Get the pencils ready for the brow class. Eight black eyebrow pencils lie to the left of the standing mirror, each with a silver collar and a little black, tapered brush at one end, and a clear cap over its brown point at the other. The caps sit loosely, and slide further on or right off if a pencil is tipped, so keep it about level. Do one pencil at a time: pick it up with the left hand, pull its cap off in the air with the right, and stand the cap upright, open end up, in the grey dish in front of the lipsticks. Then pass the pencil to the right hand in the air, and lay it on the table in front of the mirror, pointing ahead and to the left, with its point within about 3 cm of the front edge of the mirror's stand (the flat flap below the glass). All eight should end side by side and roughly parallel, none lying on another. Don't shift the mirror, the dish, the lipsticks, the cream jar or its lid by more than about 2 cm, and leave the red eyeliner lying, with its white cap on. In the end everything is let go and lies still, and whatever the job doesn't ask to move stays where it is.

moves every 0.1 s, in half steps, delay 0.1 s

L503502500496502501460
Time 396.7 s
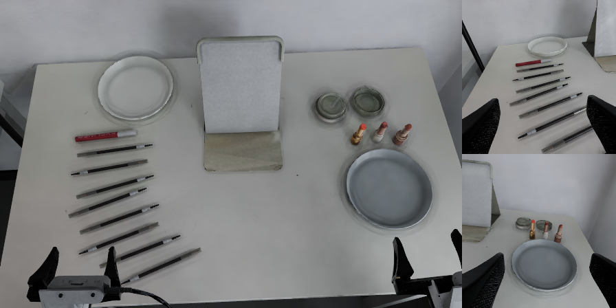C566 R578678290492520598599492510094 L433684286495530595600507502094

L506504501492504503460
L520514501474516509460
L534520500459526515472
L549526500443538523485
L553532499433546530500
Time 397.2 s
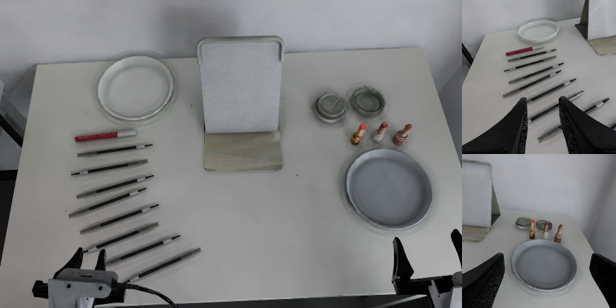C566 R578678290492520598599492510094 L437688286502546589599512492034

L559536497428554534500
L559538497427556535500
L561542496429560535500
L563544492429562535500
L565546488432566536500
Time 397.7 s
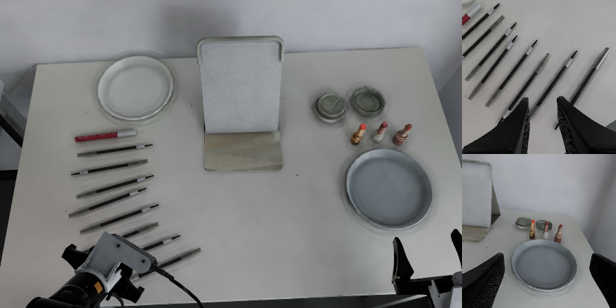C566 R578678290492520598599492510094 L448696286513584552582520447032

L564546484432566536500
L555542481440562533500
L545538478446556531500
L526524474460538523500
L511510470472524515500
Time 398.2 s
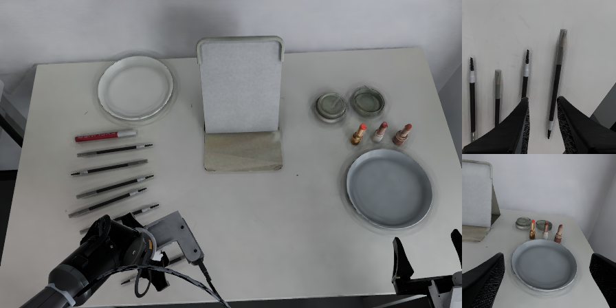C566 R578678290492520598599492510094 L461705288506599511548507413032

L497500468480512509500
L492496469486506508500
L490494468487502506500
L490492468487500506500
L488492469487500506500
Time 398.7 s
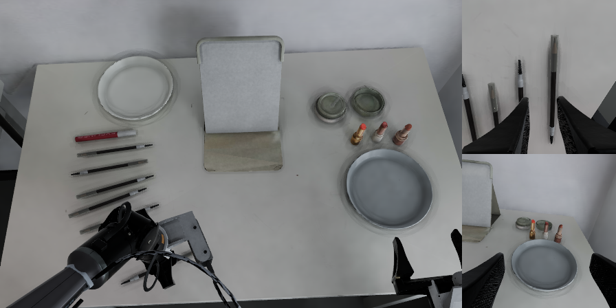C566 R578678290492520598599492510094 L463707289504600507541505409032

L488492469486500505500
L489492474489500505500
L493494480492500503500
L495494486
L497496492
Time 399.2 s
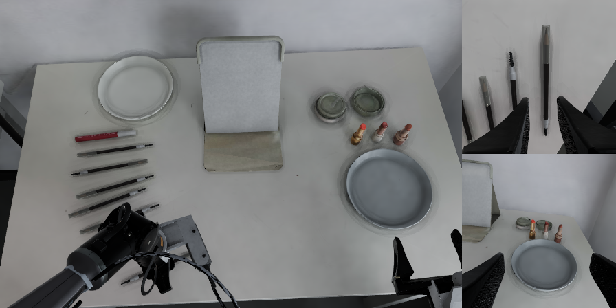C566 R578678290492520598599492510094 L462706286501600502540502409032

L499498496
hold
hold
hold
L502512499500498500488
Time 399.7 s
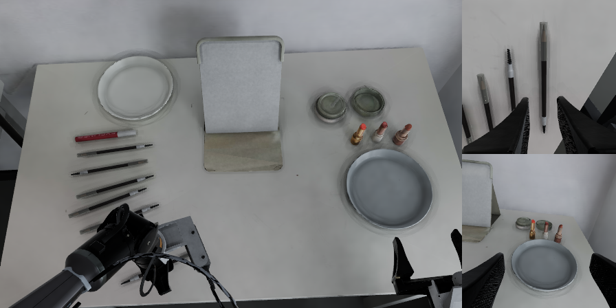C566 R578678290492520598599492510094 L462706285501600501540501409032

R498500501 L504524499500500500488
R495502503498496494500 L504536499500500500494
R492502506496492488500 L504544499
R484504512495488479460 L504546499
R478502518494482470460 L504546499
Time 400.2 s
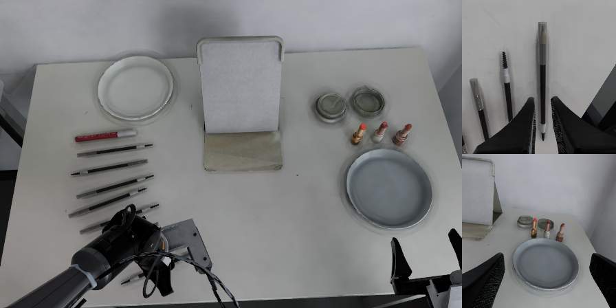C566 R577679290490522597599490513087 L462710285501600501541501409021

R469500525495476459460 L502542499
R462498529497470451470 L502538499
R451492535501464443483 L500528497
R446488538504460440494 L499522498
R439486541509456440500 L499516498
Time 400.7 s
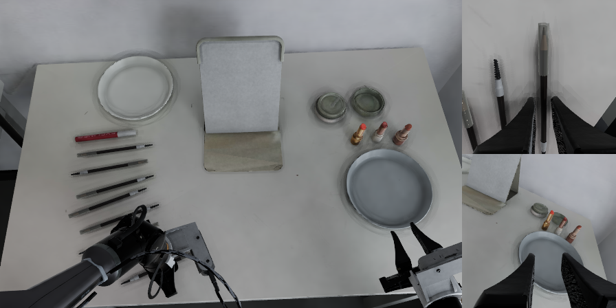C566 R570683294479534592587464533031 L463716285501600501541500409021

R434488542512454440500 L498512497
R428488544516452442500 L498510497500502500479
R426488545517450444500 L498508497500502500479
R422488546522448448500 L498508497500502500494
R420490547525448453500 L498508497500502500494
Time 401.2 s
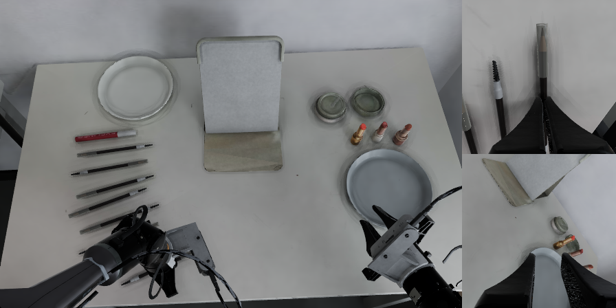C566 R557685302465543583551434555031 L463717285501600501541500409007

R416490547529446458500 L498500497500502500494
R413488547531446461500 L498490497
R409488548533446467500 L503466500497496500494
R408488546536446472500 L507444507495492496494
R408484546538446478500 L531430527482470486494
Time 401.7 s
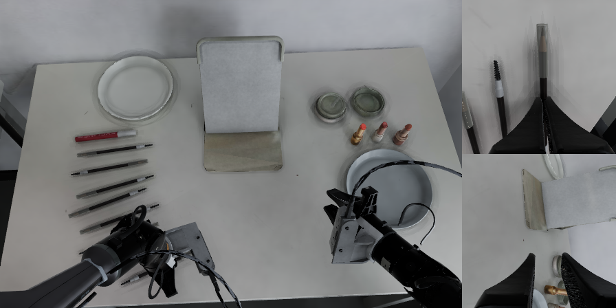C566 R540689310448546572505417556031 L464714285501600501541500409007

R405482546542444483500 L551430545471450476494
R405482543545446488500 L572438559462432463494
R405480543546446492500 L584448566457422457494
R413476540547452496500 L590450568457418450494
R416472537547454501500 L594446570461416445494
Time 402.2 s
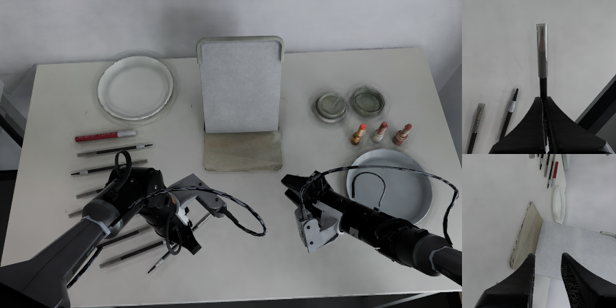C566 R522692319427539556475408532031 L476703297524596486570473434007

R429468531542462504500 L598442573466414438494
R440466526539470507500 L600438576471414435494
R455462520532478507500 L595436575479420436494
R467458516527484508500 L589436577486424439494
R479456512520492508500 L564446555492446454494
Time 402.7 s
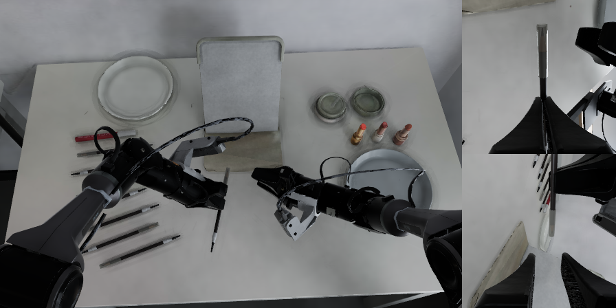C566 R509695324414530542470405507031 L493697312564577495576436488007

R487454509517496507500 L542456534494464467494
R493452507515500507500 L525464514498482480494
R496452508513500508500 L518468504500494486494
R497452510512502506500 L516468498501498487494
R497452510512502506500 L515468497502500489494
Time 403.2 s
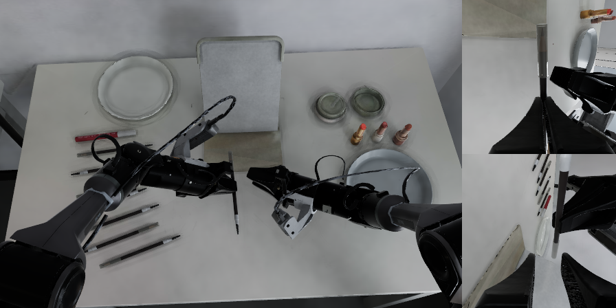C566 R507696324412528539471404503031 L498695319573568508568427506007

R499458508511502505500 L515468497502500489494
R499468506508502504500 L515468497502500489494
R501482504 L514470495503502490494
R502492503 L510476493503502493494
R501496502 L505484494
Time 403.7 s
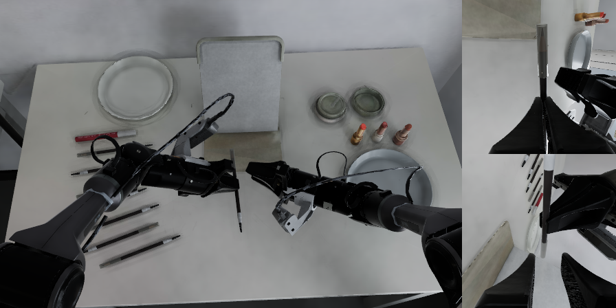C566 R507691325412524541473404498031 L499692319575566509565425506007

L502492496
hold
hold
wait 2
R485504506
R468506513
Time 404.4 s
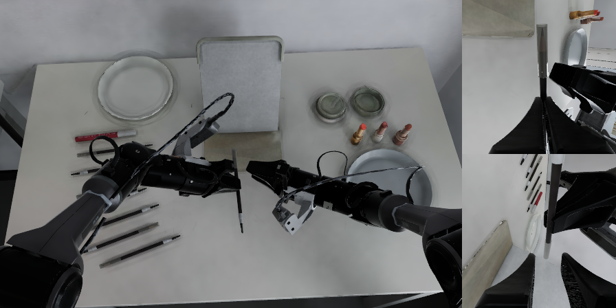C566 R507690325412523541473404498031 L500691319576564509564424505007

R455510520500498500500
R453518524
R465522520
R474520516
R488516511498502497492
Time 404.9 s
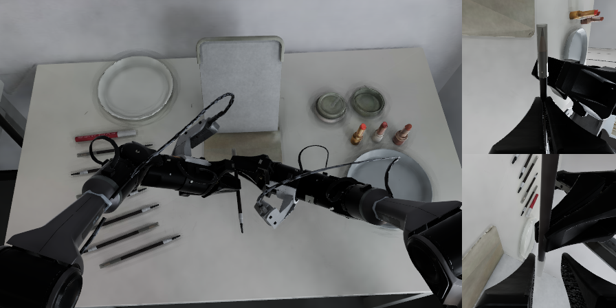C566 R498690328411522540475403496031 L500691319576564509564424505007

R496512508498502497492
R499512506
R501510504
R501510504
R501510504
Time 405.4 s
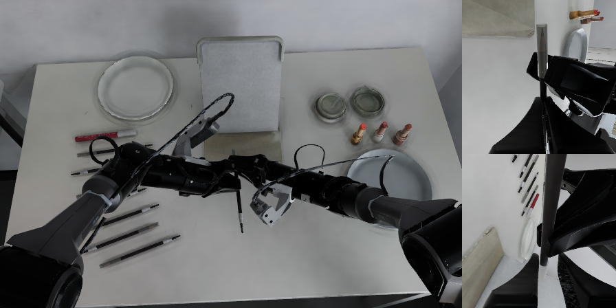C566 R497691329411522540474403496023 L500691319576564509564424505007

R500508503
R501506502
hold
hold
R500500500500500500477
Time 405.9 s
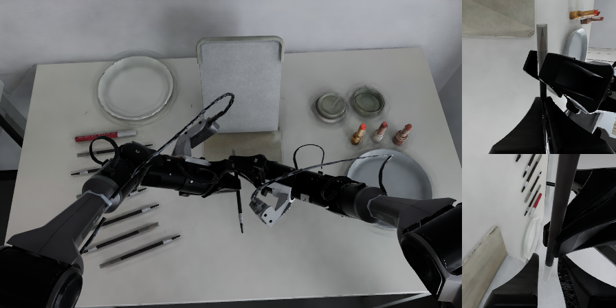C566 R497692329412523541473404497023 L500691319576564509564424505007

R500500500501500502477
R500500500501500502491
R500498500501500502492
R500498500500500500492
R499500498500500500492
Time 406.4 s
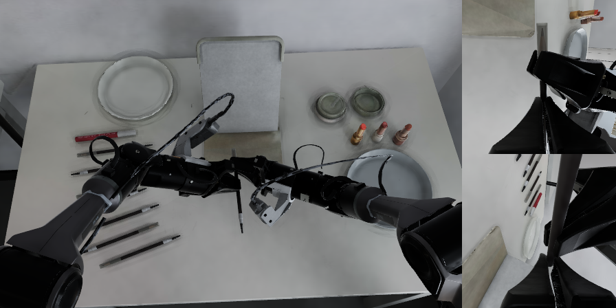C566 R497692330412523541473404497008 L500691319576565509564424505007

R500498503
R499498506
R498498521
R494498533
R494500546
R495500552 L503500498
R497500551 L505500497
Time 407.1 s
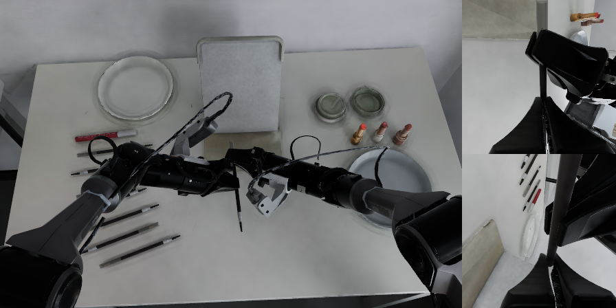C566 R496692335412522541474404496008 L499691319576565510564424506007

R498500548 L505498497
R504500537
R506498525
R519496513491508501492
R530494508485514503492
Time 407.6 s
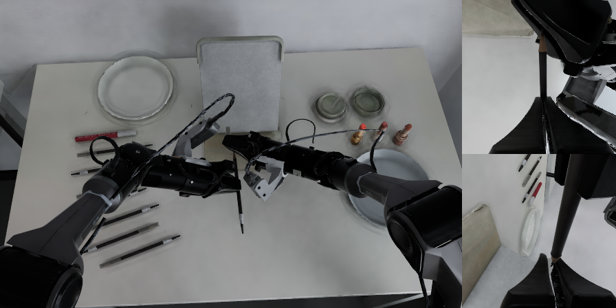C566 R494693342411523540474403497008 L500691318576564508564424505007

R560494502467528509492
R588488499453542514492
R620482496440556523492
R639482495433568530492
R649488492432574539492
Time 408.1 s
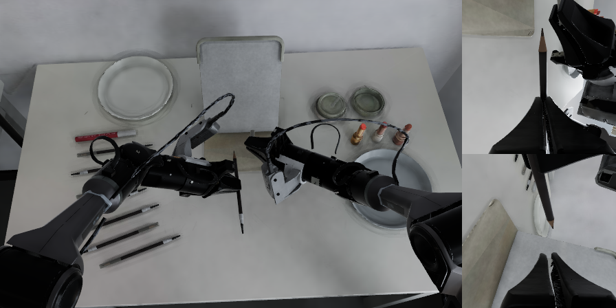C566 R508692341420529553485405529008 L500691318576564508564424505007

R652496490432578543492
R653502487437580550492
R653506484441580552492
R652510483446580555492
R651514481450582560492
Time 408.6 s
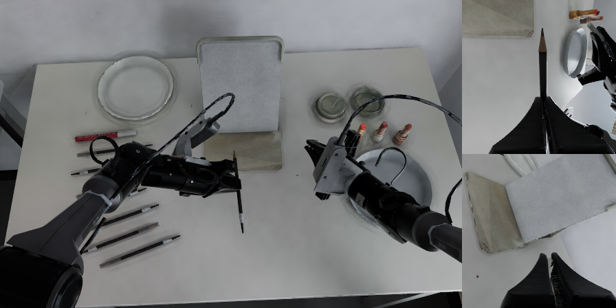C566 R538690338448537577539430560008 L500691318576564508564424505007

R648520481455582564492
R645524480459582566492
R637528479465580564492
R630530479470576561492
R604528480477562551492
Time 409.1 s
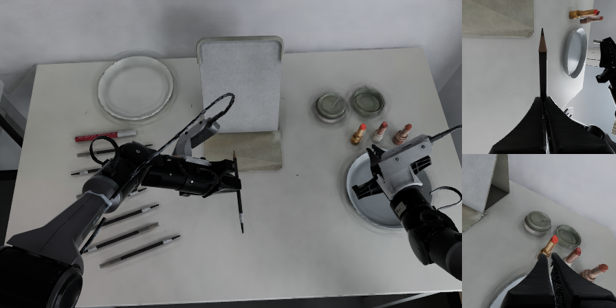C566 R568691336481544588591475532008 L500691318576564508564424505007

R582526484483550542492
R550522487489530525492
R527518490492516513492
R511516492493504505492
R503514493
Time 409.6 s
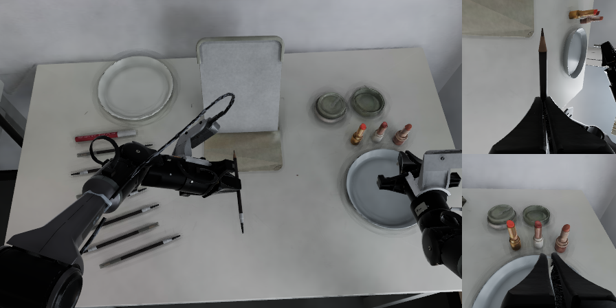C566 R582693334497548588600500503008 L500691318576564508564424505007

R500514493494498499492
R497514492495496496492
R497514492495496496492
R497512495495496496492
R498508497
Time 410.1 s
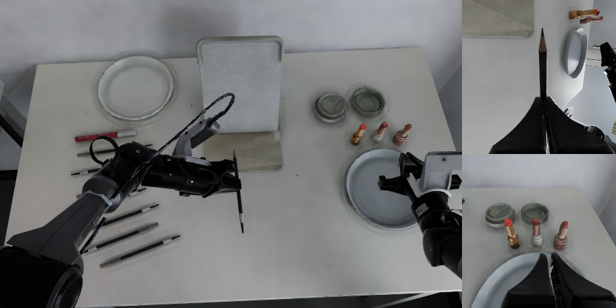C566 R582693334497549587600501503008 L500691318576564508564424505007

R499506498
hold
hold
hold
R504520499
R506536498
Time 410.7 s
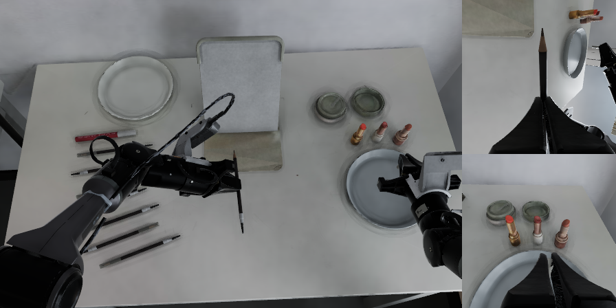C566 R582694333497550587600500504008 L500691318576564508564424505007

R506550498502502499492
R506552501
R506546501
R507540503506504501492
R505528504
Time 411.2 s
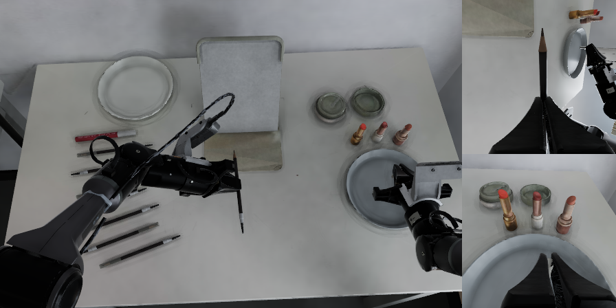C566 R582705332496551586600499505008 L500691318576564508564424505007

R505518504
R504506502
R503502500
R503504498
R503504498
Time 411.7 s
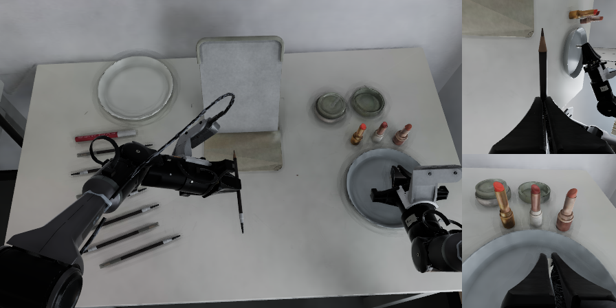C566 R583708333497549587600499504008 L500691318576564508564424505007

R503504498498502501514
R502502496498502501511
R502502496498502501508
hold
hold
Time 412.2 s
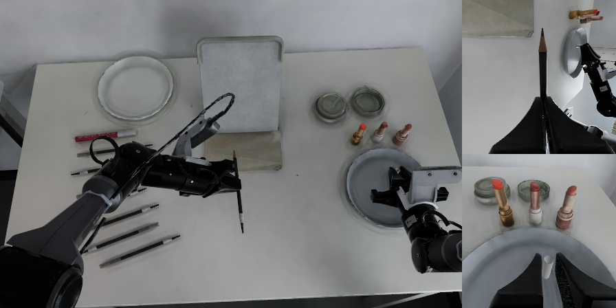C566 R583709333497550587600499503018 L500691318576564508564424505007

hold
R500488497
R500478493
R500454483
R501436474
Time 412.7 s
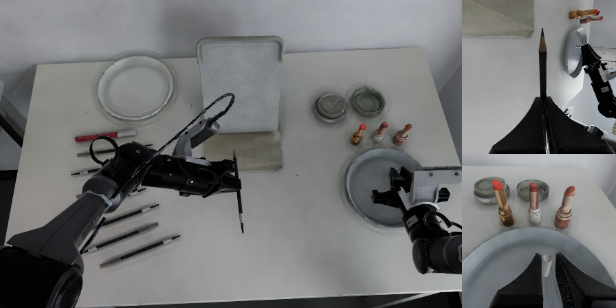C566 R583707332498550586600499503018 L500691318576564508564424505007

R493442473500500503500
R483456476498496504500
R444468473491488511500
R408474470487482516500
R367476462479474525510
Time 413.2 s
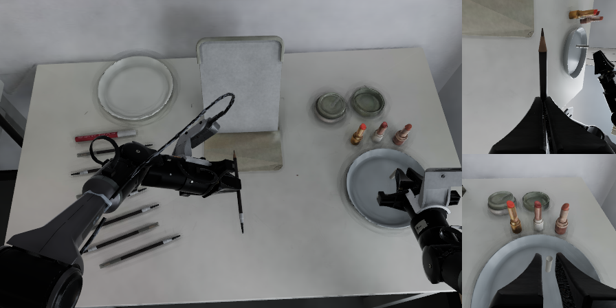C566 R579697326495551586600503504018 L500691318576564508564424505007

R345470458473472531510
R336464455464474535505
R330464451457474536500
R329466450449476531500
R330468447443478526500
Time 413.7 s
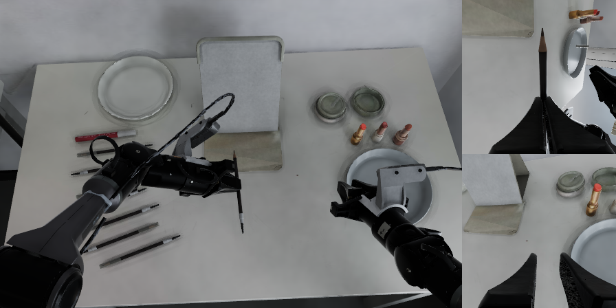C566 R548690317467565569594527519027 L500691318576564508564424505007

R333470444439482518500
R335476443434484510500
R354482447437488505500
R373484448443490503500
R415492460460494499500
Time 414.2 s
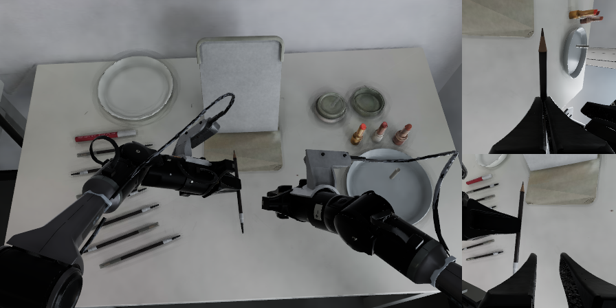C566 R514683308452580535587546515027 L500691318576564508564424505007

R449496470473496497500
R479500481485496496500
R492500486492496496500
R498500487496496498500
R498498487
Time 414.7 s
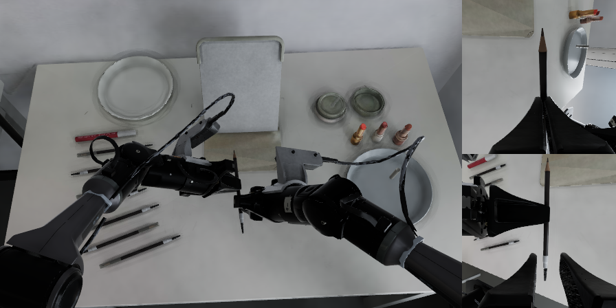C566 R505682305451584524587548510027 L500691318576564508564424505007

R499498488
R499498488
R500498490
R500498493
R499496496
R499496498
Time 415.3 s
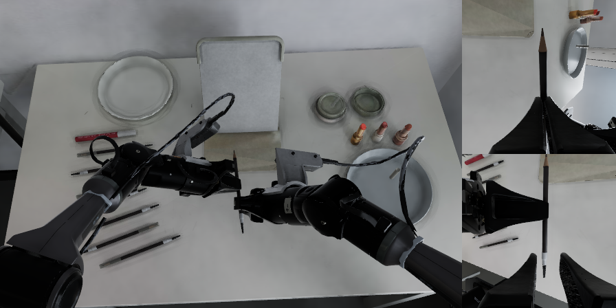C566 R505683304452585522588547509027 L500691318576564508564424505007

hold
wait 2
R487512506
R475526513
R468540518
R469548519
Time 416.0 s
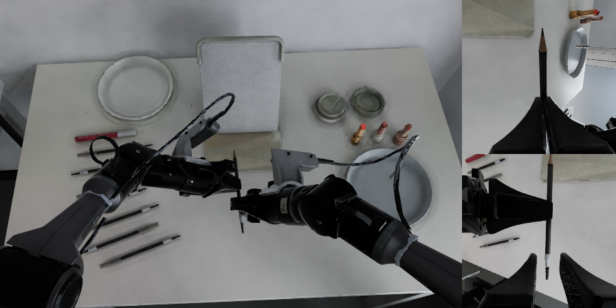C566 R503684305452585522588547510027 L500691318576564508564424505007

R482540516
R490530510
R496518505500502500493
R501514502499500498493
R503512500
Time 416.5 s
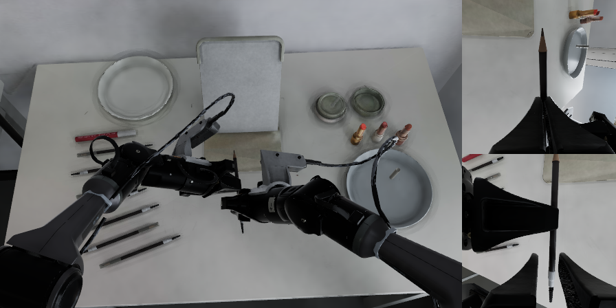C566 R500689307451585522587547510023 L500691318576564508564424505007

R503512500
R503512500
R503510500
R503510500
R501506502
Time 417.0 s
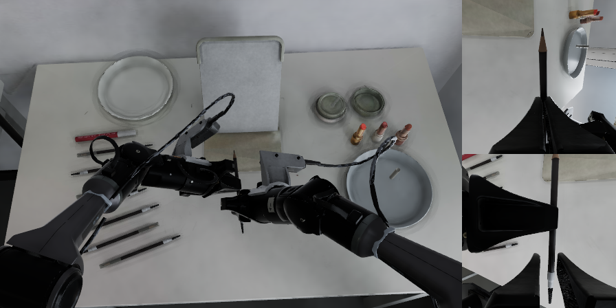C566 R500690307452585521588547511021 L500691318576564508564424505007

R501504502
hold
R500500500501502502479
R500500500501502502479
R500500500500500500492
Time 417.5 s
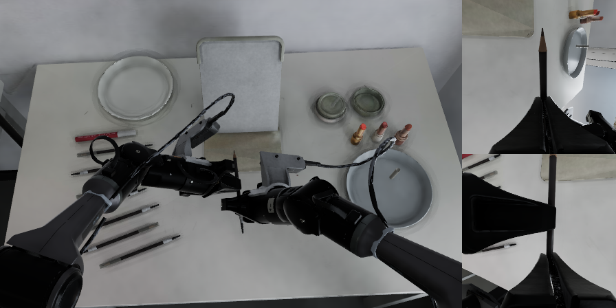C566 R500691307452585522588547510007 L500691319576564509564424505007

R500498500500500500494
R500498500500500500494
R500498500500500500494
L499500498499502498516
L499500498499502498516
L493494497499502498511
L485488496
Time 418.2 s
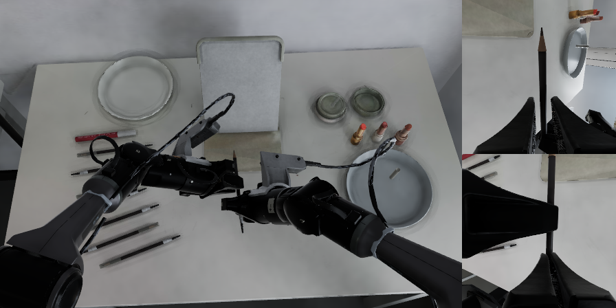C566 R500691307452585522588547510006 L500691318576564508564423505021

R504500499502498499494 L469480495496498501500
R510504500502496496494 L457472491495496503500
R534514500508488487494 L447486481479484508511
R558524498512480479494 L444502473463472514511
R584534501516474471494 L433524461445452522505
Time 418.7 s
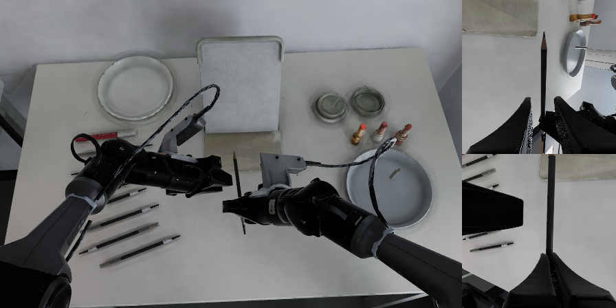C566 R502692306454586521589544514006 L493686318574566509565425512029

R597538505518470467494 L423538454434438527500
R604540505519468464494 L412546452432426531500
R604542505518466463494 L406550454434418535500
R604542505515466462494 L403552456438410537500
R604544505512466462494 L401554457443406538500
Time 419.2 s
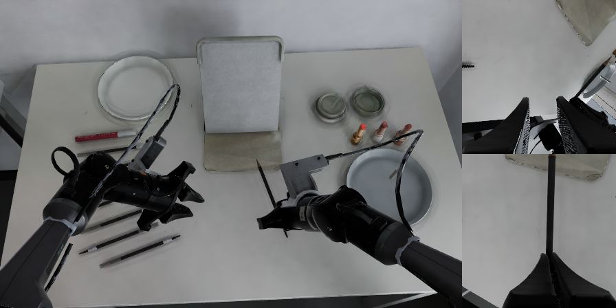C566 R521700306468592523590522537006 L478691308557582505559455567031

R598542504509468464494 L399556459450402540500
R593540503506470467494 L395556459456400541500
R568536503503478476494 L395556459464400543500
R546536502500486483494 L393556460471400542500
R527538500500492490494 L405550467481414538500
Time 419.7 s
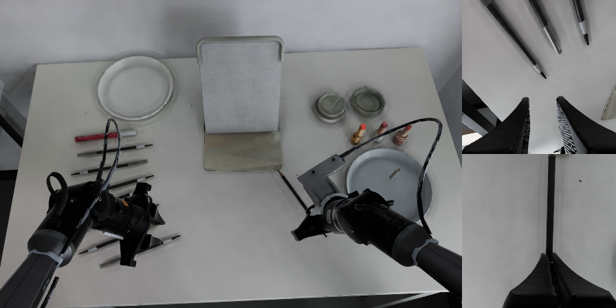C566 R537707306482596523583503555006 L460699297531595504507494600031

R520544501498496494494 L417546473485428535500
R516550498497498495494 L441536486494452526500
R514550500497500495494 L458528496497472520500
R512542496497502495494 L471522501499488513500
R512532496497502495494 L480518502500498510500
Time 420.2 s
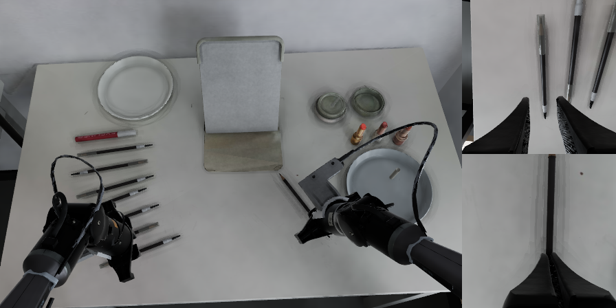C566 R538713307483596524582500558006 L449703292514599504466501594031

R512522496495502496494 L482518503500502510500
R511518495495502496494 L482518503501502509500
R511516495495500496494 L482518503501502509500
R511516495495502496494 L482518503501502509500
R511516495495502496494 L485516503500502507500
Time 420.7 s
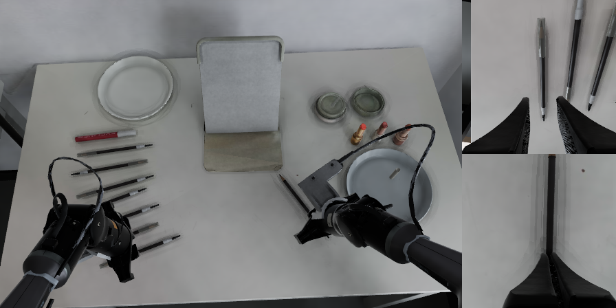C566 R539714307483596524582500558006 L448704292512599505464499593031

R508512494 L492512503
R507508495 L496508501
R503504498 L497504500
hold
hold
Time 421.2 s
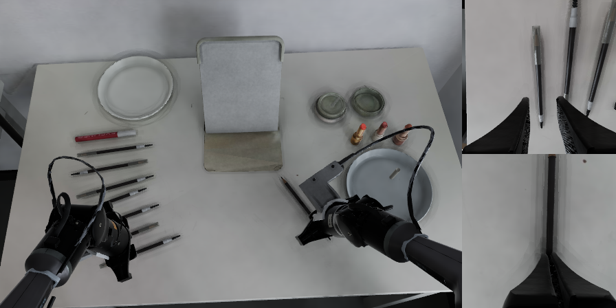C566 R540716307484596522582500557006 L447705292509599505465498594031

hold
R502500499500500500514 L502512499500500500488
R500500500500498500507 L504524499500498500488
R500494500 L506534501500498500494
R500486500 L507536500
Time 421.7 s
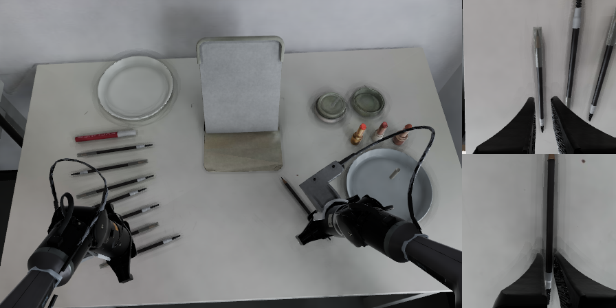C566 R540716307484596522582500557014 L447708292509599505465499594020

R499472498 L506536501500498500500
R497456500 L506536501
R495450503506496501517 L507532503
R495454506508492501517 L506528501
R493466507512486499509 L506520501
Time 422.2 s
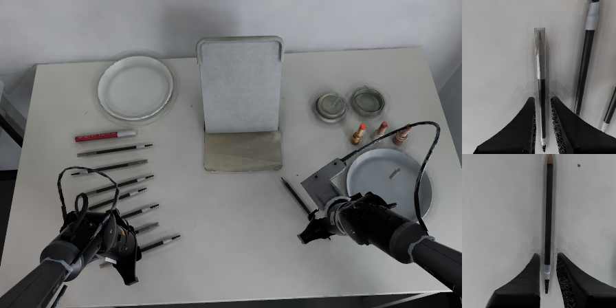C566 R540712306484596522582500557025 L447715292508600504465499594020

R491474509516480498500 L506512501
R488476514523470498500 L506508501
R486476515529464496500 L506508501
R482476516535456495500 L506508501500498497480
R478472518540452494500 L506508501500498497480
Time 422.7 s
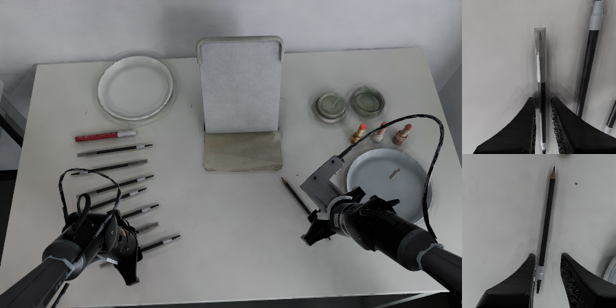C566 R540709308482594530573492568029 L448716292508600504464499593014

R473470521543448494500 L505502504503498498493
R470468524545446495500 L502502503503498498494
R467466523547444494500 L502494503503498498494
R465464523548444495500 L502484503
R460462523548444495500 L506464505503502498494
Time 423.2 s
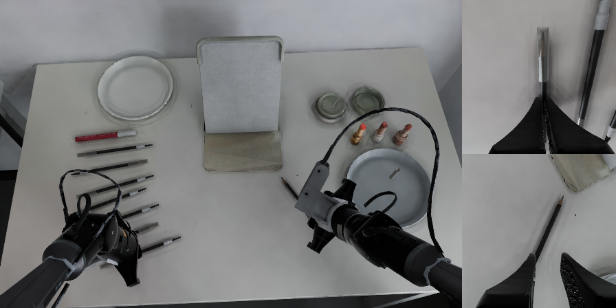C566 R538706311474586545546470583029 L448716291509600503464500593007

R459460525548446495500 L509444506502506499494
R454458525549446497500 L521440512504520502494
R454458525549448497500 L532448517506532505494
R452458526549448497500 L551460527515556507494
R452460526549448497500 L567466536523572508494
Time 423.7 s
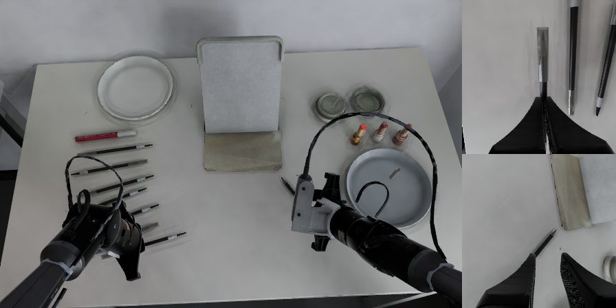C566 R532702314460573556512444582029 L452709294508599506475497597007

R450460526549450497500 L583466544532588507494
R446458524550450499500 L590466551538596502494
R443456523550450501500 L592464557544598493494
R443454523552450505500 L592460557546596489494
R439448524553450506500 L587458553543588482494
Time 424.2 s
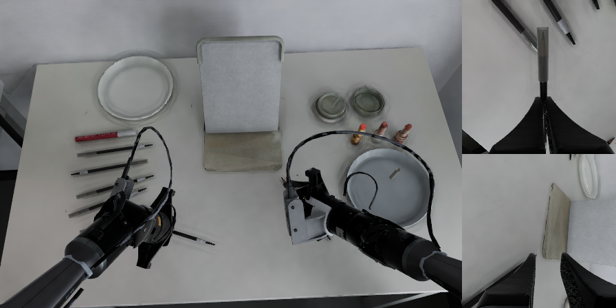C566 R524700318444560557482424562029 L467704301514597518536478591007

R435444526556452509500 L584456553540580477494
R435440526554454513500 L579454549538572471494
R437440525552456515500 L573452551537564469494
R442440522549460517500 L573448554533564464494
R445440519547464518500 L575444554533564460494
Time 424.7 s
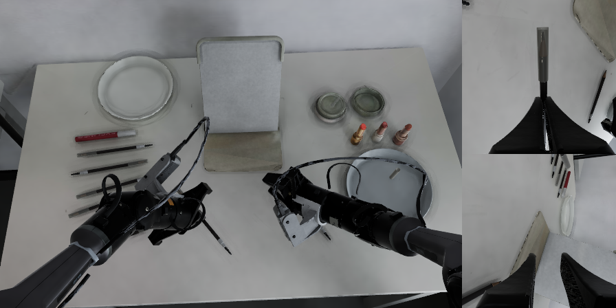C566 R514697322425544550467410529029 L483700307541589520571455554007

R453442516540470518500 L578440550526568454494
R460444516536476519500 L580436544522572452494
R469446512528482519500 L573436534516562454494
R475448510524488517500 L563436524512550457494
R483448510519492516500 L545442512508532467494
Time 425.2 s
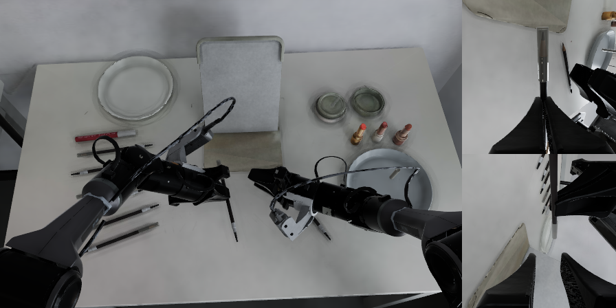C566 R508696324415533541467406506029 L495697317567574504573433514007

R485450510516496516500 L533444506506520474494
R489452508512498516500 L523446501505510479494
R489452508510498515500 L520446501504504482494
R490452510510498515500 L519446499504502482494
R491452509510498515500 L519446499504502482494
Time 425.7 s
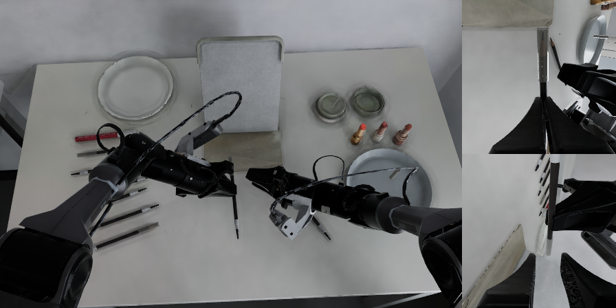C566 R507695324414530540468405502029 L498697318572570497570429507007

R492460506509500513500 L519448499503502483494
R495472503506500508500 L516454501505502487494
R498480504503502505500 L510466500504500492494
R500488503 L504480499
R498492501 L502492499
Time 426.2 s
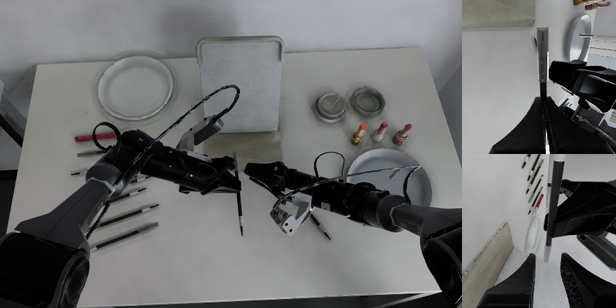C566 R506691325412524540473404498029 L500691318576565497565424505007

hold
hold
hold
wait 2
R488504504
R473506507
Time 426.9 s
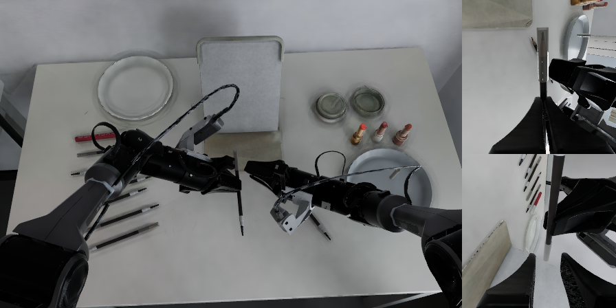C566 R506690325412523541473404498029 L500690318576564498565424505007

R462508512500498500500
R459518515
R469520512
R478520511
R489516508498502497493
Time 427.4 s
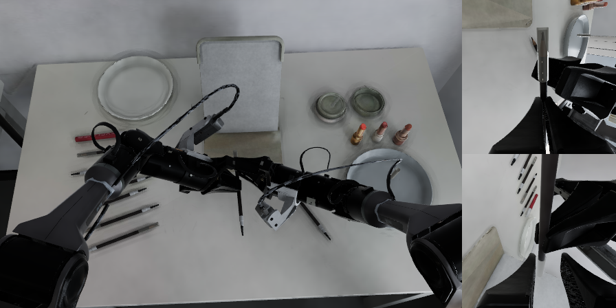C566 R499689327411522541475403497029 L500690318576564498565424505007

R496514505499502496493
R500512503
R500512503
R498512501
R498510501
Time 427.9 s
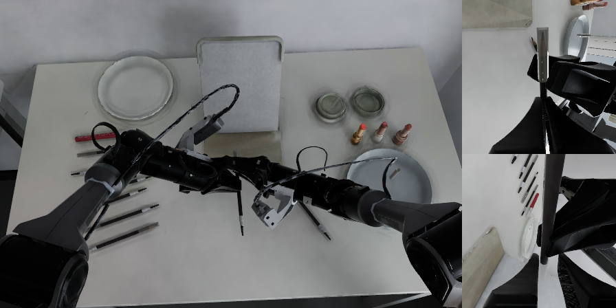C566 R498690328412522541474403497023 L500690318576564498565424505007

R500508500
R500506500
hold
hold
R500500500500500500476
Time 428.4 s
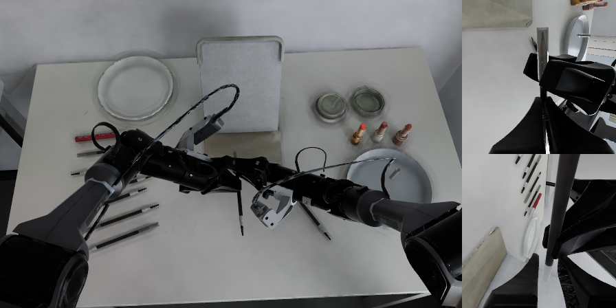C566 R498691328412524541473404497023 L500690318576564498565424505007

R500500500500500500476
R500500500500500500491
R500500500500500500493
R500500500500500500493
R500500500500500500493
R500500503
R500500507
R498498521
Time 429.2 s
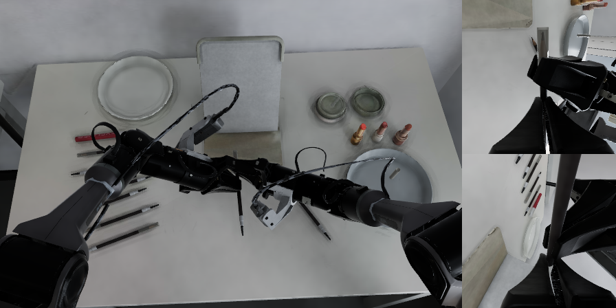C566 R498691328412524541473404497008 L500690318576565498565424505007

R495498535
R496498547
R499498557 L506498491
R504498564 L511496485498508497494
R508496570497506502493 L514496478495512496494
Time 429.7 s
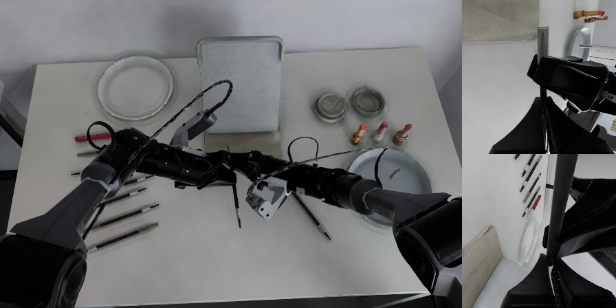C566 R494692332410523537473404494008 L497691322575566504566425507007

R515496563495510503493 L520494469494514495494
R521498557492514503493 L524494461493518493494
R535498549485522503493 L526494454493520493494
R546496544479528505493 L526494454493520493494
R566496524466538512493 L516496471497514495494
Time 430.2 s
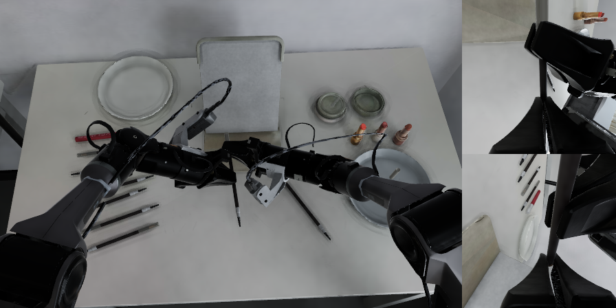C566 R495692339411523538474404498008 L499690320576565500565424507007

R582492505456546517493
R606486498444558528493 L492502513504494502494
R624484495435568536493 L492504513502494503494
R636490494432576543493 L492504513501494502494
R639494492435578546493 L494502512
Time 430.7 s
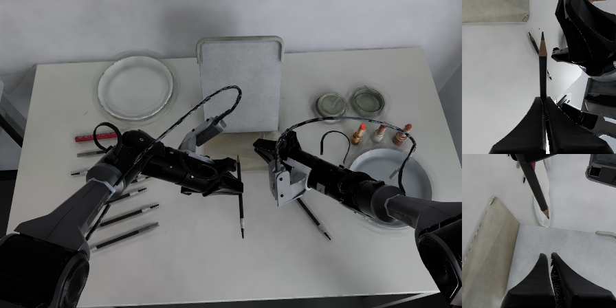C566 R512692339425530560494408538008 L501690317577564495564423504007

R640500489439578553493 L496502508
R641506488442580556493 L499502506
R640512486447580560493
R637516486451580562493
R635520483458580565492
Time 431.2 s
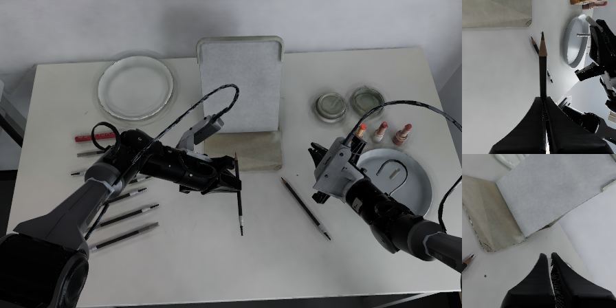C566 R540691337456538581553438558008 L500690318577564497564423505007

R632522482461580567493
R625526482468578565493
R618528483472574561493
R594526484479560549493
R576524486485548540493
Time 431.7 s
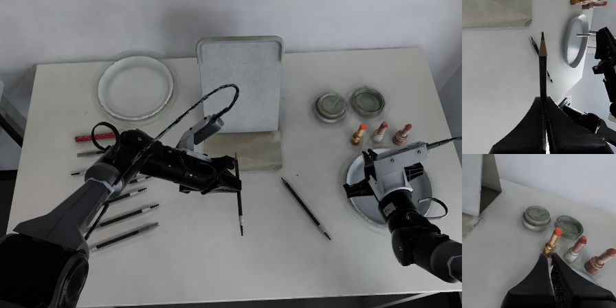C566 R566694335488546588596484521008 L500690318577564497564423505007

R545518488490528524493
R525514490494516512493
R510512493495504503493
R504510495
R499510496
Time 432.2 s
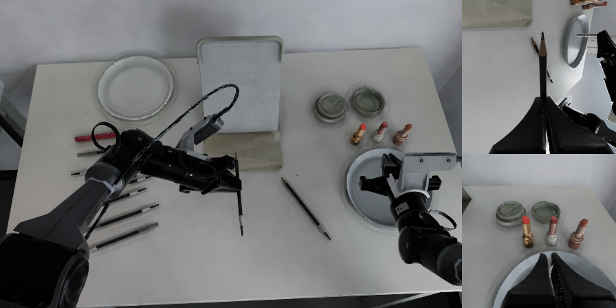C566 R574695334499549587600501501008 L500690318577564497564423505007

R498508497498496497493
R497508495498494497493
R497508495498494497493
R498508497498496497493
R496506498
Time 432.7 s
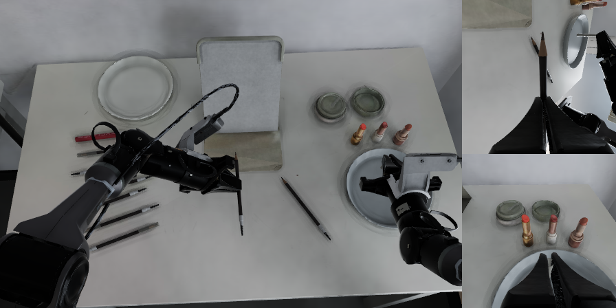C566 R574695334498549587600501502008 L500690318577564497564423505007

R499504498
R499504498
R499504498
hold
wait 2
R499516498
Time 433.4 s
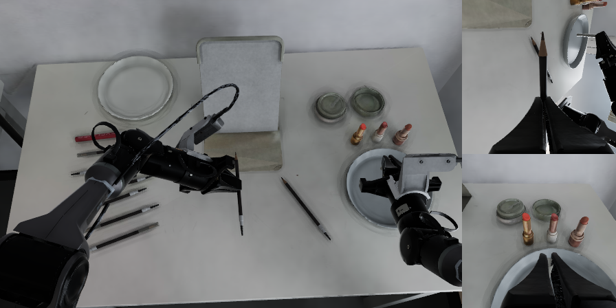C566 R574696333498549587600500502008 L500690318577564497564423505007

R498532497
R499544496
R499544498
R498540501
R497534502
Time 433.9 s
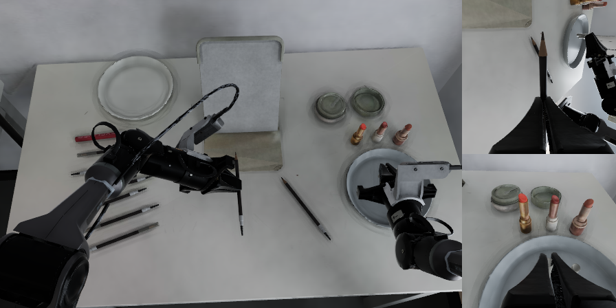C566 R575704332499552586600499502008 L500690318577564497564423505007

R498522504
R498514504
R497504502
hold
R498504497
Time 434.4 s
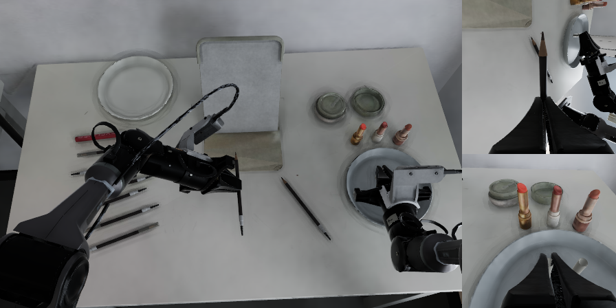C566 R575708333499549587600498502008 L500690318577564497564423505007

R498504497
R498504497500500503514
R498504497500500503512
R499504498498500501508
R500496503
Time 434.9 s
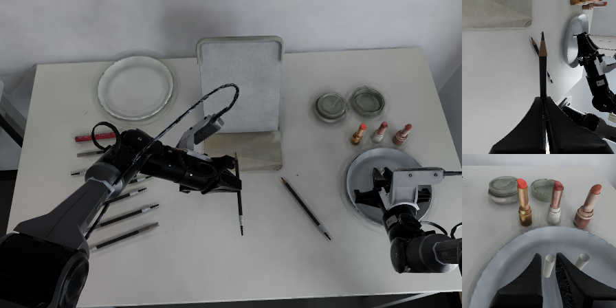C566 R574709332499550587600500502019 L500690318577564497564423505007

R500494503
R500494503
R502486499
R501476494
R503452483
R503438473
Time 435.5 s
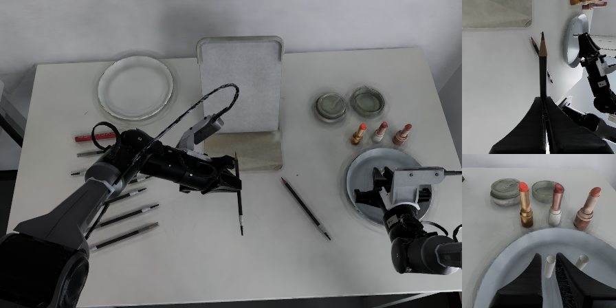C566 R574707332498550587600500503019 L500690318577564497564423505007

R494444470497498502500
R485458472495496506500
R443468465487488519500
R404472458479480532500
R366470450467476543509
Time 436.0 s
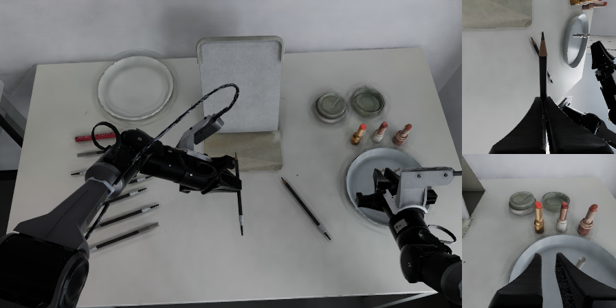C566 R568696326490552585599507508019 L500690318577564497564423505007

R347466447458472547509
R335462443449472541505
R334464439439474536500
R334464436435474522500
R335466433430478515500
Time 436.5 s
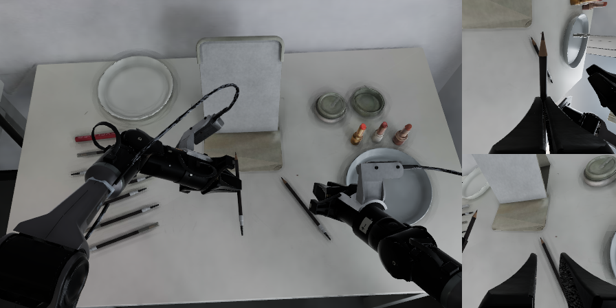C566 R535687315457567561590540519027 L500690318577564497564423505007

R350476437431482503500
R364480440435486495500
R408490453453492492500
R448498465468494493500
R482504478483496493500
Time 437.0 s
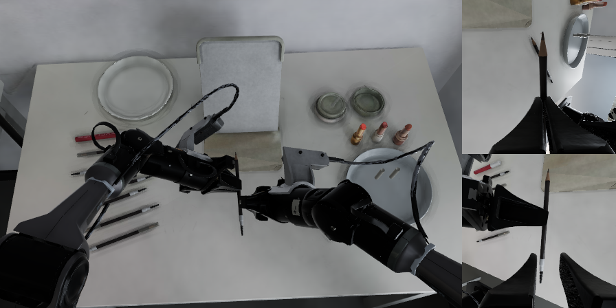C566 R506680305450582527586549511027 L500690318577564497564423505007

R498504487489498495500
R502502489493500497500
R503502490493500497500
R503502490493500497500
R503502490493498497500
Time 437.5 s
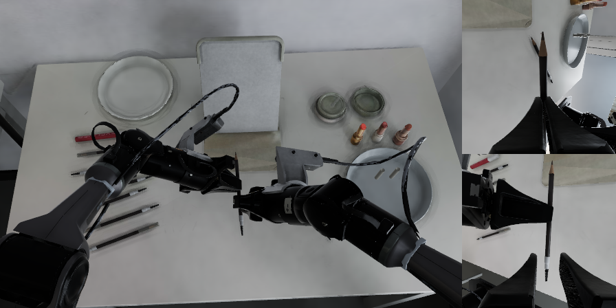C566 R505681305451584524587548509027 L500690318577564497564423505007

R501502492
R501502494
hold
hold
hold
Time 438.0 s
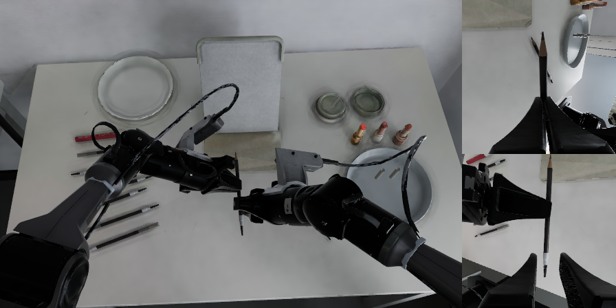C566 R505681304452585522588547509027 L500690318577564497564423505007

hold
hold
R487516506
R476530512500504500500
R472540515
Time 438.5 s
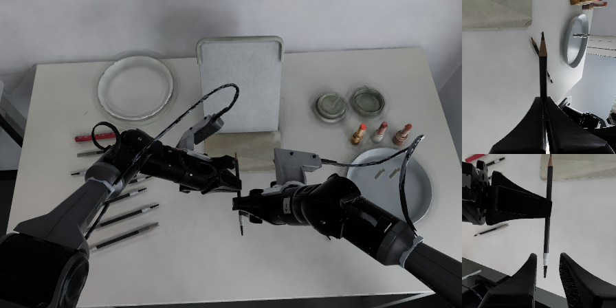C566 R504683304452586521588547509027 L500690318577564497564423505007

R470542516501506502500
R482532513
R491522509
R499510506501504502494
R501506502501502502494
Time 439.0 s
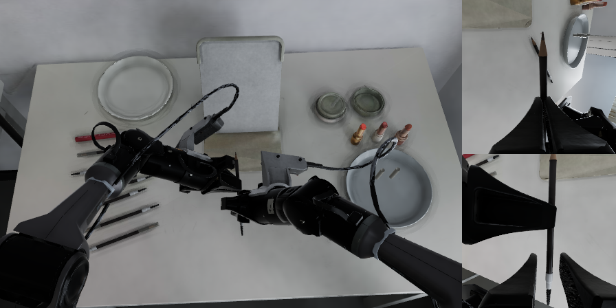C566 R500690306453586521588547507026 L500690318577564497564423505007

hold
hold
hold
hold
hold
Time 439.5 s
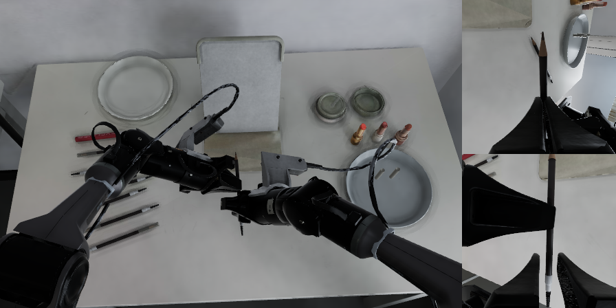C566 R500690306453586521588547507022 L500690318577564497564423505007

hold
hold
hold
R500496500500500500478
R500496500500500500478
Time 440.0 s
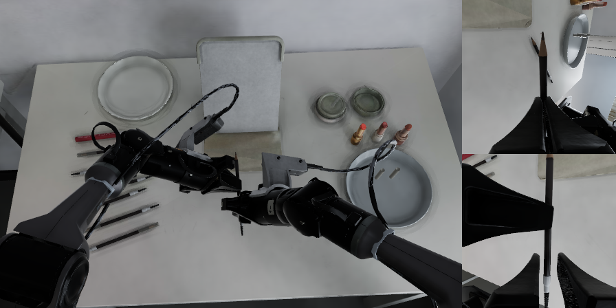C566 R500691306453585522588547506015 L500690318577564497564423505007

R500498500500500500492
R502498499500500500494
R502498499500500500494
R502498499500500500494
L497498500501500502516
L497498500501500502516
L490492500500500500511
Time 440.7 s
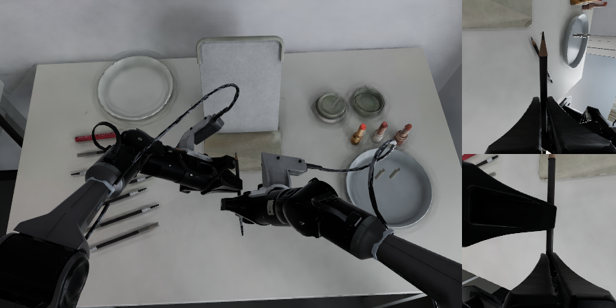C566 R500691306452585522588547507006 L500690318577564497564423505015

L483486500
R504504499500498497494 L465478495505504504500
R509508499502496496494 L450472491510508507500
R530518501508488487494 L425490477526522523511
R548526502513480481494 L407514466538534537511
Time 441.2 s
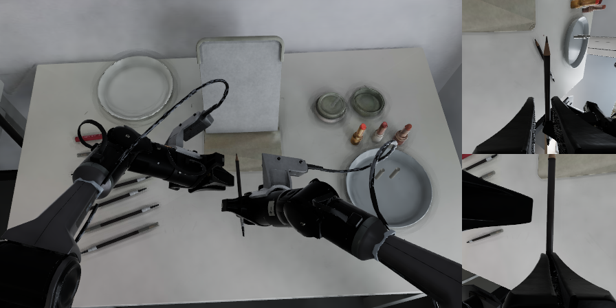C566 R501691305453586521588546508006 L494687318575566499566425502024

R566534507518472473494 L386538453549552551505
R579540510518468467494 L373552448553562561500
R584544511519466464494 L364556447549572566500
R586546510518464463494 L360560452546576568500
R587546509515464462494 L357560457539580568500
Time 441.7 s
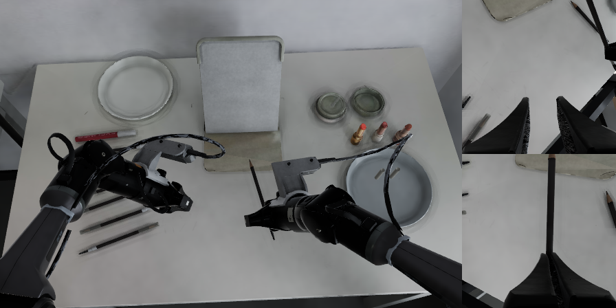C566 R514698305465591522591528530006 L472692308548588500578458453031

R587546509512462462494 L353562459531584568500
R581544511510464466494 L363558462522582563500
R577542509507468468494 L371554467514580558500
R556540507504478475494 L405540480508558543500
R538538505503484483494 L433528491505540531500
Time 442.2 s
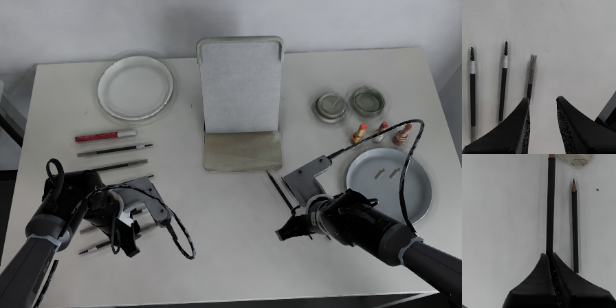C566 R530706305480596522585505553006 L447702298511599499549494413031

R522540507500492490494 L460518502504522519500
R516548506500496493494 L472516505502514513500
R513552505498498494494 L479514508503508510500
R512552504 L480514507503508510500
R511542502 L480514507503506510500
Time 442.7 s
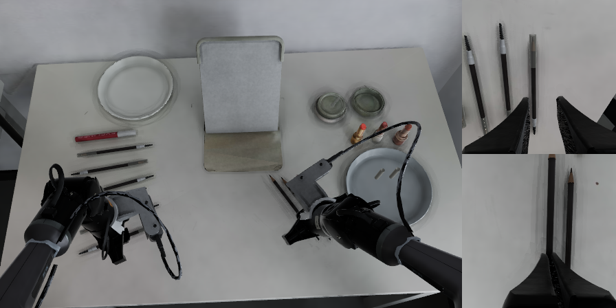C566 R533712306482596523582501557006 L443703297504600500539498408031

R511532502 L482514506501506509500
R511524502 L486512505502506506500
R510520500497500495494 L492510503
R512518499497500495494 L496506501
R512518499497500495494 L497504500
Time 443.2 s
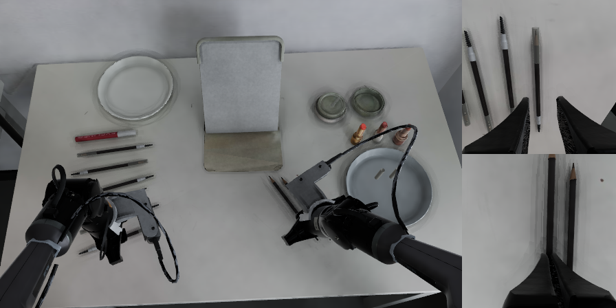C566 R533714307482596523582501557006 L441704297501600501537500407031

R512518499497500495494
R509514499
R504508499
R503504500
R503504500
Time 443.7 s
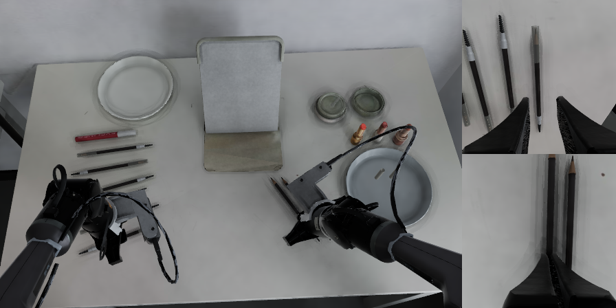C566 R534716306484596523582501557006 L440704297501600501536500407031

R502502499499500498514 L498512501500498500488
R499500498500500500507 L498524504500498500488
R499494498 L499534506500498500494
R500488497 L499538508
R499470498 L500538507
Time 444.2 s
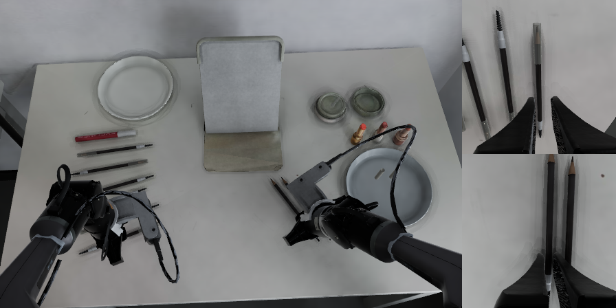C566 R534716307484596523582500557014 L440709298500600500537500407020

R499456498500498500500 L500538507
R497450502506492501516 L503534505
R493452507512486504516 L503530505
R491460511521476502509 L504520502
R490466514528468502500 L504514502
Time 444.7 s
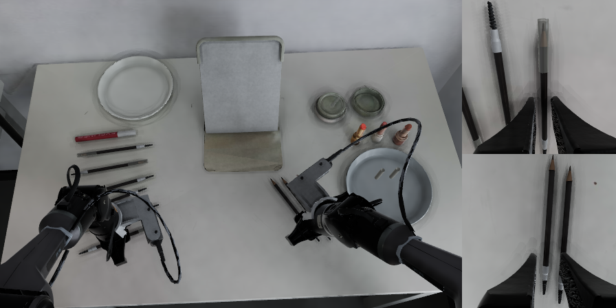C566 R534711307483596524579498562028 L439716299500600501536501407020

R487468516539456499500 L504506499
R482468520545446498500 L505504497
R476464525551440496500 L505504497499498498480
R471460525554436496500 L505504497499498498480
R465458527557436497500 L503504500500498500494
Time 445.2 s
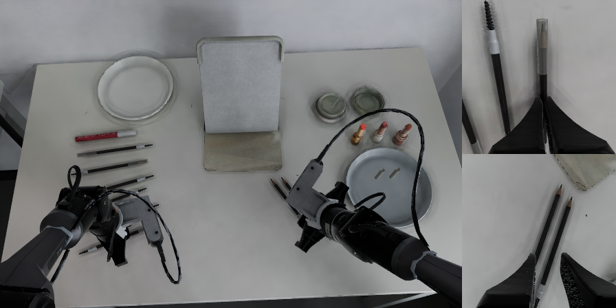C566 R533707310476588540554478581029 L439717299500600500536500407007

R462456527559434497500 L503504500500498500494
R460452531559436497500 L503496500500498500494
R458450530559436497500 L503486500
R452448529560438499500 L511462502498494497494
R449450529560440499500 L517440507495488496494
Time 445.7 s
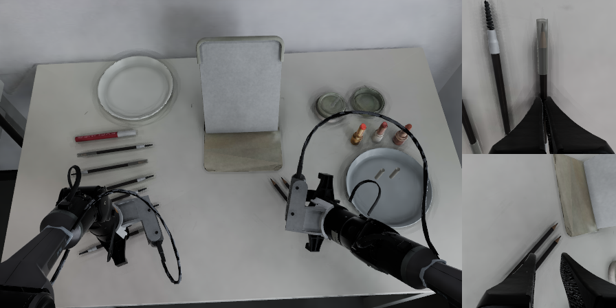C566 R529703314458573554511445583029 L440716299500600500537500407007

R445452529562440500500 L556426517482468486494
R444450528562442500500 L589424522471448476494
R440448526564442504500 L626432528462428463494
R436444528565442508500 L646442529456418455494
R433438530565444513500 L657444531457414447494
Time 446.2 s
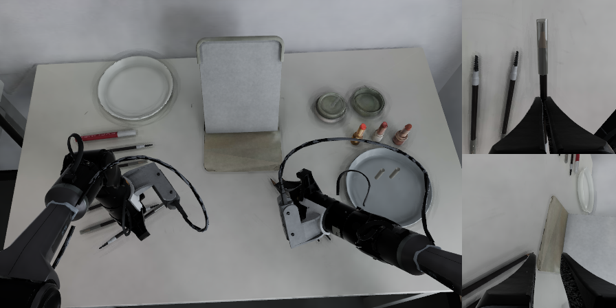C566 R520700318437556554475420554029 L453705305515598489562482424007

R433432530563448516500 L662440532459412443494
R440434526557454518500 L665436532465414437494
R446436524552460522500 L668430536470414433494
R457440518542472522500 L657430538480420433494
R464442515534480520500 L647432538485424437494
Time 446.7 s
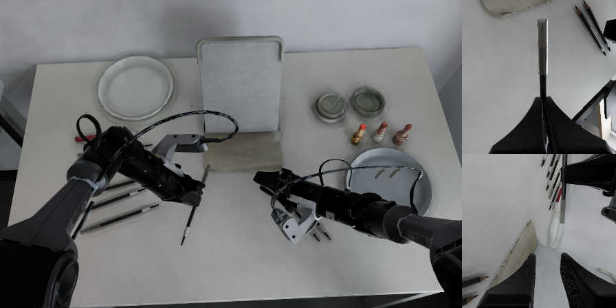C566 R510697322418537543465407512029 L483698314557582490579443478007

R476444515523488518500 L606442525491444453494
R484448512516494518500 L573446517495464465494
R488450511510498517500 L543450509500482476494
R491452511510500517500 L530452501502492482494
R491452511509502516500 L524454495502498486494
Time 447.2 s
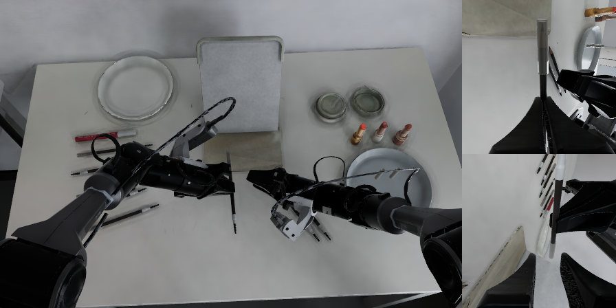C566 R507696323413532539466406501029 L497696319572569507569428506007

R491452511509502516500 L523454494502500486494
R493458510506502515500 L521452495502502486494
R496468508505502511500 L520452493502502486494
R498478504503502508500 L517460493502502489494
R500488503 L514472495501502492494
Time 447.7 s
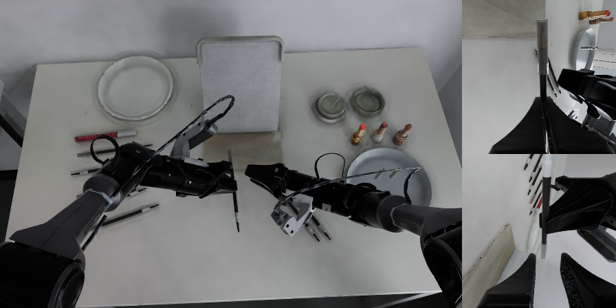C566 R506691324412525540472404498029 L498693319574567508567426506007

R500494500 L509484499
L504492499
L503496500
hold
hold
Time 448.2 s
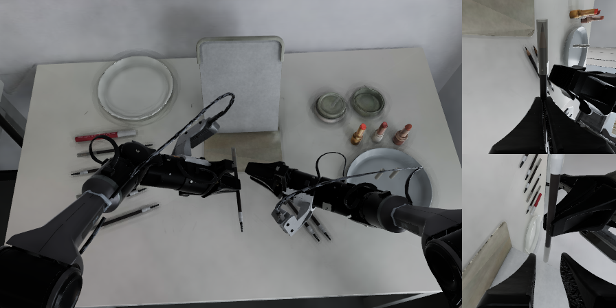C566 R506690325412523541473404498029 L500691318576565508564424505007

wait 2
R484504509
R469504519502500499500
R459508529
R455518530
R465522523
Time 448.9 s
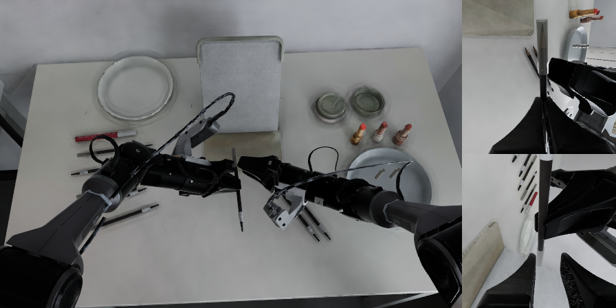C566 R502689328411521541475403495029 L500690318576565508564424505007

R473520517
R485516510498502497494
R495514506498502497494
R498512504
R500510503
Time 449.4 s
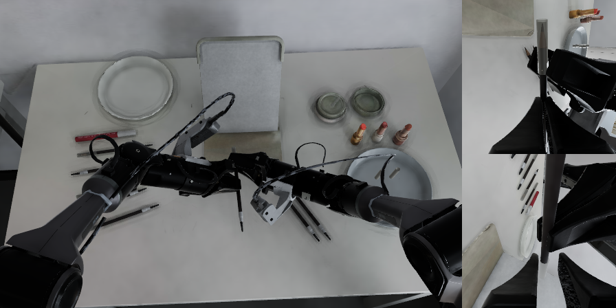C566 R497690330412522541475403496024 L500690318576565508564424505007

R500510503
R500510503
R498508501
R498504501
hold
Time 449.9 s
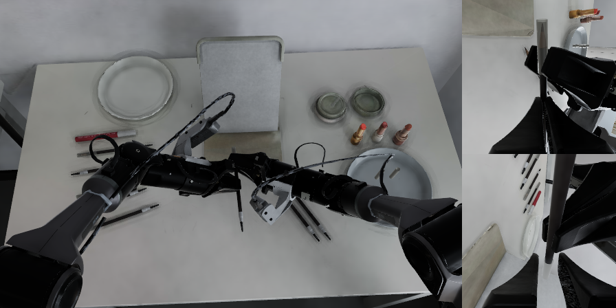C566 R497691330412523542473404497024 L500690318576565508564424505007

hold
R500500500500500500476
R500500500500500500476
R500500500500500500490
R500500500500500500493
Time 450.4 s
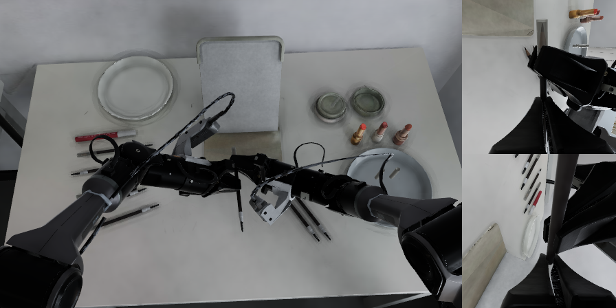C566 R497692330412523542473404497008 L500690318576565508564424505007

R500500500500500500493
R500500500500500500493
R500500503
R500500507
R498500521
R495500535
R495500545
R498498556 L506498491
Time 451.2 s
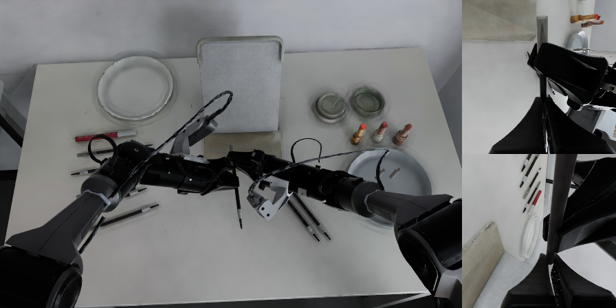C566 R496692333411523540473404496008 L499691320575565511565424506007

R502500562 L510498483498508497494
R507500566497506500493 L513498474495510496494
R516502560497510500493 L519498464494514495494
R521502554494512499493 L524498458494518495494
R538502547487520502493 L528498453493520493494
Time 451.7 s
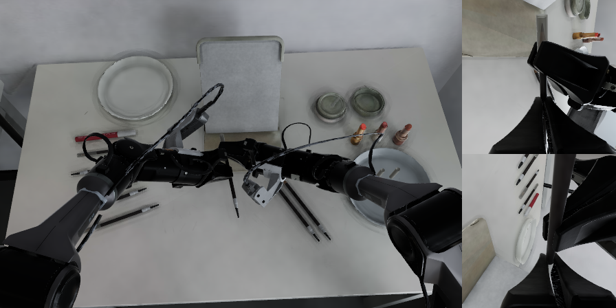C566 R492691338409522534474404492008 L496691325573566518566425509006

R553500541480528502493 L529498450491522494494
R588500533461542508493 L527498449492522496494
R618500529445556512493 L527498451494522495494
R656500526427572522493 L518500460496518498494
R683502527418586529493 L504506470498514501494
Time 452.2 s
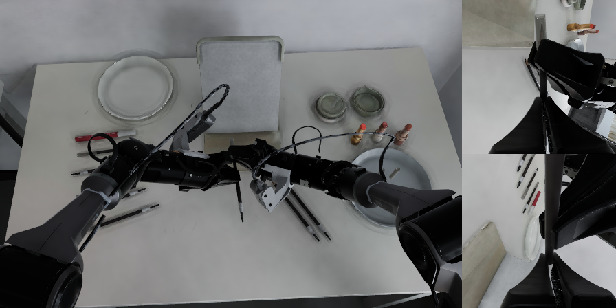C566 R498691334412526539477403510008 L501689322577563512562422509007

R706506528415596539493 L489516481502510506494
R723510531414606544492 L471526494505506511494
R737516533417612549492 L456538504504500517494
R753522539418622553492 L443550513504494519494
R767528544422630560492 L432560514499490523494
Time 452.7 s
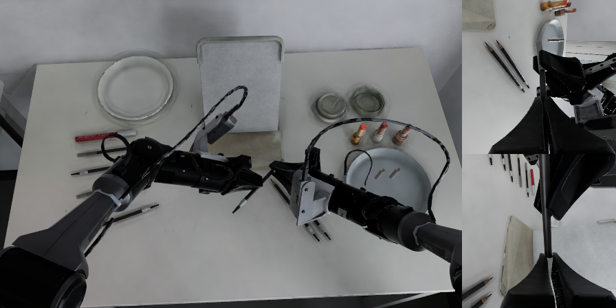C566 R519688325423533555507418557008 L511681317584554505554416502007

R786536547422640563492 L422570514496490525494
R807546552422652570492 L412580514496488530494
R831560552420666577491 L400588517496488532494
R854578553415678585490 L389596523495486535494
R500500500500500500489 L378600532497484537494
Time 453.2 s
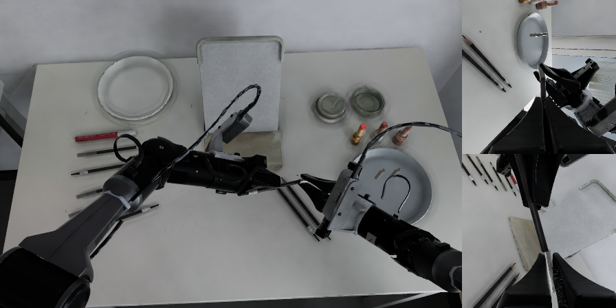C566 R530684317429531563538441571012 L518676314588548502548412500007

R500500500500500500489 L371600540498480538494
R506504515499506496490 L371600543501478539494
R520506532493520500490 L384600548503478539494
R535504542492528506490 L399598555504474537494
R541502544493528507490 L406594557504474537494
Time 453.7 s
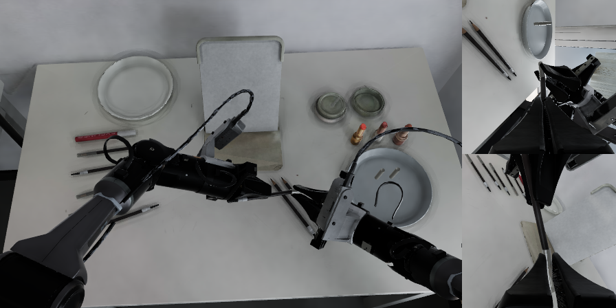C566 R526685313427533559533442574010 L513677310587550497550413500007

R543498543493528507490 L410592556503474535494
R543496543491528509490 L412590555503474535494
R542496541493528510490 L412590555503474535494
R542496541494528509490 L415590556502474533494
R542494541494528509490 L415590556502474533494
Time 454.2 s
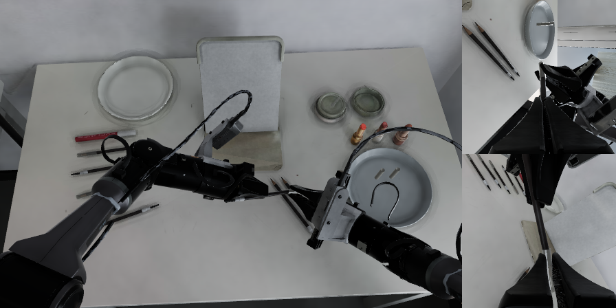C566 R525686313427534560533442574010 L512678311586551497551414499007

R542494541493526510490 L416588555502474533494
R539494541493526510490 L418588553502474533494
R539494541494526512490 L418588553502474533494
R539494541494526512490 L418588553502474533494
R541492540495526511490 L419586552502474530494
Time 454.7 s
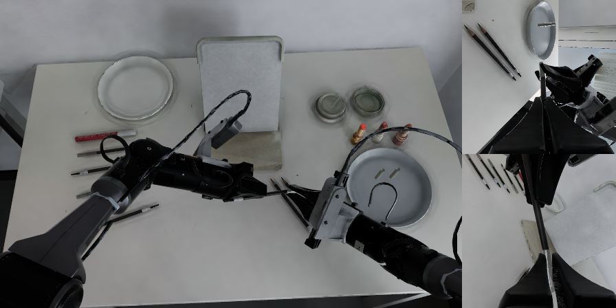C566 R524687313428535560533442574010 L512678311586551497551414499007

R542490539495524511490 L419586552502474530494
R542492539495524511490 L421586551500474532494
R542492539494524512490 L421586551500474532494
R542492539494524512490 L421586551500474532494
R542490539494524512490 L421586551500474532494
R542490539494524512490 L421586551500474532494
R542492539494524512490 L421586551500474532494
R542492539494524512490 L421586551500474532494
R542490539494524512490 L421586551500474532494
R542490539494524512490 L421586551500474532494
R542492539494524512490 L421586551500474532494
R542490539494524512490 L421586551502474530494
R542490539494524512490 L421586551502474530494
R542492539494524512490 L421586551500474532494
R542490539494524512490 L421586551500474532494
R542490539494524512490 L421586551502474530494
R542492539494524512490 L421586551502474530494
R542490539494524512490 L421586551500474532494
R542490539494524512490 L421586551500474532494
R543490540494524512490 L421586551502474530494
R543490540494524512490 L421586551502474530494
R542490539494524512490 L421586551500474532494
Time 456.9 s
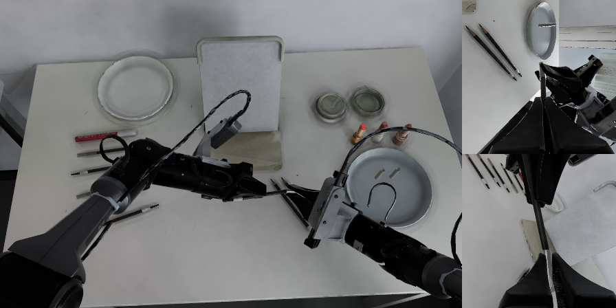C566 R524687313428535560533441574010 L511678311586552497552414499007

R542490539494526512490 L421586551500474532494
R543490540494526512490 L421586551502474530494
R542490539494524512490 L421586551502474530494
R542490539494524512490 L421586551502474530494
R543490540494524512490 L427580549501476529494
R543490540494524512490 L432574546500478527494
R543490540494526512490 L434574545501478526494
R542490539494526512491 L437568542500480524494
R542490539494524512491 L442564539502482523494
R542490539494524512491 L443562538502482523494
R542490539494526512491 L447558535501482522494
R542490539494526512491 L452552532501484519494
R542490539494524512491 L453552531501484519494
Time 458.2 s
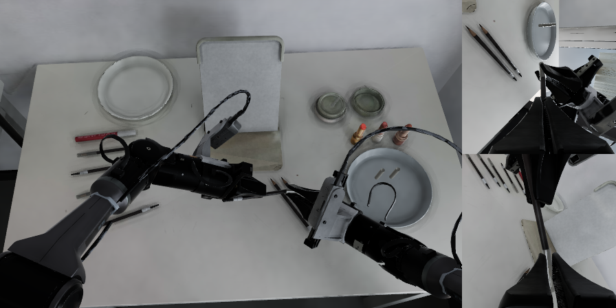C566 R524687314428535560533441574010 L511678311586551497551414499007

R542490539494524512491 L458548527500486517494
R542490539494524512491 L461542525502488516494
R544490538494524512491 L463542524502488516494
R544490538494524512491 L468538520500490514494
R542492539494524512491 L471534518501492512494
R541492537494524512491 L471534518499492513494
R541494537494524512491 L473530514500492510494
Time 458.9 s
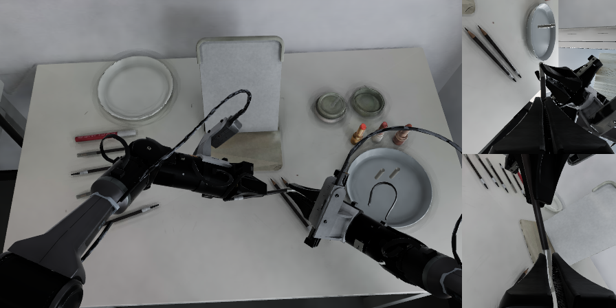C566 R524686314429535561534441573010 L512678311586551498551414498007

R540494535493524510491 L478524511499494508494
R540494535493524510491 L480526509499494508494
R540496535493524510491 L483522507499496508494
R539496534491522511491 L487516502499498506494
R539498534491522511491 L488516501
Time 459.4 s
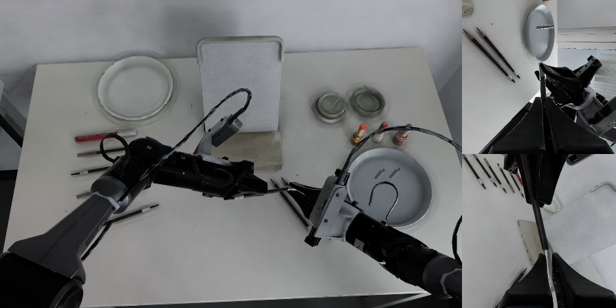C566 R525686314429534562535441573010 L512677312586551498551414498007

R539498534491522511491 L487518502497498507494
R538500532491522511491 L486520500497498507494
R538500532490522510491 L486520500497498507494
R536500531490522510491 L484522499497498507494
R536502531490522510491 L484522499497498507494
R536502531490520510491 L484522499497498507494
R536502531490520510491 L483522500497498507494
R536500531490522510491 L483522500497498507494
R536502531497516502491 L486518500498498504494
R536502531503508493491 L488514501
R535502532510504486491 L490512500500500503494
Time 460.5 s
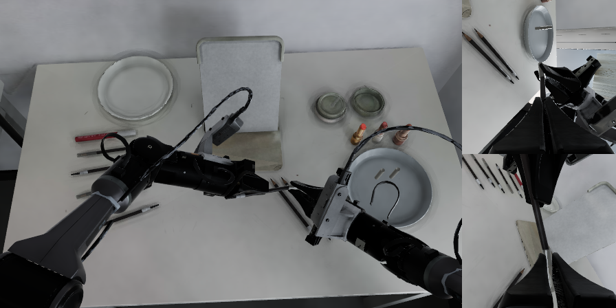C566 R525685315429533562535440572010 L512676312586551499551414497007

R534504530513500481491 L492510499498500501494
R532506528507504485491 L490512497
R531506527501510492491 L489514495
R530508525498512497492 L489516495
R530510525496514498492 L488516494
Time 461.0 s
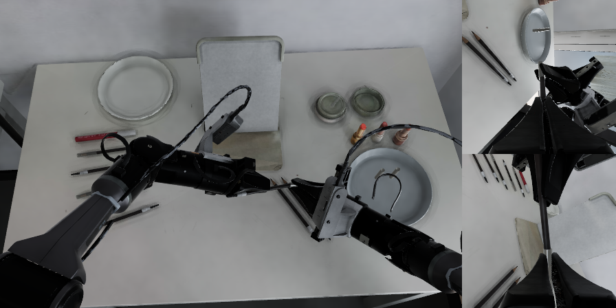C566 R526684316427533560525432569009 L513676313587549500549413498007

R530510525494514499492 L488516494498502504540
R530508525494514499492 L488516494498502504540
R525508521494512499492 L489516495498502504533
R509504509497506502492 L493510497500502503513
L498504497
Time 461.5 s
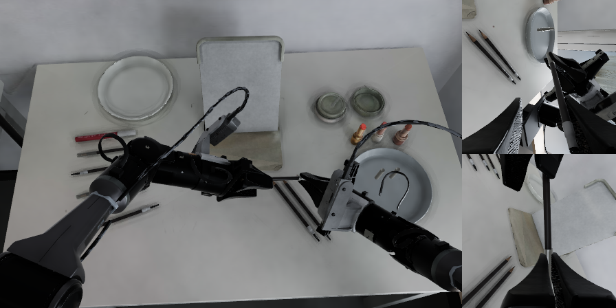C566 R530685319432535565530433568008 L511677312586551499551414498048

R494504495
R493504493
R493504493
R493504493 L499498508
R493504493 L496496515
R495504493 L494494519
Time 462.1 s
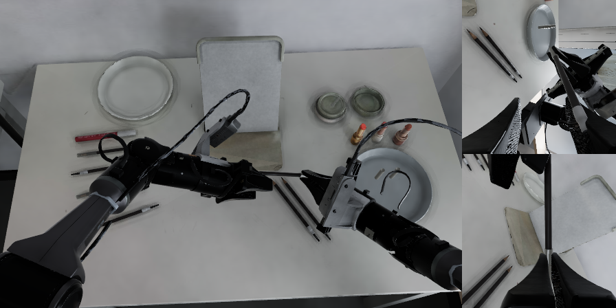C566 R531685320433535566532433568008 L511678312586552498552414497049

R499502496 L493492525
R499502496 L494494519
R499502496 L496496515
R499502496 L498496514
L498496514
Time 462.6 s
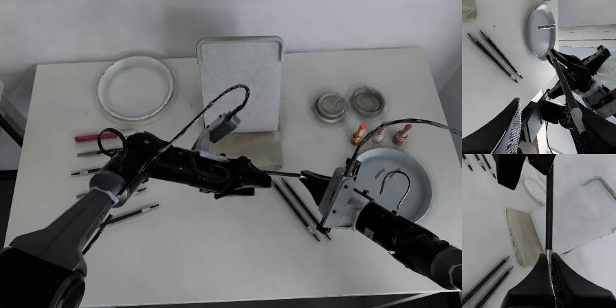C566 R531685320432535565531433568008 L510678313586552496551414496049

L498496514
L498496511
L497498510
L497498507
hold
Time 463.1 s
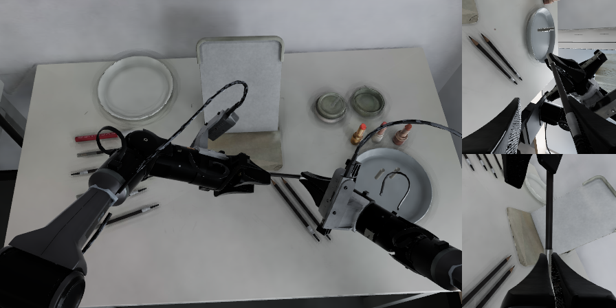C566 R531685319432535565531434568008 L510677315586551498551414497049

R500496503
R501496504 L503500498
R500496503 L503500498
R500496503
R500498503
R500498503
R501498504
R501498504
R502498503
R501498502
L496494501
L490490503
L473474507
L458458510
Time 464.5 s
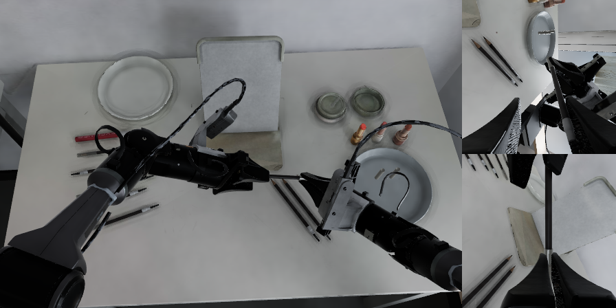C566 R530685319432535564530433568008 L509677316586552499552414498049

R500500500503494498492 L451450510
R500500500507490495492 L453450506
R497500500511478492492 L466468500
R496506498515470487492 L475484496500502503500
R487510495519460482492 L474502491501502509500
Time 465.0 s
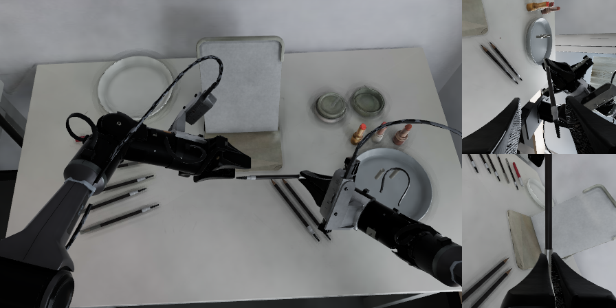C566 R530684320428533561524429567008 L501670319586552499552414497049

R477514492521456481492 L470510489503502515500
R469518490522454479492 L466518487504504519500
R461522491523454481492 L466526483503504522500
R459524490523454481492 L468530479505508524481
R457524491523454481492 L471534476506510525481
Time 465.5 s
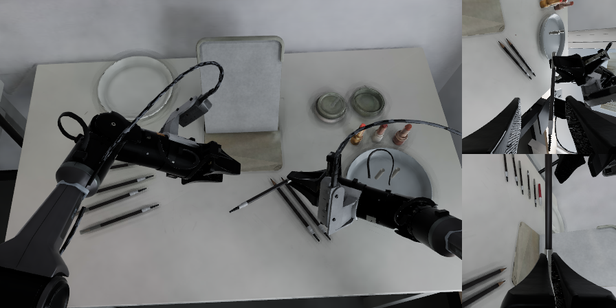C566 R524686319415533541495418557008 L496672317579561498561421493045

R456524490522454479492 L479534473506512525490
R455524488522454479492 L485536472506514525500
R454524486522456479492 L494534470505516524500
R455524488523458481492 L498534472505518524500
R456522490520466483492 L503532473506518523500
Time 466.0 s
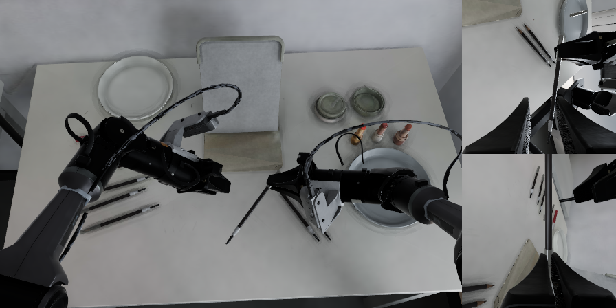C566 R515689318410539518469412535008 L493678311568573492571432483030

R458522493515472487492 L506530474508520521500
R463520497510482490492 L506524481507516517500
R470516499505492494492 L506520488508512514500
R481512501 L502516496507506510500
R491510504 L500512503506504508500
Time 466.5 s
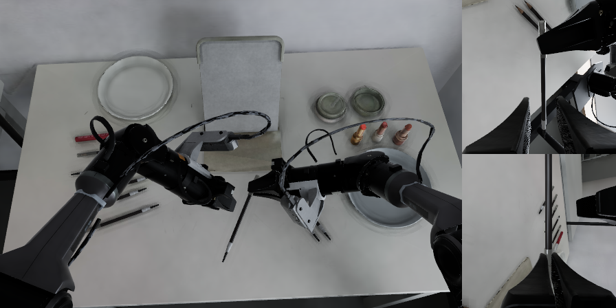C566 R506692316410543503458411520008 L495682305559580485574440471030

R499508508502506496492 L497510507505500507500
R503506510502508496492 L496508508
R504504512500508497492 L496508508
R504506512500508497492 L496508508
R504504512500508497492 L497508507
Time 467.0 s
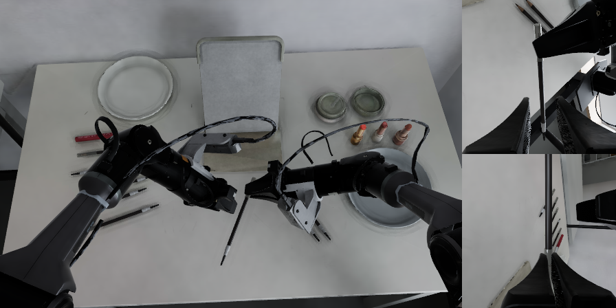C566 R505692315410544502458411519008 L495682305557581486575442469030

R503504510500508497492 L498506504
R502502506 L500504503
hold
hold
R500500497
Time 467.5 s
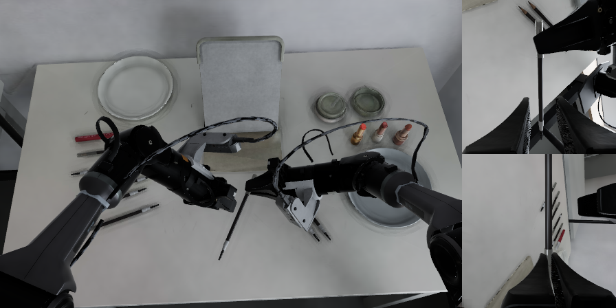C566 R505693317411545506457412520008 L495683306556582487576443469030

hold
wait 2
L509510496496504501500
L519522492494506502500
L526530489491508501500
L529532489491508501500
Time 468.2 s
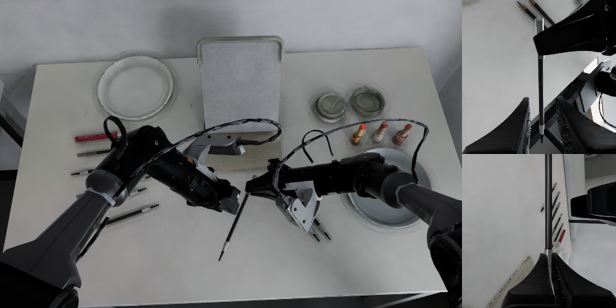C566 R506693317411545506457412520008 L497686305555582484576443469030

L523530494494504502500
L517526496496502501500
L510516497
L506510498
L502504496499502498490
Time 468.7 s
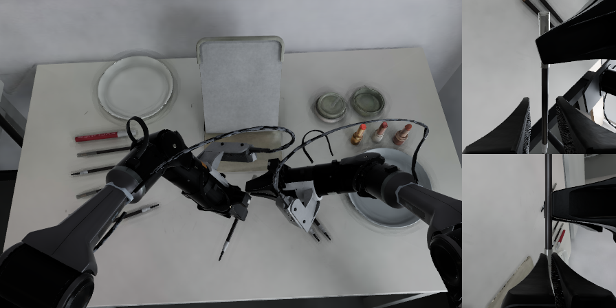C566 R506693317411545506457412520008 L500692304553583480577444469030

L501500494499502498490
L501498494499502498495
L501498494
L500498493
L501498494
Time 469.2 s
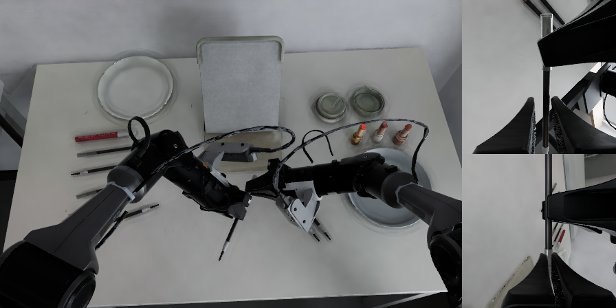C566 R506693317411545506457412520008 L500693304553582479577443470021

L501498494
L499498496
L499498496500502500479
L500498497500502500479
L499498498500500500494
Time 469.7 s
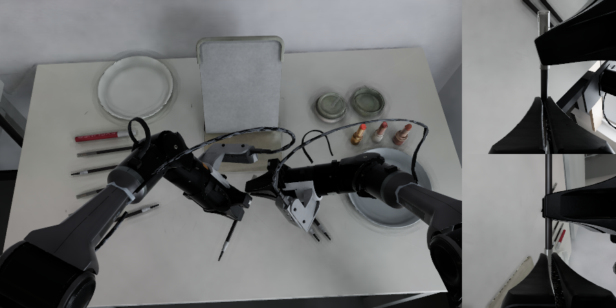C566 R505693317411545506457412520008 L501693304553582479576443469007

L497498500500500500494
L497498500500500500494
R500498497500500500508
hold
hold
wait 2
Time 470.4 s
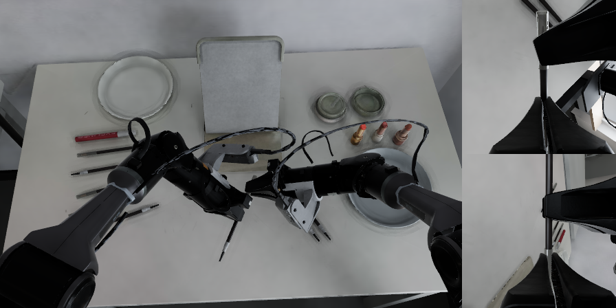C566 R505693316411545506457412520008 L501692304553582479576443469006

R498500497
R497500492
R496500491
R496502491
R496500491
R496500491 L501502504
R495500493 L501500504
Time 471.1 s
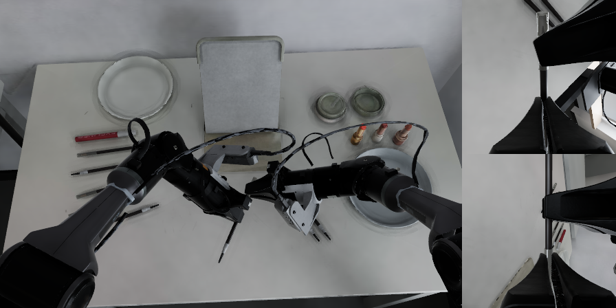C566 R505693316411545507457412521008 L501692303553582478576442469006

R495500493 L501500504
R495500493 L501500504
R495500493
R495500493
R495500493
hold
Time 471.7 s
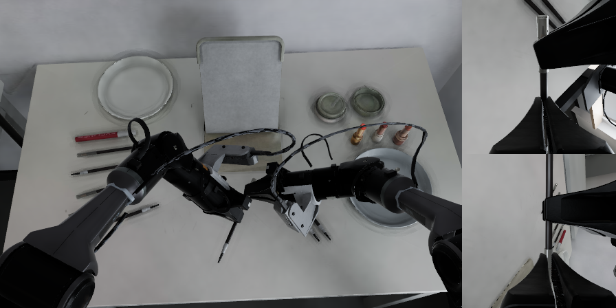C566 R505693315411545506457412520008 L500692303553582478576443469006

hold
hold
hold
hold
R501500502500500500516
R501500502500500500516
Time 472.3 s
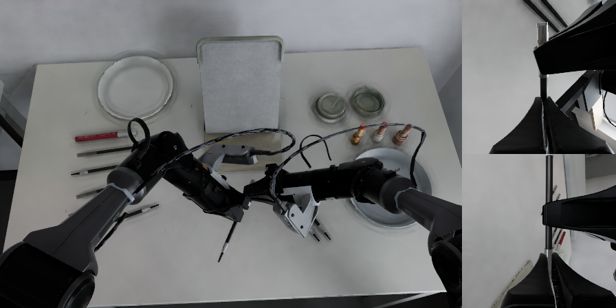C566 R504693314411545506457412520012 L501692303553582479576443468006

R502500503500500500509
R502502503
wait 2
R510498500500500500506
R517494500500500500506
R536484499
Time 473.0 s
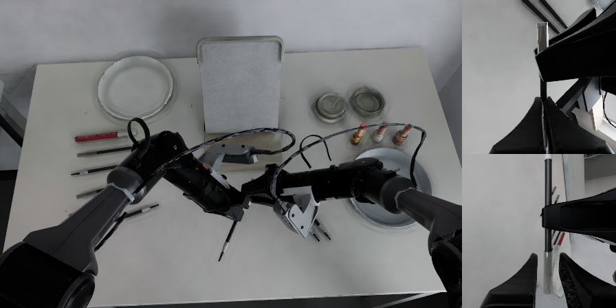C566 R505693314411545505457412520027 L501692304553582479576443468006

R552478497
R550480499 L500500500
R543486499498504501500 L501500502500498497494
R532494507502512506500 L501498512501488492494
R525500514503518510500 L499498520501480487494
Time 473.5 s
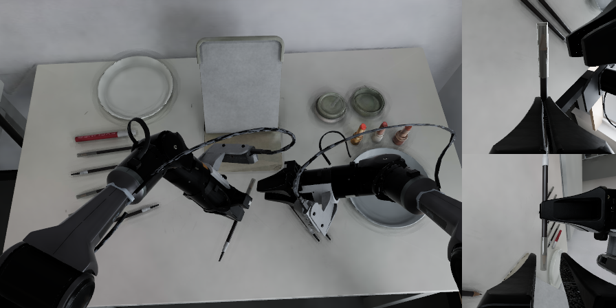C566 R512688314410544506458411519028 L501692304554581479576442469006

R517502527510524515500 L496498530503474483494
R513500535516528516500 L497494537504470482494
R503500539520530515500 L498492538503468480494
R496504542524528513500 L498490538503468480494
R482508540526524509500 L498490538501468480494
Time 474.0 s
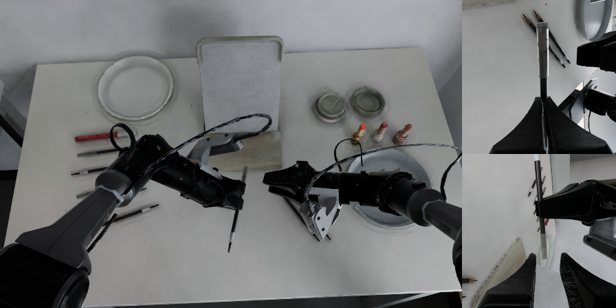C566 R514687319409533524470406514028 L501692310566575491573434485006

R468510535526520506500 L498490538501468480494
R464510528524514503500 L497490534499470481494
R463510524522510499500 L498490531497472482494
R473508517516506498500 L498492521499480488494
R481504511512504499500 L498492511500488493494
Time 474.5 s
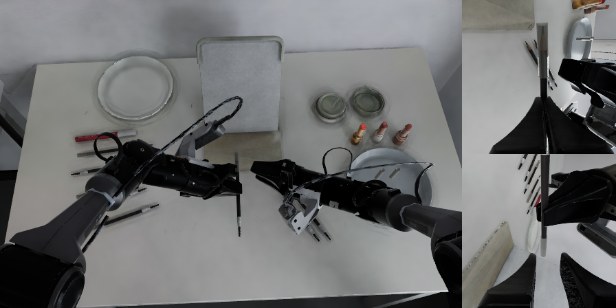C566 R508689325412525540474404502028 L501691317575566505566425502006

R489498508507500500500 L498494504
R493498505 L497494500
R494498502 L498496497
R496498501 L498496497
R496498501 L498496497
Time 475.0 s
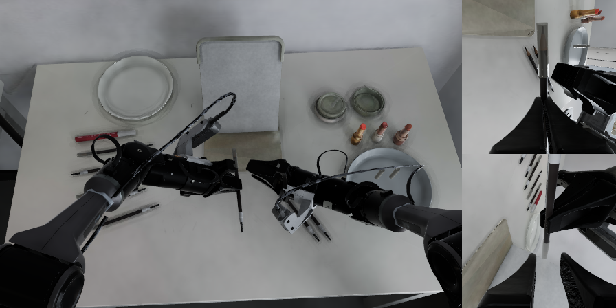C566 R507690326412524542473404499028 L500691319576565508565424506006

R496498501 L499496498
R497498500 L500496497
L500496497
hold
R498498497
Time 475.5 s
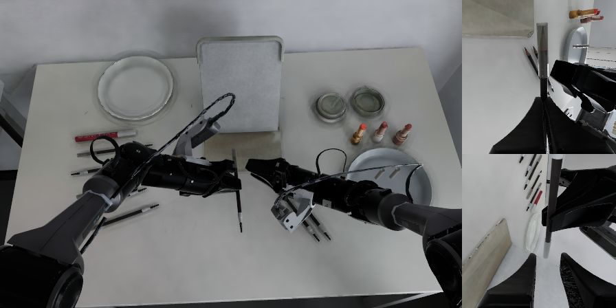C566 R506690326412524542473404498028 L500691318576565508564424505006

hold
hold
R483500504
R468504510
R458508517
R457510523498502501500
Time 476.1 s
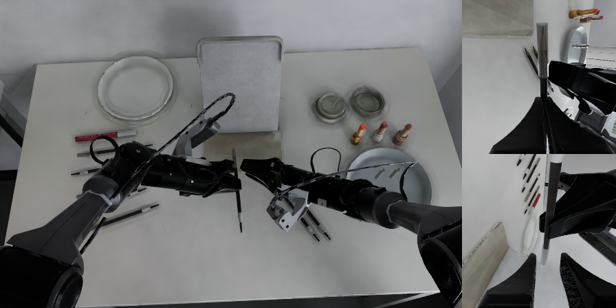C566 R503690326411523540474404497028 L500691318576564508564424505006

R468510520
R478508518
R489504513500504500494
R497500510500504500494
R500498507
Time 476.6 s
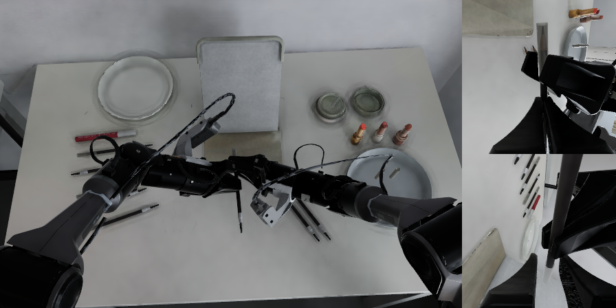C566 R497692329411523539474403497025 L500691318576564508564423505006

R502496506
R502496506
R502496506
R502498503
hold
hold
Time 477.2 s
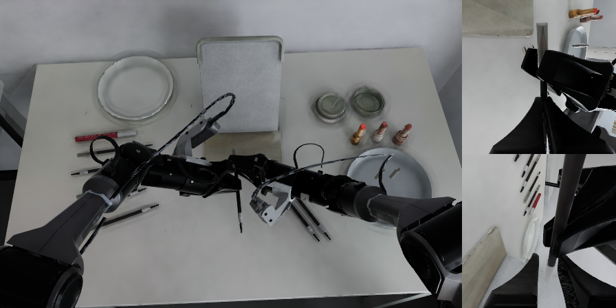C566 R497692330411523540474403498024 L500691318576564508564423505006

hold
R500496500502500499485
R499498498500500500485
R500496500500500500493
hold
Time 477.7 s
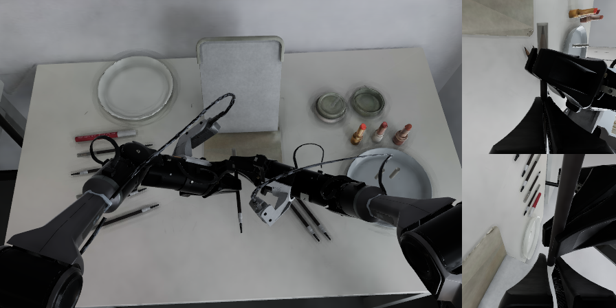C566 R497692330412523541474404498010 L500691318576564508564423505006

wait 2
R500498503
R499500506
R498498521
R494500533
R494500546
R495502555
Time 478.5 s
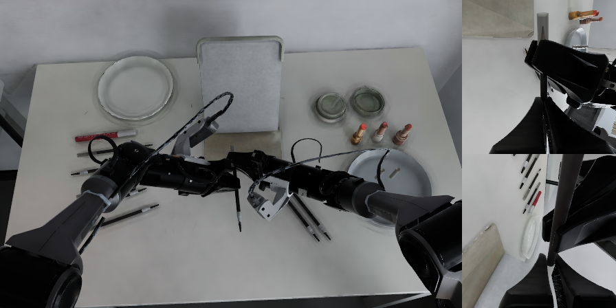C566 R496691333412523541473404497010 L500690319576564509564423505006

R498502556 L503502498
R498504553 L503502498
R502508538 L503502498
R504510527
R506508515
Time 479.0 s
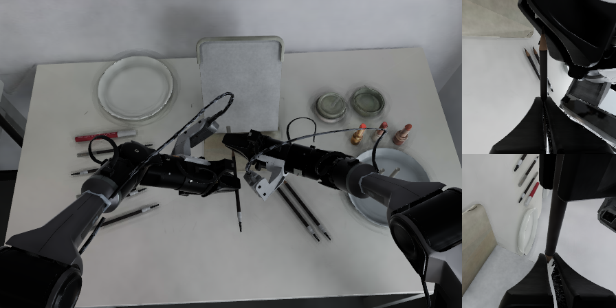C566 R494691342411522540474403496010 L500690319576564509564423505006

R505508511
R506508508
R507506507
R507506507
R506506508
R506506508
R503504505
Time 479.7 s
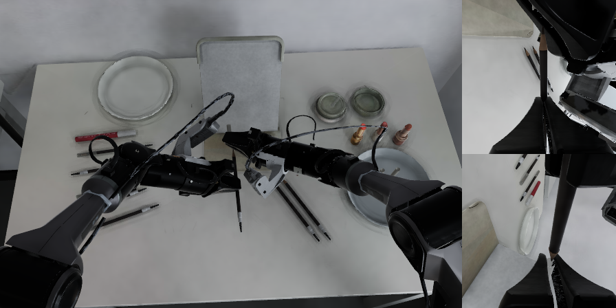C566 R495692343411523540474403497010 L500690319576564508564423505006

hold
hold
hold
R504500499498502501491
R507498500496504501491
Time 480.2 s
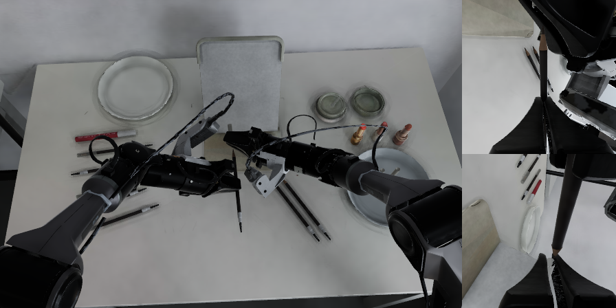C566 R495692344411523540474404498009 L500690318576564508564423505006

R528498495485512503491
R547498491473520507491
R582494484456536514491
R608490482443548521491
R630492479436558528491
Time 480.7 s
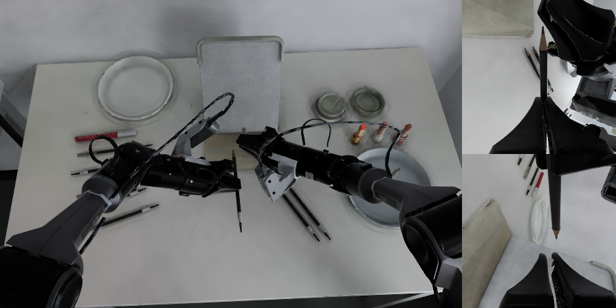C566 R504692342417528548478404518009 L500690318576564508564423505006

R640496476434566535491
R645502473436570541491
R647508472436572545491
R647512472442574549491
R646518470445576551491
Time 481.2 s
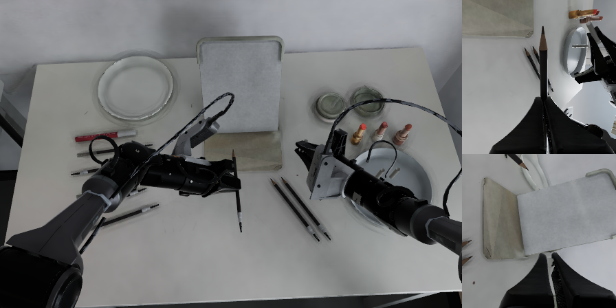C566 R533689337439536570522422558009 L500690318576564508564423505006

R644522469451576555491
R643528470455576557491
R640530469458578559491
R637534469464578560491
R629536467470576558491
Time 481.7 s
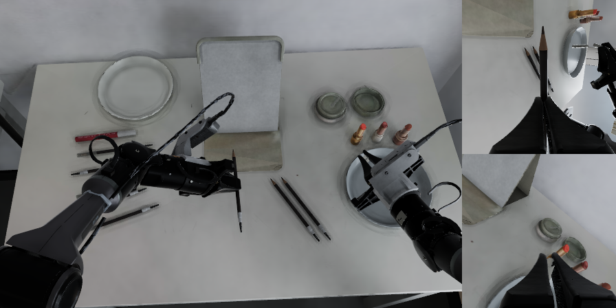C566 R564690332470542586579460547009 L500690318576564508564423505006

R620538469473572556491
R595534474481558546491
R571532479484544536491
R540528484489524523491
R519524489491512511491
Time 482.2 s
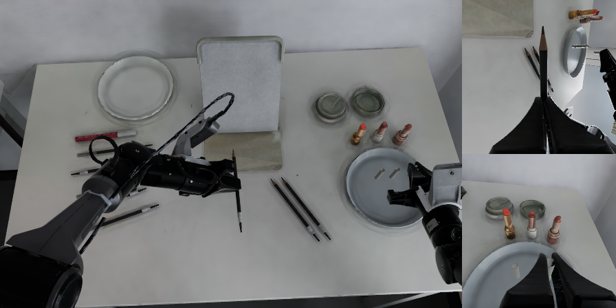C566 R586693328497547588600497505009 L500690318576564508564423505006

R501522492492502503491
R495520493494498499491
R494520495494496499491
R491520494495494496491
R489518495495494496491
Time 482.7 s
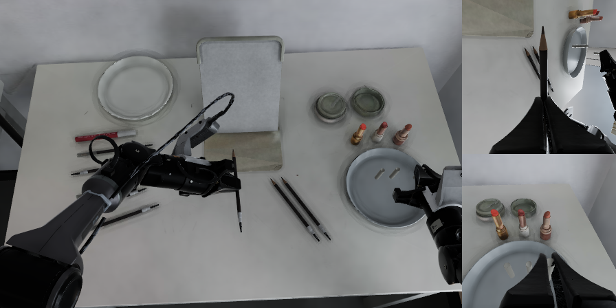C566 R589694327500548588600501499009 L500690318576564508564423505006

R490516497496494498491
R493512500496494498491
R496508501
R496504501
hold
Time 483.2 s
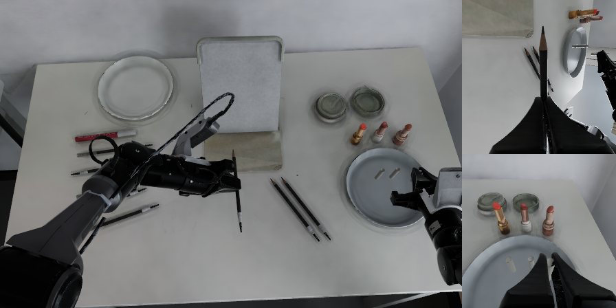C566 R588696327498550587600500502009 L500690318576564508564423505006

hold
hold
R502514499
R500530497
R501542494
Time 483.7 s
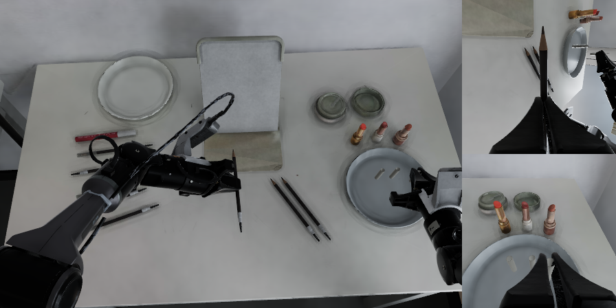C566 R587697327497550586600500503009 L500690318576564508564423505006

R503546493
R507542495
R508538497
R507526500
R506516498
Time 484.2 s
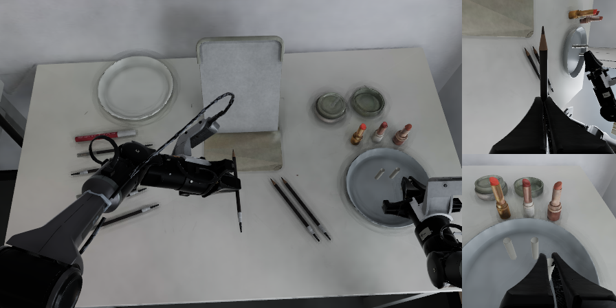C566 R587707326496551586600501504009 L500690318576564508564423505006

R506506498
R505502497
R505498497
R505498497
R505498497502502496514
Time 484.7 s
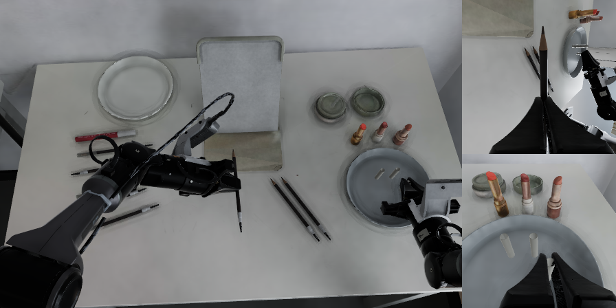C566 R587709326497550586600501503009 L500690318576564508564423505006

R505498497500502497510
R503498498502502499507
hold
hold
hold
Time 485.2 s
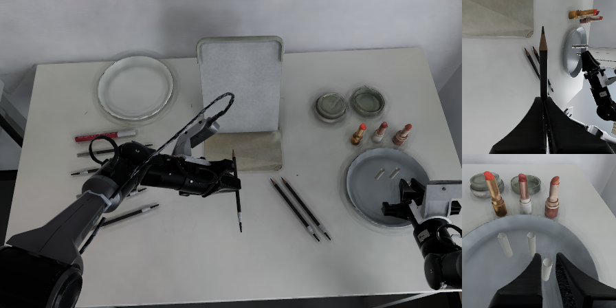C566 R587708326498550587600500502019 L500690319576564508564423505006

R499490496
R499480491
R499458481
R500442473
R492448471497498502500
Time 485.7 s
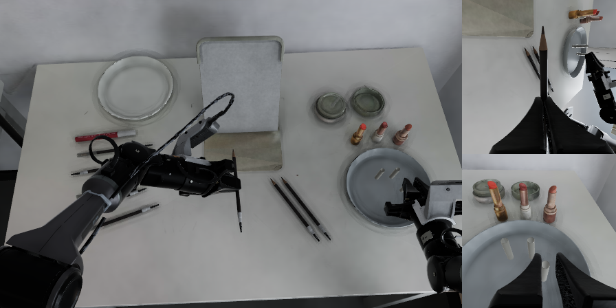C566 R588703324499548588600499502019 L500690319576564508564423505006

R484462474492496503500
R445476475489488508500
R408482474485482513500
R367478472481474521509
R344472471474472529509
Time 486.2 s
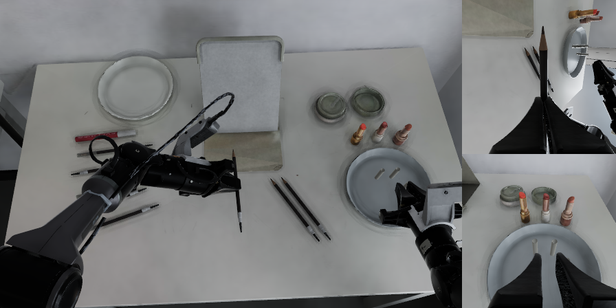C566 R577695318489552585599503511021 L500690319576564508564423505006

R333468469463474534505
R328468465454476532500
R329470462445480529500
R326472459438484527500
R329476460431490520500
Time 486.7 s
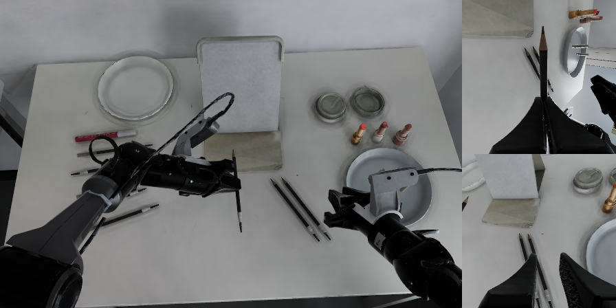C566 R542687312462566565592529526027 L500690319576564508564423505006

R331480456424492514500
R351482456430496508500
R369486458437496505500
R417494466454498501500
R453498475469498498500
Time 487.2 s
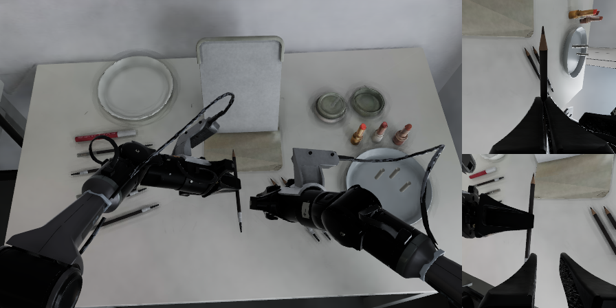C566 R510682307451582531587547514027 L500690319576564508564423505006

R482500478482500498500
R496498483489500498500
R501498484492498496500
R502498486492498496500
R502498486493498497500
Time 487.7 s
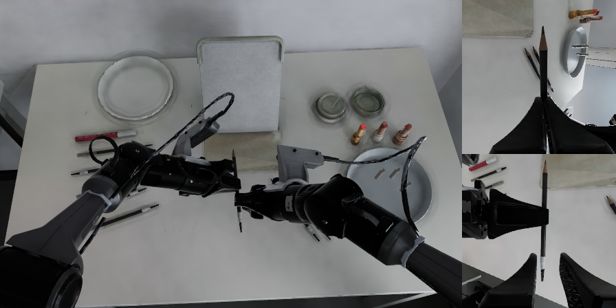C566 R505682306451584525587548509027 L500690319576564508564423505006

R502498486493498497500
R502498489
R501498492
R499498496
hold
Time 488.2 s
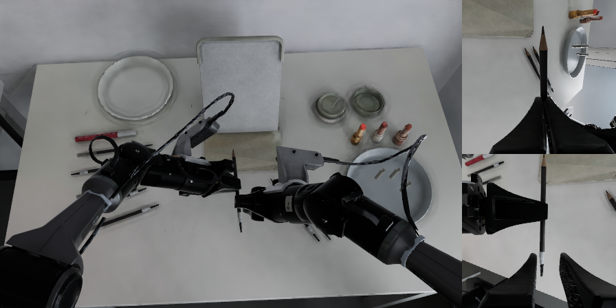C566 R506682305452585522588547509027 L500690319576564508564423505006

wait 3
R489512505
R478526511
R470538514
R467544519
R473534517
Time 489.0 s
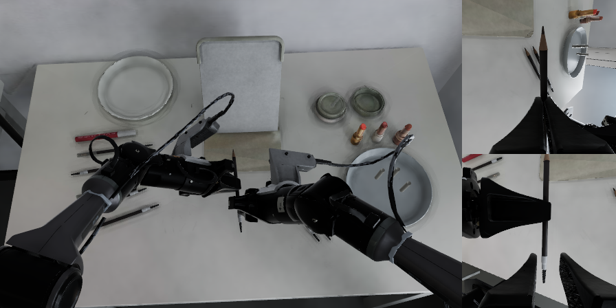C566 R503686305453586521588547509027 L500690319576564508564423505006

R480524514
R487512509504502502494
R493504507504500502494
R496500505
R499500506
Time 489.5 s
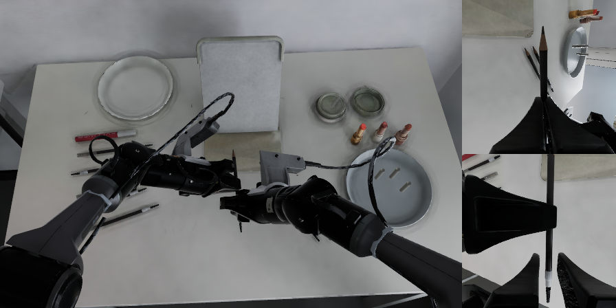C566 R500690306452585521588547508022 L500690319576564508564423505006

R499500506
R499500506
R500500503
R500500503
hold
hold
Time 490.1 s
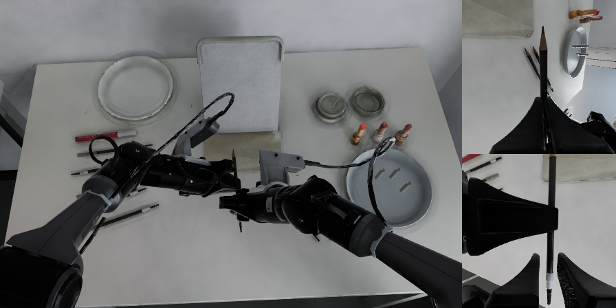C566 R499690307452585522588547509022 L500690319576564508564423505006

R500502500500500500478
R500502500500500500478
R502502499499500498492
R500500500500500500494
R500500500500500500494
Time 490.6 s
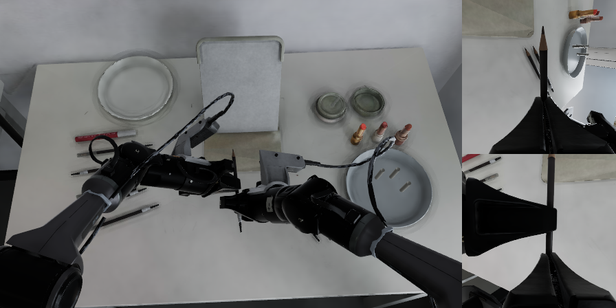C566 R499690307452585522588547509006 L500690319576564508564423505006

R500500500500500500494
L500500500500500500516
L499500498500500500516
L492492499500500500511
L484488499
R504502499500500497494 L468478496496498501500
R507504500502498496494 L453470492494496502500
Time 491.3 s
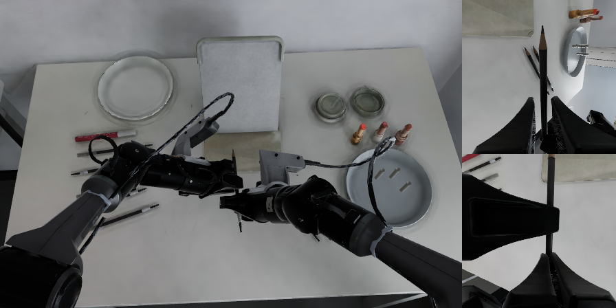C566 R499690307452585522588547509006 L499690318576564508564423505021

R527516500508490487494 L439482490480484509511
R543528499512482479494 L430498488467472516511
R560538499516474471494 L412520484449450524505
R569538500517468468494 L397532483439436531500
R577538504517468466494 L386540481435422536500
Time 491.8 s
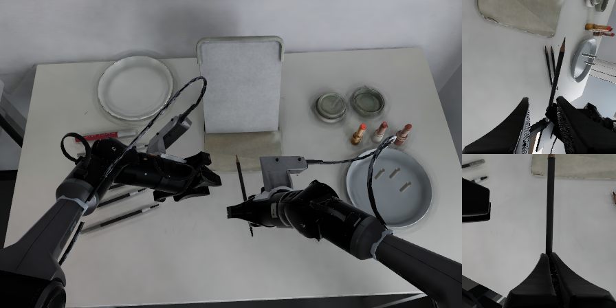C566 R505695306459589521591536521006 L487688317568573508567433531031

R580538505516466464494 L380544482436414538500
R580540502515466462494 L377546482440408540500
R582540501512464462494 L375548483446404541500
R579540500509468464494 L374548484452402544500
R576538500506470467494 L372548485459400546500
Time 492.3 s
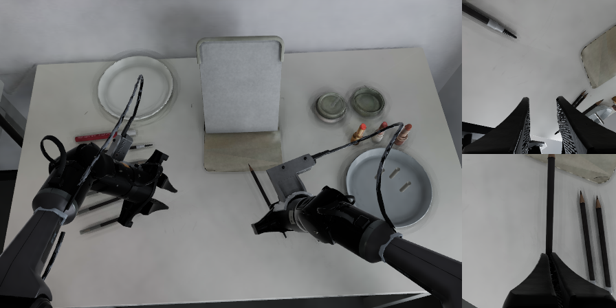C566 R519704306475594522588513546006 L465695314542590507542473587031

R558534498504478475494 L370546487466400549500
R543532499502486482494 L369546488471400550500
R529536499500494490494 L383540490481414546500
R523542501499498491494 L395538491487426541500
R520548501497498492494 L422530494492452530500
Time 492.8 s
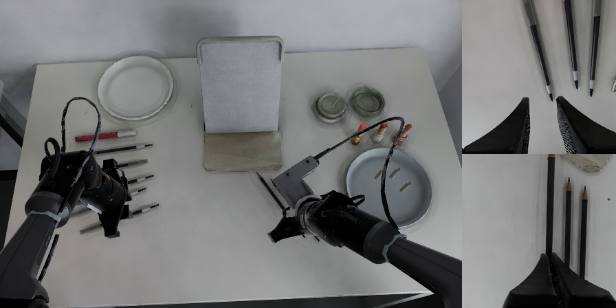C566 R526709306482596523583502556006 L444701310512599503482499598031

R520548498497500492494 L442526497496472522500
R519538496498500494494 L458520500499488516500
R519528496498500494494 L467516502499496513500
R518518497497502495494 L472516502499500513500
R517514496495502493494 L472516502499502513500
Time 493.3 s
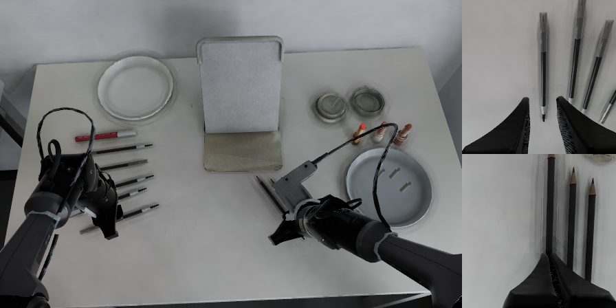C566 R526715307482595524582501558006 L438703310505600502464500593031

R518512494495502493494 L472514502501502512500
R518512494495502493494 L475514503500502510500
R517512496495502493494 L480512502500502507500
R515510494497500495494 L486508500
R513508494 L491504501
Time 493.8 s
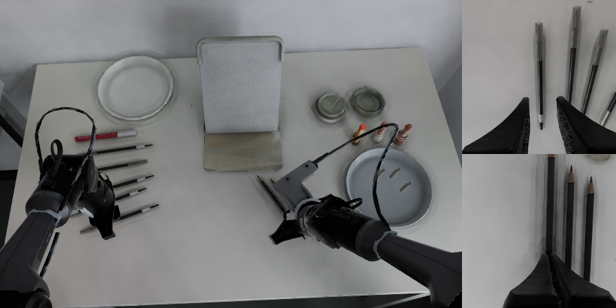C566 R527715307483596523582501557006 L436705310501600502465499594031

R508504494 L497502500
R505502497
R505502497
R505502497
R502500499499500498514 L500512500500500500488
R498498501500500500507 L502522499500500500488
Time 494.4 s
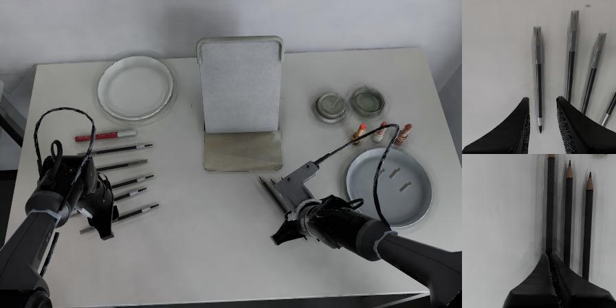C566 R528716307484596523582501557008 L435705310500600502465498594029

R498492501 L502534496500500500494
R497484502 L503538498
R497470502 L504540499
R495454503 L506538501
R490448510506496505517 L504534499
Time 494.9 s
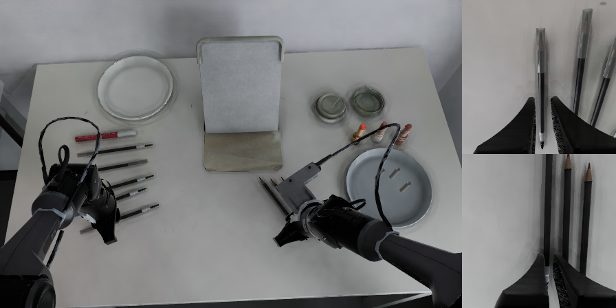C566 R530715306486597521582500557013 L435712309500600501464499593020

R485452513509494506517 L506528501
R485464513513490505509 L506520501
R483472514516486506500 L506514501
R483474517522476507500 L506508501
R483476517526470506500 L505508497
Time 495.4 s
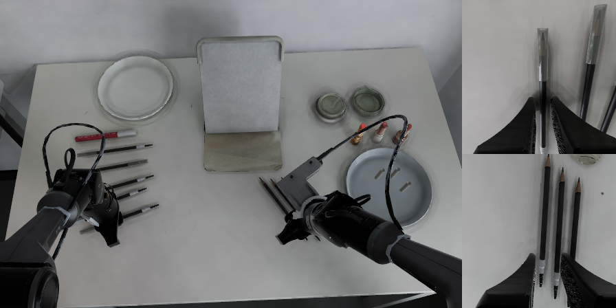C566 R530710307485596524579497561029 L435717309500600501464499593020

R481474521533462506500 L505508497498502501480
R480472524538458505500 L506508498498502501480
R477468526541454503500 L503506500500502500494
R475466527542452504500 L506506501500502500494
R472464530544452503500 L506496501500502500494
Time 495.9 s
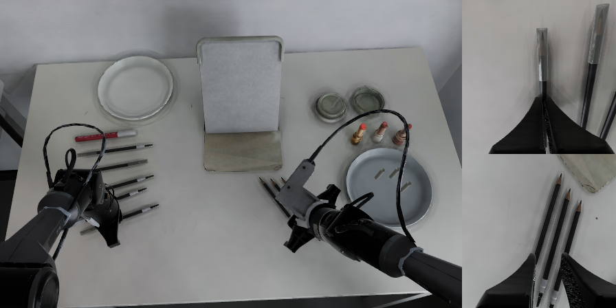C566 R529708308478591536560483579029 L435717309500600501464499593007

R470462531545450505500 L504486499
R468460530547450504500 L506466501500504500494
R468458530547450504500 L508444504503506500494
R465456530548452505500 L521438505508516504494
R462454529548452505500 L533442506512528506494
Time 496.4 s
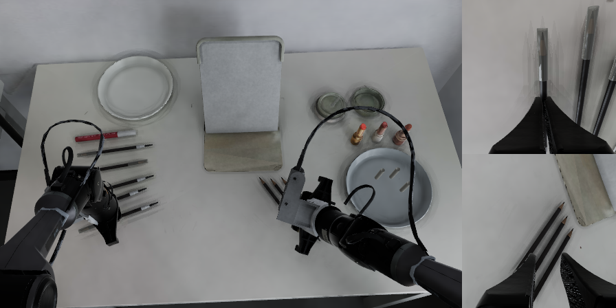C566 R528705312466581547529461587029 L435713309499600502465498594007

R458452530550452504500 L556454509519546509494
R456450528550452504500 L574460514527560510494
R454450528551452506500 L592464518537576508494
R455454527549454507500 L601464521542586504494
R451456525549454507500 L609462526548592498494
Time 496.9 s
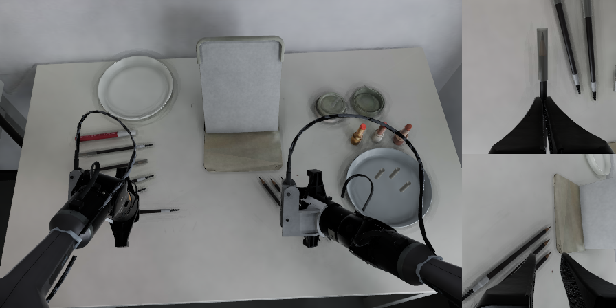C566 R524701316452568555499437577029 L448705310497598517500483599007

R451454525549454507500 L610460527549594492494
R449452524549456510500 L606460528545588488494
R449448524550456511500 L603460527539580482494
R445444527551456513500 L595462526535570480494
R444438528553458516500 L585460526534562478494
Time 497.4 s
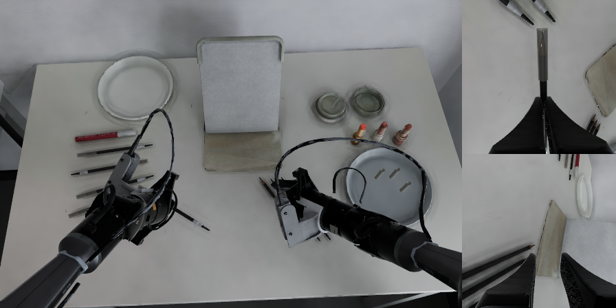C566 R519699318436556553474419553029 L468701312520591535553460575007

R444436528553460519500 L580462526531556478494
R445436527551462520500 L576464527528554478494
R449436524547466521500 L578462530526556471494
R453438521543468523500 L586456532524562468494
R459440519536474523500 L594452529521566463494
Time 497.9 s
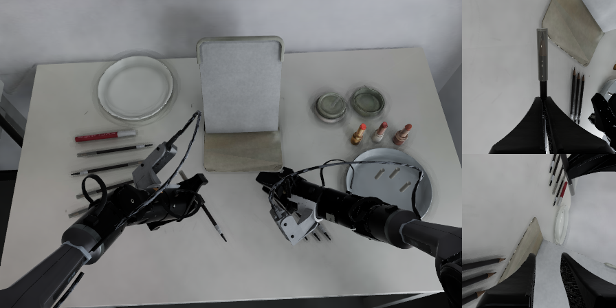C566 R512697322421541546464409520029 L483698314549581531571442540007

R466440517532480524500 L598450524514568461494
R470442514526486523500 L585452513509558464494
R475442513521490522500 L572452508507546468494
R479444512515494521500 L551456503504528475494
R484446512512496521500 L537458503502516479494
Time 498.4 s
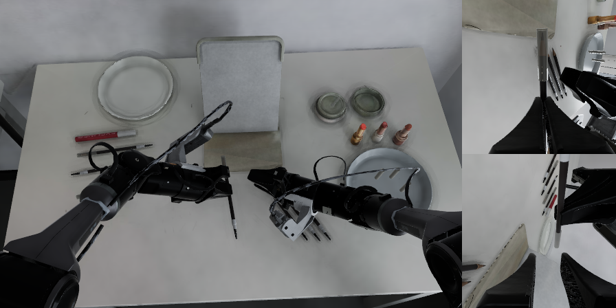C566 R508696323415533540465406503029 L496695318570571511570429509007

R485448510511498522500 L528458502502508482494
R486448512509500520500 L524458503503504483494
R486448512508500521500 L523458501504502485494
R490456510506500518500 L521460502504502485494
R492466506505500514500 L521460502504502485494
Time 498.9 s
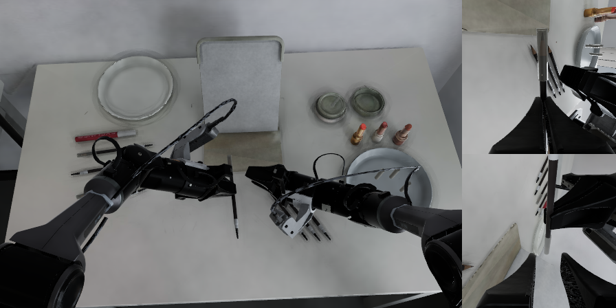C566 R506693324413528540469405499029 L498695318572569508569428506007

R497480502501502509500 L518464502502502486494
R500488503 L512474499501502492494
R500494500 L507482500
L503490500
L502496499
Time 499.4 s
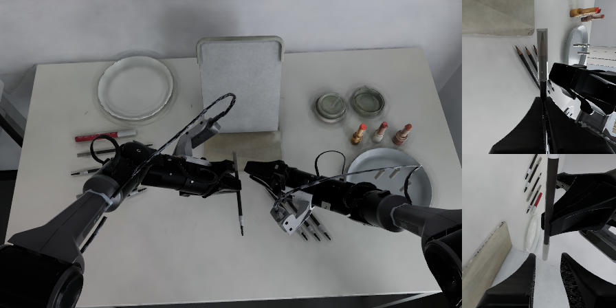C566 R506690325412524541473404499029 L500691318576565507564424505007

hold
hold
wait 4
R485504503502498499500
R471506508503498500500
R463508517
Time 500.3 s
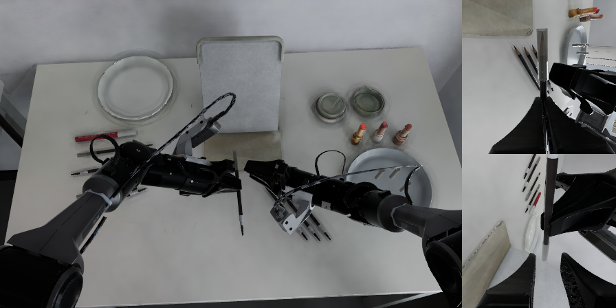C566 R505689325412523541474403498029 L500690318576564508564424504007

R458514520
R467516519
R476516515
R488514511502502496493
R494510509504502495493
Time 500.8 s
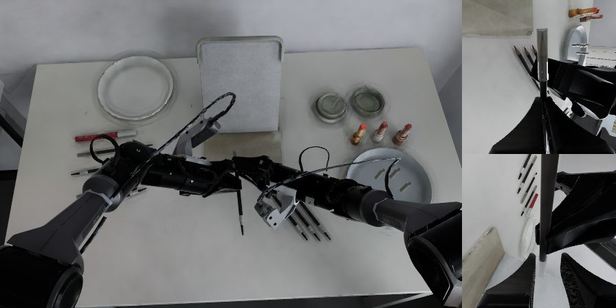C566 R499690328411521541475403498028 L500690318576564508564424504007

R496508505
R496508505
R498508504
R498508504
R498506504
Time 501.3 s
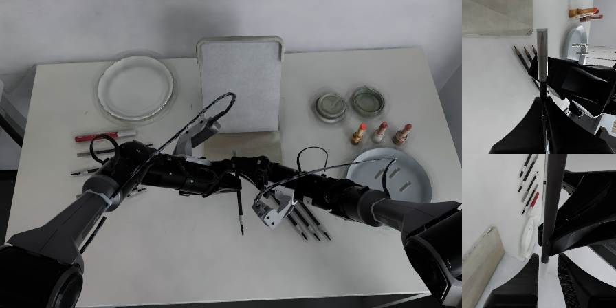C566 R498691328412522542474403497023 L500690318576564508564424504007

R500504503
hold
hold
R500500500500500500485
R500500500500500500485
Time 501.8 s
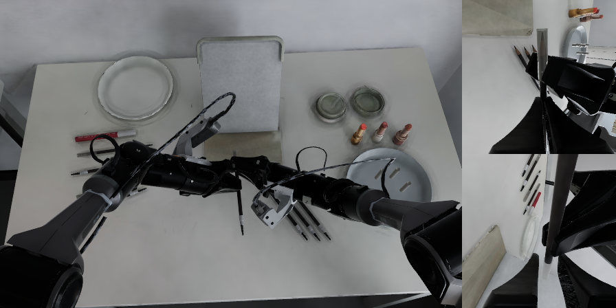C566 R498691329412523542473404496019 L500690318576564508564424504007

R500500500500500500493
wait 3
R500498503
R499498506
R498498521
R495498535
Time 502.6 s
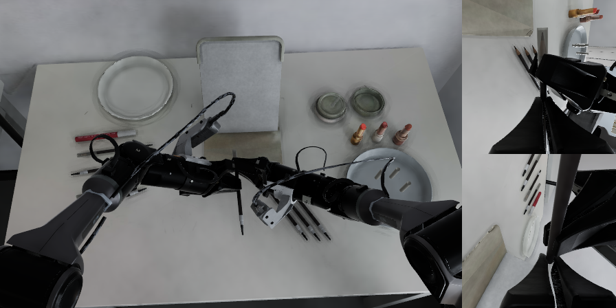C566 R498691329412523542473404496009 L500690319576564508564424505007

R494498546
R497498554 L502500496
R498498553 L504500495
R499500547 L504500495
R503500535
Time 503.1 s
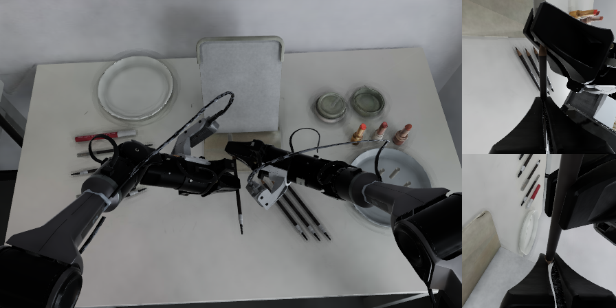C566 R495691338412522541474404495009 L500690319576564508564424505007

R506500525
R508498514
R507498510
R507498507
R507496507
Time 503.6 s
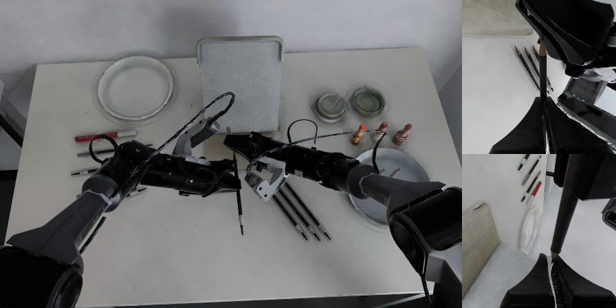C566 R495692342411523540473404495009 L500690318576564508564424505007

R509496506
R509496506
R506496505
R504494502
R503494500
R500494500
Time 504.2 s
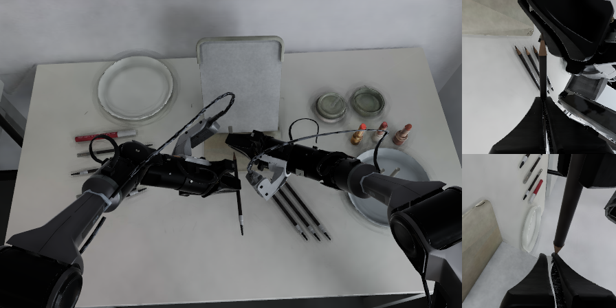C566 R496692343412523541473404497009 L500690318576564508564424505007

R500494500
R499494498
R499496498
hold
hold
hold
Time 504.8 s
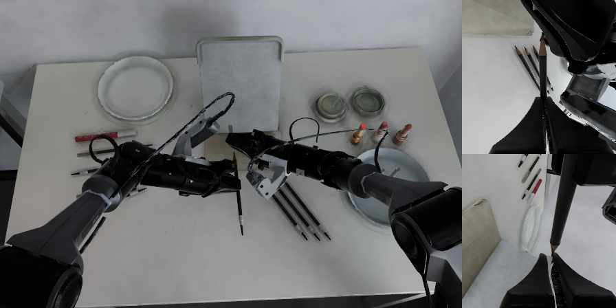C566 R496692343412523541473404497009 L500690318576564508564424505007

R503500498498500501491
R506500498497502502491
R524500495485512506492
R541500493473520510492
R572500488456536517492
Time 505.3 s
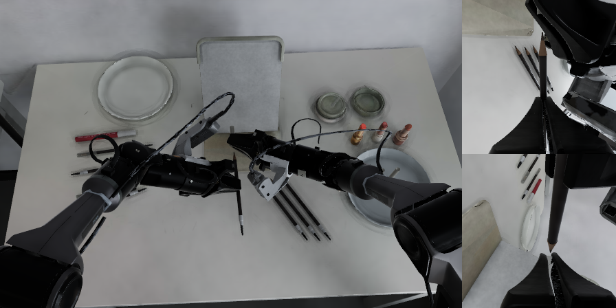C566 R498691342413523543474403501008 L500690318576564508564424505007

R596502486445550522492
R616506484435560529492
R628508483432568536492
R634512481432572543492
R634516478435572546492
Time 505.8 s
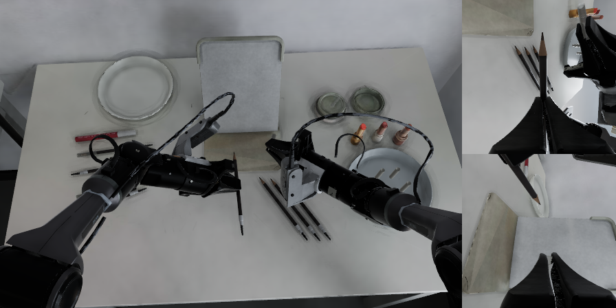C566 R518689337429530564500410543008 L500690318576564508564424505007

R634522478440572550492
R633526477444574552492
R632530475449574556492
R631534473453576558492
R628538473457576560492
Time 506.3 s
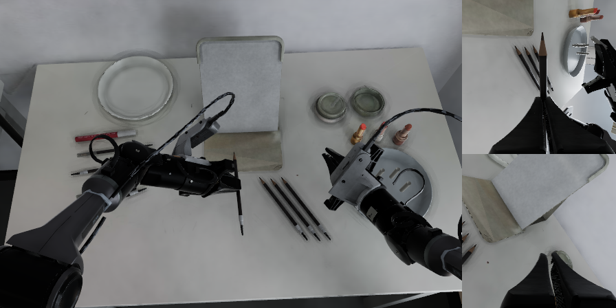C566 R546689333458537583558441556008 L500690318576564508564424505007

R625542472461576562492
R619542474467572560492
R609544474472568557492
R585542479478554545492
R564538484483542534492
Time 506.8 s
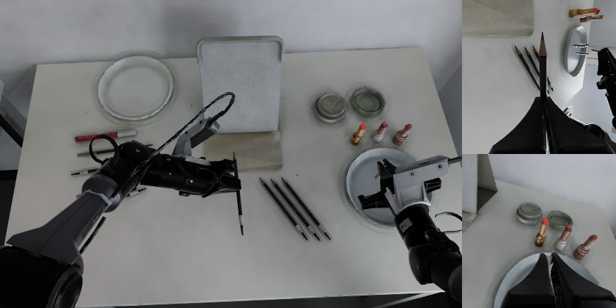C566 R572692328489544589597486519008 L500690318576564508564424505007

R536532489487524519492
R517528493489512508492
R504528495491502501492
R499526496492498499492
R495524496492496496492
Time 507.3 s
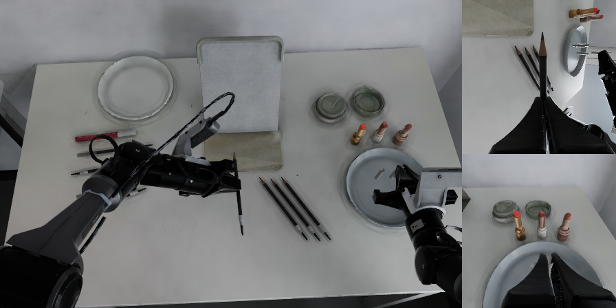C566 R579693327499546589600502500008 L500690318576564508564424505007

R493524497492494496492
R493524497491494494492
R493524497493492493492
R493522497494492495492
R494518499494494495492
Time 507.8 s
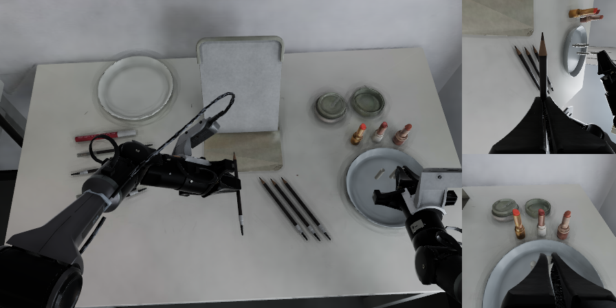C566 R579694327499548588600501501008 L500690318576564508564424505007

R497510500
hold
hold
hold
hold
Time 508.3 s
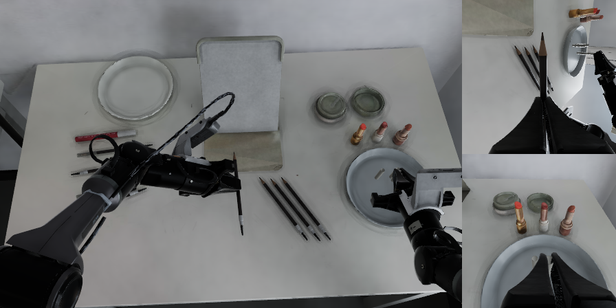C566 R579696326498550587600500503008 L500690318576564508564424505007

hold
R500514500
R500528497
R500540497
R499546496
R499542498
R499536498
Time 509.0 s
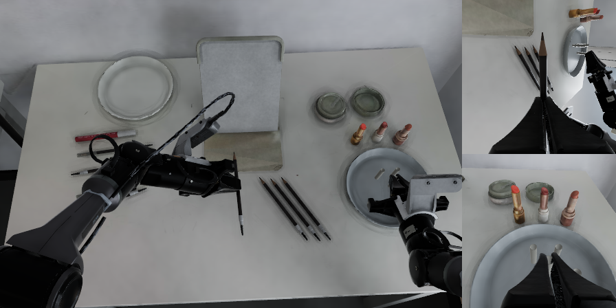C566 R579704326498551586600498503008 L500690318576564508564424505007

R499524498505502504492
R499514498
R498504501
hold
hold
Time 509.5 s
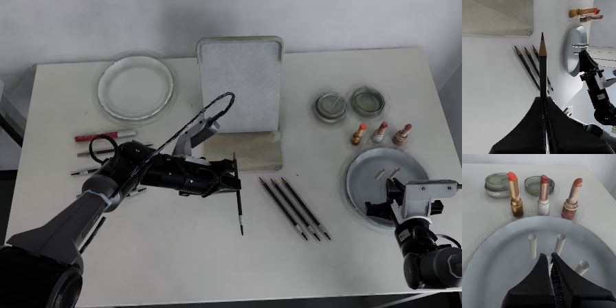C566 R579708326499549587600499502008 L500690318576564508564424505007

hold
R499500496500500503514
R500500497500500503512
R500500497498500501508
hold
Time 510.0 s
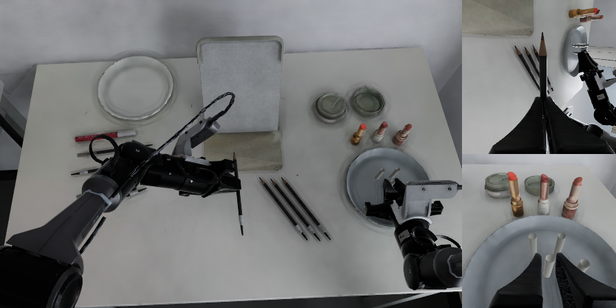C566 R579709326498549587600500502019 L500690318576564508564424505007

hold
hold
R499486496
R499476491
R501456480
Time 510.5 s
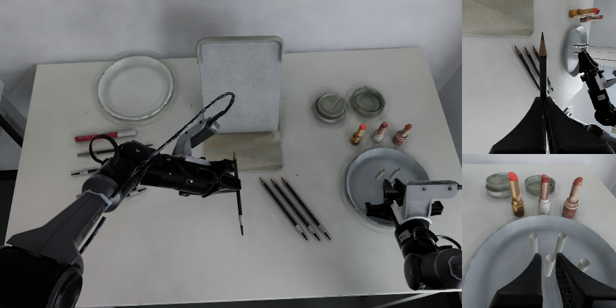C566 R579708325498550587600500502019 L500690318576564508564424505007

R500442473
R495450472498498501500
R487464475495498503500
R451476476489490513500
R419480476486482522500
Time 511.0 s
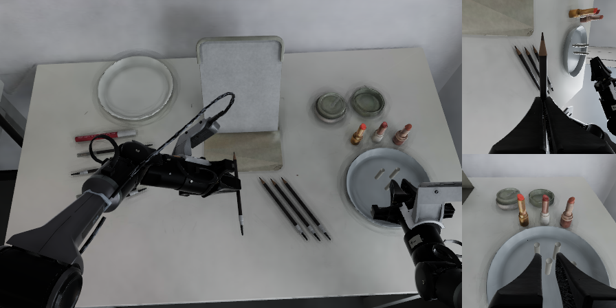C566 R577697320496549587600502504019 L500690318576564508564424505007

R382476476479476532509
R358468473471472538509
R343466469461472538505
R340468464452474536500
R337468461445476529500
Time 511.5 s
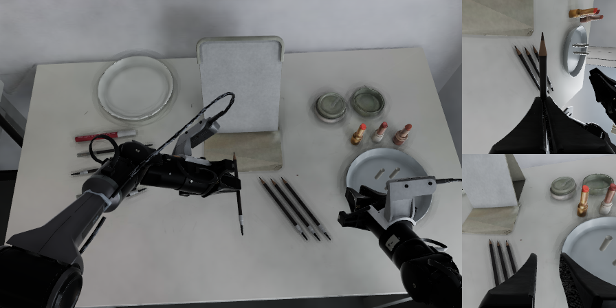C566 R552691315469559574595526519027 L500690318576564508564424505007

R338468458439480524500
R342474457435484512500
R347480457433484503500
R362484458440488498500
R379486461445492495500
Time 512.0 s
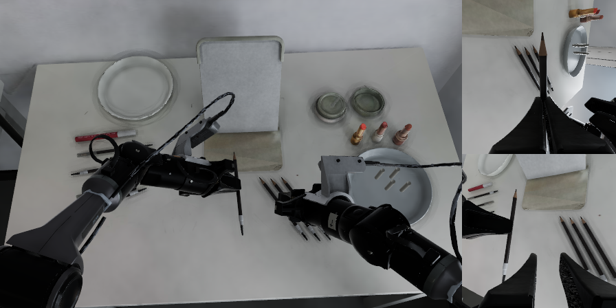C566 R519682308451577542587546516027 L500690318576564508564424505007

R420492466460496496500
R451498473472498495500
R479502478483498497500
R491502484489498498500
R495502486492498499500
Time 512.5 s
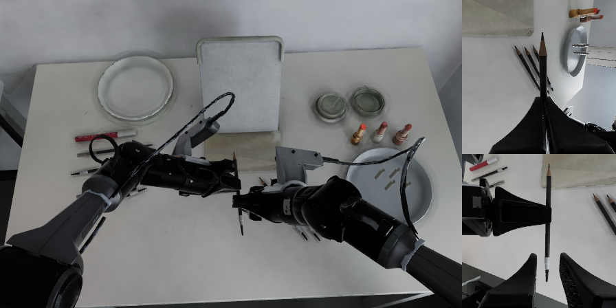C566 R505681305452584526588547509027 L500690318576564508564424505007

R496500488493496497500
R496500488493496497500
R498500487494496499500
R499500488
R500500493
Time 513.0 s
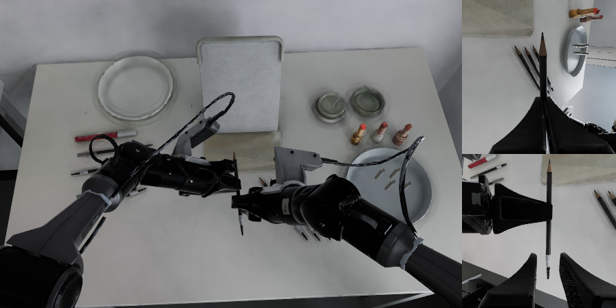C566 R504681304452585523588547508027 L500690318576564508564424505007

hold
hold
hold
hold
R487516506
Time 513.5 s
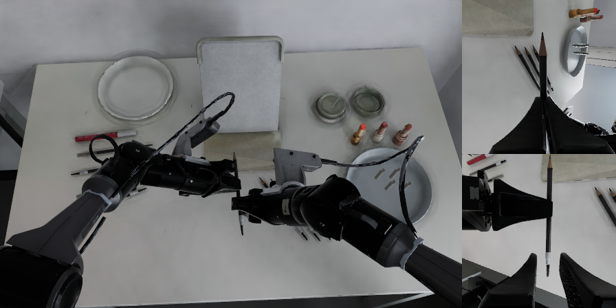C566 R505681304452585522588547509027 L500690318576564508564424505007

R478530513
R473544517
R473546517
R481536511
R492530506
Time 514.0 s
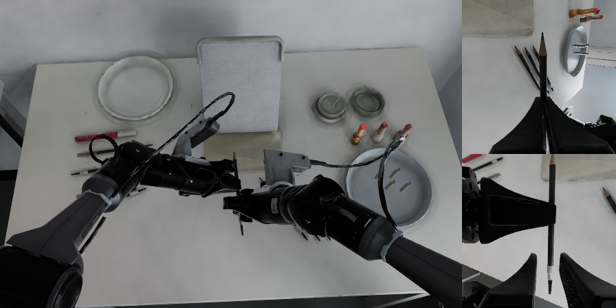C566 R501687306452585522588547509027 L500690318576564508564424505007

R498520501500500500494
R501512502502500499494
R501506502
R501504502
R501504502
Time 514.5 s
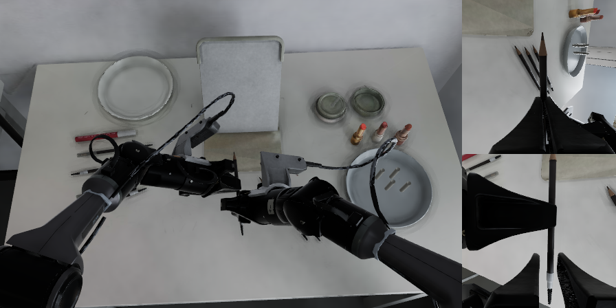C566 R500690306452585522588547509022 L500690318576564508564424505007

R501504502
R503504500
R503504500
hold
hold
R500500500500500500478
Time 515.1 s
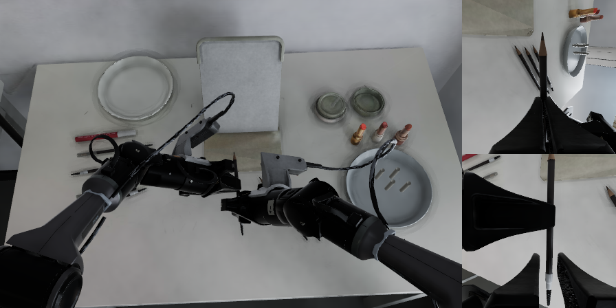C566 R500690306452585522588547509022 L500690318576564508564424505007

R500500500500500500478
R500500500500500500492
R500500500498500501494
R500500500498500501494
R499500498500500500494
L500500500500500500516
L498498501500498500516
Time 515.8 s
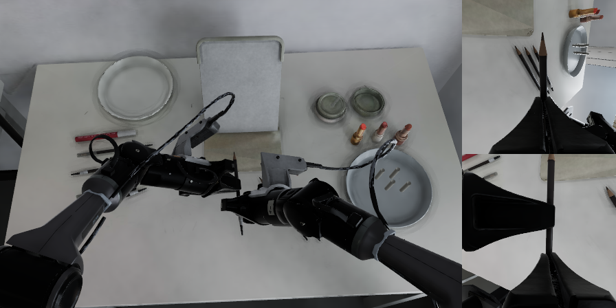C566 R500690306452585522588547509006 L500690318576564508564424505008

L493492500500500500511
L484488499
R503502500502498499494 L469478498498498501500
R506504501 L454472494494496502500
R520516501506488488494 L438488492480482509511
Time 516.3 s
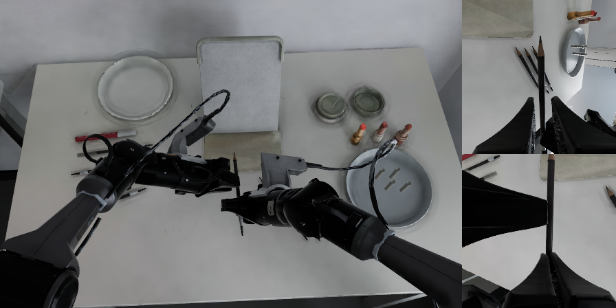C566 R500691306453585522588547509006 L497688319576564509564424505021

R531524502511482480494 L428506492464470515511
R544534503515472472494 L406524496449450524505
R554540503517468466494 L387536497439436531500
R561544503516466464494 L376542498437422535500
R565546505515466462494 L368544498436414538500
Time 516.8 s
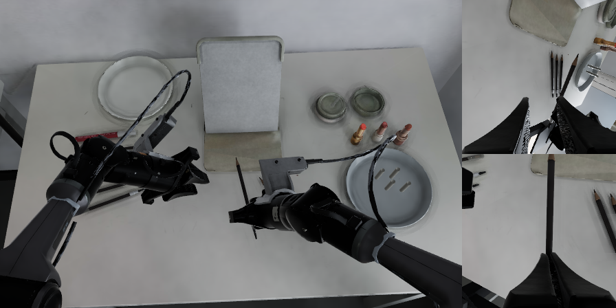C566 R506696305461589522591533526006 L480689318564577510566439544031

R565546505512466462494 L367544499441408537500
R565546505511464460494 L364546501445404539500
R562544505509466461494 L363544504453402541500
R560542504506468464494 L363542507458402545500
R548540502502478472494 L361544508466400546500
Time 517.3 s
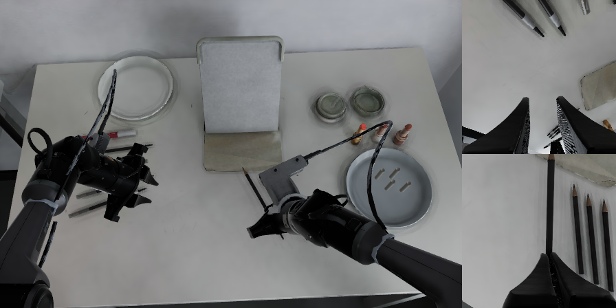C566 R516704306476594523586510550006 L455697318536593508530481594031

R538538502501486480494 L359546509470402548500
R528540502500494486494 L374542509478414545500
R521542505500496490494 L387536509485428540500
R516542506500498493494 L418526509492454530500
R515540504 L440520508496474522500
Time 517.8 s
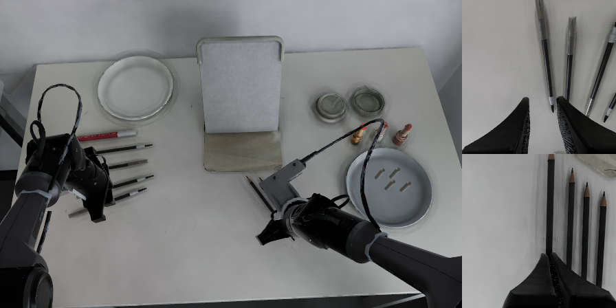C566 R520711306483596523582501557006 L433703318507600502472500596031

R517530503 L460514509499490516500
R517522503 L470510509499496513500
R514512502 L473508510501500512500
R514508502 L473508507501502512500
R514506502 L473510507501502512500
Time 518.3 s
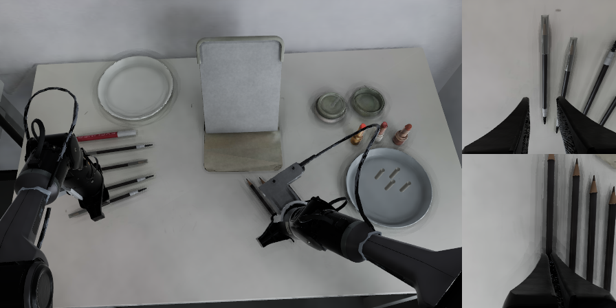C566 R521715306483596523582501558006 L431704318504600501463500593031

R514506502 L475510506501502512500
R514506502 L479508508501502509500
R513506501 L486504505502502506500
R509504499 L492502503
R508504497 L497500502
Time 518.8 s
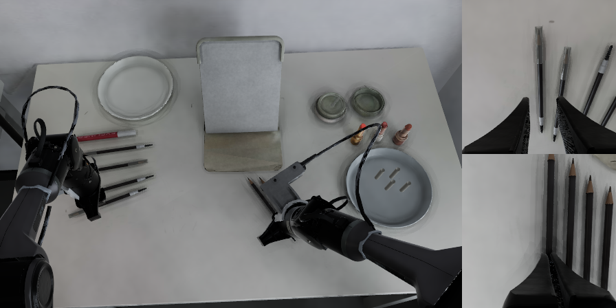C566 R521716307483596523582500557006 L428705319500600501464499593031

R508504497
R508504497
R505504497
R505504497
R505502497
R500500497500500500514 L502512499500500500488
R496498501501500502507 L502524499499500498488
R496490501 L504536495497500500494
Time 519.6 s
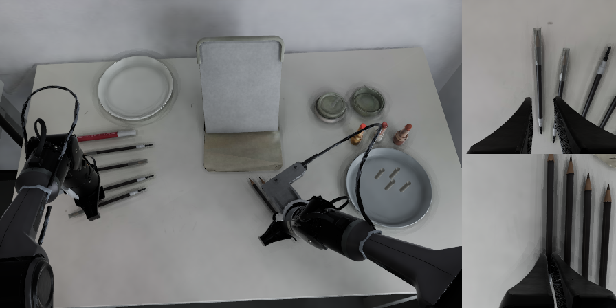C566 R522716307484596523582500557012 L427706319499600502464498593023

R494484502 L505542494
R494468502 L505544494
R492452503 L507544495
R487446506506496505517 L507538495
R483448510510494507516 L507534495
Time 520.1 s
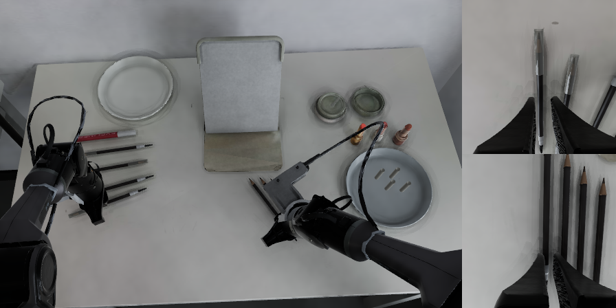C566 R524714306487597521582498557017 L427714319499600501463498593020

R484460512513488508508 L507524495
R485468513516482508500 L507518495
R484470516522474507500 L507510495
R487472519527468508500 L507508493
R485470523532462507500 L507508493
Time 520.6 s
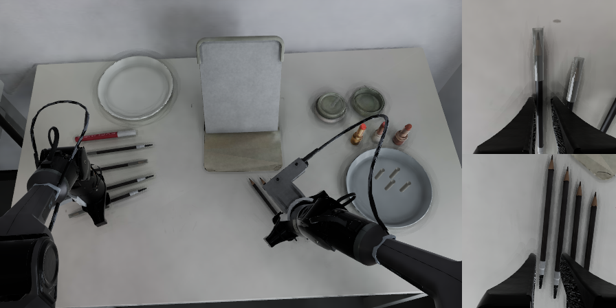C566 R524710306484595526576495565028 L427717319499600502463498593020

R483466524537458508500 L507508493
R480464527542454507500 L507508493497500500480
R478462528543452506500 L507508493497500500480
R476460529543450506500 L505508494497500500494
R474458529545448505500 L505508494497502500494
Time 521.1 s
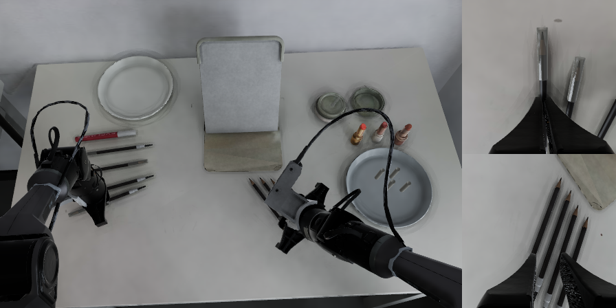C566 R525708309475589538554480582028 L427717319499600501462498593007

R471456528546448506500 L505498494499502498494
R469454529546450506500 L505488494
R466452529548450505500 L508468494500504500494
R465452527549450507500 L511446495501506502494
R462450527549450507500 L527436496505520504494
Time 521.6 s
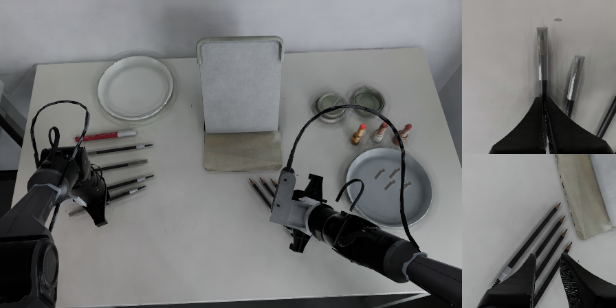C566 R524705313463579548523457588028 L428715319499600502463498593007

R462448527550452509500 L542438500512532506494
R460446526550454509500 L570448502524554510494
R459448525552452507500 L589456501533570511494
R456450524552454507500 L607462502540584508494
R456450524550454509500 L617460510547592504494
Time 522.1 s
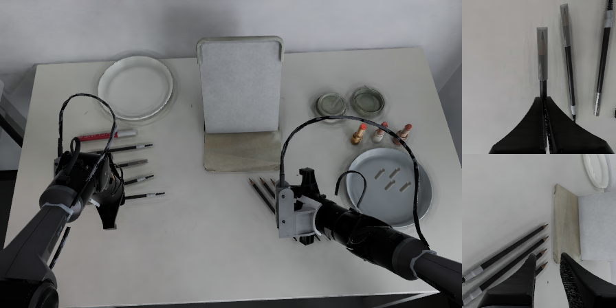C566 R521701317447566554493434574028 L440706317497599514493486599007

R453448524551456510500 L621458512548596495494
R453446524551456513500 L621458515547596491494
R450444523554456513500 L615458517543586484494
R451438525553458516500 L608460517539578479494
R450434526554460518500 L599460518535570477494
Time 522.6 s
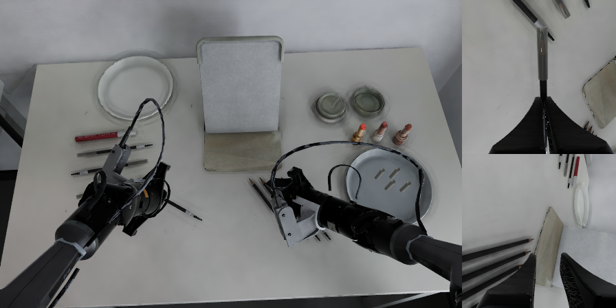C566 R517700319432553551470417547028 L464701316519592534551461577007

R450432526552462522500 L594458519534564476494
R453432524549466521500 L597456519532566472494
R456432521546470524500 L600458517528568470494
R464436518539476524500 L608456514523574464494
R467436516535480525500 L612452513517576458494
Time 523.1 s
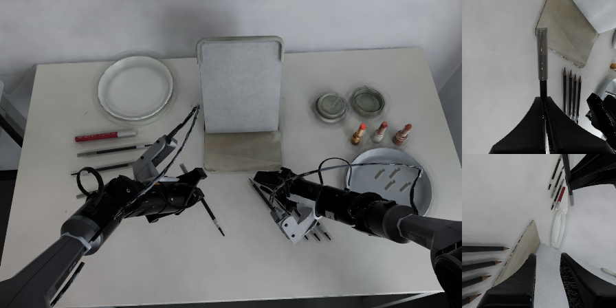C566 R511697323419539544464408515028 L483697317551580530572440536007

R473438514526486523500 L600452510511564460494
R475440513522490524500 L587452505507554465494
R479442512516494523500 L558456503503534473494
R484444512515496521500 L542460500502520479494
R485444510512498521500 L529462499502510482494
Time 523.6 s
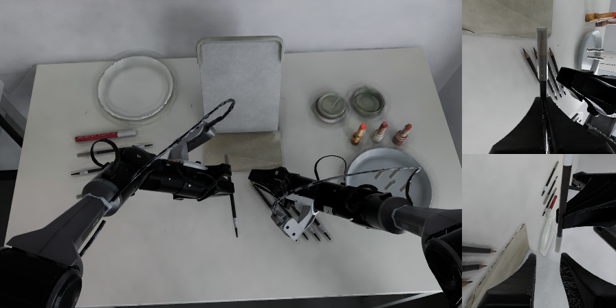C566 R508696323414533540465406503029 L497695318571570510570429507007

R485444510512498521500 L523462498503506483494
R485444510511500522500 L522460499503504483494
R486444512511500522500 L522460499501502484494
R490452510508500519500 L522460499501502484494
R492464506505500514500 L520460501501502484494
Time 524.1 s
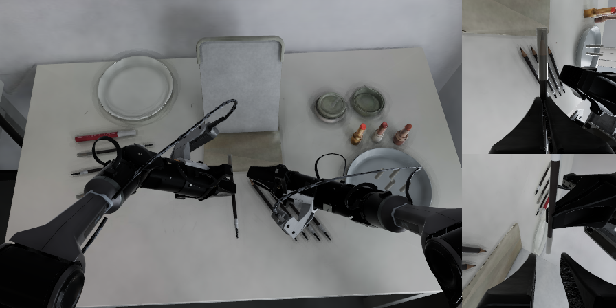C566 R507693324413528540469405500029 L498695318572569508569428505007

R495478503503500508500 L517466500501500487494
R498486501 L511476502501500492494
R498492501 L506484501
R500494500 L503490500
R500496500 L502496499
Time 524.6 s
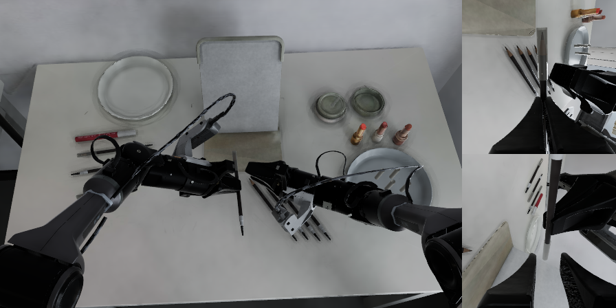C566 R506690325412524540473404498029 L500691318576565508565424505007

hold
hold
hold
R485502503
R470506509
R459510515
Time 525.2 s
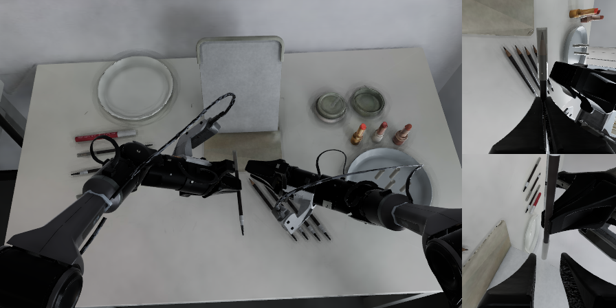C566 R506689326411523541474403497029 L500691318576565508564424505007

R454522515499500498500
R465526513
R475524510
R486518505499500496494
R491516501499500496494
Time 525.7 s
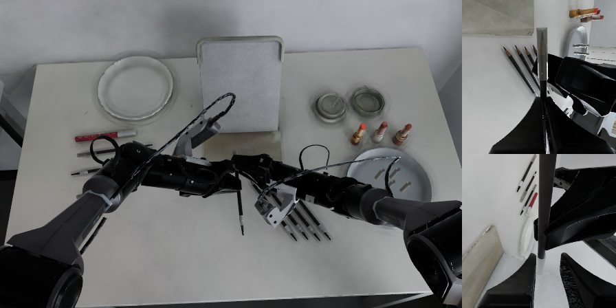C566 R499690329411521541476403497028 L500691318576565508564424505007

R494514499
R496514498
R497514500
R497514500
R499512498
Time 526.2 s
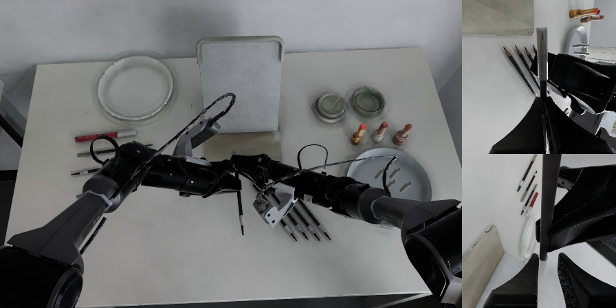C566 R498691329411522541475403498024 L500691318576565508564424505007

R499506498
hold
hold
R500500500500500500485
R500500500500500500485
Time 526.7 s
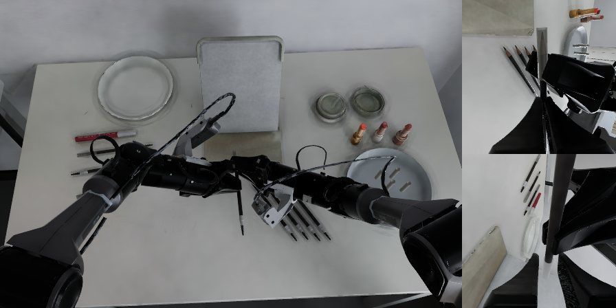C566 R498692329412523541474403498019 L500691318576565508564424505007

R500500500500500500493
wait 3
R500500503
R499500506
R498500521
R495500535
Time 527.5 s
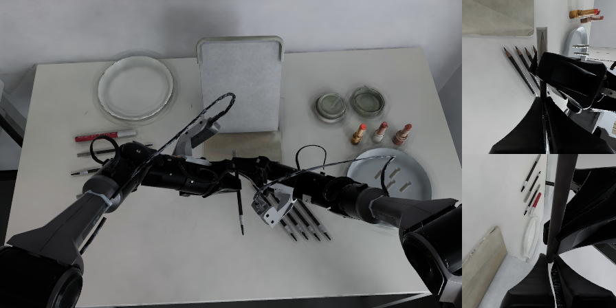C566 R498692329412523541474404497009 L500691319576565508564424505007

R495500545
R497498551 L502500496
R497500551 L504498495
R499500550 L504498495
R504500537
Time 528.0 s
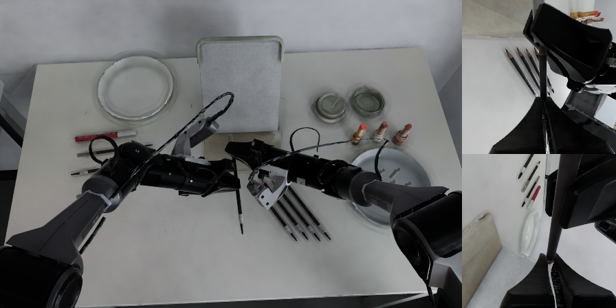C566 R495692339411522540474403497009 L500691319576565509565424506007

R506498525
R508498514
R506496508
R507496507
R507494507
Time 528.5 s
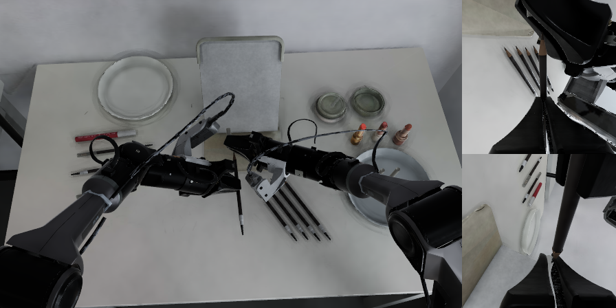C566 R495693342411523540474403497009 L500691318576565508564424505007

R507494507
R507496507
R506494505
R505494504
R501494502
R500494500
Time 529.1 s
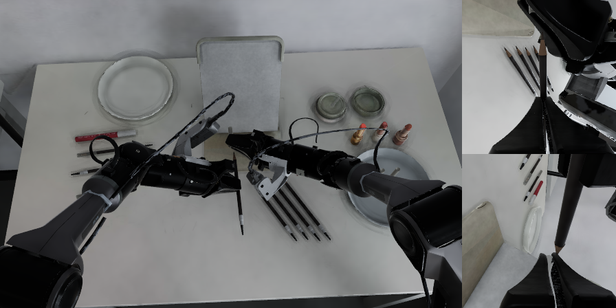C566 R496693343412523540474404498009 L500691318576565508564424505007

R500494500
R500494500
R500496500
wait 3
R502500499498502501491
R506498498498504501491
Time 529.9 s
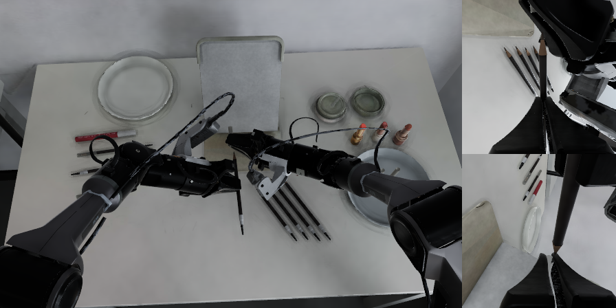C566 R496692343412523540474404498008 L500691318576565508564424505007

R521498495486512505492
R536502492474522509492
R564504489457538516492
R583506485445552522492
R602506481436562531492
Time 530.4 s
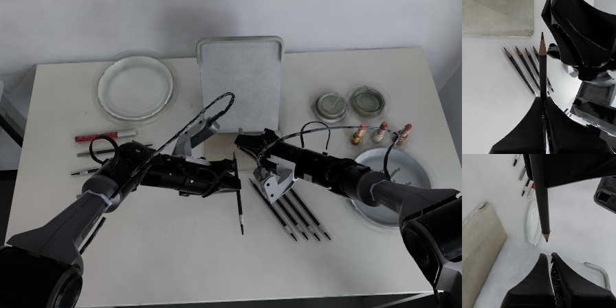C566 R502691341416525549480403515008 L500691318576565508564424505007

R614510481433568537492
R620514479435572544492
R621518478438574547492
R622522475440574550492
R621526473444574552493
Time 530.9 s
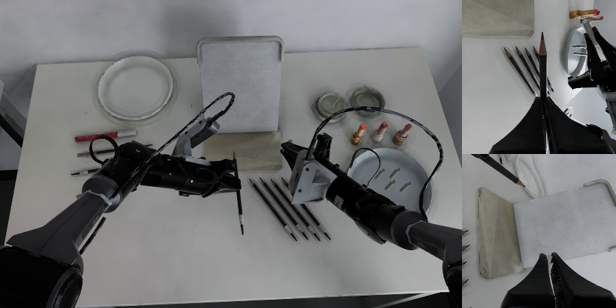C566 R525689336441532574524419554008 L500691318576565508564424505007

R620530472449572556492
R617534471453572558492
R617538471457572560492
R614542471460574561493
R607544471466570559492
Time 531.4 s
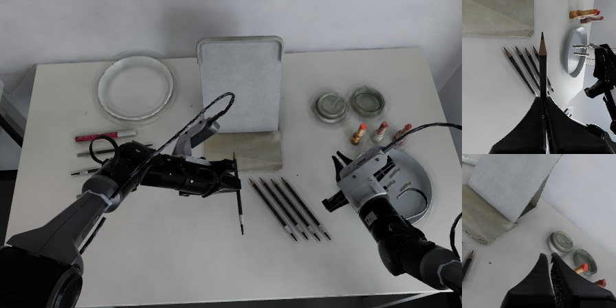C566 R550689331472539588580459544008 L500691318576565508564424505007

R598546472469566554492
R576544476477552543493
R557540479480540531493
R531536485486522518493
R515532490487508506492
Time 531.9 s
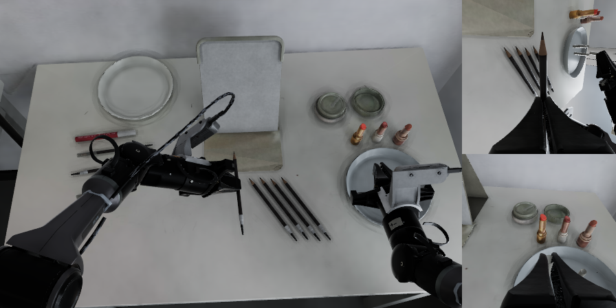C566 R569692327497546589600498505008 L500691318576565508564424505007

R503530493492500499493
R495528493491494494492
R494528495491494491493
R494526495491492491492
R492526496491492491492
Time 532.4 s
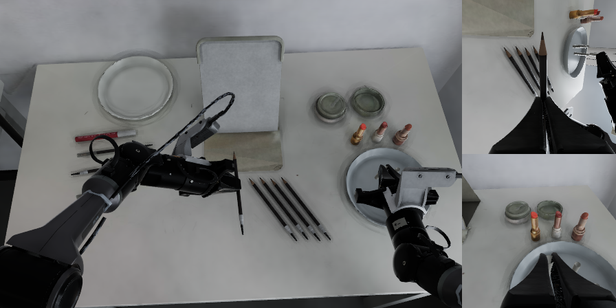C566 R571693327499547588600503499008 L500691318576565508564424505007

R492524496491492491493
R493520497494494492493
R496512498497496495492
R497506500
hold
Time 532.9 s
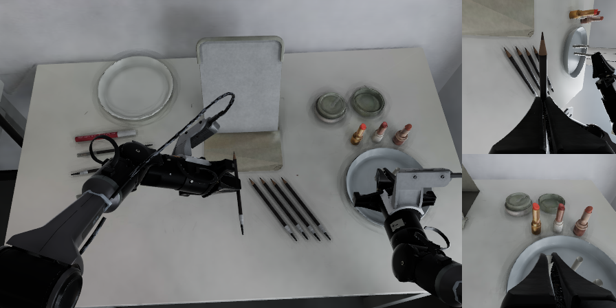C566 R570696326498550587600500502008 L500691318576565508564424505007

hold
hold
hold
R500512500
R500528497
R499542496
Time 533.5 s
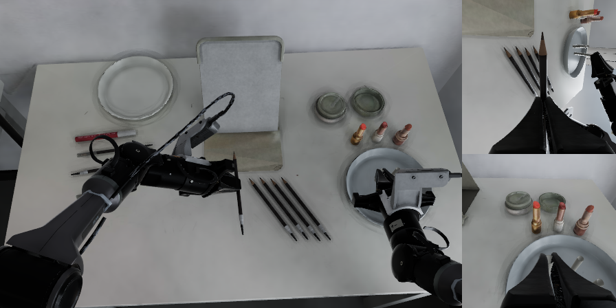C566 R570697326499550586600499502008 L500691318576565508564424505007

R498546494
R498540497
R497536500
R498524501
R498516501
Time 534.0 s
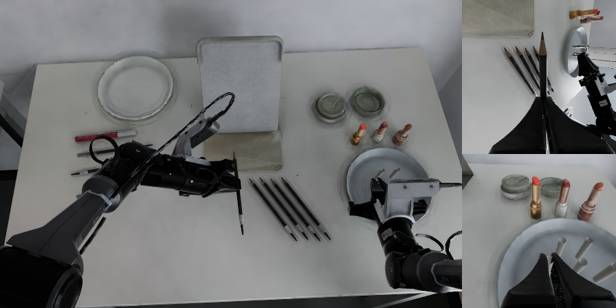C566 R570707325499551586600498502008 L500691318576565508564424505007

R500506500
hold
hold
hold
R502498499500502503514
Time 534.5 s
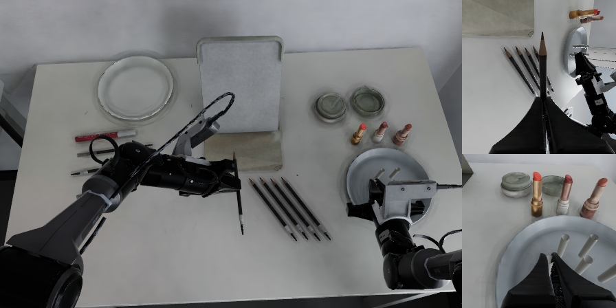C566 R570709326498550587600499503008 L500691318576565508564424505007

R502498499500502503512
R502498499501500502508
hold
hold
R500496503
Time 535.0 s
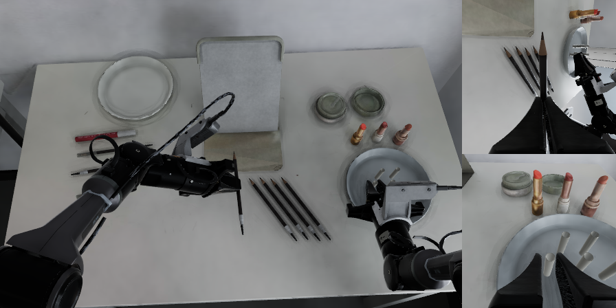C566 R570709325498550586600500503019 L500691318576565508564424505007

R500486497
R500476493
R502456482
R505444472
R495450469494500502500
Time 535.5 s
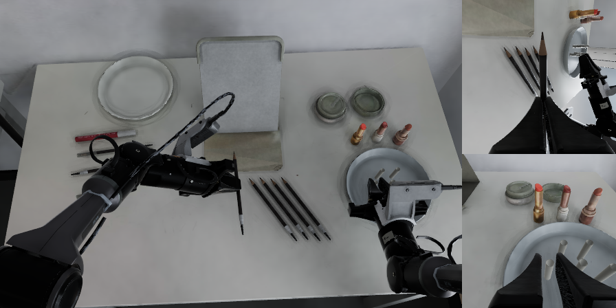C566 R570703324497548588600501503019 L500691318576565508564424505007

R485464472492498506500
R446476472485488523500
R407476473478478538500
R369472468466470549509
R349468463455466551509
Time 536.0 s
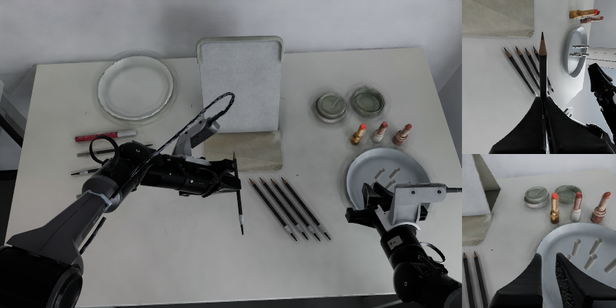C566 R561694318484552584598516508021 L500691318576565508564424505007

R338466458447464543505
R337466454438466534500
R336466449433468520500
R341472449427472508500
R356480450432476494500
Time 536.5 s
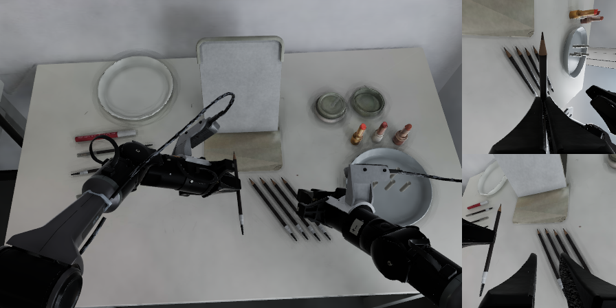C566 R527684311451568554586549517027 L500691318576565508564424505007

R370482452439480487500
R411492460455488485500
R449498470469492488500
R482504478481496491500
R497504485488498494500
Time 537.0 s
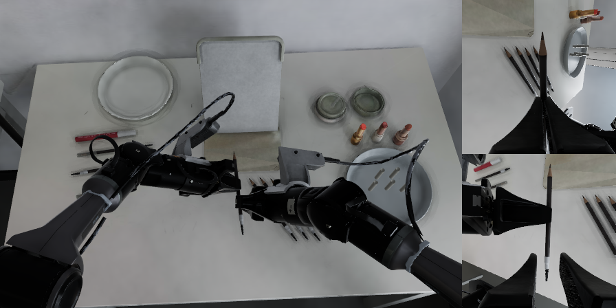C566 R505681305450583525586549510027 L500691318576565508564424505007

R501504487492498496500
R502502489494498495500
R504502488495496496500
R505502489495496496500
R503502490495496496500
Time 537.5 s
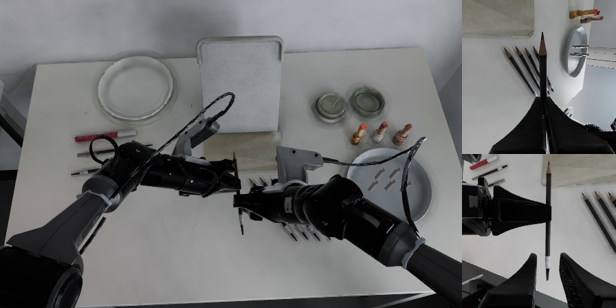C566 R505681305451584524587548509027 L500690318576565508564424505007

R500500493
R499498496
hold
hold
hold
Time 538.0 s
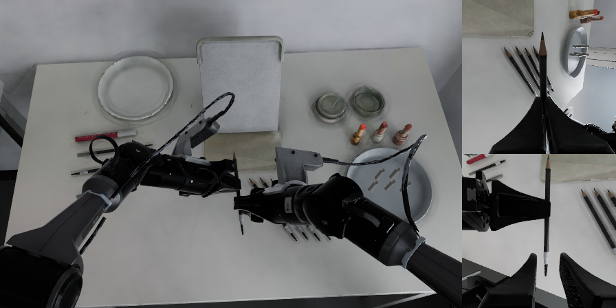C566 R505681304452585522588547510027 L500690318576565508564424505007

hold
R486516505
R474532511
R469542515
R470542516
R479530512
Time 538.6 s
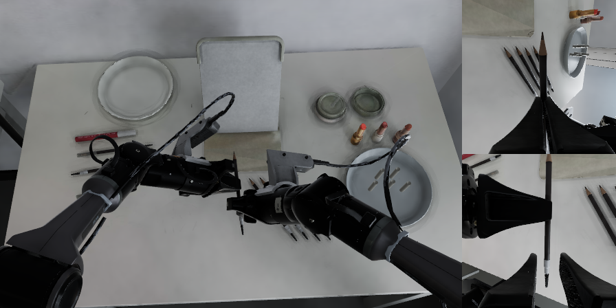C566 R502687305453586520588546509027 L500690318576565508564424505007

R490522507
R497512502504500502494
R500506500503500500494
hold
hold
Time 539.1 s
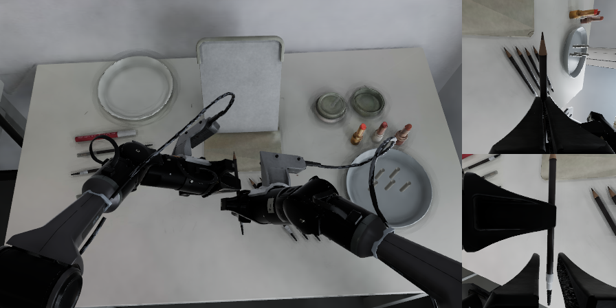C566 R500690306452585521588547509022 L500690318576565508564424505007

hold
hold
hold
hold
hold
hold
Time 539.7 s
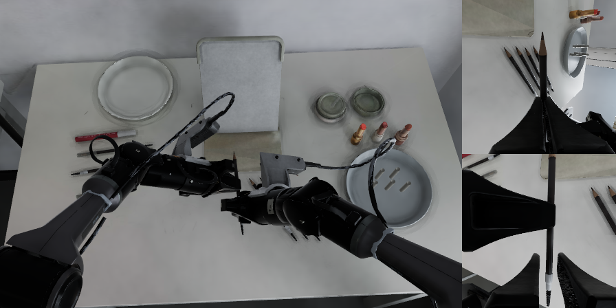C566 R500691306452585521588547509022 L500690318576565508564424505007

R501498502501502502478
R501498502501500502478
R500496500501500502492
R502496499500500500494
R502498499500500500494
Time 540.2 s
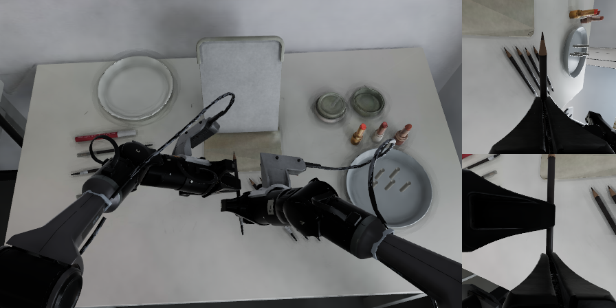C566 R500691306452585522588547509006 L500691318576565508564424505007

R500498500500500500494
L500500500500500500516
L498500501500500500516
L492494499500500500511
L484488499
R503502500 L469480498498498501500
R504504499500496497494 L454474498494496502500
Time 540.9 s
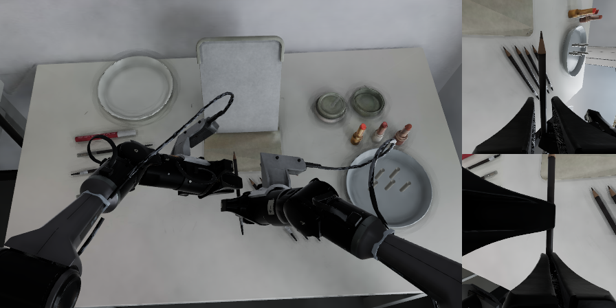C566 R500691306452585522588547509006 L499689318576564508564424504021

R514516500506488488494 L440488501480482509511
R524528500509480479494 L429506504467470516511
R536538499514472471494 L408524512451450525505
R540546498515468465494 L392534518440436530500
R543552499513466464494 L380540521438422534500
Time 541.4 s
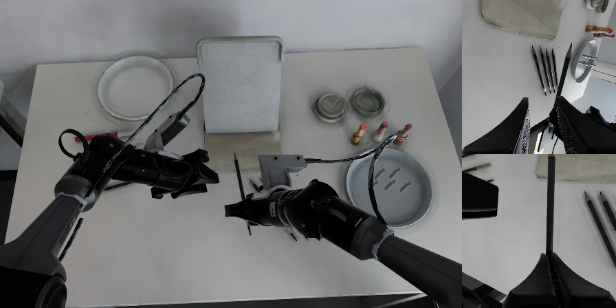C566 R503693306458588522590538521006 L485688319568573508568433530032

R544556500512464462494 L376542522439416538500
R546558499511464460494 L373546522445412539500
R546558499510462459494 L371546523449408541500
R543554499508464460494 L369550522454404542500
R542552497506466464494 L367552523458402545500
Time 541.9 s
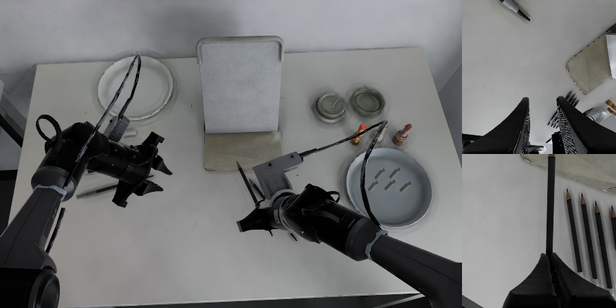C566 R511701307473594523588514544006 L461694323542591508545472584032

R534548496502476472494 L365552525465402547500
R527546496499484478494 L364552523470404548500
R518548497500490486494 L379546520480416544500
R513552498500494490494 L392540518487430541500
R512552499500496493494 L423528513495454531500
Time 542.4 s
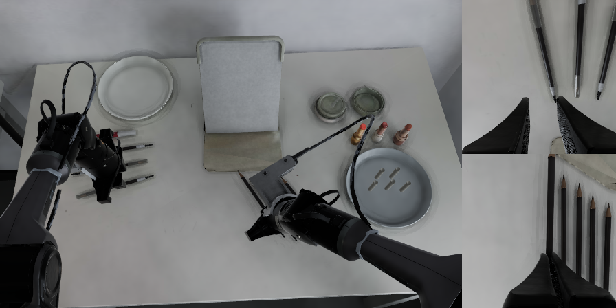C566 R516708306482596523583502555006 L439702327511599502488499599032

R512550499498498494494 L444520511496474522500
R510540497498498494494 L463514507499488516500
R509530499498498494494 L470512506501496512500
R508522497498498494494 L473512504501500512500
R509518496498500494494 L475512503500502510500
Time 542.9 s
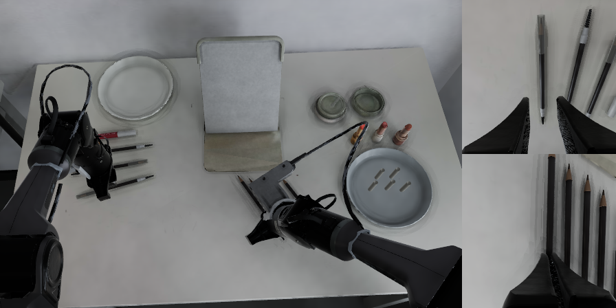C566 R516714307482596523582502557006 L433704328503600501471500596032

R509516496497500495494 L476512505501502509500
R510516497497500495494 L476512505501502509500
R509516496498498494494 L481508504501502509500
R508512494 L488506504502500506500
R506508498 L494504502
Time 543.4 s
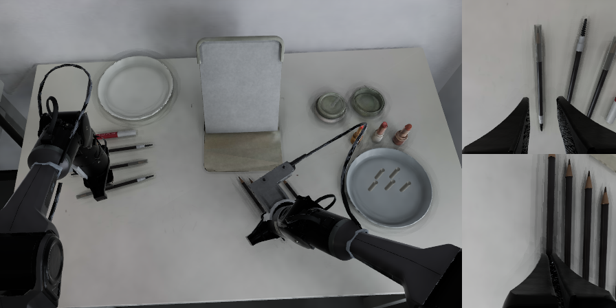C566 R516715306484596523583501556006 L431705328500600501472499596032

R503504500
hold
hold
hold
hold
R500500500500500500514 L502512499500500500488
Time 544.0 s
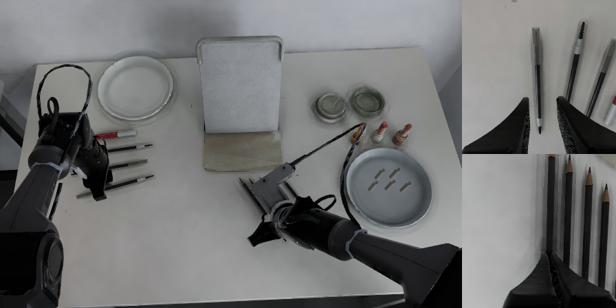C566 R517716306484596522582500557006 L430705328499600501471499596032

R500500500500500500507 L503524498500500500488
R500494500 L502536496500500500494
R500486500 L505540497
R502470499 L506540498
R500454500 L507538500
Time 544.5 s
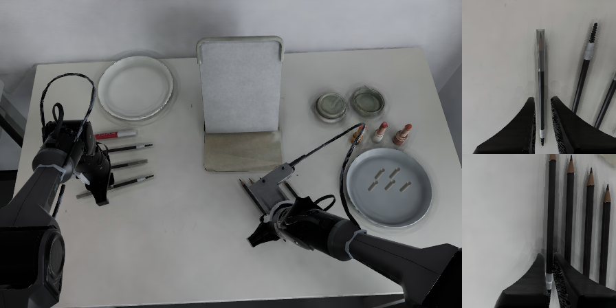C566 R517716306485596522582500557013 L430711327499600501470499596020

R498450501504496502516 L506534501
R498454504505494504516 L506530501
R498466504508488504509 L506522501
R500474507511484502500 L506514501
R501476509517478503500 L506510501
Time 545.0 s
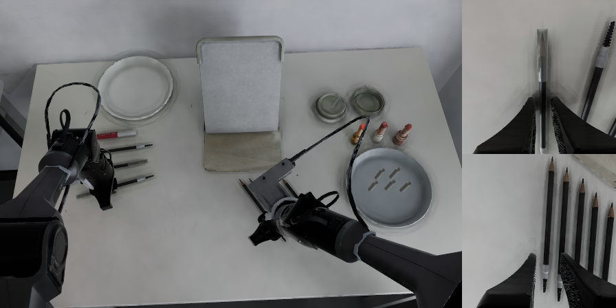C566 R517710306484596524579498561029 L430717327499600501470499595020

R502478513522472504500 L506508498
R503476518530464504500 L506508498
R502474520532458504500 L506508498
R500470524537454503500 L506508498499502498480
R500468527538452502500 L506508498499502498480
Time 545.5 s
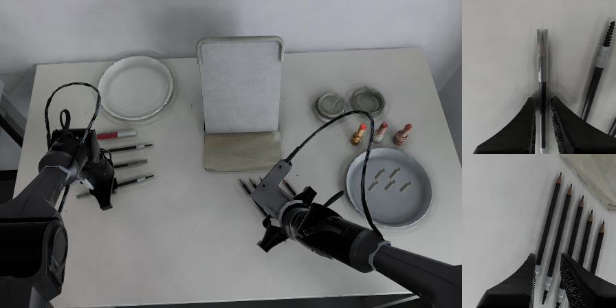C566 R518708307477592533564489576029 L430717327499600501470499595014

R497466527541452503500 L504508499499502498494
R495466528543452502500 L506508498499502498494
R492466527543452502500 L504500499500502500494
R491464529544452500500 L504490499
R488462528546454502500 L506468498
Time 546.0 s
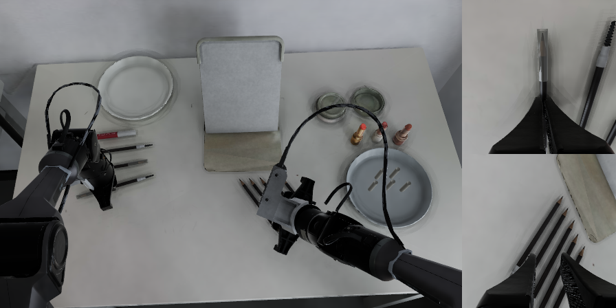C566 R519705311465583544535468588029 L430717327499600501470499595007

R485460528546454502500 L510446497500506500494
R482458527547454504500 L526436499510518503494
R481458526548454502500 L540434498515530507494
R480456527548456502500 L565444495525550507494
R480456527550456504500 L585456491531566510494
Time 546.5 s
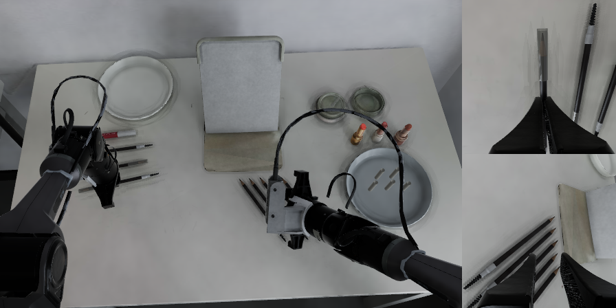C566 R518702315451571551504443582029 L435709327498600506480494598007

R477458526550458504500 L603458493542580504494
R476462525550458504500 L613456496547588501494
R474462526550460504500 L615456499549590492494
R474460526549460507500 L616456501548590488494
R473458524550462509500 L611456504543582482494
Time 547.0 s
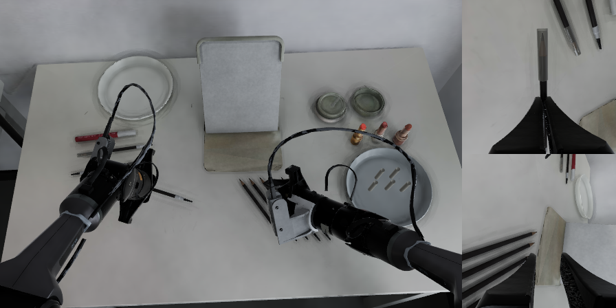C566 R515698318436557552478422558029 L456704322508595529536471589007

R471454525551462510500 L603456507539574479494
R469448529551464513500 L597456509535566477494
R470446531550468516500 L592456508533562474494
R471446528547472518500 L596454508531564471494
R474448526544476518500 L599454505528566468494
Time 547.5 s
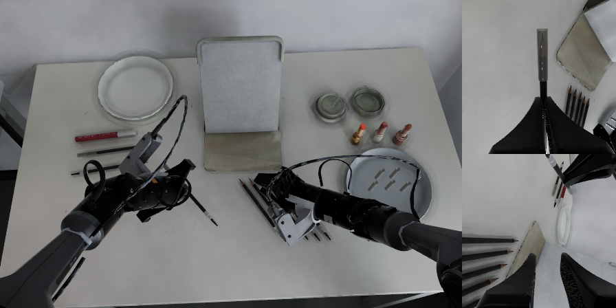C566 R511696321422542545466410525029 L476699320539585534568448552007

R477450523537480518500 L606456501521570463494
R482450523533484518500 L611452497515572460494
R487452519526490519500 L596452498509562461494
R491454519520494518500 L583454495506552464494
R494456519514498517500 L558458498502532472494
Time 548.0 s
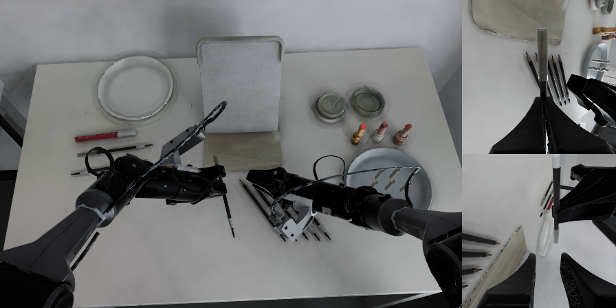C566 R507695323414532539466406503029 L494696318567573516572431513007

R496458518512502516500 L540460501501520477494
R497458517509504516500 L528462502500508483494
R497458517509504516500 L523462501500504483494
R497460517507504517500 L521462502501502484494
R499464516506504513500 L520462501501502484494
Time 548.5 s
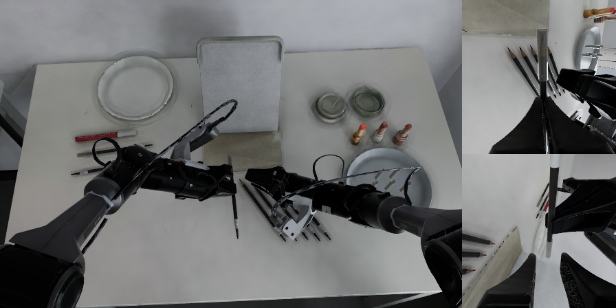C566 R506693323412529538469405500029 L498695318571569508569428505007

R501476512504504509500 L520462501501502484494
R502488506 L516468501501502487494
R502492503 L511478502501502492494
R501496502 L504486502
L501492502
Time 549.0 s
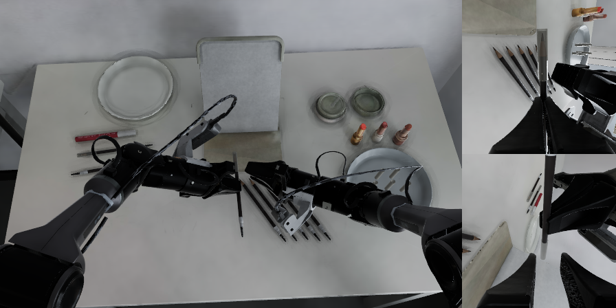C566 R506690325412524541473404498029 L500692318576565507565424505007

L500496500
hold
hold
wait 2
R485502503
R471506508
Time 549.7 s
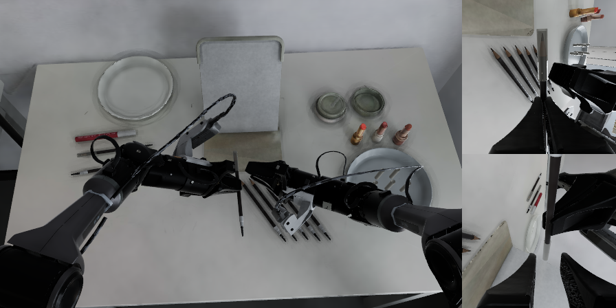C566 R506690325412524541473404498029 L500691318576565508564424504007

R459510512503500500500
R454520511
R463522509
R473518507
R483514504498500497494
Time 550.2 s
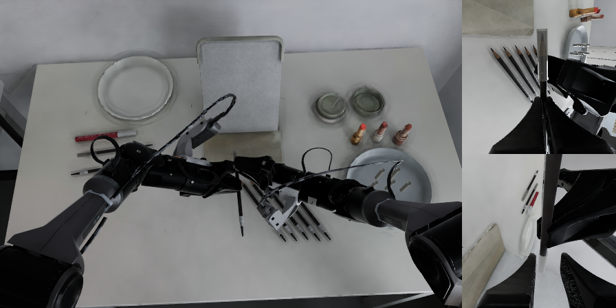C566 R500690328412521542475403496029 L500691318576565508564424504007

R490512500498500497494
R494510499
R496510498
R495510496
R495510496
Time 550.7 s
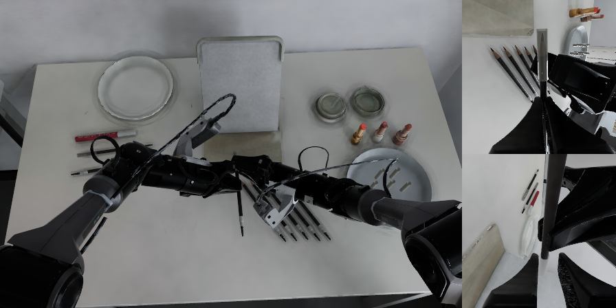C566 R499691329412521542475403496024 L500691318576565508564424504007

R496508498
R499506498
hold
hold
R499500498500500500484
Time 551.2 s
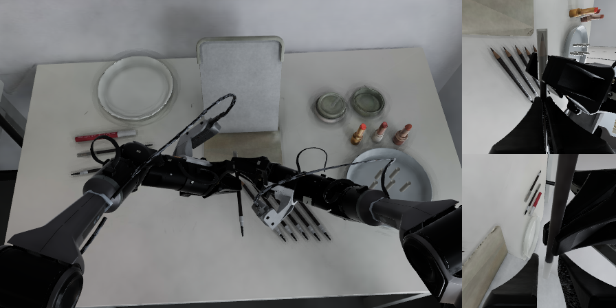C566 R498692328412523542474404497024 L500691318576565508564424504007

R500500500500500500484
R500500500500500500493
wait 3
R500500503
R499500506
R498500521
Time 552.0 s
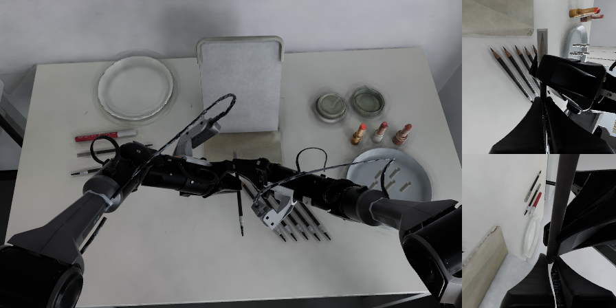C566 R498692329412523542474404497009 L500691318576565508564424504007

R495500535
R495500545
R498500556 L504500495
R499500554 L504500495
R501500550 L504498495
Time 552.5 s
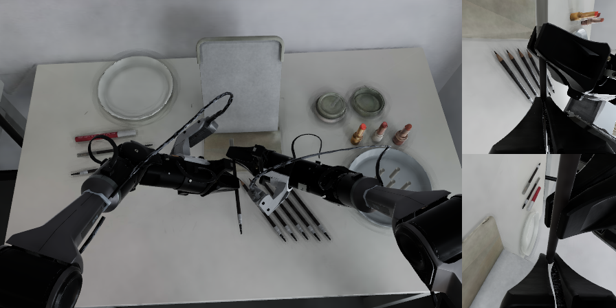C566 R496692336412522541474403496009 L499691319576565509565424505007

R504500537
R505498524
R505498514
R506496508
R507494507
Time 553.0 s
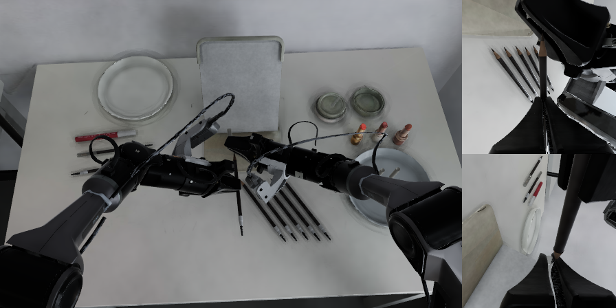C566 R495693341411523541474404497009 L500691318576564508564424505007

R507494507
R507494507
R506494505
R505494504
R501494502
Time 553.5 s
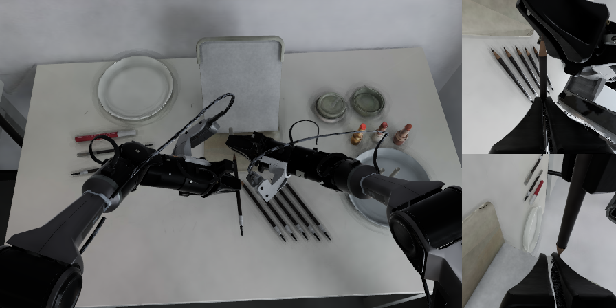C566 R496693342412523541473404498009 L500691318576564508564424504007

R500494500
R500494500
R500494500
R500494500
hold
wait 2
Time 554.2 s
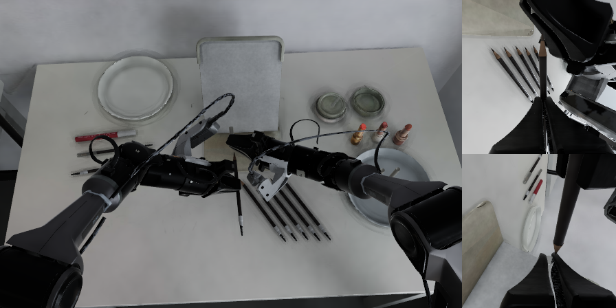C566 R496693342412523541474404497009 L500691318576564508564424504007

hold
R502500499497502500491
R506500498496502501491
R527500493485510503492
R547502486473518507492
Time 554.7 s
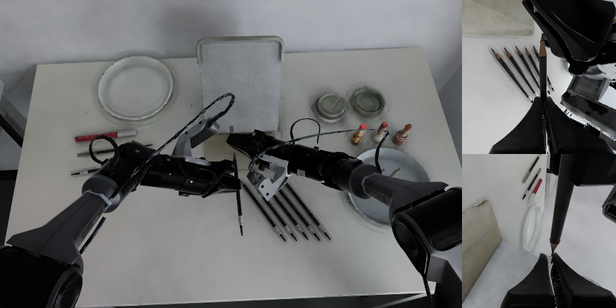C566 R497692342412523542474403499008 L500691318576564508564424504007

R581504479453534514492
R606506476439546518492
R627508471431558527492
R640512469427566532492
R645516466429570538492
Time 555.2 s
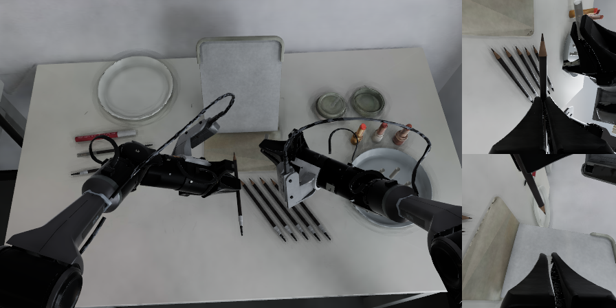C566 R516689337423530556490407536008 L500691318576564508564424504007

R647520465432572543492
R645526463436574548492
R644532461441576552492
R643536462446578555492
R640540462450578558492
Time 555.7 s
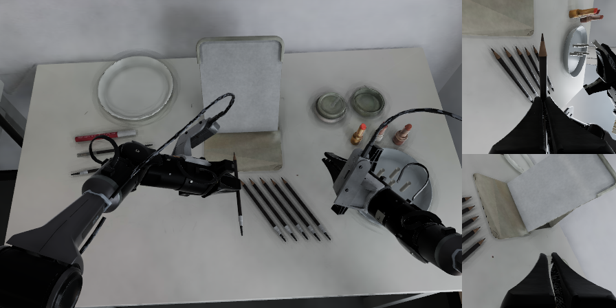C566 R546688330450538578545435561008 L500691318576564508564424504007

R637542462456578558492
R636546460460580561492
R627548461466578559492
R618550463470574558492
R593546468476558546492
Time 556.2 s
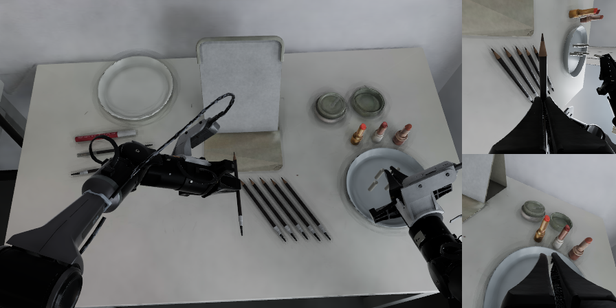C566 R575690324483543589593477529008 L500691318576564508564424504007

R570544475482546537492
R539538482485526523492
R520534486488514514492
R505532489489504505492
R497532492488498501492
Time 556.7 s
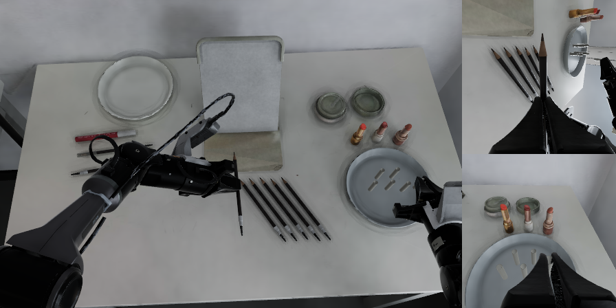C566 R587692321499546589600500501008 L500691318576564508564424504007

R495530493490496500492
R494530495490496500492
R494530495490496500492
R492530496490496500492
R492526496492494499492
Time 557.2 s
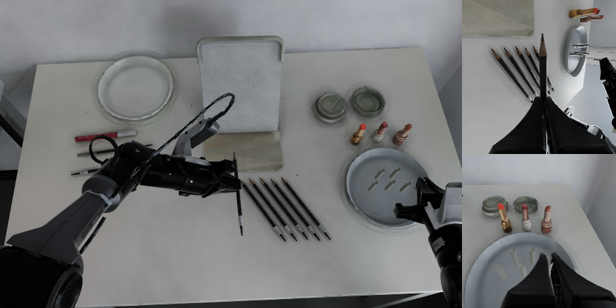C566 R588693320500546589600501500008 L500691318576564508564424504007

R493518497493496497492
R494510499
R497504500
hold
hold
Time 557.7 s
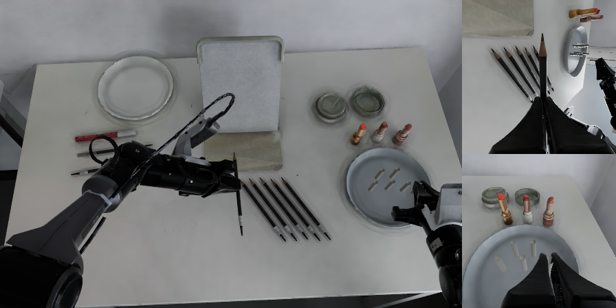C566 R587696320499550587600499502008 L500691318576564508564424504007

hold
R499514498
R499530496
R499542496
R500544497
R502540499
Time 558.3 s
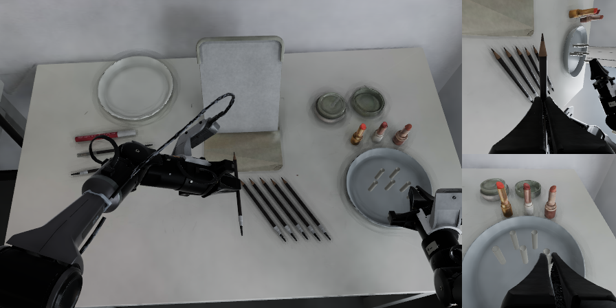C566 R587702319498551586600500502008 L500691318576564508564424504007

R501534502
R501522502
R501512502
hold
hold
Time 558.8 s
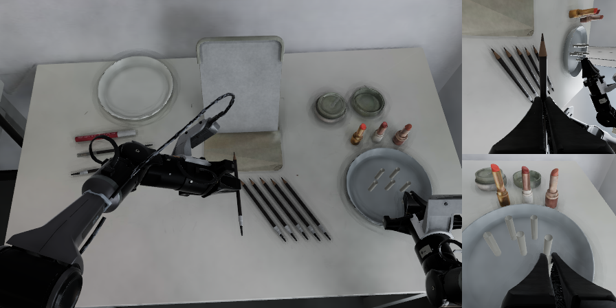C566 R587708319499550587600500502008 L500691318576564508564424504007

hold
hold
R499500498500498500514
R499500498500498500512
R500500500500498500508
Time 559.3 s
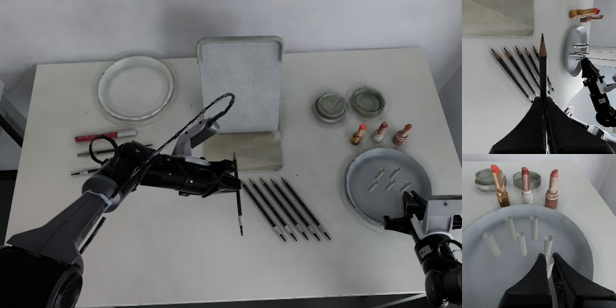C566 R587708319499550587600500502015 L500691318576564508564424504007

hold
hold
hold
R500488497
R501478492
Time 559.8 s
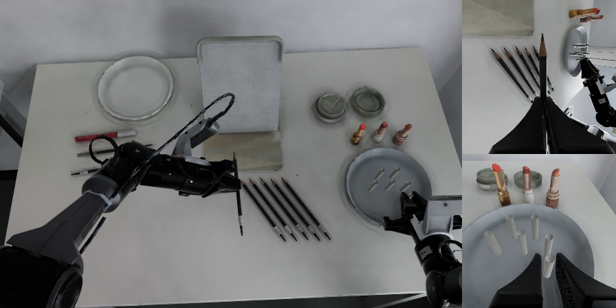C566 R587708319498550587600500503019 L500691318576564508564424504007

R502458482
R500442473
R492448471
R484462474495498503500
R446474479491488509500
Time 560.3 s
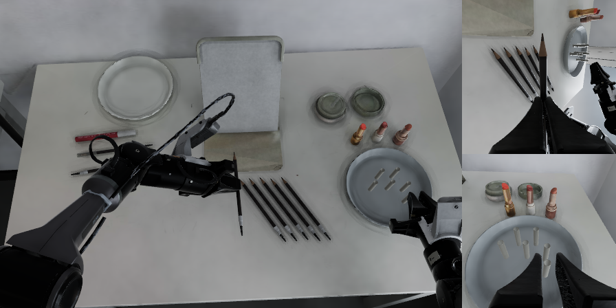C566 R587699315498548587600499503019 L500691318576564508564424504007

R408476484490478514500
R369472485483470522509
R346468484476468529509
R334466480464472533505
R330466478453476534500
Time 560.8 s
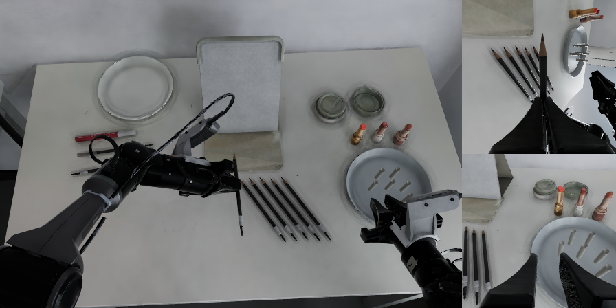C566 R563693311475555579597509524027 L500691318576564508564424504007

R328466475443484531500
R325470472435488526500
R327474471428494519500
R328476468424498514500
R346480467429502511500
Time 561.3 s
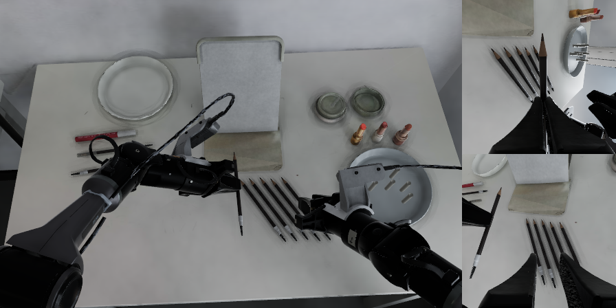C566 R527685308455574551589537525027 L500691318576564508564424504007

R368482466435502509500
R415488470455502505500
R449490473470500502500
R478494476481500501500
R492494481487500499500
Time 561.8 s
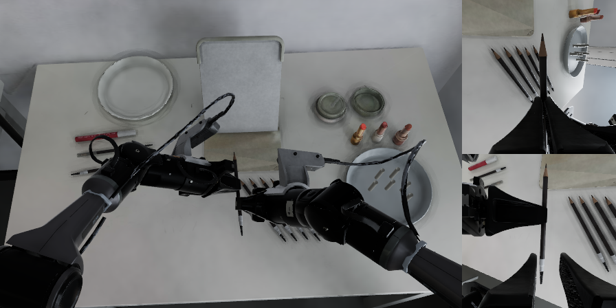C566 R506682305452584526588547511027 L500691318576564508564424504007

R497492482493500500500
R497492482493498500500
R498492484493498500500
R498492484494498499500
R498492487
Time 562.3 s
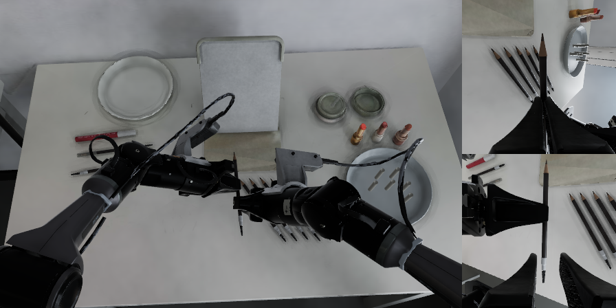C566 R505682305452584524588547509027 L500691318576564508564424504007

R499494491
R501494494
R500496497
R499496498
R499496498
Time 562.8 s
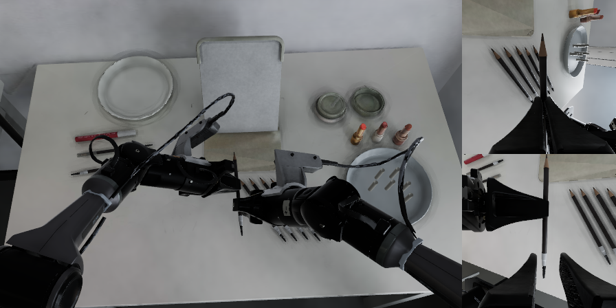C566 R505682304453585523588546509027 L500691318576564508564424504007

R500496500
hold
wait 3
R486514505
R474530511
R469542515
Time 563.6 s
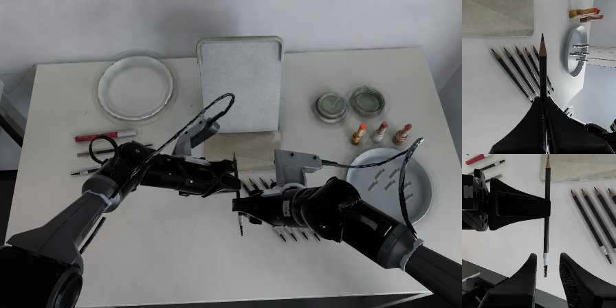C566 R504682304452585523588547509027 L500691318576564508564424504007

R468550518
R479542512
R489534508
R495522503500500500494
R500518500500500500494
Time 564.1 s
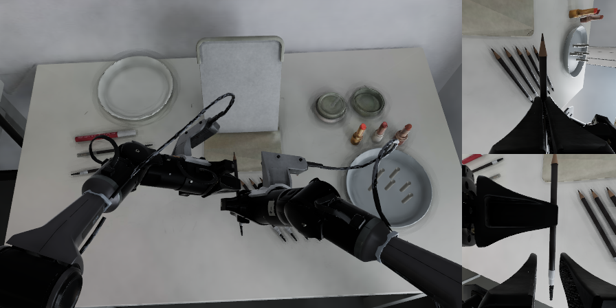C566 R500688306452585523588547508026 L500691318576564508564424504007

R500514500
R501514502
R501512502
R503512500
R502512499
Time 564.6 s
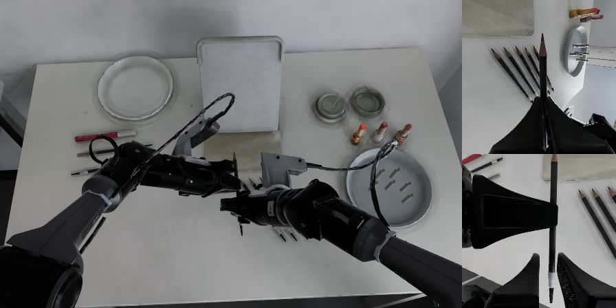C566 R500689306452584523587548508022 L500691318576564508564424504007

R502508499
R500504500
hold
R500500500500500500478
R500500500500500500478
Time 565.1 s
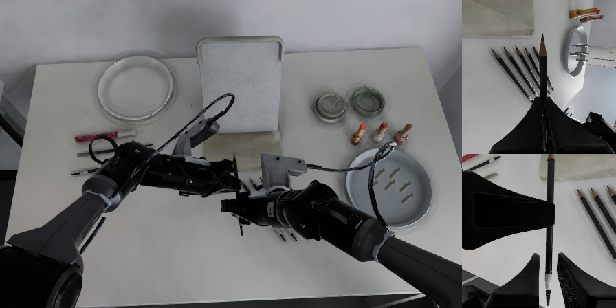C566 R500691306452585523588547508015 L500691318576564508564424504007

R500500500500500500492
R500500500500500500494
R500500500500500500494
R500500500500500500494
L500500500500500500516
L500500500500500500516
L493494500500500500511
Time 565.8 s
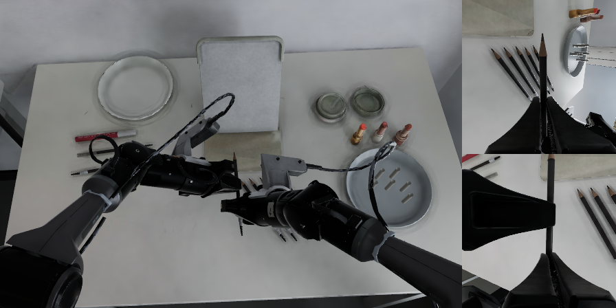C566 R500691306452585523588547508006 L500691318576564508564424504015

L484488499
R503502500500498497494 L469480498501502502500
R503504500502496496494 L452474498502504503500
R510516500506488488494 L430490505517516517511
R516526501509480479494 L414508514530528528511
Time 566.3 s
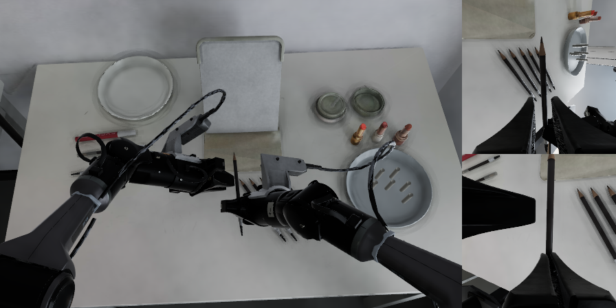C566 R500691306452585523588547509006 L494687319575566509566425501024

R526536501512472472494 L391528526543546543505
R530542501513468466494 L374540533550558553500
R532544500513466464494 L363546538549568558500
R533546498514464461494 L359554539544574562500
R536546499513464459494 L356556539535578563500
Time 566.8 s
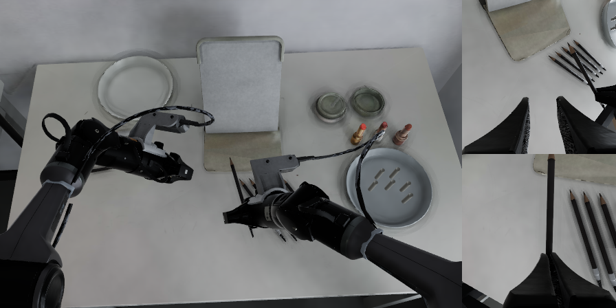C566 R503698306464590522591529530006 L471691325554583510577455455031

R536544499511464460494 L354556540529580565500
R536542499509466461494 L354554540519584565500
R534538500509468464494 L352554541514586564500
R529534499506476474494 L365548535504578558500
R524532500503484480494 L377542531500570552500
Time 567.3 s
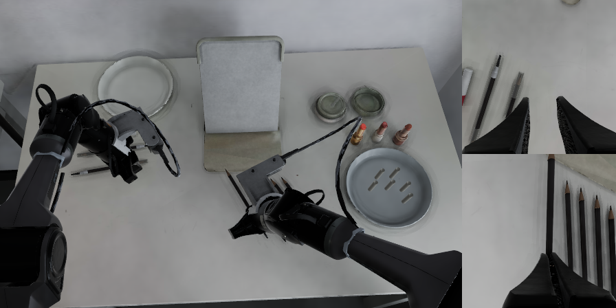C566 R508706306479595522585507552006 L444700334520598504546494412031

R522534499501492487494 L412530521499548537500
R516538501501496492494 L438520512499530526500
R514538502501498494494 L462512505499516516500
R514536502 L473508504500508510500
R513526501 L480506502500504507500
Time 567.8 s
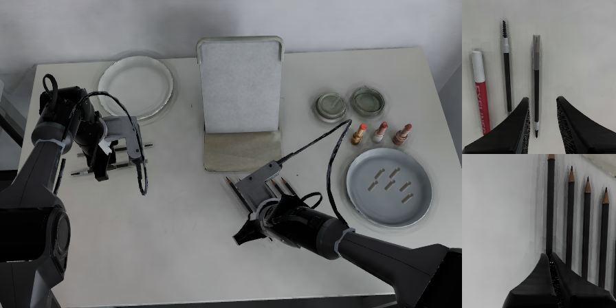C566 R510714306482596522582503557006 L432705337504600500522500402031

R513516501 L480506502500502507500
R510508500 L480506499500502507500
R510504500 L480506499500502507500
R512504499 L484504502500502507500
R512504499501500494494 L488504501
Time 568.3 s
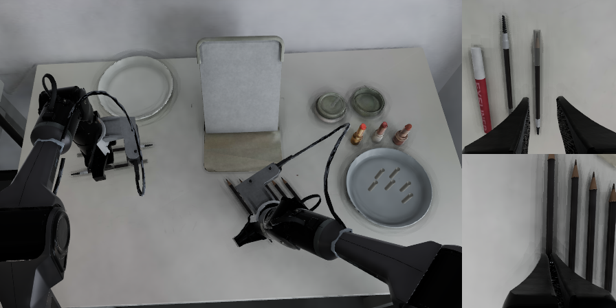C566 R510716306482596522582503557006 L431705337502600500521500402031

R512504499500500493494 L494504502
R512504499
R512504499
R509504499
R510504497
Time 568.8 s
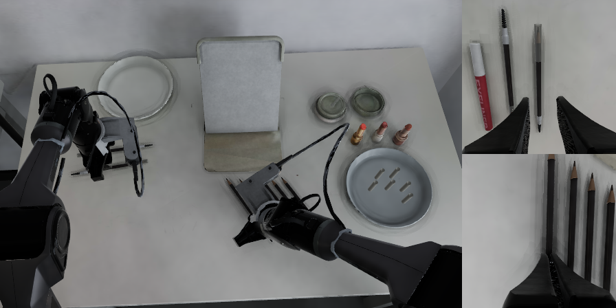C566 R510716306482596523582501557006 L430705337500600500520500402031

R509504499
R506504498
R506502498
R504502499
R503502498
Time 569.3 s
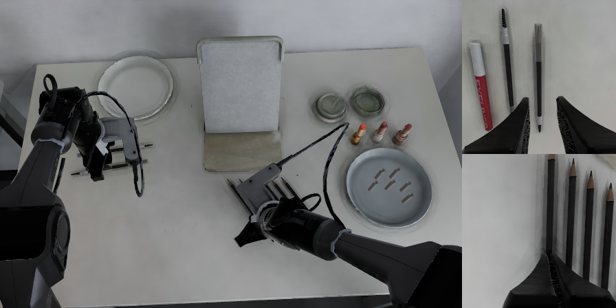C566 R510716306484596523582500558006 L430705337500600500520500402031

R500500500498500501514 L501512502500500500488
R494498502501500504507 L502522503500500500488
R494492502 L503534505500500500494
R494484502 L503540505
R494468502 L505540507
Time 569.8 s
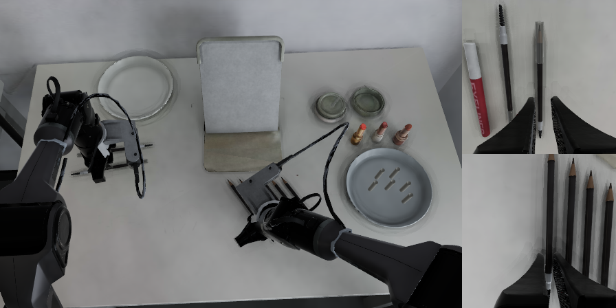C566 R510716306484596522582500558014 L429709337500600500520500402020

R494454502 L506540505
R492448506506496505516 L506534505502504499500
R488446511510492507516 L507528503
R488454514514484510509 L508520501
R490462517520476511500 L510512503
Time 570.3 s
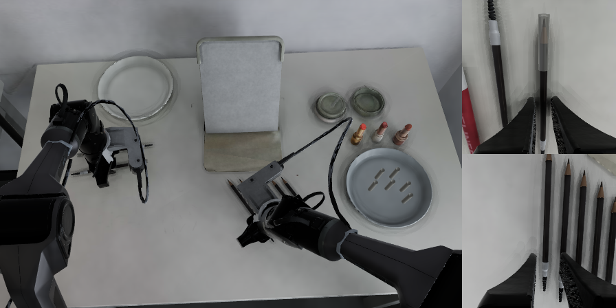C566 R512712305485597522580499559028 L429717338500600500520500402020

R495464521527468510500 L510510500
R495466523534460510500 L509510499
R494464526539454509500 L509510499
R492462530543448509500 L509510499
R490458531546446509500 L509510499499502498480
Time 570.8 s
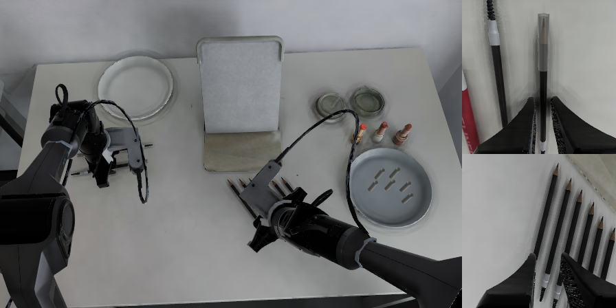C566 R514709307478592531564490576029 L429717338500600500520500402020

R489456533549444510500 L509510499499502498480
R486454532550444509500 L508510501500502497494
R483452532552444507500 L506508501500502497494
R480452531552444507500 L506500501499502498494
R479450529553444509500 L507492500
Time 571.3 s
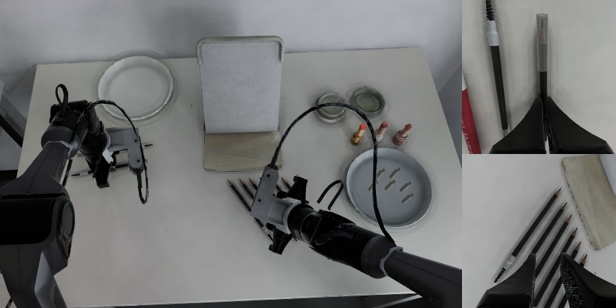C566 R516706311465583544531466589029 L429717338500600500520500402007

R475448527553444509500 L513470498500498497494
R472446527555446508500 L518448497500496497494
R470444526556448509500 L543442484499478496494
R470442526557448511500 L566440473498462494494
R470442526559450510500 L599450457491440487494
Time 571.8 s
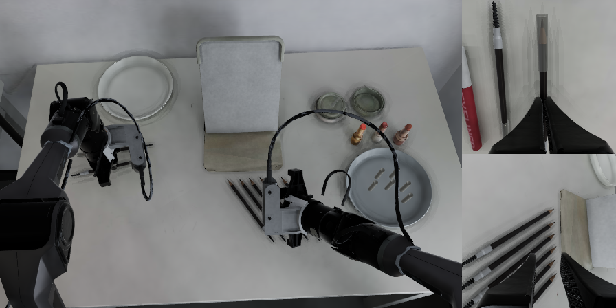C566 R516702316449570550497440580029 L432712337500600500526500403007

R467444526559450510500 L623462442483426483494
R466446524559452510500 L637464437473418475494
R466444524558454513500 L642462438469416470494
R465444523558454516500 L644456444468416462494
R465440523557456518500 L645452449466418455494
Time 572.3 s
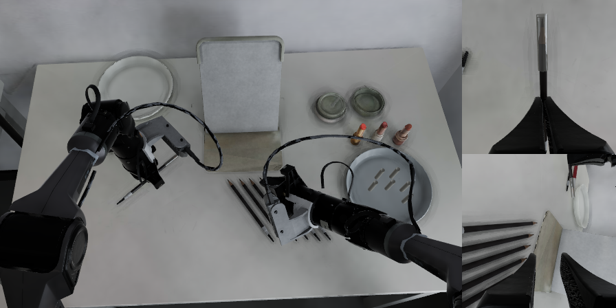C566 R514699320432554550471418549029 L457706328515599491569484429007

R463436524557460521500 L645448456467422447494
R463432524555464522500 L646444460468424442494
R466434522549470524500 L644440469475428434494
R472434520542476524500 L643436477480430431494
R477438516533482526500 L624440488488440435494
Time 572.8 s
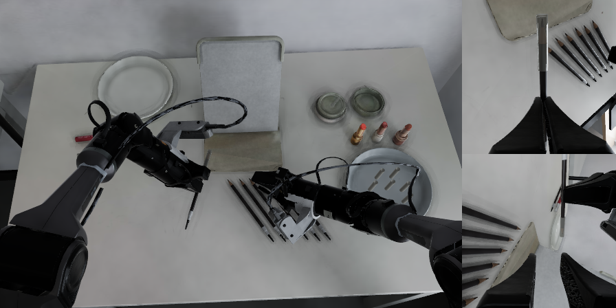C566 R510697322418539543463408514029 L483699320552585492583448479007

R479440515526488526500 L606442494493448441494
R482442513519492523500 L575452498496466456494
R486444512515496521500 L550460501498480470494
R488446511512498521500 L531468502501492480494
R488446511511500522500 L522472499500498486494
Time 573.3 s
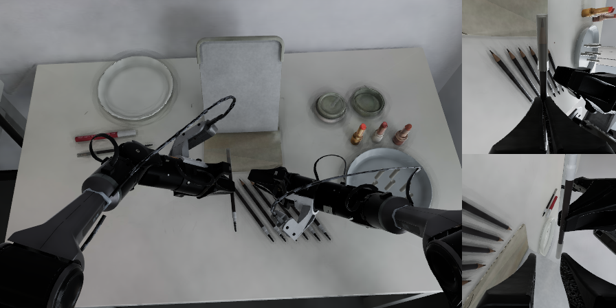C566 R508696323415534539464407502029 L497694319572569508568427505007

R489446513509500523500 L520472498501500487494
R489446513509500523500 L519472496499502488494
R491454509507502520500 L519474496499502488494
R495466506505502514500 L517478496500502490494
R497478502504500509500 L512482496500502493494
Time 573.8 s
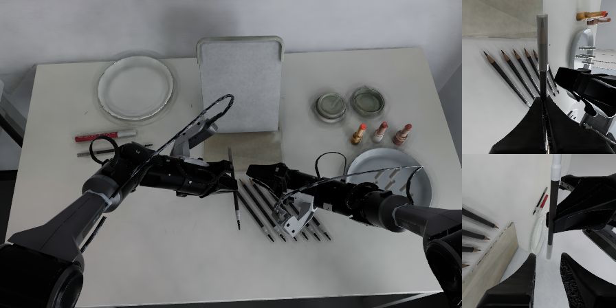C566 R507692325413527540470405499029 L499693319574566509566425506007

R497486500503500505500 L508488497
R497492500 L503492498
R500496500 L502496499
hold
hold
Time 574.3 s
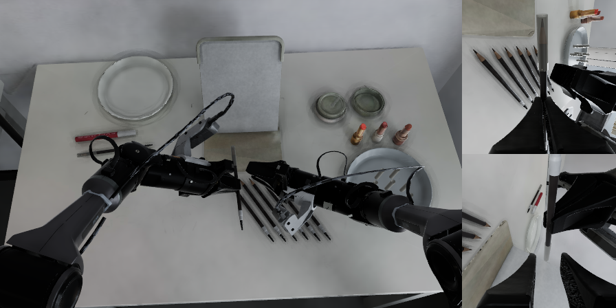C566 R507690325412524541473404498029 L500691318576565508564424505007

hold
R483500510
R467504519503498500500
R456508528
R450520530500500500500
R460522523
R471520518
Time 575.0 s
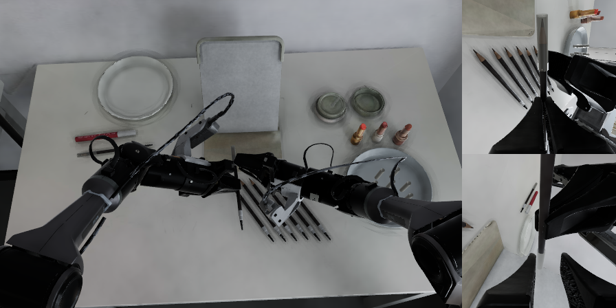C566 R500689330411521541475403495029 L500691318576565508564424505007

R484514509498500497494
R492510506498500497494
R497508502
R497510500
R497510500
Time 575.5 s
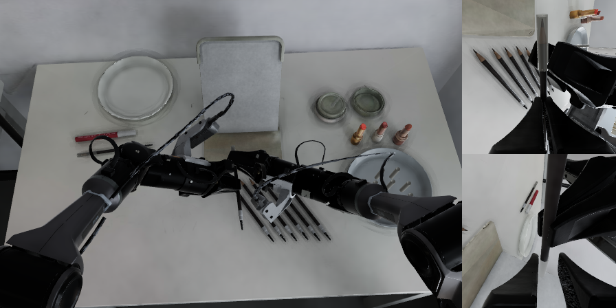C566 R497690331411521541475403495024 L500691318576565508564424505007

R497510500
R497508500
R500504500
hold
hold
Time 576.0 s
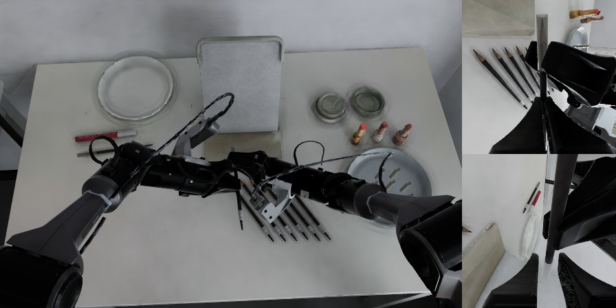C566 R497692331412522541474404496024 L500691318576565508564424505007

R500500500502500499484
R499500498502500499484
R500500500502500499493
hold
hold
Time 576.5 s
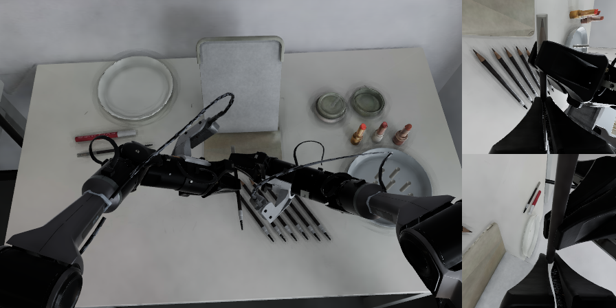C566 R497692331412523541474404497009 L500691318576565508564424505007

hold
R500500503
R499500506
R498498521
R495498535
R494498546
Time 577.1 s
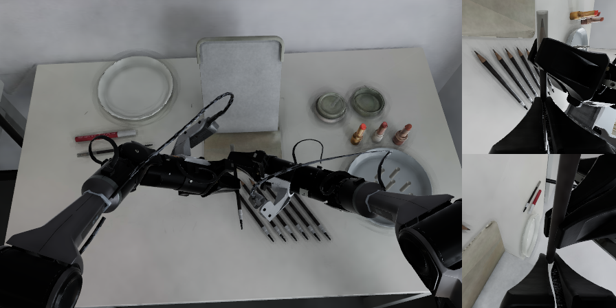C566 R496692333412523541473404495009 L499691319576565509565424505007

R497498554 L505500494
R498500556 L505498494
R497500551 L505500494
R502500538
R507498527 L496502505
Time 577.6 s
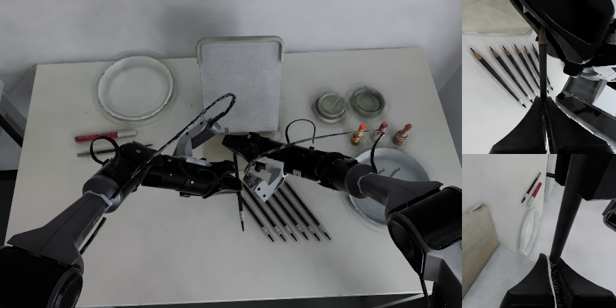C566 R494692342411523540473404495009 L500691318576564507564423505007

R509496516 L496502505
R508496511 L496502505
R509496509 L496502505
R510494510 L496502505
R509494509 L498502504
R509494509
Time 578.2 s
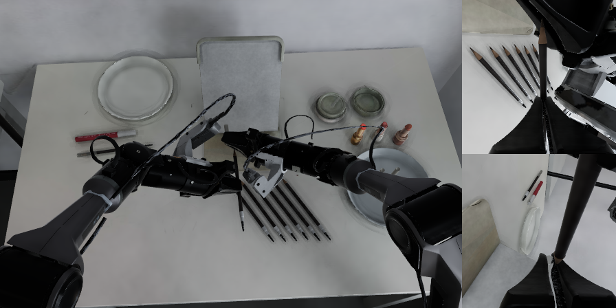C566 R494693344411523539473404495009 L500691318576564507564423505007

R507494507
R505494507
R502494503
R501494502
hold
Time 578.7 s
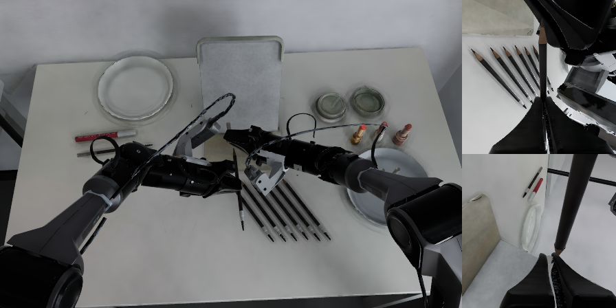C566 R495693345412523540473404496009 L500691318576564508564424505007

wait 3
R504498499498502501491
R506498498496504501491
R524498493483512504492
R541502485471520508492
R571502479454536515492
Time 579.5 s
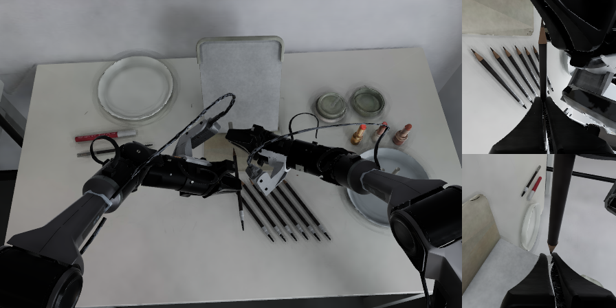C566 R497691344413524542474403501008 L500691318576564508564424505007

R595504474443548521492
R616506469435560529492
R627510464431566534492
R633514462431570541492
R633518459434572545492
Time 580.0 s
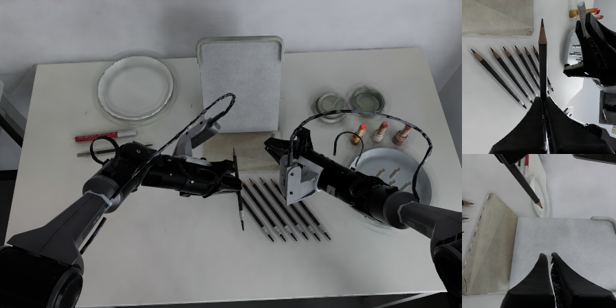C566 R518689338429531563500410544008 L500691318576564508564424505007

R633522459439572548492
R632528458443574551492
R632534458448574554492
R631538456452574556492
R628540456457574557492
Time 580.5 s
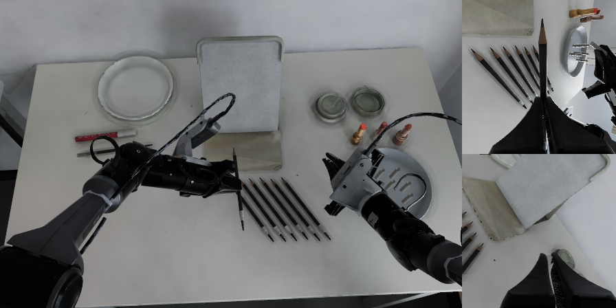C566 R546688330458538582559442557008 L500691318576564508564424505007

R625542455461576559492
R616546459467572558492
R607546461471568555492
R584544467477554543492
R562542473482542533492
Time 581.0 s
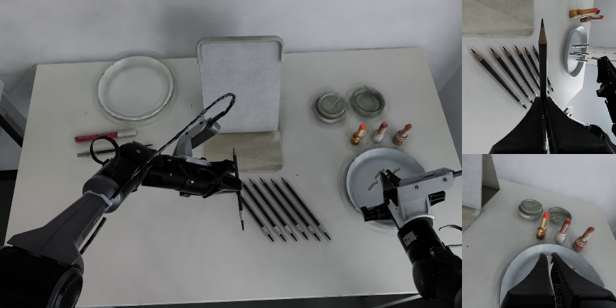C566 R572691322489544589597487518008 L500691318576564508564424505007

R534536483486524518492
R516532488489510508492
R503530493490500500492
R495530493489496495492
R492528496491492494492
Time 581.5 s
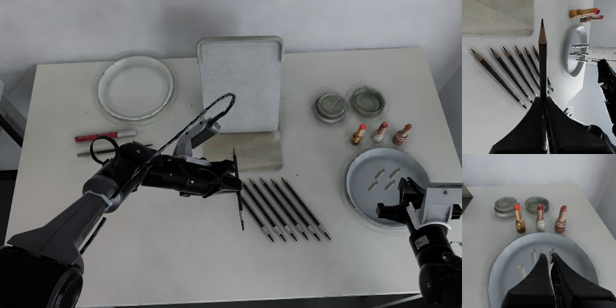C566 R580692320499546589600503499008 L500691318576564508564424505007

R491528494490492493492
R489528495490490493492
R489528495491490491492
R490526497493492493492
R494518499494494495492
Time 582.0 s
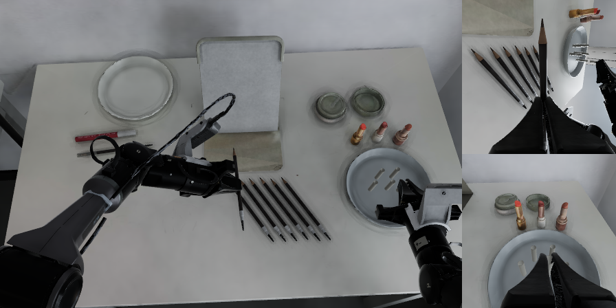C566 R579694320499548588600502501008 L500691318576564508564424505007

R496506501
hold
hold
hold
R502516499
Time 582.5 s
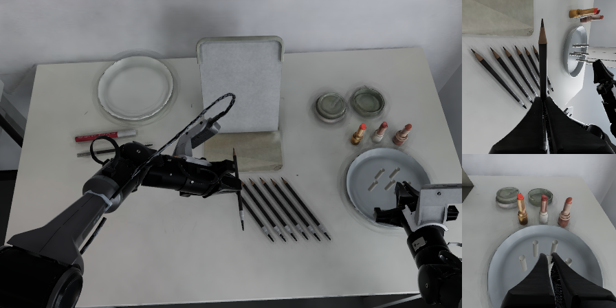C566 R579696319498550587600500503008 L500691318576564508564424505007

R500530497
R502540496
R504544495502504503492
R502540496503504505492
R502536499505504504492
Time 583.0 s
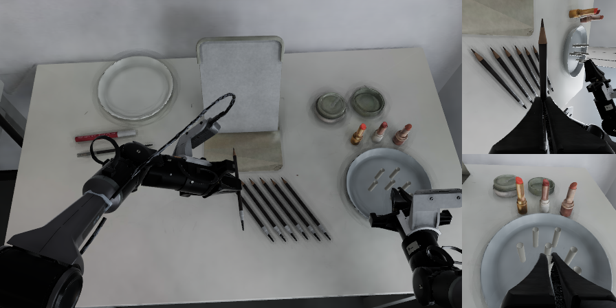C566 R579704319498551586600498503008 L500691318576564508564424505007

R500524500505502504492
R500514500
hold
hold
R500498497
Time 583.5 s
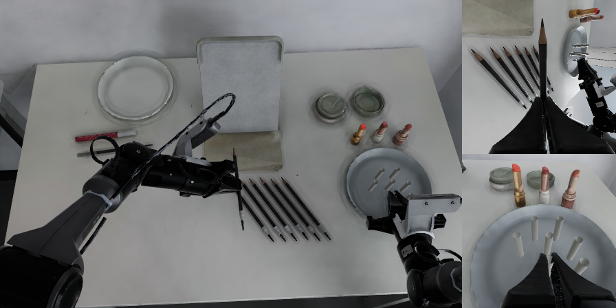C566 R579709319498550587600499503008 L500691318576564508564424505007

R502498496
R500498497501502502514
R500498497500502500512
R502498499500502500508
hold
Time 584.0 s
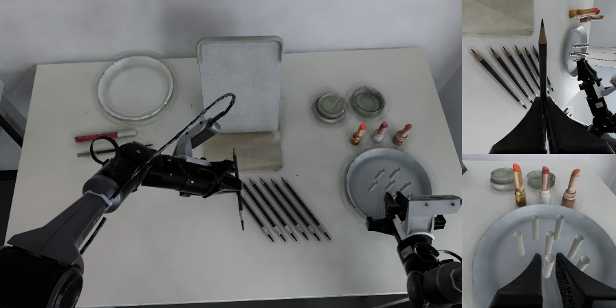C566 R579709319498550587600500503019 L500691318576564508564424505007

hold
hold
R501488494
R500478490
R501460480
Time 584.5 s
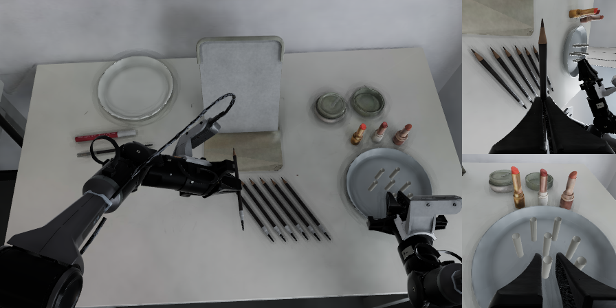C566 R579707318499549587600500502019 L500691318576564508564424505007

R500446473
R493452473496496501500
R485466476494494502500
R448476483489486513500
R417476490487478519500
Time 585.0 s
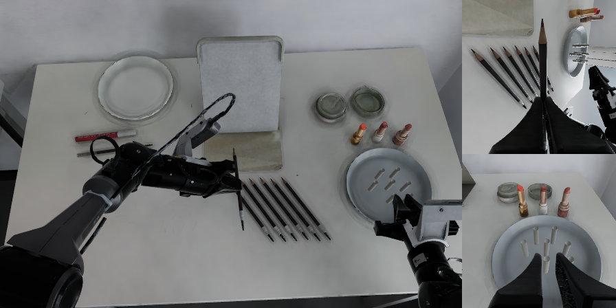C566 R578697313496549587600503503019 L500691318576564508564424505007

R381474491478472531509
R358470490469468536509
R344468488458468535505
R342468485452470532500
R342470482444476525500
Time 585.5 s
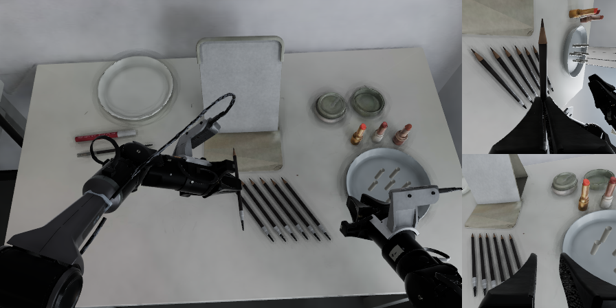C566 R552690311467559574594527520027 L500691318576564508564424505007

R341476480437480518500
R346478480435484509500
R349478477435484502500
R366482477440488498500
R382486476446492497500
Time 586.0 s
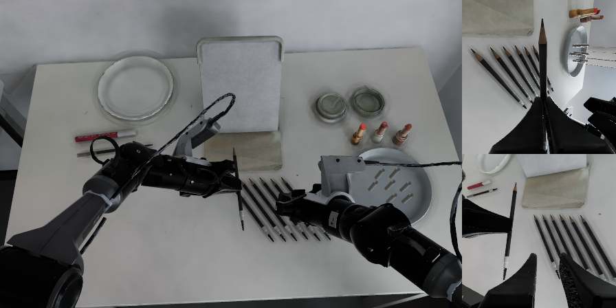C566 R519683308451577540587546517027 L500691318576564508564424505007

R422492480462496495500
R456496482475498496500
R482500486487498495500
R497500490492498496500
R501498492495498496500
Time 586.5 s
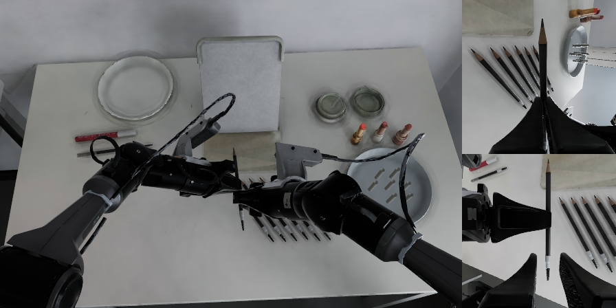C566 R505682307451584524587548509027 L500691318576564508564424505007

R504498492495496496500
R504498492496496498500
R503498490496496498500
R501498492
R499498496
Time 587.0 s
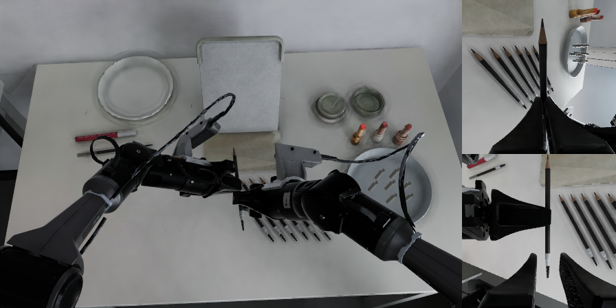C566 R505682306452585522588548509027 L500691318576564508564424505007

hold
hold
hold
hold
R489516508
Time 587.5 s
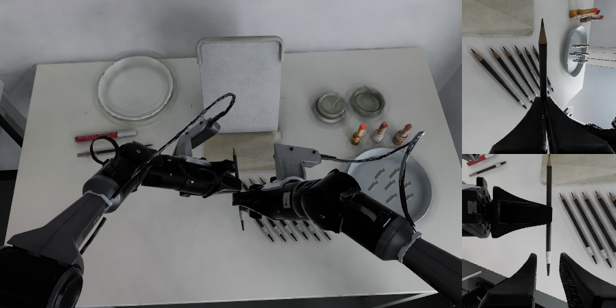C566 R505681306452585521588548509027 L500691318576564508564424505007

R478532513502498499500
R471544518
R471548518
R479536512
R490528507
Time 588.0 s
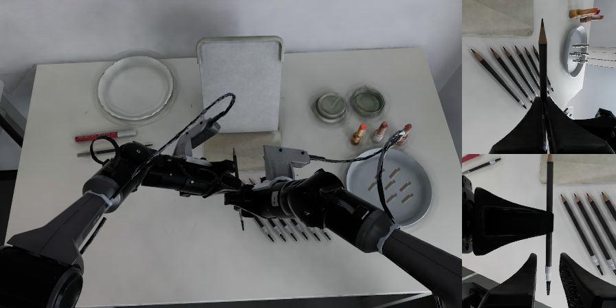C566 R501688308452585521588547510027 L500691318576564508564424505007

R497516502501500502494
R500510500501500502494
R502506499
R503504500
R503504500
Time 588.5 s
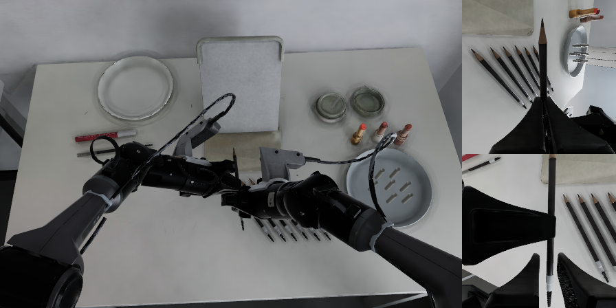C566 R500691308452585521587547510022 L500691318576564508564424505007

hold
hold
hold
hold
hold
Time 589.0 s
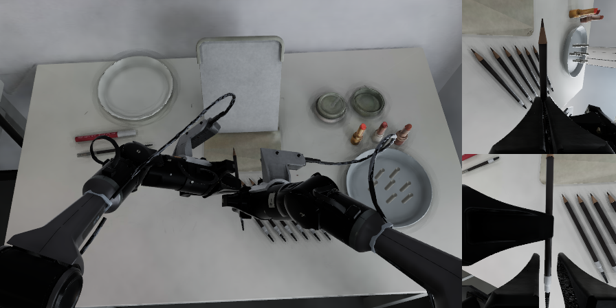C566 R500692308452585521587547510022 L500691318576564508564424505007

R500498500500500500478
R500498500500500500478
R500498500500500500492
R500500497500500500494
R500500500500500500494
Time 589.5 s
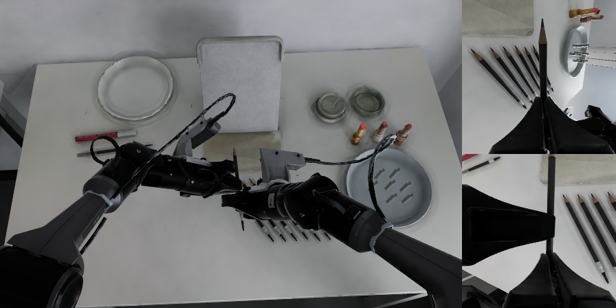C566 R500691308451585521587548510006 L500691318576564508564424505007

R500498500500500500494
L500498500500500500516
L498498501500500500516
L492492499500500500511
L484486499
R502502499500498497494 L467478499498500501500
R502504499502496496494 L455468495496498501500
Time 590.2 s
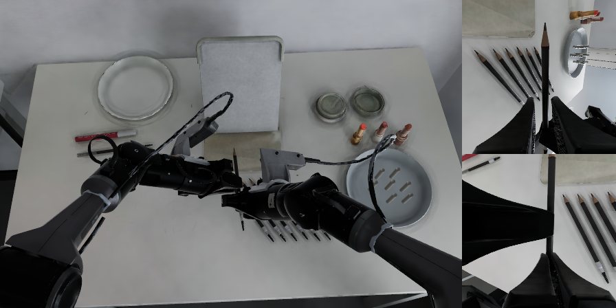C566 R500691308451585521587548510006 L499690319576565509564424506021

R505514497505490487494 L439480507483486507511
R508526497508482480494 L428496519470476514511
R509536496511474470494 L408516536455458522505
R510542497513468466494 L390528546443446531500
R510542497515466465494 L375540552438434534500
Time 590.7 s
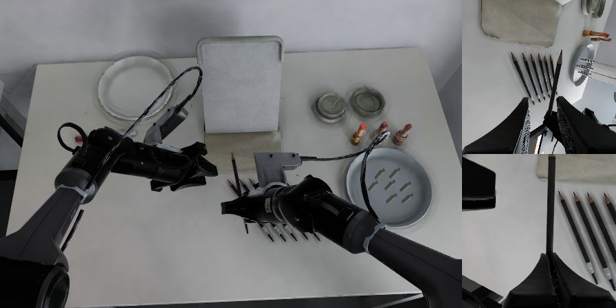C566 R501695307459589520590538521006 L485688324569572509568432528031

R513542498513464464494 L369544554439426538500
R513542498513464464494 L367544555443422541500
R513542498515464462494 L366542556448418544500
R513538498515466465494 L364542557455416547500
R514536500513468466494 L361540557462412549500
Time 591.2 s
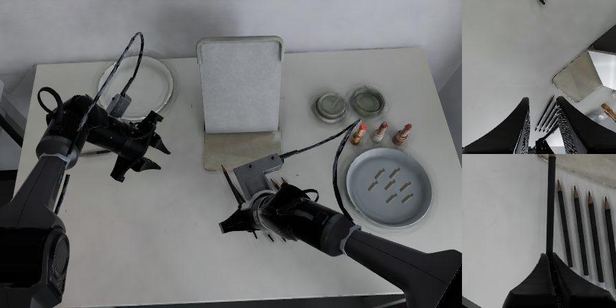C566 R503704306475595520588514545006 L459696336543590505551471581031

R512532504509478474494 L363540556470412551500
R511530505504484482494 L363536556475410552500
R511534505502492489494 L377530548485422548500
R511538505503494493494 L391522540491434543500
R511540505503496493494 L421510527499458533500
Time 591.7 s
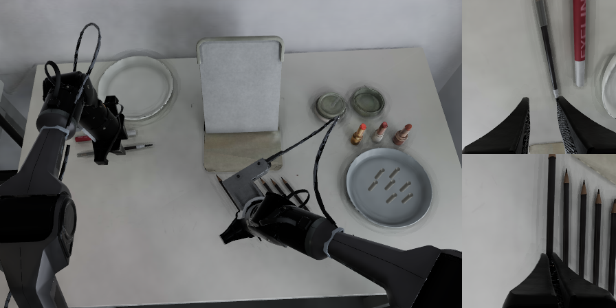C566 R504710305482596521583503556006 L436705347512599500500499600031

R511542505503496493494 L444500518501474526500
R510532503 L463494509503488518500
R510524503 L469490505503496515500
R510514500 L475490503504500512500
R510510500 L475490503504500512500
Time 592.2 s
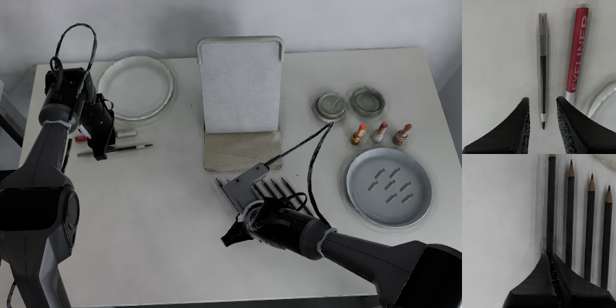C566 R504715306483596522582502557006 L431707350504600499484501599031

R510508500 L475490503505500511500
R510508500 L476490505505500511500
R510508500 L481490504504502509500
R507506500 L485490503505500507500
R506504498 L491492504505500504500
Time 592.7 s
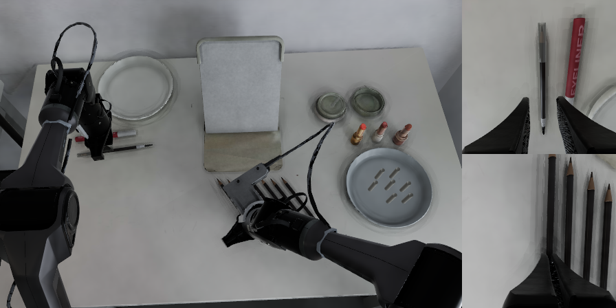C566 R505716306484596522582501557006 L429706349501600499485501599031

R504502499 L495494503
hold
hold
hold
R502500499500500500514 L500512500500500500488
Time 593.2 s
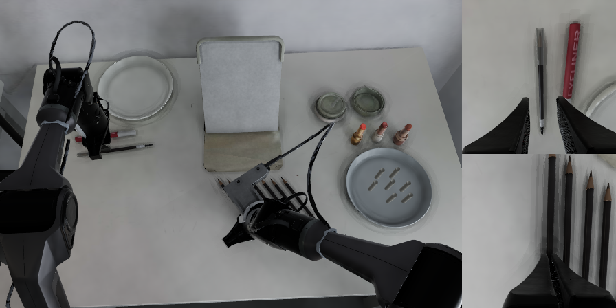C566 R505716306484596522582500557006 L428705350499600501485499599031

R500498500500500500507 L503524500500498500488
R500492500 L503536500500498500494
R500486500 L504544502498496501500
R500470500 L506548501
R498454501 L507552500
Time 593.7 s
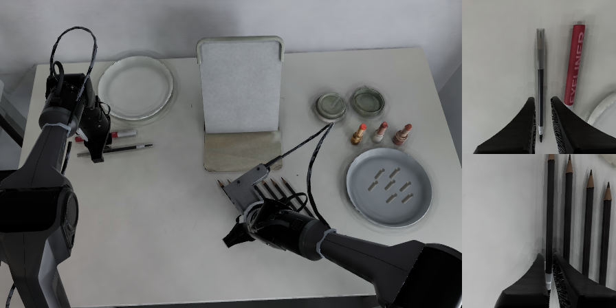C566 R505716306485596522582499557013 L427710350499600502483498598020

R496448505504496502517 L509546499
R495452506506492505517 L509542499
R496464508511486505508 L507532500
R498472511513480505500 L507526500
R505478514519472506500 L507518500
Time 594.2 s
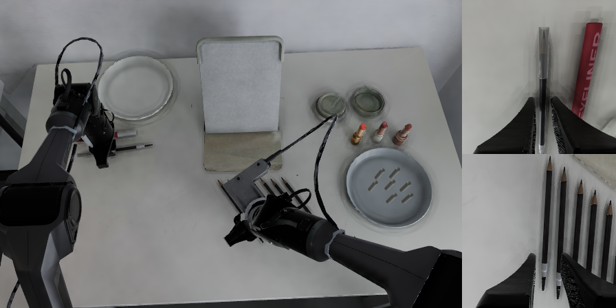C566 R506710306485596524579498561029 L427716350499600501482498598020

R506478518526464506500 L508514497
R506474525532458507500 L508512497
R505470528536454506500 L508512497
R504468529539450507500 L508512497497502500480
R502468530541448505500 L508512497497502500480
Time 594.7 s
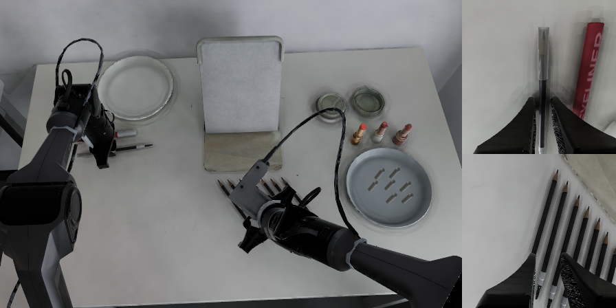C566 R509708307476591533561488579029 L428717350499600501482498598014

R499466530543448506500 L506512498499500498494
R498464531545448505500 L504510499499500498494
R495464531545448505500 L503502498499500498494
R492462530547448504500 L503492498
R489462530548448505500 L506470498500502500494
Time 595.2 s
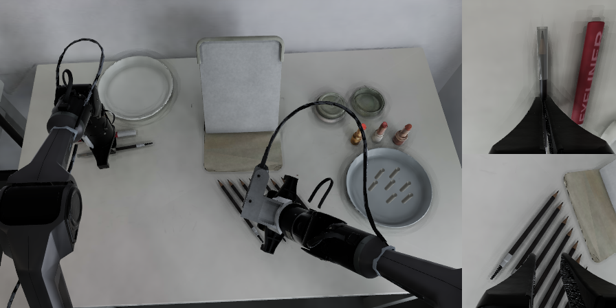C566 R512705311462582544529465589029 L428717350499600501482498598007

R488460528548450505500 L509448496500506500494
R486458529551452506500 L531436488508520501494
R486456529551452506500 L549430482518534504494
R485454530552454507500 L580440470531556505494
R481454528552456507500 L601452465540572504494
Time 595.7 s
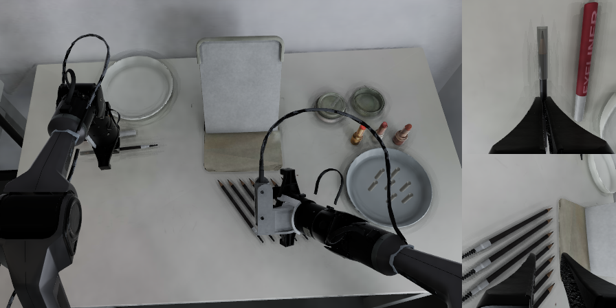C566 R513701315447569550496440580029 L433710346498600505493495600007

R480456527553456509500 L617456461546584499494
R480458527553458509500 L626454460550588494494
R480460527553458509500 L627454464548586485494
R478458528554458511500 L624456468547584479494
R477456526554462513500 L618458473543578474494
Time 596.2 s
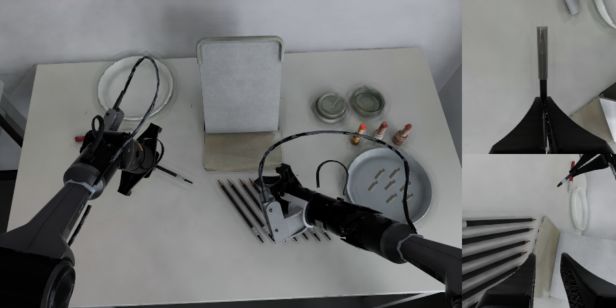C566 R511698319431553549473418551029 L458703334513595529548468582007

R475452527553464516500 L613460476540574474494
R476448529553468519500 L613458476535572470494
R476446529548472520500 L615458475532570465494
R480448527541478520500 L620456469525572460494
R483450524535482522500 L626456460519576457494
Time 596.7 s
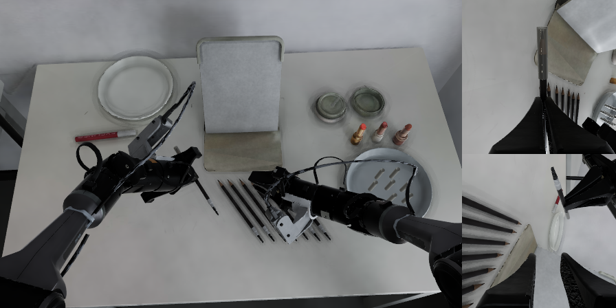C566 R508696322418538543465408516029 L480697326549581531572442538007

R486454522527488520500 L613462462510568459494
R489456520521492519500 L600466468503558463494
R493458517516498518500 L570468482501536470494
R494458516511500519500 L549472490498522477494
R496460518508502519500 L534474496497510482494
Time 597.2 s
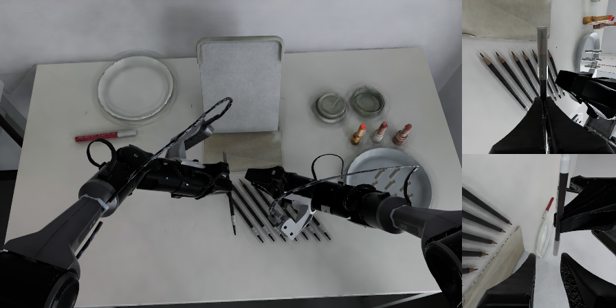C566 R506694323413532539466406501029 L496694319571570511570428506007

R496460518508504519500 L527476500498506484494
R496460518507504517500 L523476501497504485494
R498466514506504515500 L523476501497502485494
R498476511504502512500 L521476502497502485494
R500486507502502506500 L521476502497502485494
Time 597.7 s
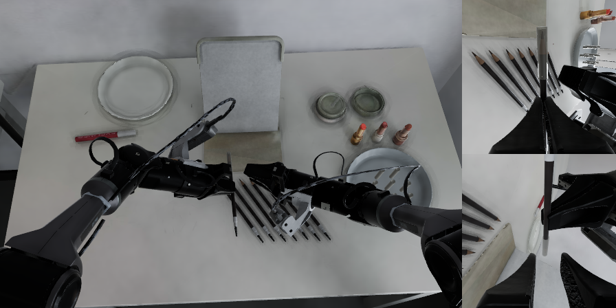C566 R506691325412526540471404498029 L498693318572569509568427505007

R500494503 L517480500497502490494
L510486500500500493494
L506494501
L503496500
hold
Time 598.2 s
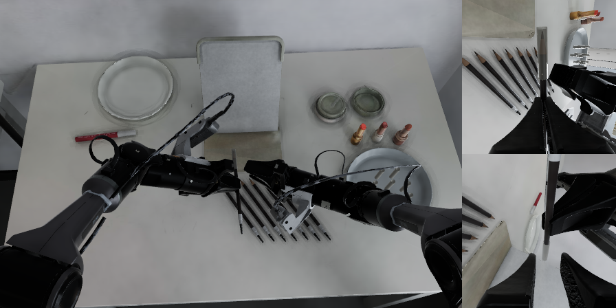C566 R506690326412524541473404498029 L500691319576565509564424505007

hold
hold
R486504505
R471506511501498502500
R463508517
R456514517
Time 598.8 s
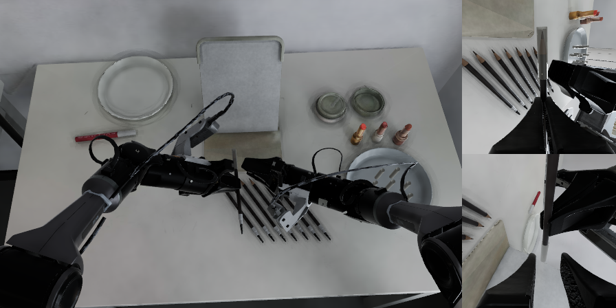C566 R504690327412522541474403497029 L500691319576564509564424505007

R465512513
R473510510
R485506506500500497494
R492504503500500497494
R496502501
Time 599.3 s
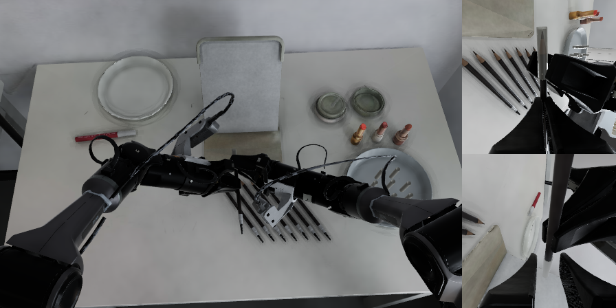C566 R498691329412523541474403498026 L500691319576564509564424505007

R496502498
R496502498
R496502498
hold
hold
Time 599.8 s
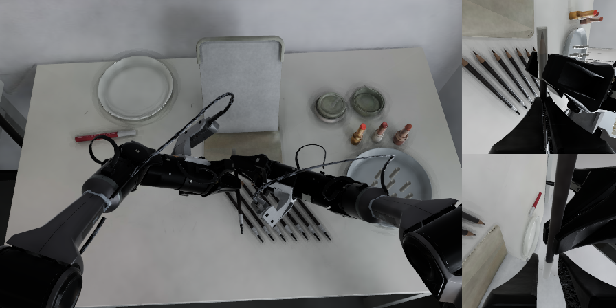C566 R498692329412523541473404498024 L500691319576564509564424505007

hold
hold
R500500500500500500484
R500500500500500500484
R500500500501500502493
hold
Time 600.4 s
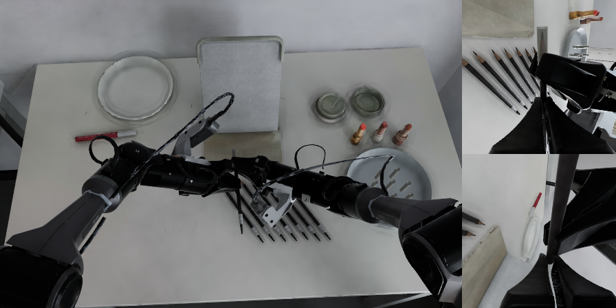C566 R498692329412523541473404497009 L500691319576564509564424505007

hold
hold
R500500503
R499500506
R498500521
R497500534
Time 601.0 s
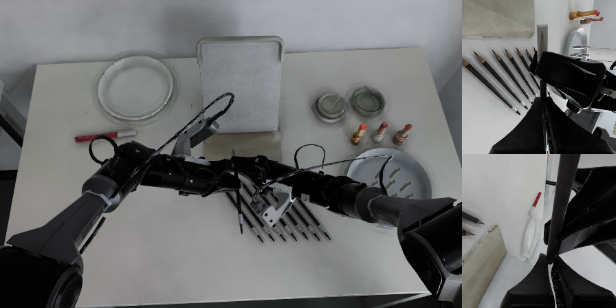C566 R497692330412523541474404497009 L500691319576565509565424505007

R495498545 L502500496
R498498556 L506498491
R498498556 L506498491
R499500550 L505498494
R504500537
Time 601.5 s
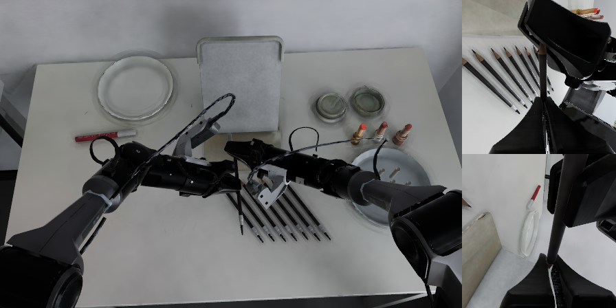C566 R495692339411522540475403496009 L500691318576564508564424505007

R506498525 L495502506
R506496515 L495502506
R507494510 L495502506
R507494507 L496500505
R507492507 L498502504
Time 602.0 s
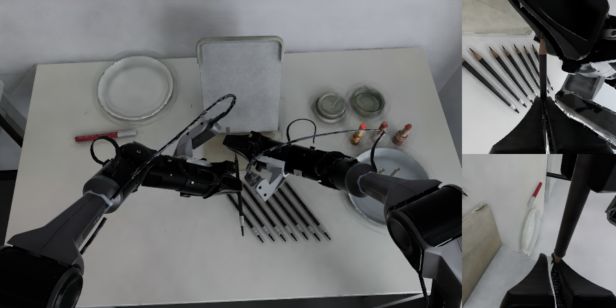C566 R495693342411522540474403497009 L501691318576564507564423504007

R509492509 L498502504
R509492509
R507492507
R505492504
R501492502
R500492500
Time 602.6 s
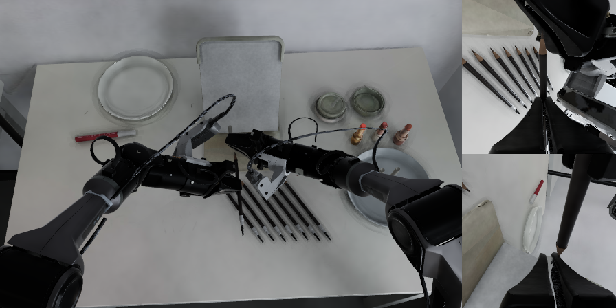C566 R496693343412523540474404498009 L500691318576564508564424505007

R500494500
R500494500
hold
hold
hold
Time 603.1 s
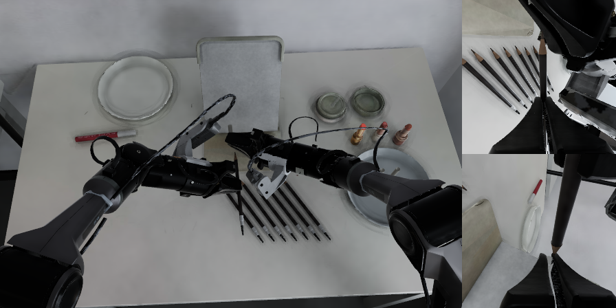C566 R496693343412523541474404497009 L500691318576564508564424505007

hold
R502500499497502500491
R506500498496504501491
R520500493485512506492
R535504487474522509492
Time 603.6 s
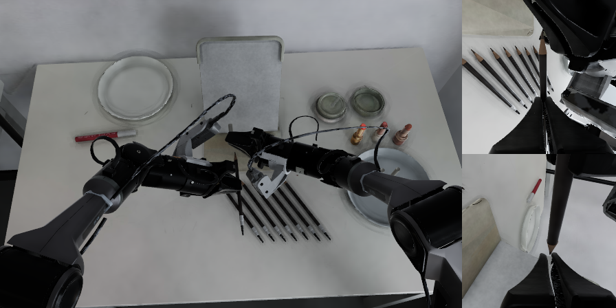C566 R496692343412523541474403498008 L500691318576564508564424505007

R562504480457538516492
R584504477445550522492
R604506473436562531492
R614508471433570537492
R622514468434572542492
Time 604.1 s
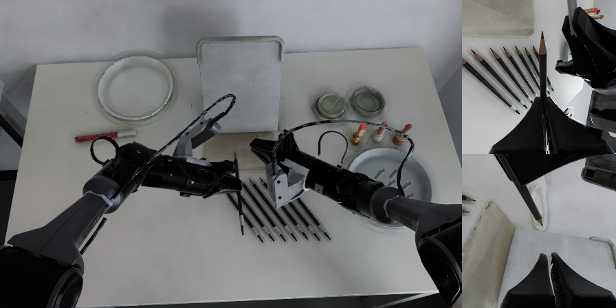C566 R510690338424528559492406534008 L500691318576564508564424505007

R622518465436574545492
R621524463442572549492
R621528460444572552492
R618532458449572556492
R618536458453572558492
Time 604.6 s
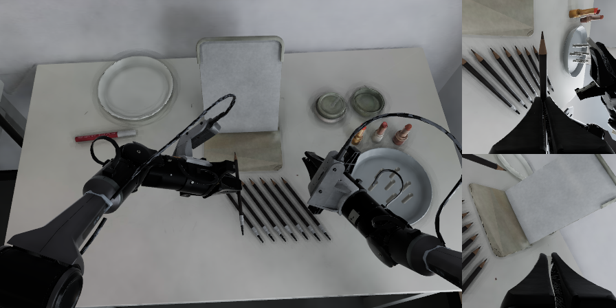C566 R536689331453535581548433557008 L500691318576564508564424505007

R616540457458572559492
R614542456461572559492
R607544461465570557492
R599546464468566555492
R577544470476552542492
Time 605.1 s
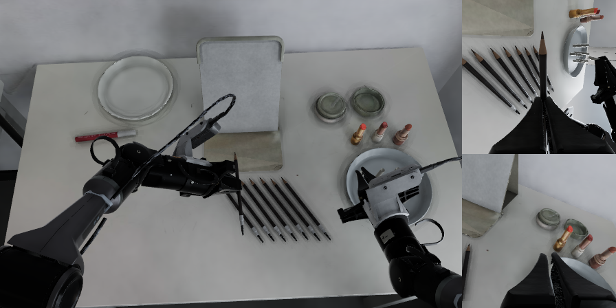C566 R560690323484542589594479526008 L500691318576564508564424505007

R557542474480540531492
R533536481484522516492
R515534487486508505492
R503532490490498497492
R497530492490494493492
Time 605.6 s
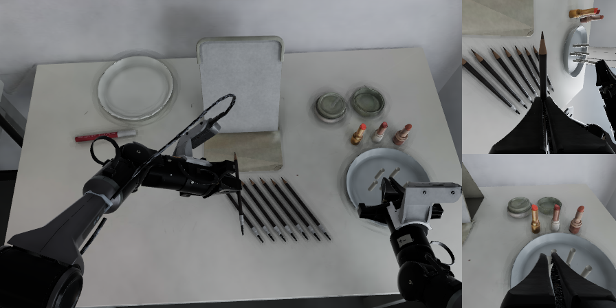C566 R571692320498546589600503500008 L500691318576564508564424505007

R494528495491494491492
R492526496492492489492
R492526496492490489492
R490526497492490489492
R490524497493490490492
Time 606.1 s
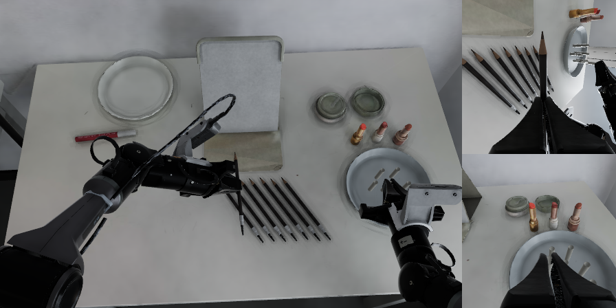C566 R572693320499547588600504499008 L500691318576564508564424505007

R494518499494494492492
R497510500497496495492
hold
hold
hold
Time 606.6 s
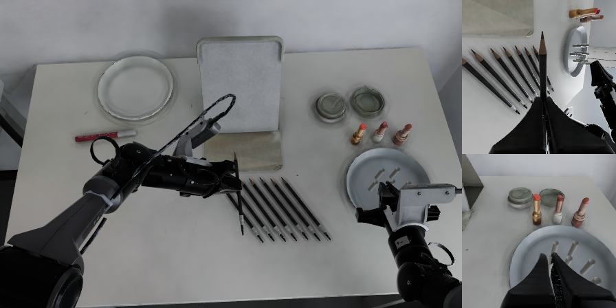C566 R571696319497550587600500503008 L500691318576564508564424505007

hold
hold
R502514499
R502530496
R501542494
R501544494502504503492
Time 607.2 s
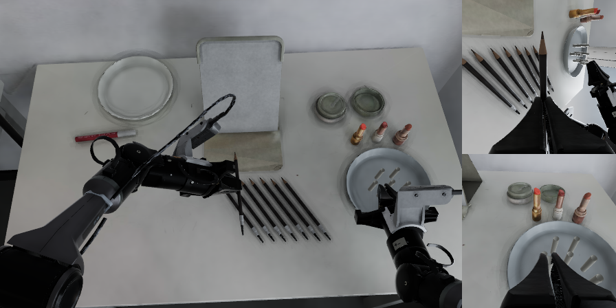C566 R571700319498551586600499504008 L500691318576564508564424505007

R499540498503502505492
R497534500505502504492
R496522501505500504492
R498512501
hold
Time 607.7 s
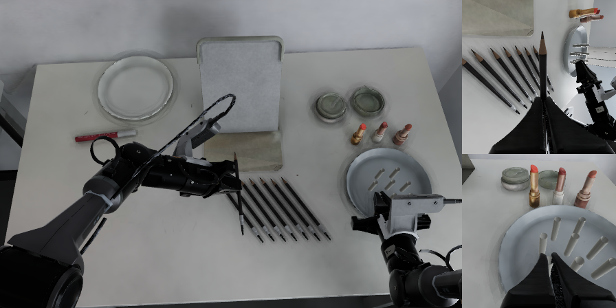C566 R571708319499551586600499502008 L500691318576564508564424505007

hold
R500500497
R502500496
R502500496500502503514
R502500496500502500512
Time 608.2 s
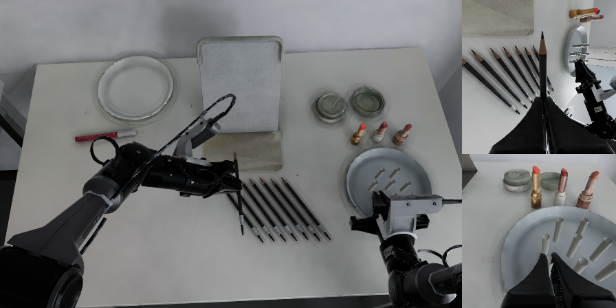C566 R571708319498549587600500503009 L500691318576564508564424505007

R502500499500502500508
hold
hold
hold
R499488496
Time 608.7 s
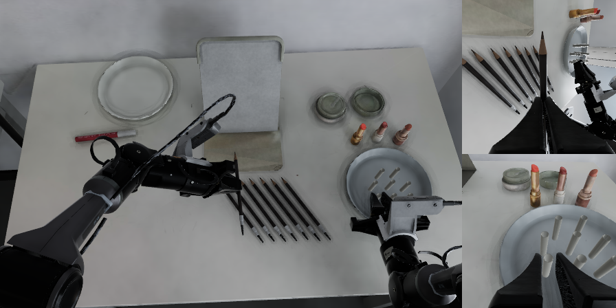C566 R571709318498550587600500502019 L500691318576564508564424505007

R500478493
R500456483
R502442472
R492450469495496503500
R483464473493494507500
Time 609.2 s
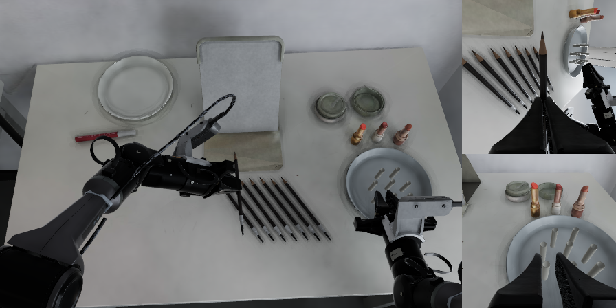C566 R571700316498548588600501501019 L500691318576564508564424505007

R441472478487484524500
R402472483483474539500
R365468483470468548509
R346466480459464553509
R332464474447462543505
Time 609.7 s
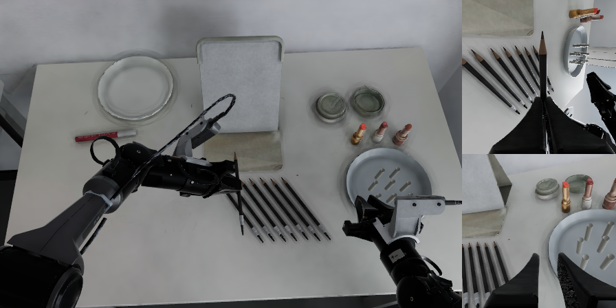C566 R556693311477555580596526510025 L500691318576564508564424505007

R334464470439464536500
R332466467434464517500
R337472464430468505500
R355478465434474490500
R371478467441478483500
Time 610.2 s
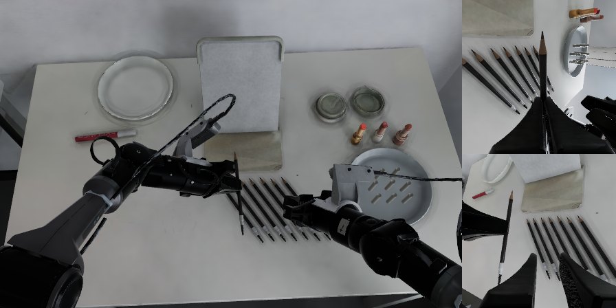C566 R521685308448573545584552514027 L500691318576564508564424505007

R413486474460488485500
R453492479475492486500
R484498484486496490500
R499498488493496493500
R506496491497498495500
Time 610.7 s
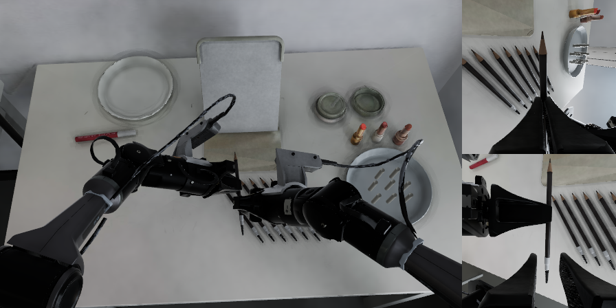C566 R505683305450583524587549509027 L500691318576564508564424505007

R506494491
R507494493
R507494493498496497500
R505494494
R504494495
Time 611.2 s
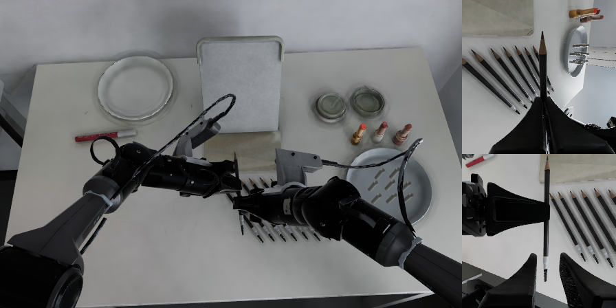C566 R505683304452584523587548508027 L500691318576564508564424505007

R502494496
R500494497
R500494500
R500496500
hold
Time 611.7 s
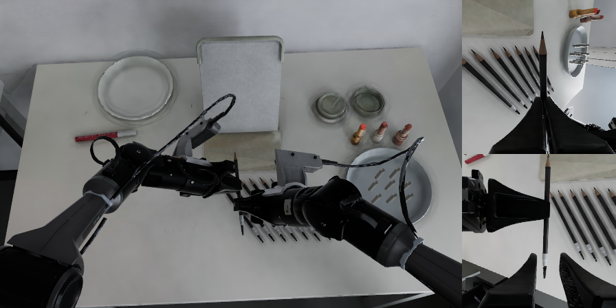C566 R505683304452585522588547510027 L500691318576564508564424505007

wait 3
R486516505
R475530510499502498500
R469542515
R469550515
R479542512
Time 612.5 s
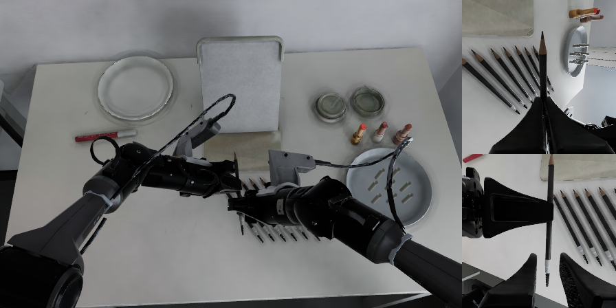C566 R502686305452585522588547509027 L500691318576564508564424505007

R489532508
R496520505498504501494
R498516501498502501494
R500514500
R500514500
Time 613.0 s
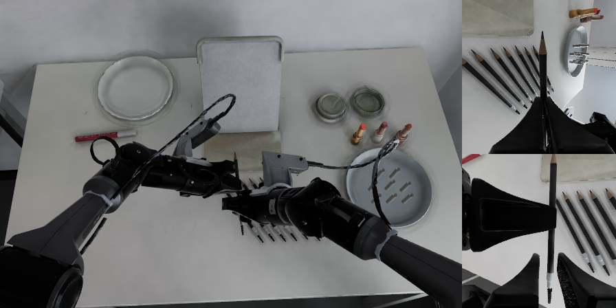C566 R500689306452585523588547509022 L500691318576564508564424505007

R500514500
R500512500
R502510499
R502506499
hold
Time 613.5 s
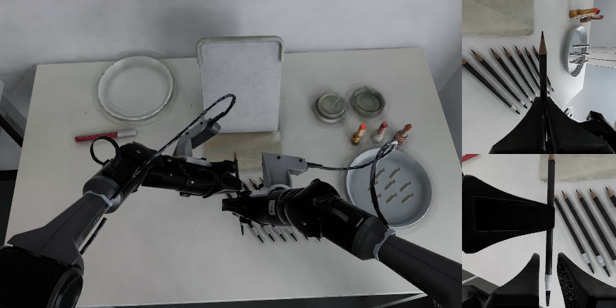C566 R500691306452585523588547509022 L500691318576564508564424505007

hold
R500500500500500500478
R500500500500500500478
R500500500500500500492
R500500500499500498494
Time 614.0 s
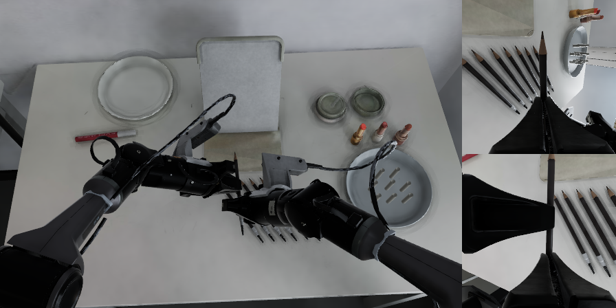C566 R500691306452585523588548509006 L500691318576564508564424505007

R500500500499500498494
R500500500499500498494
R499500498 L500498500500500500516
R499500498 L500498500500500500516
L492492499500500500511
L484486499
R500498503503498500494 L461476491501502504500
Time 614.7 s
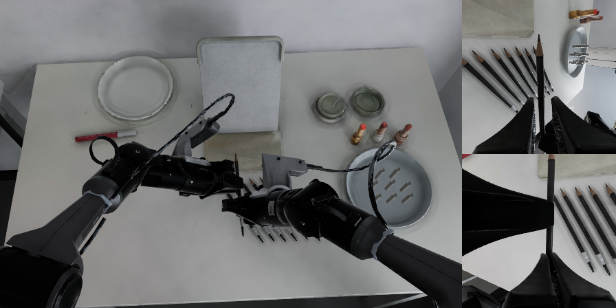C566 R500692306453585522588547507006 L500690319576564509564424504021

R501502502503496498494 L444470481503502510500
R498512501506488488494 L412474462514502530540
R497524500511478480494 L387484448524502547540
R497534500512470472494 L368492439532500563540
R499538498514466468494 L356498443540496570538
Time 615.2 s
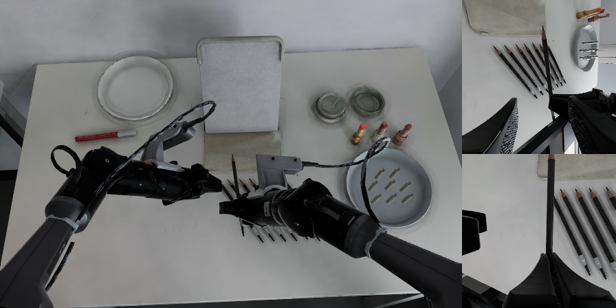C566 R500694306457588521590541514006 L484683312565575516576435495062

R499538498515464465494 L349500450545490571525
R500538500515462465494 L345500458551488572509
R500538500515462465494 L350498464553486568500
R502536499515462465494 L355496473554484565500
R502534499513464466494 L389496493544486548500
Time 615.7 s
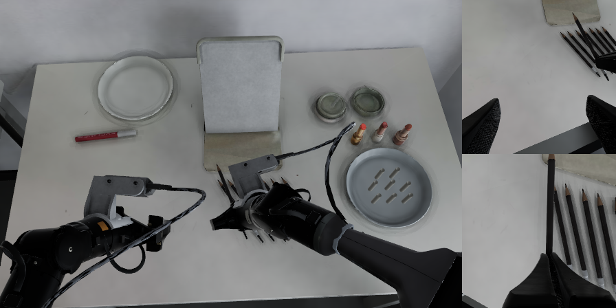C566 R499703306472594520590518539006 L456681295526587542596479483093

R504530499512466469494 L424494510533490533500
R506528501508476477494 L457494526522494521500
R508526501506484484494 L474492533516496513500
R510528500505490489494 L482492537514496510500
R511528502504494495494 L487492536513498508500
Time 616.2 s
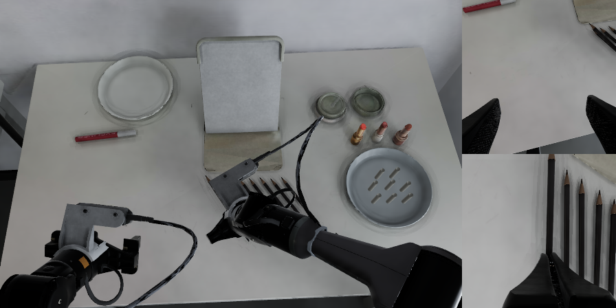C566 R498710305483596521584503555006 L445681291511584553599496486093

R511532502503496498494 L488494538513498508500
R513534501 L488494538511498509500
R513526501 L492492533512500506500
R511516502 L496494525508500504500
R511506502 L500494517506502501500
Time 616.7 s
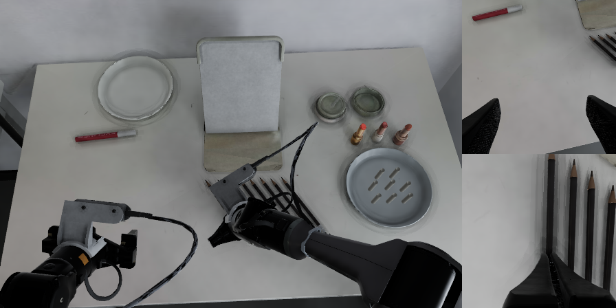C566 R498716305483596521582502557006 L444680294508582557599499487093

R513504501 L500496510
R513504501 L501496504
R513504501 L502496503
R513504498
R513504501
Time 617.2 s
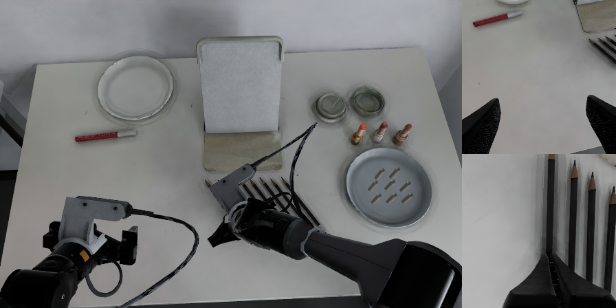C566 R498716306483596522582502557006 L444680295508581558599501486093

R512504499
R512504499
R510504497
R510502497
R510502497
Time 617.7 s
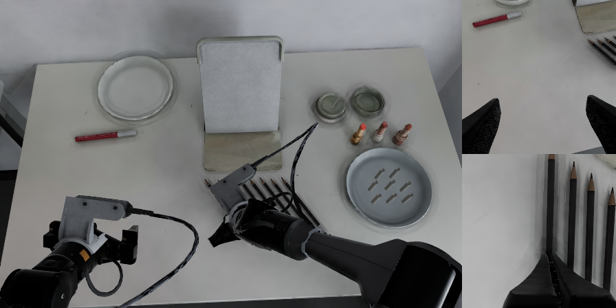C566 R498716306483596523582501557006 L444680295508581558599500486093

R509502499
R508502497
R502500499499502498514
R494498499498502501507
R494490499
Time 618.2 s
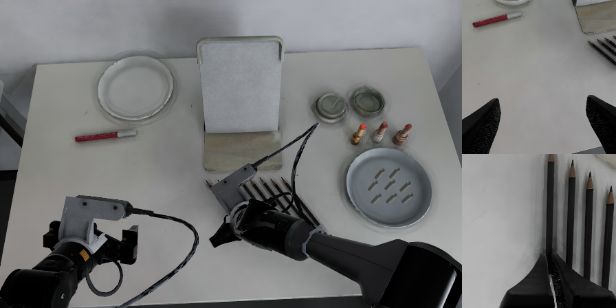C566 R499716306483596523582501557012 L444680295508581558599500486093

R494480502
R494460499
R493438500
R513422498506500505500
R535414497509500506500
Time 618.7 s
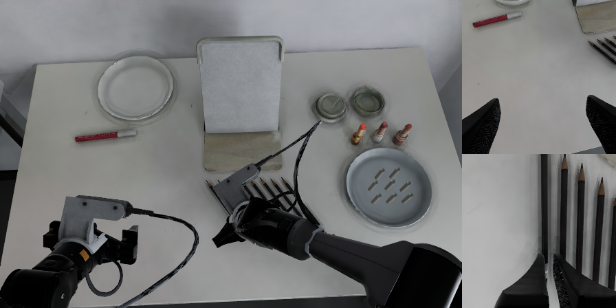C566 R501713305487597521583499556013 L444680295508581558599500486093

R580416488513504505540
R617422481516508506540
R637424479522512507540
R640426479525514511540
R637426482532518517534
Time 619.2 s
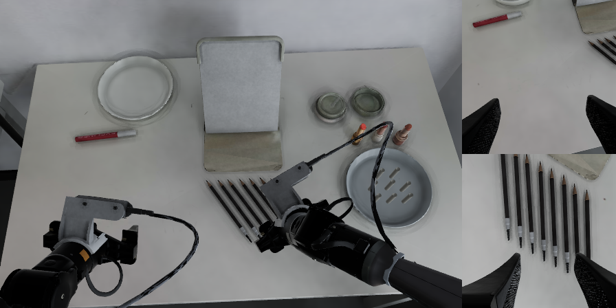C566 R524697300486594530586497551068 L444680295508581558599500486093

R636428484536520519517
R624434488541522523505
R615438489543524523500
R575456498533518518500
R539468507523510511500
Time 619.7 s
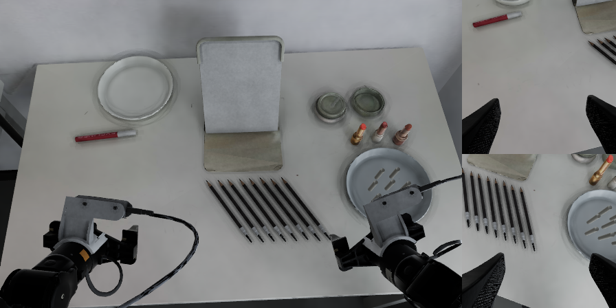C566 R554683294481581556594499534093 L444680295508581558599500486093

R508478511513502505500
R493486515508498501500
R487490516504496499500
R484490516
R483490517504496499500
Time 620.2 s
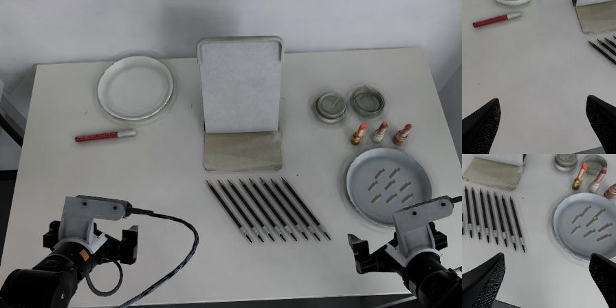C566 R559681293481576562596501529093 L444680295508581558599500486093

R483490517504494499500
R482490516503496500500
R484490512
R489492508
R493496505
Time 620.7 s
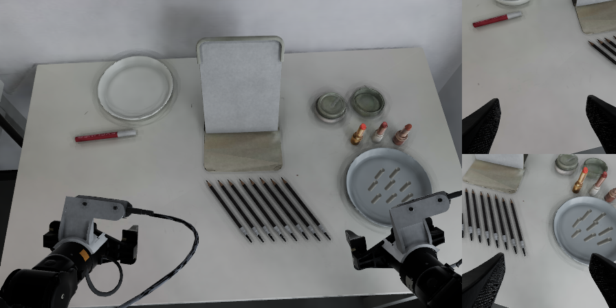C566 R558680295481576562596500529093 L444680295508581558599500486093

hold
hold
hold
hold
hold
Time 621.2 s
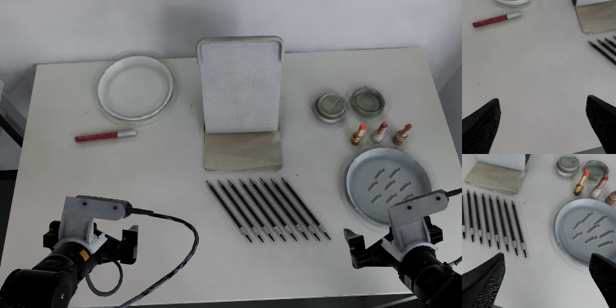C566 R557680295480576562595500530093 L444680295508581558599500486093

hold
hold
hold
hold
hold
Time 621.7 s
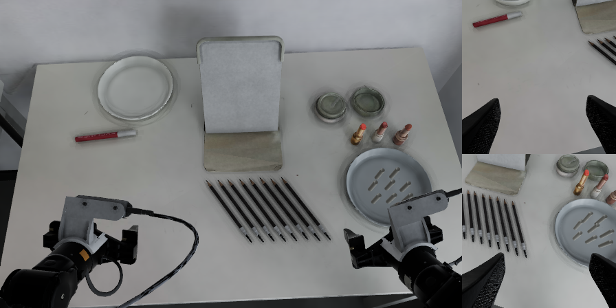C566 R557680295480576562595500530093 L444680295508581558599500486093

hold
hold
hold
hold
hold
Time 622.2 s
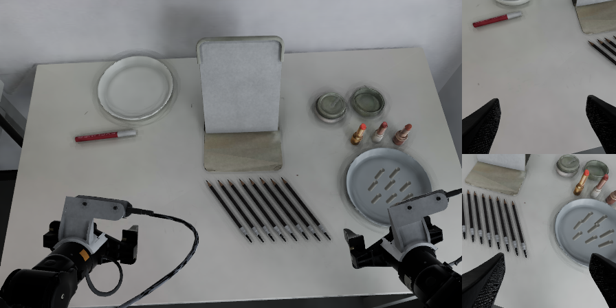C566 R557680295480576562595500530093 L444680295508581558599500486093

done
